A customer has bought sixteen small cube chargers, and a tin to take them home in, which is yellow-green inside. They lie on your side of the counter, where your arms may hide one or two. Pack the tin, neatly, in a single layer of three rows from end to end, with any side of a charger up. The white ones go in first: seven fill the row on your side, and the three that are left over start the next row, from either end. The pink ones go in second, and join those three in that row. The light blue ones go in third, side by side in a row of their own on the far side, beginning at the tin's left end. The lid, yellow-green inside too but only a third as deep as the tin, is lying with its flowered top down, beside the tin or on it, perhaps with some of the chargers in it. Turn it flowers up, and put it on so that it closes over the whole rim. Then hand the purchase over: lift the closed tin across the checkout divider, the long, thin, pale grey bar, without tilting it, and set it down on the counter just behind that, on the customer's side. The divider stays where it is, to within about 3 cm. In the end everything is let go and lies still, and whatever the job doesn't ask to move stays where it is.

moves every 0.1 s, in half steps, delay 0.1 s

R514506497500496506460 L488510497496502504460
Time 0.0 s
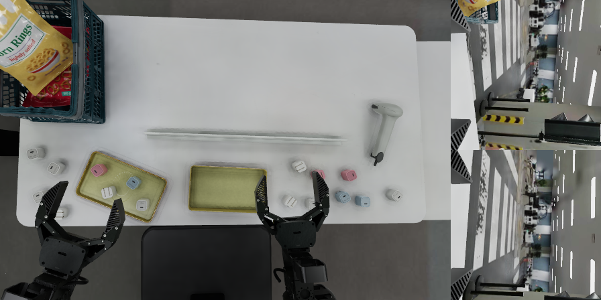C587 R543654247493501600600496507106e558628100 L443646239531504595595495470106e426623093

R529512494499494514460 L477520492491506509460
R551522490496492520460e574494502 L461532489485510515460e420470500
R561528487494490526461e594490503 L451538486480512519460e407464503
R563532485492488523477 L447544484478512522476
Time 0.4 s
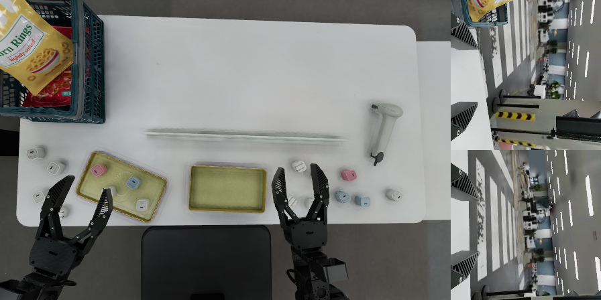C587 R550657246489501599599509511066e565627100 L438651238534514593594498465067e418621093

R561530485492488523487 L449542484478512520486
R569530485492492521500e570482505 L447540484480512521494
R571530486490494521500e570480505 L445540486480512521500
R563532485488492521500 L443544483478512520500
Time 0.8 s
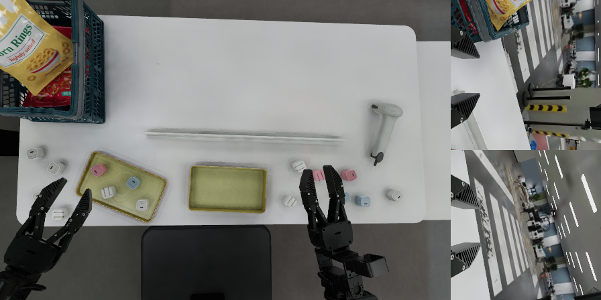C587 R564662243482504598595528516048e579625101 L428659234539533586590505457049e405614095

R563530485486494519500 L443544483478512520500
R569528485487496517500 L443544485478510518500
R568528483487496517500 L443544485478510518500
R568530483485498517500 L443544483480512521500
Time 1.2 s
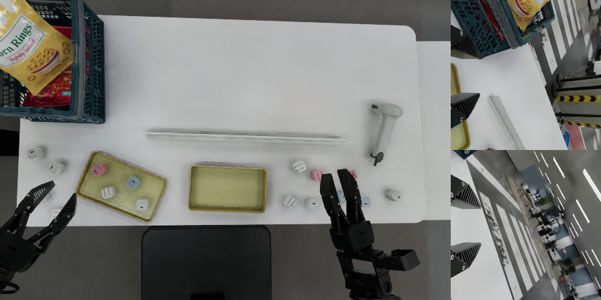C587 R576668240477510597588544517048e588621101 L417669231540551576585509448048e395609099

R570528483483498517500 L443544485480512521500
R570526483483498515500 L445546484478512520500
R570526483481500513500 L445544486478512520500
R570528483479500510500 L445540486478512520500
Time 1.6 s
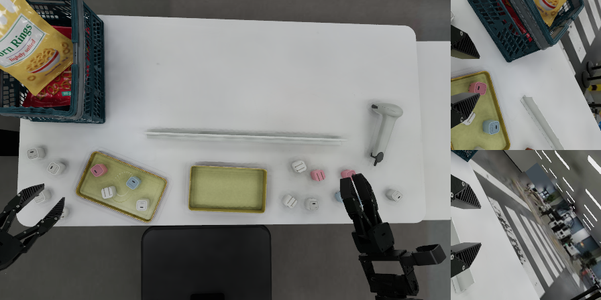C587 R590674237474519595582556511048e596616102 L407678228538567564579513439048e386604105

R568526483479500510500 L447540486478512518500
R570524483479502508500 L455536488478512518500
R570524483477502508500 L459534489478512520500
R570526483475502506500 L467528489478512520500
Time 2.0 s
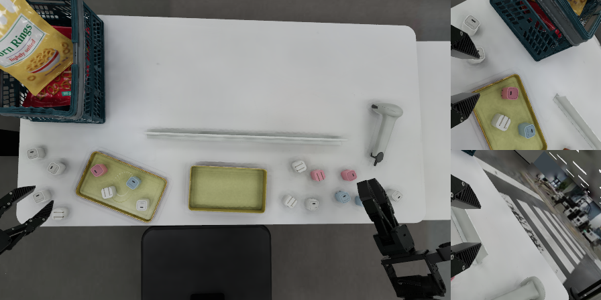C587 R603680233473531591577564501048e604611104 L397686225533580549571513431048e379598114

R572526484476504504500 L471526492478512518500
R572528482472506504500 L474522494480512519500
R574528482472506504500 L474518494480512521500
R569522485472504502500 L481516492478512518500
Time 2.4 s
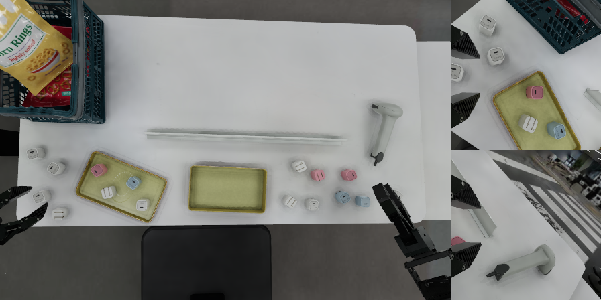C587 R616685230473547584574566487048e611605108 L391691223525591534564511424048e374593125

R567524485468506499500 L482514495478514518500
R559518489468506497500 L482512497478514520500
R553514490468506497500 L484510499478512520500
R543512491466506495500 L490506501480512519500
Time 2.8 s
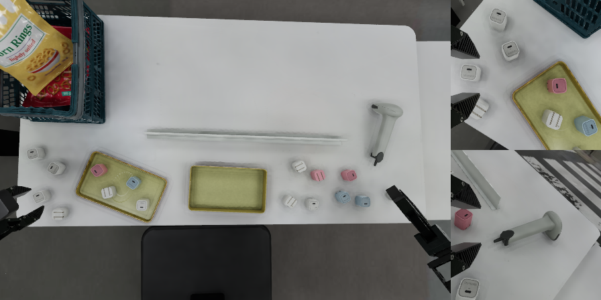C587 R627691226476565572573562469048e619599115 L387694221514598517555507417048e372590136

R541510495466506493500 L492504503480512519500
R532506497464506493500 L498506502483510515500
R529508494464506493500 L500506504485510513500
R516502501478502496500 L498504502491506507500
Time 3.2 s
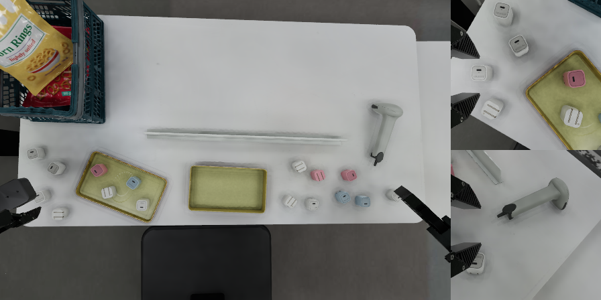C587 R635693224482582554573548451048e623594125 L385695220502600503547501412048e374594144

R514504499478504494500 L502502502
R515508493468506494500e504500548
R510502501478502494500
R509498509481504492500
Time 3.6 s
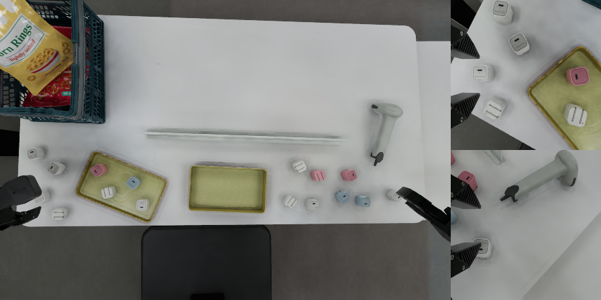C587 R638694222486591538573535441048e625593134 L385696220500600500546500411048e374595146

R510506497469506492500
R510502503465504489500
R513496509465504487500
R505498510469504490500
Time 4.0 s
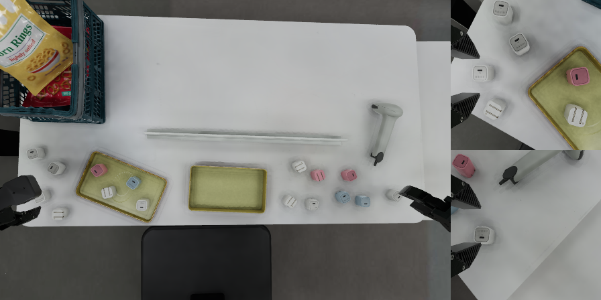C587 R641696220495599516573514433048e624594146 L385696220500600500546500411048e374595146

R501498510471504492500
R499496510484504497500
R495496514
hold
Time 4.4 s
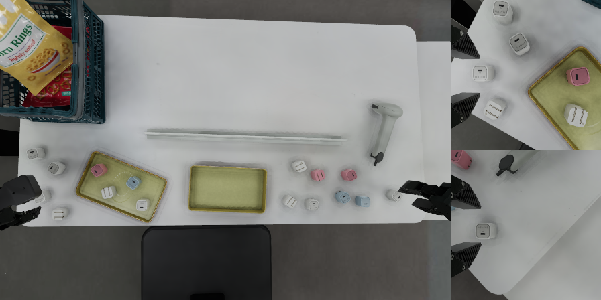C587 R641696221500600500572500430048e620597159 L385696220500600500546500411048e375595146

hold
hold
L494524504
L488550505
L494564500
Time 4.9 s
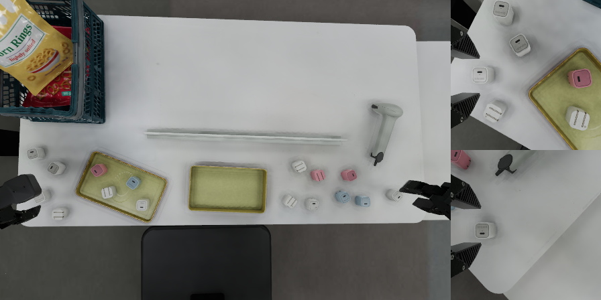C587 R641695222500600500571500430048e620597159 L384698221500600500546500411048e375597147

L498562498
L502544500
L502526500
L500510502500500502470
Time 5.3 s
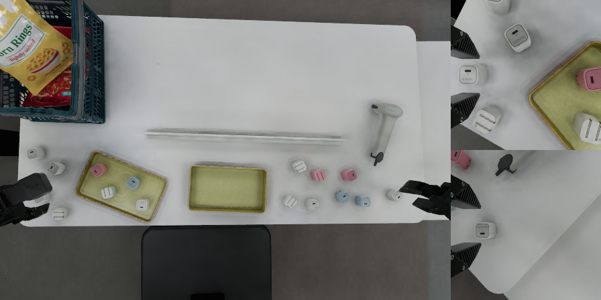C587 R641695221500600500571500430048e620597159 L383709221500600500546500411048e379602148

L500504502500500500470
L502502502500500500477
L502500500500500500489
L504500500500500500489
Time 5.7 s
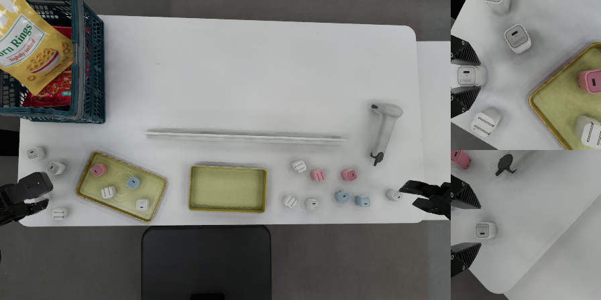C587 R641696221500600500571500430048e620597159 L383710221500600500546500411030e379603148

L502500500500500500489
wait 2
L502496500
L502490500
L500468500
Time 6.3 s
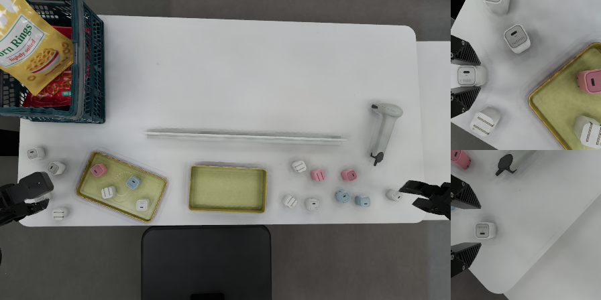C587 R641696221500600500571500430048e620597159 L383709221500600500546500411030e379603148

L496446500
L508442503502502494490
L524450502505506488490
L544466499507508487490
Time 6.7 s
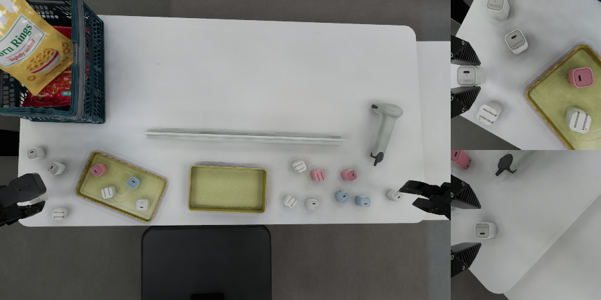C587 R641696221500600500571500430048e620597159 L386701221503600500545499411030e376598147

L558476501507508487490
L568486503505508484490
L565492513505506486490
L562496527505506486490
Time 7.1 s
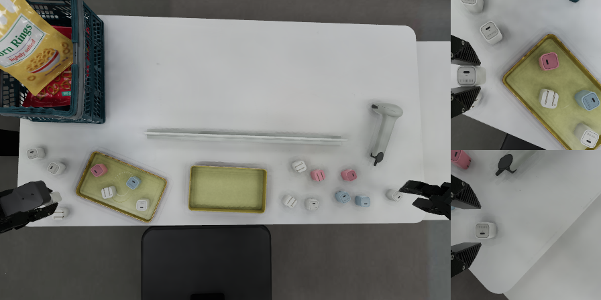C587 R641696221500600500571500430048e620597159 L397696221514599504541498409030e375597145

L563496539505508486490
L561496537505508488490
L566498529505506490490
L569500517505506490490
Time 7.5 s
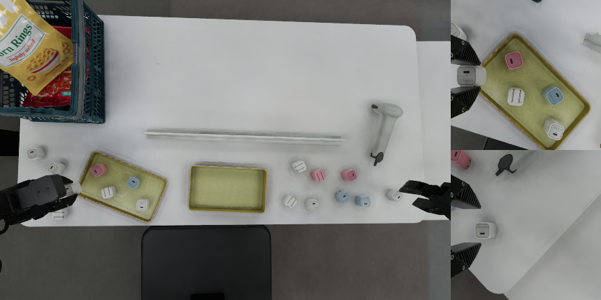C587 R641696221500600500571500430048e620597159 L411696227523597507536498407030e378602147

L571498512505508490490
L572498508505508492490
L574498506502508494490
L576498500502508494490
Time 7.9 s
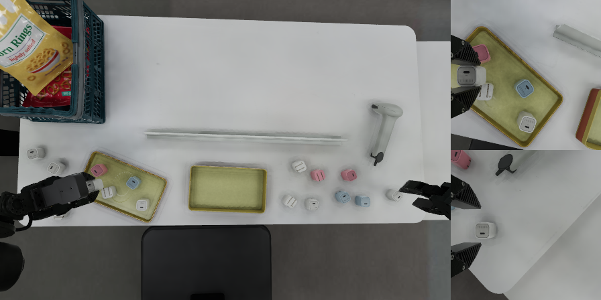C587 R641696221500600500571500430048e620597159 L425696229529595508531498405030e382607149

L576498498502508494490
L575500496502508496490
L575500496502508496490
L575498492502508498490
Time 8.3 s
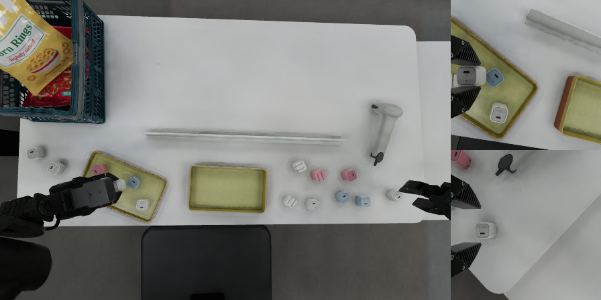C587 R641696221500600500571500430048e620597159 L440696229532594508526499403030e386612151

L573498490502508498490
L575498488502508498490
L573500488502508500490
L575500488500508502490
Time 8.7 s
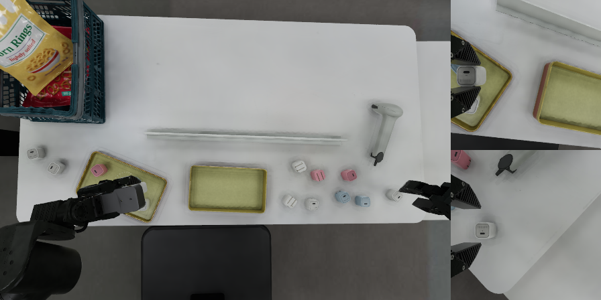C587 R641696221500600500571500430048e620597159 L454696227533594507521500402030e392616154

L575500486500508502490
L573498486502508504490
L572500484500510504490
L567500485500510504490
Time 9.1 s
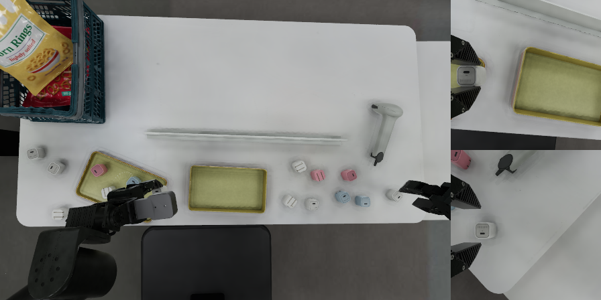C587 R641696221500600500571500430048e620597159 L469697224531595506516501401030e399621159

L559500489500508506490
L547502488499508508490
L543500489499508510490
L533502491499508512490
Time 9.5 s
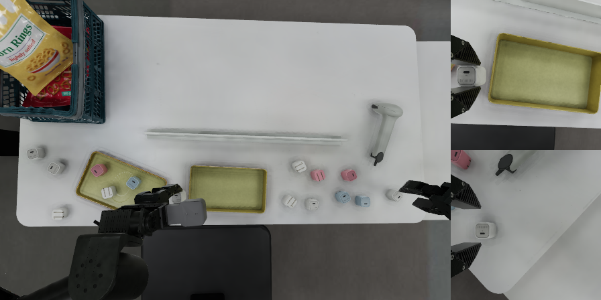C587 R641696221500600500571500430048e620597159 L480697221527596504510502400030e407623166

L533502493499508512490
L525502494499508512490
L520500496499508512490
L510500501499504508490
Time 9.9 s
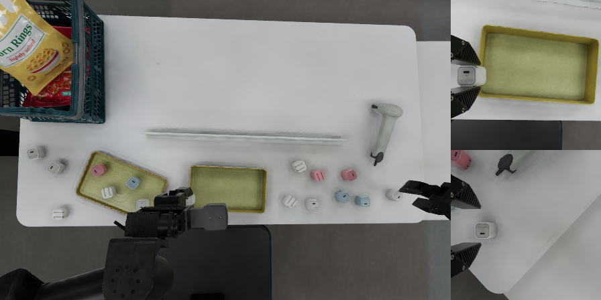C587 R641696221500600500571500430048e620597159 L486697219520598502504501400030e414623173

L508502501499504510490
L506502498499504512490e531500518
L510500499501506510490e527504512
L508504497499504512490
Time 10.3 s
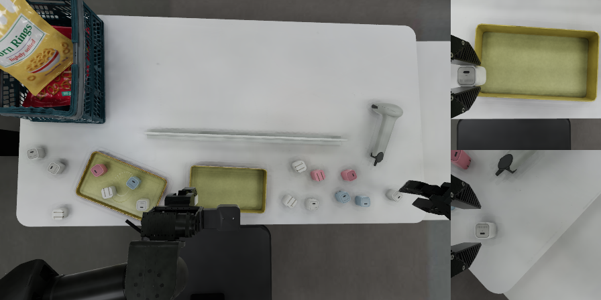C587 R641696221500600500571500430048e620597159 L489696219513599501500501400030e419622177

L506504498499506516490
L508500501499508516490
L504500502499506516490
L500500504501502510490
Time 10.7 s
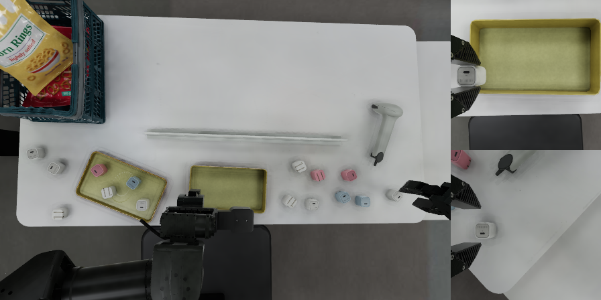C587 R641696221500600500571500430048e620597159 L491697218503600500496500400030e425620182

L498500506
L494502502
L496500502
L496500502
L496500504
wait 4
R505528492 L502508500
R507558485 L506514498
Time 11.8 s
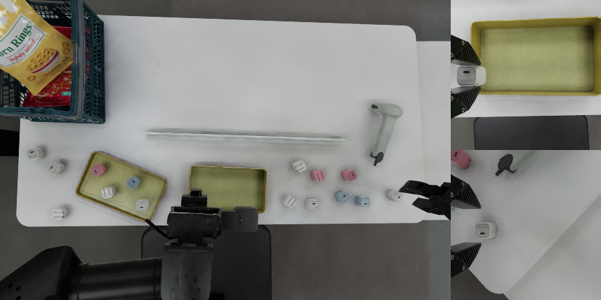C587 R642696221500600500571500430048e619597159 L491697219500600500496500400030e428619184

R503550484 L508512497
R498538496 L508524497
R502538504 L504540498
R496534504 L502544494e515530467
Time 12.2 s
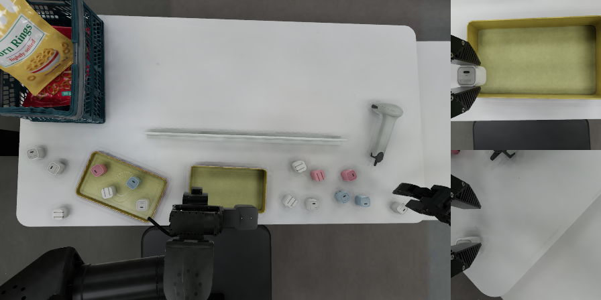C587 R643706219500600499571499430048e617599162 L491701219500600501496501400030e429621183

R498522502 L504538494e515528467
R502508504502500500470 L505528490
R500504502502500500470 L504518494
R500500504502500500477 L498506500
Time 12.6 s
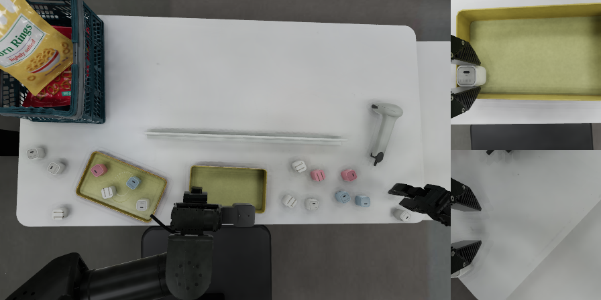C587 R642710219500600499571499430034e615600164 L491708219500600500496500400030e430625178

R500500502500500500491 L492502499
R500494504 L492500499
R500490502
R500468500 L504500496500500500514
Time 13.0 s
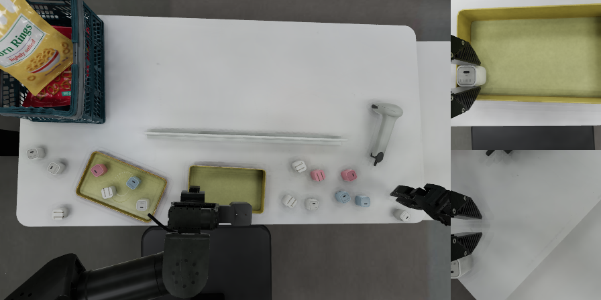C587 R642710219500600500571500430019e616600163 L489708219500600500496500400030e429625177

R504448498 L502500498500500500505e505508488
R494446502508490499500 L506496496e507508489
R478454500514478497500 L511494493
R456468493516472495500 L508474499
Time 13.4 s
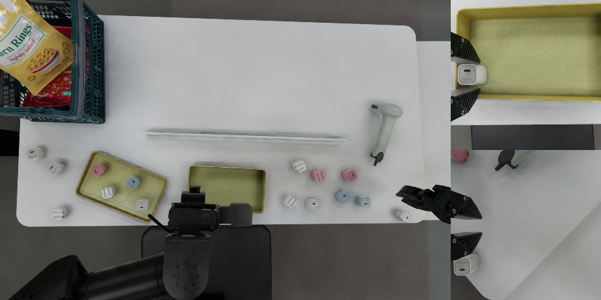C587 R640700220500600504574502433018e620598156 L490708218500600500496500400035e429626176

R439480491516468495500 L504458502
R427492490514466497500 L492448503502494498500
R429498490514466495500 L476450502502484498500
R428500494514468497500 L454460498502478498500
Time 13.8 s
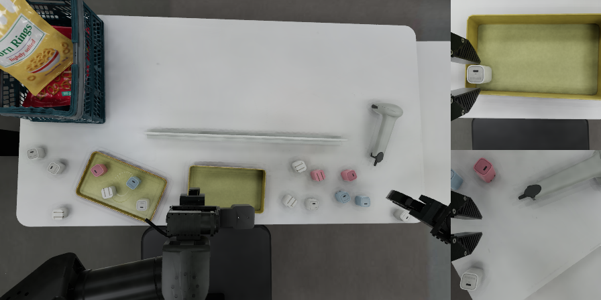C587 R629697220501599515587506452018e625594142 L489700218500600500500500400034e427624178

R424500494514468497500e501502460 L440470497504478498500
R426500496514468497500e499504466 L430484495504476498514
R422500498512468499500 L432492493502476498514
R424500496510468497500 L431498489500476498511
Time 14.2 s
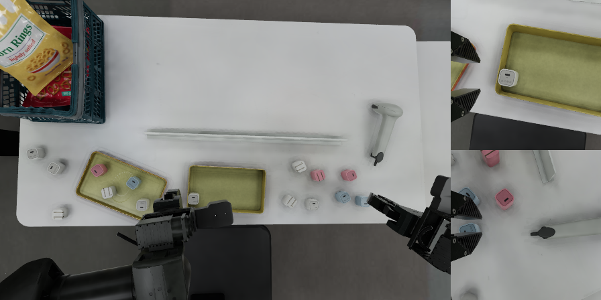C587 R615697219500597525596507473018e625593135 L477695217501600502517502401040e419622176

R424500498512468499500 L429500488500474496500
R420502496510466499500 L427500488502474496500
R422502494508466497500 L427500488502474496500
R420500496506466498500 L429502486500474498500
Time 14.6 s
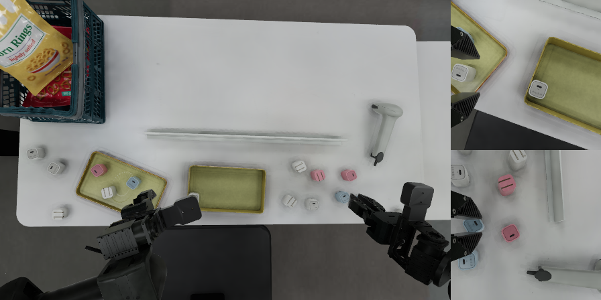C587 R600697219496595532600506497018e625593133 L462695216503600504534503406047e411625165

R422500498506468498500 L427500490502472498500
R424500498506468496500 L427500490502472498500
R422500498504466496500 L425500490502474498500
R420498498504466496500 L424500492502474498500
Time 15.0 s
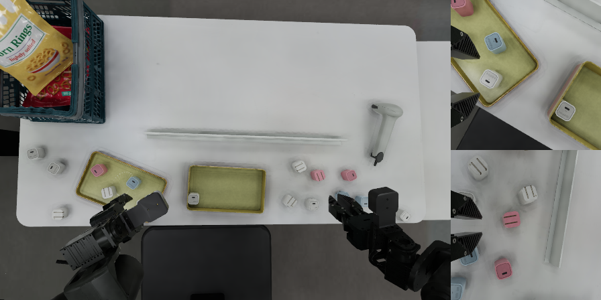C587 R586697219491593535598502520018e624595135 L448695214503600505551503414047e405626154

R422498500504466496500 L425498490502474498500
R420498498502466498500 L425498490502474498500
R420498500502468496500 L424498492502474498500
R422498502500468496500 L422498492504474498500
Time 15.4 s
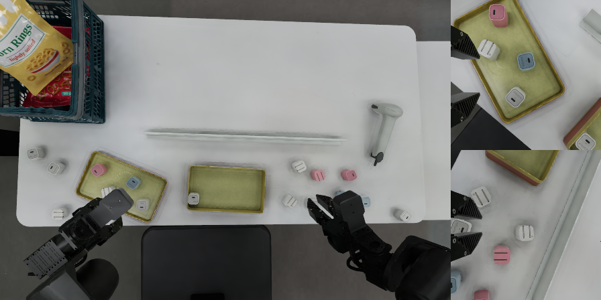C587 R572697218486593534591498542018e622600139 L433695212504600507565503424047e401626145

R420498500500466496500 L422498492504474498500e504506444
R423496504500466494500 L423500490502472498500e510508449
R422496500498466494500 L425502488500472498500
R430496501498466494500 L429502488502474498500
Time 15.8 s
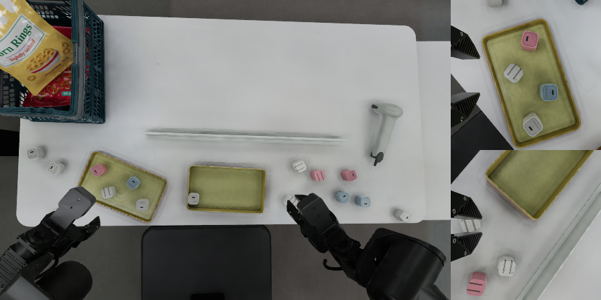C587 R557698218484594529578494562018e617606147 L419695211504599510578503437047e401627136

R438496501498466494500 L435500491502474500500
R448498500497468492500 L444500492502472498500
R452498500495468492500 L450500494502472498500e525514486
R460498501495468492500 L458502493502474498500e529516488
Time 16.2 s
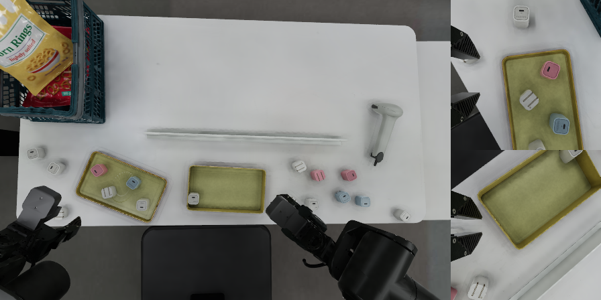C587 R546698217483596523562492578018e611609158 L407694210503599513588503453047e402627131

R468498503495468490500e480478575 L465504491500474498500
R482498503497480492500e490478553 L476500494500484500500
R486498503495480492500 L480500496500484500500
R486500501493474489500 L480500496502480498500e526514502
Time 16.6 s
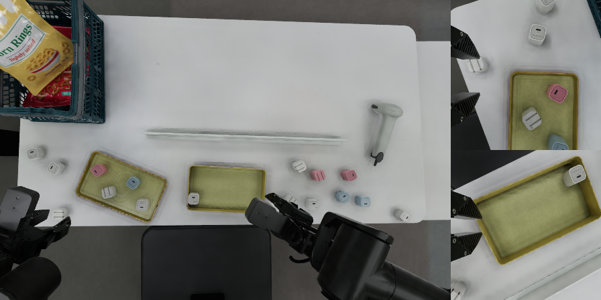C587 R540697217485597516546492589018e608607170 L401695209503599514594502466047e405629130

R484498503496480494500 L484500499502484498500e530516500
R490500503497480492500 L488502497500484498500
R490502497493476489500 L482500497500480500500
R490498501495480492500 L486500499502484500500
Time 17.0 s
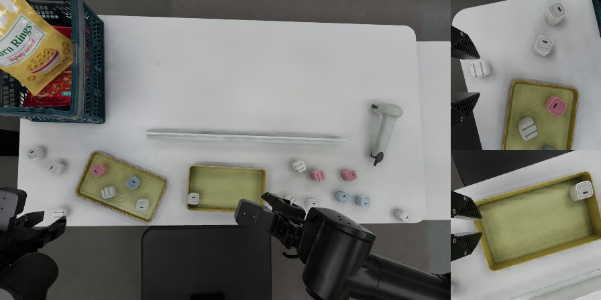C587 R537698217488599510531494595018e604603178 L398695209502599515597502477047e410631131

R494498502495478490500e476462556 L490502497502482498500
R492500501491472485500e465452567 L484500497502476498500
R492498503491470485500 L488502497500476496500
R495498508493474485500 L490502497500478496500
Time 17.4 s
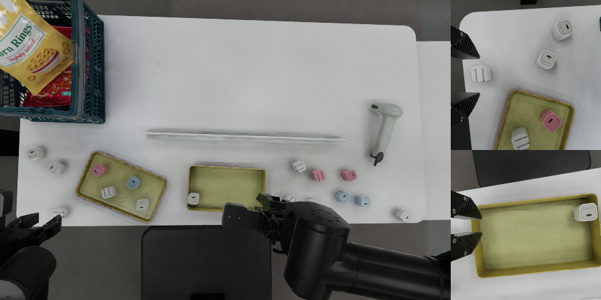C587 R535698216495600503513498599018e598597189 L396695209501599517600501491047e416634132

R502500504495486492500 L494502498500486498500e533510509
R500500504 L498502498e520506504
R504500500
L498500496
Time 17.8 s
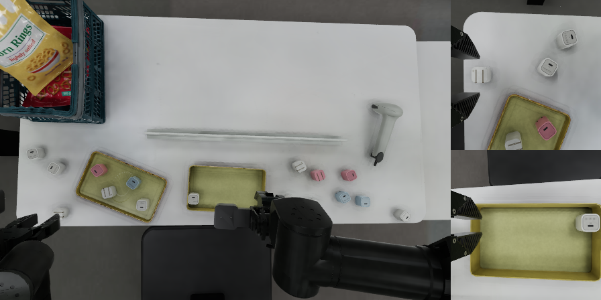C587 R534697217500600500504500600018e594593195 L395695209501598517600500499047e421636134

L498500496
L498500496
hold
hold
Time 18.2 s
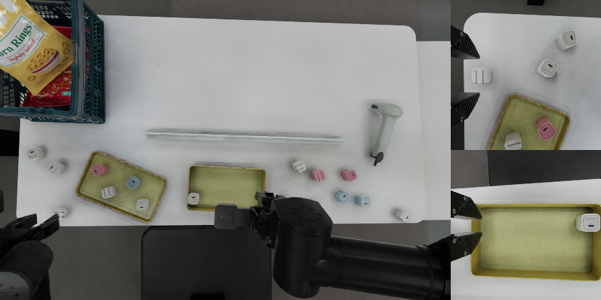C587 R534697217500600500504500600018e594593194 L395695209500598517600500499047e421636134

hold
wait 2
R512492499500496500530 L500530502
R526484498500494500530 L500558504
R548488498502492498523 L502564502
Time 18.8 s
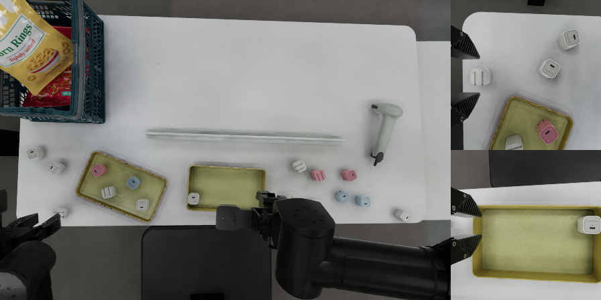C587 R536696216500600499503501600032e596591194 L394699209500599517600500499047e423636134

R563494495502490498509 L498558502
R573500488500488500500 L498540500
R573500490500488500500 L500524500
R573500490498488498500 L498508502502500502470
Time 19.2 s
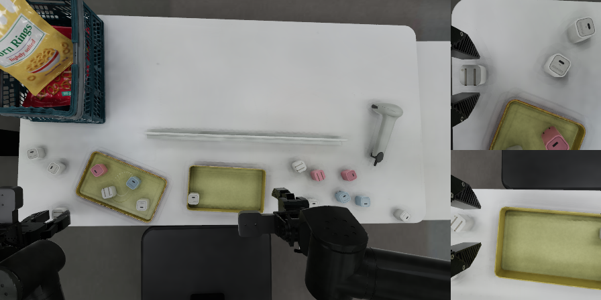C587 R548695215499600501496499600048e605584190 L395709209501599517600500499047e431638135

R571498490498488498500 L500502502500500500470
R573500492500488500500 L500498502500500500477e486498497
R573500490500490500500 L498498504500500500489e484498497
R575500488500490498500 L498494502500502502489
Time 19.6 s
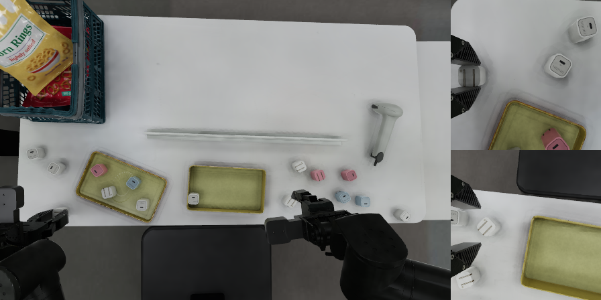C587 R562695214499600500487500599048e615576183 L395710209501599517600499499030e431638135

R571500490500488498500 L498488502502500502489
R571500488500488500500 L500466502
R573500490500490500500 L498446502
R575502490498492498500 L509444507506510498490
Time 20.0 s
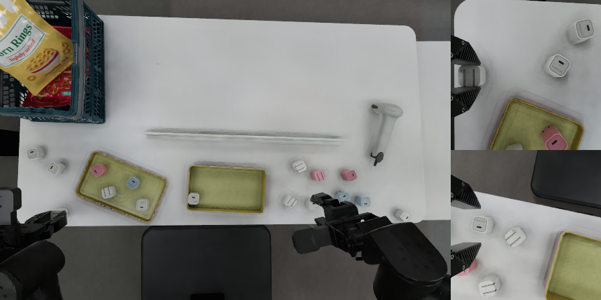C587 R576695212500600500478499597048e622572173 L395706208501599517600500500030e429638133

R573502492500490500500 L527452508512516495490
R573500494500490500500 L550468506515520493490
R577500490500492498500 L562476507517522493490
R573500494500490500500 L572484506517522493490
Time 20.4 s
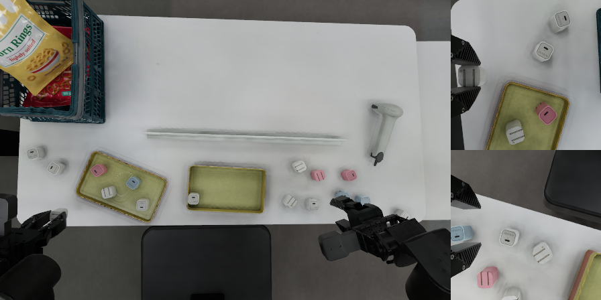C587 R590695210500600500470500595048e627569162 L402698210506597525599497488030e427637128

R573502492500490500500 L570486505515522493490
R575500494500490498500 L568478503515522493490e497492458
R575500492500490498500 L562466505514522495490e481488460
R575500494500490500500 L560462503512524497490
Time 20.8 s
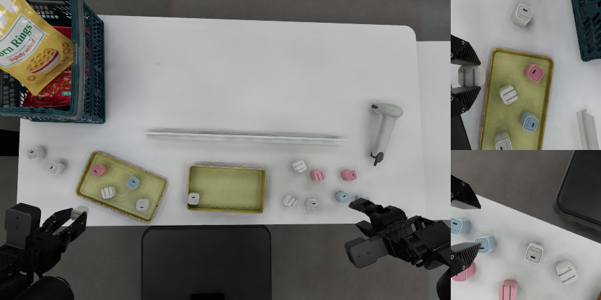C587 R604695208500600500462500592048e630569153 L416694211515593533596494472030e431636119

R575500492500490500500 L566466505510524497490
R575500494500490498500 L570472505510524497490
R574500498502490498500 L574474508510524497490e477490482
R570498501502490500500 L574478506508522497490e469490486
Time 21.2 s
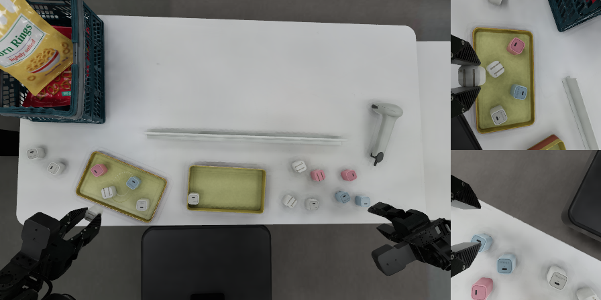C587 R619696205500600499454501589048e631568147 L428687213523590538590495457030e430635114

R570498499502492500500 L572480504508524499490
R564498501502490500500 L576486504508526497490
R558498499502490500500 L576490504506526498490
R548498502502490500500 L576496504504524498490e471496510
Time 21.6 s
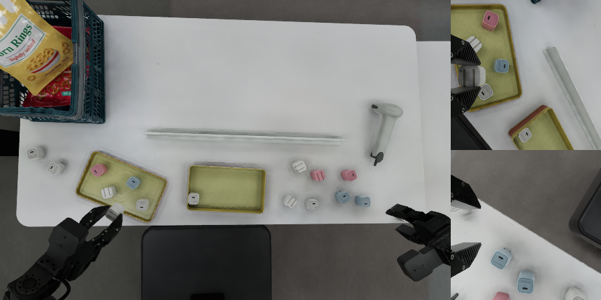C587 R632695204500600499447501585048e631568147 L442684214530587538582497442030e428634112

R540500501502490500500 L578498506506524500490e467498515
R534500503502488500500 L574500506506524502490
R532500501500488500500 L580502504504524500490
R526500502500488500500 L576508504502524502490
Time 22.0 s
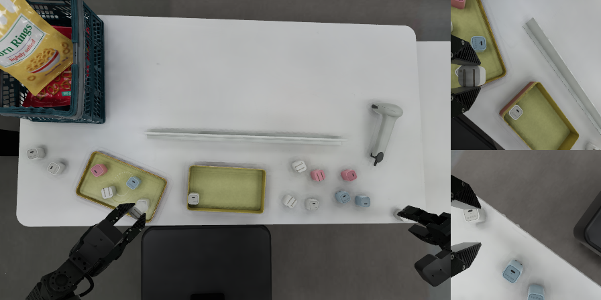C587 R640695204500600500441500580048e631568148 L457684215536586536572500430030e424634115

R524500502502488500500 L574514504502526504490e481504539
R518500499502488500500 L574518504502526504490e481504543
R516500499500490500500 L570518501500524504490
R512500503500490500500 L570522501500524506490
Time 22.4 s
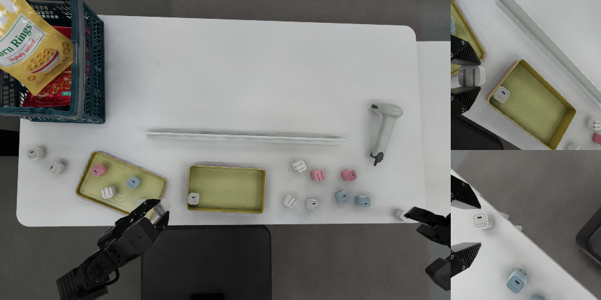C587 R644695203500600500434500575048e630568151 L471686217539586532559503419030e423635122

R512500503500488500500 L568524503499524508490
R508500501500488502500 L562524501497524508490
R508500501500490502500e500508502 L556522500497524508490
R504502500e500508496 L546518500497524508490e491500558
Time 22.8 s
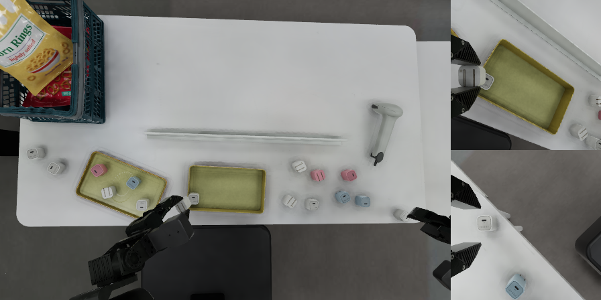C587 R647695203500600499428501569048e630569153 L484690217539589525545505411030e424636132

L542518499497524510490e491498560
L528516502497524512490
L526516498495524512490
L520516502497524514490
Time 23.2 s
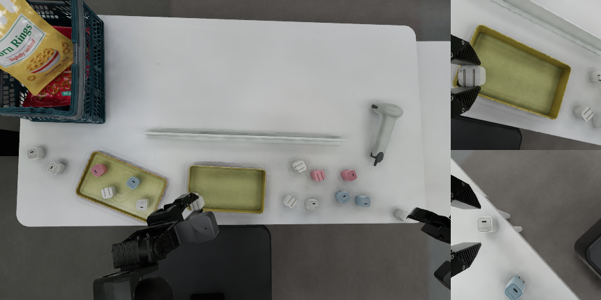C587 R647695203500600499427501568048e630570153 L492693218537591517529505404030e424636142

L516514501497522514490
L508510499497514510490
L508508499497514510490
L510510497495518512490
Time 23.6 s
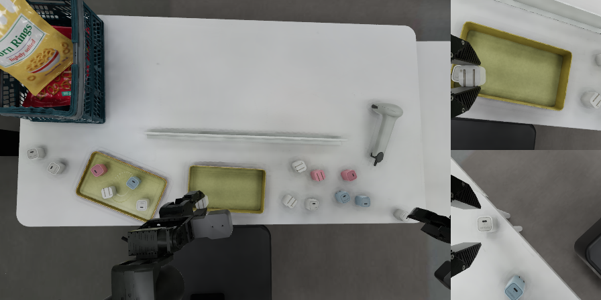C587 R647695203500600499427500568048e630570153 L495695218532594510516505401030e425635151

L508508499495514510490
L506506500495514512490
L508508499495518516490e503482558
L508506501495520516490e505478563
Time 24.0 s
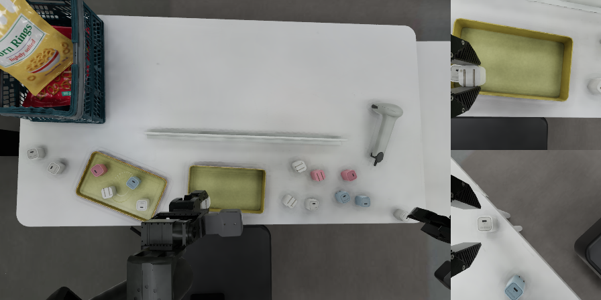C587 R647695203500600500427500568048e630570153 L497697218525597504504503400030e427634158

L502506500495520516490
L498506502497512510490
L498504500
L496504498
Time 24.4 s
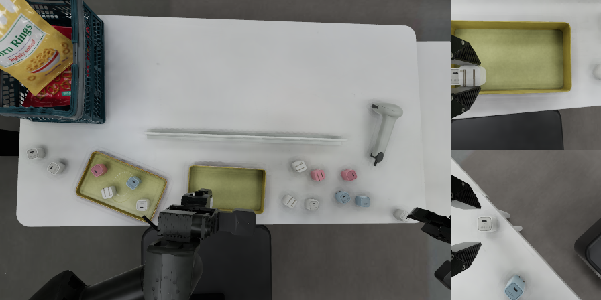C587 R647695203500600500427500568048e630570153 L498697218518598499493500400030e428631167

L496504496
L496504496
L496504496
L496502498
L496502500
hold
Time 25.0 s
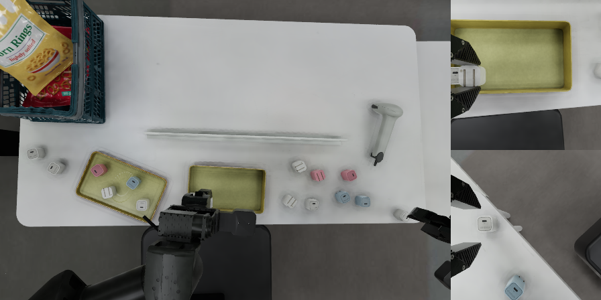C587 R647695203500600500427500568048e630570153 L498697218517598499493500400030e428631167

hold
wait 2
R502528496 L496508504
R503556492500498500500 L493514508500496500490
R501568486 L494530506
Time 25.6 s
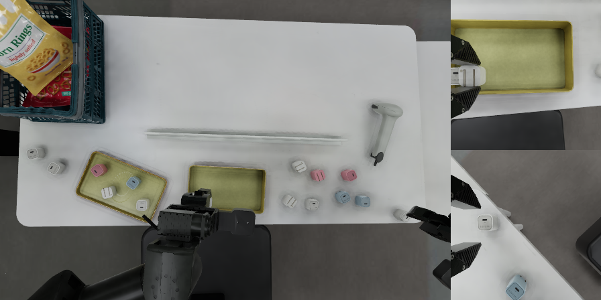C587 R647698204499600501427499569048e629571155 L498698218517598499493500400030e428631167

R503566486 L500544500
R503546492 L502544494
R503528492 L502538496e502502498
R502512496500500498470 L502524498e500498504
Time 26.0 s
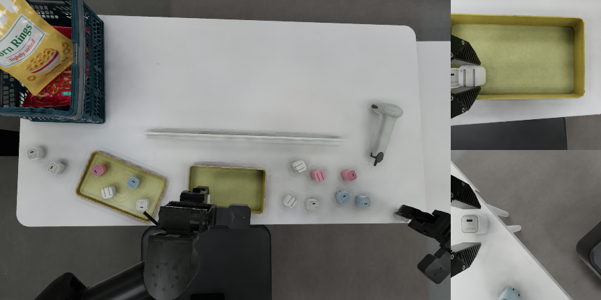C587 R647709203500600500426500568048e626576161 L497706219517598499495500400030e429632165

R500506498500500500470 L500514500
R498502498500500500477 L492506501
R500502498500500500490 L486502501
R498496498500500500490 L488502499
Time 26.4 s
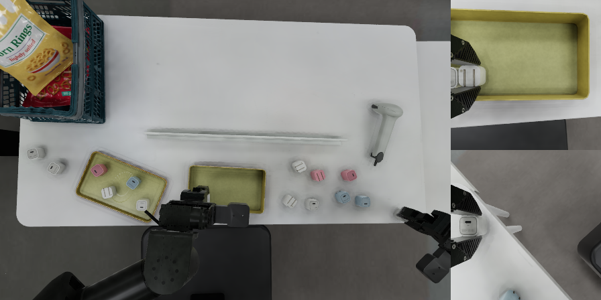C587 R647710203500600501427499568029e626576162 L496709219517599499495500400030e429632165

R498492498498500500490
R500468498 L502500498500502500514
R502448500 L502498500500502500505
R487444507500504504490 L504494500
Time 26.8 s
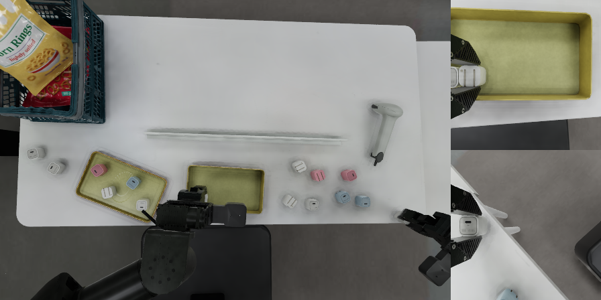C587 R647706201500600499426501568029e627574160 L495709219517599499495500400033e428631165

R469452512495506510490 L508490499
R449466516493510513490 L506472498
R443476516493512513490 L506458500e488488521
R433486513493510511490 L494450506502492498500e482486521
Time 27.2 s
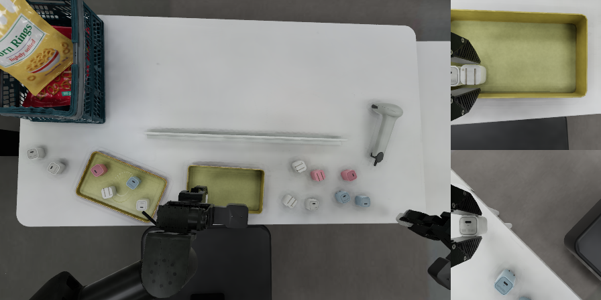C587 R640698202492600495431498572029e629571157 L496705218517599498495499400035e427631166

R429492510491510511490 L479450508502484500500
R425498512491510511490 L461458513502480500500
R429500510493510509490 L449468516502480498500
R429502506493510509490e498512500 L434480519502476498513
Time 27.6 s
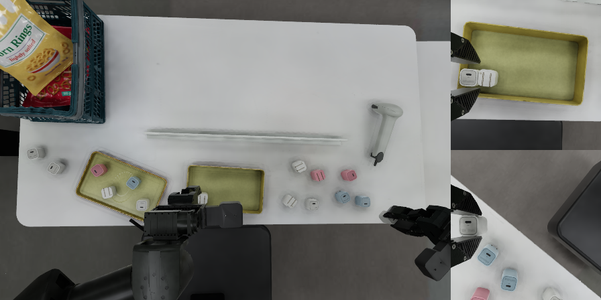C587 R626696205484598491437497578029e628572159 L490697220517599501506500400034e423629168

R427500506491510509490 L432488517500476498513
R427500508493512509490 L431494515500476498511
R427502506493510508490 L429496512502476500505
R427500506493510508490 L429498508502476500500
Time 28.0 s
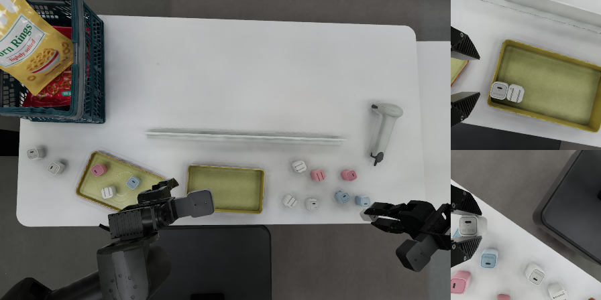C587 R612697207477596488444497583029e628573159 L476694224517598505523501403046e415628164

R425500508493510508490 L429496508500476498500
R425500506496510506490 L427496508500474498500e481506460
R425500506496510504490 L427496510502474500500e485508461
R423498504496510504490 L431500505500476498500
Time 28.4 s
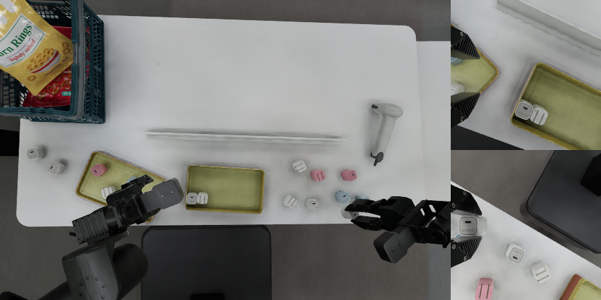C587 R598697208472595487452498588029e627574161 L461694226516598509540502408047e410628158

R425498506496510504490 L429498508500476498500
R423500504496510504490 L425496510500474498500
R425500506496510502490 L427496510500476498500
R423498506496510502490 L427496512502476500500
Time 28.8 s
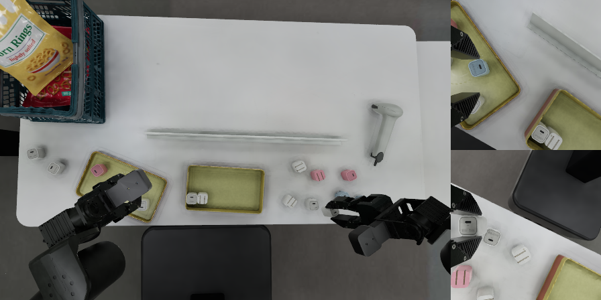C587 R584697210469594487459499591029e626575163 L447693228516598512555501416047e407628153

R423498508498510502490e493518511 L427498512502474500500e502508474
R423498506498510500490e491520511 L427498510500474500500e508510475
R421498504498510500490 L429502508500474498500
R419498504498508498490 L429502512500476498500
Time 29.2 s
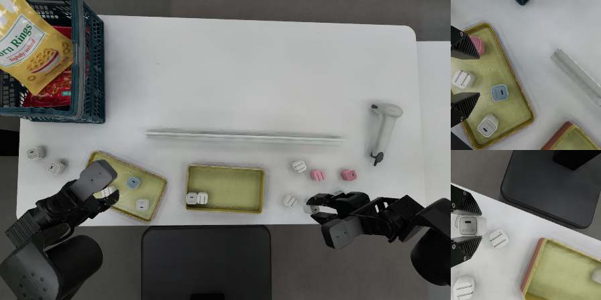C587 R570697212469594488467501595029e624577166 L432692231513598516568503427047e406628149

R423498508498510498490 L429500512500476498500
R423498506500510498490 L429500514500474500500
R427498506500510496490 L427500514500474500500
R431498505500510494490 L430500517502476498500e514506501
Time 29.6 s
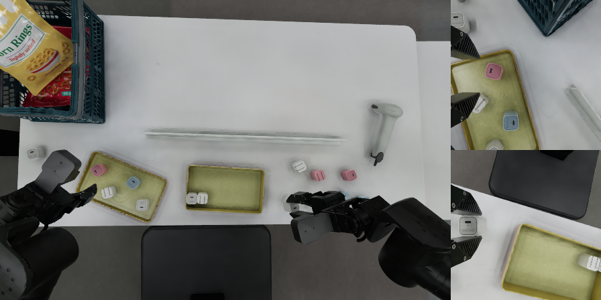C587 R556697214471595490475502597029e621580172 L418692233511598518580502440047e406628148

R437498507500510494490 L428500518502474498500e518508505
R446498504500510494490 L433504515500474498500
R454498504501510492490 L430502519500474498500
R460498503501510490490 L432500523502474498500
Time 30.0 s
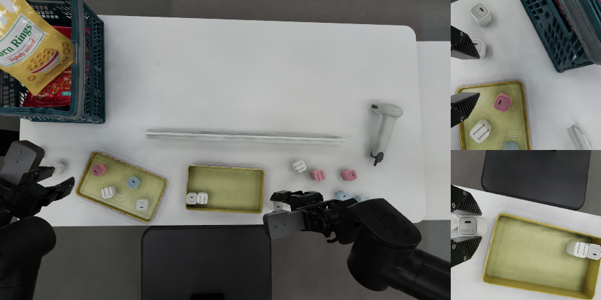C587 R545697215475597493484503599029e615584179 L403692237508597521589503454047e407629149

R462498503503510490490e470528524 L434502525502474498500
R466498501503510490490e470530520 L442504524500476498500
R468498499501510490490 L448504524500476498500
R472498500501510488490 L456502523500476498500e529502538
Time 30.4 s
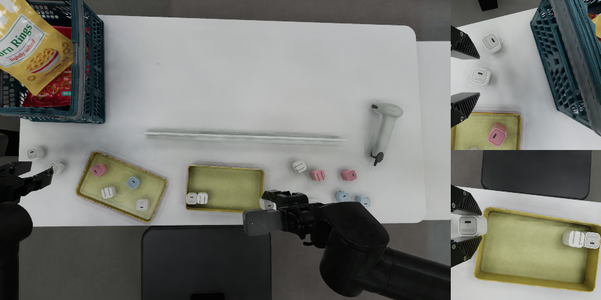C587 R539698216483598496492503600029e609588184 L390693241504597523596503471047e408628155

R476498502503510488490 L464502521502474498500e535504539
R478498500503510486490 L476506520502474496500
R482498501503512486490 L475504518500476496500
R484498501501506492490 L487502513500486498500
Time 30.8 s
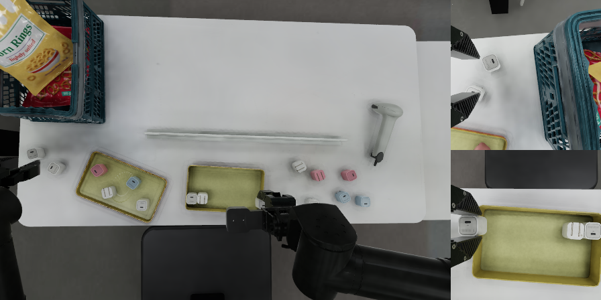C587 R536697216493600499500501600029e601593189 L382693245501597524599502488047e413628162

R490500499501506492490 L491504511502486498500e526500526
R496500500501508488490 L493506511500480498500e532500531
R490500499500504494490 L499506510500486496500
R494500500 L495500512502486498500
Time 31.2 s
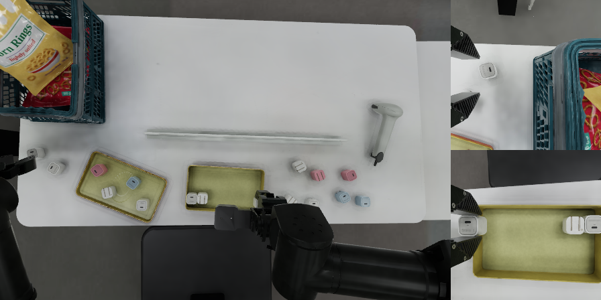C587 R534697216500600500505500600029e595597192 L380694247499597524600502499047e417627167

L493504509500482498500
Re497486512 L499504510500486498500
Re497482514 L497502510502484498500
R501498508 L497504510502478498500
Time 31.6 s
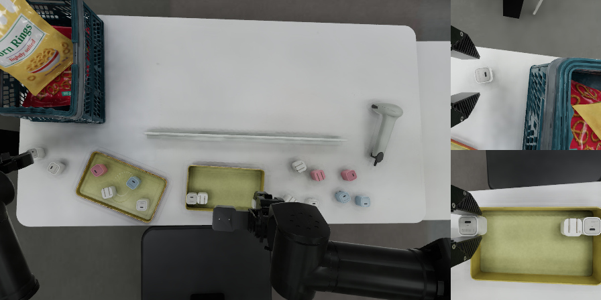C587 R534697216500600500505500600029e594597193 L378694249496597525599502510047e419626172

L499504510500478496500e533490535
R498500494 L503504510500480496500e533488535
R500500496 L507504509502488496500
L506502504
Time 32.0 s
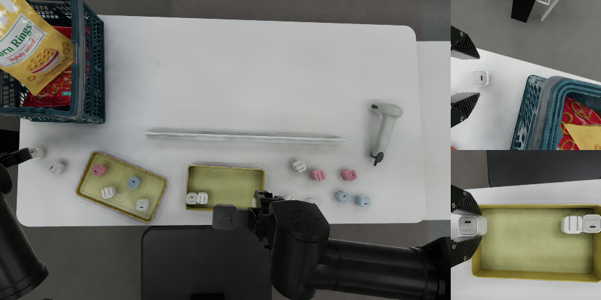C587 R534697216500600500505500600029e594596193 L376694251493597525597501524047e424624177

hold
L504500500
L506500502
L506500502
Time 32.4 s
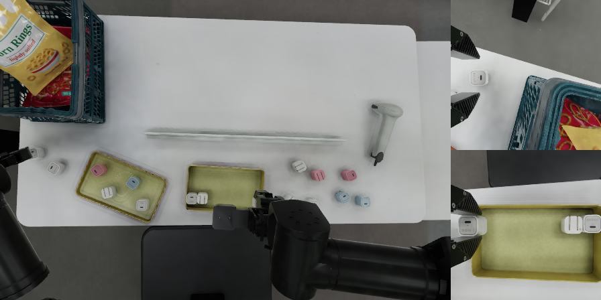C587 R534697216500600500505500600029e594595194 L376694251493597525597500525047e425624177

L504502500
hold
hold
R494508496500502500490 L502528502
R491516489 L502558502
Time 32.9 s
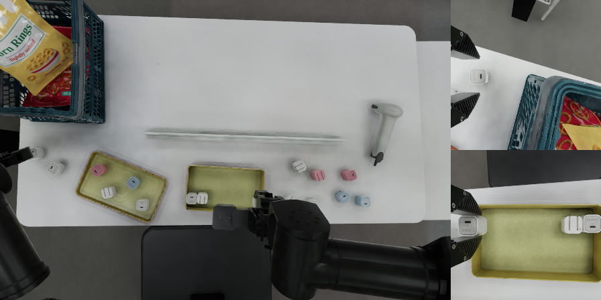C587 R534697216500600500505500600029e593596194 L377695251493596525597501525047e426624178

R493532489 L506570498
R498544496 L502564496
R502544498 L502542498
R502540494 L502526496
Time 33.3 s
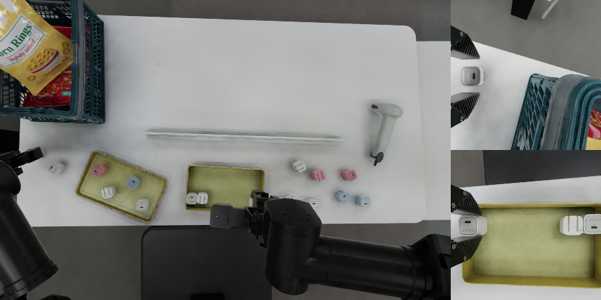C587 R532704216500600500506500600029e592599193 L377707251493597525597501525047e428624179

R500526498e492500505 L500510500500500500470
R502518498e493494509 L500504500498500500470e486500495
R510506503 L500502500500500500477e484500495
R516502501 L492500495498500502489
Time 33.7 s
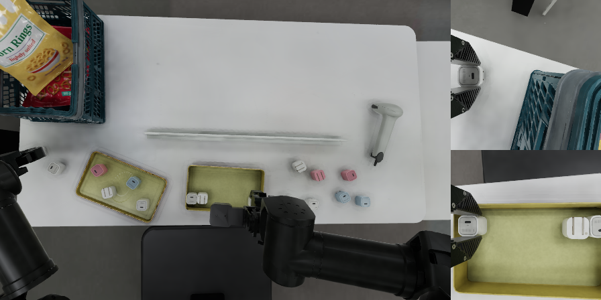C587 R532709215500600500506500600029e590599193 L378709252494597525597499525030e427624179

R512500499 L494496496498500500489
R504500498 L496490498500500500489
R500498498500502500514 L496468500
R500498498500502500505 L496448500
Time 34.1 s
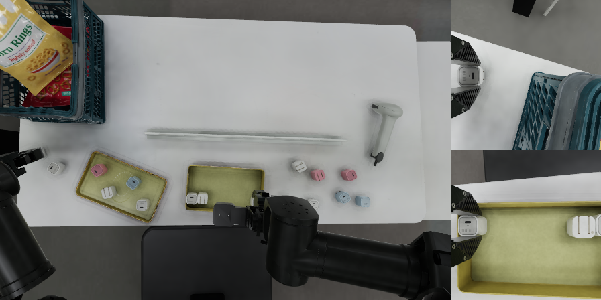C587 R534709215500600500506500600030e591598193 L378708251494597525597499525030e426624178

R498494500e497488510 L508444501506508500490
R496492500e495484514 L522450498512516501490
R498474506 L545470485514520499490
R498460504 L558480480514522499490
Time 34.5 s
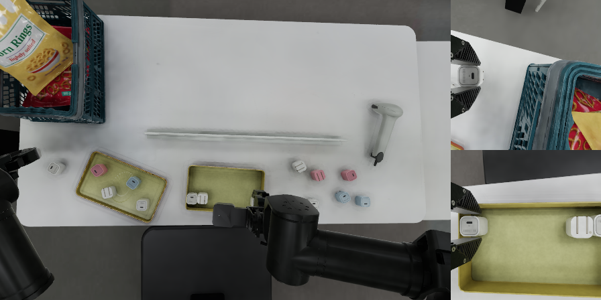C587 R534707214500600500507500600034e592596194 L382698251497595531598497518030e426628171

R508450503 L570488477514524499490
R520448506502498500500 L576492480514524497490
R544460503500496500500 L572484480512524497490e502522428
R560470499500494500500e551444490 L570476481512524497490e493516433
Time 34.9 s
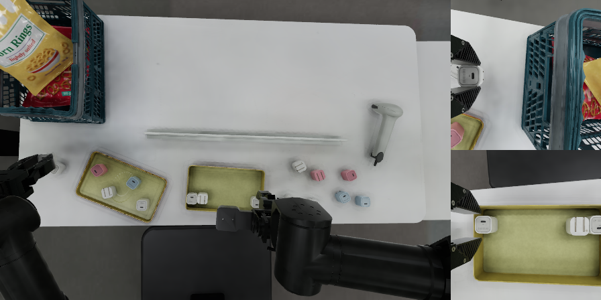C587 R536698215500600500506500600034e596591194 L395695247504592540600494502030e429634157

R577484496500496498514 L564470481512524499490
R575490496500496498514 L570474479512524499490
R575496496500496500511 L572478482510524499490
R573498494498494500505 L578480480510524497490
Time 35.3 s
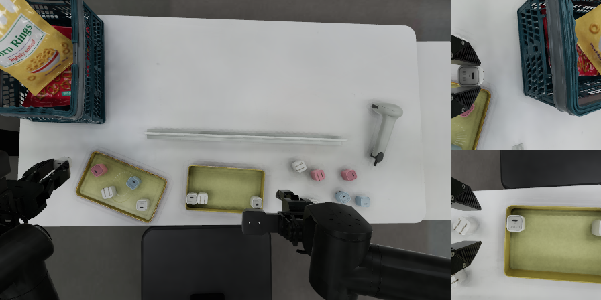C587 R550695215500600501502499600045e606582190 L407689244512588546599494486030e429637145

R569500493 L576482480510524499490
R561500493498496498500 L578484478508524499490e488500449
R553500494 L580488480506526498490e480496454
R547500494500496500500 L572488480508526501490
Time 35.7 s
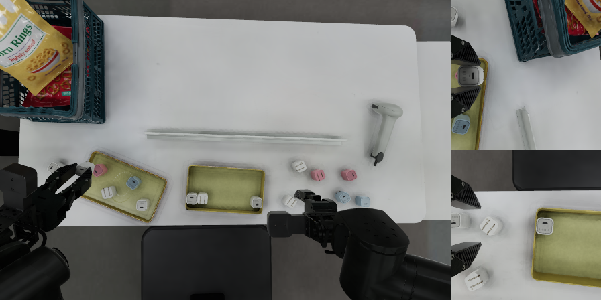C587 R563695214500600500499500600048e614576184 L422685240521584550595494470030e430638136

R539500495500496500500 L578492478506526498490
R535500493498496500500 L578494476506524498490
R528498498498496500500 L580496478506524500490e478492468
R528500498500496498500 L580498476504524500490e470492474
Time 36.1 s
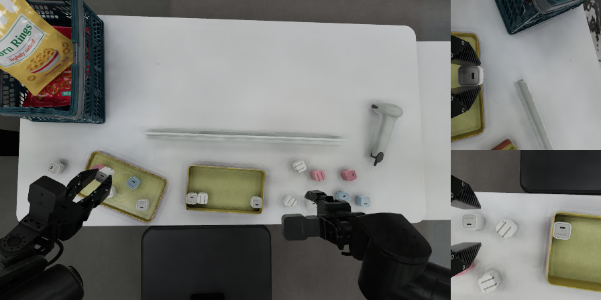C587 R570695214499600500495500600048e618573179 L436683237529582550589497454030e430637129

R524500500500496498500 L576500476504526502490
R522500496498496500500 L580502476504526502490
R518500497 L580506476502524502490
R518500497500496500500 L578508476502524502490e472492498
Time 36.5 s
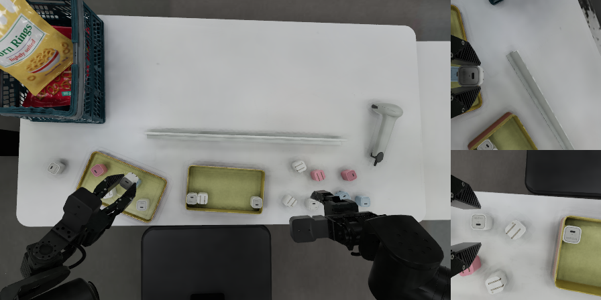C587 R574695214500600500492500600048e620572177 L451683233535581547580500440030e426636125

R512500499 L578510476502526502490e466492503
R512500497498498498500 L574512474502526504490
R508500499 L580512476500526504490
R504500500e503506492 L578514476500526504490
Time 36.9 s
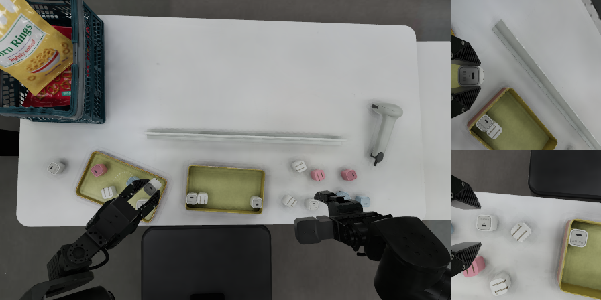C587 R576695214500600500489500599048e621571175 L465685229541581542569503428030e423635125

Re503506492 L576518478500526506490
L574520476498524506490
L574520476498524506490e489500539
L574522476498526506490e491500543
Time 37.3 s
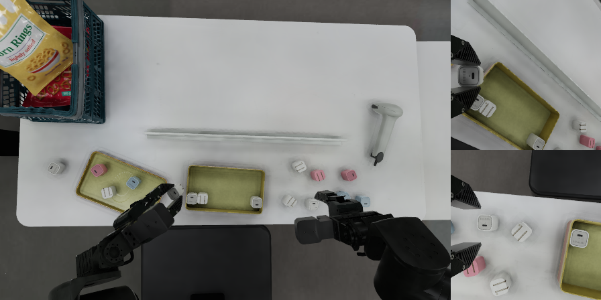C587 R576695214500600500489500599048e621572175 L480688226544583535556506417030e422636130

L564522477497526508490
L560522479495526508490
L550520480495524510490
L543518483497524512490
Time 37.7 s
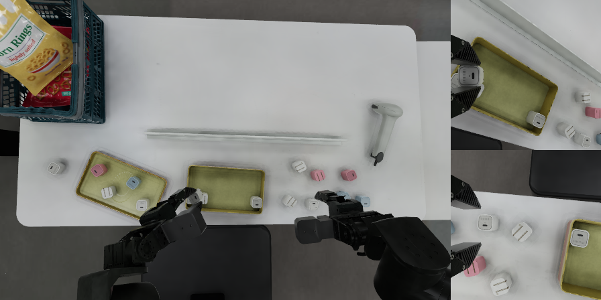C587 R577695214500600500489500599048e621572175 L492691222544586526541507409030e422636138

L537518483495524512490
L531518484495524512490
L517512491498514506490
L515510491495516508490
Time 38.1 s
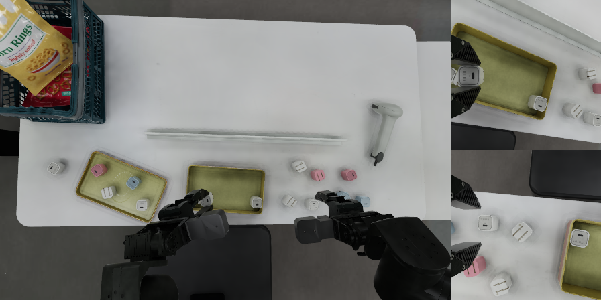C587 R577695214500600500489500599048e621572175 L499694220541589518526507404030e423635148

L515512489493520509490e498490548
L512508495497514508490
L509508493497514510490
L511510489493518511490
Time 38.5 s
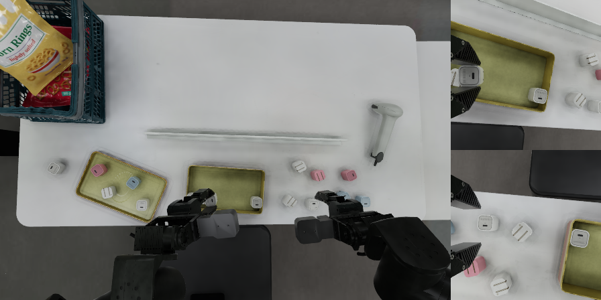C587 R577695214500600500489500599048e621572175 L501695219538592512515506401030e423634155

L509508493495514508490
L508506495495516510490
L511510489493520513490
L512506495495520514490
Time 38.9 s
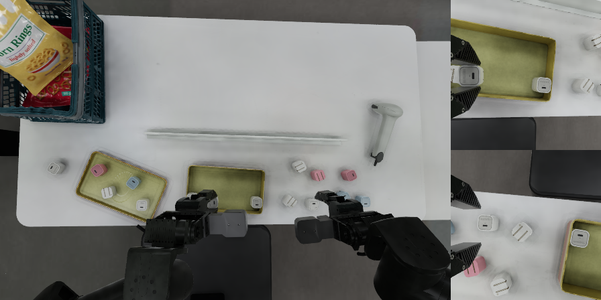C587 R577695214500600500489500599048e621572175 L503696218532595504504503400030e425632162

L509506493495520514490
L504506496495512508490
L502504498
L498504494
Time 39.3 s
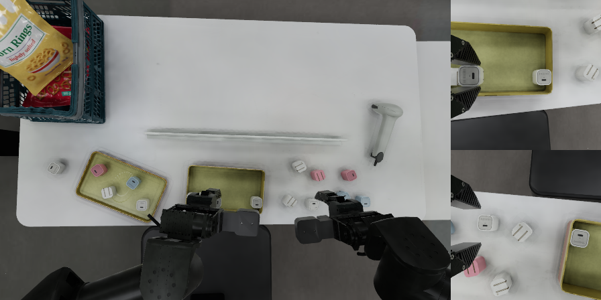C587 R577695214500600500489500599048e621572175 L505697218526597499493501400030e427629169

L499504492
L499504492
L498504494
L498502496
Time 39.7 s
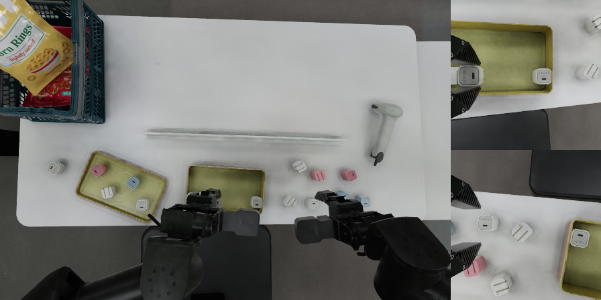C587 R577695214500600500489500599048e621572175 L505697218526597498493500400030e428629169

hold
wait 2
R500528494500508500500 L500526500
R501558488500518500500 L500552502
R501568490500512500500 L498554500
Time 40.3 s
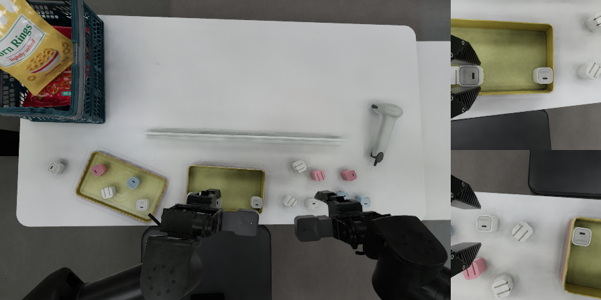C587 R577699213500600500494500600048e620573175 L505700218526597499493500400030e428630168

R498564498 L500540500
R498544502 L502524502
R498528500 L502514500
R498512504502500500470 L494506502
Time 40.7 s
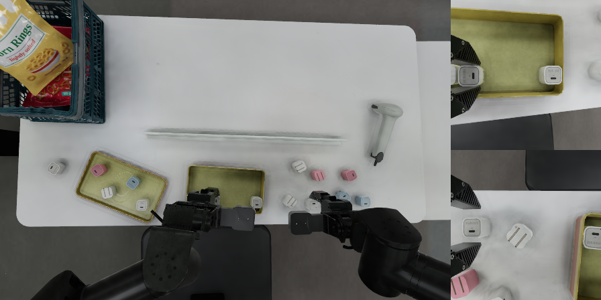C587 R577709212501600499497501600048e617579178 L504708217525597498493500400030e429631166

R496504504502500502470 L488502501
R496500504502500502477 L488500503
R498500504502500500490 L496498504
R498494504502500500490 L500498502502500500514
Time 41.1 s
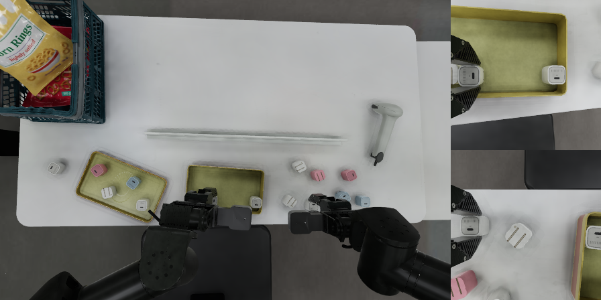C587 R577710212500600499497501600029e617580178 L503708217525597498493500400030e428631165

R496490502502500500490 L500500502502500500505
R496468502 L504496502e497494512
R498448504 L506492500e497492516
R486444505 L504472502
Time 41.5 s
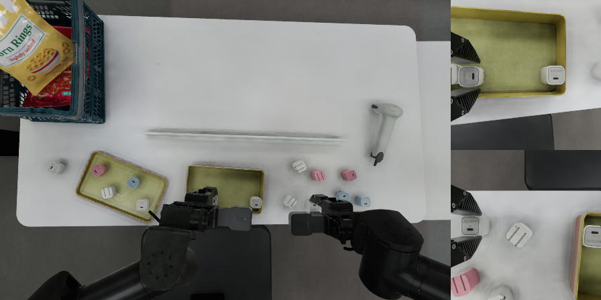C587 R577706212500600500498500600029e618578178 L503708217526597498493500400035e427631166

R472452504 L502458504
R448466504 L492448505
R431476507500502502490 L480448502500498500500
R419486512e467530536 L458458501
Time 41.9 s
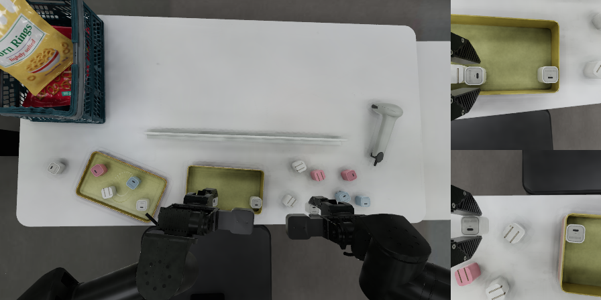C587 R571698212501600499499501600029e617576179 L502700217525597498494500400034e424629169

R421494510e463538533 L444468500502498500500
R419500506500500502490 L430480501502496500514
R419500506 L430488497500496498514
R423500508502502500490 L428494496500498500511
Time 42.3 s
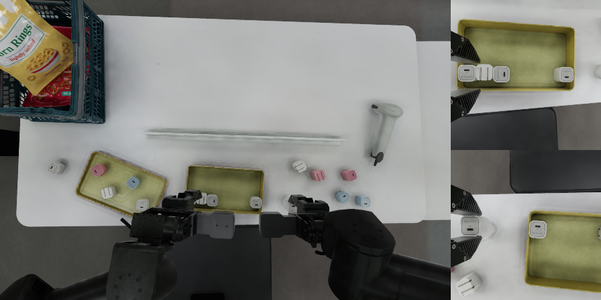C587 R556697213500600499500501600029e610582186 L490694217525597499495500400040e414626167

R425500508 L428498496502498500500
R431500507 L430498497
R437500507502502502490 L428500496500496500500
R447502506 L434498499
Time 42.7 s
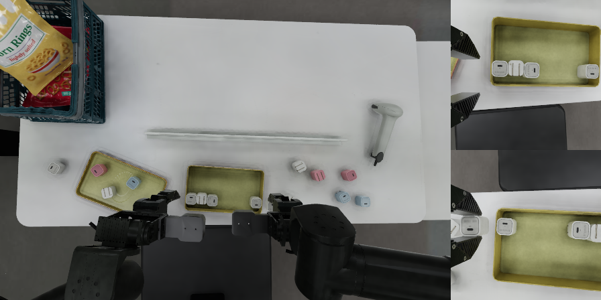C587 R542697214501600500501500600029e600588192 L476694215525597499497500400047e403623160

R451502506 L440498497500496500500
R459500505500502500490 L450498498
R463500505 L456500499502496500500
R469500506502504500490e473500516 L462500499
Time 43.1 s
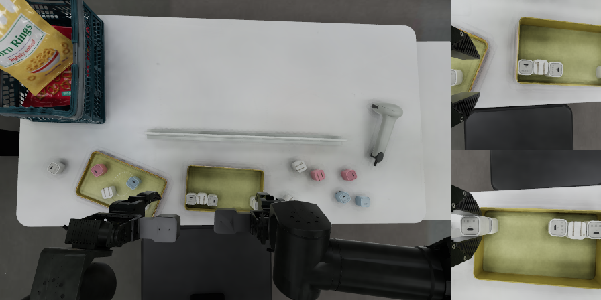C587 R534697215500600499503501600029e594593195 L464694215526597499499500400047e395619155

R472500504e475496516 L466498499
R485498509 L480498502
R488500505 L484498503500496500500
R488500505 L484500499
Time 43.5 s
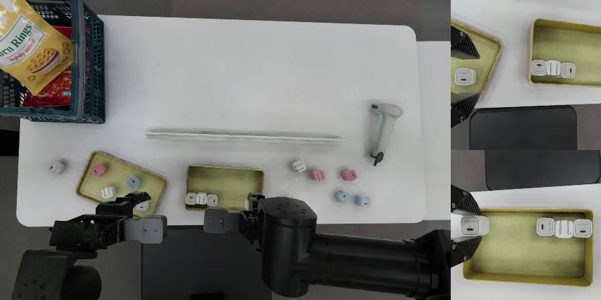C587 R529697215500600500504500600029e589593197 L459694214526597500500500400047e391617152

R486498505500502500490 L484500501
R488498503e489488511 L488500501
R488500505e489484513 L488498501502498500500
R493500509 L488498501
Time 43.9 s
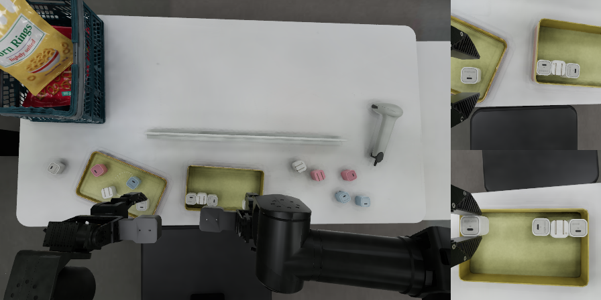C587 R527697215500600499506501600029e587593199 L456694214526597500501500400047e390616151

R494500506502502500490 L490500501
R492500501 L488500501500498500500
R492500501e493484511 L486500501
R496500502e493476513 L488500501500496500500
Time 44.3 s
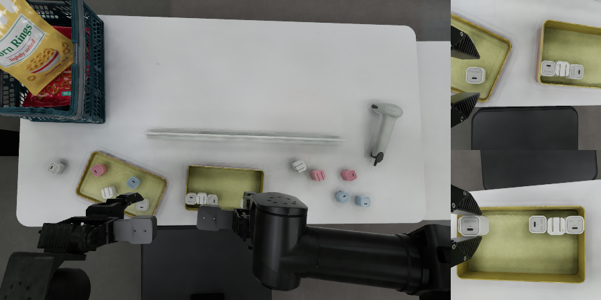C587 R526697215500600499507501600029e586592200 L454694214526597501503500400047e389615150

R503498510 L494500502
R502498506
hold
hold
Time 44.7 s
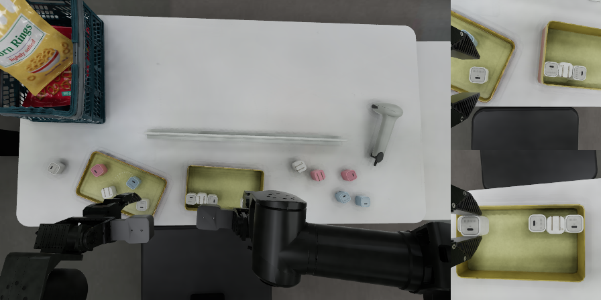C587 R526697216500600500507500600029e585590201 L453694214526597501504500400047e388615149

hold
hold
hold
hold
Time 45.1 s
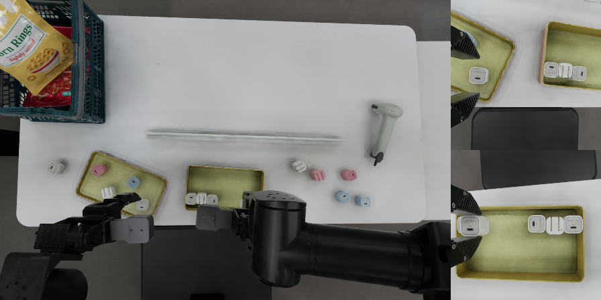C587 R526697216500600500507500600029e585590201 L453694214526597501504500400047e388615149

hold
R500508496 L502528500500508500500
R501516492 L502556500500516500500
R501534492 L500568496498510500500
R502546498 L500564496
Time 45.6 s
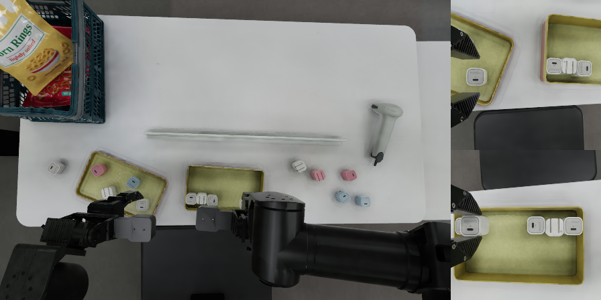C587 R525699215500600500506500600029e584591201 L453701215526597500498501400047e389615149

R504544496 L502546496
R505538492e488504503 L502530494
R502528494e490498505 L502514498500500500470
R506518502 L502506496500500500470
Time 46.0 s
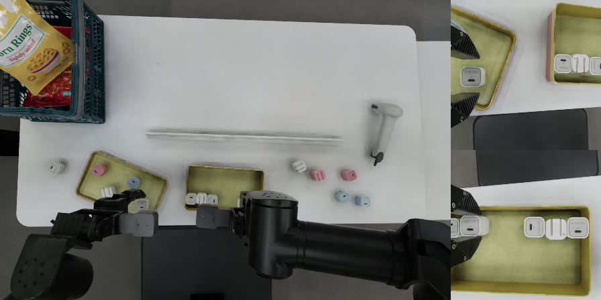C587 R525707214500600499506501600029e583593201 L452708215526597500498501400044e391617149

R512506505 L504502496498500500477
R516502501 L502502498498500500489
R514500499 L504498498500500500489
R506500498 L502492498500500500489
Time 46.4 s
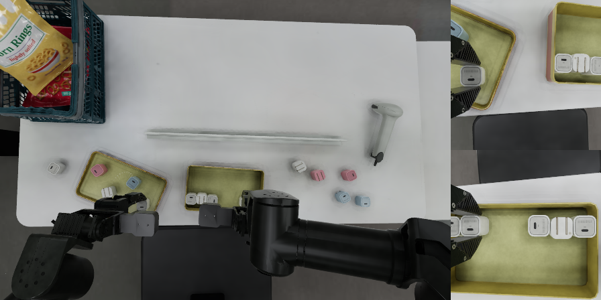C587 R527709215500600500507500600029e583593201 L452709214526597500498500400030e391617149

R502500500500502500514 L502468498
R502500500500502500505 L500448498
R500496500 L514446505
R496492500 L526452506
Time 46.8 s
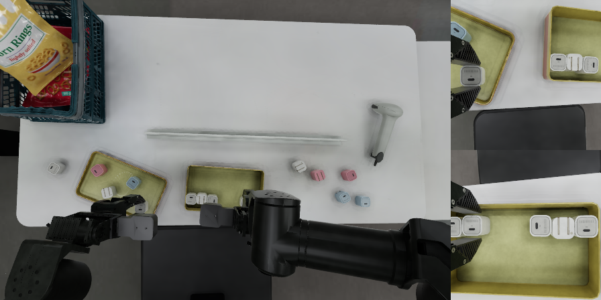C587 R527708215500600500507500600035e583592201 L453702214525597499498500400030e390616149

R496474502 L548466504
R498458502e507472511 L566476503500504498490
R508450507502490502500e515454513 L576488500
R521452510502480500500 L574494504
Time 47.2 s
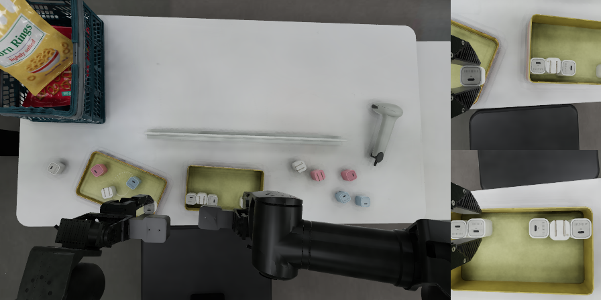C587 R527703214500600500506501600034e585589202 L462696215525597500497500400030e394619153

R546464502500476498500 L574498502
R560472503500472500500 L570500501
R572484500500472498514 L570502501
R572492500500472498514 L570502501500504500490
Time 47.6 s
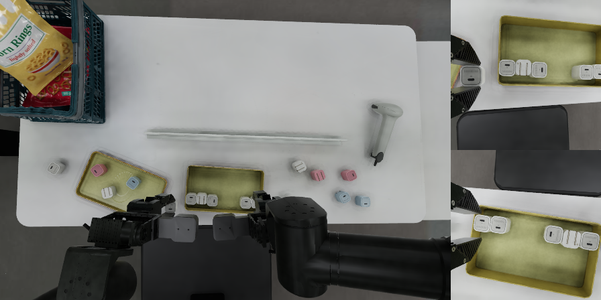C587 R535696216499600501488499599035e591577202 L476696215526597500497500400030e403624159

R562498497498472498511 L570502501
R560498497498474498505 L570502501
R550498498498474498500 L566502501
R546500498498474498500 L562502501
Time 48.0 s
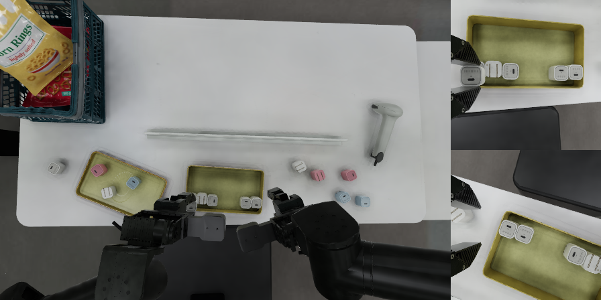C587 R546695216499600500468499595047e598568199 L489696216526597500496501400030e413627164

R538500499500472498500 L554502502
R536500497500472498500 L548502502
R532500497498474498500e515482489 L540502503498502500490
R530500498498474498500e515484489 L538502501
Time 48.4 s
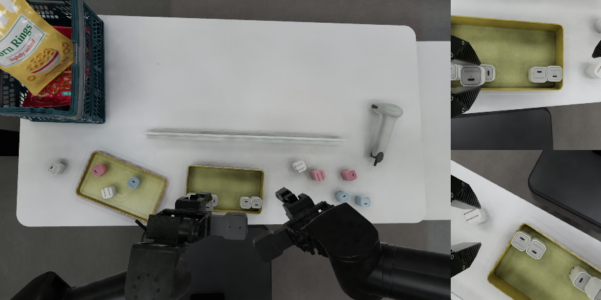C587 R553695216500600501449499586048e601563198 L500697216526597499495501400030e422629168

R524502500500474500500 L532500503
R524500500500474500500 L530500500500502500490
R524500500498474498500 L524500502
R520500502498474498500 L522500500
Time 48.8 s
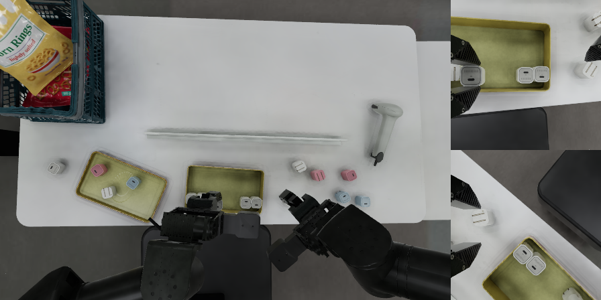C587 R556695216499600500433499574048e603560196 L506697216526597499494500400030e427629170

R514500501500484498500 L514500501
R512500501500486498500 L512500501
R510500501500482498500 L514500503500502500490
R508500501500486498500 L512500501
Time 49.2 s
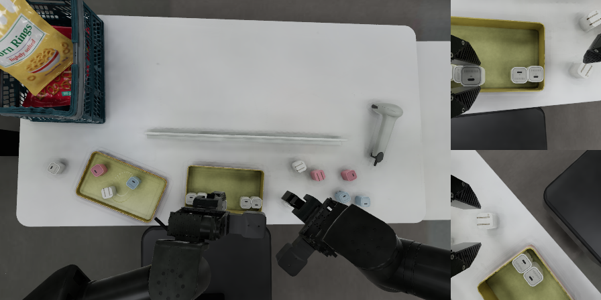C587 R558695216499600500423499564048e602557197 L508697216526597498494500400030e430629171

R506500500 L510500503
L512500501
L514500501
L512500501
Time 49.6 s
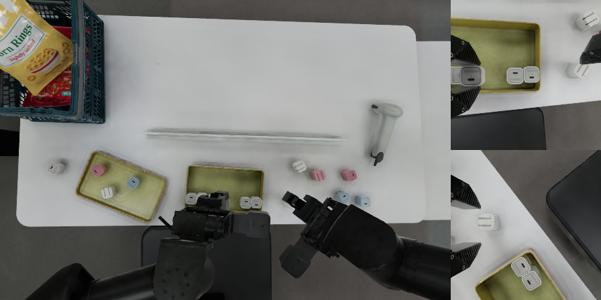C587 R559695216500600500421500561048e602557197 L510697216526597498493500400030e431629171

L506500500
L504498500
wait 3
R502530494500496500500 L500524502
R505558488500492500500 L496550504
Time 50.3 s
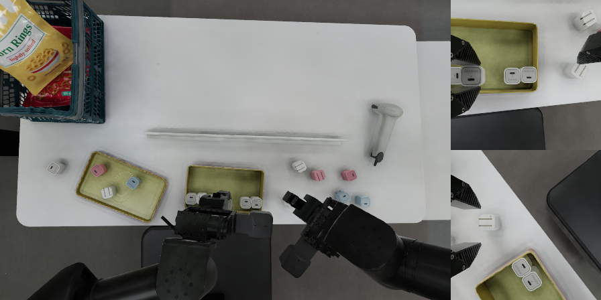C587 R559696216500600500420500560048e601558197 L512698217526597499493500400030e433629171

R501570486 L494554500
R501566490 L496542498
R496544498 L500524498
R494526500 L500516498
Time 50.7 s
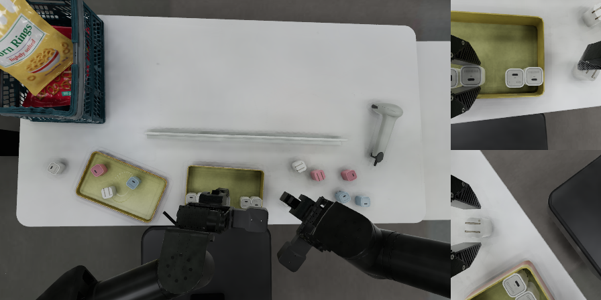C587 R561708214501600500419501558048e598565200 L511706217526597499493500400030e433631169

R492512503500500502470 L494506500
R494504502500500502470 L486502499e483494507
R494500502502500502477 L486502501e485494509
R494500502502500502490 L492500505
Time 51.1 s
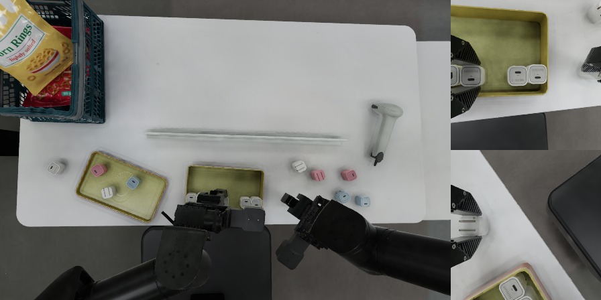C587 R561710214501600499418501558029e597568200 L510708217526596498493499400030e432631168

R494496502502500502490 L500498502502500500514
R496490502500500502490 L498500500502500500505
R498468502 L502496500
R500448502 L504492498
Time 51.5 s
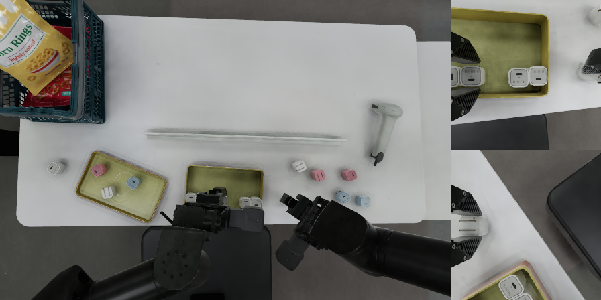C587 R560709214500600500418500558029e598566200 L509708217526597499493500400035e432630169

R488446501493510508490 L504474498
R476452500487518517490e538480471 L506456500
R453464508486522521490e530500476 L492450503502508502500e478480530
R437474511484526521490 L478450504502516502500e463472535
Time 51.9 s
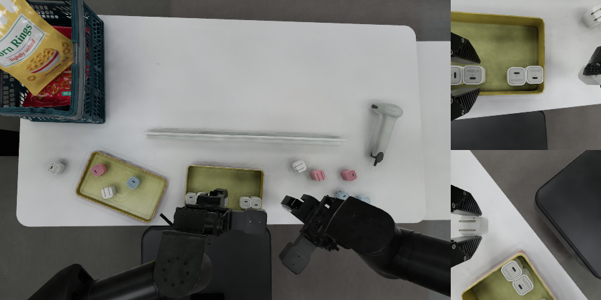C587 R556699213492599493423499564029e602561197 L510702217526597498493500400034e430629171

R425486506484526521490 L453460508504520504500
R429496506487526517490 L439468509506522504500
R427500504489526513490 L429482508504522504514
R425500504489526511490 L427490506504524502514
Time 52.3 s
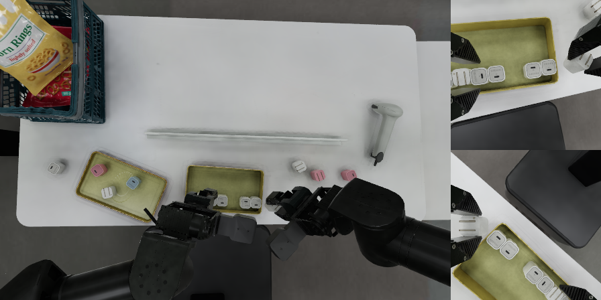C587 R543697214478596485437498578029e603565196 L500695218523597497478502402035e420624175

R431500505491526509490 L425496508504522504511
R441502505493526508490e492528503 L425496508504520504500
R448502504496526504490e492526501 L427496508504522504500
R452500504496528500490 L425498510506522504500
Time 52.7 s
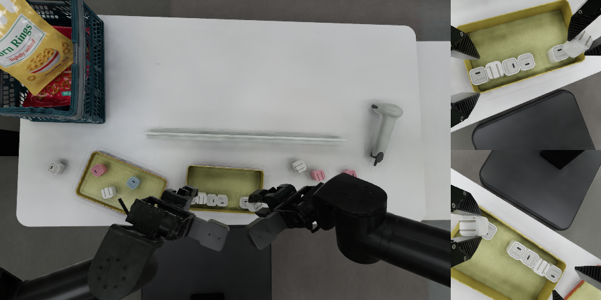C587 R531697215470594484453500588029e600570198 L485695218519598495462502407047e406618174

R456498501498526496490 L427498510506522502500
R460498501500526494490 L425498508504522502500
R466498499501526492490 L423498510504520504500
R472498500501524488490 L425498512504520504500
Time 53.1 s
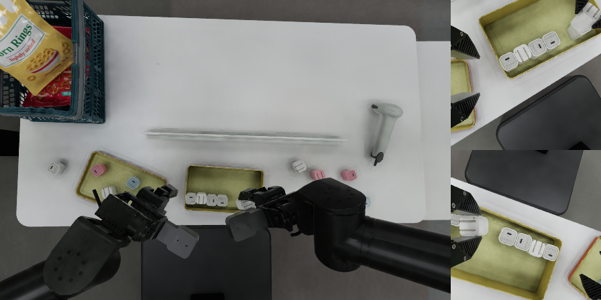C587 R524697216471595489472503596029e596573200 L470695219516598494447504415047e395611171

R474498500501524484490 L423498512504522504500
R474498500503524482490 L423498512506520504500
R476498500506524478490 L423500512506520504500
R480498500506524474490 L425500508504522506500
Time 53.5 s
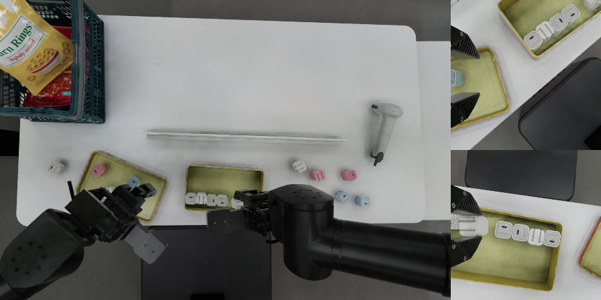C587 R520698216483598495491504600029e587576204 L456694221513599495434505425047e387603168

R482498503506522474490 L429500508504520506500
R484498503506520476490e437542509 L435500509504520504500e481482486
R490498501503510488490e466528503 L443502508504522504500e487486489
R490500499 L449502506504520504500
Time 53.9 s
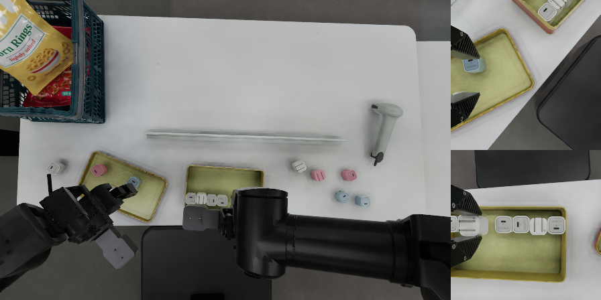C587 R518697216500600500506500600029e576581207 L443694222509599495422504437047e382598166

L458500505504520504500
L461500505504520504500
L478500504502512502500
L480500504502512504500
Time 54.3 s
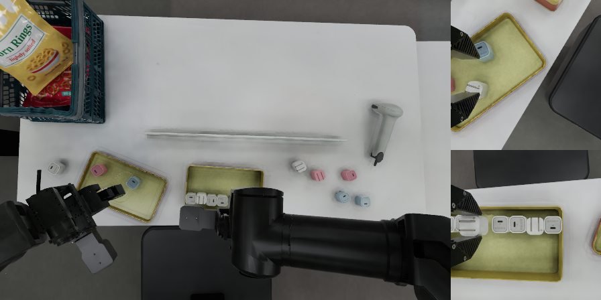C587 R517697216500600500506500600029e575582207 L435694222506600497414504449047e380595165

L480500504502518504500
L484500503502512502500
L486500503504512502500
L484502501504516502500
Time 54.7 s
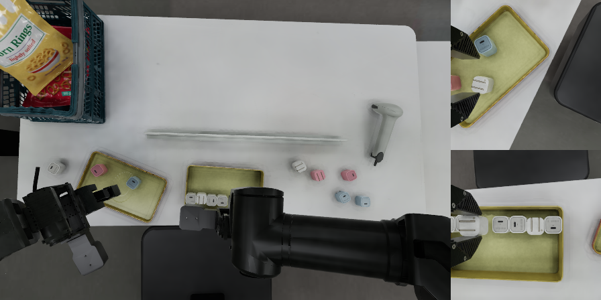C587 R517697216500600500506500600029e575582207 L432694223504600498409503458047e380594166

L488500501502514502500
L486500503502514504500
L486500503502520504500
L488500503502520504500
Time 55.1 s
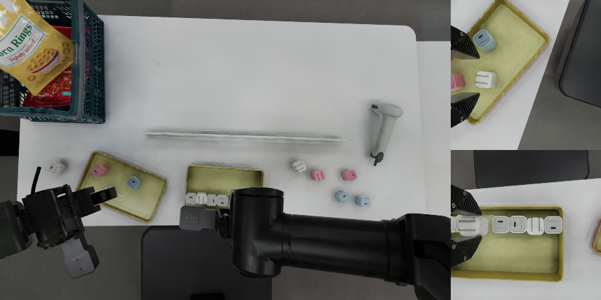C587 R517697216500600500506500600029e575582207 L429694223502600499405501469047e380593166

L492500503504518502500
L498500502502510500500
hold
hold
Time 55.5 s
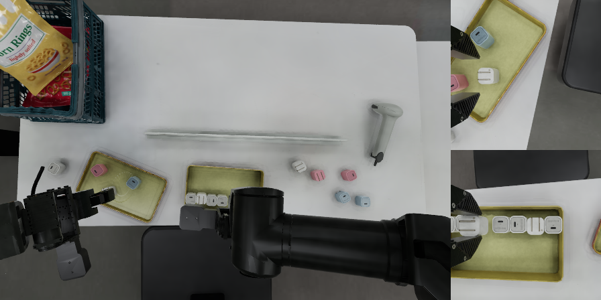C587 R517697216500600500506500600029e575583207 L428694223500600500402500479047e380593167

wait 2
R502528498 L487502507500496500500
R502558496500504500490 L473502514500490500500
R505560490 L454500522500484500500
R503546492 L440500529502478500500
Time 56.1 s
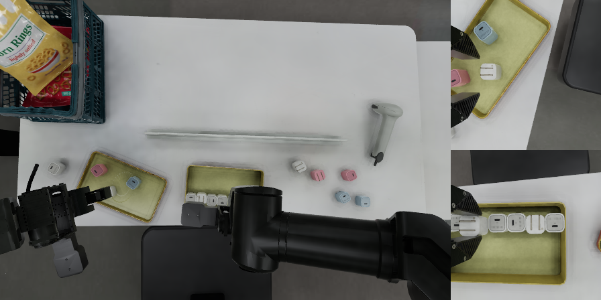C587 R518704216500600500508500600029e574586207 L425695224500600500403500474047e380592167

R500526498 L433500533502476502500
R500516496 L433500531500478502500
R498508498 L439498531500478500500
R498502500 L442498530502478500500
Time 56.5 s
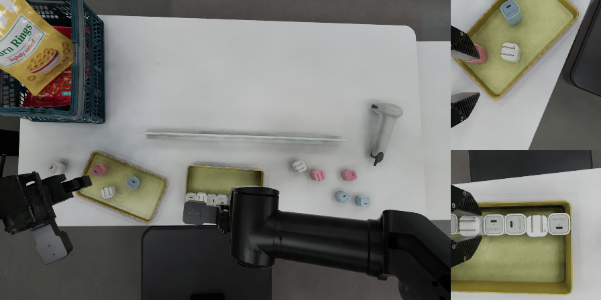C587 R518709216500600500508500600029e573589206 L412695230500600500408500460047e379591167

R498500500500498500514 L448500526502478500500
R498500500500498500505 L452500524500478500500
R498496500e502508496 L458500521500478500500
R496490500e504506496 L466500519502478500500
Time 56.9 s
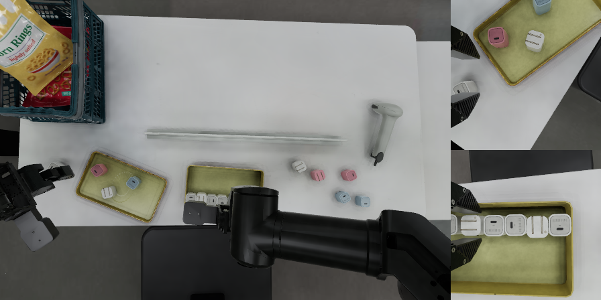C587 R518709216500600500507500600035e573589206 L402695234500600500416500446047e379590167

R496474496 L473500516500478500500
R498460498 L473500512500478500500
R507450511502508500500 L477500512500478500500
R515448519504514502500 L481502509500478500500
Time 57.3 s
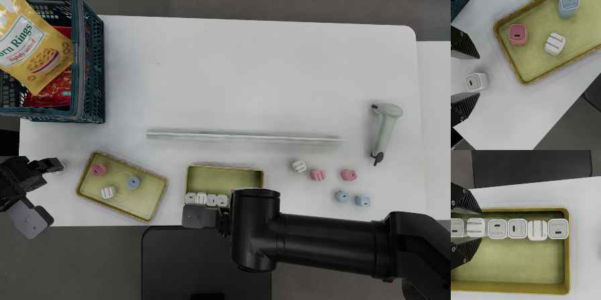C587 R518704215500600499508501600034e575588205 L397695238500600500425501434047e379590167

R534458529504518504500 L481502507500478502500
R549468534504520504500 L484502505500478502500
R561480539504520502514 L488500505500478500500
R559488539504520504514 L490500505500480500500
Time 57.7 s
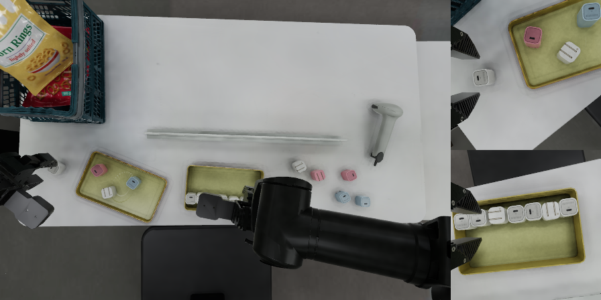C587 R526696220498600500521500598035e584584203 L393695239500600500437500423047e379591166

R559494537504520504511 L490500503500482500500
R561496535504520502505 L494500502500482500500
R559498535504520504500 L496500500500490500500
R561498537504522504500
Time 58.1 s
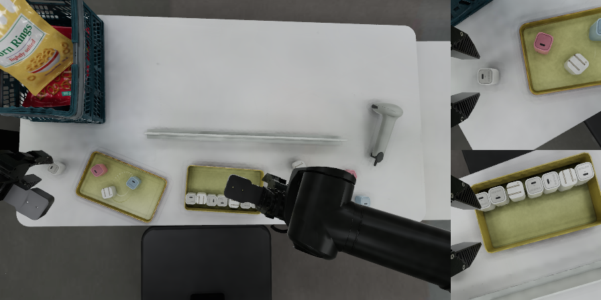C587 R538696226496600503534499594047e594581199 L392695240500600500447500415047e379591166

R563498537502522502500 Le502508496
R559498535502520502500 Le502508496
R553498534504520504500
R550498530504522504500
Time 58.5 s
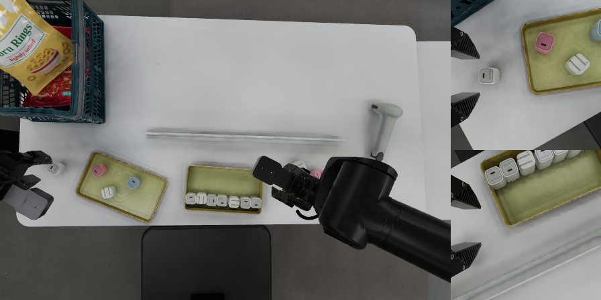C587 R550696233494600505548498588048e602580195 L391695240500600500448500415047e379592165

R542498525502522504500
R536498521502520504500
R531500518502520502500
R529500516502522502500e516512481
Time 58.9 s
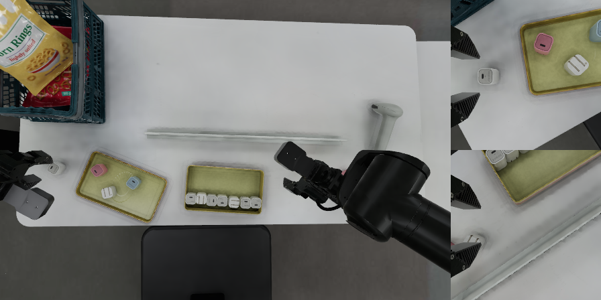C587 R558695238492599508560499580048e606579191 L392695240500600500448500415047e379592165

R525500516504522502500e516514481
R523500514504520504500
R511500509502512502500
R511500509502514500500
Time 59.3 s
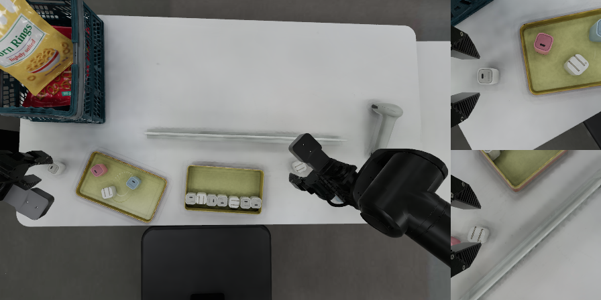C587 R563695240491599510570499571048e609581188 L392695240500600500447500415047e379592165

R511500509502516502500
R511500507502512502500
R513500507502514502500
R509500507504518502500
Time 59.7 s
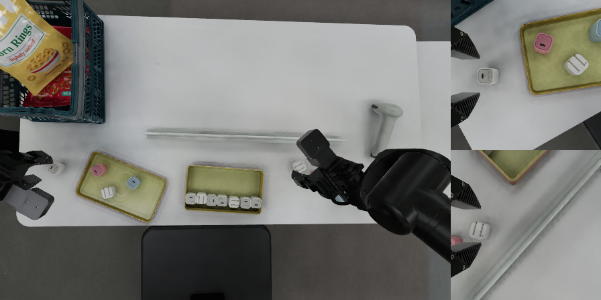C587 R564695241491599511576500564048e610582186 L392695240500600500447500415047e379592165

R513500509504520502500
R511500507502518502500
R508500505502510500500
R504500502
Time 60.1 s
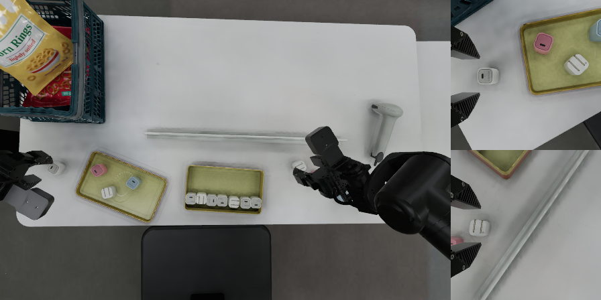C587 R566695242490599514584500555048e611582185 L392695240500600500447500415047e379592165

hold
hold
hold
hold
hold
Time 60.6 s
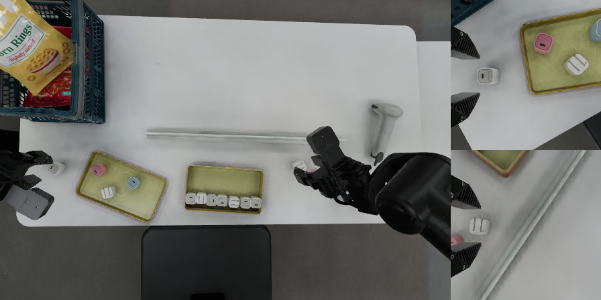C587 R566695242491598515584500554048e612582184 L392695240500600500447500415047e379592165

hold
L500528500
L500556498500504500500
L500568494
L498564494
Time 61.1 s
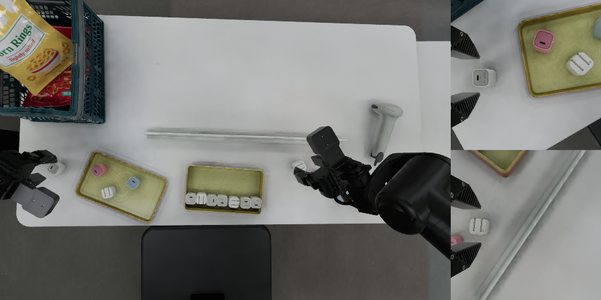C587 R566695242491598515584500554048e612582184 L392702241500600501446501416047e381595167

L496544496
L498528496
L496512500500498500470
L500504500500500500470
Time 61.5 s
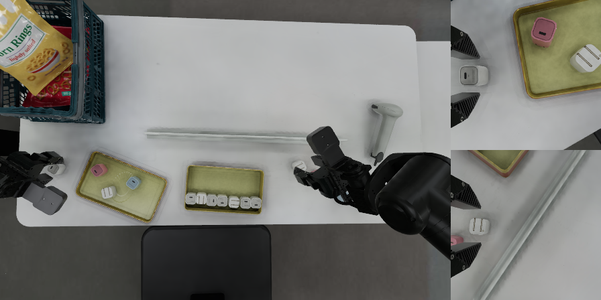C587 R566695242491598515584500554048e612582184 L392710240500600500446500416045e384599169

L500502500500500500477
L500500500500500500489
L500500500500500500489
L500500500500500500489
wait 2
L500496500
L500492500
L500468500
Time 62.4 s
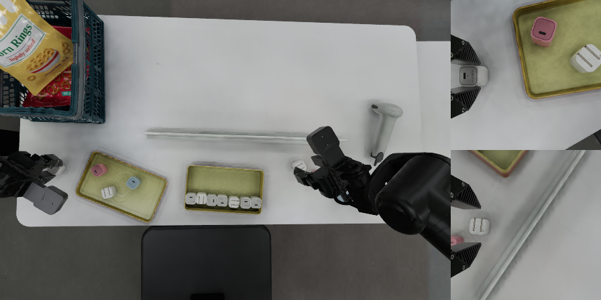C587 R566695242491598515584500554048e612582184 L392710240500600500446500416030e384598169

L496446500
L508442503502496500490
L526448504
L550464498500496498490
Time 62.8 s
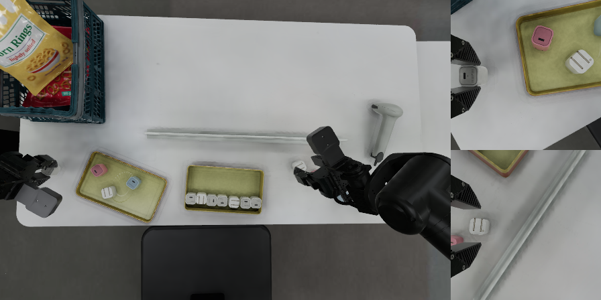C587 R566695242491598515584500554048e612582184 L393701239499600500448500415030e381595166

L561476495500494500490
L569486493500494500490
L573492492502494498490
L575496492502494498490
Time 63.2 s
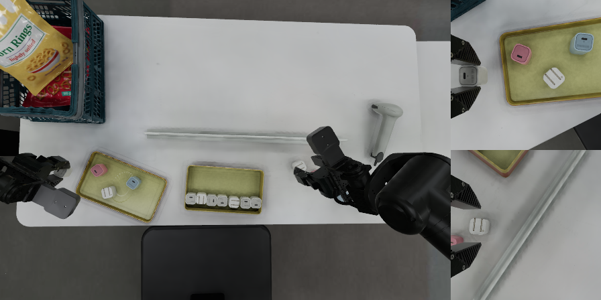C587 R566695242491598515584500554048e612582184 L404697239499600500452500412030e380595165

L577500490500494498490e516530499
L577500492500494498490e520534502
L577500492500494498490
L575498492500494500490
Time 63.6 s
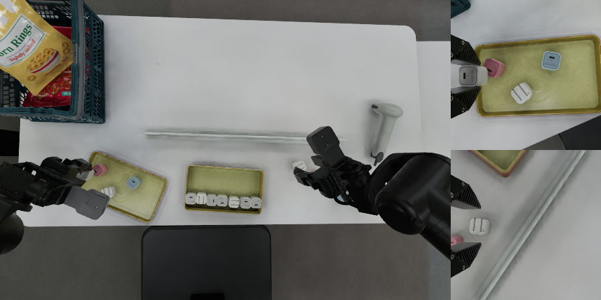C587 R566695242491598515584500554048e612582184 L419697237499600500457500410030e383600165

L575498492500494500490
L575500490500494498490
L573500492500494498490
L573500490498494498490
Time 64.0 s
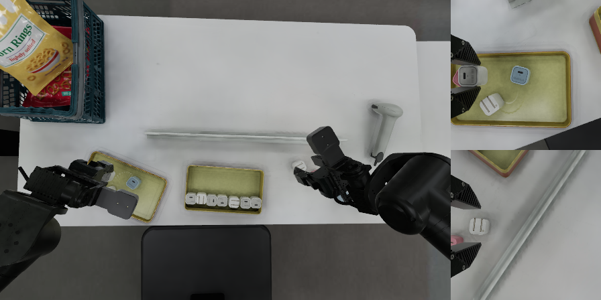C587 R566695242491598515584500554048e612582184 L433697236499600501462500408030e388606167

L575500490498494498490
L573500492500494500490
L575500492500494500490
L575498492500494498490
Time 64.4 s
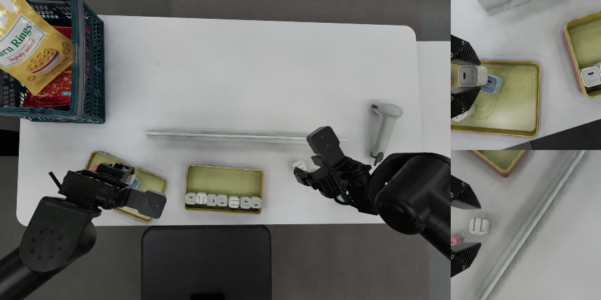C587 R566695242491598515584500554048e612582184 L447698234499600500467500406030e395611170

L573498492500494498490
L573498492500494500490
L573498492500494500490
L569500493500494500490
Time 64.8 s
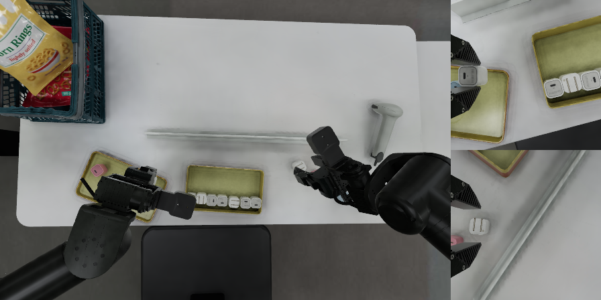C587 R566695242491598515584500554048e612582184 L461697232500600500471500404030e405616174

L565500495500494500490
L559500495500494500490
L552500496500492500490
L544500495500492500490
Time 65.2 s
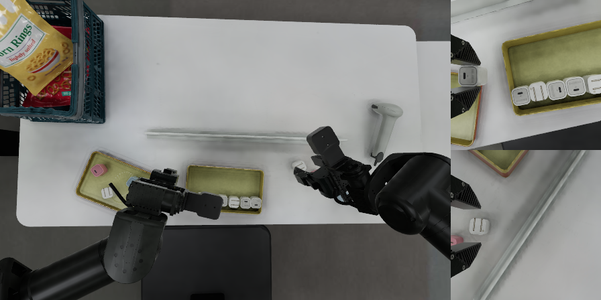C587 R566695242491598515584500554048e612582184 L474698231499600500476500403030e414620177

L540500497500492500490
L532500497500492500490
L528500498500494500490
L524500498500494500490e519492518
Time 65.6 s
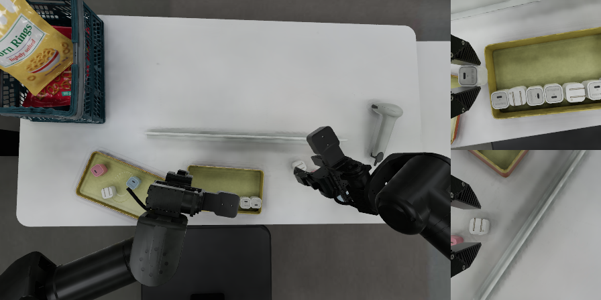C587 R566695242491598515584500554048e612582184 L482698230500600500481500402030e422622179

L520500500500492500490e517490519
L512496505
L510498503500496500490
L512500501500494500490
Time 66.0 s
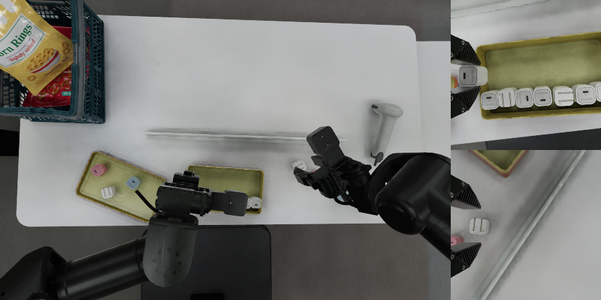C587 R566695242491598515584500554048e612582184 L486698230500600500485500401030e425621181

L510498501
L510498499500496500490e507492513
L510500501500492500490e509490515
L512496503502494500490
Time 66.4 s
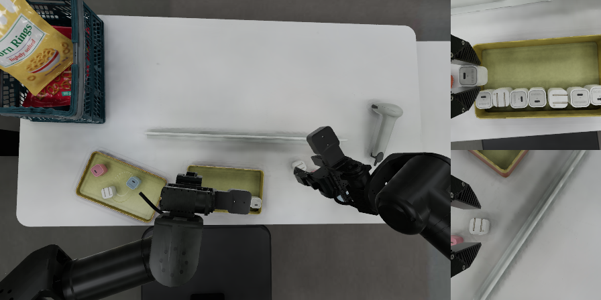C587 R566695242491598515584500554048e612582184 L488698229500600500489500401030e427621182

L508498503500494500490
hold
hold
hold
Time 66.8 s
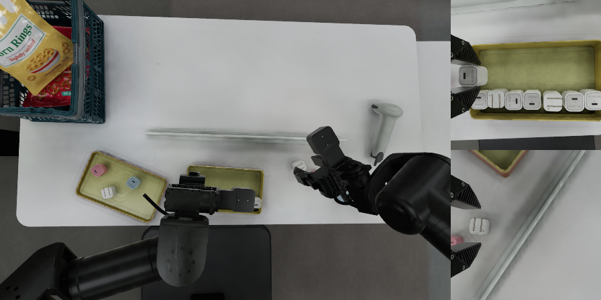C587 R566695242491598515584500554048e612582184 L489698229500600500492500400030e429620184

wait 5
Le494480522
Le489458541
L495494508e488446551
L496496506e492442552
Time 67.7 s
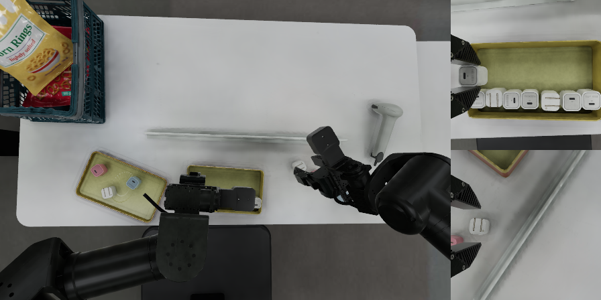C587 R566695242491598515584500554048e612582184 L490698228501600498493498400030e428616188

L489496511506500504490e494434554
L483492517508500507490e498426556
L480492521509500507490e500418556
L482494521510500505490e505408559
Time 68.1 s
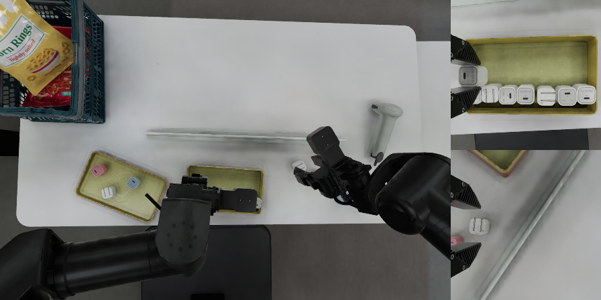C587 R566695242491598515584500554048e612582184 L491698228502600497492497400030e428608195

L487498509506500502490e511392565
L490498505e515384567
L491494507e515398559
L489494507e514412547
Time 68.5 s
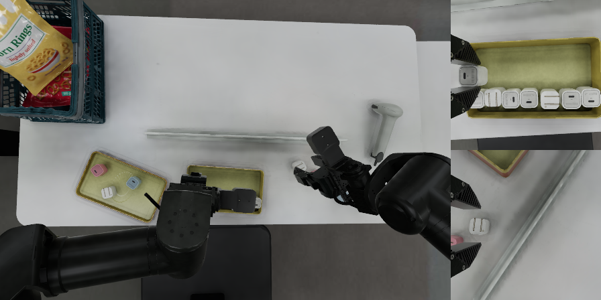C587 R566695242491598515584500554048e612582184 L490699228501600499490499400030e428602199

L487492507504496502490e513430537
L487492507504494504490
L487492509504494504490
L490496501e505470514
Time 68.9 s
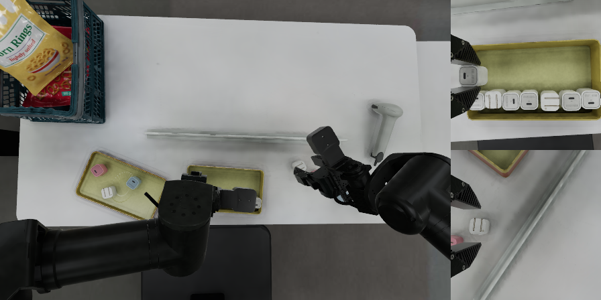C587 R566695242491598515584500554048e612582184 L490698229500600500491500400030e429595203

L492496499e503470514
L490494505
L490496501
L492498497
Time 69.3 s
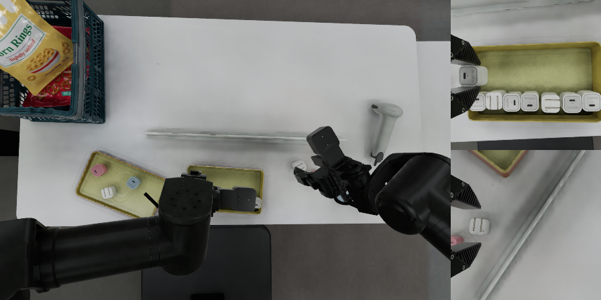C587 R566695242491598515584500554048e612582184 L490698230500600500492500400030e430593204

L496498498
hold
hold
hold
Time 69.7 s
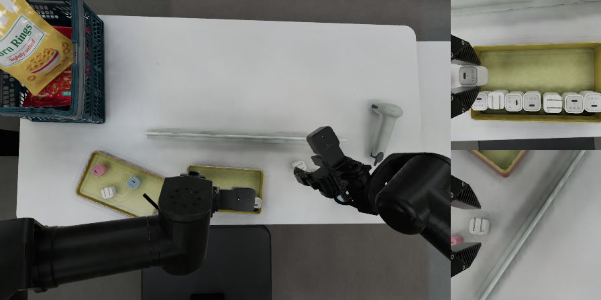C587 R566695242491598515584500554048e612582184 L489698230499600500492500400030e430592205

hold
hold
R502514498500514500500 L500522502
R504528496500528500500 L500546504500498500490
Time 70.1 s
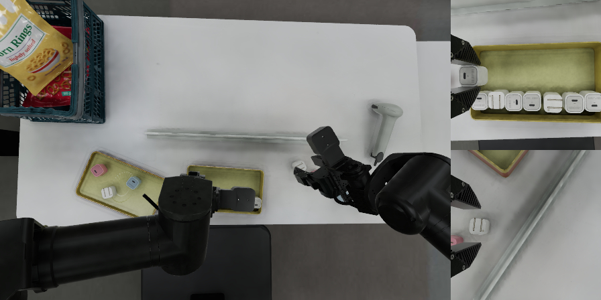C587 R566695242491598515585500553048e612583184 L489698230500600500492500400030e430592204

R507538492498534500500 L496550500
R502538494498534500500 L496542496
R500538496500520500500 L498528498
R500538496 L498518496
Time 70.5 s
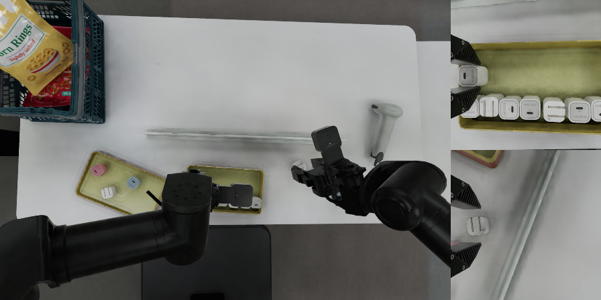C587 R567702242494598517594500533048e611587183 L489706230500600500493500400030e432596203

R500532498 L499508486
R496530498 L500504476
R496526498 L499502468
R498522496 L496502470
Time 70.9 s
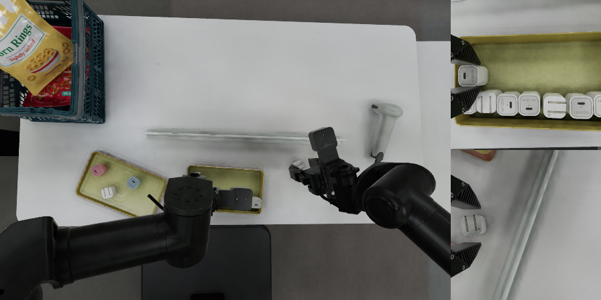C587 R567708242495598517595499531048e609590183 L489708228499600501493501400030e432597202

R498512496498498500470 L493500481
R498506498498498500470 L491500491
R496502498500498502477 L492500499
R498502498500500502488
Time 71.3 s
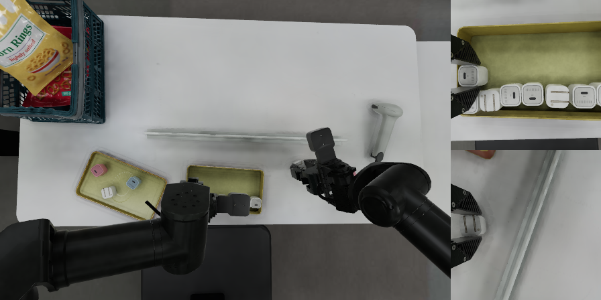C587 R567710242495598517595499532031e608591184 L488708225499600500493500400030e430598202

R498496498500500500488 L500500500500500500514
R498492498500500500488 L498500500500500500505
R500468500 L502496498
R504448502 L504492498
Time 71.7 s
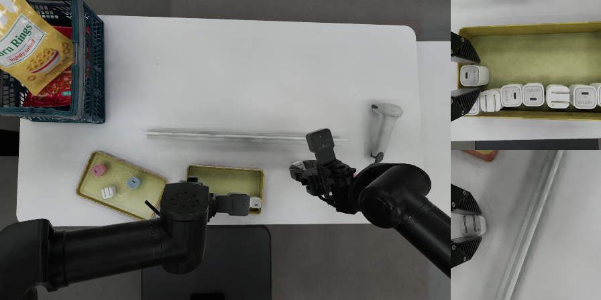C587 R567709241495599516595500532031e609590183 L488708225499600501493500400035e430598202

R487442507502492500490 L504474498
R472448504502484500490 L504458500
R450462498500480500490 L496452504503490490500
R438474495502478500490e485508513 L486454503507480483500
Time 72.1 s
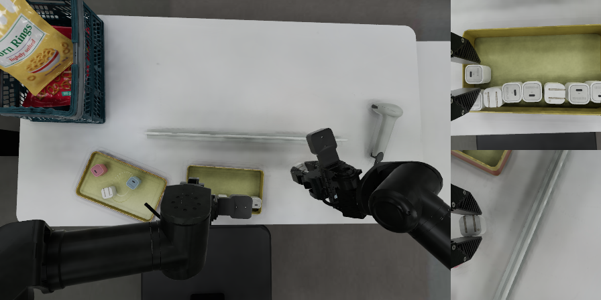C587 R564699240494599515592500538031e610587183 L489702225500600501494501400035e427597202

R424486492502476502490e477518516 L464464499510472479500
R425494490500478502490 L458470493508472475500e394512448
R427498490500478500490 L442482493508468477513e393506437
R428498492502476500490 L438488499510468479513
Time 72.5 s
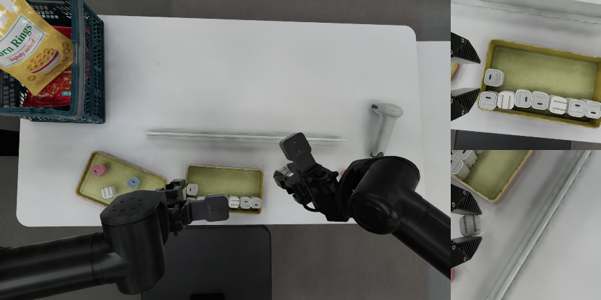C587 R550697238491599514585500552031e606589187 L481695225514599509514507401035e409598193

R429498490500476500490 L436496493508468479511
R427500488500476500490 L434498493508466481505
R425500490500476500490 L430500493505464482500
R429500488500476500490 L430500493505464482500
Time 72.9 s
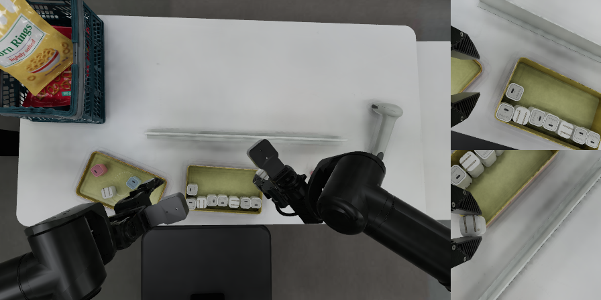C587 R536697237489598513576500565031e598591193 L468694225525595520538509408047e391599178

R429500488500478500490 L426502494505464486500
R429500488500478500490e452518520 L424504492503464488500
R429500488500476500490e450516520 L428502494501464488500
R427500488498478502490 L426502494499464490500
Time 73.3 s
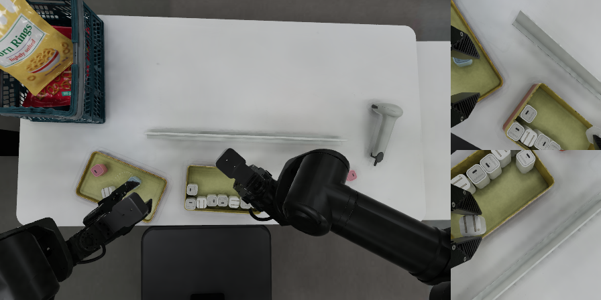C587 R522697234488599512564499577031e589593198 L454694225529591530561507421047e379594164

R435500489498478502490 L434502495498462494500
R444500492500478500490 L436504497496462496500
R454500492500476500490 L448504496494464496500
R458500493500476500490 L450504500494462498500
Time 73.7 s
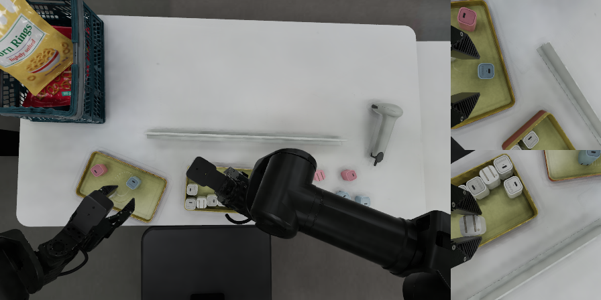C587 R509697232485598509551500586031e580593202 L442693224525590536580501440047e374589156

R468500497500478500490 L460502499492462497500
R468500496500478500490 L462502499492464499500
R474500498500478498490 L466502501490464501500
R476498496500478500490 L472502500488466503500
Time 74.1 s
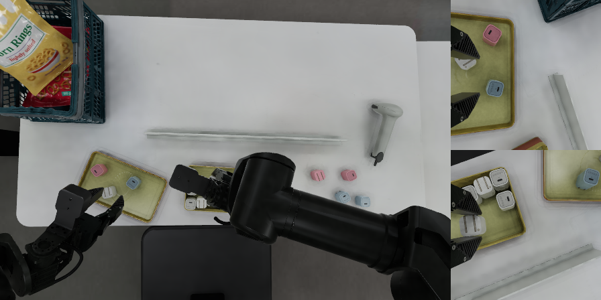C587 R502697231484598506536500593031e574592204 L435694224517592536593497464047e373588153

R488498499502486500490 L484502503494480502500
R490500499500486500490 L490500503492480501500
R484500497500482500490 L484502499488472503500
R488498499500486500490e490498503 L490500505492478501500
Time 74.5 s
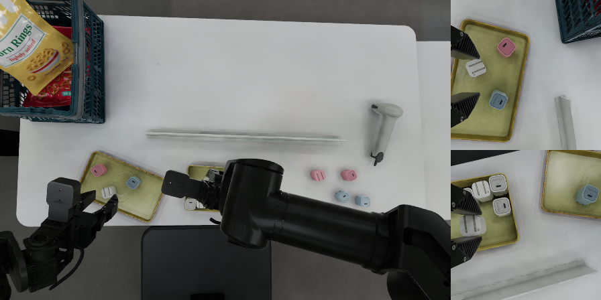C587 R499697231483598504525500597031e571589206 L431694223509595531598497483047e374589154

R490500497500484500490e492498501 L492500505490478503500
R486500495500480500490 L488500501484470505500
R487500493500478500490 L492498505484470505500
R490498497500480500490 L489498507484472505500
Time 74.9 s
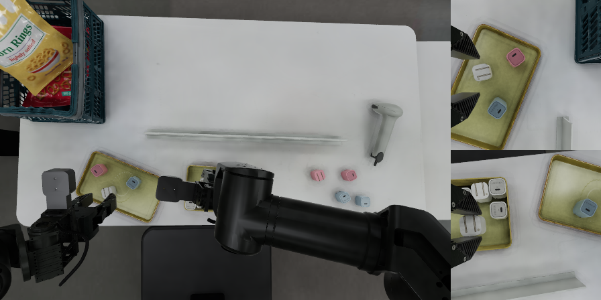C587 R497697230483598502513500599031e569588207 L429694222501598522600498502047e376592157

R496500500500490500490 L496500506492486501500
L497500508
hold
hold
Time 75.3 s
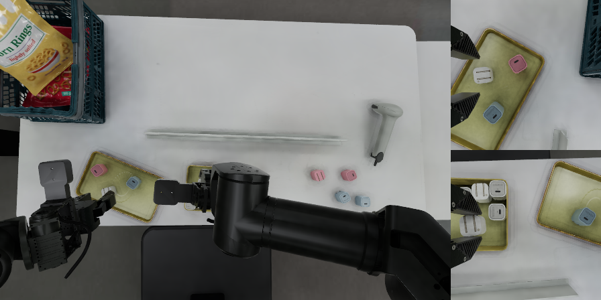C587 R496697230483598501507500600031e568586208 L428694223498599517599500511047e377594159

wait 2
R504508496 L498514502500486500500
R509518493 L500528502500474500500
R509534493 L502538496498470500500
R506546496 L502540494498470500500
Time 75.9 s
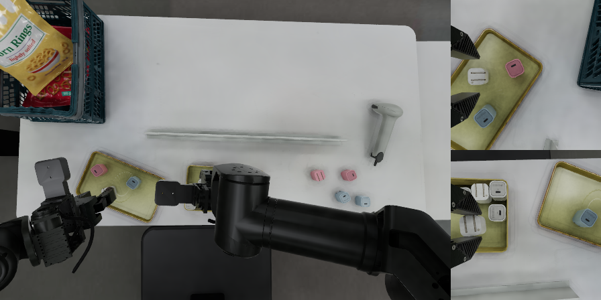C587 R496699230482598501507500600031e568588207 L428697225496598518597500523047e378596159

R504546498 L500540494498482500500
R502540494 L503540492498494500500
R502526496 L502536494
R500518498e497520492 L502530494
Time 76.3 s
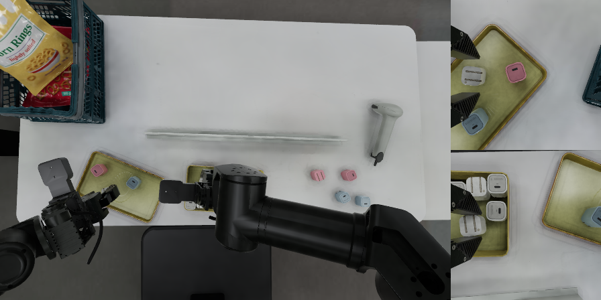C587 R497707230482598502507500600031e566591206 L428704225494598517594500534047e380600159

R497508488500490500490e500512494 L500526494
R492502471498480500490 L500522496
R495500467498486500490 L502514494498500500470
R498500472 L502506496498500500470
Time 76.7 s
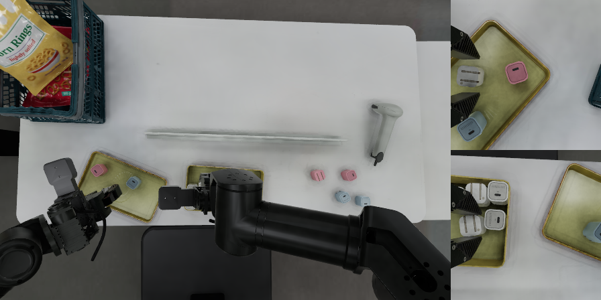C587 R496709226482598500499500600031e566593205 L428709224494598516594500534044e382602159

R491500485500510500490 L502502496500500500477
R486500499500522500490 L502502496500500500488
R488500503500516500490e495526488 L502498496498500500488
R492500501e501518490 L502492496498502500488
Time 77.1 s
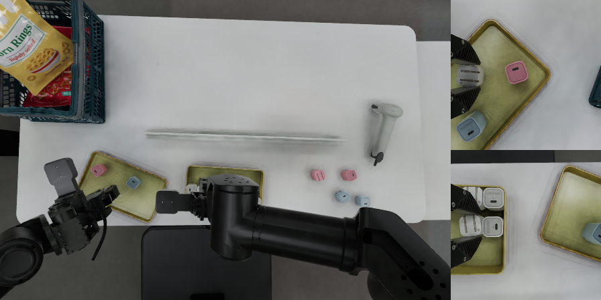C587 R495709224483599501506500600031e566595204 L428709224494598516594500534031e382602159

R494500498500502502514 L500470498
R498498500500502502505 L500448500
R502494500 L511444507502512500490
R506492500 L527450508502524500490
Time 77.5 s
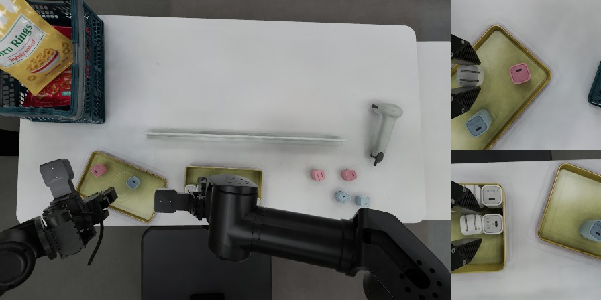C587 R494708224483598501507500600036e566597203 L428703223494599515595501532031e381600159

R506474500 L548464508502530500490
R504458502 L560474509502534500490
R511448509502498500500 L572486506500536498490
R523450510502496498500 L572492508500536498490
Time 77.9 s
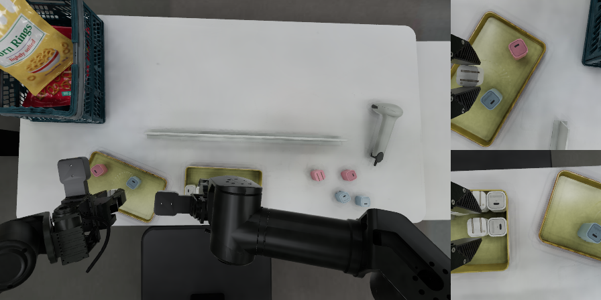C587 R495703223483599500507501600035e569595204 L438696224498599516599501510031e382600163

R547462510502494498500 L570498507500534500490
R561470509500494498500 L572500508500534500490
R577484510500494496513 L572500508502534500490
R574492508502494496513e559480487 L570500507502534500490
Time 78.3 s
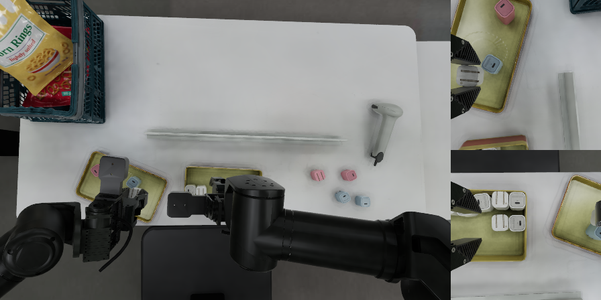C587 R505696225484599500503500600036e577588205 L452696225502599516599500485031e389603171

R576498506502494496510e560484483 L570500505500536498490
R576500502500494498500 L570500507500536498490
R576500504498494498500 L567500509500534500490
R578498506500494496500 L570500507500534500490
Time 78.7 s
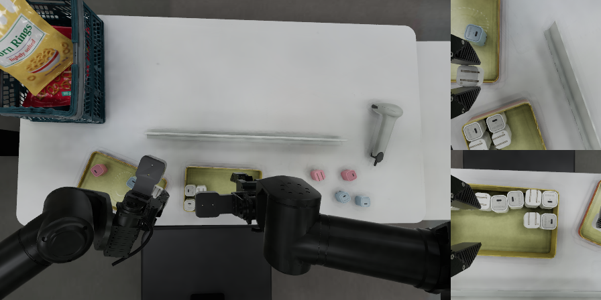C587 R519696226486599500498499600047e588584202 L466696226507599515592500461031e397606179

R576498508500494496500 L570500507500534500490
R576500506500494498500 L570500507502536500490
R578500508500494498500 L568500507502536500490
R578500504500494496500 L564500505500534500490
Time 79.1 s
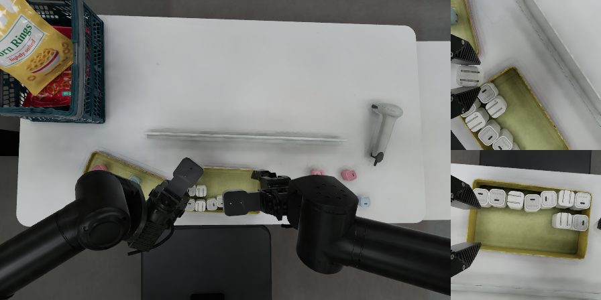C587 R534695228487599500493499600047e597579198 L480697227511598514579500439031e408606188

R576500506500494496500 L556500506500534502490
R576500504500494496500e543488467 L550500506500534502490
R580500506500496496500e543492463 L544498505500534500490
R576500504500496498500 L538498505502536500490
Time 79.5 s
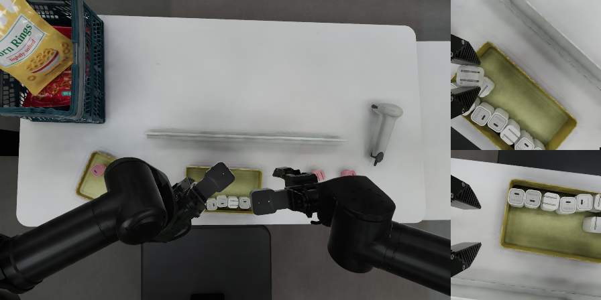C587 R549695229490599500488499599047e606575193 L491697228514599510561499421031e419604195

R576502502500494498500 L532498504502536500490e529460534
R578500506500496496500 L528500500500536500490e527456534
R578500506500496496500 L522498504502536502490
R578500508500496496500 L522498502502536502490
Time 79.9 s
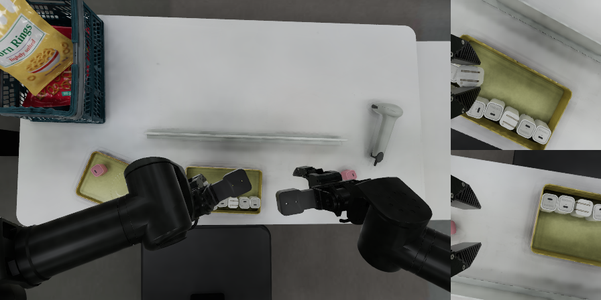C587 R563695230491600500484499599047e613572186 L497697228516599506540499408031e425597201

R580500506500496496500 L522498500502536500490
R580500508500494498500 L516498499502536500490
R578500506500496498500 L512500499500536500490
R580500508500496496500 L512500499500536500490
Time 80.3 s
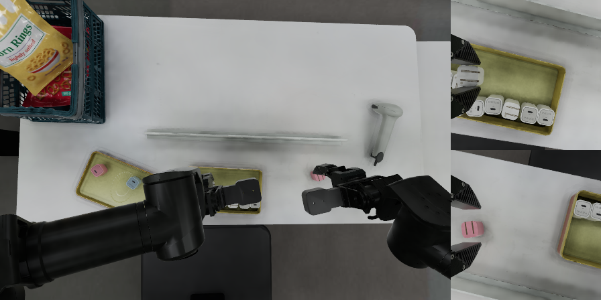C587 R578695231492600500479499598047e617570181 L501697228517598502516500401031e429591205

R570500505500496496500 L510500501502534502490
R566500507500496496500e516506473 L508500499502530502490
R558500505500494496500e514508477 L504500498500518500490
R550500504
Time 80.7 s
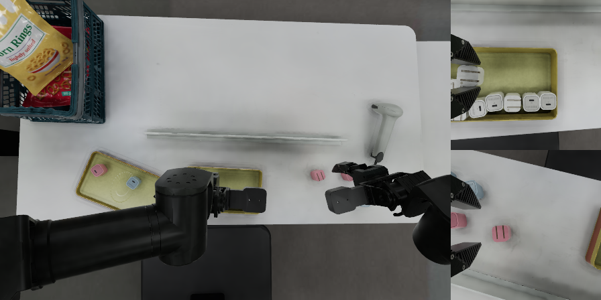C587 R591695233495600499475499597047e620570176 L503697229517599499494500400031e432586207

R540500503500496498500
R538500503500494496500
R534500503500494496500 Le496512496
R530500502500496498500 Le494514496
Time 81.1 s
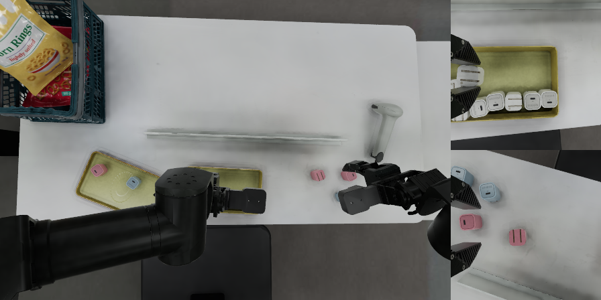C587 R598695233496600500470499596047e622570174 L503697229517599499492500400031e432585207

R520500500 L502500494
R518500499500496498500
R516500499500494496500
R516500501
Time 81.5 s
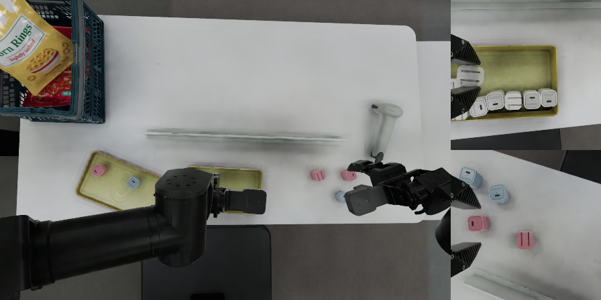C587 R602696234497600500467499594047e622570174 L503697228517598498492500400031e431586207

R514500501500498498500
R516498501500496498500
R516498499500494498500
R514500499500494498500
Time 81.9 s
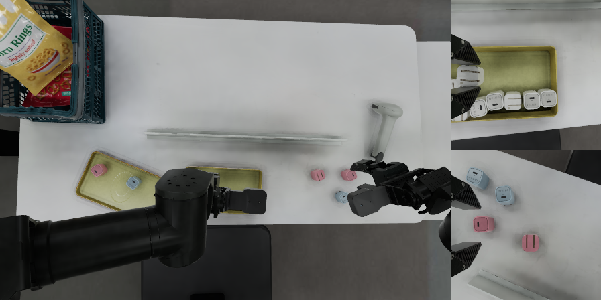C587 R604695234499600500464499593047e622570173 L504697228517598499492500400031e431587207

R510500499
R506500500 Le496510496
Le496510496
hold
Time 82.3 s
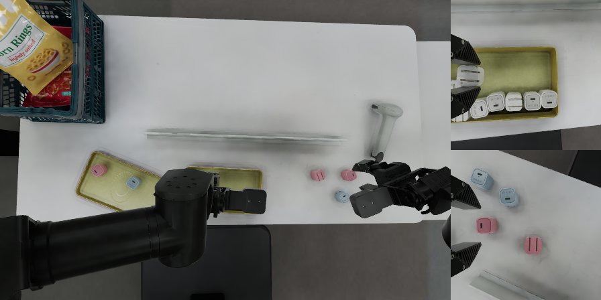C587 R605695234499600500462500593047e622570173 L503697229517599499492500400031e431587207

hold
hold
hold
hold
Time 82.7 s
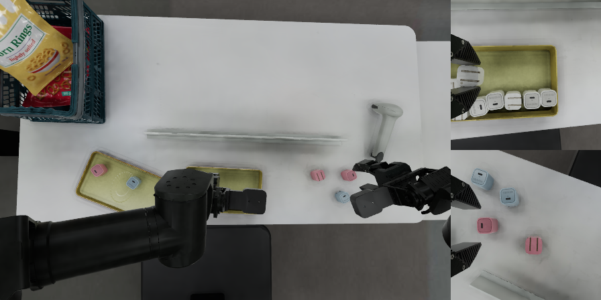C587 R606695234499600500462500593047e622570173 L503697228517598498492500400031e431588206

hold
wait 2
R498528498500506500500 L498526502500496500490
R496556498500510500500 L498550502500492500490
R494568498 L496554500
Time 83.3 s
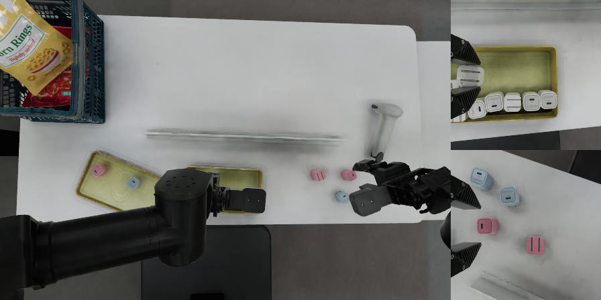C587 R606699234500600500465500594047e621571175 L503700229518598499494500400031e431589206

R498566498 L500544498
R498546500 L500528500
R498528500 L500518498
R498512504502500500470 L503508488500512500490
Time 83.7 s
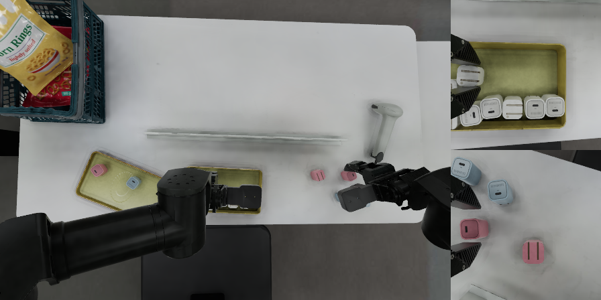C587 R606710233500600499466501594047e617577179 L503707229517598499496500400031e433594204

R496504506502500500470 L504504476500522500490
R494500506502500500477 L502500472500516502490e492506497
R494500504500500500490 L500500474502506502490e491514493
R496496504500500502490 L495500482500490498490
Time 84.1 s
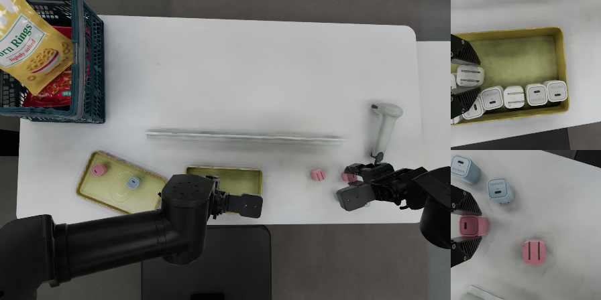C587 R606710233501600500466501594029e617577180 L503708225516599498486500401031e432594204

R494490504502500502490 L488500495500478498490
R496468504 L490500503500484500490
R498448504
R484444505500502500490 L500500502500500500514
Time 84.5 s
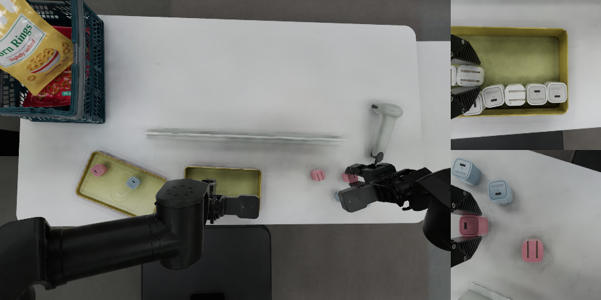C587 R606706233500600500466500594029e618576178 L502708224517599500495500400031e430597202

R470450504500504500490 L500500502500500500505
R444464502502504502490e509494487 L502496500
R432474501502506502490e502502494 L506492498
R418488498502506502490 L506474500
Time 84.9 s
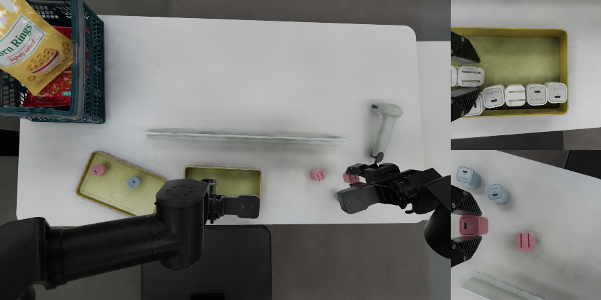C587 R600698233501600500470500595029e620572175 L502708224517599499495500400036e430597202

R418494496 L506458502
R416498495500504502490 L495448508502488498500
R418498498500506502490 L481448511504474498500
R418500500502504502490 L463458511504468496500e450520476
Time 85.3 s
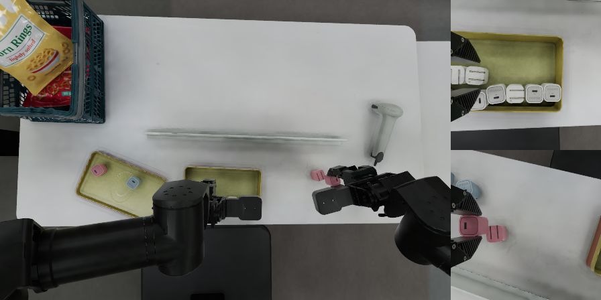C587 R585697232501600499474501597029e618573179 L501700224516599501502501400036e427595202

R418500498502504502490 L451470510502464496500
R418500496502506502490 L437484511502462498512
R418498498e472526526 L441488513502462496512
R420500498500504502490e470530526 L437496511502462496510
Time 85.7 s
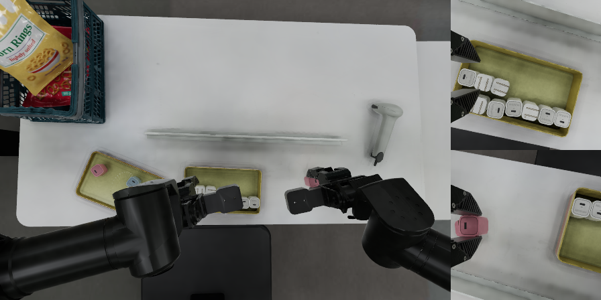C587 R570697231501600500478500598029e613576185 L490694226516598508527503404040e416600197

R418500496500506502490 L435498513502462496500e444504468
R418500494500506502490 L435500511502462496500e446494472
R418500498502504502490 L428500520504462500500
R420500498502504500490 L428502516504462500500
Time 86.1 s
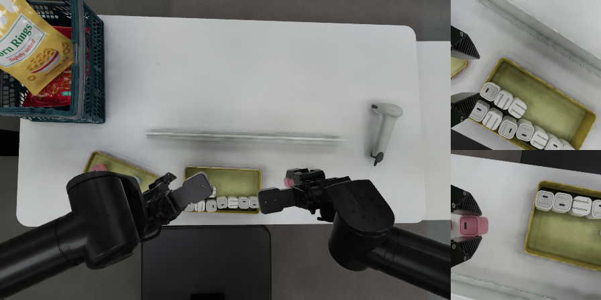C587 R555697230501600499483501598029e606581191 L477694229516598514552504415047e405602189

R418498496500504500490 L431502515504462498500
R418498496500506502490 L429502514502462498500e451490464
R422500500502506502490 L431502513502462498500e454488466
R424500500502506502490 L429502514504462498500
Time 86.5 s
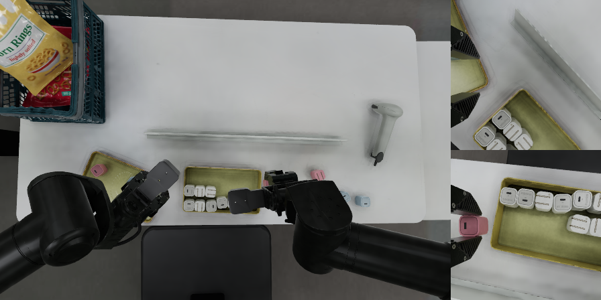C587 R540697229501600499486501599029e596586196 L463694232512597520573505432047e396602182

R422500498502506502490 L429502512504462498500
R430500499502506502490 L429502512504462498500
R436500497500506500490 L431502513502462498500
R446500498500506500490 L431502511502462498500
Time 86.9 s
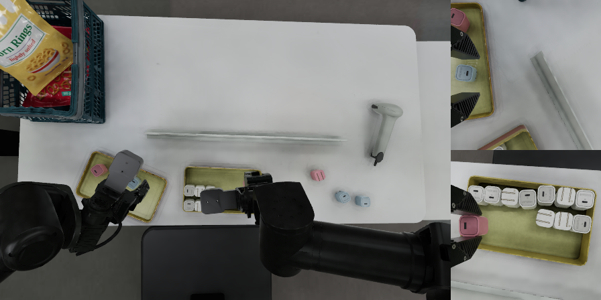C587 R526697228500600499491501600029e586591200 L449694235507596525589505454047e388600174

R448500500502506502490 L433502513504462500500
R460500499502506502490 L437502509502462500500
R462500499500506500490 L447502508502462498500
R468500499500506500490 L451502508504462498500
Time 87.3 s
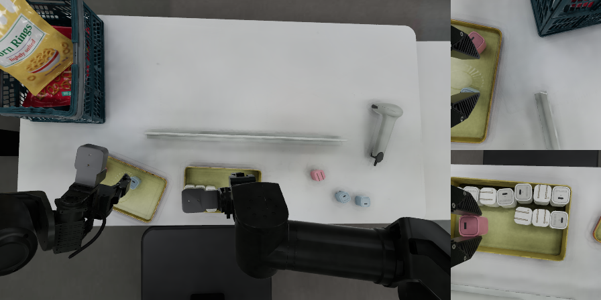C587 R518697228500600499495501600029e578595201 L437694237501596528598505480047e384599168

R470498502502506500490 L456502505504462500500
R478500500502508500490 L464502503502464500500
R476500498500508502490 L472502504502464498500
R480500498500506502490 L474502504502462498500
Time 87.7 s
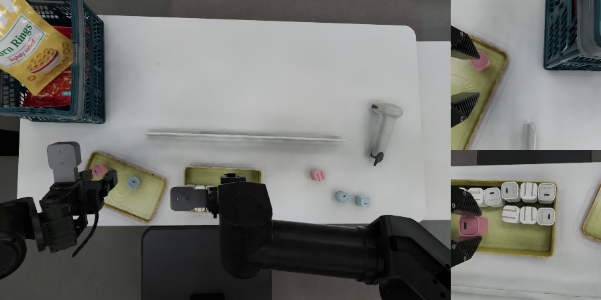C587 R513697228500600500499500600029e573598201 L428694239493595530600505507047e381599164

R484498501502506500490 L476502500502464498500
R490500501 L488502499502480498500
R490500499e490494505 L490500499502480500500
R492500501500504500490e489492507 L488500503502470500500
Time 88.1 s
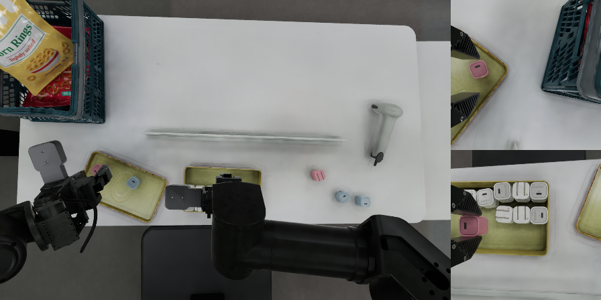C587 R510697227500600500503500600029e571599201 L424694239488595530596503528047e381600161

R491496507 L494500502502478498500
R496498504 L498502500502478496500
R498498504 L492500499502468498500
L492502499502466498500
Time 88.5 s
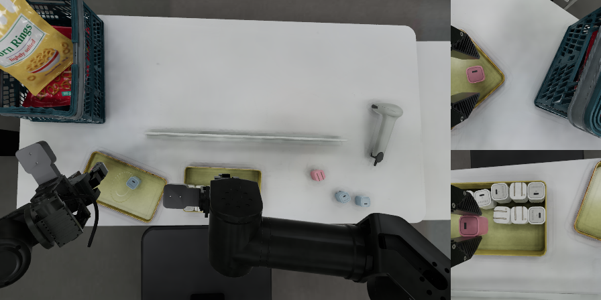C587 R509697227500600499504501600029e569599202 L421694240483594528588502547047e382602160

L500502500502470496500
L500502500502482498500
Re500490506 L504502498
Re500490506 L504500498e498494506
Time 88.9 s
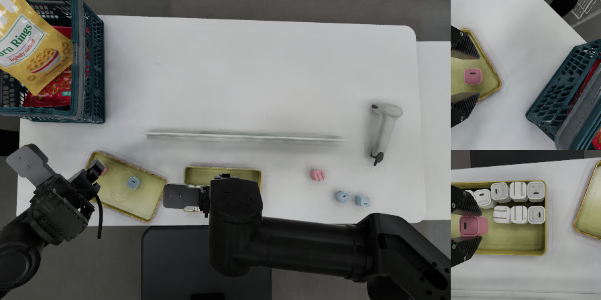C587 R509697227500600499504501600029e569599202 L420694240479594527579500561047e383604159

Le498494506
hold
R500502494
R500502496
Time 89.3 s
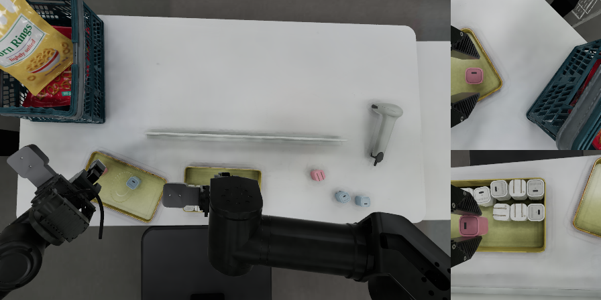C587 R509697228500600500504500600029e569598202 L420694240479594527579500561047e383604159

hold
hold
hold
hold
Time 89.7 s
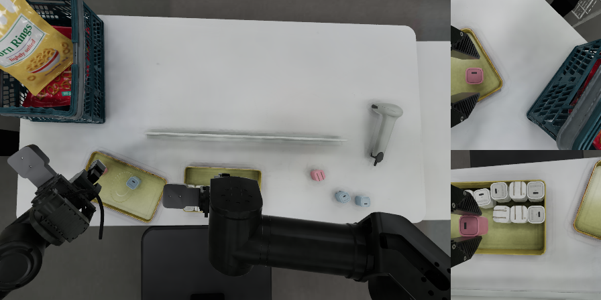C587 R509697228500600500504500600029e569598202 L421694240479594527579500561047e383604160

hold
R500508496 L500530500500502500500
R503518490 L500558500500504500500
R503534490 L498572494
R502546494 L499568492
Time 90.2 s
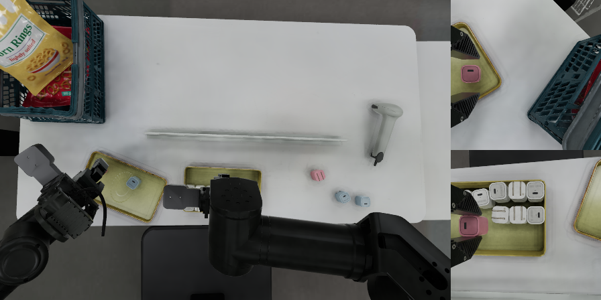C587 R509699227500600500504500600029e569599202 L421700241480594528580499560047e385606160

R502546498 L498548494
R502540496 L500530494
R502526498 L500514498498500500470
R502518498e494496504 L502508498498500500470
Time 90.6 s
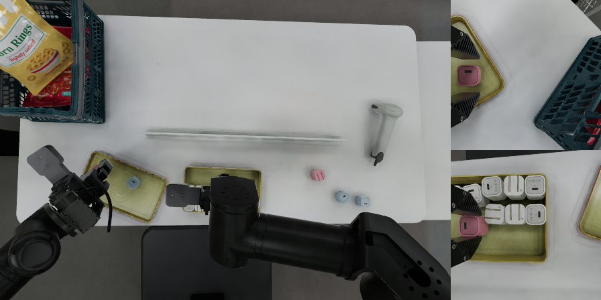C587 R509707227500600500504500600029e568602200 L420708240480594527580500560044e387609160

R499508492e498494504 L500504498500500500477
R501500486 L502502498500500500489
R500498478 L502498498500500500489
R498500474 L502492498500500500489
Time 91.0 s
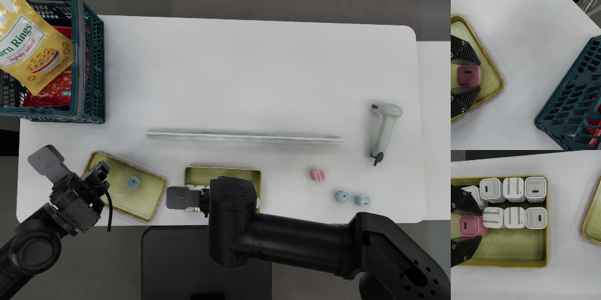C587 R509709225501600500504500600029e567602200 L420709240480594527580500560030e387609160

R491502485 L500470498
R484500497 L496448500
R488498501 L512444503500512500490
R494498500 L528448502502524500490
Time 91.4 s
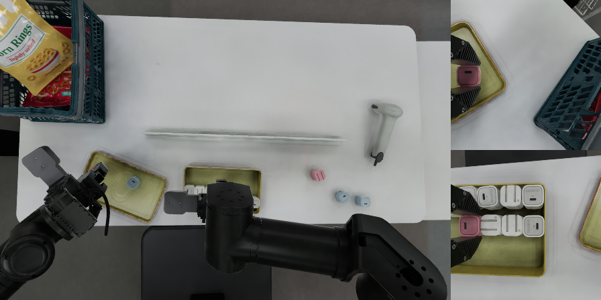C587 R508709223501600500504500600029e566603200 L421702239480594527581501558030e385607160

R498500498500502502514e497488508 L548464498502530500490
R498500500500502502505e497486510 L563476495500534500490
R504494502 L575488492500536500490
R506492496 L577494494502536500490
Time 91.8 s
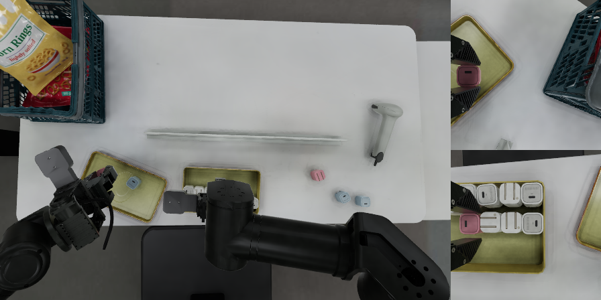C587 R507709223500600501505499600035e566601201 L431696238486594531592501539030e384604161

R504474496 L579500492500536498490
R502458498 L577500492500536498490
R510450505503508508500 L577498494500536500490
R519450508507514517500e573482492 L577498492500536500490
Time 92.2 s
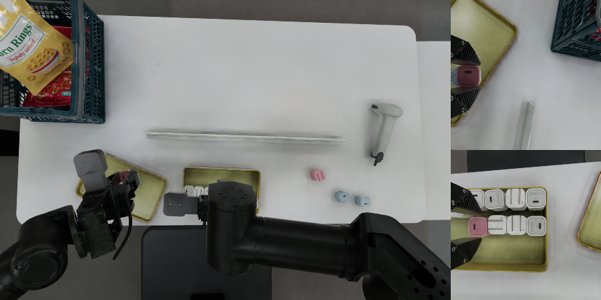C587 R508703222499600500505500600034e570599201 L446696237495594533599501514030e387606165

R545462510506520521500e602482478 L577498494500534500490
R557470513506522523500 L573500496500534500490
R569484513506524521514 L575500496500536498490
R570492507507524519514 L573500494502536500490
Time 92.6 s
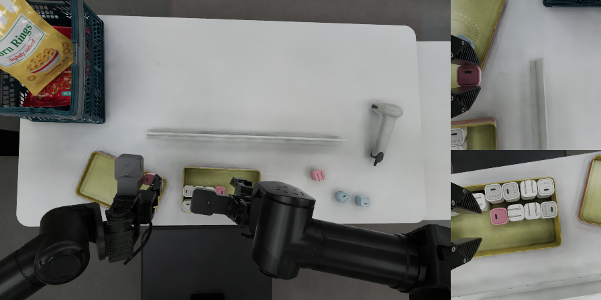C587 R518696225486599506519496598035e588597196 L461696235504594533599500489030e393608171

R570496505505524516511 L573500494502534500490
R568498507503526516505 L575502492500534500490
R569500509503526514500 L573500496500534500490e539496543
R571500510503526512500 L573500496500536500490e541494545
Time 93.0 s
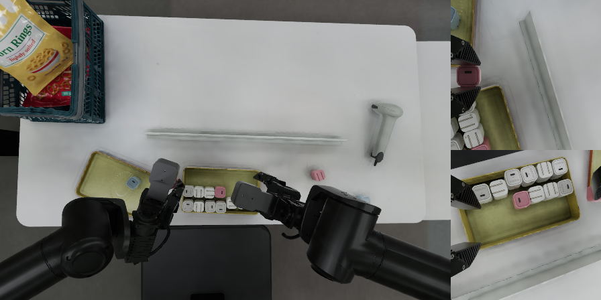C587 R532695228477596513534496594047e606594184 L476696233512594532593500464030e399609178

R569498509501526512500 L571500496502536502490
R569498511501526510500 L571500494500534500490
R571498512499526508500 L573500494500534500490
R571500512497526508500 L568500497502534502490
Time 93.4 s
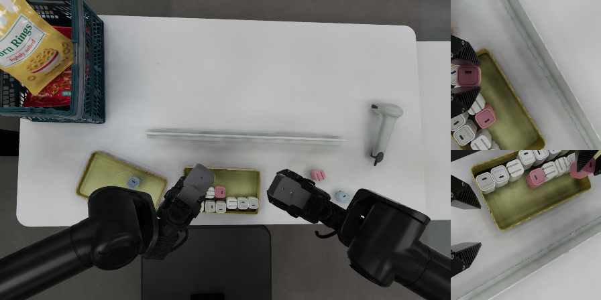C587 R547695230473594519549497587048e616590174 L491697231520594527581500442030e408608186

R571500514498526506500 L567500495500536500490
R571500514496528504500 L559500495500536500490
R563498513496528504500 L546500500502534502490
R559496515496528502500 L544500497502534500490
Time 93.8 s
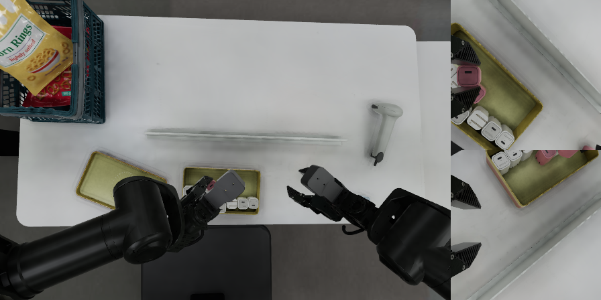C587 R561696232473594521562501578048e621587168 L504697229526594521563500423030e418606193

R551498512494528500500 L536500499500534500490
R547498514494528498500 L530500498500534502490
R539498513492526497500 L526498500502536502490
R535496513492526495500 L524498500502536500490
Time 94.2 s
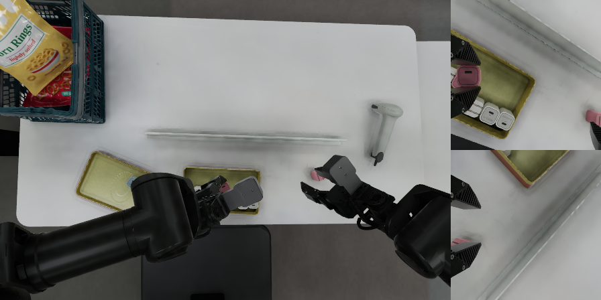C587 R571696234478595520575504567048e622585166 L512697228531594514542499409030e424602198

R517496513496518498500 L512500503502520500490
R513494511494518498500 L510500503502520502490
R517496507490522495500 L514502499500528502490
R511494513494516496500e489514509 L514498501502520500490
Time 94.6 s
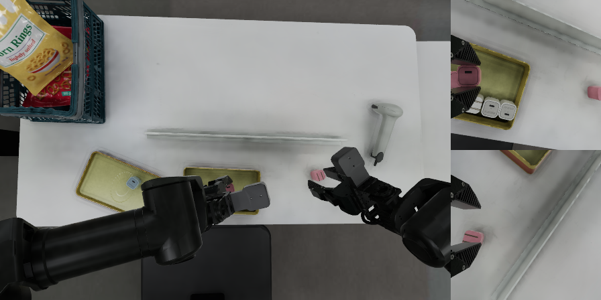C587 R576696234483597516582505557048e621586168 L515697227533594508524500403030e427597201

R509494513494516494500e487516513 L506500502502518500490
R509498507491522493500 L508500501500526500490
R506498504492518495500 L508498501500522500490
R507494511491518493500 L506500502502520500490
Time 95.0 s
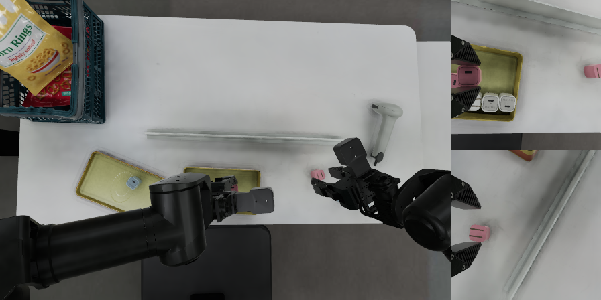C587 R579696235490599512588504547048e617589172 L517697227534594502508500400030e429593204

R509494507485522489500 L506502500502524500490
R507494513485524489500 L506500502502516502490
R507494511485522489500 L502500504
R503494508492514493500 Le498508496
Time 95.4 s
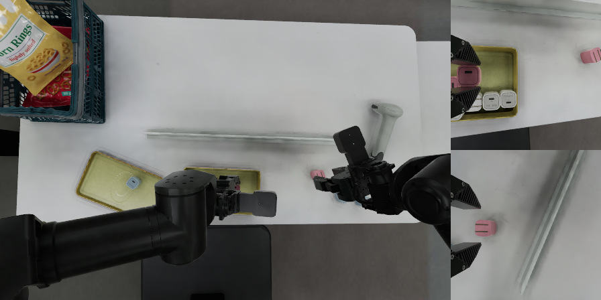C587 R581696235499600502594501535048e612592178 L518697227534594499496501400030e431591205

R497494510500506500500 Le496508496
R498494506
R498494504
R496494504
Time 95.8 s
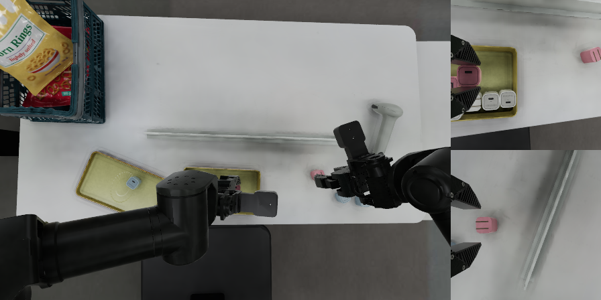C587 R582696235501600500595499532048e610593180 L518697227534594499495500400030e431591205

R496496504
R500496504
hold
hold
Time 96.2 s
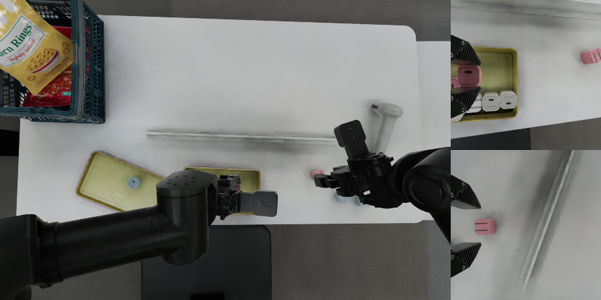C587 R581695236500600500595500531048e610592180 L518697227534594499495501400030e431591205

hold
hold
R500530496500490500500 L496506502
R503558490500482500500 L490512503
R493568485496486502500 L492530501
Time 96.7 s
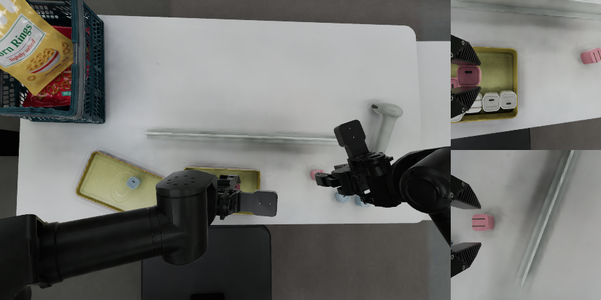C587 R583699236501600501594499535048e610593181 L518697227534594499495501400030e431592205

R491564489496496502500 L494546500
R494544496 L498546496
R497528492 L500540494
R496514496500498500470 L502526498
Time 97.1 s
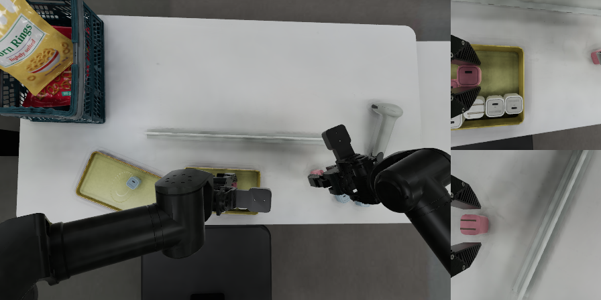C587 R582709235500600500593500538048e607597182 L517705228534594499496501400030e432595204

R494506496500498500470 L500518496
R494502498500500502477 L507508487500516500490e502508496
R496502498500500502490 L508504475498532500490e504500500
R496496498500500502490 L509502467498522498490
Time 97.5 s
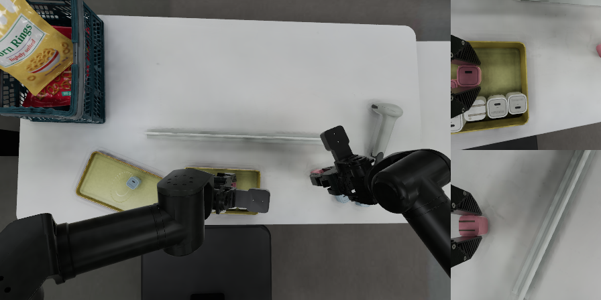C587 R582710235501600500592499538029e606597181 L517708226533594497488501401030e433597203

R496492498498500502490 L502500470500506500490
R496468500 L491500485500484500490
R496446502 L486500499500468500490
R489444507502492500490 L490500501500478500490
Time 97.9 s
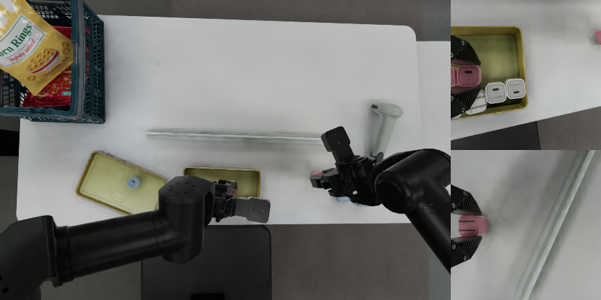C587 R581707234500600499592501538029e607596181 L516708223533594497490501400030e432598202

R480452504502484500490
R458466499502478500490e501476514 L502500498500500500514
R446474496502478500490e495480518 L502498500500500500505
R440486491500476498490 L504494500
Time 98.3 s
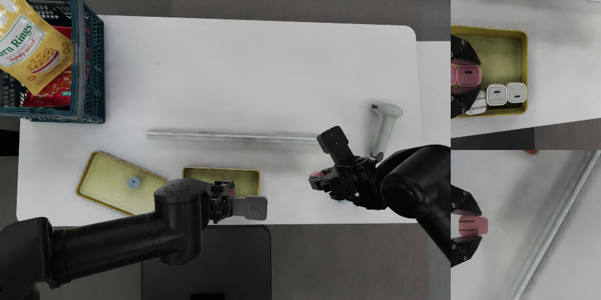C587 R576698234499600500588501548029e608592183 L515708223533594499496500400033e430599201

R437492491500474500490 L508490499e498506496
R433496491500474500490 L508472501e492498499
R435498491500476500490 L506458496
R435500491500476500490 L492450501500504500500
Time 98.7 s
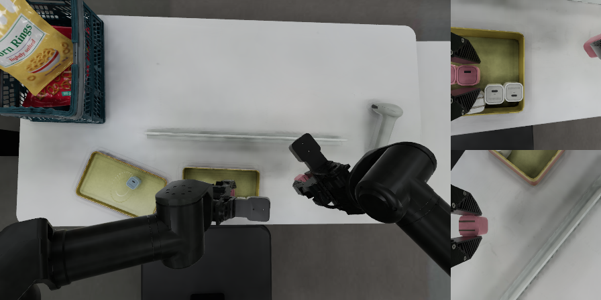C587 R563697232500600499578500562029e605592187 L516705222533594499496500400034e429599201

R437500491500476500490e472492530 L481448507502508502500
R437500491500476500490e471486532 L461456509504510504500
R437498491500474500490 L443466508504512506500
R441498489500476500490 L429482508503512508514
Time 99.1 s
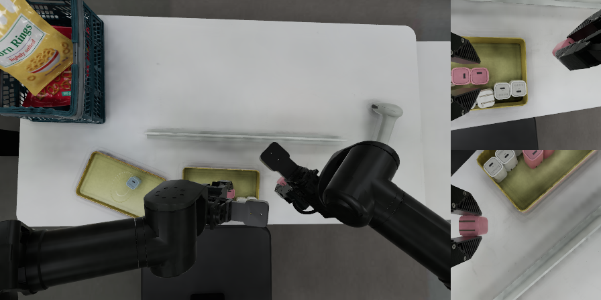C587 R551697230500600500567500574029e599592192 L511695223532595498491501400034e424593203

R445498490500476500490 L429490508503512508514
R452500492500476500490 L427496506502512506511
R456498493500476502490e474478528 L427498508502512506500
R465498491498476500490e476472526 L425500508503510508500
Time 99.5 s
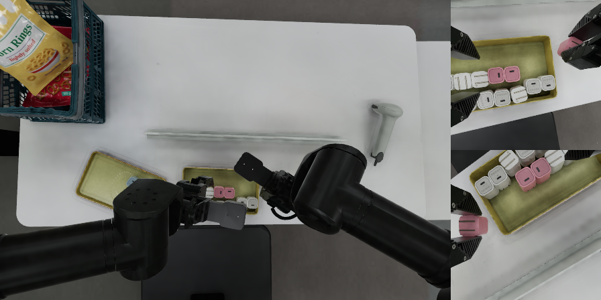C587 R540697229500600500554500584029e592592196 L497694225527596497482502402046e415586203

R472498496500474498490 L427500506503510508500
R472498496500474500490 L427500504502512506500
R472500494500476500490 L425500508502512506500
R476498496500476500490 L425502508501510508500
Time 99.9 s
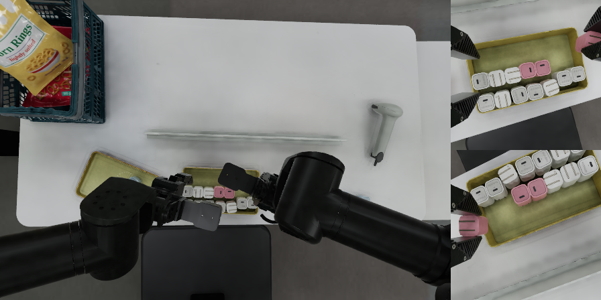C587 R535697228500600500539500592029e588588201 L483694226522597497474503403047e407581200

R478498494498476500490e480472519 L427500506501510508500
R484498497500476500490e482470519 L429500504501512508500
R486498499500476500490 L427500506504512506500
R488498495500476500490 L435500505504510506500
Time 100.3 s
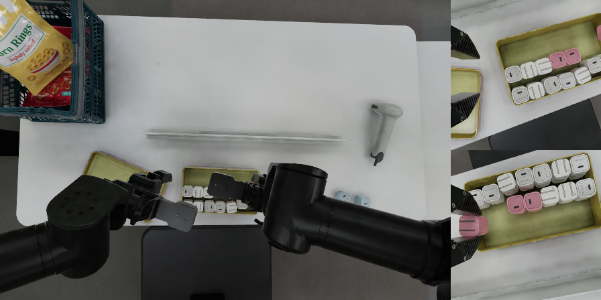C587 R531697227500600500523500597029e585583204 L468694228517598497466503406047e401576198

R488498497500476500490 L440502503501510508500
R490500495500478500490 L452500504501512508500
R492500497500480498490 L454500504502510506500
R494500496498488498490 L459500505502510506500
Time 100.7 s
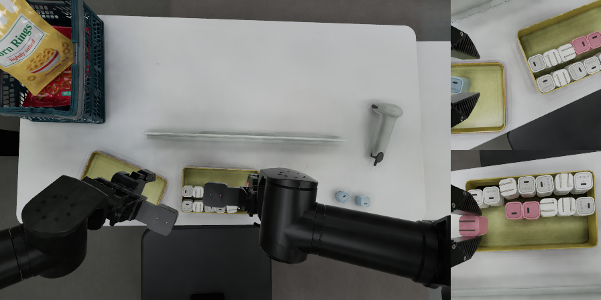C587 R529697227500600501508499600029e583580205 L458694228513599498458503409047e397572195

R496498498 L463500505501510508500
L469500506501510508500
L474500504502510506500
L482500503502506504500
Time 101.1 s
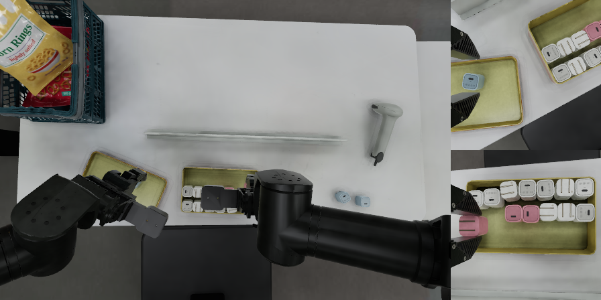C587 R528697227500600500504500600029e582579206 L452694229508600498451502413047e395570195

L484500503502506504500
L484500503502508506500
L488500501502506504500
L490500501502508504500
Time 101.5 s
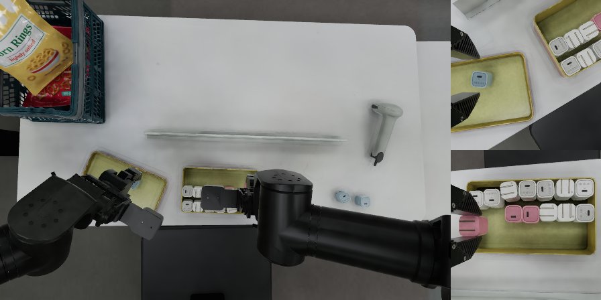C587 R528697227500600500504500600029e582579206 L448694230505600499448502415047e395569194

L488500499502512506500
L488500499501512508500
L492500499502510506500
L496500500500506502500
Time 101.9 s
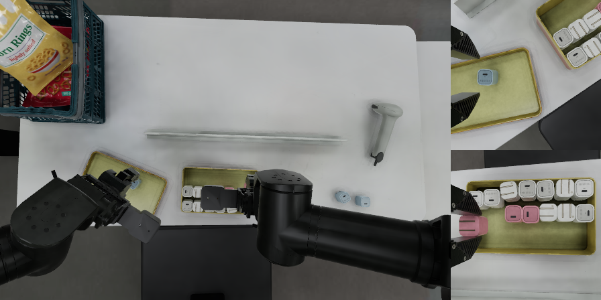C587 R528697227500600500504500600029e582579206 L446694230501600500442501419047e395568195

hold
hold
hold
hold
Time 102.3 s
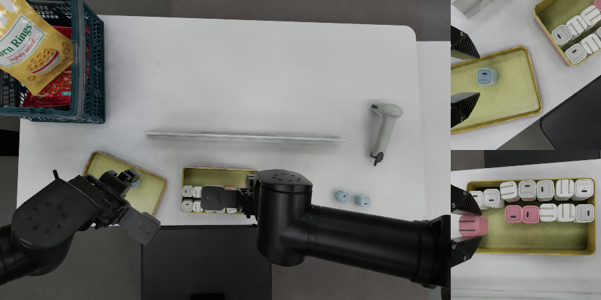C587 R528697227500600500504500600029e582579206 L446694230501600500440500420047e396568195

hold
hold
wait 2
R500530498 L500528498500504500500
R500560496 L500556496500508500500
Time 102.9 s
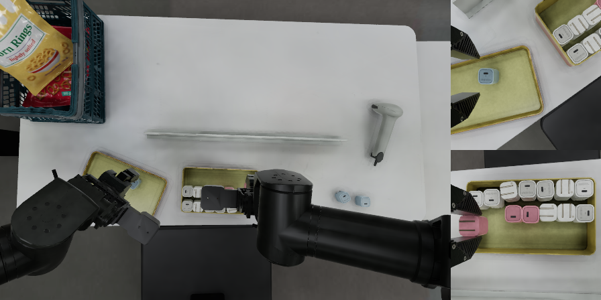C587 R528698227500600500504500600029e581580206 L446694230500600500440501420047e396568195

R505550488 L499546492
R505534490 L496544494
R500528502 L500552500
R500526500 L500546496
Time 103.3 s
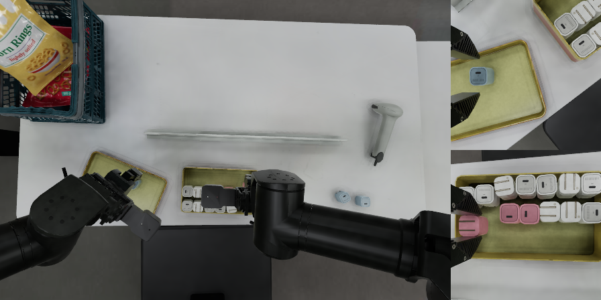C587 R528706226500600500504500600029e580584205 L446704230500600500438500422047e399573197

R502518496 L502528496
R499508488 L502510500502500500470
R500504478 L504504500500500500470
R498502474 L504502498500500500477
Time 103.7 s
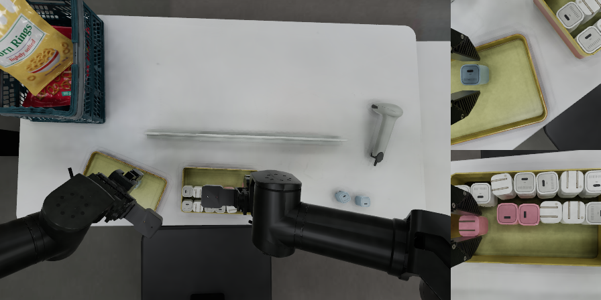C587 R528709225501600500504500600029e579587205 L445709230500600500438500422036e401577198

R498502474 L502502498500500500489
R489500487e505514492 L502496498500500500489
R482500497 L502492498500500500489
R476500502 L502468498
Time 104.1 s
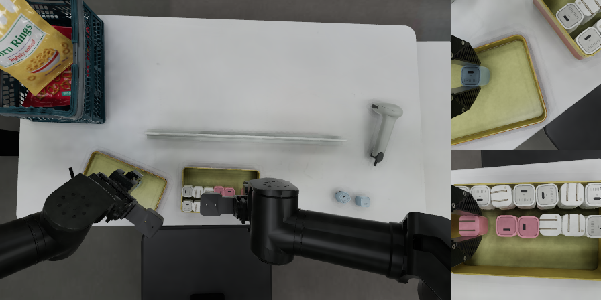C587 R527709221501600500504500600029e579588204 L446708230500600500438500422030e401576198

R476500500 L498448500
R478500500 L500462502
R478500500 L500486502
R488500501
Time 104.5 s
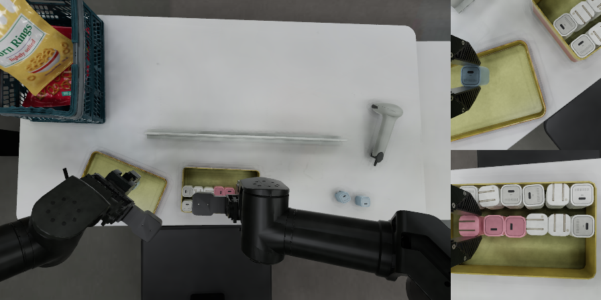C587 R523709222501600500504500600029e576590204 L446702230500600501437500422030e399572197

R494500500
R498500500500502502514
R498500500500502502505
hold
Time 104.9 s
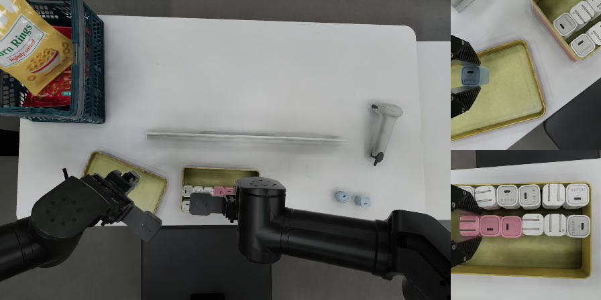C587 R522709222501600500504500600033e575590205 L446702230500600501437500422030e399572197

hold
hold
hold
R502496500 L504490500500498500490
R506492500 L506482500500494500490
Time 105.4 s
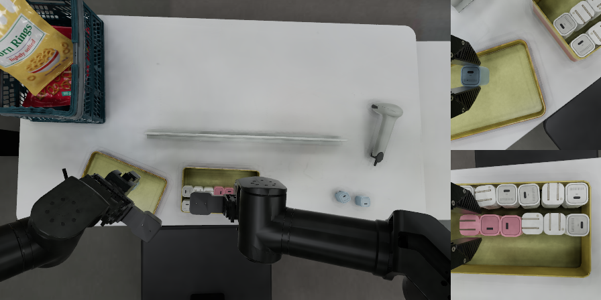C587 R522709222500600500504500600034e576590204 L446701230499600500438500422030e399572197

R506474500 L520476504500492498490
R504458502 L532474506500492498490
R509448507504508500500 L542480507502492500490
R517446507504516500500 L548486508502492500490
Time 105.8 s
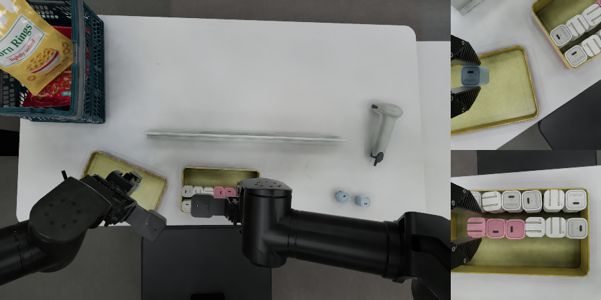C587 R523704220500600499506501600034e579588204 L449697230499600500443500418030e399571197

R540456503504520502500 L552492504500492498490
R556464502504522502500 L550496504500492498490
R572480498502524502514 L550500504500492498490
R570488498502524502514 L550500508502490500490
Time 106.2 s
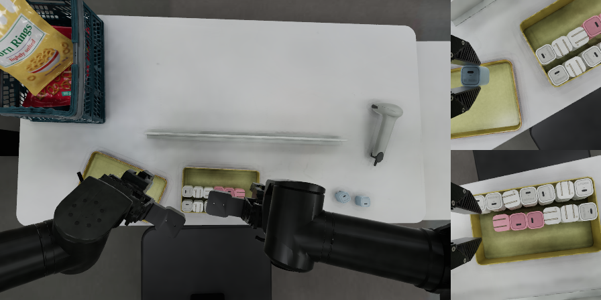C587 R532696221499600501520499598035e589585200 L458696230500600500448499414030e404572201

R573494496502524502511 L548502508502490500490
R571498496504524502505 L550502506500492498490
R573500496504524502500e557482460 L544502507500490498490
R573500494502524502500e553482458 L541502509502490500490
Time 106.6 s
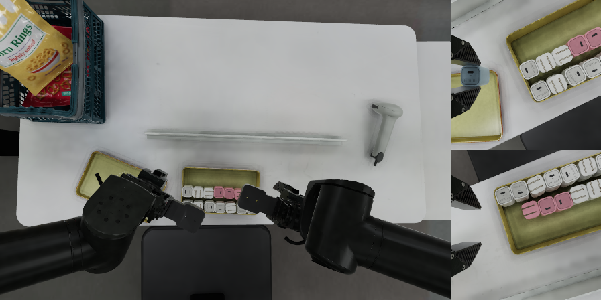C587 R546695220497600503537498593047e602584192 L466696231499600499455499411030e410576203

R579498496502524500500 L540502507502492500490
R577498496502524500500 L538502505500492498490
R573500496502524500500 L534502505500490498490
R573500496504524502500 L532502506502490500490
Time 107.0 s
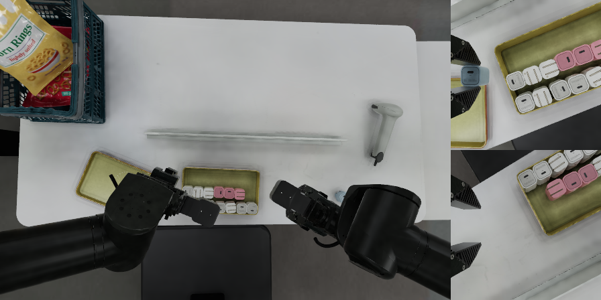C587 R561695219497600505552498585048e613581183 L473696232499600500461499408030e416578205

R575500496504524502500 L530500504502490500490
R577500494502524500500 L528500504500490498490
R573498494502522502500 L526502504500490498490
R573498494502524502500 L524502506502490500490
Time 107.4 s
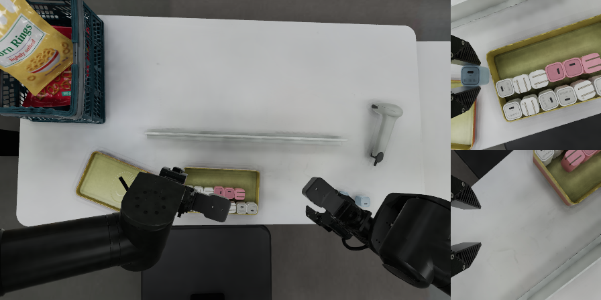C587 R575695218497600508566496575048e621578173 L478696232499600500468500405030e420581206

R577500494502524502500 L524502504500490500490
R575500494502524502500 L524500504500490498490
R577500494502524500500 L520500504502490498490
R573502492500524502500 L518500503502490500490
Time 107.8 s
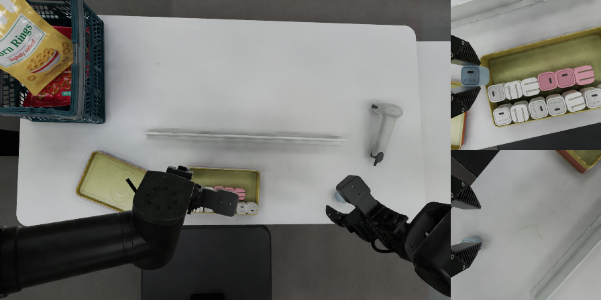C587 R590694217497599510578496563048e626575164 L481696233499600500475500403030e423584206

R565500491500524502500 L518502501500490500490
R563500493502524502500 L518502503500490498490
R552500496504524502500 L516502503500490498490
R548500496502524502500 L514500503500490500490
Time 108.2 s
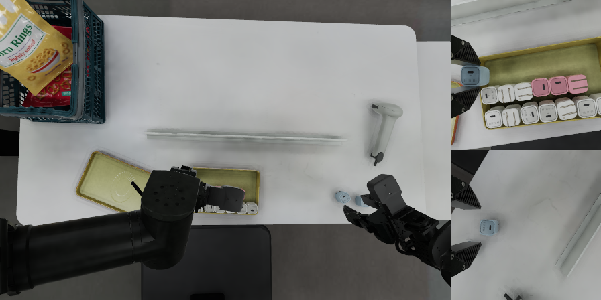C587 R602694215496599512587497549048e628572157 L484697233500600500482500402030e425586206

R542500497502524500500 L514500501500490500490
R540500499502524500500 L514500503502490500490
R524500500502514500500 L510500503
R522500500502514500500 L510500501500494498490
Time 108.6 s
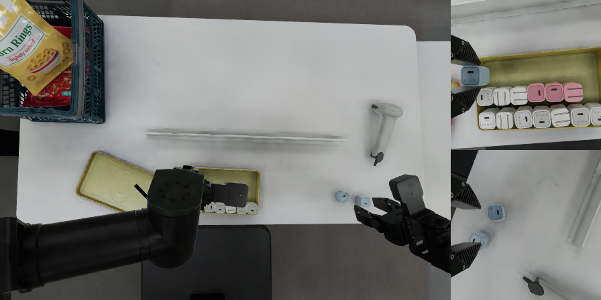C587 R609695215497599514594498534048e630571153 L485697233499600500488500401030e427588206

R520498500502520502500 L508502501500492498490
R522498500500514500500 L508502503
R518500501502514498500 L508500503500496500490
R516500501502518500500 L508500501500494500490
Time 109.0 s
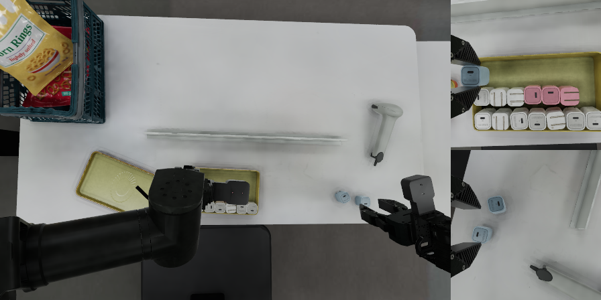C587 R612694215498599515597499524048e630570152 L486697233500600500492500400030e428589205

R516500497500514500500 L508500501
R518500497502516500500 L506502500
R516500499502520502500 L504500502
R518500497502522500500
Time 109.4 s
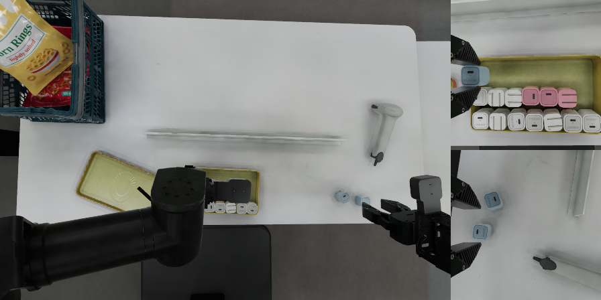C587 R614694215498599517599500512048e630570150 L487697233500600500495500400030e429590205

R516500497502520500500
R508502495500510500500
R506502496
hold
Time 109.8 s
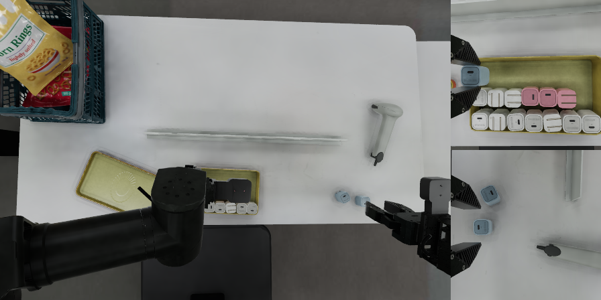C587 R616694215499598518600500502048e630570149 L487697233500600500495500400030e429590205

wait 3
R500530500510502499500 L496504504
R500558500520504500500 L490510505500498500490
R497572482510502501500 L490528503
R493568481 L490544501
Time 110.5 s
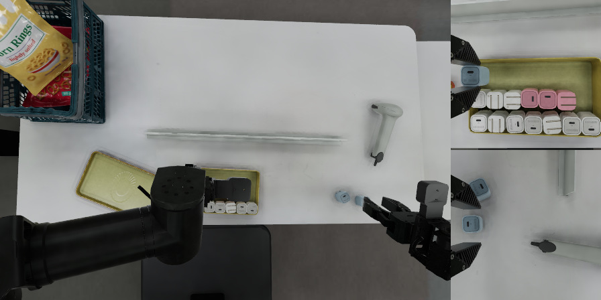C587 R617701216501596526600499499048e630571149 L487698234500600500495500400030e429591205

R494544496 L492544497
R498526498 L496534496
R500512498500500502470 L498522498
R498504500500500502470 L498516498
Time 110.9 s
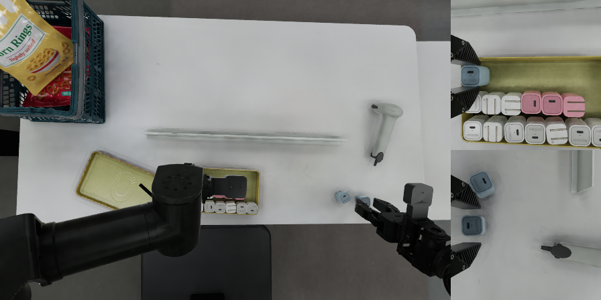C587 R617709215501597526600499499045e629575152 L486705234500600500496500400030e430594204

R498502500500500500477 L492508499
R496500500500498500490 L486504499
R496496500500498502490 L486502501
R498490500500500502490 L492500501
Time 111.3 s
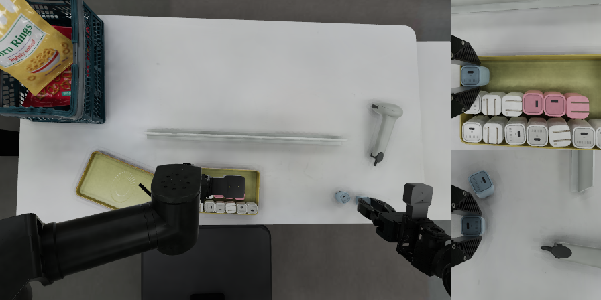C587 R617709215501597526600499499029e629575152 L485707234500600500496500400030e430595203

R498468500 L498500502500500500514
R498446502 L498500500500500500505
R487442511502492500490 L500494500
R473448514502486500490 L502490500
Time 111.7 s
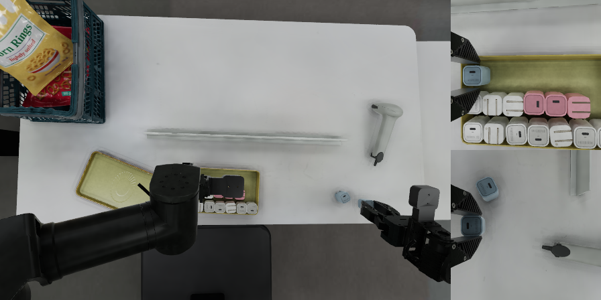C587 R616703213500597525600500500029e630572149 L485707234500600500496500400035e430594203

R448462518502482500490 L502474500
R436472519502482498490 L502458500e488488503
R426484518502480500490 L488454503500492500500e474488500
R424490518502478502490 L474458502500484498500
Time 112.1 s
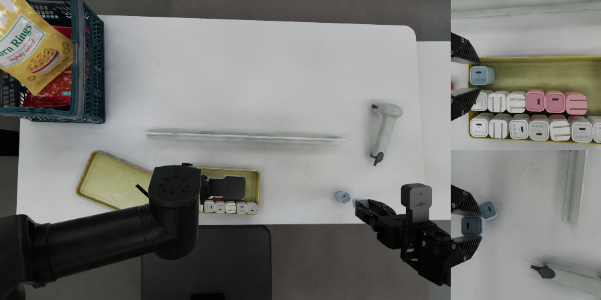C587 R606697215497597525599500512029e630570149 L484701234499600500497500400034e427593204

R428494516502478500490 L450472504502480498500
R426494516502480500490 L435484505500478500500
R425496516502480500490 L430496501498476500490
R426496518502478500490 L432502501500476500490
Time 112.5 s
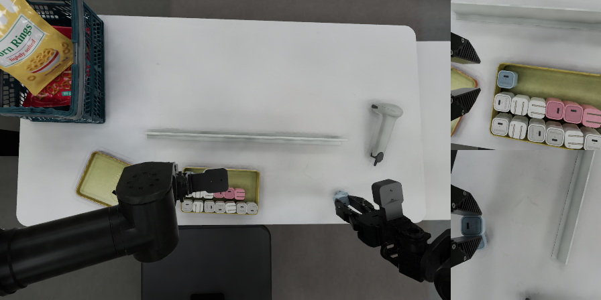C587 R592696218493597524597500526029e629573154 L473696235499600500511500401033e418592201

R426496518500478500490 L428504500500476500492
R428496518502480500490e486528531 L430506499498478498500e451492480
R426496518502480500490e484530529 L430504501500476498500e453488480
R427498512500480500490 L425502508502476500500
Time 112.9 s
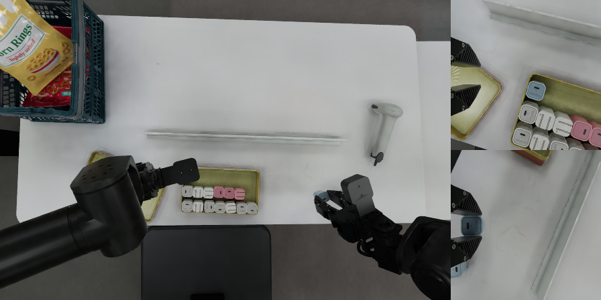C587 R577696221490597523592500540029e626577161 L459697235500600500527500404025e408592197

R425498514500480500490 L425504506500476502500
R426496516502480500490 L426506502498476500500
R426496518502480500490 L426506502500476500500
R430496519502480500490 L423506504500474500500
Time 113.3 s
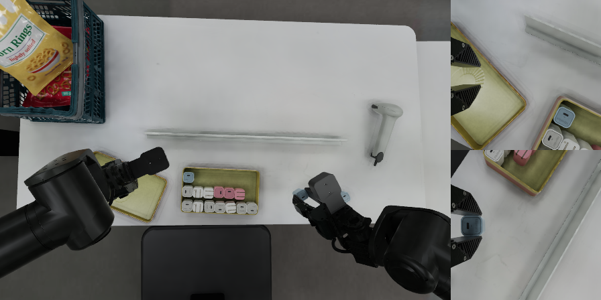C587 R562696222486597521585501552029e621582169 L445698236500600500543500410025e400591192

R428496518502480500490 L430506501500476500500
R430496519502480500490 L428504502500476500500e469484482
R430496519502480500490 L434504501500476500500e475484484
R430498517502480500490 L431502509500476502500
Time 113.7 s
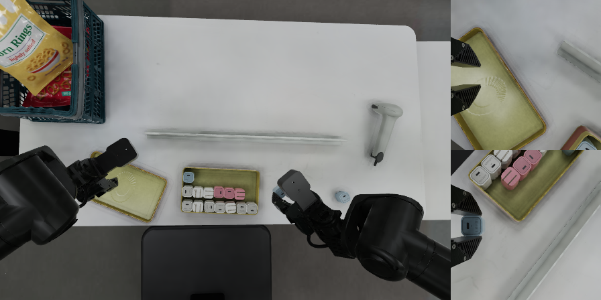C587 R548696225483597519577501564029e615586178 L431699236500600500557500418025e394590187

R428498516502480500490e457528537 L446504504500476500500
R429498512500480500490e453528536 L454504502500476500500
R425496514500480502490 L460504501500476500500
R425498514500480502490 L464502501500474500500
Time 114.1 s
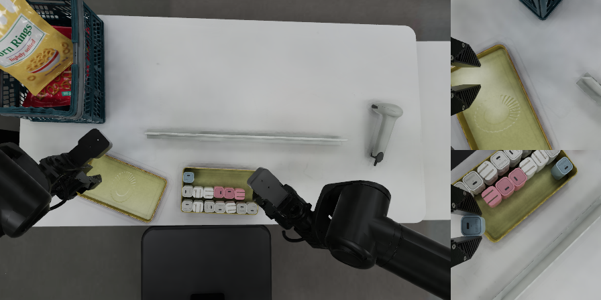C587 R534696227481597517567500574029e606591186 L421699237500600500570500428025e390589184

R426498516500480500490 L468502499500474500500
R429498512500480500490 L472502502500476500500
R429498512500480500490 L476502500500476500500e498496500
R433498513500480500490 L478502500500476500500e498494500
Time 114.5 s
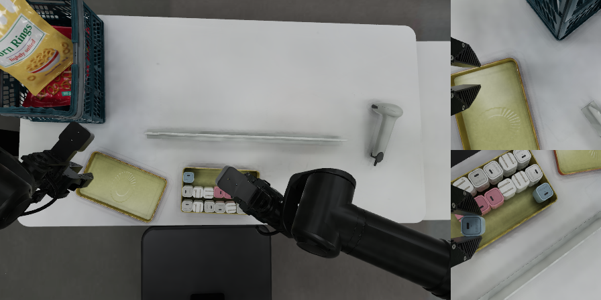C587 R519696230479597514556500583029e595593194 L415700237500600500581500442025e389590183

R437498513500480500490 L474502504500476502500
R445498512502480500490 L480502502500476500500
R453500510502480500490e458502519 L486502499500478500500
R459500507500480500490 L490502499498480500500
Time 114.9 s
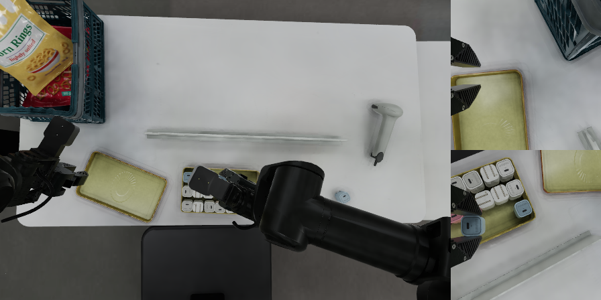C587 R506696232476597512543500590029e585593200 L412700238500600500590500456025e389590182

R463498507500480500490 L492500499498488500500
R467498507500480500490
R482498505500488500490
R486498505500488500490 Le498488504
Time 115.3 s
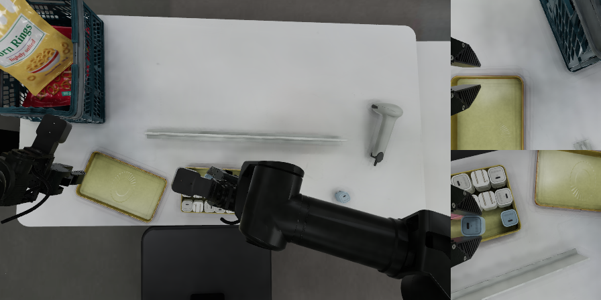C587 R499696233475597508531500595029e578592203 L410700238499600500593500462025e389591182

R484498505500486500490 Le498488504
R486498505500490500490 L494500502
R490498503500488500490
R490500503500484498490
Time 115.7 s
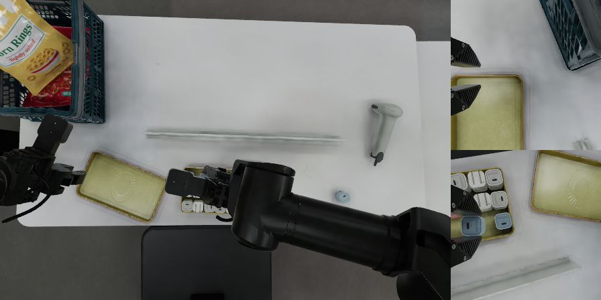C587 R497696233474597506523500597029e575590205 L411700238500600500592500462025e389590183

R488498503502488500490
R488498503502486500490
R492500503500482500490
R490498503500482500490
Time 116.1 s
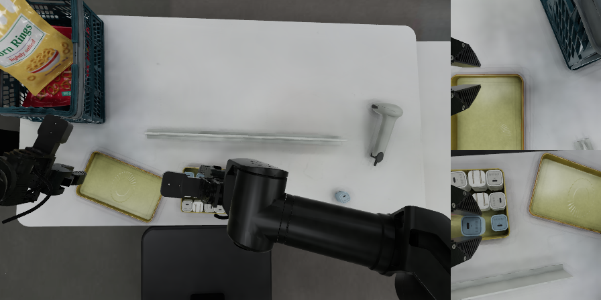C587 R494696233474597503513500599029e573588206 L411700238500600499592500462025e389590183

R494498504500484500490
R496498502500490500490
Le498490502
Le498490502
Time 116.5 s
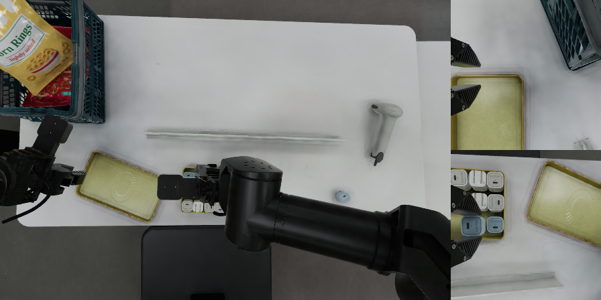C587 R493696234474596501504500600029e571586207 L411700238500600499593500462025e389589183

L496500500
hold
hold
hold
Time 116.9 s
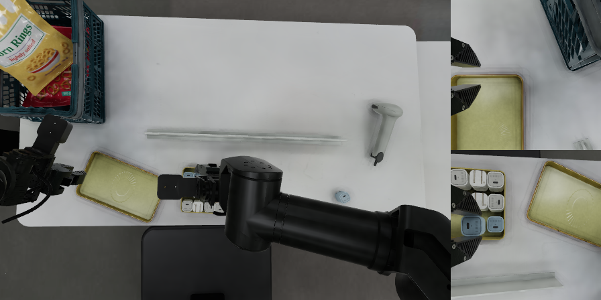C587 R493696234474596501504500600029e571586207 L410700238500600499593500462025e389589183

hold
hold
hold
R502510498
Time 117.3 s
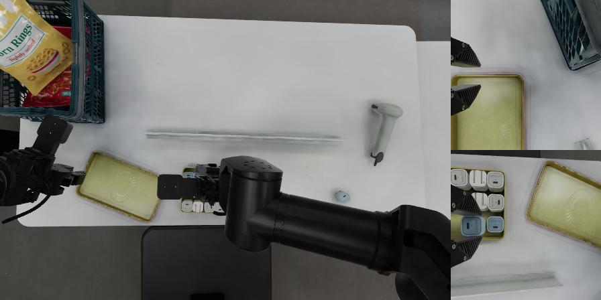C587 R493695234474596501504500600029e571586207 L410700237500600499593500462025e389588183

R506520494500502500490
R507538492
R504548496
R504542498
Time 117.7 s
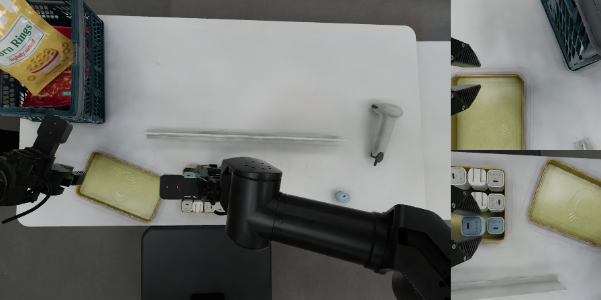C587 R493700233473596501504500600029e571588206 L410700238500600499593500462025e389588183

R502530496
R500520498
R500516498
R494510498
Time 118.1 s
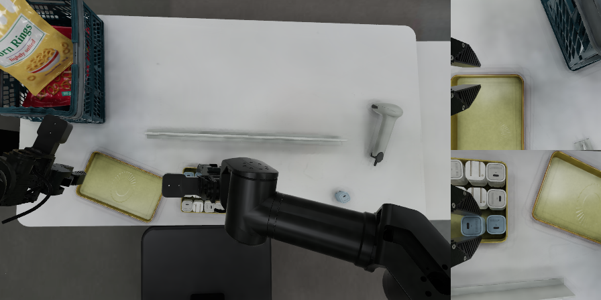C587 R493705234474596502505500600029e569591206 L410700238500600499593500462025e389588183

R488504499
R490502497e492514495
R496500498e498512494
R496500496498502500514
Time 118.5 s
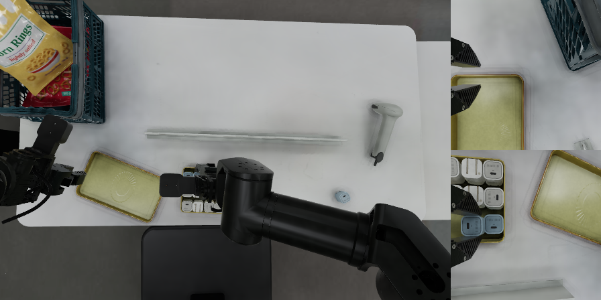C587 R492706234474597502504499600029e567593205 L410700238500600499593500462025e389588183

hold
hold
R500500498500500500495
R500500500500500500492
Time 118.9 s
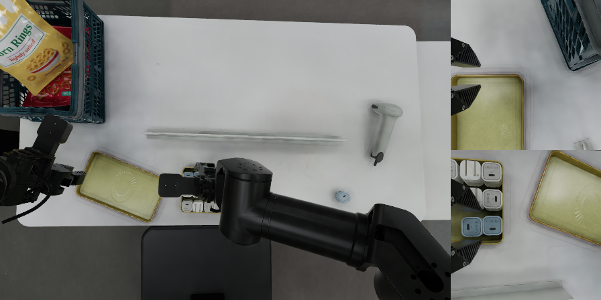C587 R492706233474597501505500600040e567593205 L410700238500600499593500462025e389588183

R500500502500500500493
hold
hold
hold
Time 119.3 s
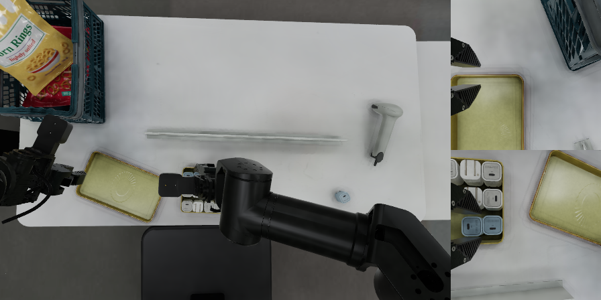C587 R492706233474597501505500600033e568593205 L410700238500600499593500462025e389588183

hold
R504496500
R506490498
R504472500
R502458500
R512452503502506500500
R526454502502510500500
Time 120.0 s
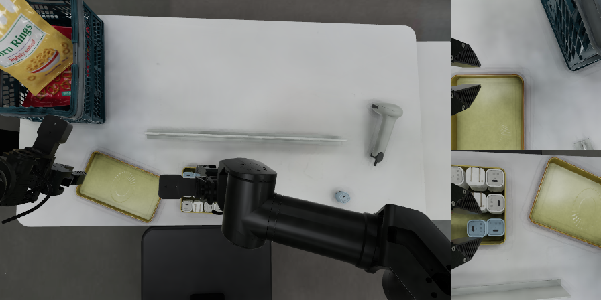C587 R493701232475597501505501600033e571591205 L410700238500600499593500462025e389588183

R546466498500512500500
R561476495500514500500
R571488492500516498515e566508473
R571494492500516498515e565510469
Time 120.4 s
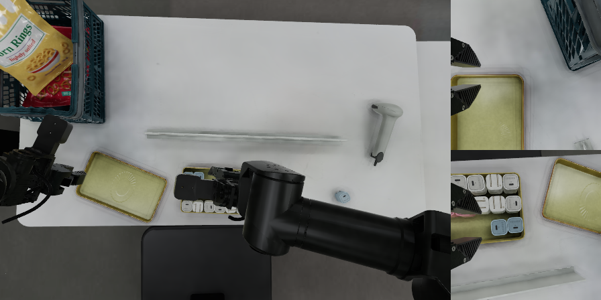C587 R503695232475597503514501599034e581588203 L410700238500600499593500462025e389588183

R567500489500516500512
R569500489500516500505
R569500487500516500500
R571500488500516498500
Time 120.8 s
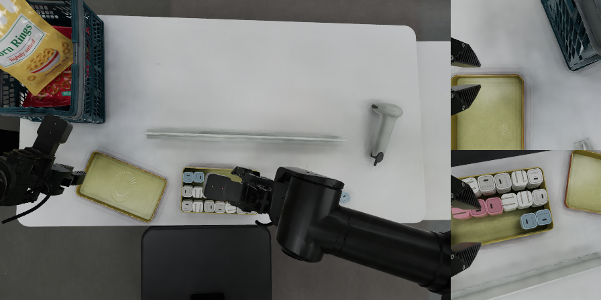C587 R518694230476597505525501597047e593589197 L410700238500600499593500462025e389588183

R571500490500516498500
R569500489500514500500
R571500490500514500500
R571500490500516498500
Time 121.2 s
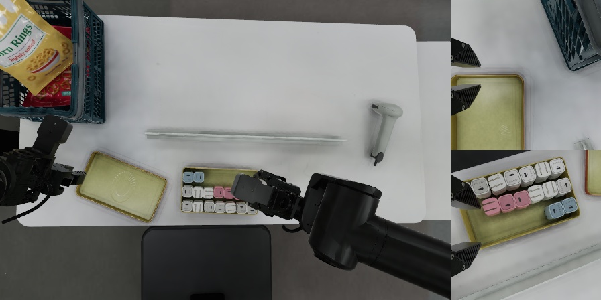C587 R532694228478597507536501593048e603587190 L410700238500600499593500462025e389588183

R571500490500516498500
R569500489500516500500e542498453
R571500490498516500500e540496453
R569502485498516500500
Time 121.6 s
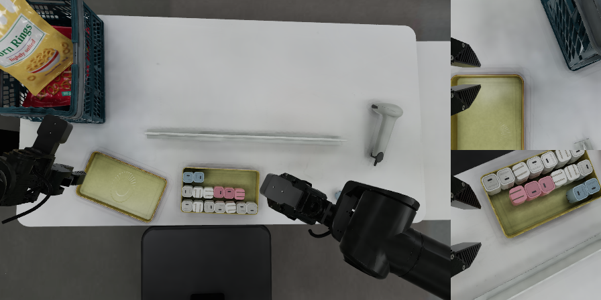C587 R547694226479597510546501589048e612585182 L410700238500600499593500462025e389588183

R569500487500516498500
R569500487500516498500
R569500489500516498500
R571500490498516498500
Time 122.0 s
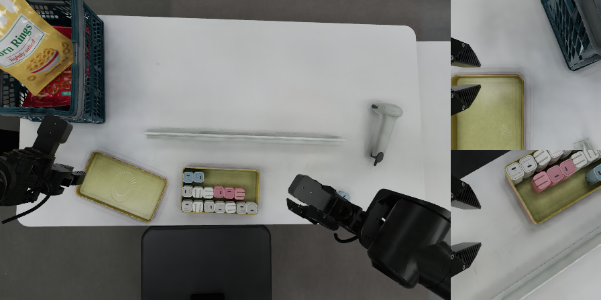C587 R561694224482598511556501583048e619582173 L410700238500600499593500462025e389588183

R571500488498514500500
R571500488498516500500
R573502488500516498500
R569504485498516500500
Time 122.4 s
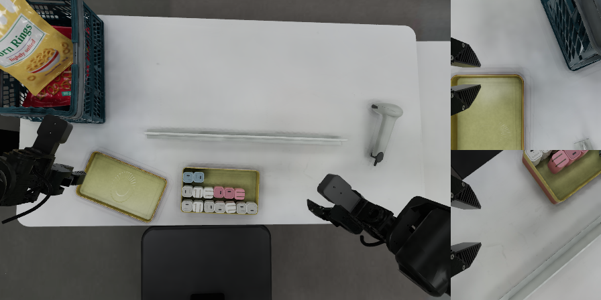C587 R575694222483598513564501577048e624578166 L410700238500600499593500462025e389588183

R563504485498516500500
R559502489498516498500
R549502488498516498500
R545502491500516498500
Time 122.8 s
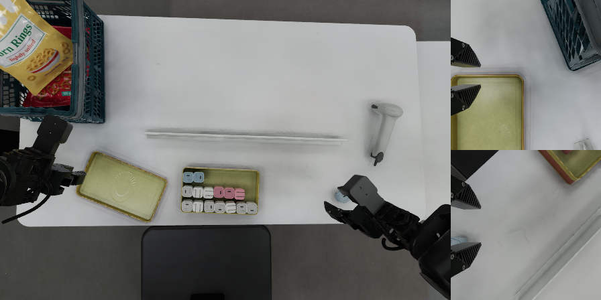C587 R587694220485598514572501569048e627575160 L410700238500600499593500462025e389588183

R539502495500516498500
R534502497500516498500
R530500498500516498500
R528500498500516498500
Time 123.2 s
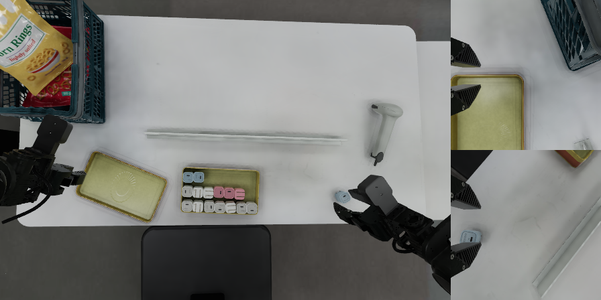C587 R594694219487598514579501561048e628574157 L410700238500600499593500462025e389588183

R518500499500510498500
R516500499500510498500
R516500499500512498500
R516500499500510498500
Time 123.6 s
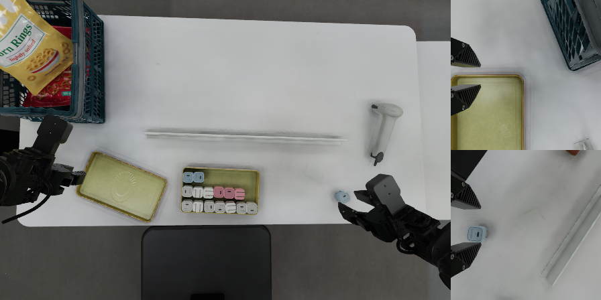C587 R597694218489598515584501554048e629573156 L410700238500600499593500462025e389588183

R514500499500510498500
R514500499500514498500
R514500501500514498500
R514500501500514498500
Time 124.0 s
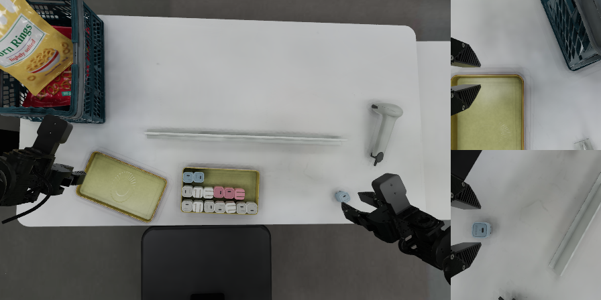C587 R599694218491598515588501547048e629573155 L410700238500600499593500462025e389588183

R510500501500508498500
R506500500
hold
hold
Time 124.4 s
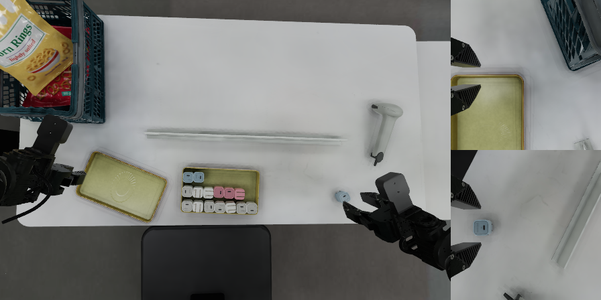C587 R600694218492598516590500543048e629573155 L410700238500600499593500462025e389588183

hold
hold
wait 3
R502530502
R504558502
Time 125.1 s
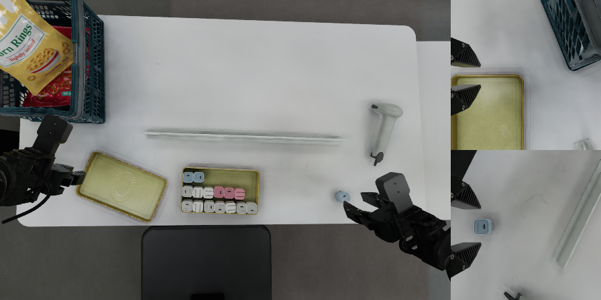C587 R601695219493598516590499543048e629574155 L410700238500600499593500462025e389588183

R500570494
R497568488
R497548492
R497530492
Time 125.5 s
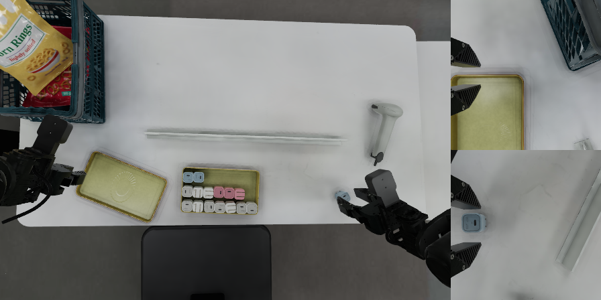C587 R601707219493598517590499543048e627579159 L410700238500600499593500462025e389588183

R498512496498498502470
R496506496498498502470
R496502496500500502477
R496502496500500502490
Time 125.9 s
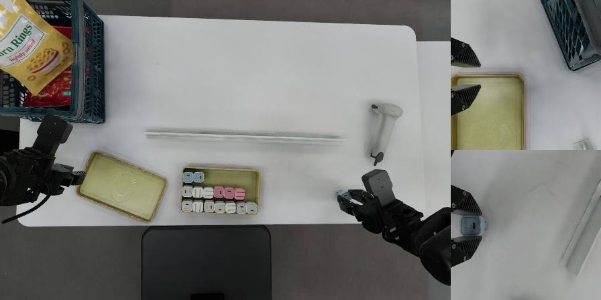C587 R601709219493598516590499543029e626580160 L410700238500600499593500462025e389588183

R496502496500498500490
R496502496498498500490
R496502496
R498502496
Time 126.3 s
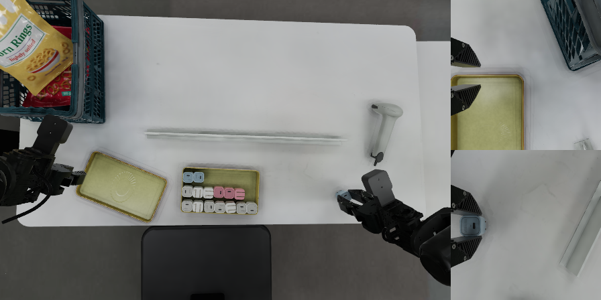C587 R601709219493598516590499543029e626580160 L410700238500600499593500462025e389588183

R498498498
R498492498
R498468498
R500446502
R489442513504496500490
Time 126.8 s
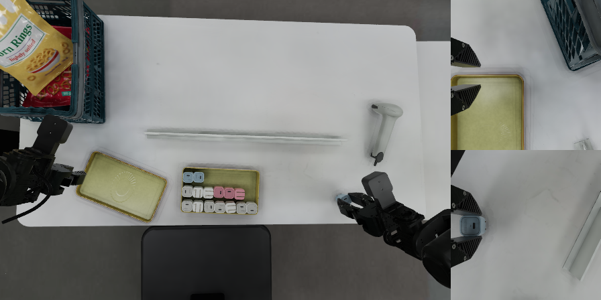C587 R601706216492599514590501544029e627579159 L410700238500600499593500462025e389588183

R477446518504490500490
R454462518502486500490
R442470524504484498490
R430482523504484498490
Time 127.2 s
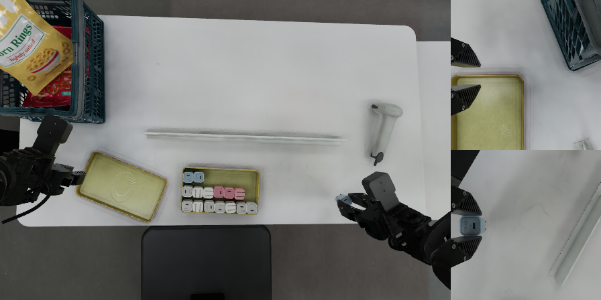C587 R595698218491599514587501550029e627576159 L410700238500600499593500462025e389588183

R428488520502484500490
R428494520502484500490
R430494521502484500490e482528531
R428496518502484500490e478532530
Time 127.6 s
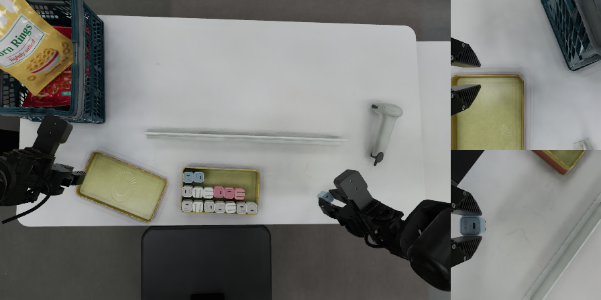C587 R580696220490599513580501560029e624579165 L410700238500600499593500462025e389588183

R428496520504484500490
R428498518502484500490
R432496519502484498490
R432494523504484498490
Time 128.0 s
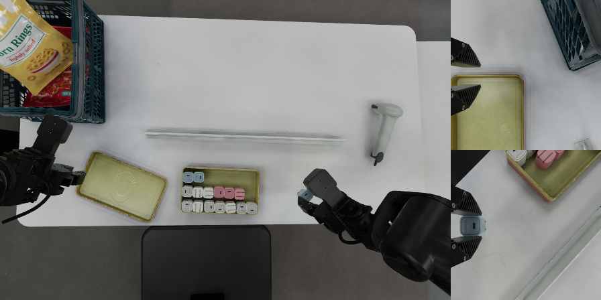C587 R565697222488599511573501569029e619585172 L410700238500600499593500462025e389588183

R432496521502484500490
R432496521502484500490
R432496521502484498490
R432498519502484498490
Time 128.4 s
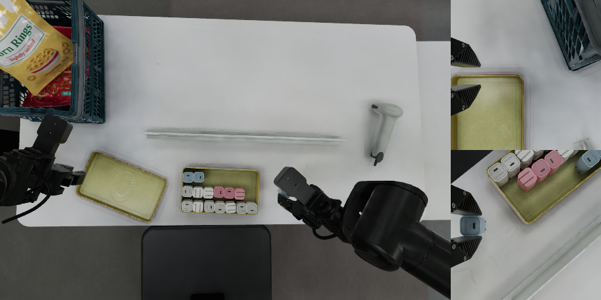C587 R551696225486599510564501577029e612589180 L410700238500600499593500462025e389588183

R432498521502484500490
R434498521502484500490e453522532
R430496517502484500490e451522532
R426496516502486500490
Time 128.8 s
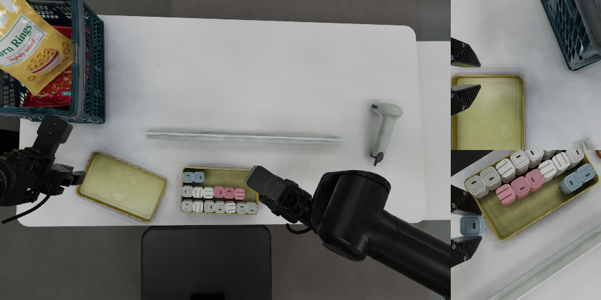C587 R538697227486599509555500584029e603593188 L410700238500600499593500462025e389588183

R428498516502484500490
R432496519502484500490
R435496515500484500490
R443498516502484500490
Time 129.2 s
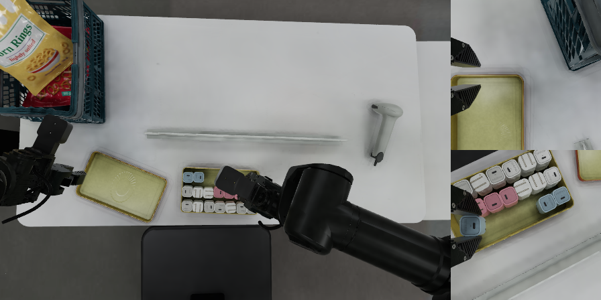C587 R523697229484598507545501589029e592595194 L410700238500600499593500462025e389588183

R449498516502484498490
R457498513500484498490
R457496513502484500490
R467496513502486500490
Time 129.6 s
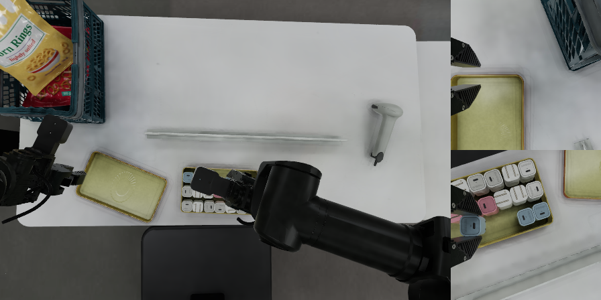C587 R512697231484599505534501594029e583595200 L410700238500600499593500462025e389588183

R469498512502486500490
R475496512502484500490
R479498508502484500490
R489498509502490498490
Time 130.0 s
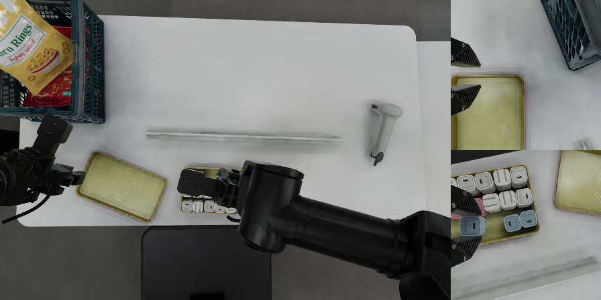C587 R506697231483598504523501597029e578593203 L410700238500600499593500462025e389588183

R489496507500492498490
R487496509500488500490
R489496511502490500490
R491498509502490500490
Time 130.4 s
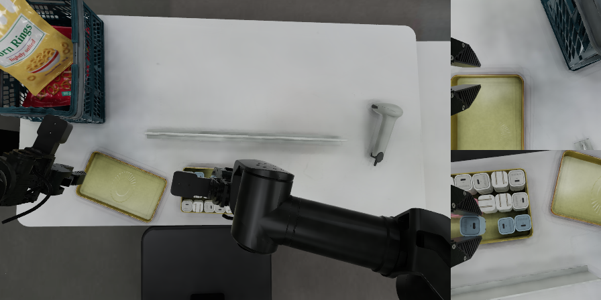C587 R504697232483598502516501599029e575590204 L410700238500600499593500462025e389588183

R487496507502486500490
R489496507502486500490
R491496507502488500490
R495498508502494500490
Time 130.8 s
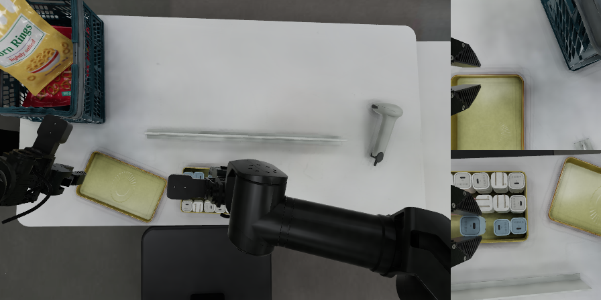C587 R502697232482598501507501600029e574589206 L410700238500600499593500462025e389588183

R497496508
R500496506
R500496506
R500498506
R500496506
R500498504
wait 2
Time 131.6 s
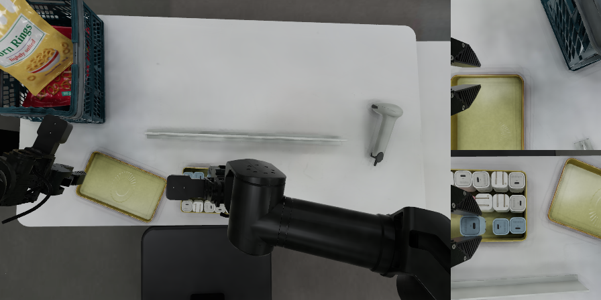C587 R502697233483598501505500600029e573588206 L410700238500600499593500462025e389588183

hold
R496526502
R494552504
R498552494
R503536490
R500522496
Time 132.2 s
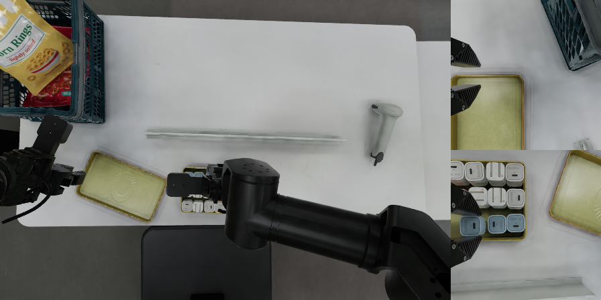C587 R501704234482598502505499600029e570592205 L410700238500600499593500462025e389588183

R498516496
R494510496
R488504497
R490502497
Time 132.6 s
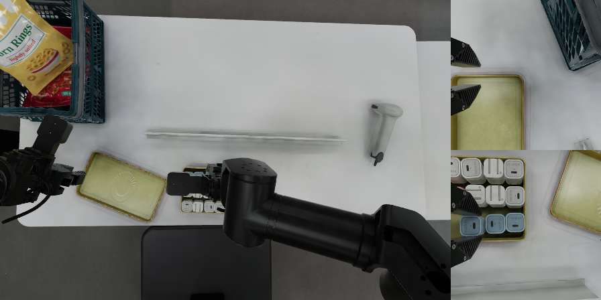C587 R500706234482598502505499600029e569593205 L410700238500600499593500462025e389588183

R496502496
R498502496498500500514
R498500496
hold
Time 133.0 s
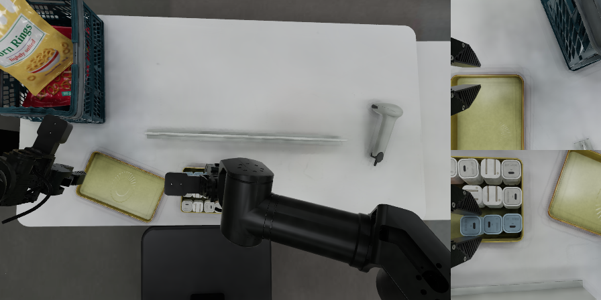C587 R499706234483598501505500600034e568593205 L410700238500600499593500462025e389588183

R500500500500500500495
R500500502500500500492
R500500502500500500493
hold
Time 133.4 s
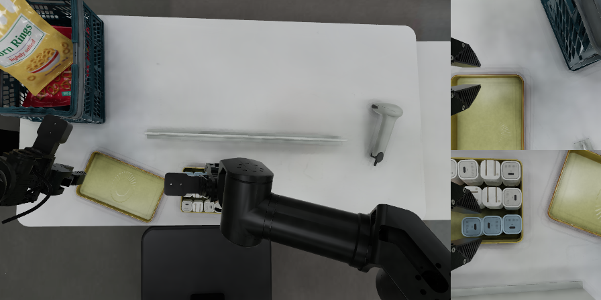C587 R499706233483598501505500600034e568593205 L410700238500600499593500462025e389588183

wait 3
R504496500
R506492498
R506474500e516496499
R504458500e518490501
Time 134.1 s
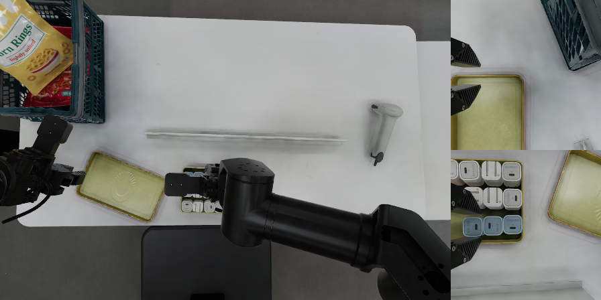C587 R500705233483598501505500600033e569592205 L410700238500600499593500462025e389588183

R498446502501500508500
R500444500501498514500
R510438503501498518500
R512434499500498520500
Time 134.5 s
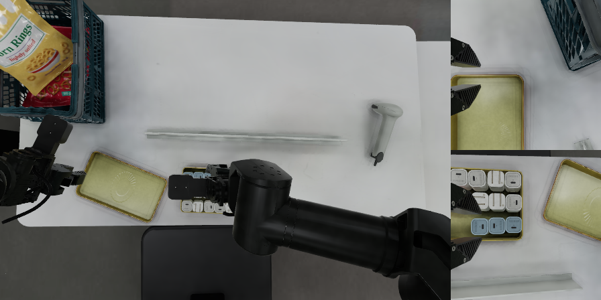C587 R500695233477597501504500600033e577589204 L410700238500600499593500462025e389588183

R520432500500500520513
R522434498500498520513
R528436498500498520511
R532436499502498520500
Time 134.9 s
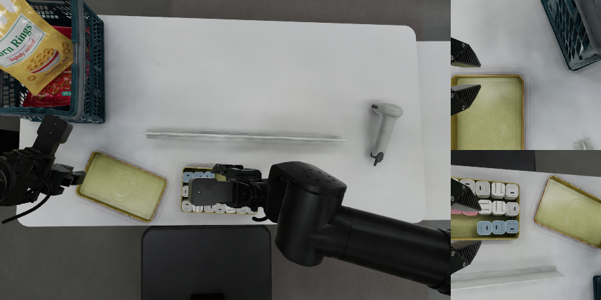C587 R504682232463593500503501600043e592583200 L410700238500600499593500462025e389588183

R536440499502500520500e578484448
R538442499500498520500e573486444
R538444497500498522500
R540444497500500520500
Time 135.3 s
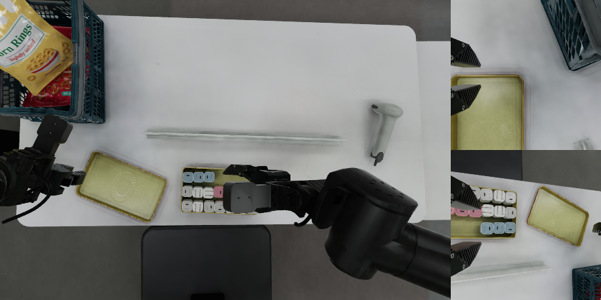C587 R511670232449586500501501600046e607579190 L410700238500600499593500462025e389588183

R542446495500500520500
R540444497502498520500
R542444499500500520500
R542444499500500520500
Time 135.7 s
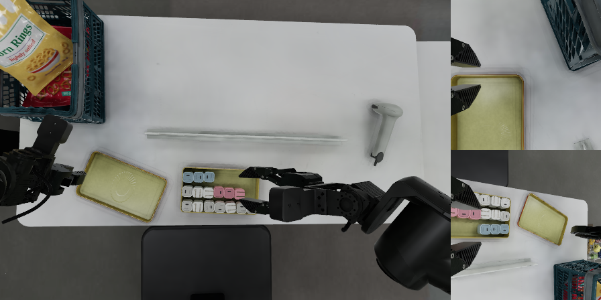C587 R519659231437578499499500600046e618575179 L410700238500600499593500462025e389588183

R534456501501500516500
R528470500501500510500
R512484499
R506496500
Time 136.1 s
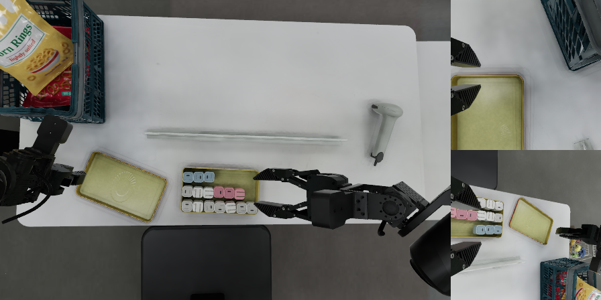C587 R525651231430571499498499600046e623573171 L410700238500600499593500462025e389588183

hold
hold
L502528502
L504558502
L507566492
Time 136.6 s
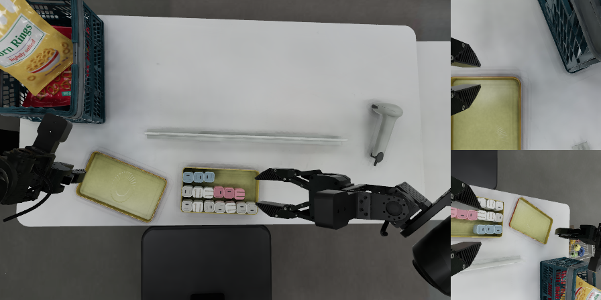C587 R525651231430571499498499600046e623573170 L410703239500600500593500462025e390589184

L503558490
L500538496
L502526496
L502512498500502500475
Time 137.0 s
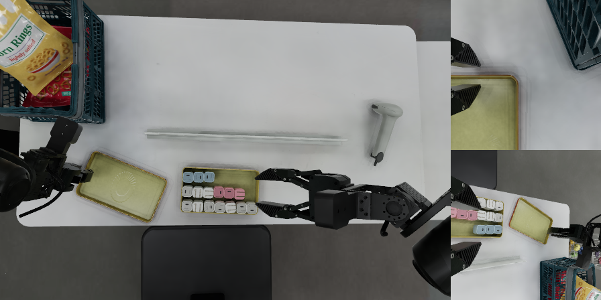C587 R525651231430571499498500600046e623573170 L410712238500600500593500462025e394594185

L502506496500502500475
L502504496500502500483
L502502496
L502502496
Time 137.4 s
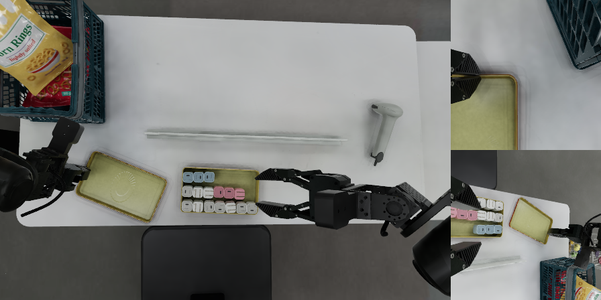C587 R525651231430571499498500600046e623573170 L411713238499600500592501462002e394594185

L502502496
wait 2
L500496498
L500488498
L500458500
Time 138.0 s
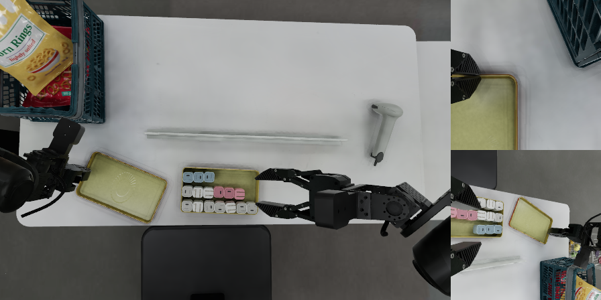C587 R525651231430571499498500600046e623573170 L411713237499600500592500461002e393594185

L500432506
L503426514506498498498
L507434513510498497498
L515436507520496496498
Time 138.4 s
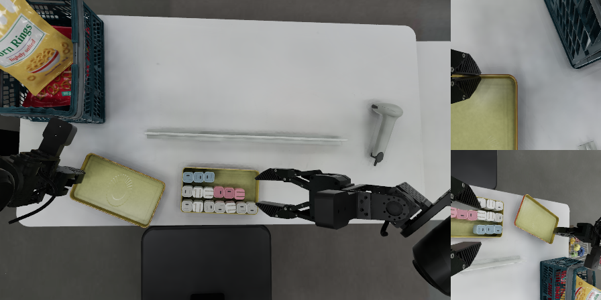C587 R525651231430571499498500600046e623573170 L411702237500600501592501462002e388589181

L524432506531494494498
L538440497533494493498
L549448492533496493498
L561460489533496493498
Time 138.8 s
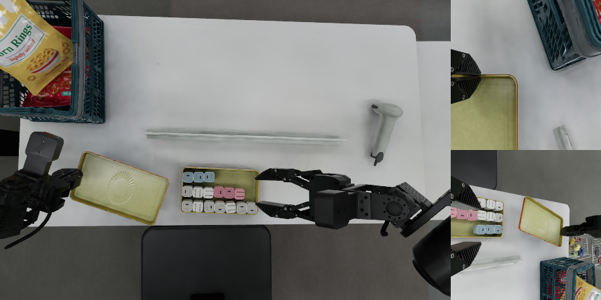C587 R525651231430571499498500600046e623573170 L416690238502598521594505467002e378585169

L565466485533496493498
L572476482531496490498
L570482481531496492498
L570488477529496492498
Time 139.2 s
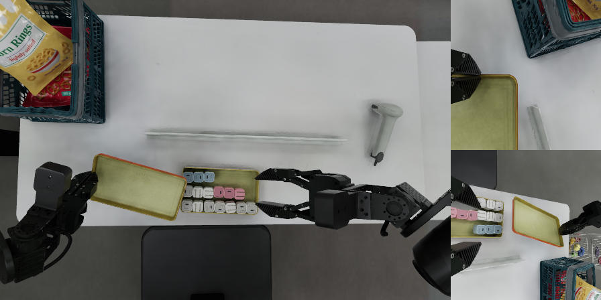C587 R525651231430571499498500600046e623573170 L428683237505589545596508473002e373583158

L572488476529496492498
L566488477531494492498
L566490477529494492498
L564494477529494492498
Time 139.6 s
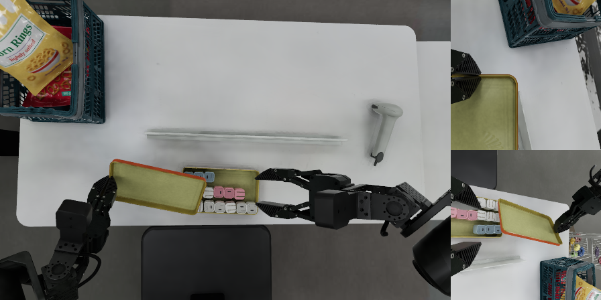C587 R525651231430571499498500600046e623573170 L440680234506576565597510479002e373587154

L558494482529494492498
L548498482529494492498
L539498487529494492498
L531502486529494492498
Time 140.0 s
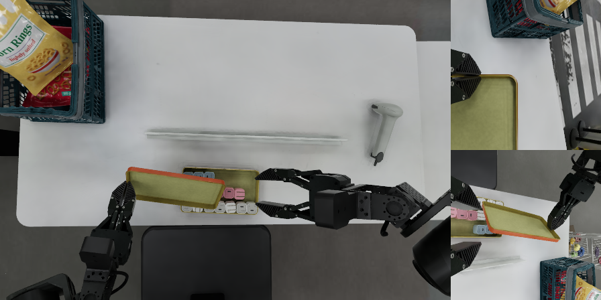C587 R525651231430571499498500600046e623573170 L451677232506558581599509486002e377597153

L527502490529494492498
L523506490529494494498
L519504493529494494498
L510506495516496497498
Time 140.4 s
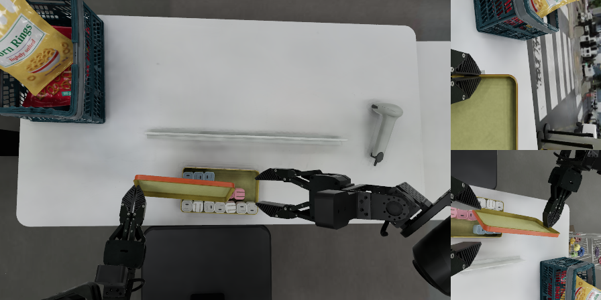C587 R525651231430571499498500600046e623573170 L457675231506538593599506491003e383607151

L506504498516494497498
L510496503526494496498
L510502499518496497498
L504504500520494498498
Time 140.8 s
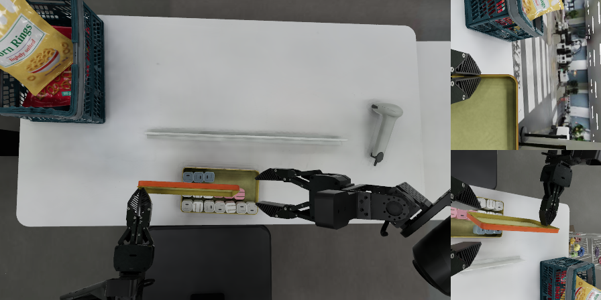C587 R525651231430571499498500600046e623573170 L459675230504524597600504495003e389615149

L506494504531492494498
L510502501529494494498
L504504502526494496498
L500502504514494499498e534528479
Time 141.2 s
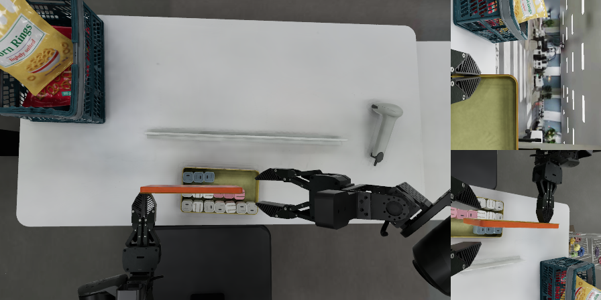C587 R525651231430571499498500600046e623573170 L461674229501505600600501499002e397623147

L498504504e512512481
L494498504
L500496506
L500496506
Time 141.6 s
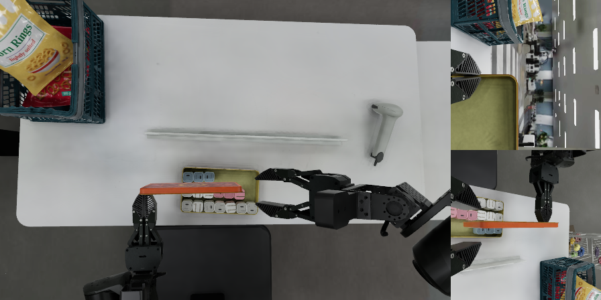C587 R525651231430571499498500600046e623573170 L461675229498501600600501502003e400626145

L500496506
L500498504
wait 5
R484524499500502500500
R468548496502504500500
R460552493500502500488
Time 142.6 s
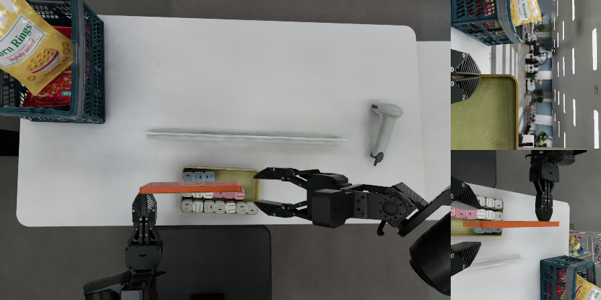C587 R523653231429571501500499600046e623574171 L461675230498501600600501502003e401626145

R464544493498500500488 Le504504480
R476528500500500500491 Le504506476
R486520499 L496502496
R496512502500500500465
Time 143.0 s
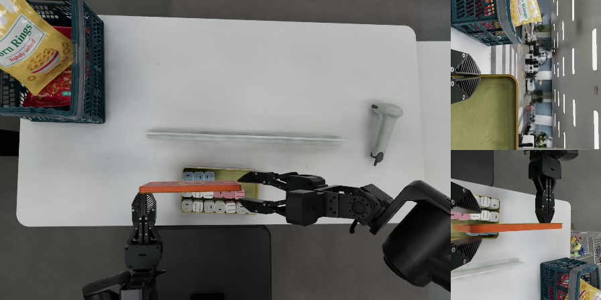C587 R517660230429570501500499600035e620577175 L460675230498501600600501502002e401626143

R498506500500500500465
R500504500500500498475
R500502500500500498488
R500502500500500500488
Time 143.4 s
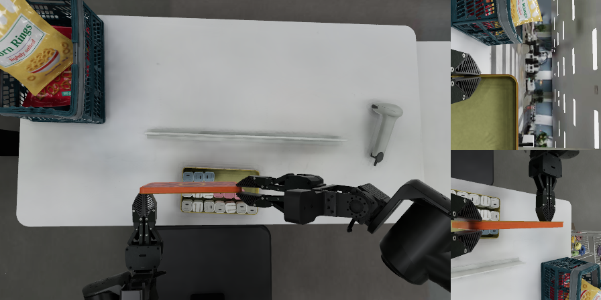C587 R517661230429570501500499600013e619578176 L461675230498501600600501502002e401626142

R500502500500500500488
hold
hold
L500500500500500500519
L500500500500500500519
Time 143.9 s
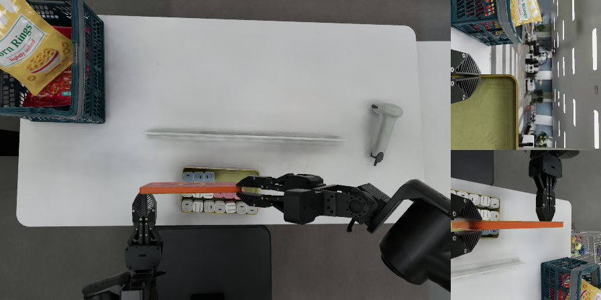C587 R517661230429570501500499600014e619578176 L461675230498501600600501502003e401626142

L500500500500500500515
L500502500500502500506
hold
hold
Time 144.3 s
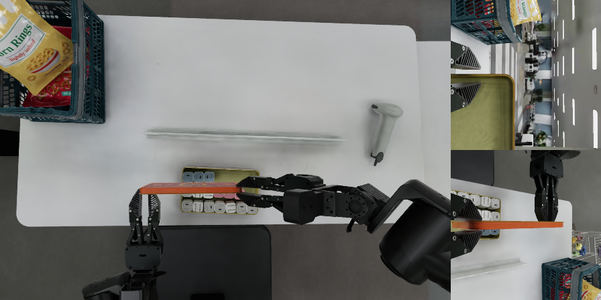C587 R517661230429571500500500600014e619578176 L461674230499501600600500501018e401626142

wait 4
L490500471
L482500442
L486504451
L468504471e485490465
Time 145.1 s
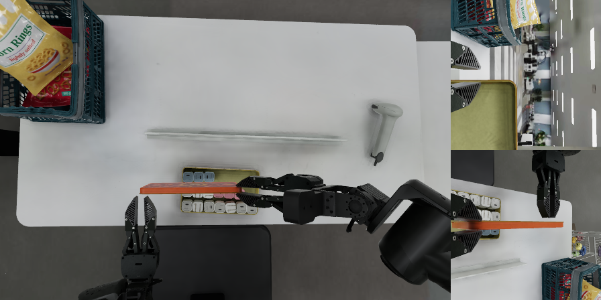C587 R517661230429571500500500600014e619578176 L458675224499500600600501501018e398625139

L443498483e477482464
L429502480
R502494496510500499490 L471508488490506497500
R505490492518500497490 L506518494478514494500
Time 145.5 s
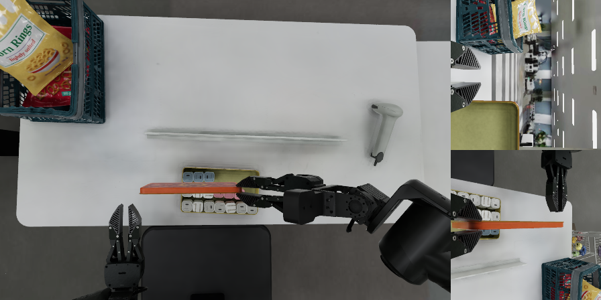C587 R517661230429571502500498600014e620578175 L449675220500502600600500500018e393621134

R512498477526498498490 L522516496473518492500
R516510469532498497490 L524514496471520492500
R519524461532498497490 L522512496471522490540
R517526459532496499490 L522510496469524490540
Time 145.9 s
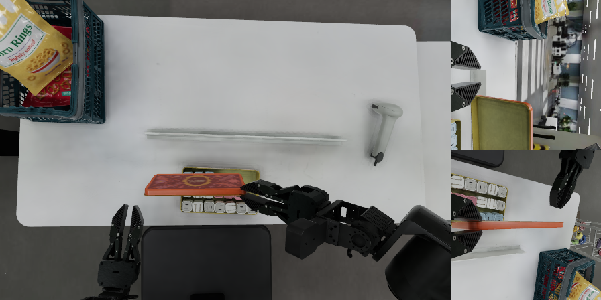C587 R519661229431570518499475597014e624576167 L452680219513522597599494488023e386613136

R519528459530498496490 L518508497469522492539
R519530461530498496490 L518504499471522492522
R515528463532498497490 L518502499471522490511
R517532461532498497490 L516502499471522490500
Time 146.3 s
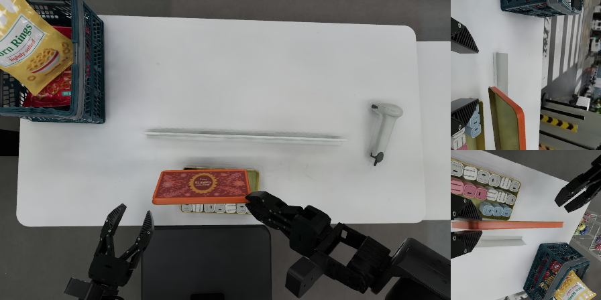C587 R523665224432565535497450587014e627576159 L455684218530543585595483475064e377602139

R517532459530498496490 L516500501471522492500
R517534461530500496490 L514500503471522492500
R517536465532500497490 L511494507473522492500
R517538463530498496490 L509494507473520492500
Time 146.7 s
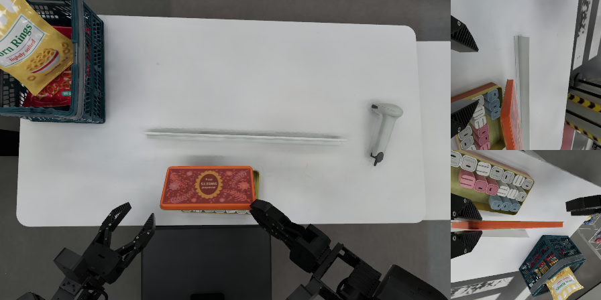C587 R526670219433555550495429570014e628578154 L458686216546559567589469466066e372591142

R517542467531498494490 L509494509473520492500
R516542471533498495490 L509494509473522492500
R512542471530498496490e489544493 L505494510477520492500
R514544473528500496490e485548493 L499496514478518494500
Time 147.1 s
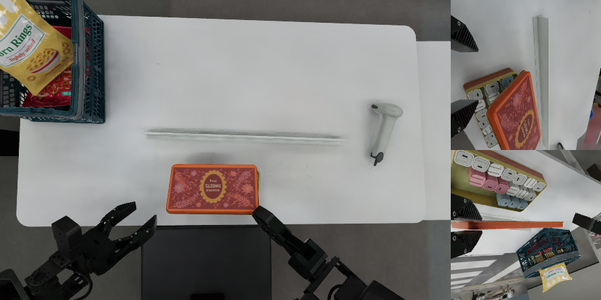C587 R529675215434542562492414549014e627584154 L460687215559568544581455461066e371586146

R512538481526500496490 L499498512488510497500
R507534485522498496490 L501494516
R507532487518500495490 L504498502
R505528488516500497490 L504500498
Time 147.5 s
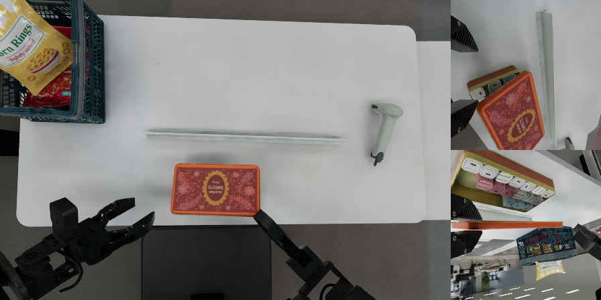C587 R530681212434530569490406532014e623592154 L460687217562570536578451460066e371585149

R503518490510500499490 L504500498
R504516494508500497490 L504500500
R502516496512498497490 L504500498
R500514494508498499490
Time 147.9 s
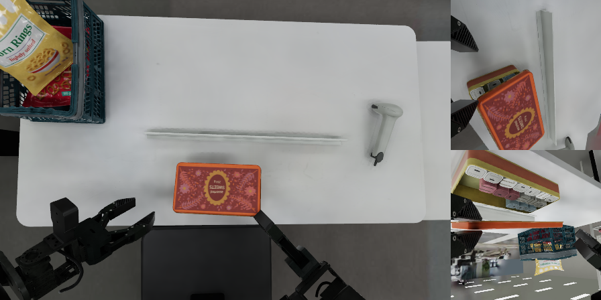C587 R531684212434524571489403523013e621597154 L460687217563569536577451460066e371586149

R502514494506500498490
R502512496508500499490
R502514496508500499490
R502512496508500499490
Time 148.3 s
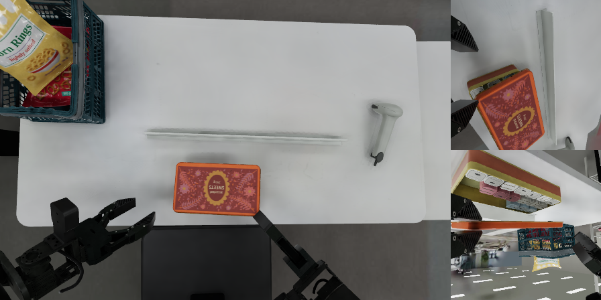C587 R531686211434520572488402517013e619601155 L460687217563569536577451460066e371586149

R502508498
hold
hold
hold
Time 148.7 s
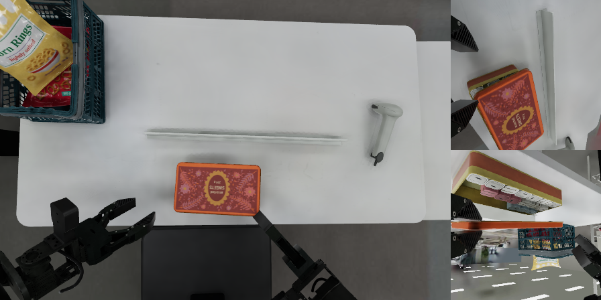C587 R531688211434519573487402514013e617603155 L460687217563569536577451460066e371586149

hold
R504514496498500498490
R509526491
R507530492
R502530496
R504520494
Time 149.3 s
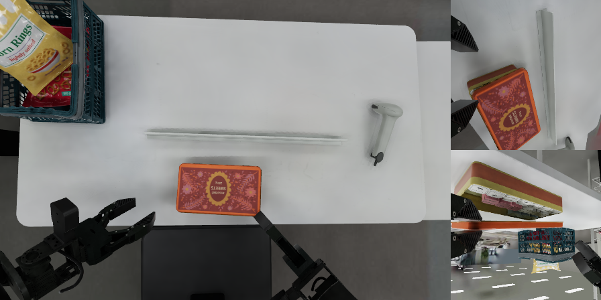C587 R532692210434520573487402514013e616604155 L460687217563569536577451460066e371586149

R509512489
R513510485500500500490
R513510483
R511520487504500504490
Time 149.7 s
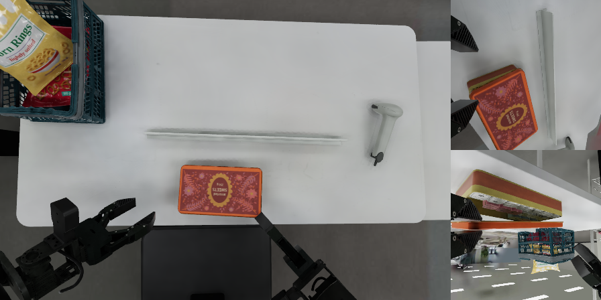C587 R533694208434519573487402514013e615606155 L460687217563569536577451460066e371586149

R509528491508500507490
R507534492508500507490
R506534494508500507490
R504524496
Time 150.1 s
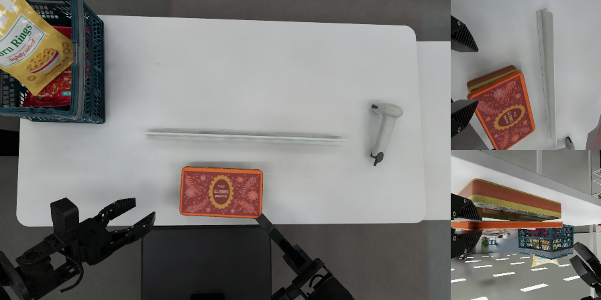C587 R535698207433511573492401508013e611611154 L460687217563569536577451460066e371586149

R502514496
R502504496498500500514
R504504498498500500512
R502504498498500498510
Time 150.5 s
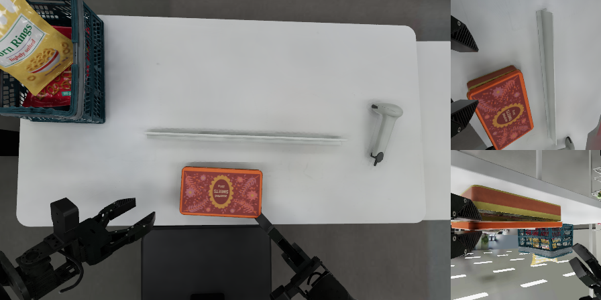C587 R534700207433509573494400507017e609614154 L460687217563569536577451460066e371586149

R504504498
R502502498
hold
hold
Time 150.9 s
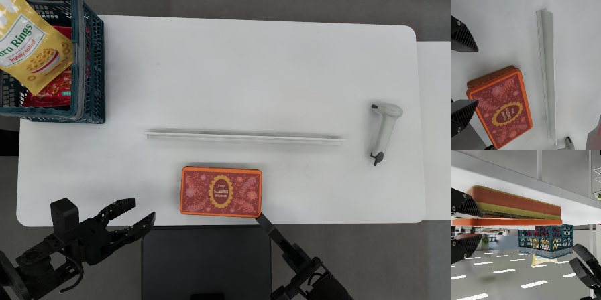C587 R535700206433510574493400507024e609614154 L460687217563569536577451460066e371586149

R507504492
R513508485
R522506476
R526502472
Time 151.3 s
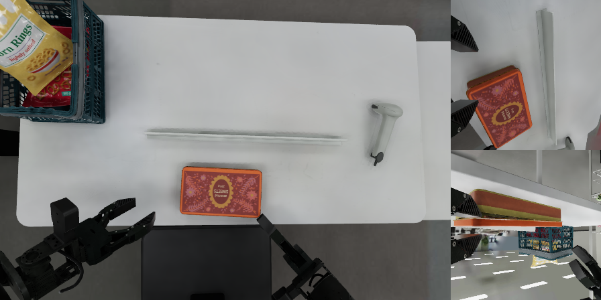C587 R536701205433510573492401507024e609613153 L460687217563569536577451460066e371586149

R526486470
R526470470
R511456485 L512508501
R498452502500502504500 L524516500
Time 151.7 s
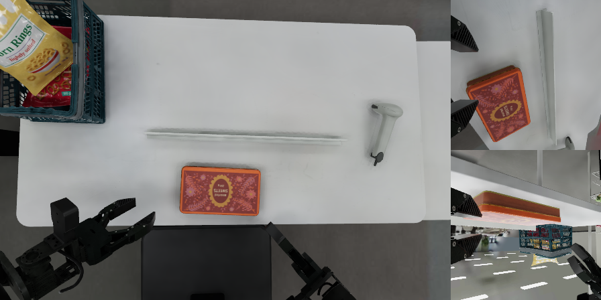C587 R542697200433511573492401507024e613610151 L461687217563569536577451460066e371586149

R491466515487508511500 L534524497
R490484519475512518500 L539532495
R490494523470514520500 L539530495
R492498523470514520500e511488493 L534528497
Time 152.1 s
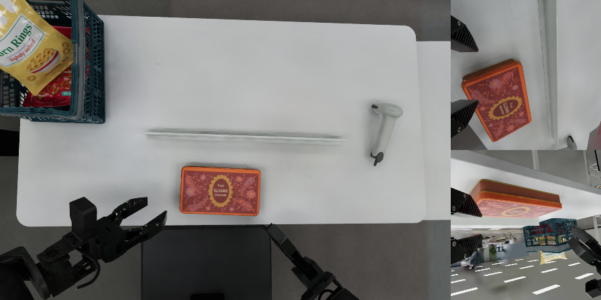C587 R541693201437515576501402520024e617605151 L468691217563569536577451459066e374592151

R492500521470514522540e509490491 L526524498
R494502520470516520540 L526522498
R493504515470516520534 L520520498
R493504513470514522516 L520518498
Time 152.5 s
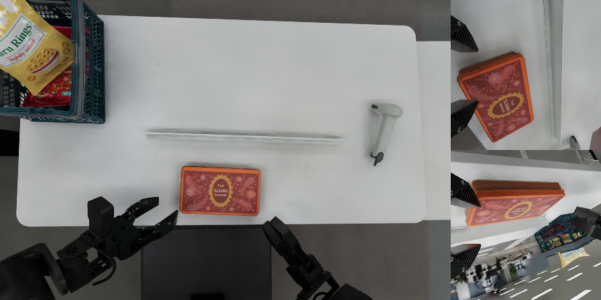C587 R539694205442524578518410540057e619603150 L474695216563569536577451459066e377598153

R493504513470514520506 L514516499
R495504516470514520500 L514514499
R493502513470514520500 L510514499
R497502514472514520500 L510512499
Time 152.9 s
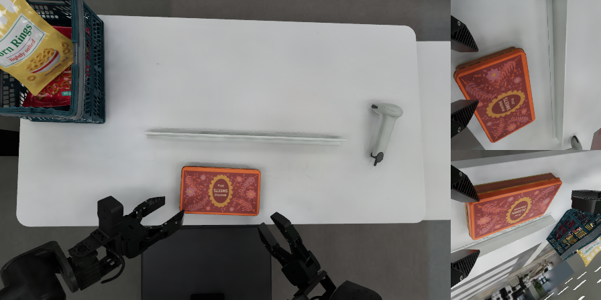C587 R538696207447534578535426557067e620601150 L478698216563569536577451459066e379601154

R493500513472516520500 L508510499498498500500
R495502514470516520500 L508510499
R493500511470514522500 L506510498
R497500512472514520500 L504508498
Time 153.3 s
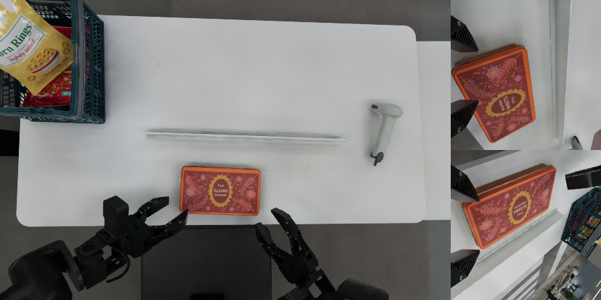C587 R538698209450543575552446566067e621599150 L480699216563569536577450460066e381603154

R495500512472514520500 L500506500
R493498511470514520500 L498504500
R495498512470514520500
R495498510472514520500
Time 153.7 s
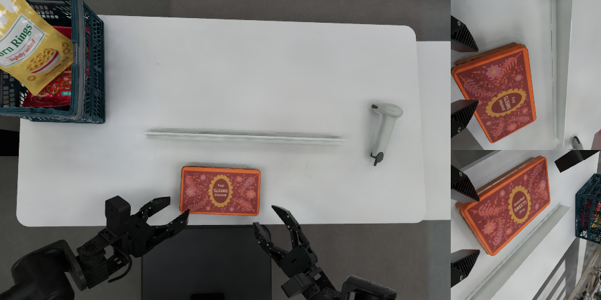C587 R537699210451553569565469569067e622597151 L480700216563569536577450460066e381604155

R495498510472514520500
R495498510470514520500
R495496512472514520500
R495496510472514520500e505494492
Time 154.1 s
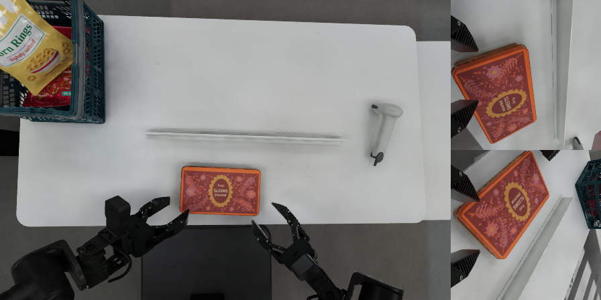C587 R537700211450561562575495566067e623595151 L480700216563569536577450460066e381604155

R497498508470514520500e505494492
R499500508470516520500
R497500508472516520500
R496498506472514520500
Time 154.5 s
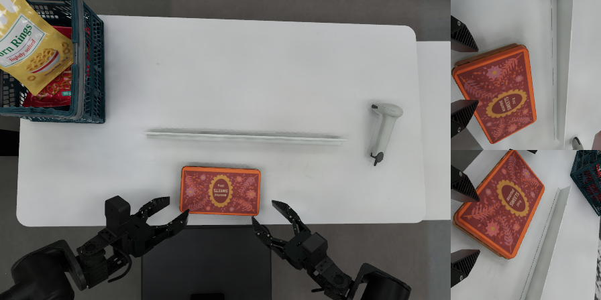C587 R536700212447566554581520555067e623594150 L480700216563569536577450460066e381604155

R497498508470514520500
R497496510470514520500
R497496510475512518500
R501498510479512514500
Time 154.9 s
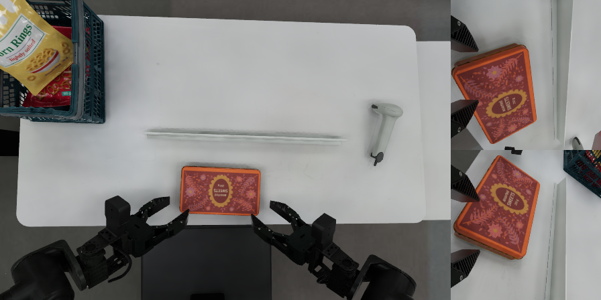C587 R535701212442569544581543540067e624593152 L480700216563569536577450460066e381604155

R504500506487506507500
R502498506
R500498504
hold
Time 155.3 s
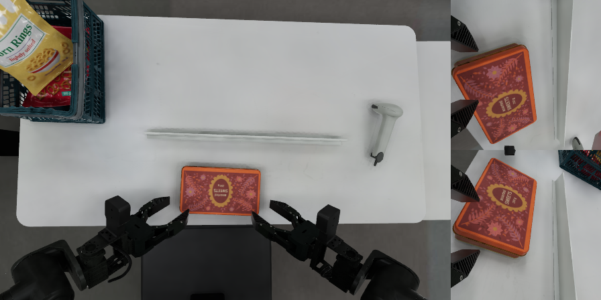C587 R535701213441569541580549533067e624593153 L480700216563569536577450460066e381604155

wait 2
R490514501 L510514501
R480528502 L520528502
R474536500 L526536500
R476538498 L524536500
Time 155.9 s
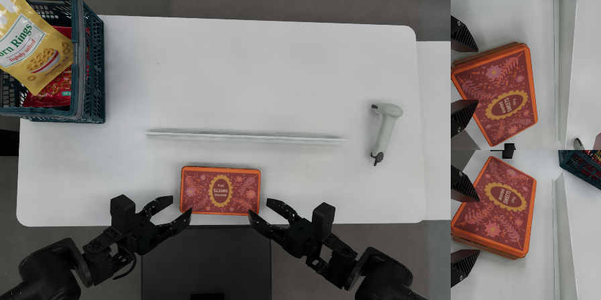C587 R533704214440569541580550533067e622596154 L483704216563569536577451460066e383607155

R482532497 L520526500
R486522497 L516518497
R492514497 L512510499
R492510497 L510506499
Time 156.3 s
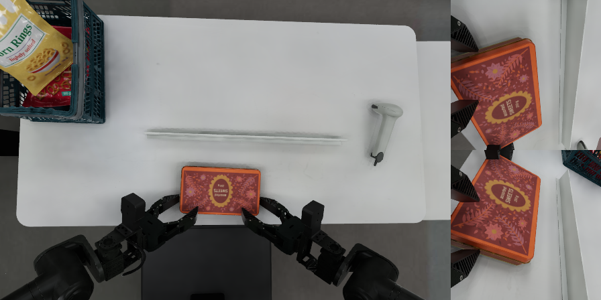C587 R529708214440569541580550533067e619600155 L486709216563569536577450460066e387611156

R484502497500500502500 L518498497500502498500
R474496494502500504500 L527492494
R465490491502498506500 L535486491500504494500
R457486489499496508500 L543480487501504490500
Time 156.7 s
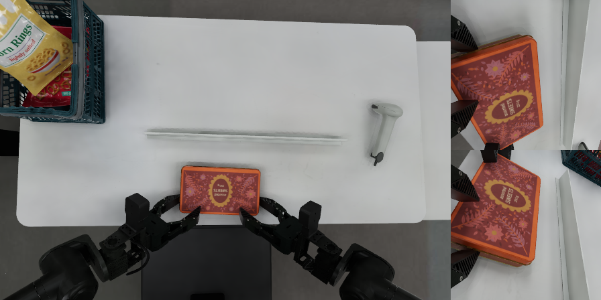C587 R528709214440568542580550533068e618602155 L488710216562570536578451461067e388612157

R459486491499496508495 L541482487499504490495
R461480491499496508494 L541474489499504490494
R458472493501494508494 L543466491501506490494
R458458493501494508504 L541452491501506490505
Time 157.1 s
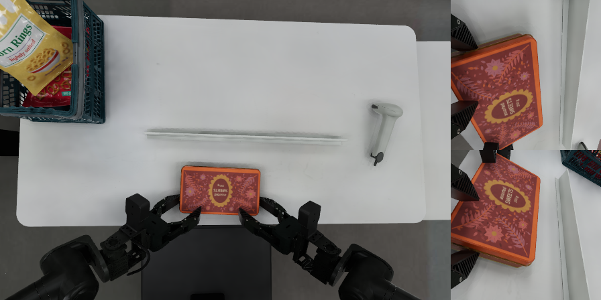C587 R528709214440569542580550532069e618601155 L488710216562570536578451461069e388612157

R458444495501496508500 L543436491501506488500
R458452499503496508500 L542444495503504488500
R458466499503496510500 L544458497503504488500
R458474497501496510500 L545466493501506488500
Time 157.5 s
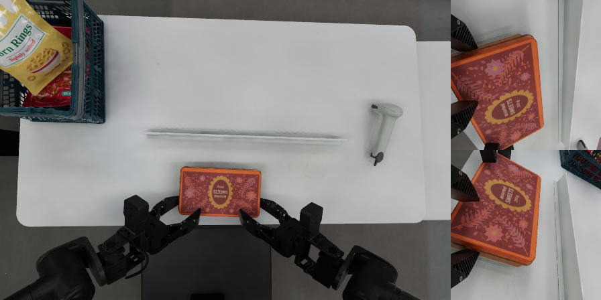C587 R527705214441569542581549532068e620599155 L488706216561570536578452461068e387610156

R458474495501496510500 L543468493501506488500
R458474495503494510500 L543466493501506488500
R460474497503494508500 L545466493501506488500
R460474497503496510500 L545466493501506488500
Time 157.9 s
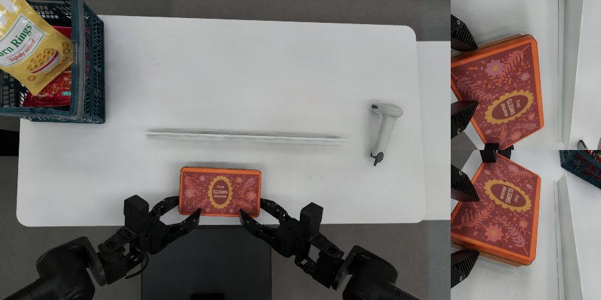C587 R527705214441569542581550532068e620599155 L488706216561570536578452461068e387610157

R458474497501496510500 L545468493501506488500
R458476495501494510500 L545468493501504488500
R460476495501494508500 L545468493501504488500
R460476497503496510500 L545466493501504488500
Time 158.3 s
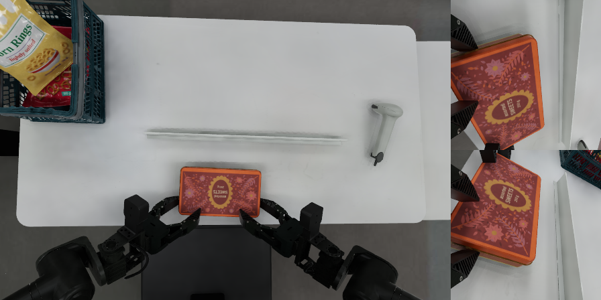C587 R527705214441569541581550532068e620599155 L488706216561570536578452461068e387610157

R458474497503496510500 L544466495503506488500
R458476495501494508500 L544468495503506488500
R460476495501494508500 L545468493501506488500
R460476497503496510500 L545468493501504488500
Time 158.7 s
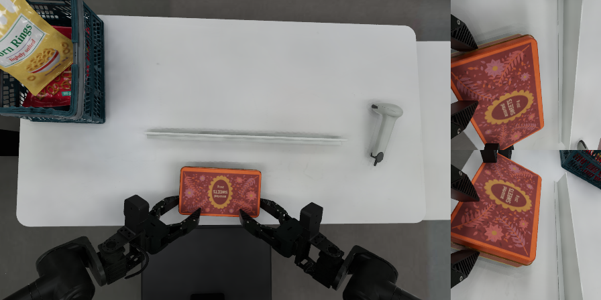C587 R527705214441569541581549533068e620599155 L488706216561570536578452461068e387610157

R458474497503496510500 L545468493501504488500
R458476495501496510500 L545468493501506488500
R460476495501494508500 L545468491501506488500
R460476495501494508500 L545468491501506488500
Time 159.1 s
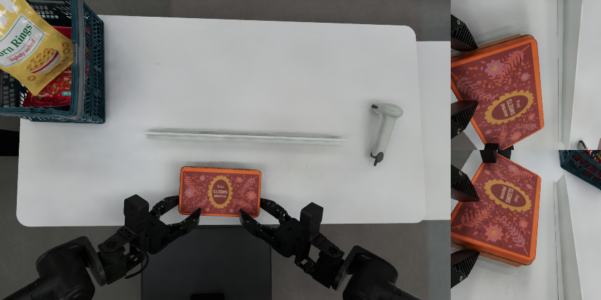C587 R527705214441569542581550532068e620599155 L488706216561571536578452461068e387610157

R458476497503496510500 L545468493501504488500
R458476497503496510500 L545468493501504488500
R458476495501496510500 L545468493501506488500
R460476495501494508500 L545468493501506488500
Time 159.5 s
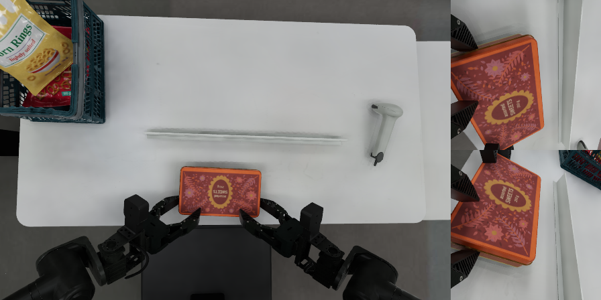C587 R527705214441569542581550532068e620599155 L488706216561571536578452461068e387610157

R460476495501494508500 L545468493501506488500
R458476497503496510500 L545468493501504486500
R458476497503496510500 L545468493501504486500
R458476495501496510500 L545468493501506488500
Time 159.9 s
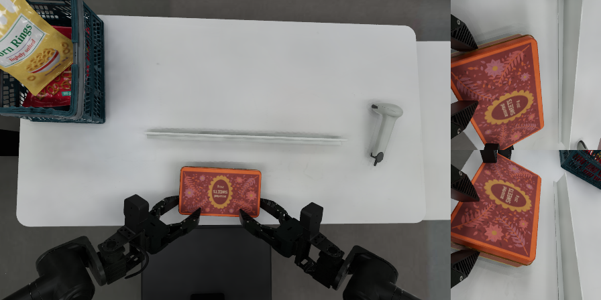C587 R527705214441569542581550532068e620599155 L488706216561570536578452461068e387610157

R458476495501494508500 L543468491501506488500
R458476495501494508500 L545468493501506488500
R458476497503496510500 L545468493503506488500
R458476497503496510500 L545468493503506488500
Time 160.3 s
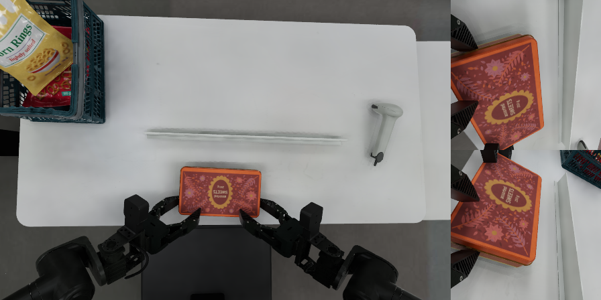C587 R527705214441569541581550532068e620599155 L488706216561571536578452461068e387610157

R458476497501496510500 L545468493501504488500
R458476495501494508500 L545468491501504488500
R460476495503494508500 L545468491501506488500
R458476497503496510500 L545468493501506488500
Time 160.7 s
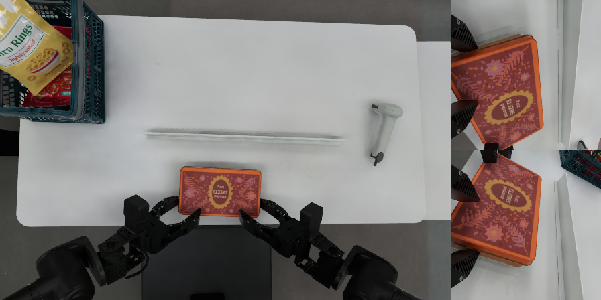C587 R528705214441569541581549532068e620599155 L488706216561570536578452461068e387610157

R458476497501496510500 L545468493501506488500
R458476495501496510500 L545468491501506488500
R458476497501496510500 L545468491501504488500
R458476497503496510500 L545468493501504488500
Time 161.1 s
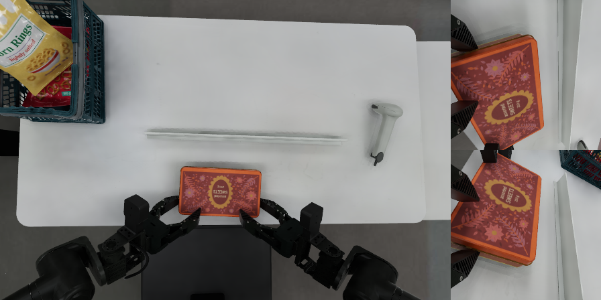C587 R528705214441569541581550532068e620599155 L488706216561571536578452461068e387610157

R460462499503494508500 L542456495501506488500
R460450499501494508500 L542442495501506488500
R459434515501496510500 L541426511503504488500
R458424529503496510500 L538418525503504488500
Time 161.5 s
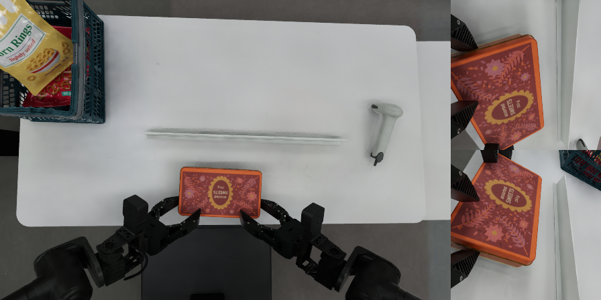C587 R528702214441570541581550532068e621597155 L488703216561571535578452461068e386609157

R454430547505494508500 L537424543503506488500
R453442557503494508500 L536434553503506488500
R451456562503494508500 L535450561503504488500
R453466566503494508500 L537458563503504488500
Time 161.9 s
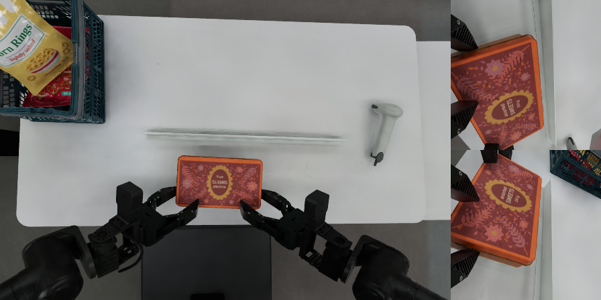C587 R526695223441569541580550533068e621595158 L486695225561571536578452461068e385606161

R453472565503494510500 L537464561503504488500
R451474564503494510500 L537466561503506488500
R451476564503494510500 L539470561501506488500
R449474564503494510500 L539470563501504488500
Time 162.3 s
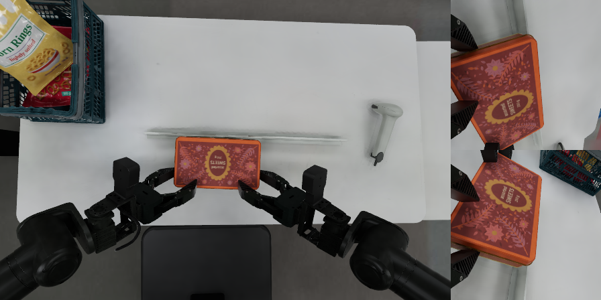C587 R525694236440569540580549533068e617597165 L485695238561570536578451461068e388606167

R449474564503494510500 L541468563503504488500
R447474564503494510500e461526535 L539468561503504488500
R447474564501494508500e459526537 L541468561503506488500
R445474564501494510500 L543468564503506488500
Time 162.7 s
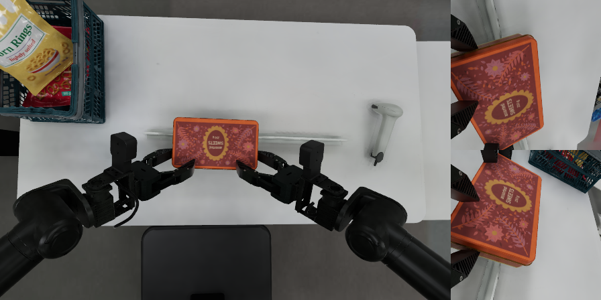C587 R524694249440570540580549534068e611600172 L484695251561570537579451462068e393607173

R445474564503494510500 L543468564503506490500
R445474564503494510500 L545466564503506490500
R443474564503492510500 L545466564503506488500
R441474564503492510500 L547466562501504488500
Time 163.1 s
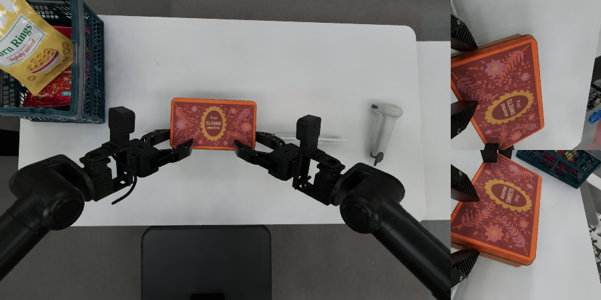C587 R522695263440569540580549534068e604602179 L482695264561570537579452462068e400607181

R441474562501492510500 L547468562501506488500
R441476560501492510500 L549468562503506488500
R440476549501494510500 L550468550503506488500
R441476535501494508500 L551468538503506488500
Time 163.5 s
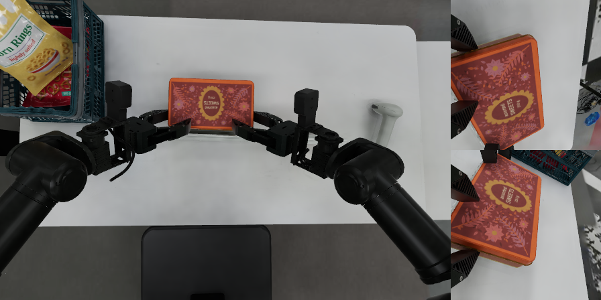C587 R521694276440569540580550535068e595603188 L481695277560570538579452463068e409606188

R443502514501492508500 L555494516501508488500
R444524500501492510500 L560516505501508488500
R445538490501494510500 L561528495501506488500
R443538489501494510500 L561528493501506488500
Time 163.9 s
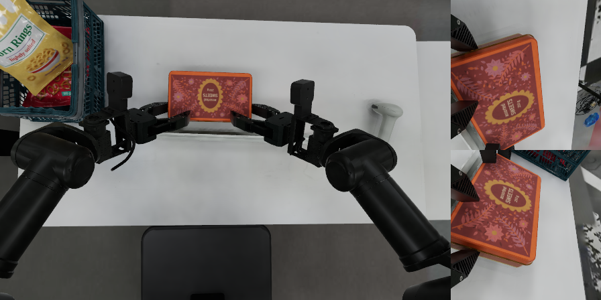C587 R521700281440569540580549535068e587604191 L480701282560570538579452463068e417606192

R441526489501492510500 L561516495501508488500
R443514489499492510500 L561506495501508488500
R444502492499494510500 L558492497503506488500
R447498490501494508500 L557488494503506488500
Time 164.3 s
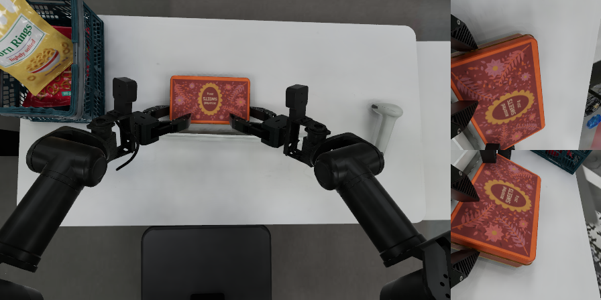C587 R521708280440569540580549535068e581608192 L480709281560570537579452463068e424609193

R465496491502494506508 L538488497501504492507
R485500493500496504500 L518494497500502496500
R494502496500498502514 L506498498500502498509
R506506498500500498500 L494500500500500500500
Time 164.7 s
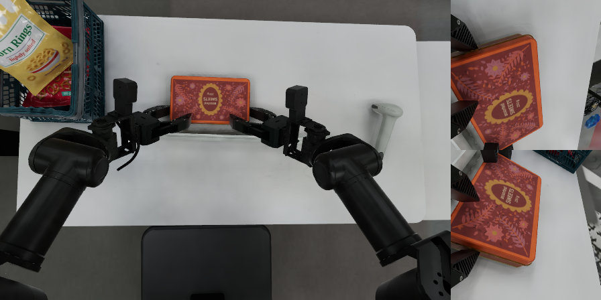C587 R521709280439569540579550535069e580608192 L480709281561570538579451463068e425610193

R516500499500500498496 L486494501
R524494500500500498490 L480488500
R522470498500500500490e539494485 L480466502
R512448499e551488484 L488444503
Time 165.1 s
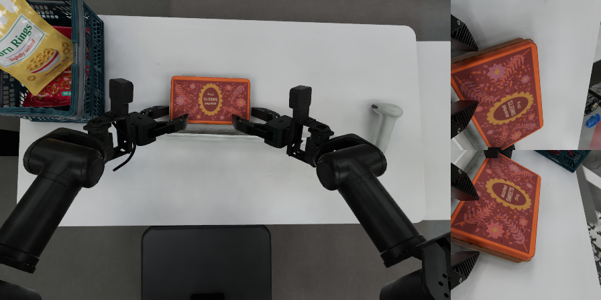C587 R523708280439569539579550535069e582608191 L478708281561570538579451463068e422609192

R506436502 L500430504502502496514
R500440498 L504432500
R497438486 L505434486500500498496
R498436476 L504430476500500500490
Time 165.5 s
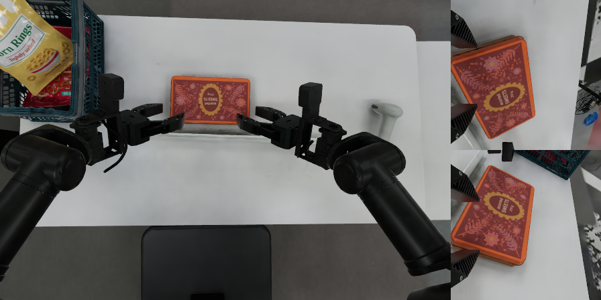C587 R525697279439569540579550535067e592604188 L476697280561570538579451463077e411606190

R499448458 L505440458502502498490
R498462446 L506454448
R499480442 L505476442
R498488446 L506482444
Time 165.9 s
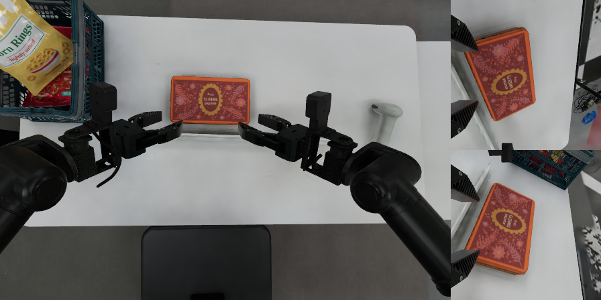C587 R525687271439569540579550535067e603601182 L476687272561570538579451463067e399603184

R500494452 L504488450
R499498456 L503492456
R501498464e516508469 L503494464
R501500466e514508473 L503494468
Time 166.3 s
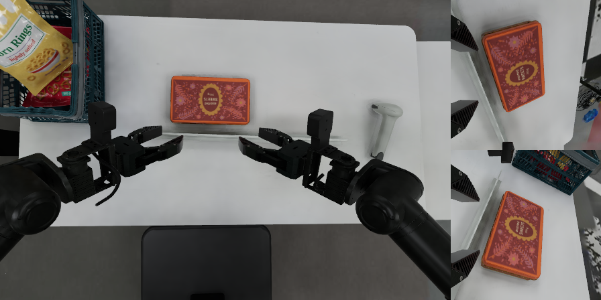C587 R524685262439568540579550536067e609600176 L477686263561569538579451463067e393603177

R502500472 L502494474
R502500476 L502494478
R501500486 L501494486
R501500490 L501496488
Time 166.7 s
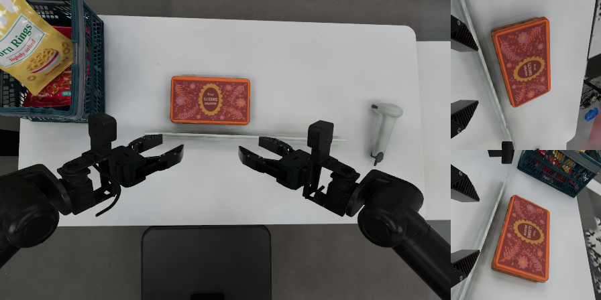C587 R524685256439568539579550536067e611601172 L477685258561569538579451463067e391603174

R503500488 L501494488
R503500490 L499496490e492490497
R503502490 L499496492
R501500490 L499496488
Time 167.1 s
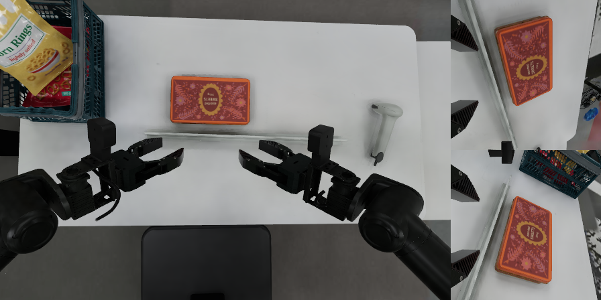C587 R525685254439568539579550536067e612600171 L477685256562569538579451463067e389602173

R501500488 L501494488
R501500490 L501496490
R502502496 L500498494
hold
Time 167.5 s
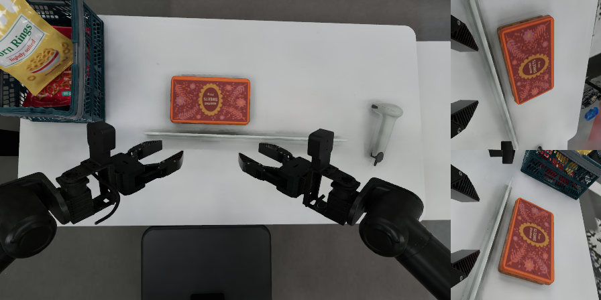C587 R524684252439568539579550536067e613600169 L477684254562569538579451462067e388601172

hold
hold
hold
hold
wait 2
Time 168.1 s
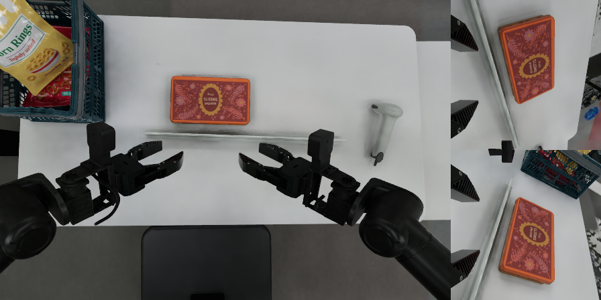C587 R525685252439569540579550535067e613600169 L477684254562569538578451462067e388601172

hold
hold
hold
hold
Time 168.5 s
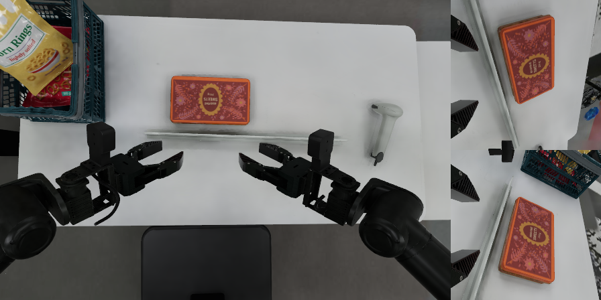C587 R525685252439569540579550535067e613600169 L477684254562569538578451462067e388601172

hold
hold
hold
hold
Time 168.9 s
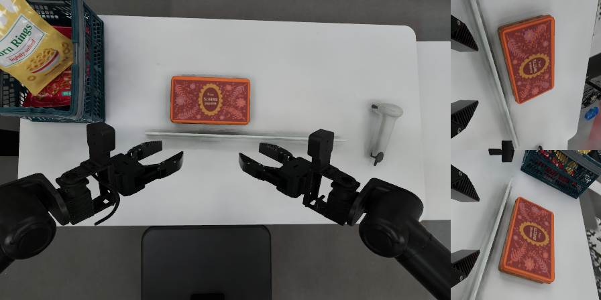C587 R525685252439569540579550535067e613600169 L477684254562569538578451462067e388601172

done
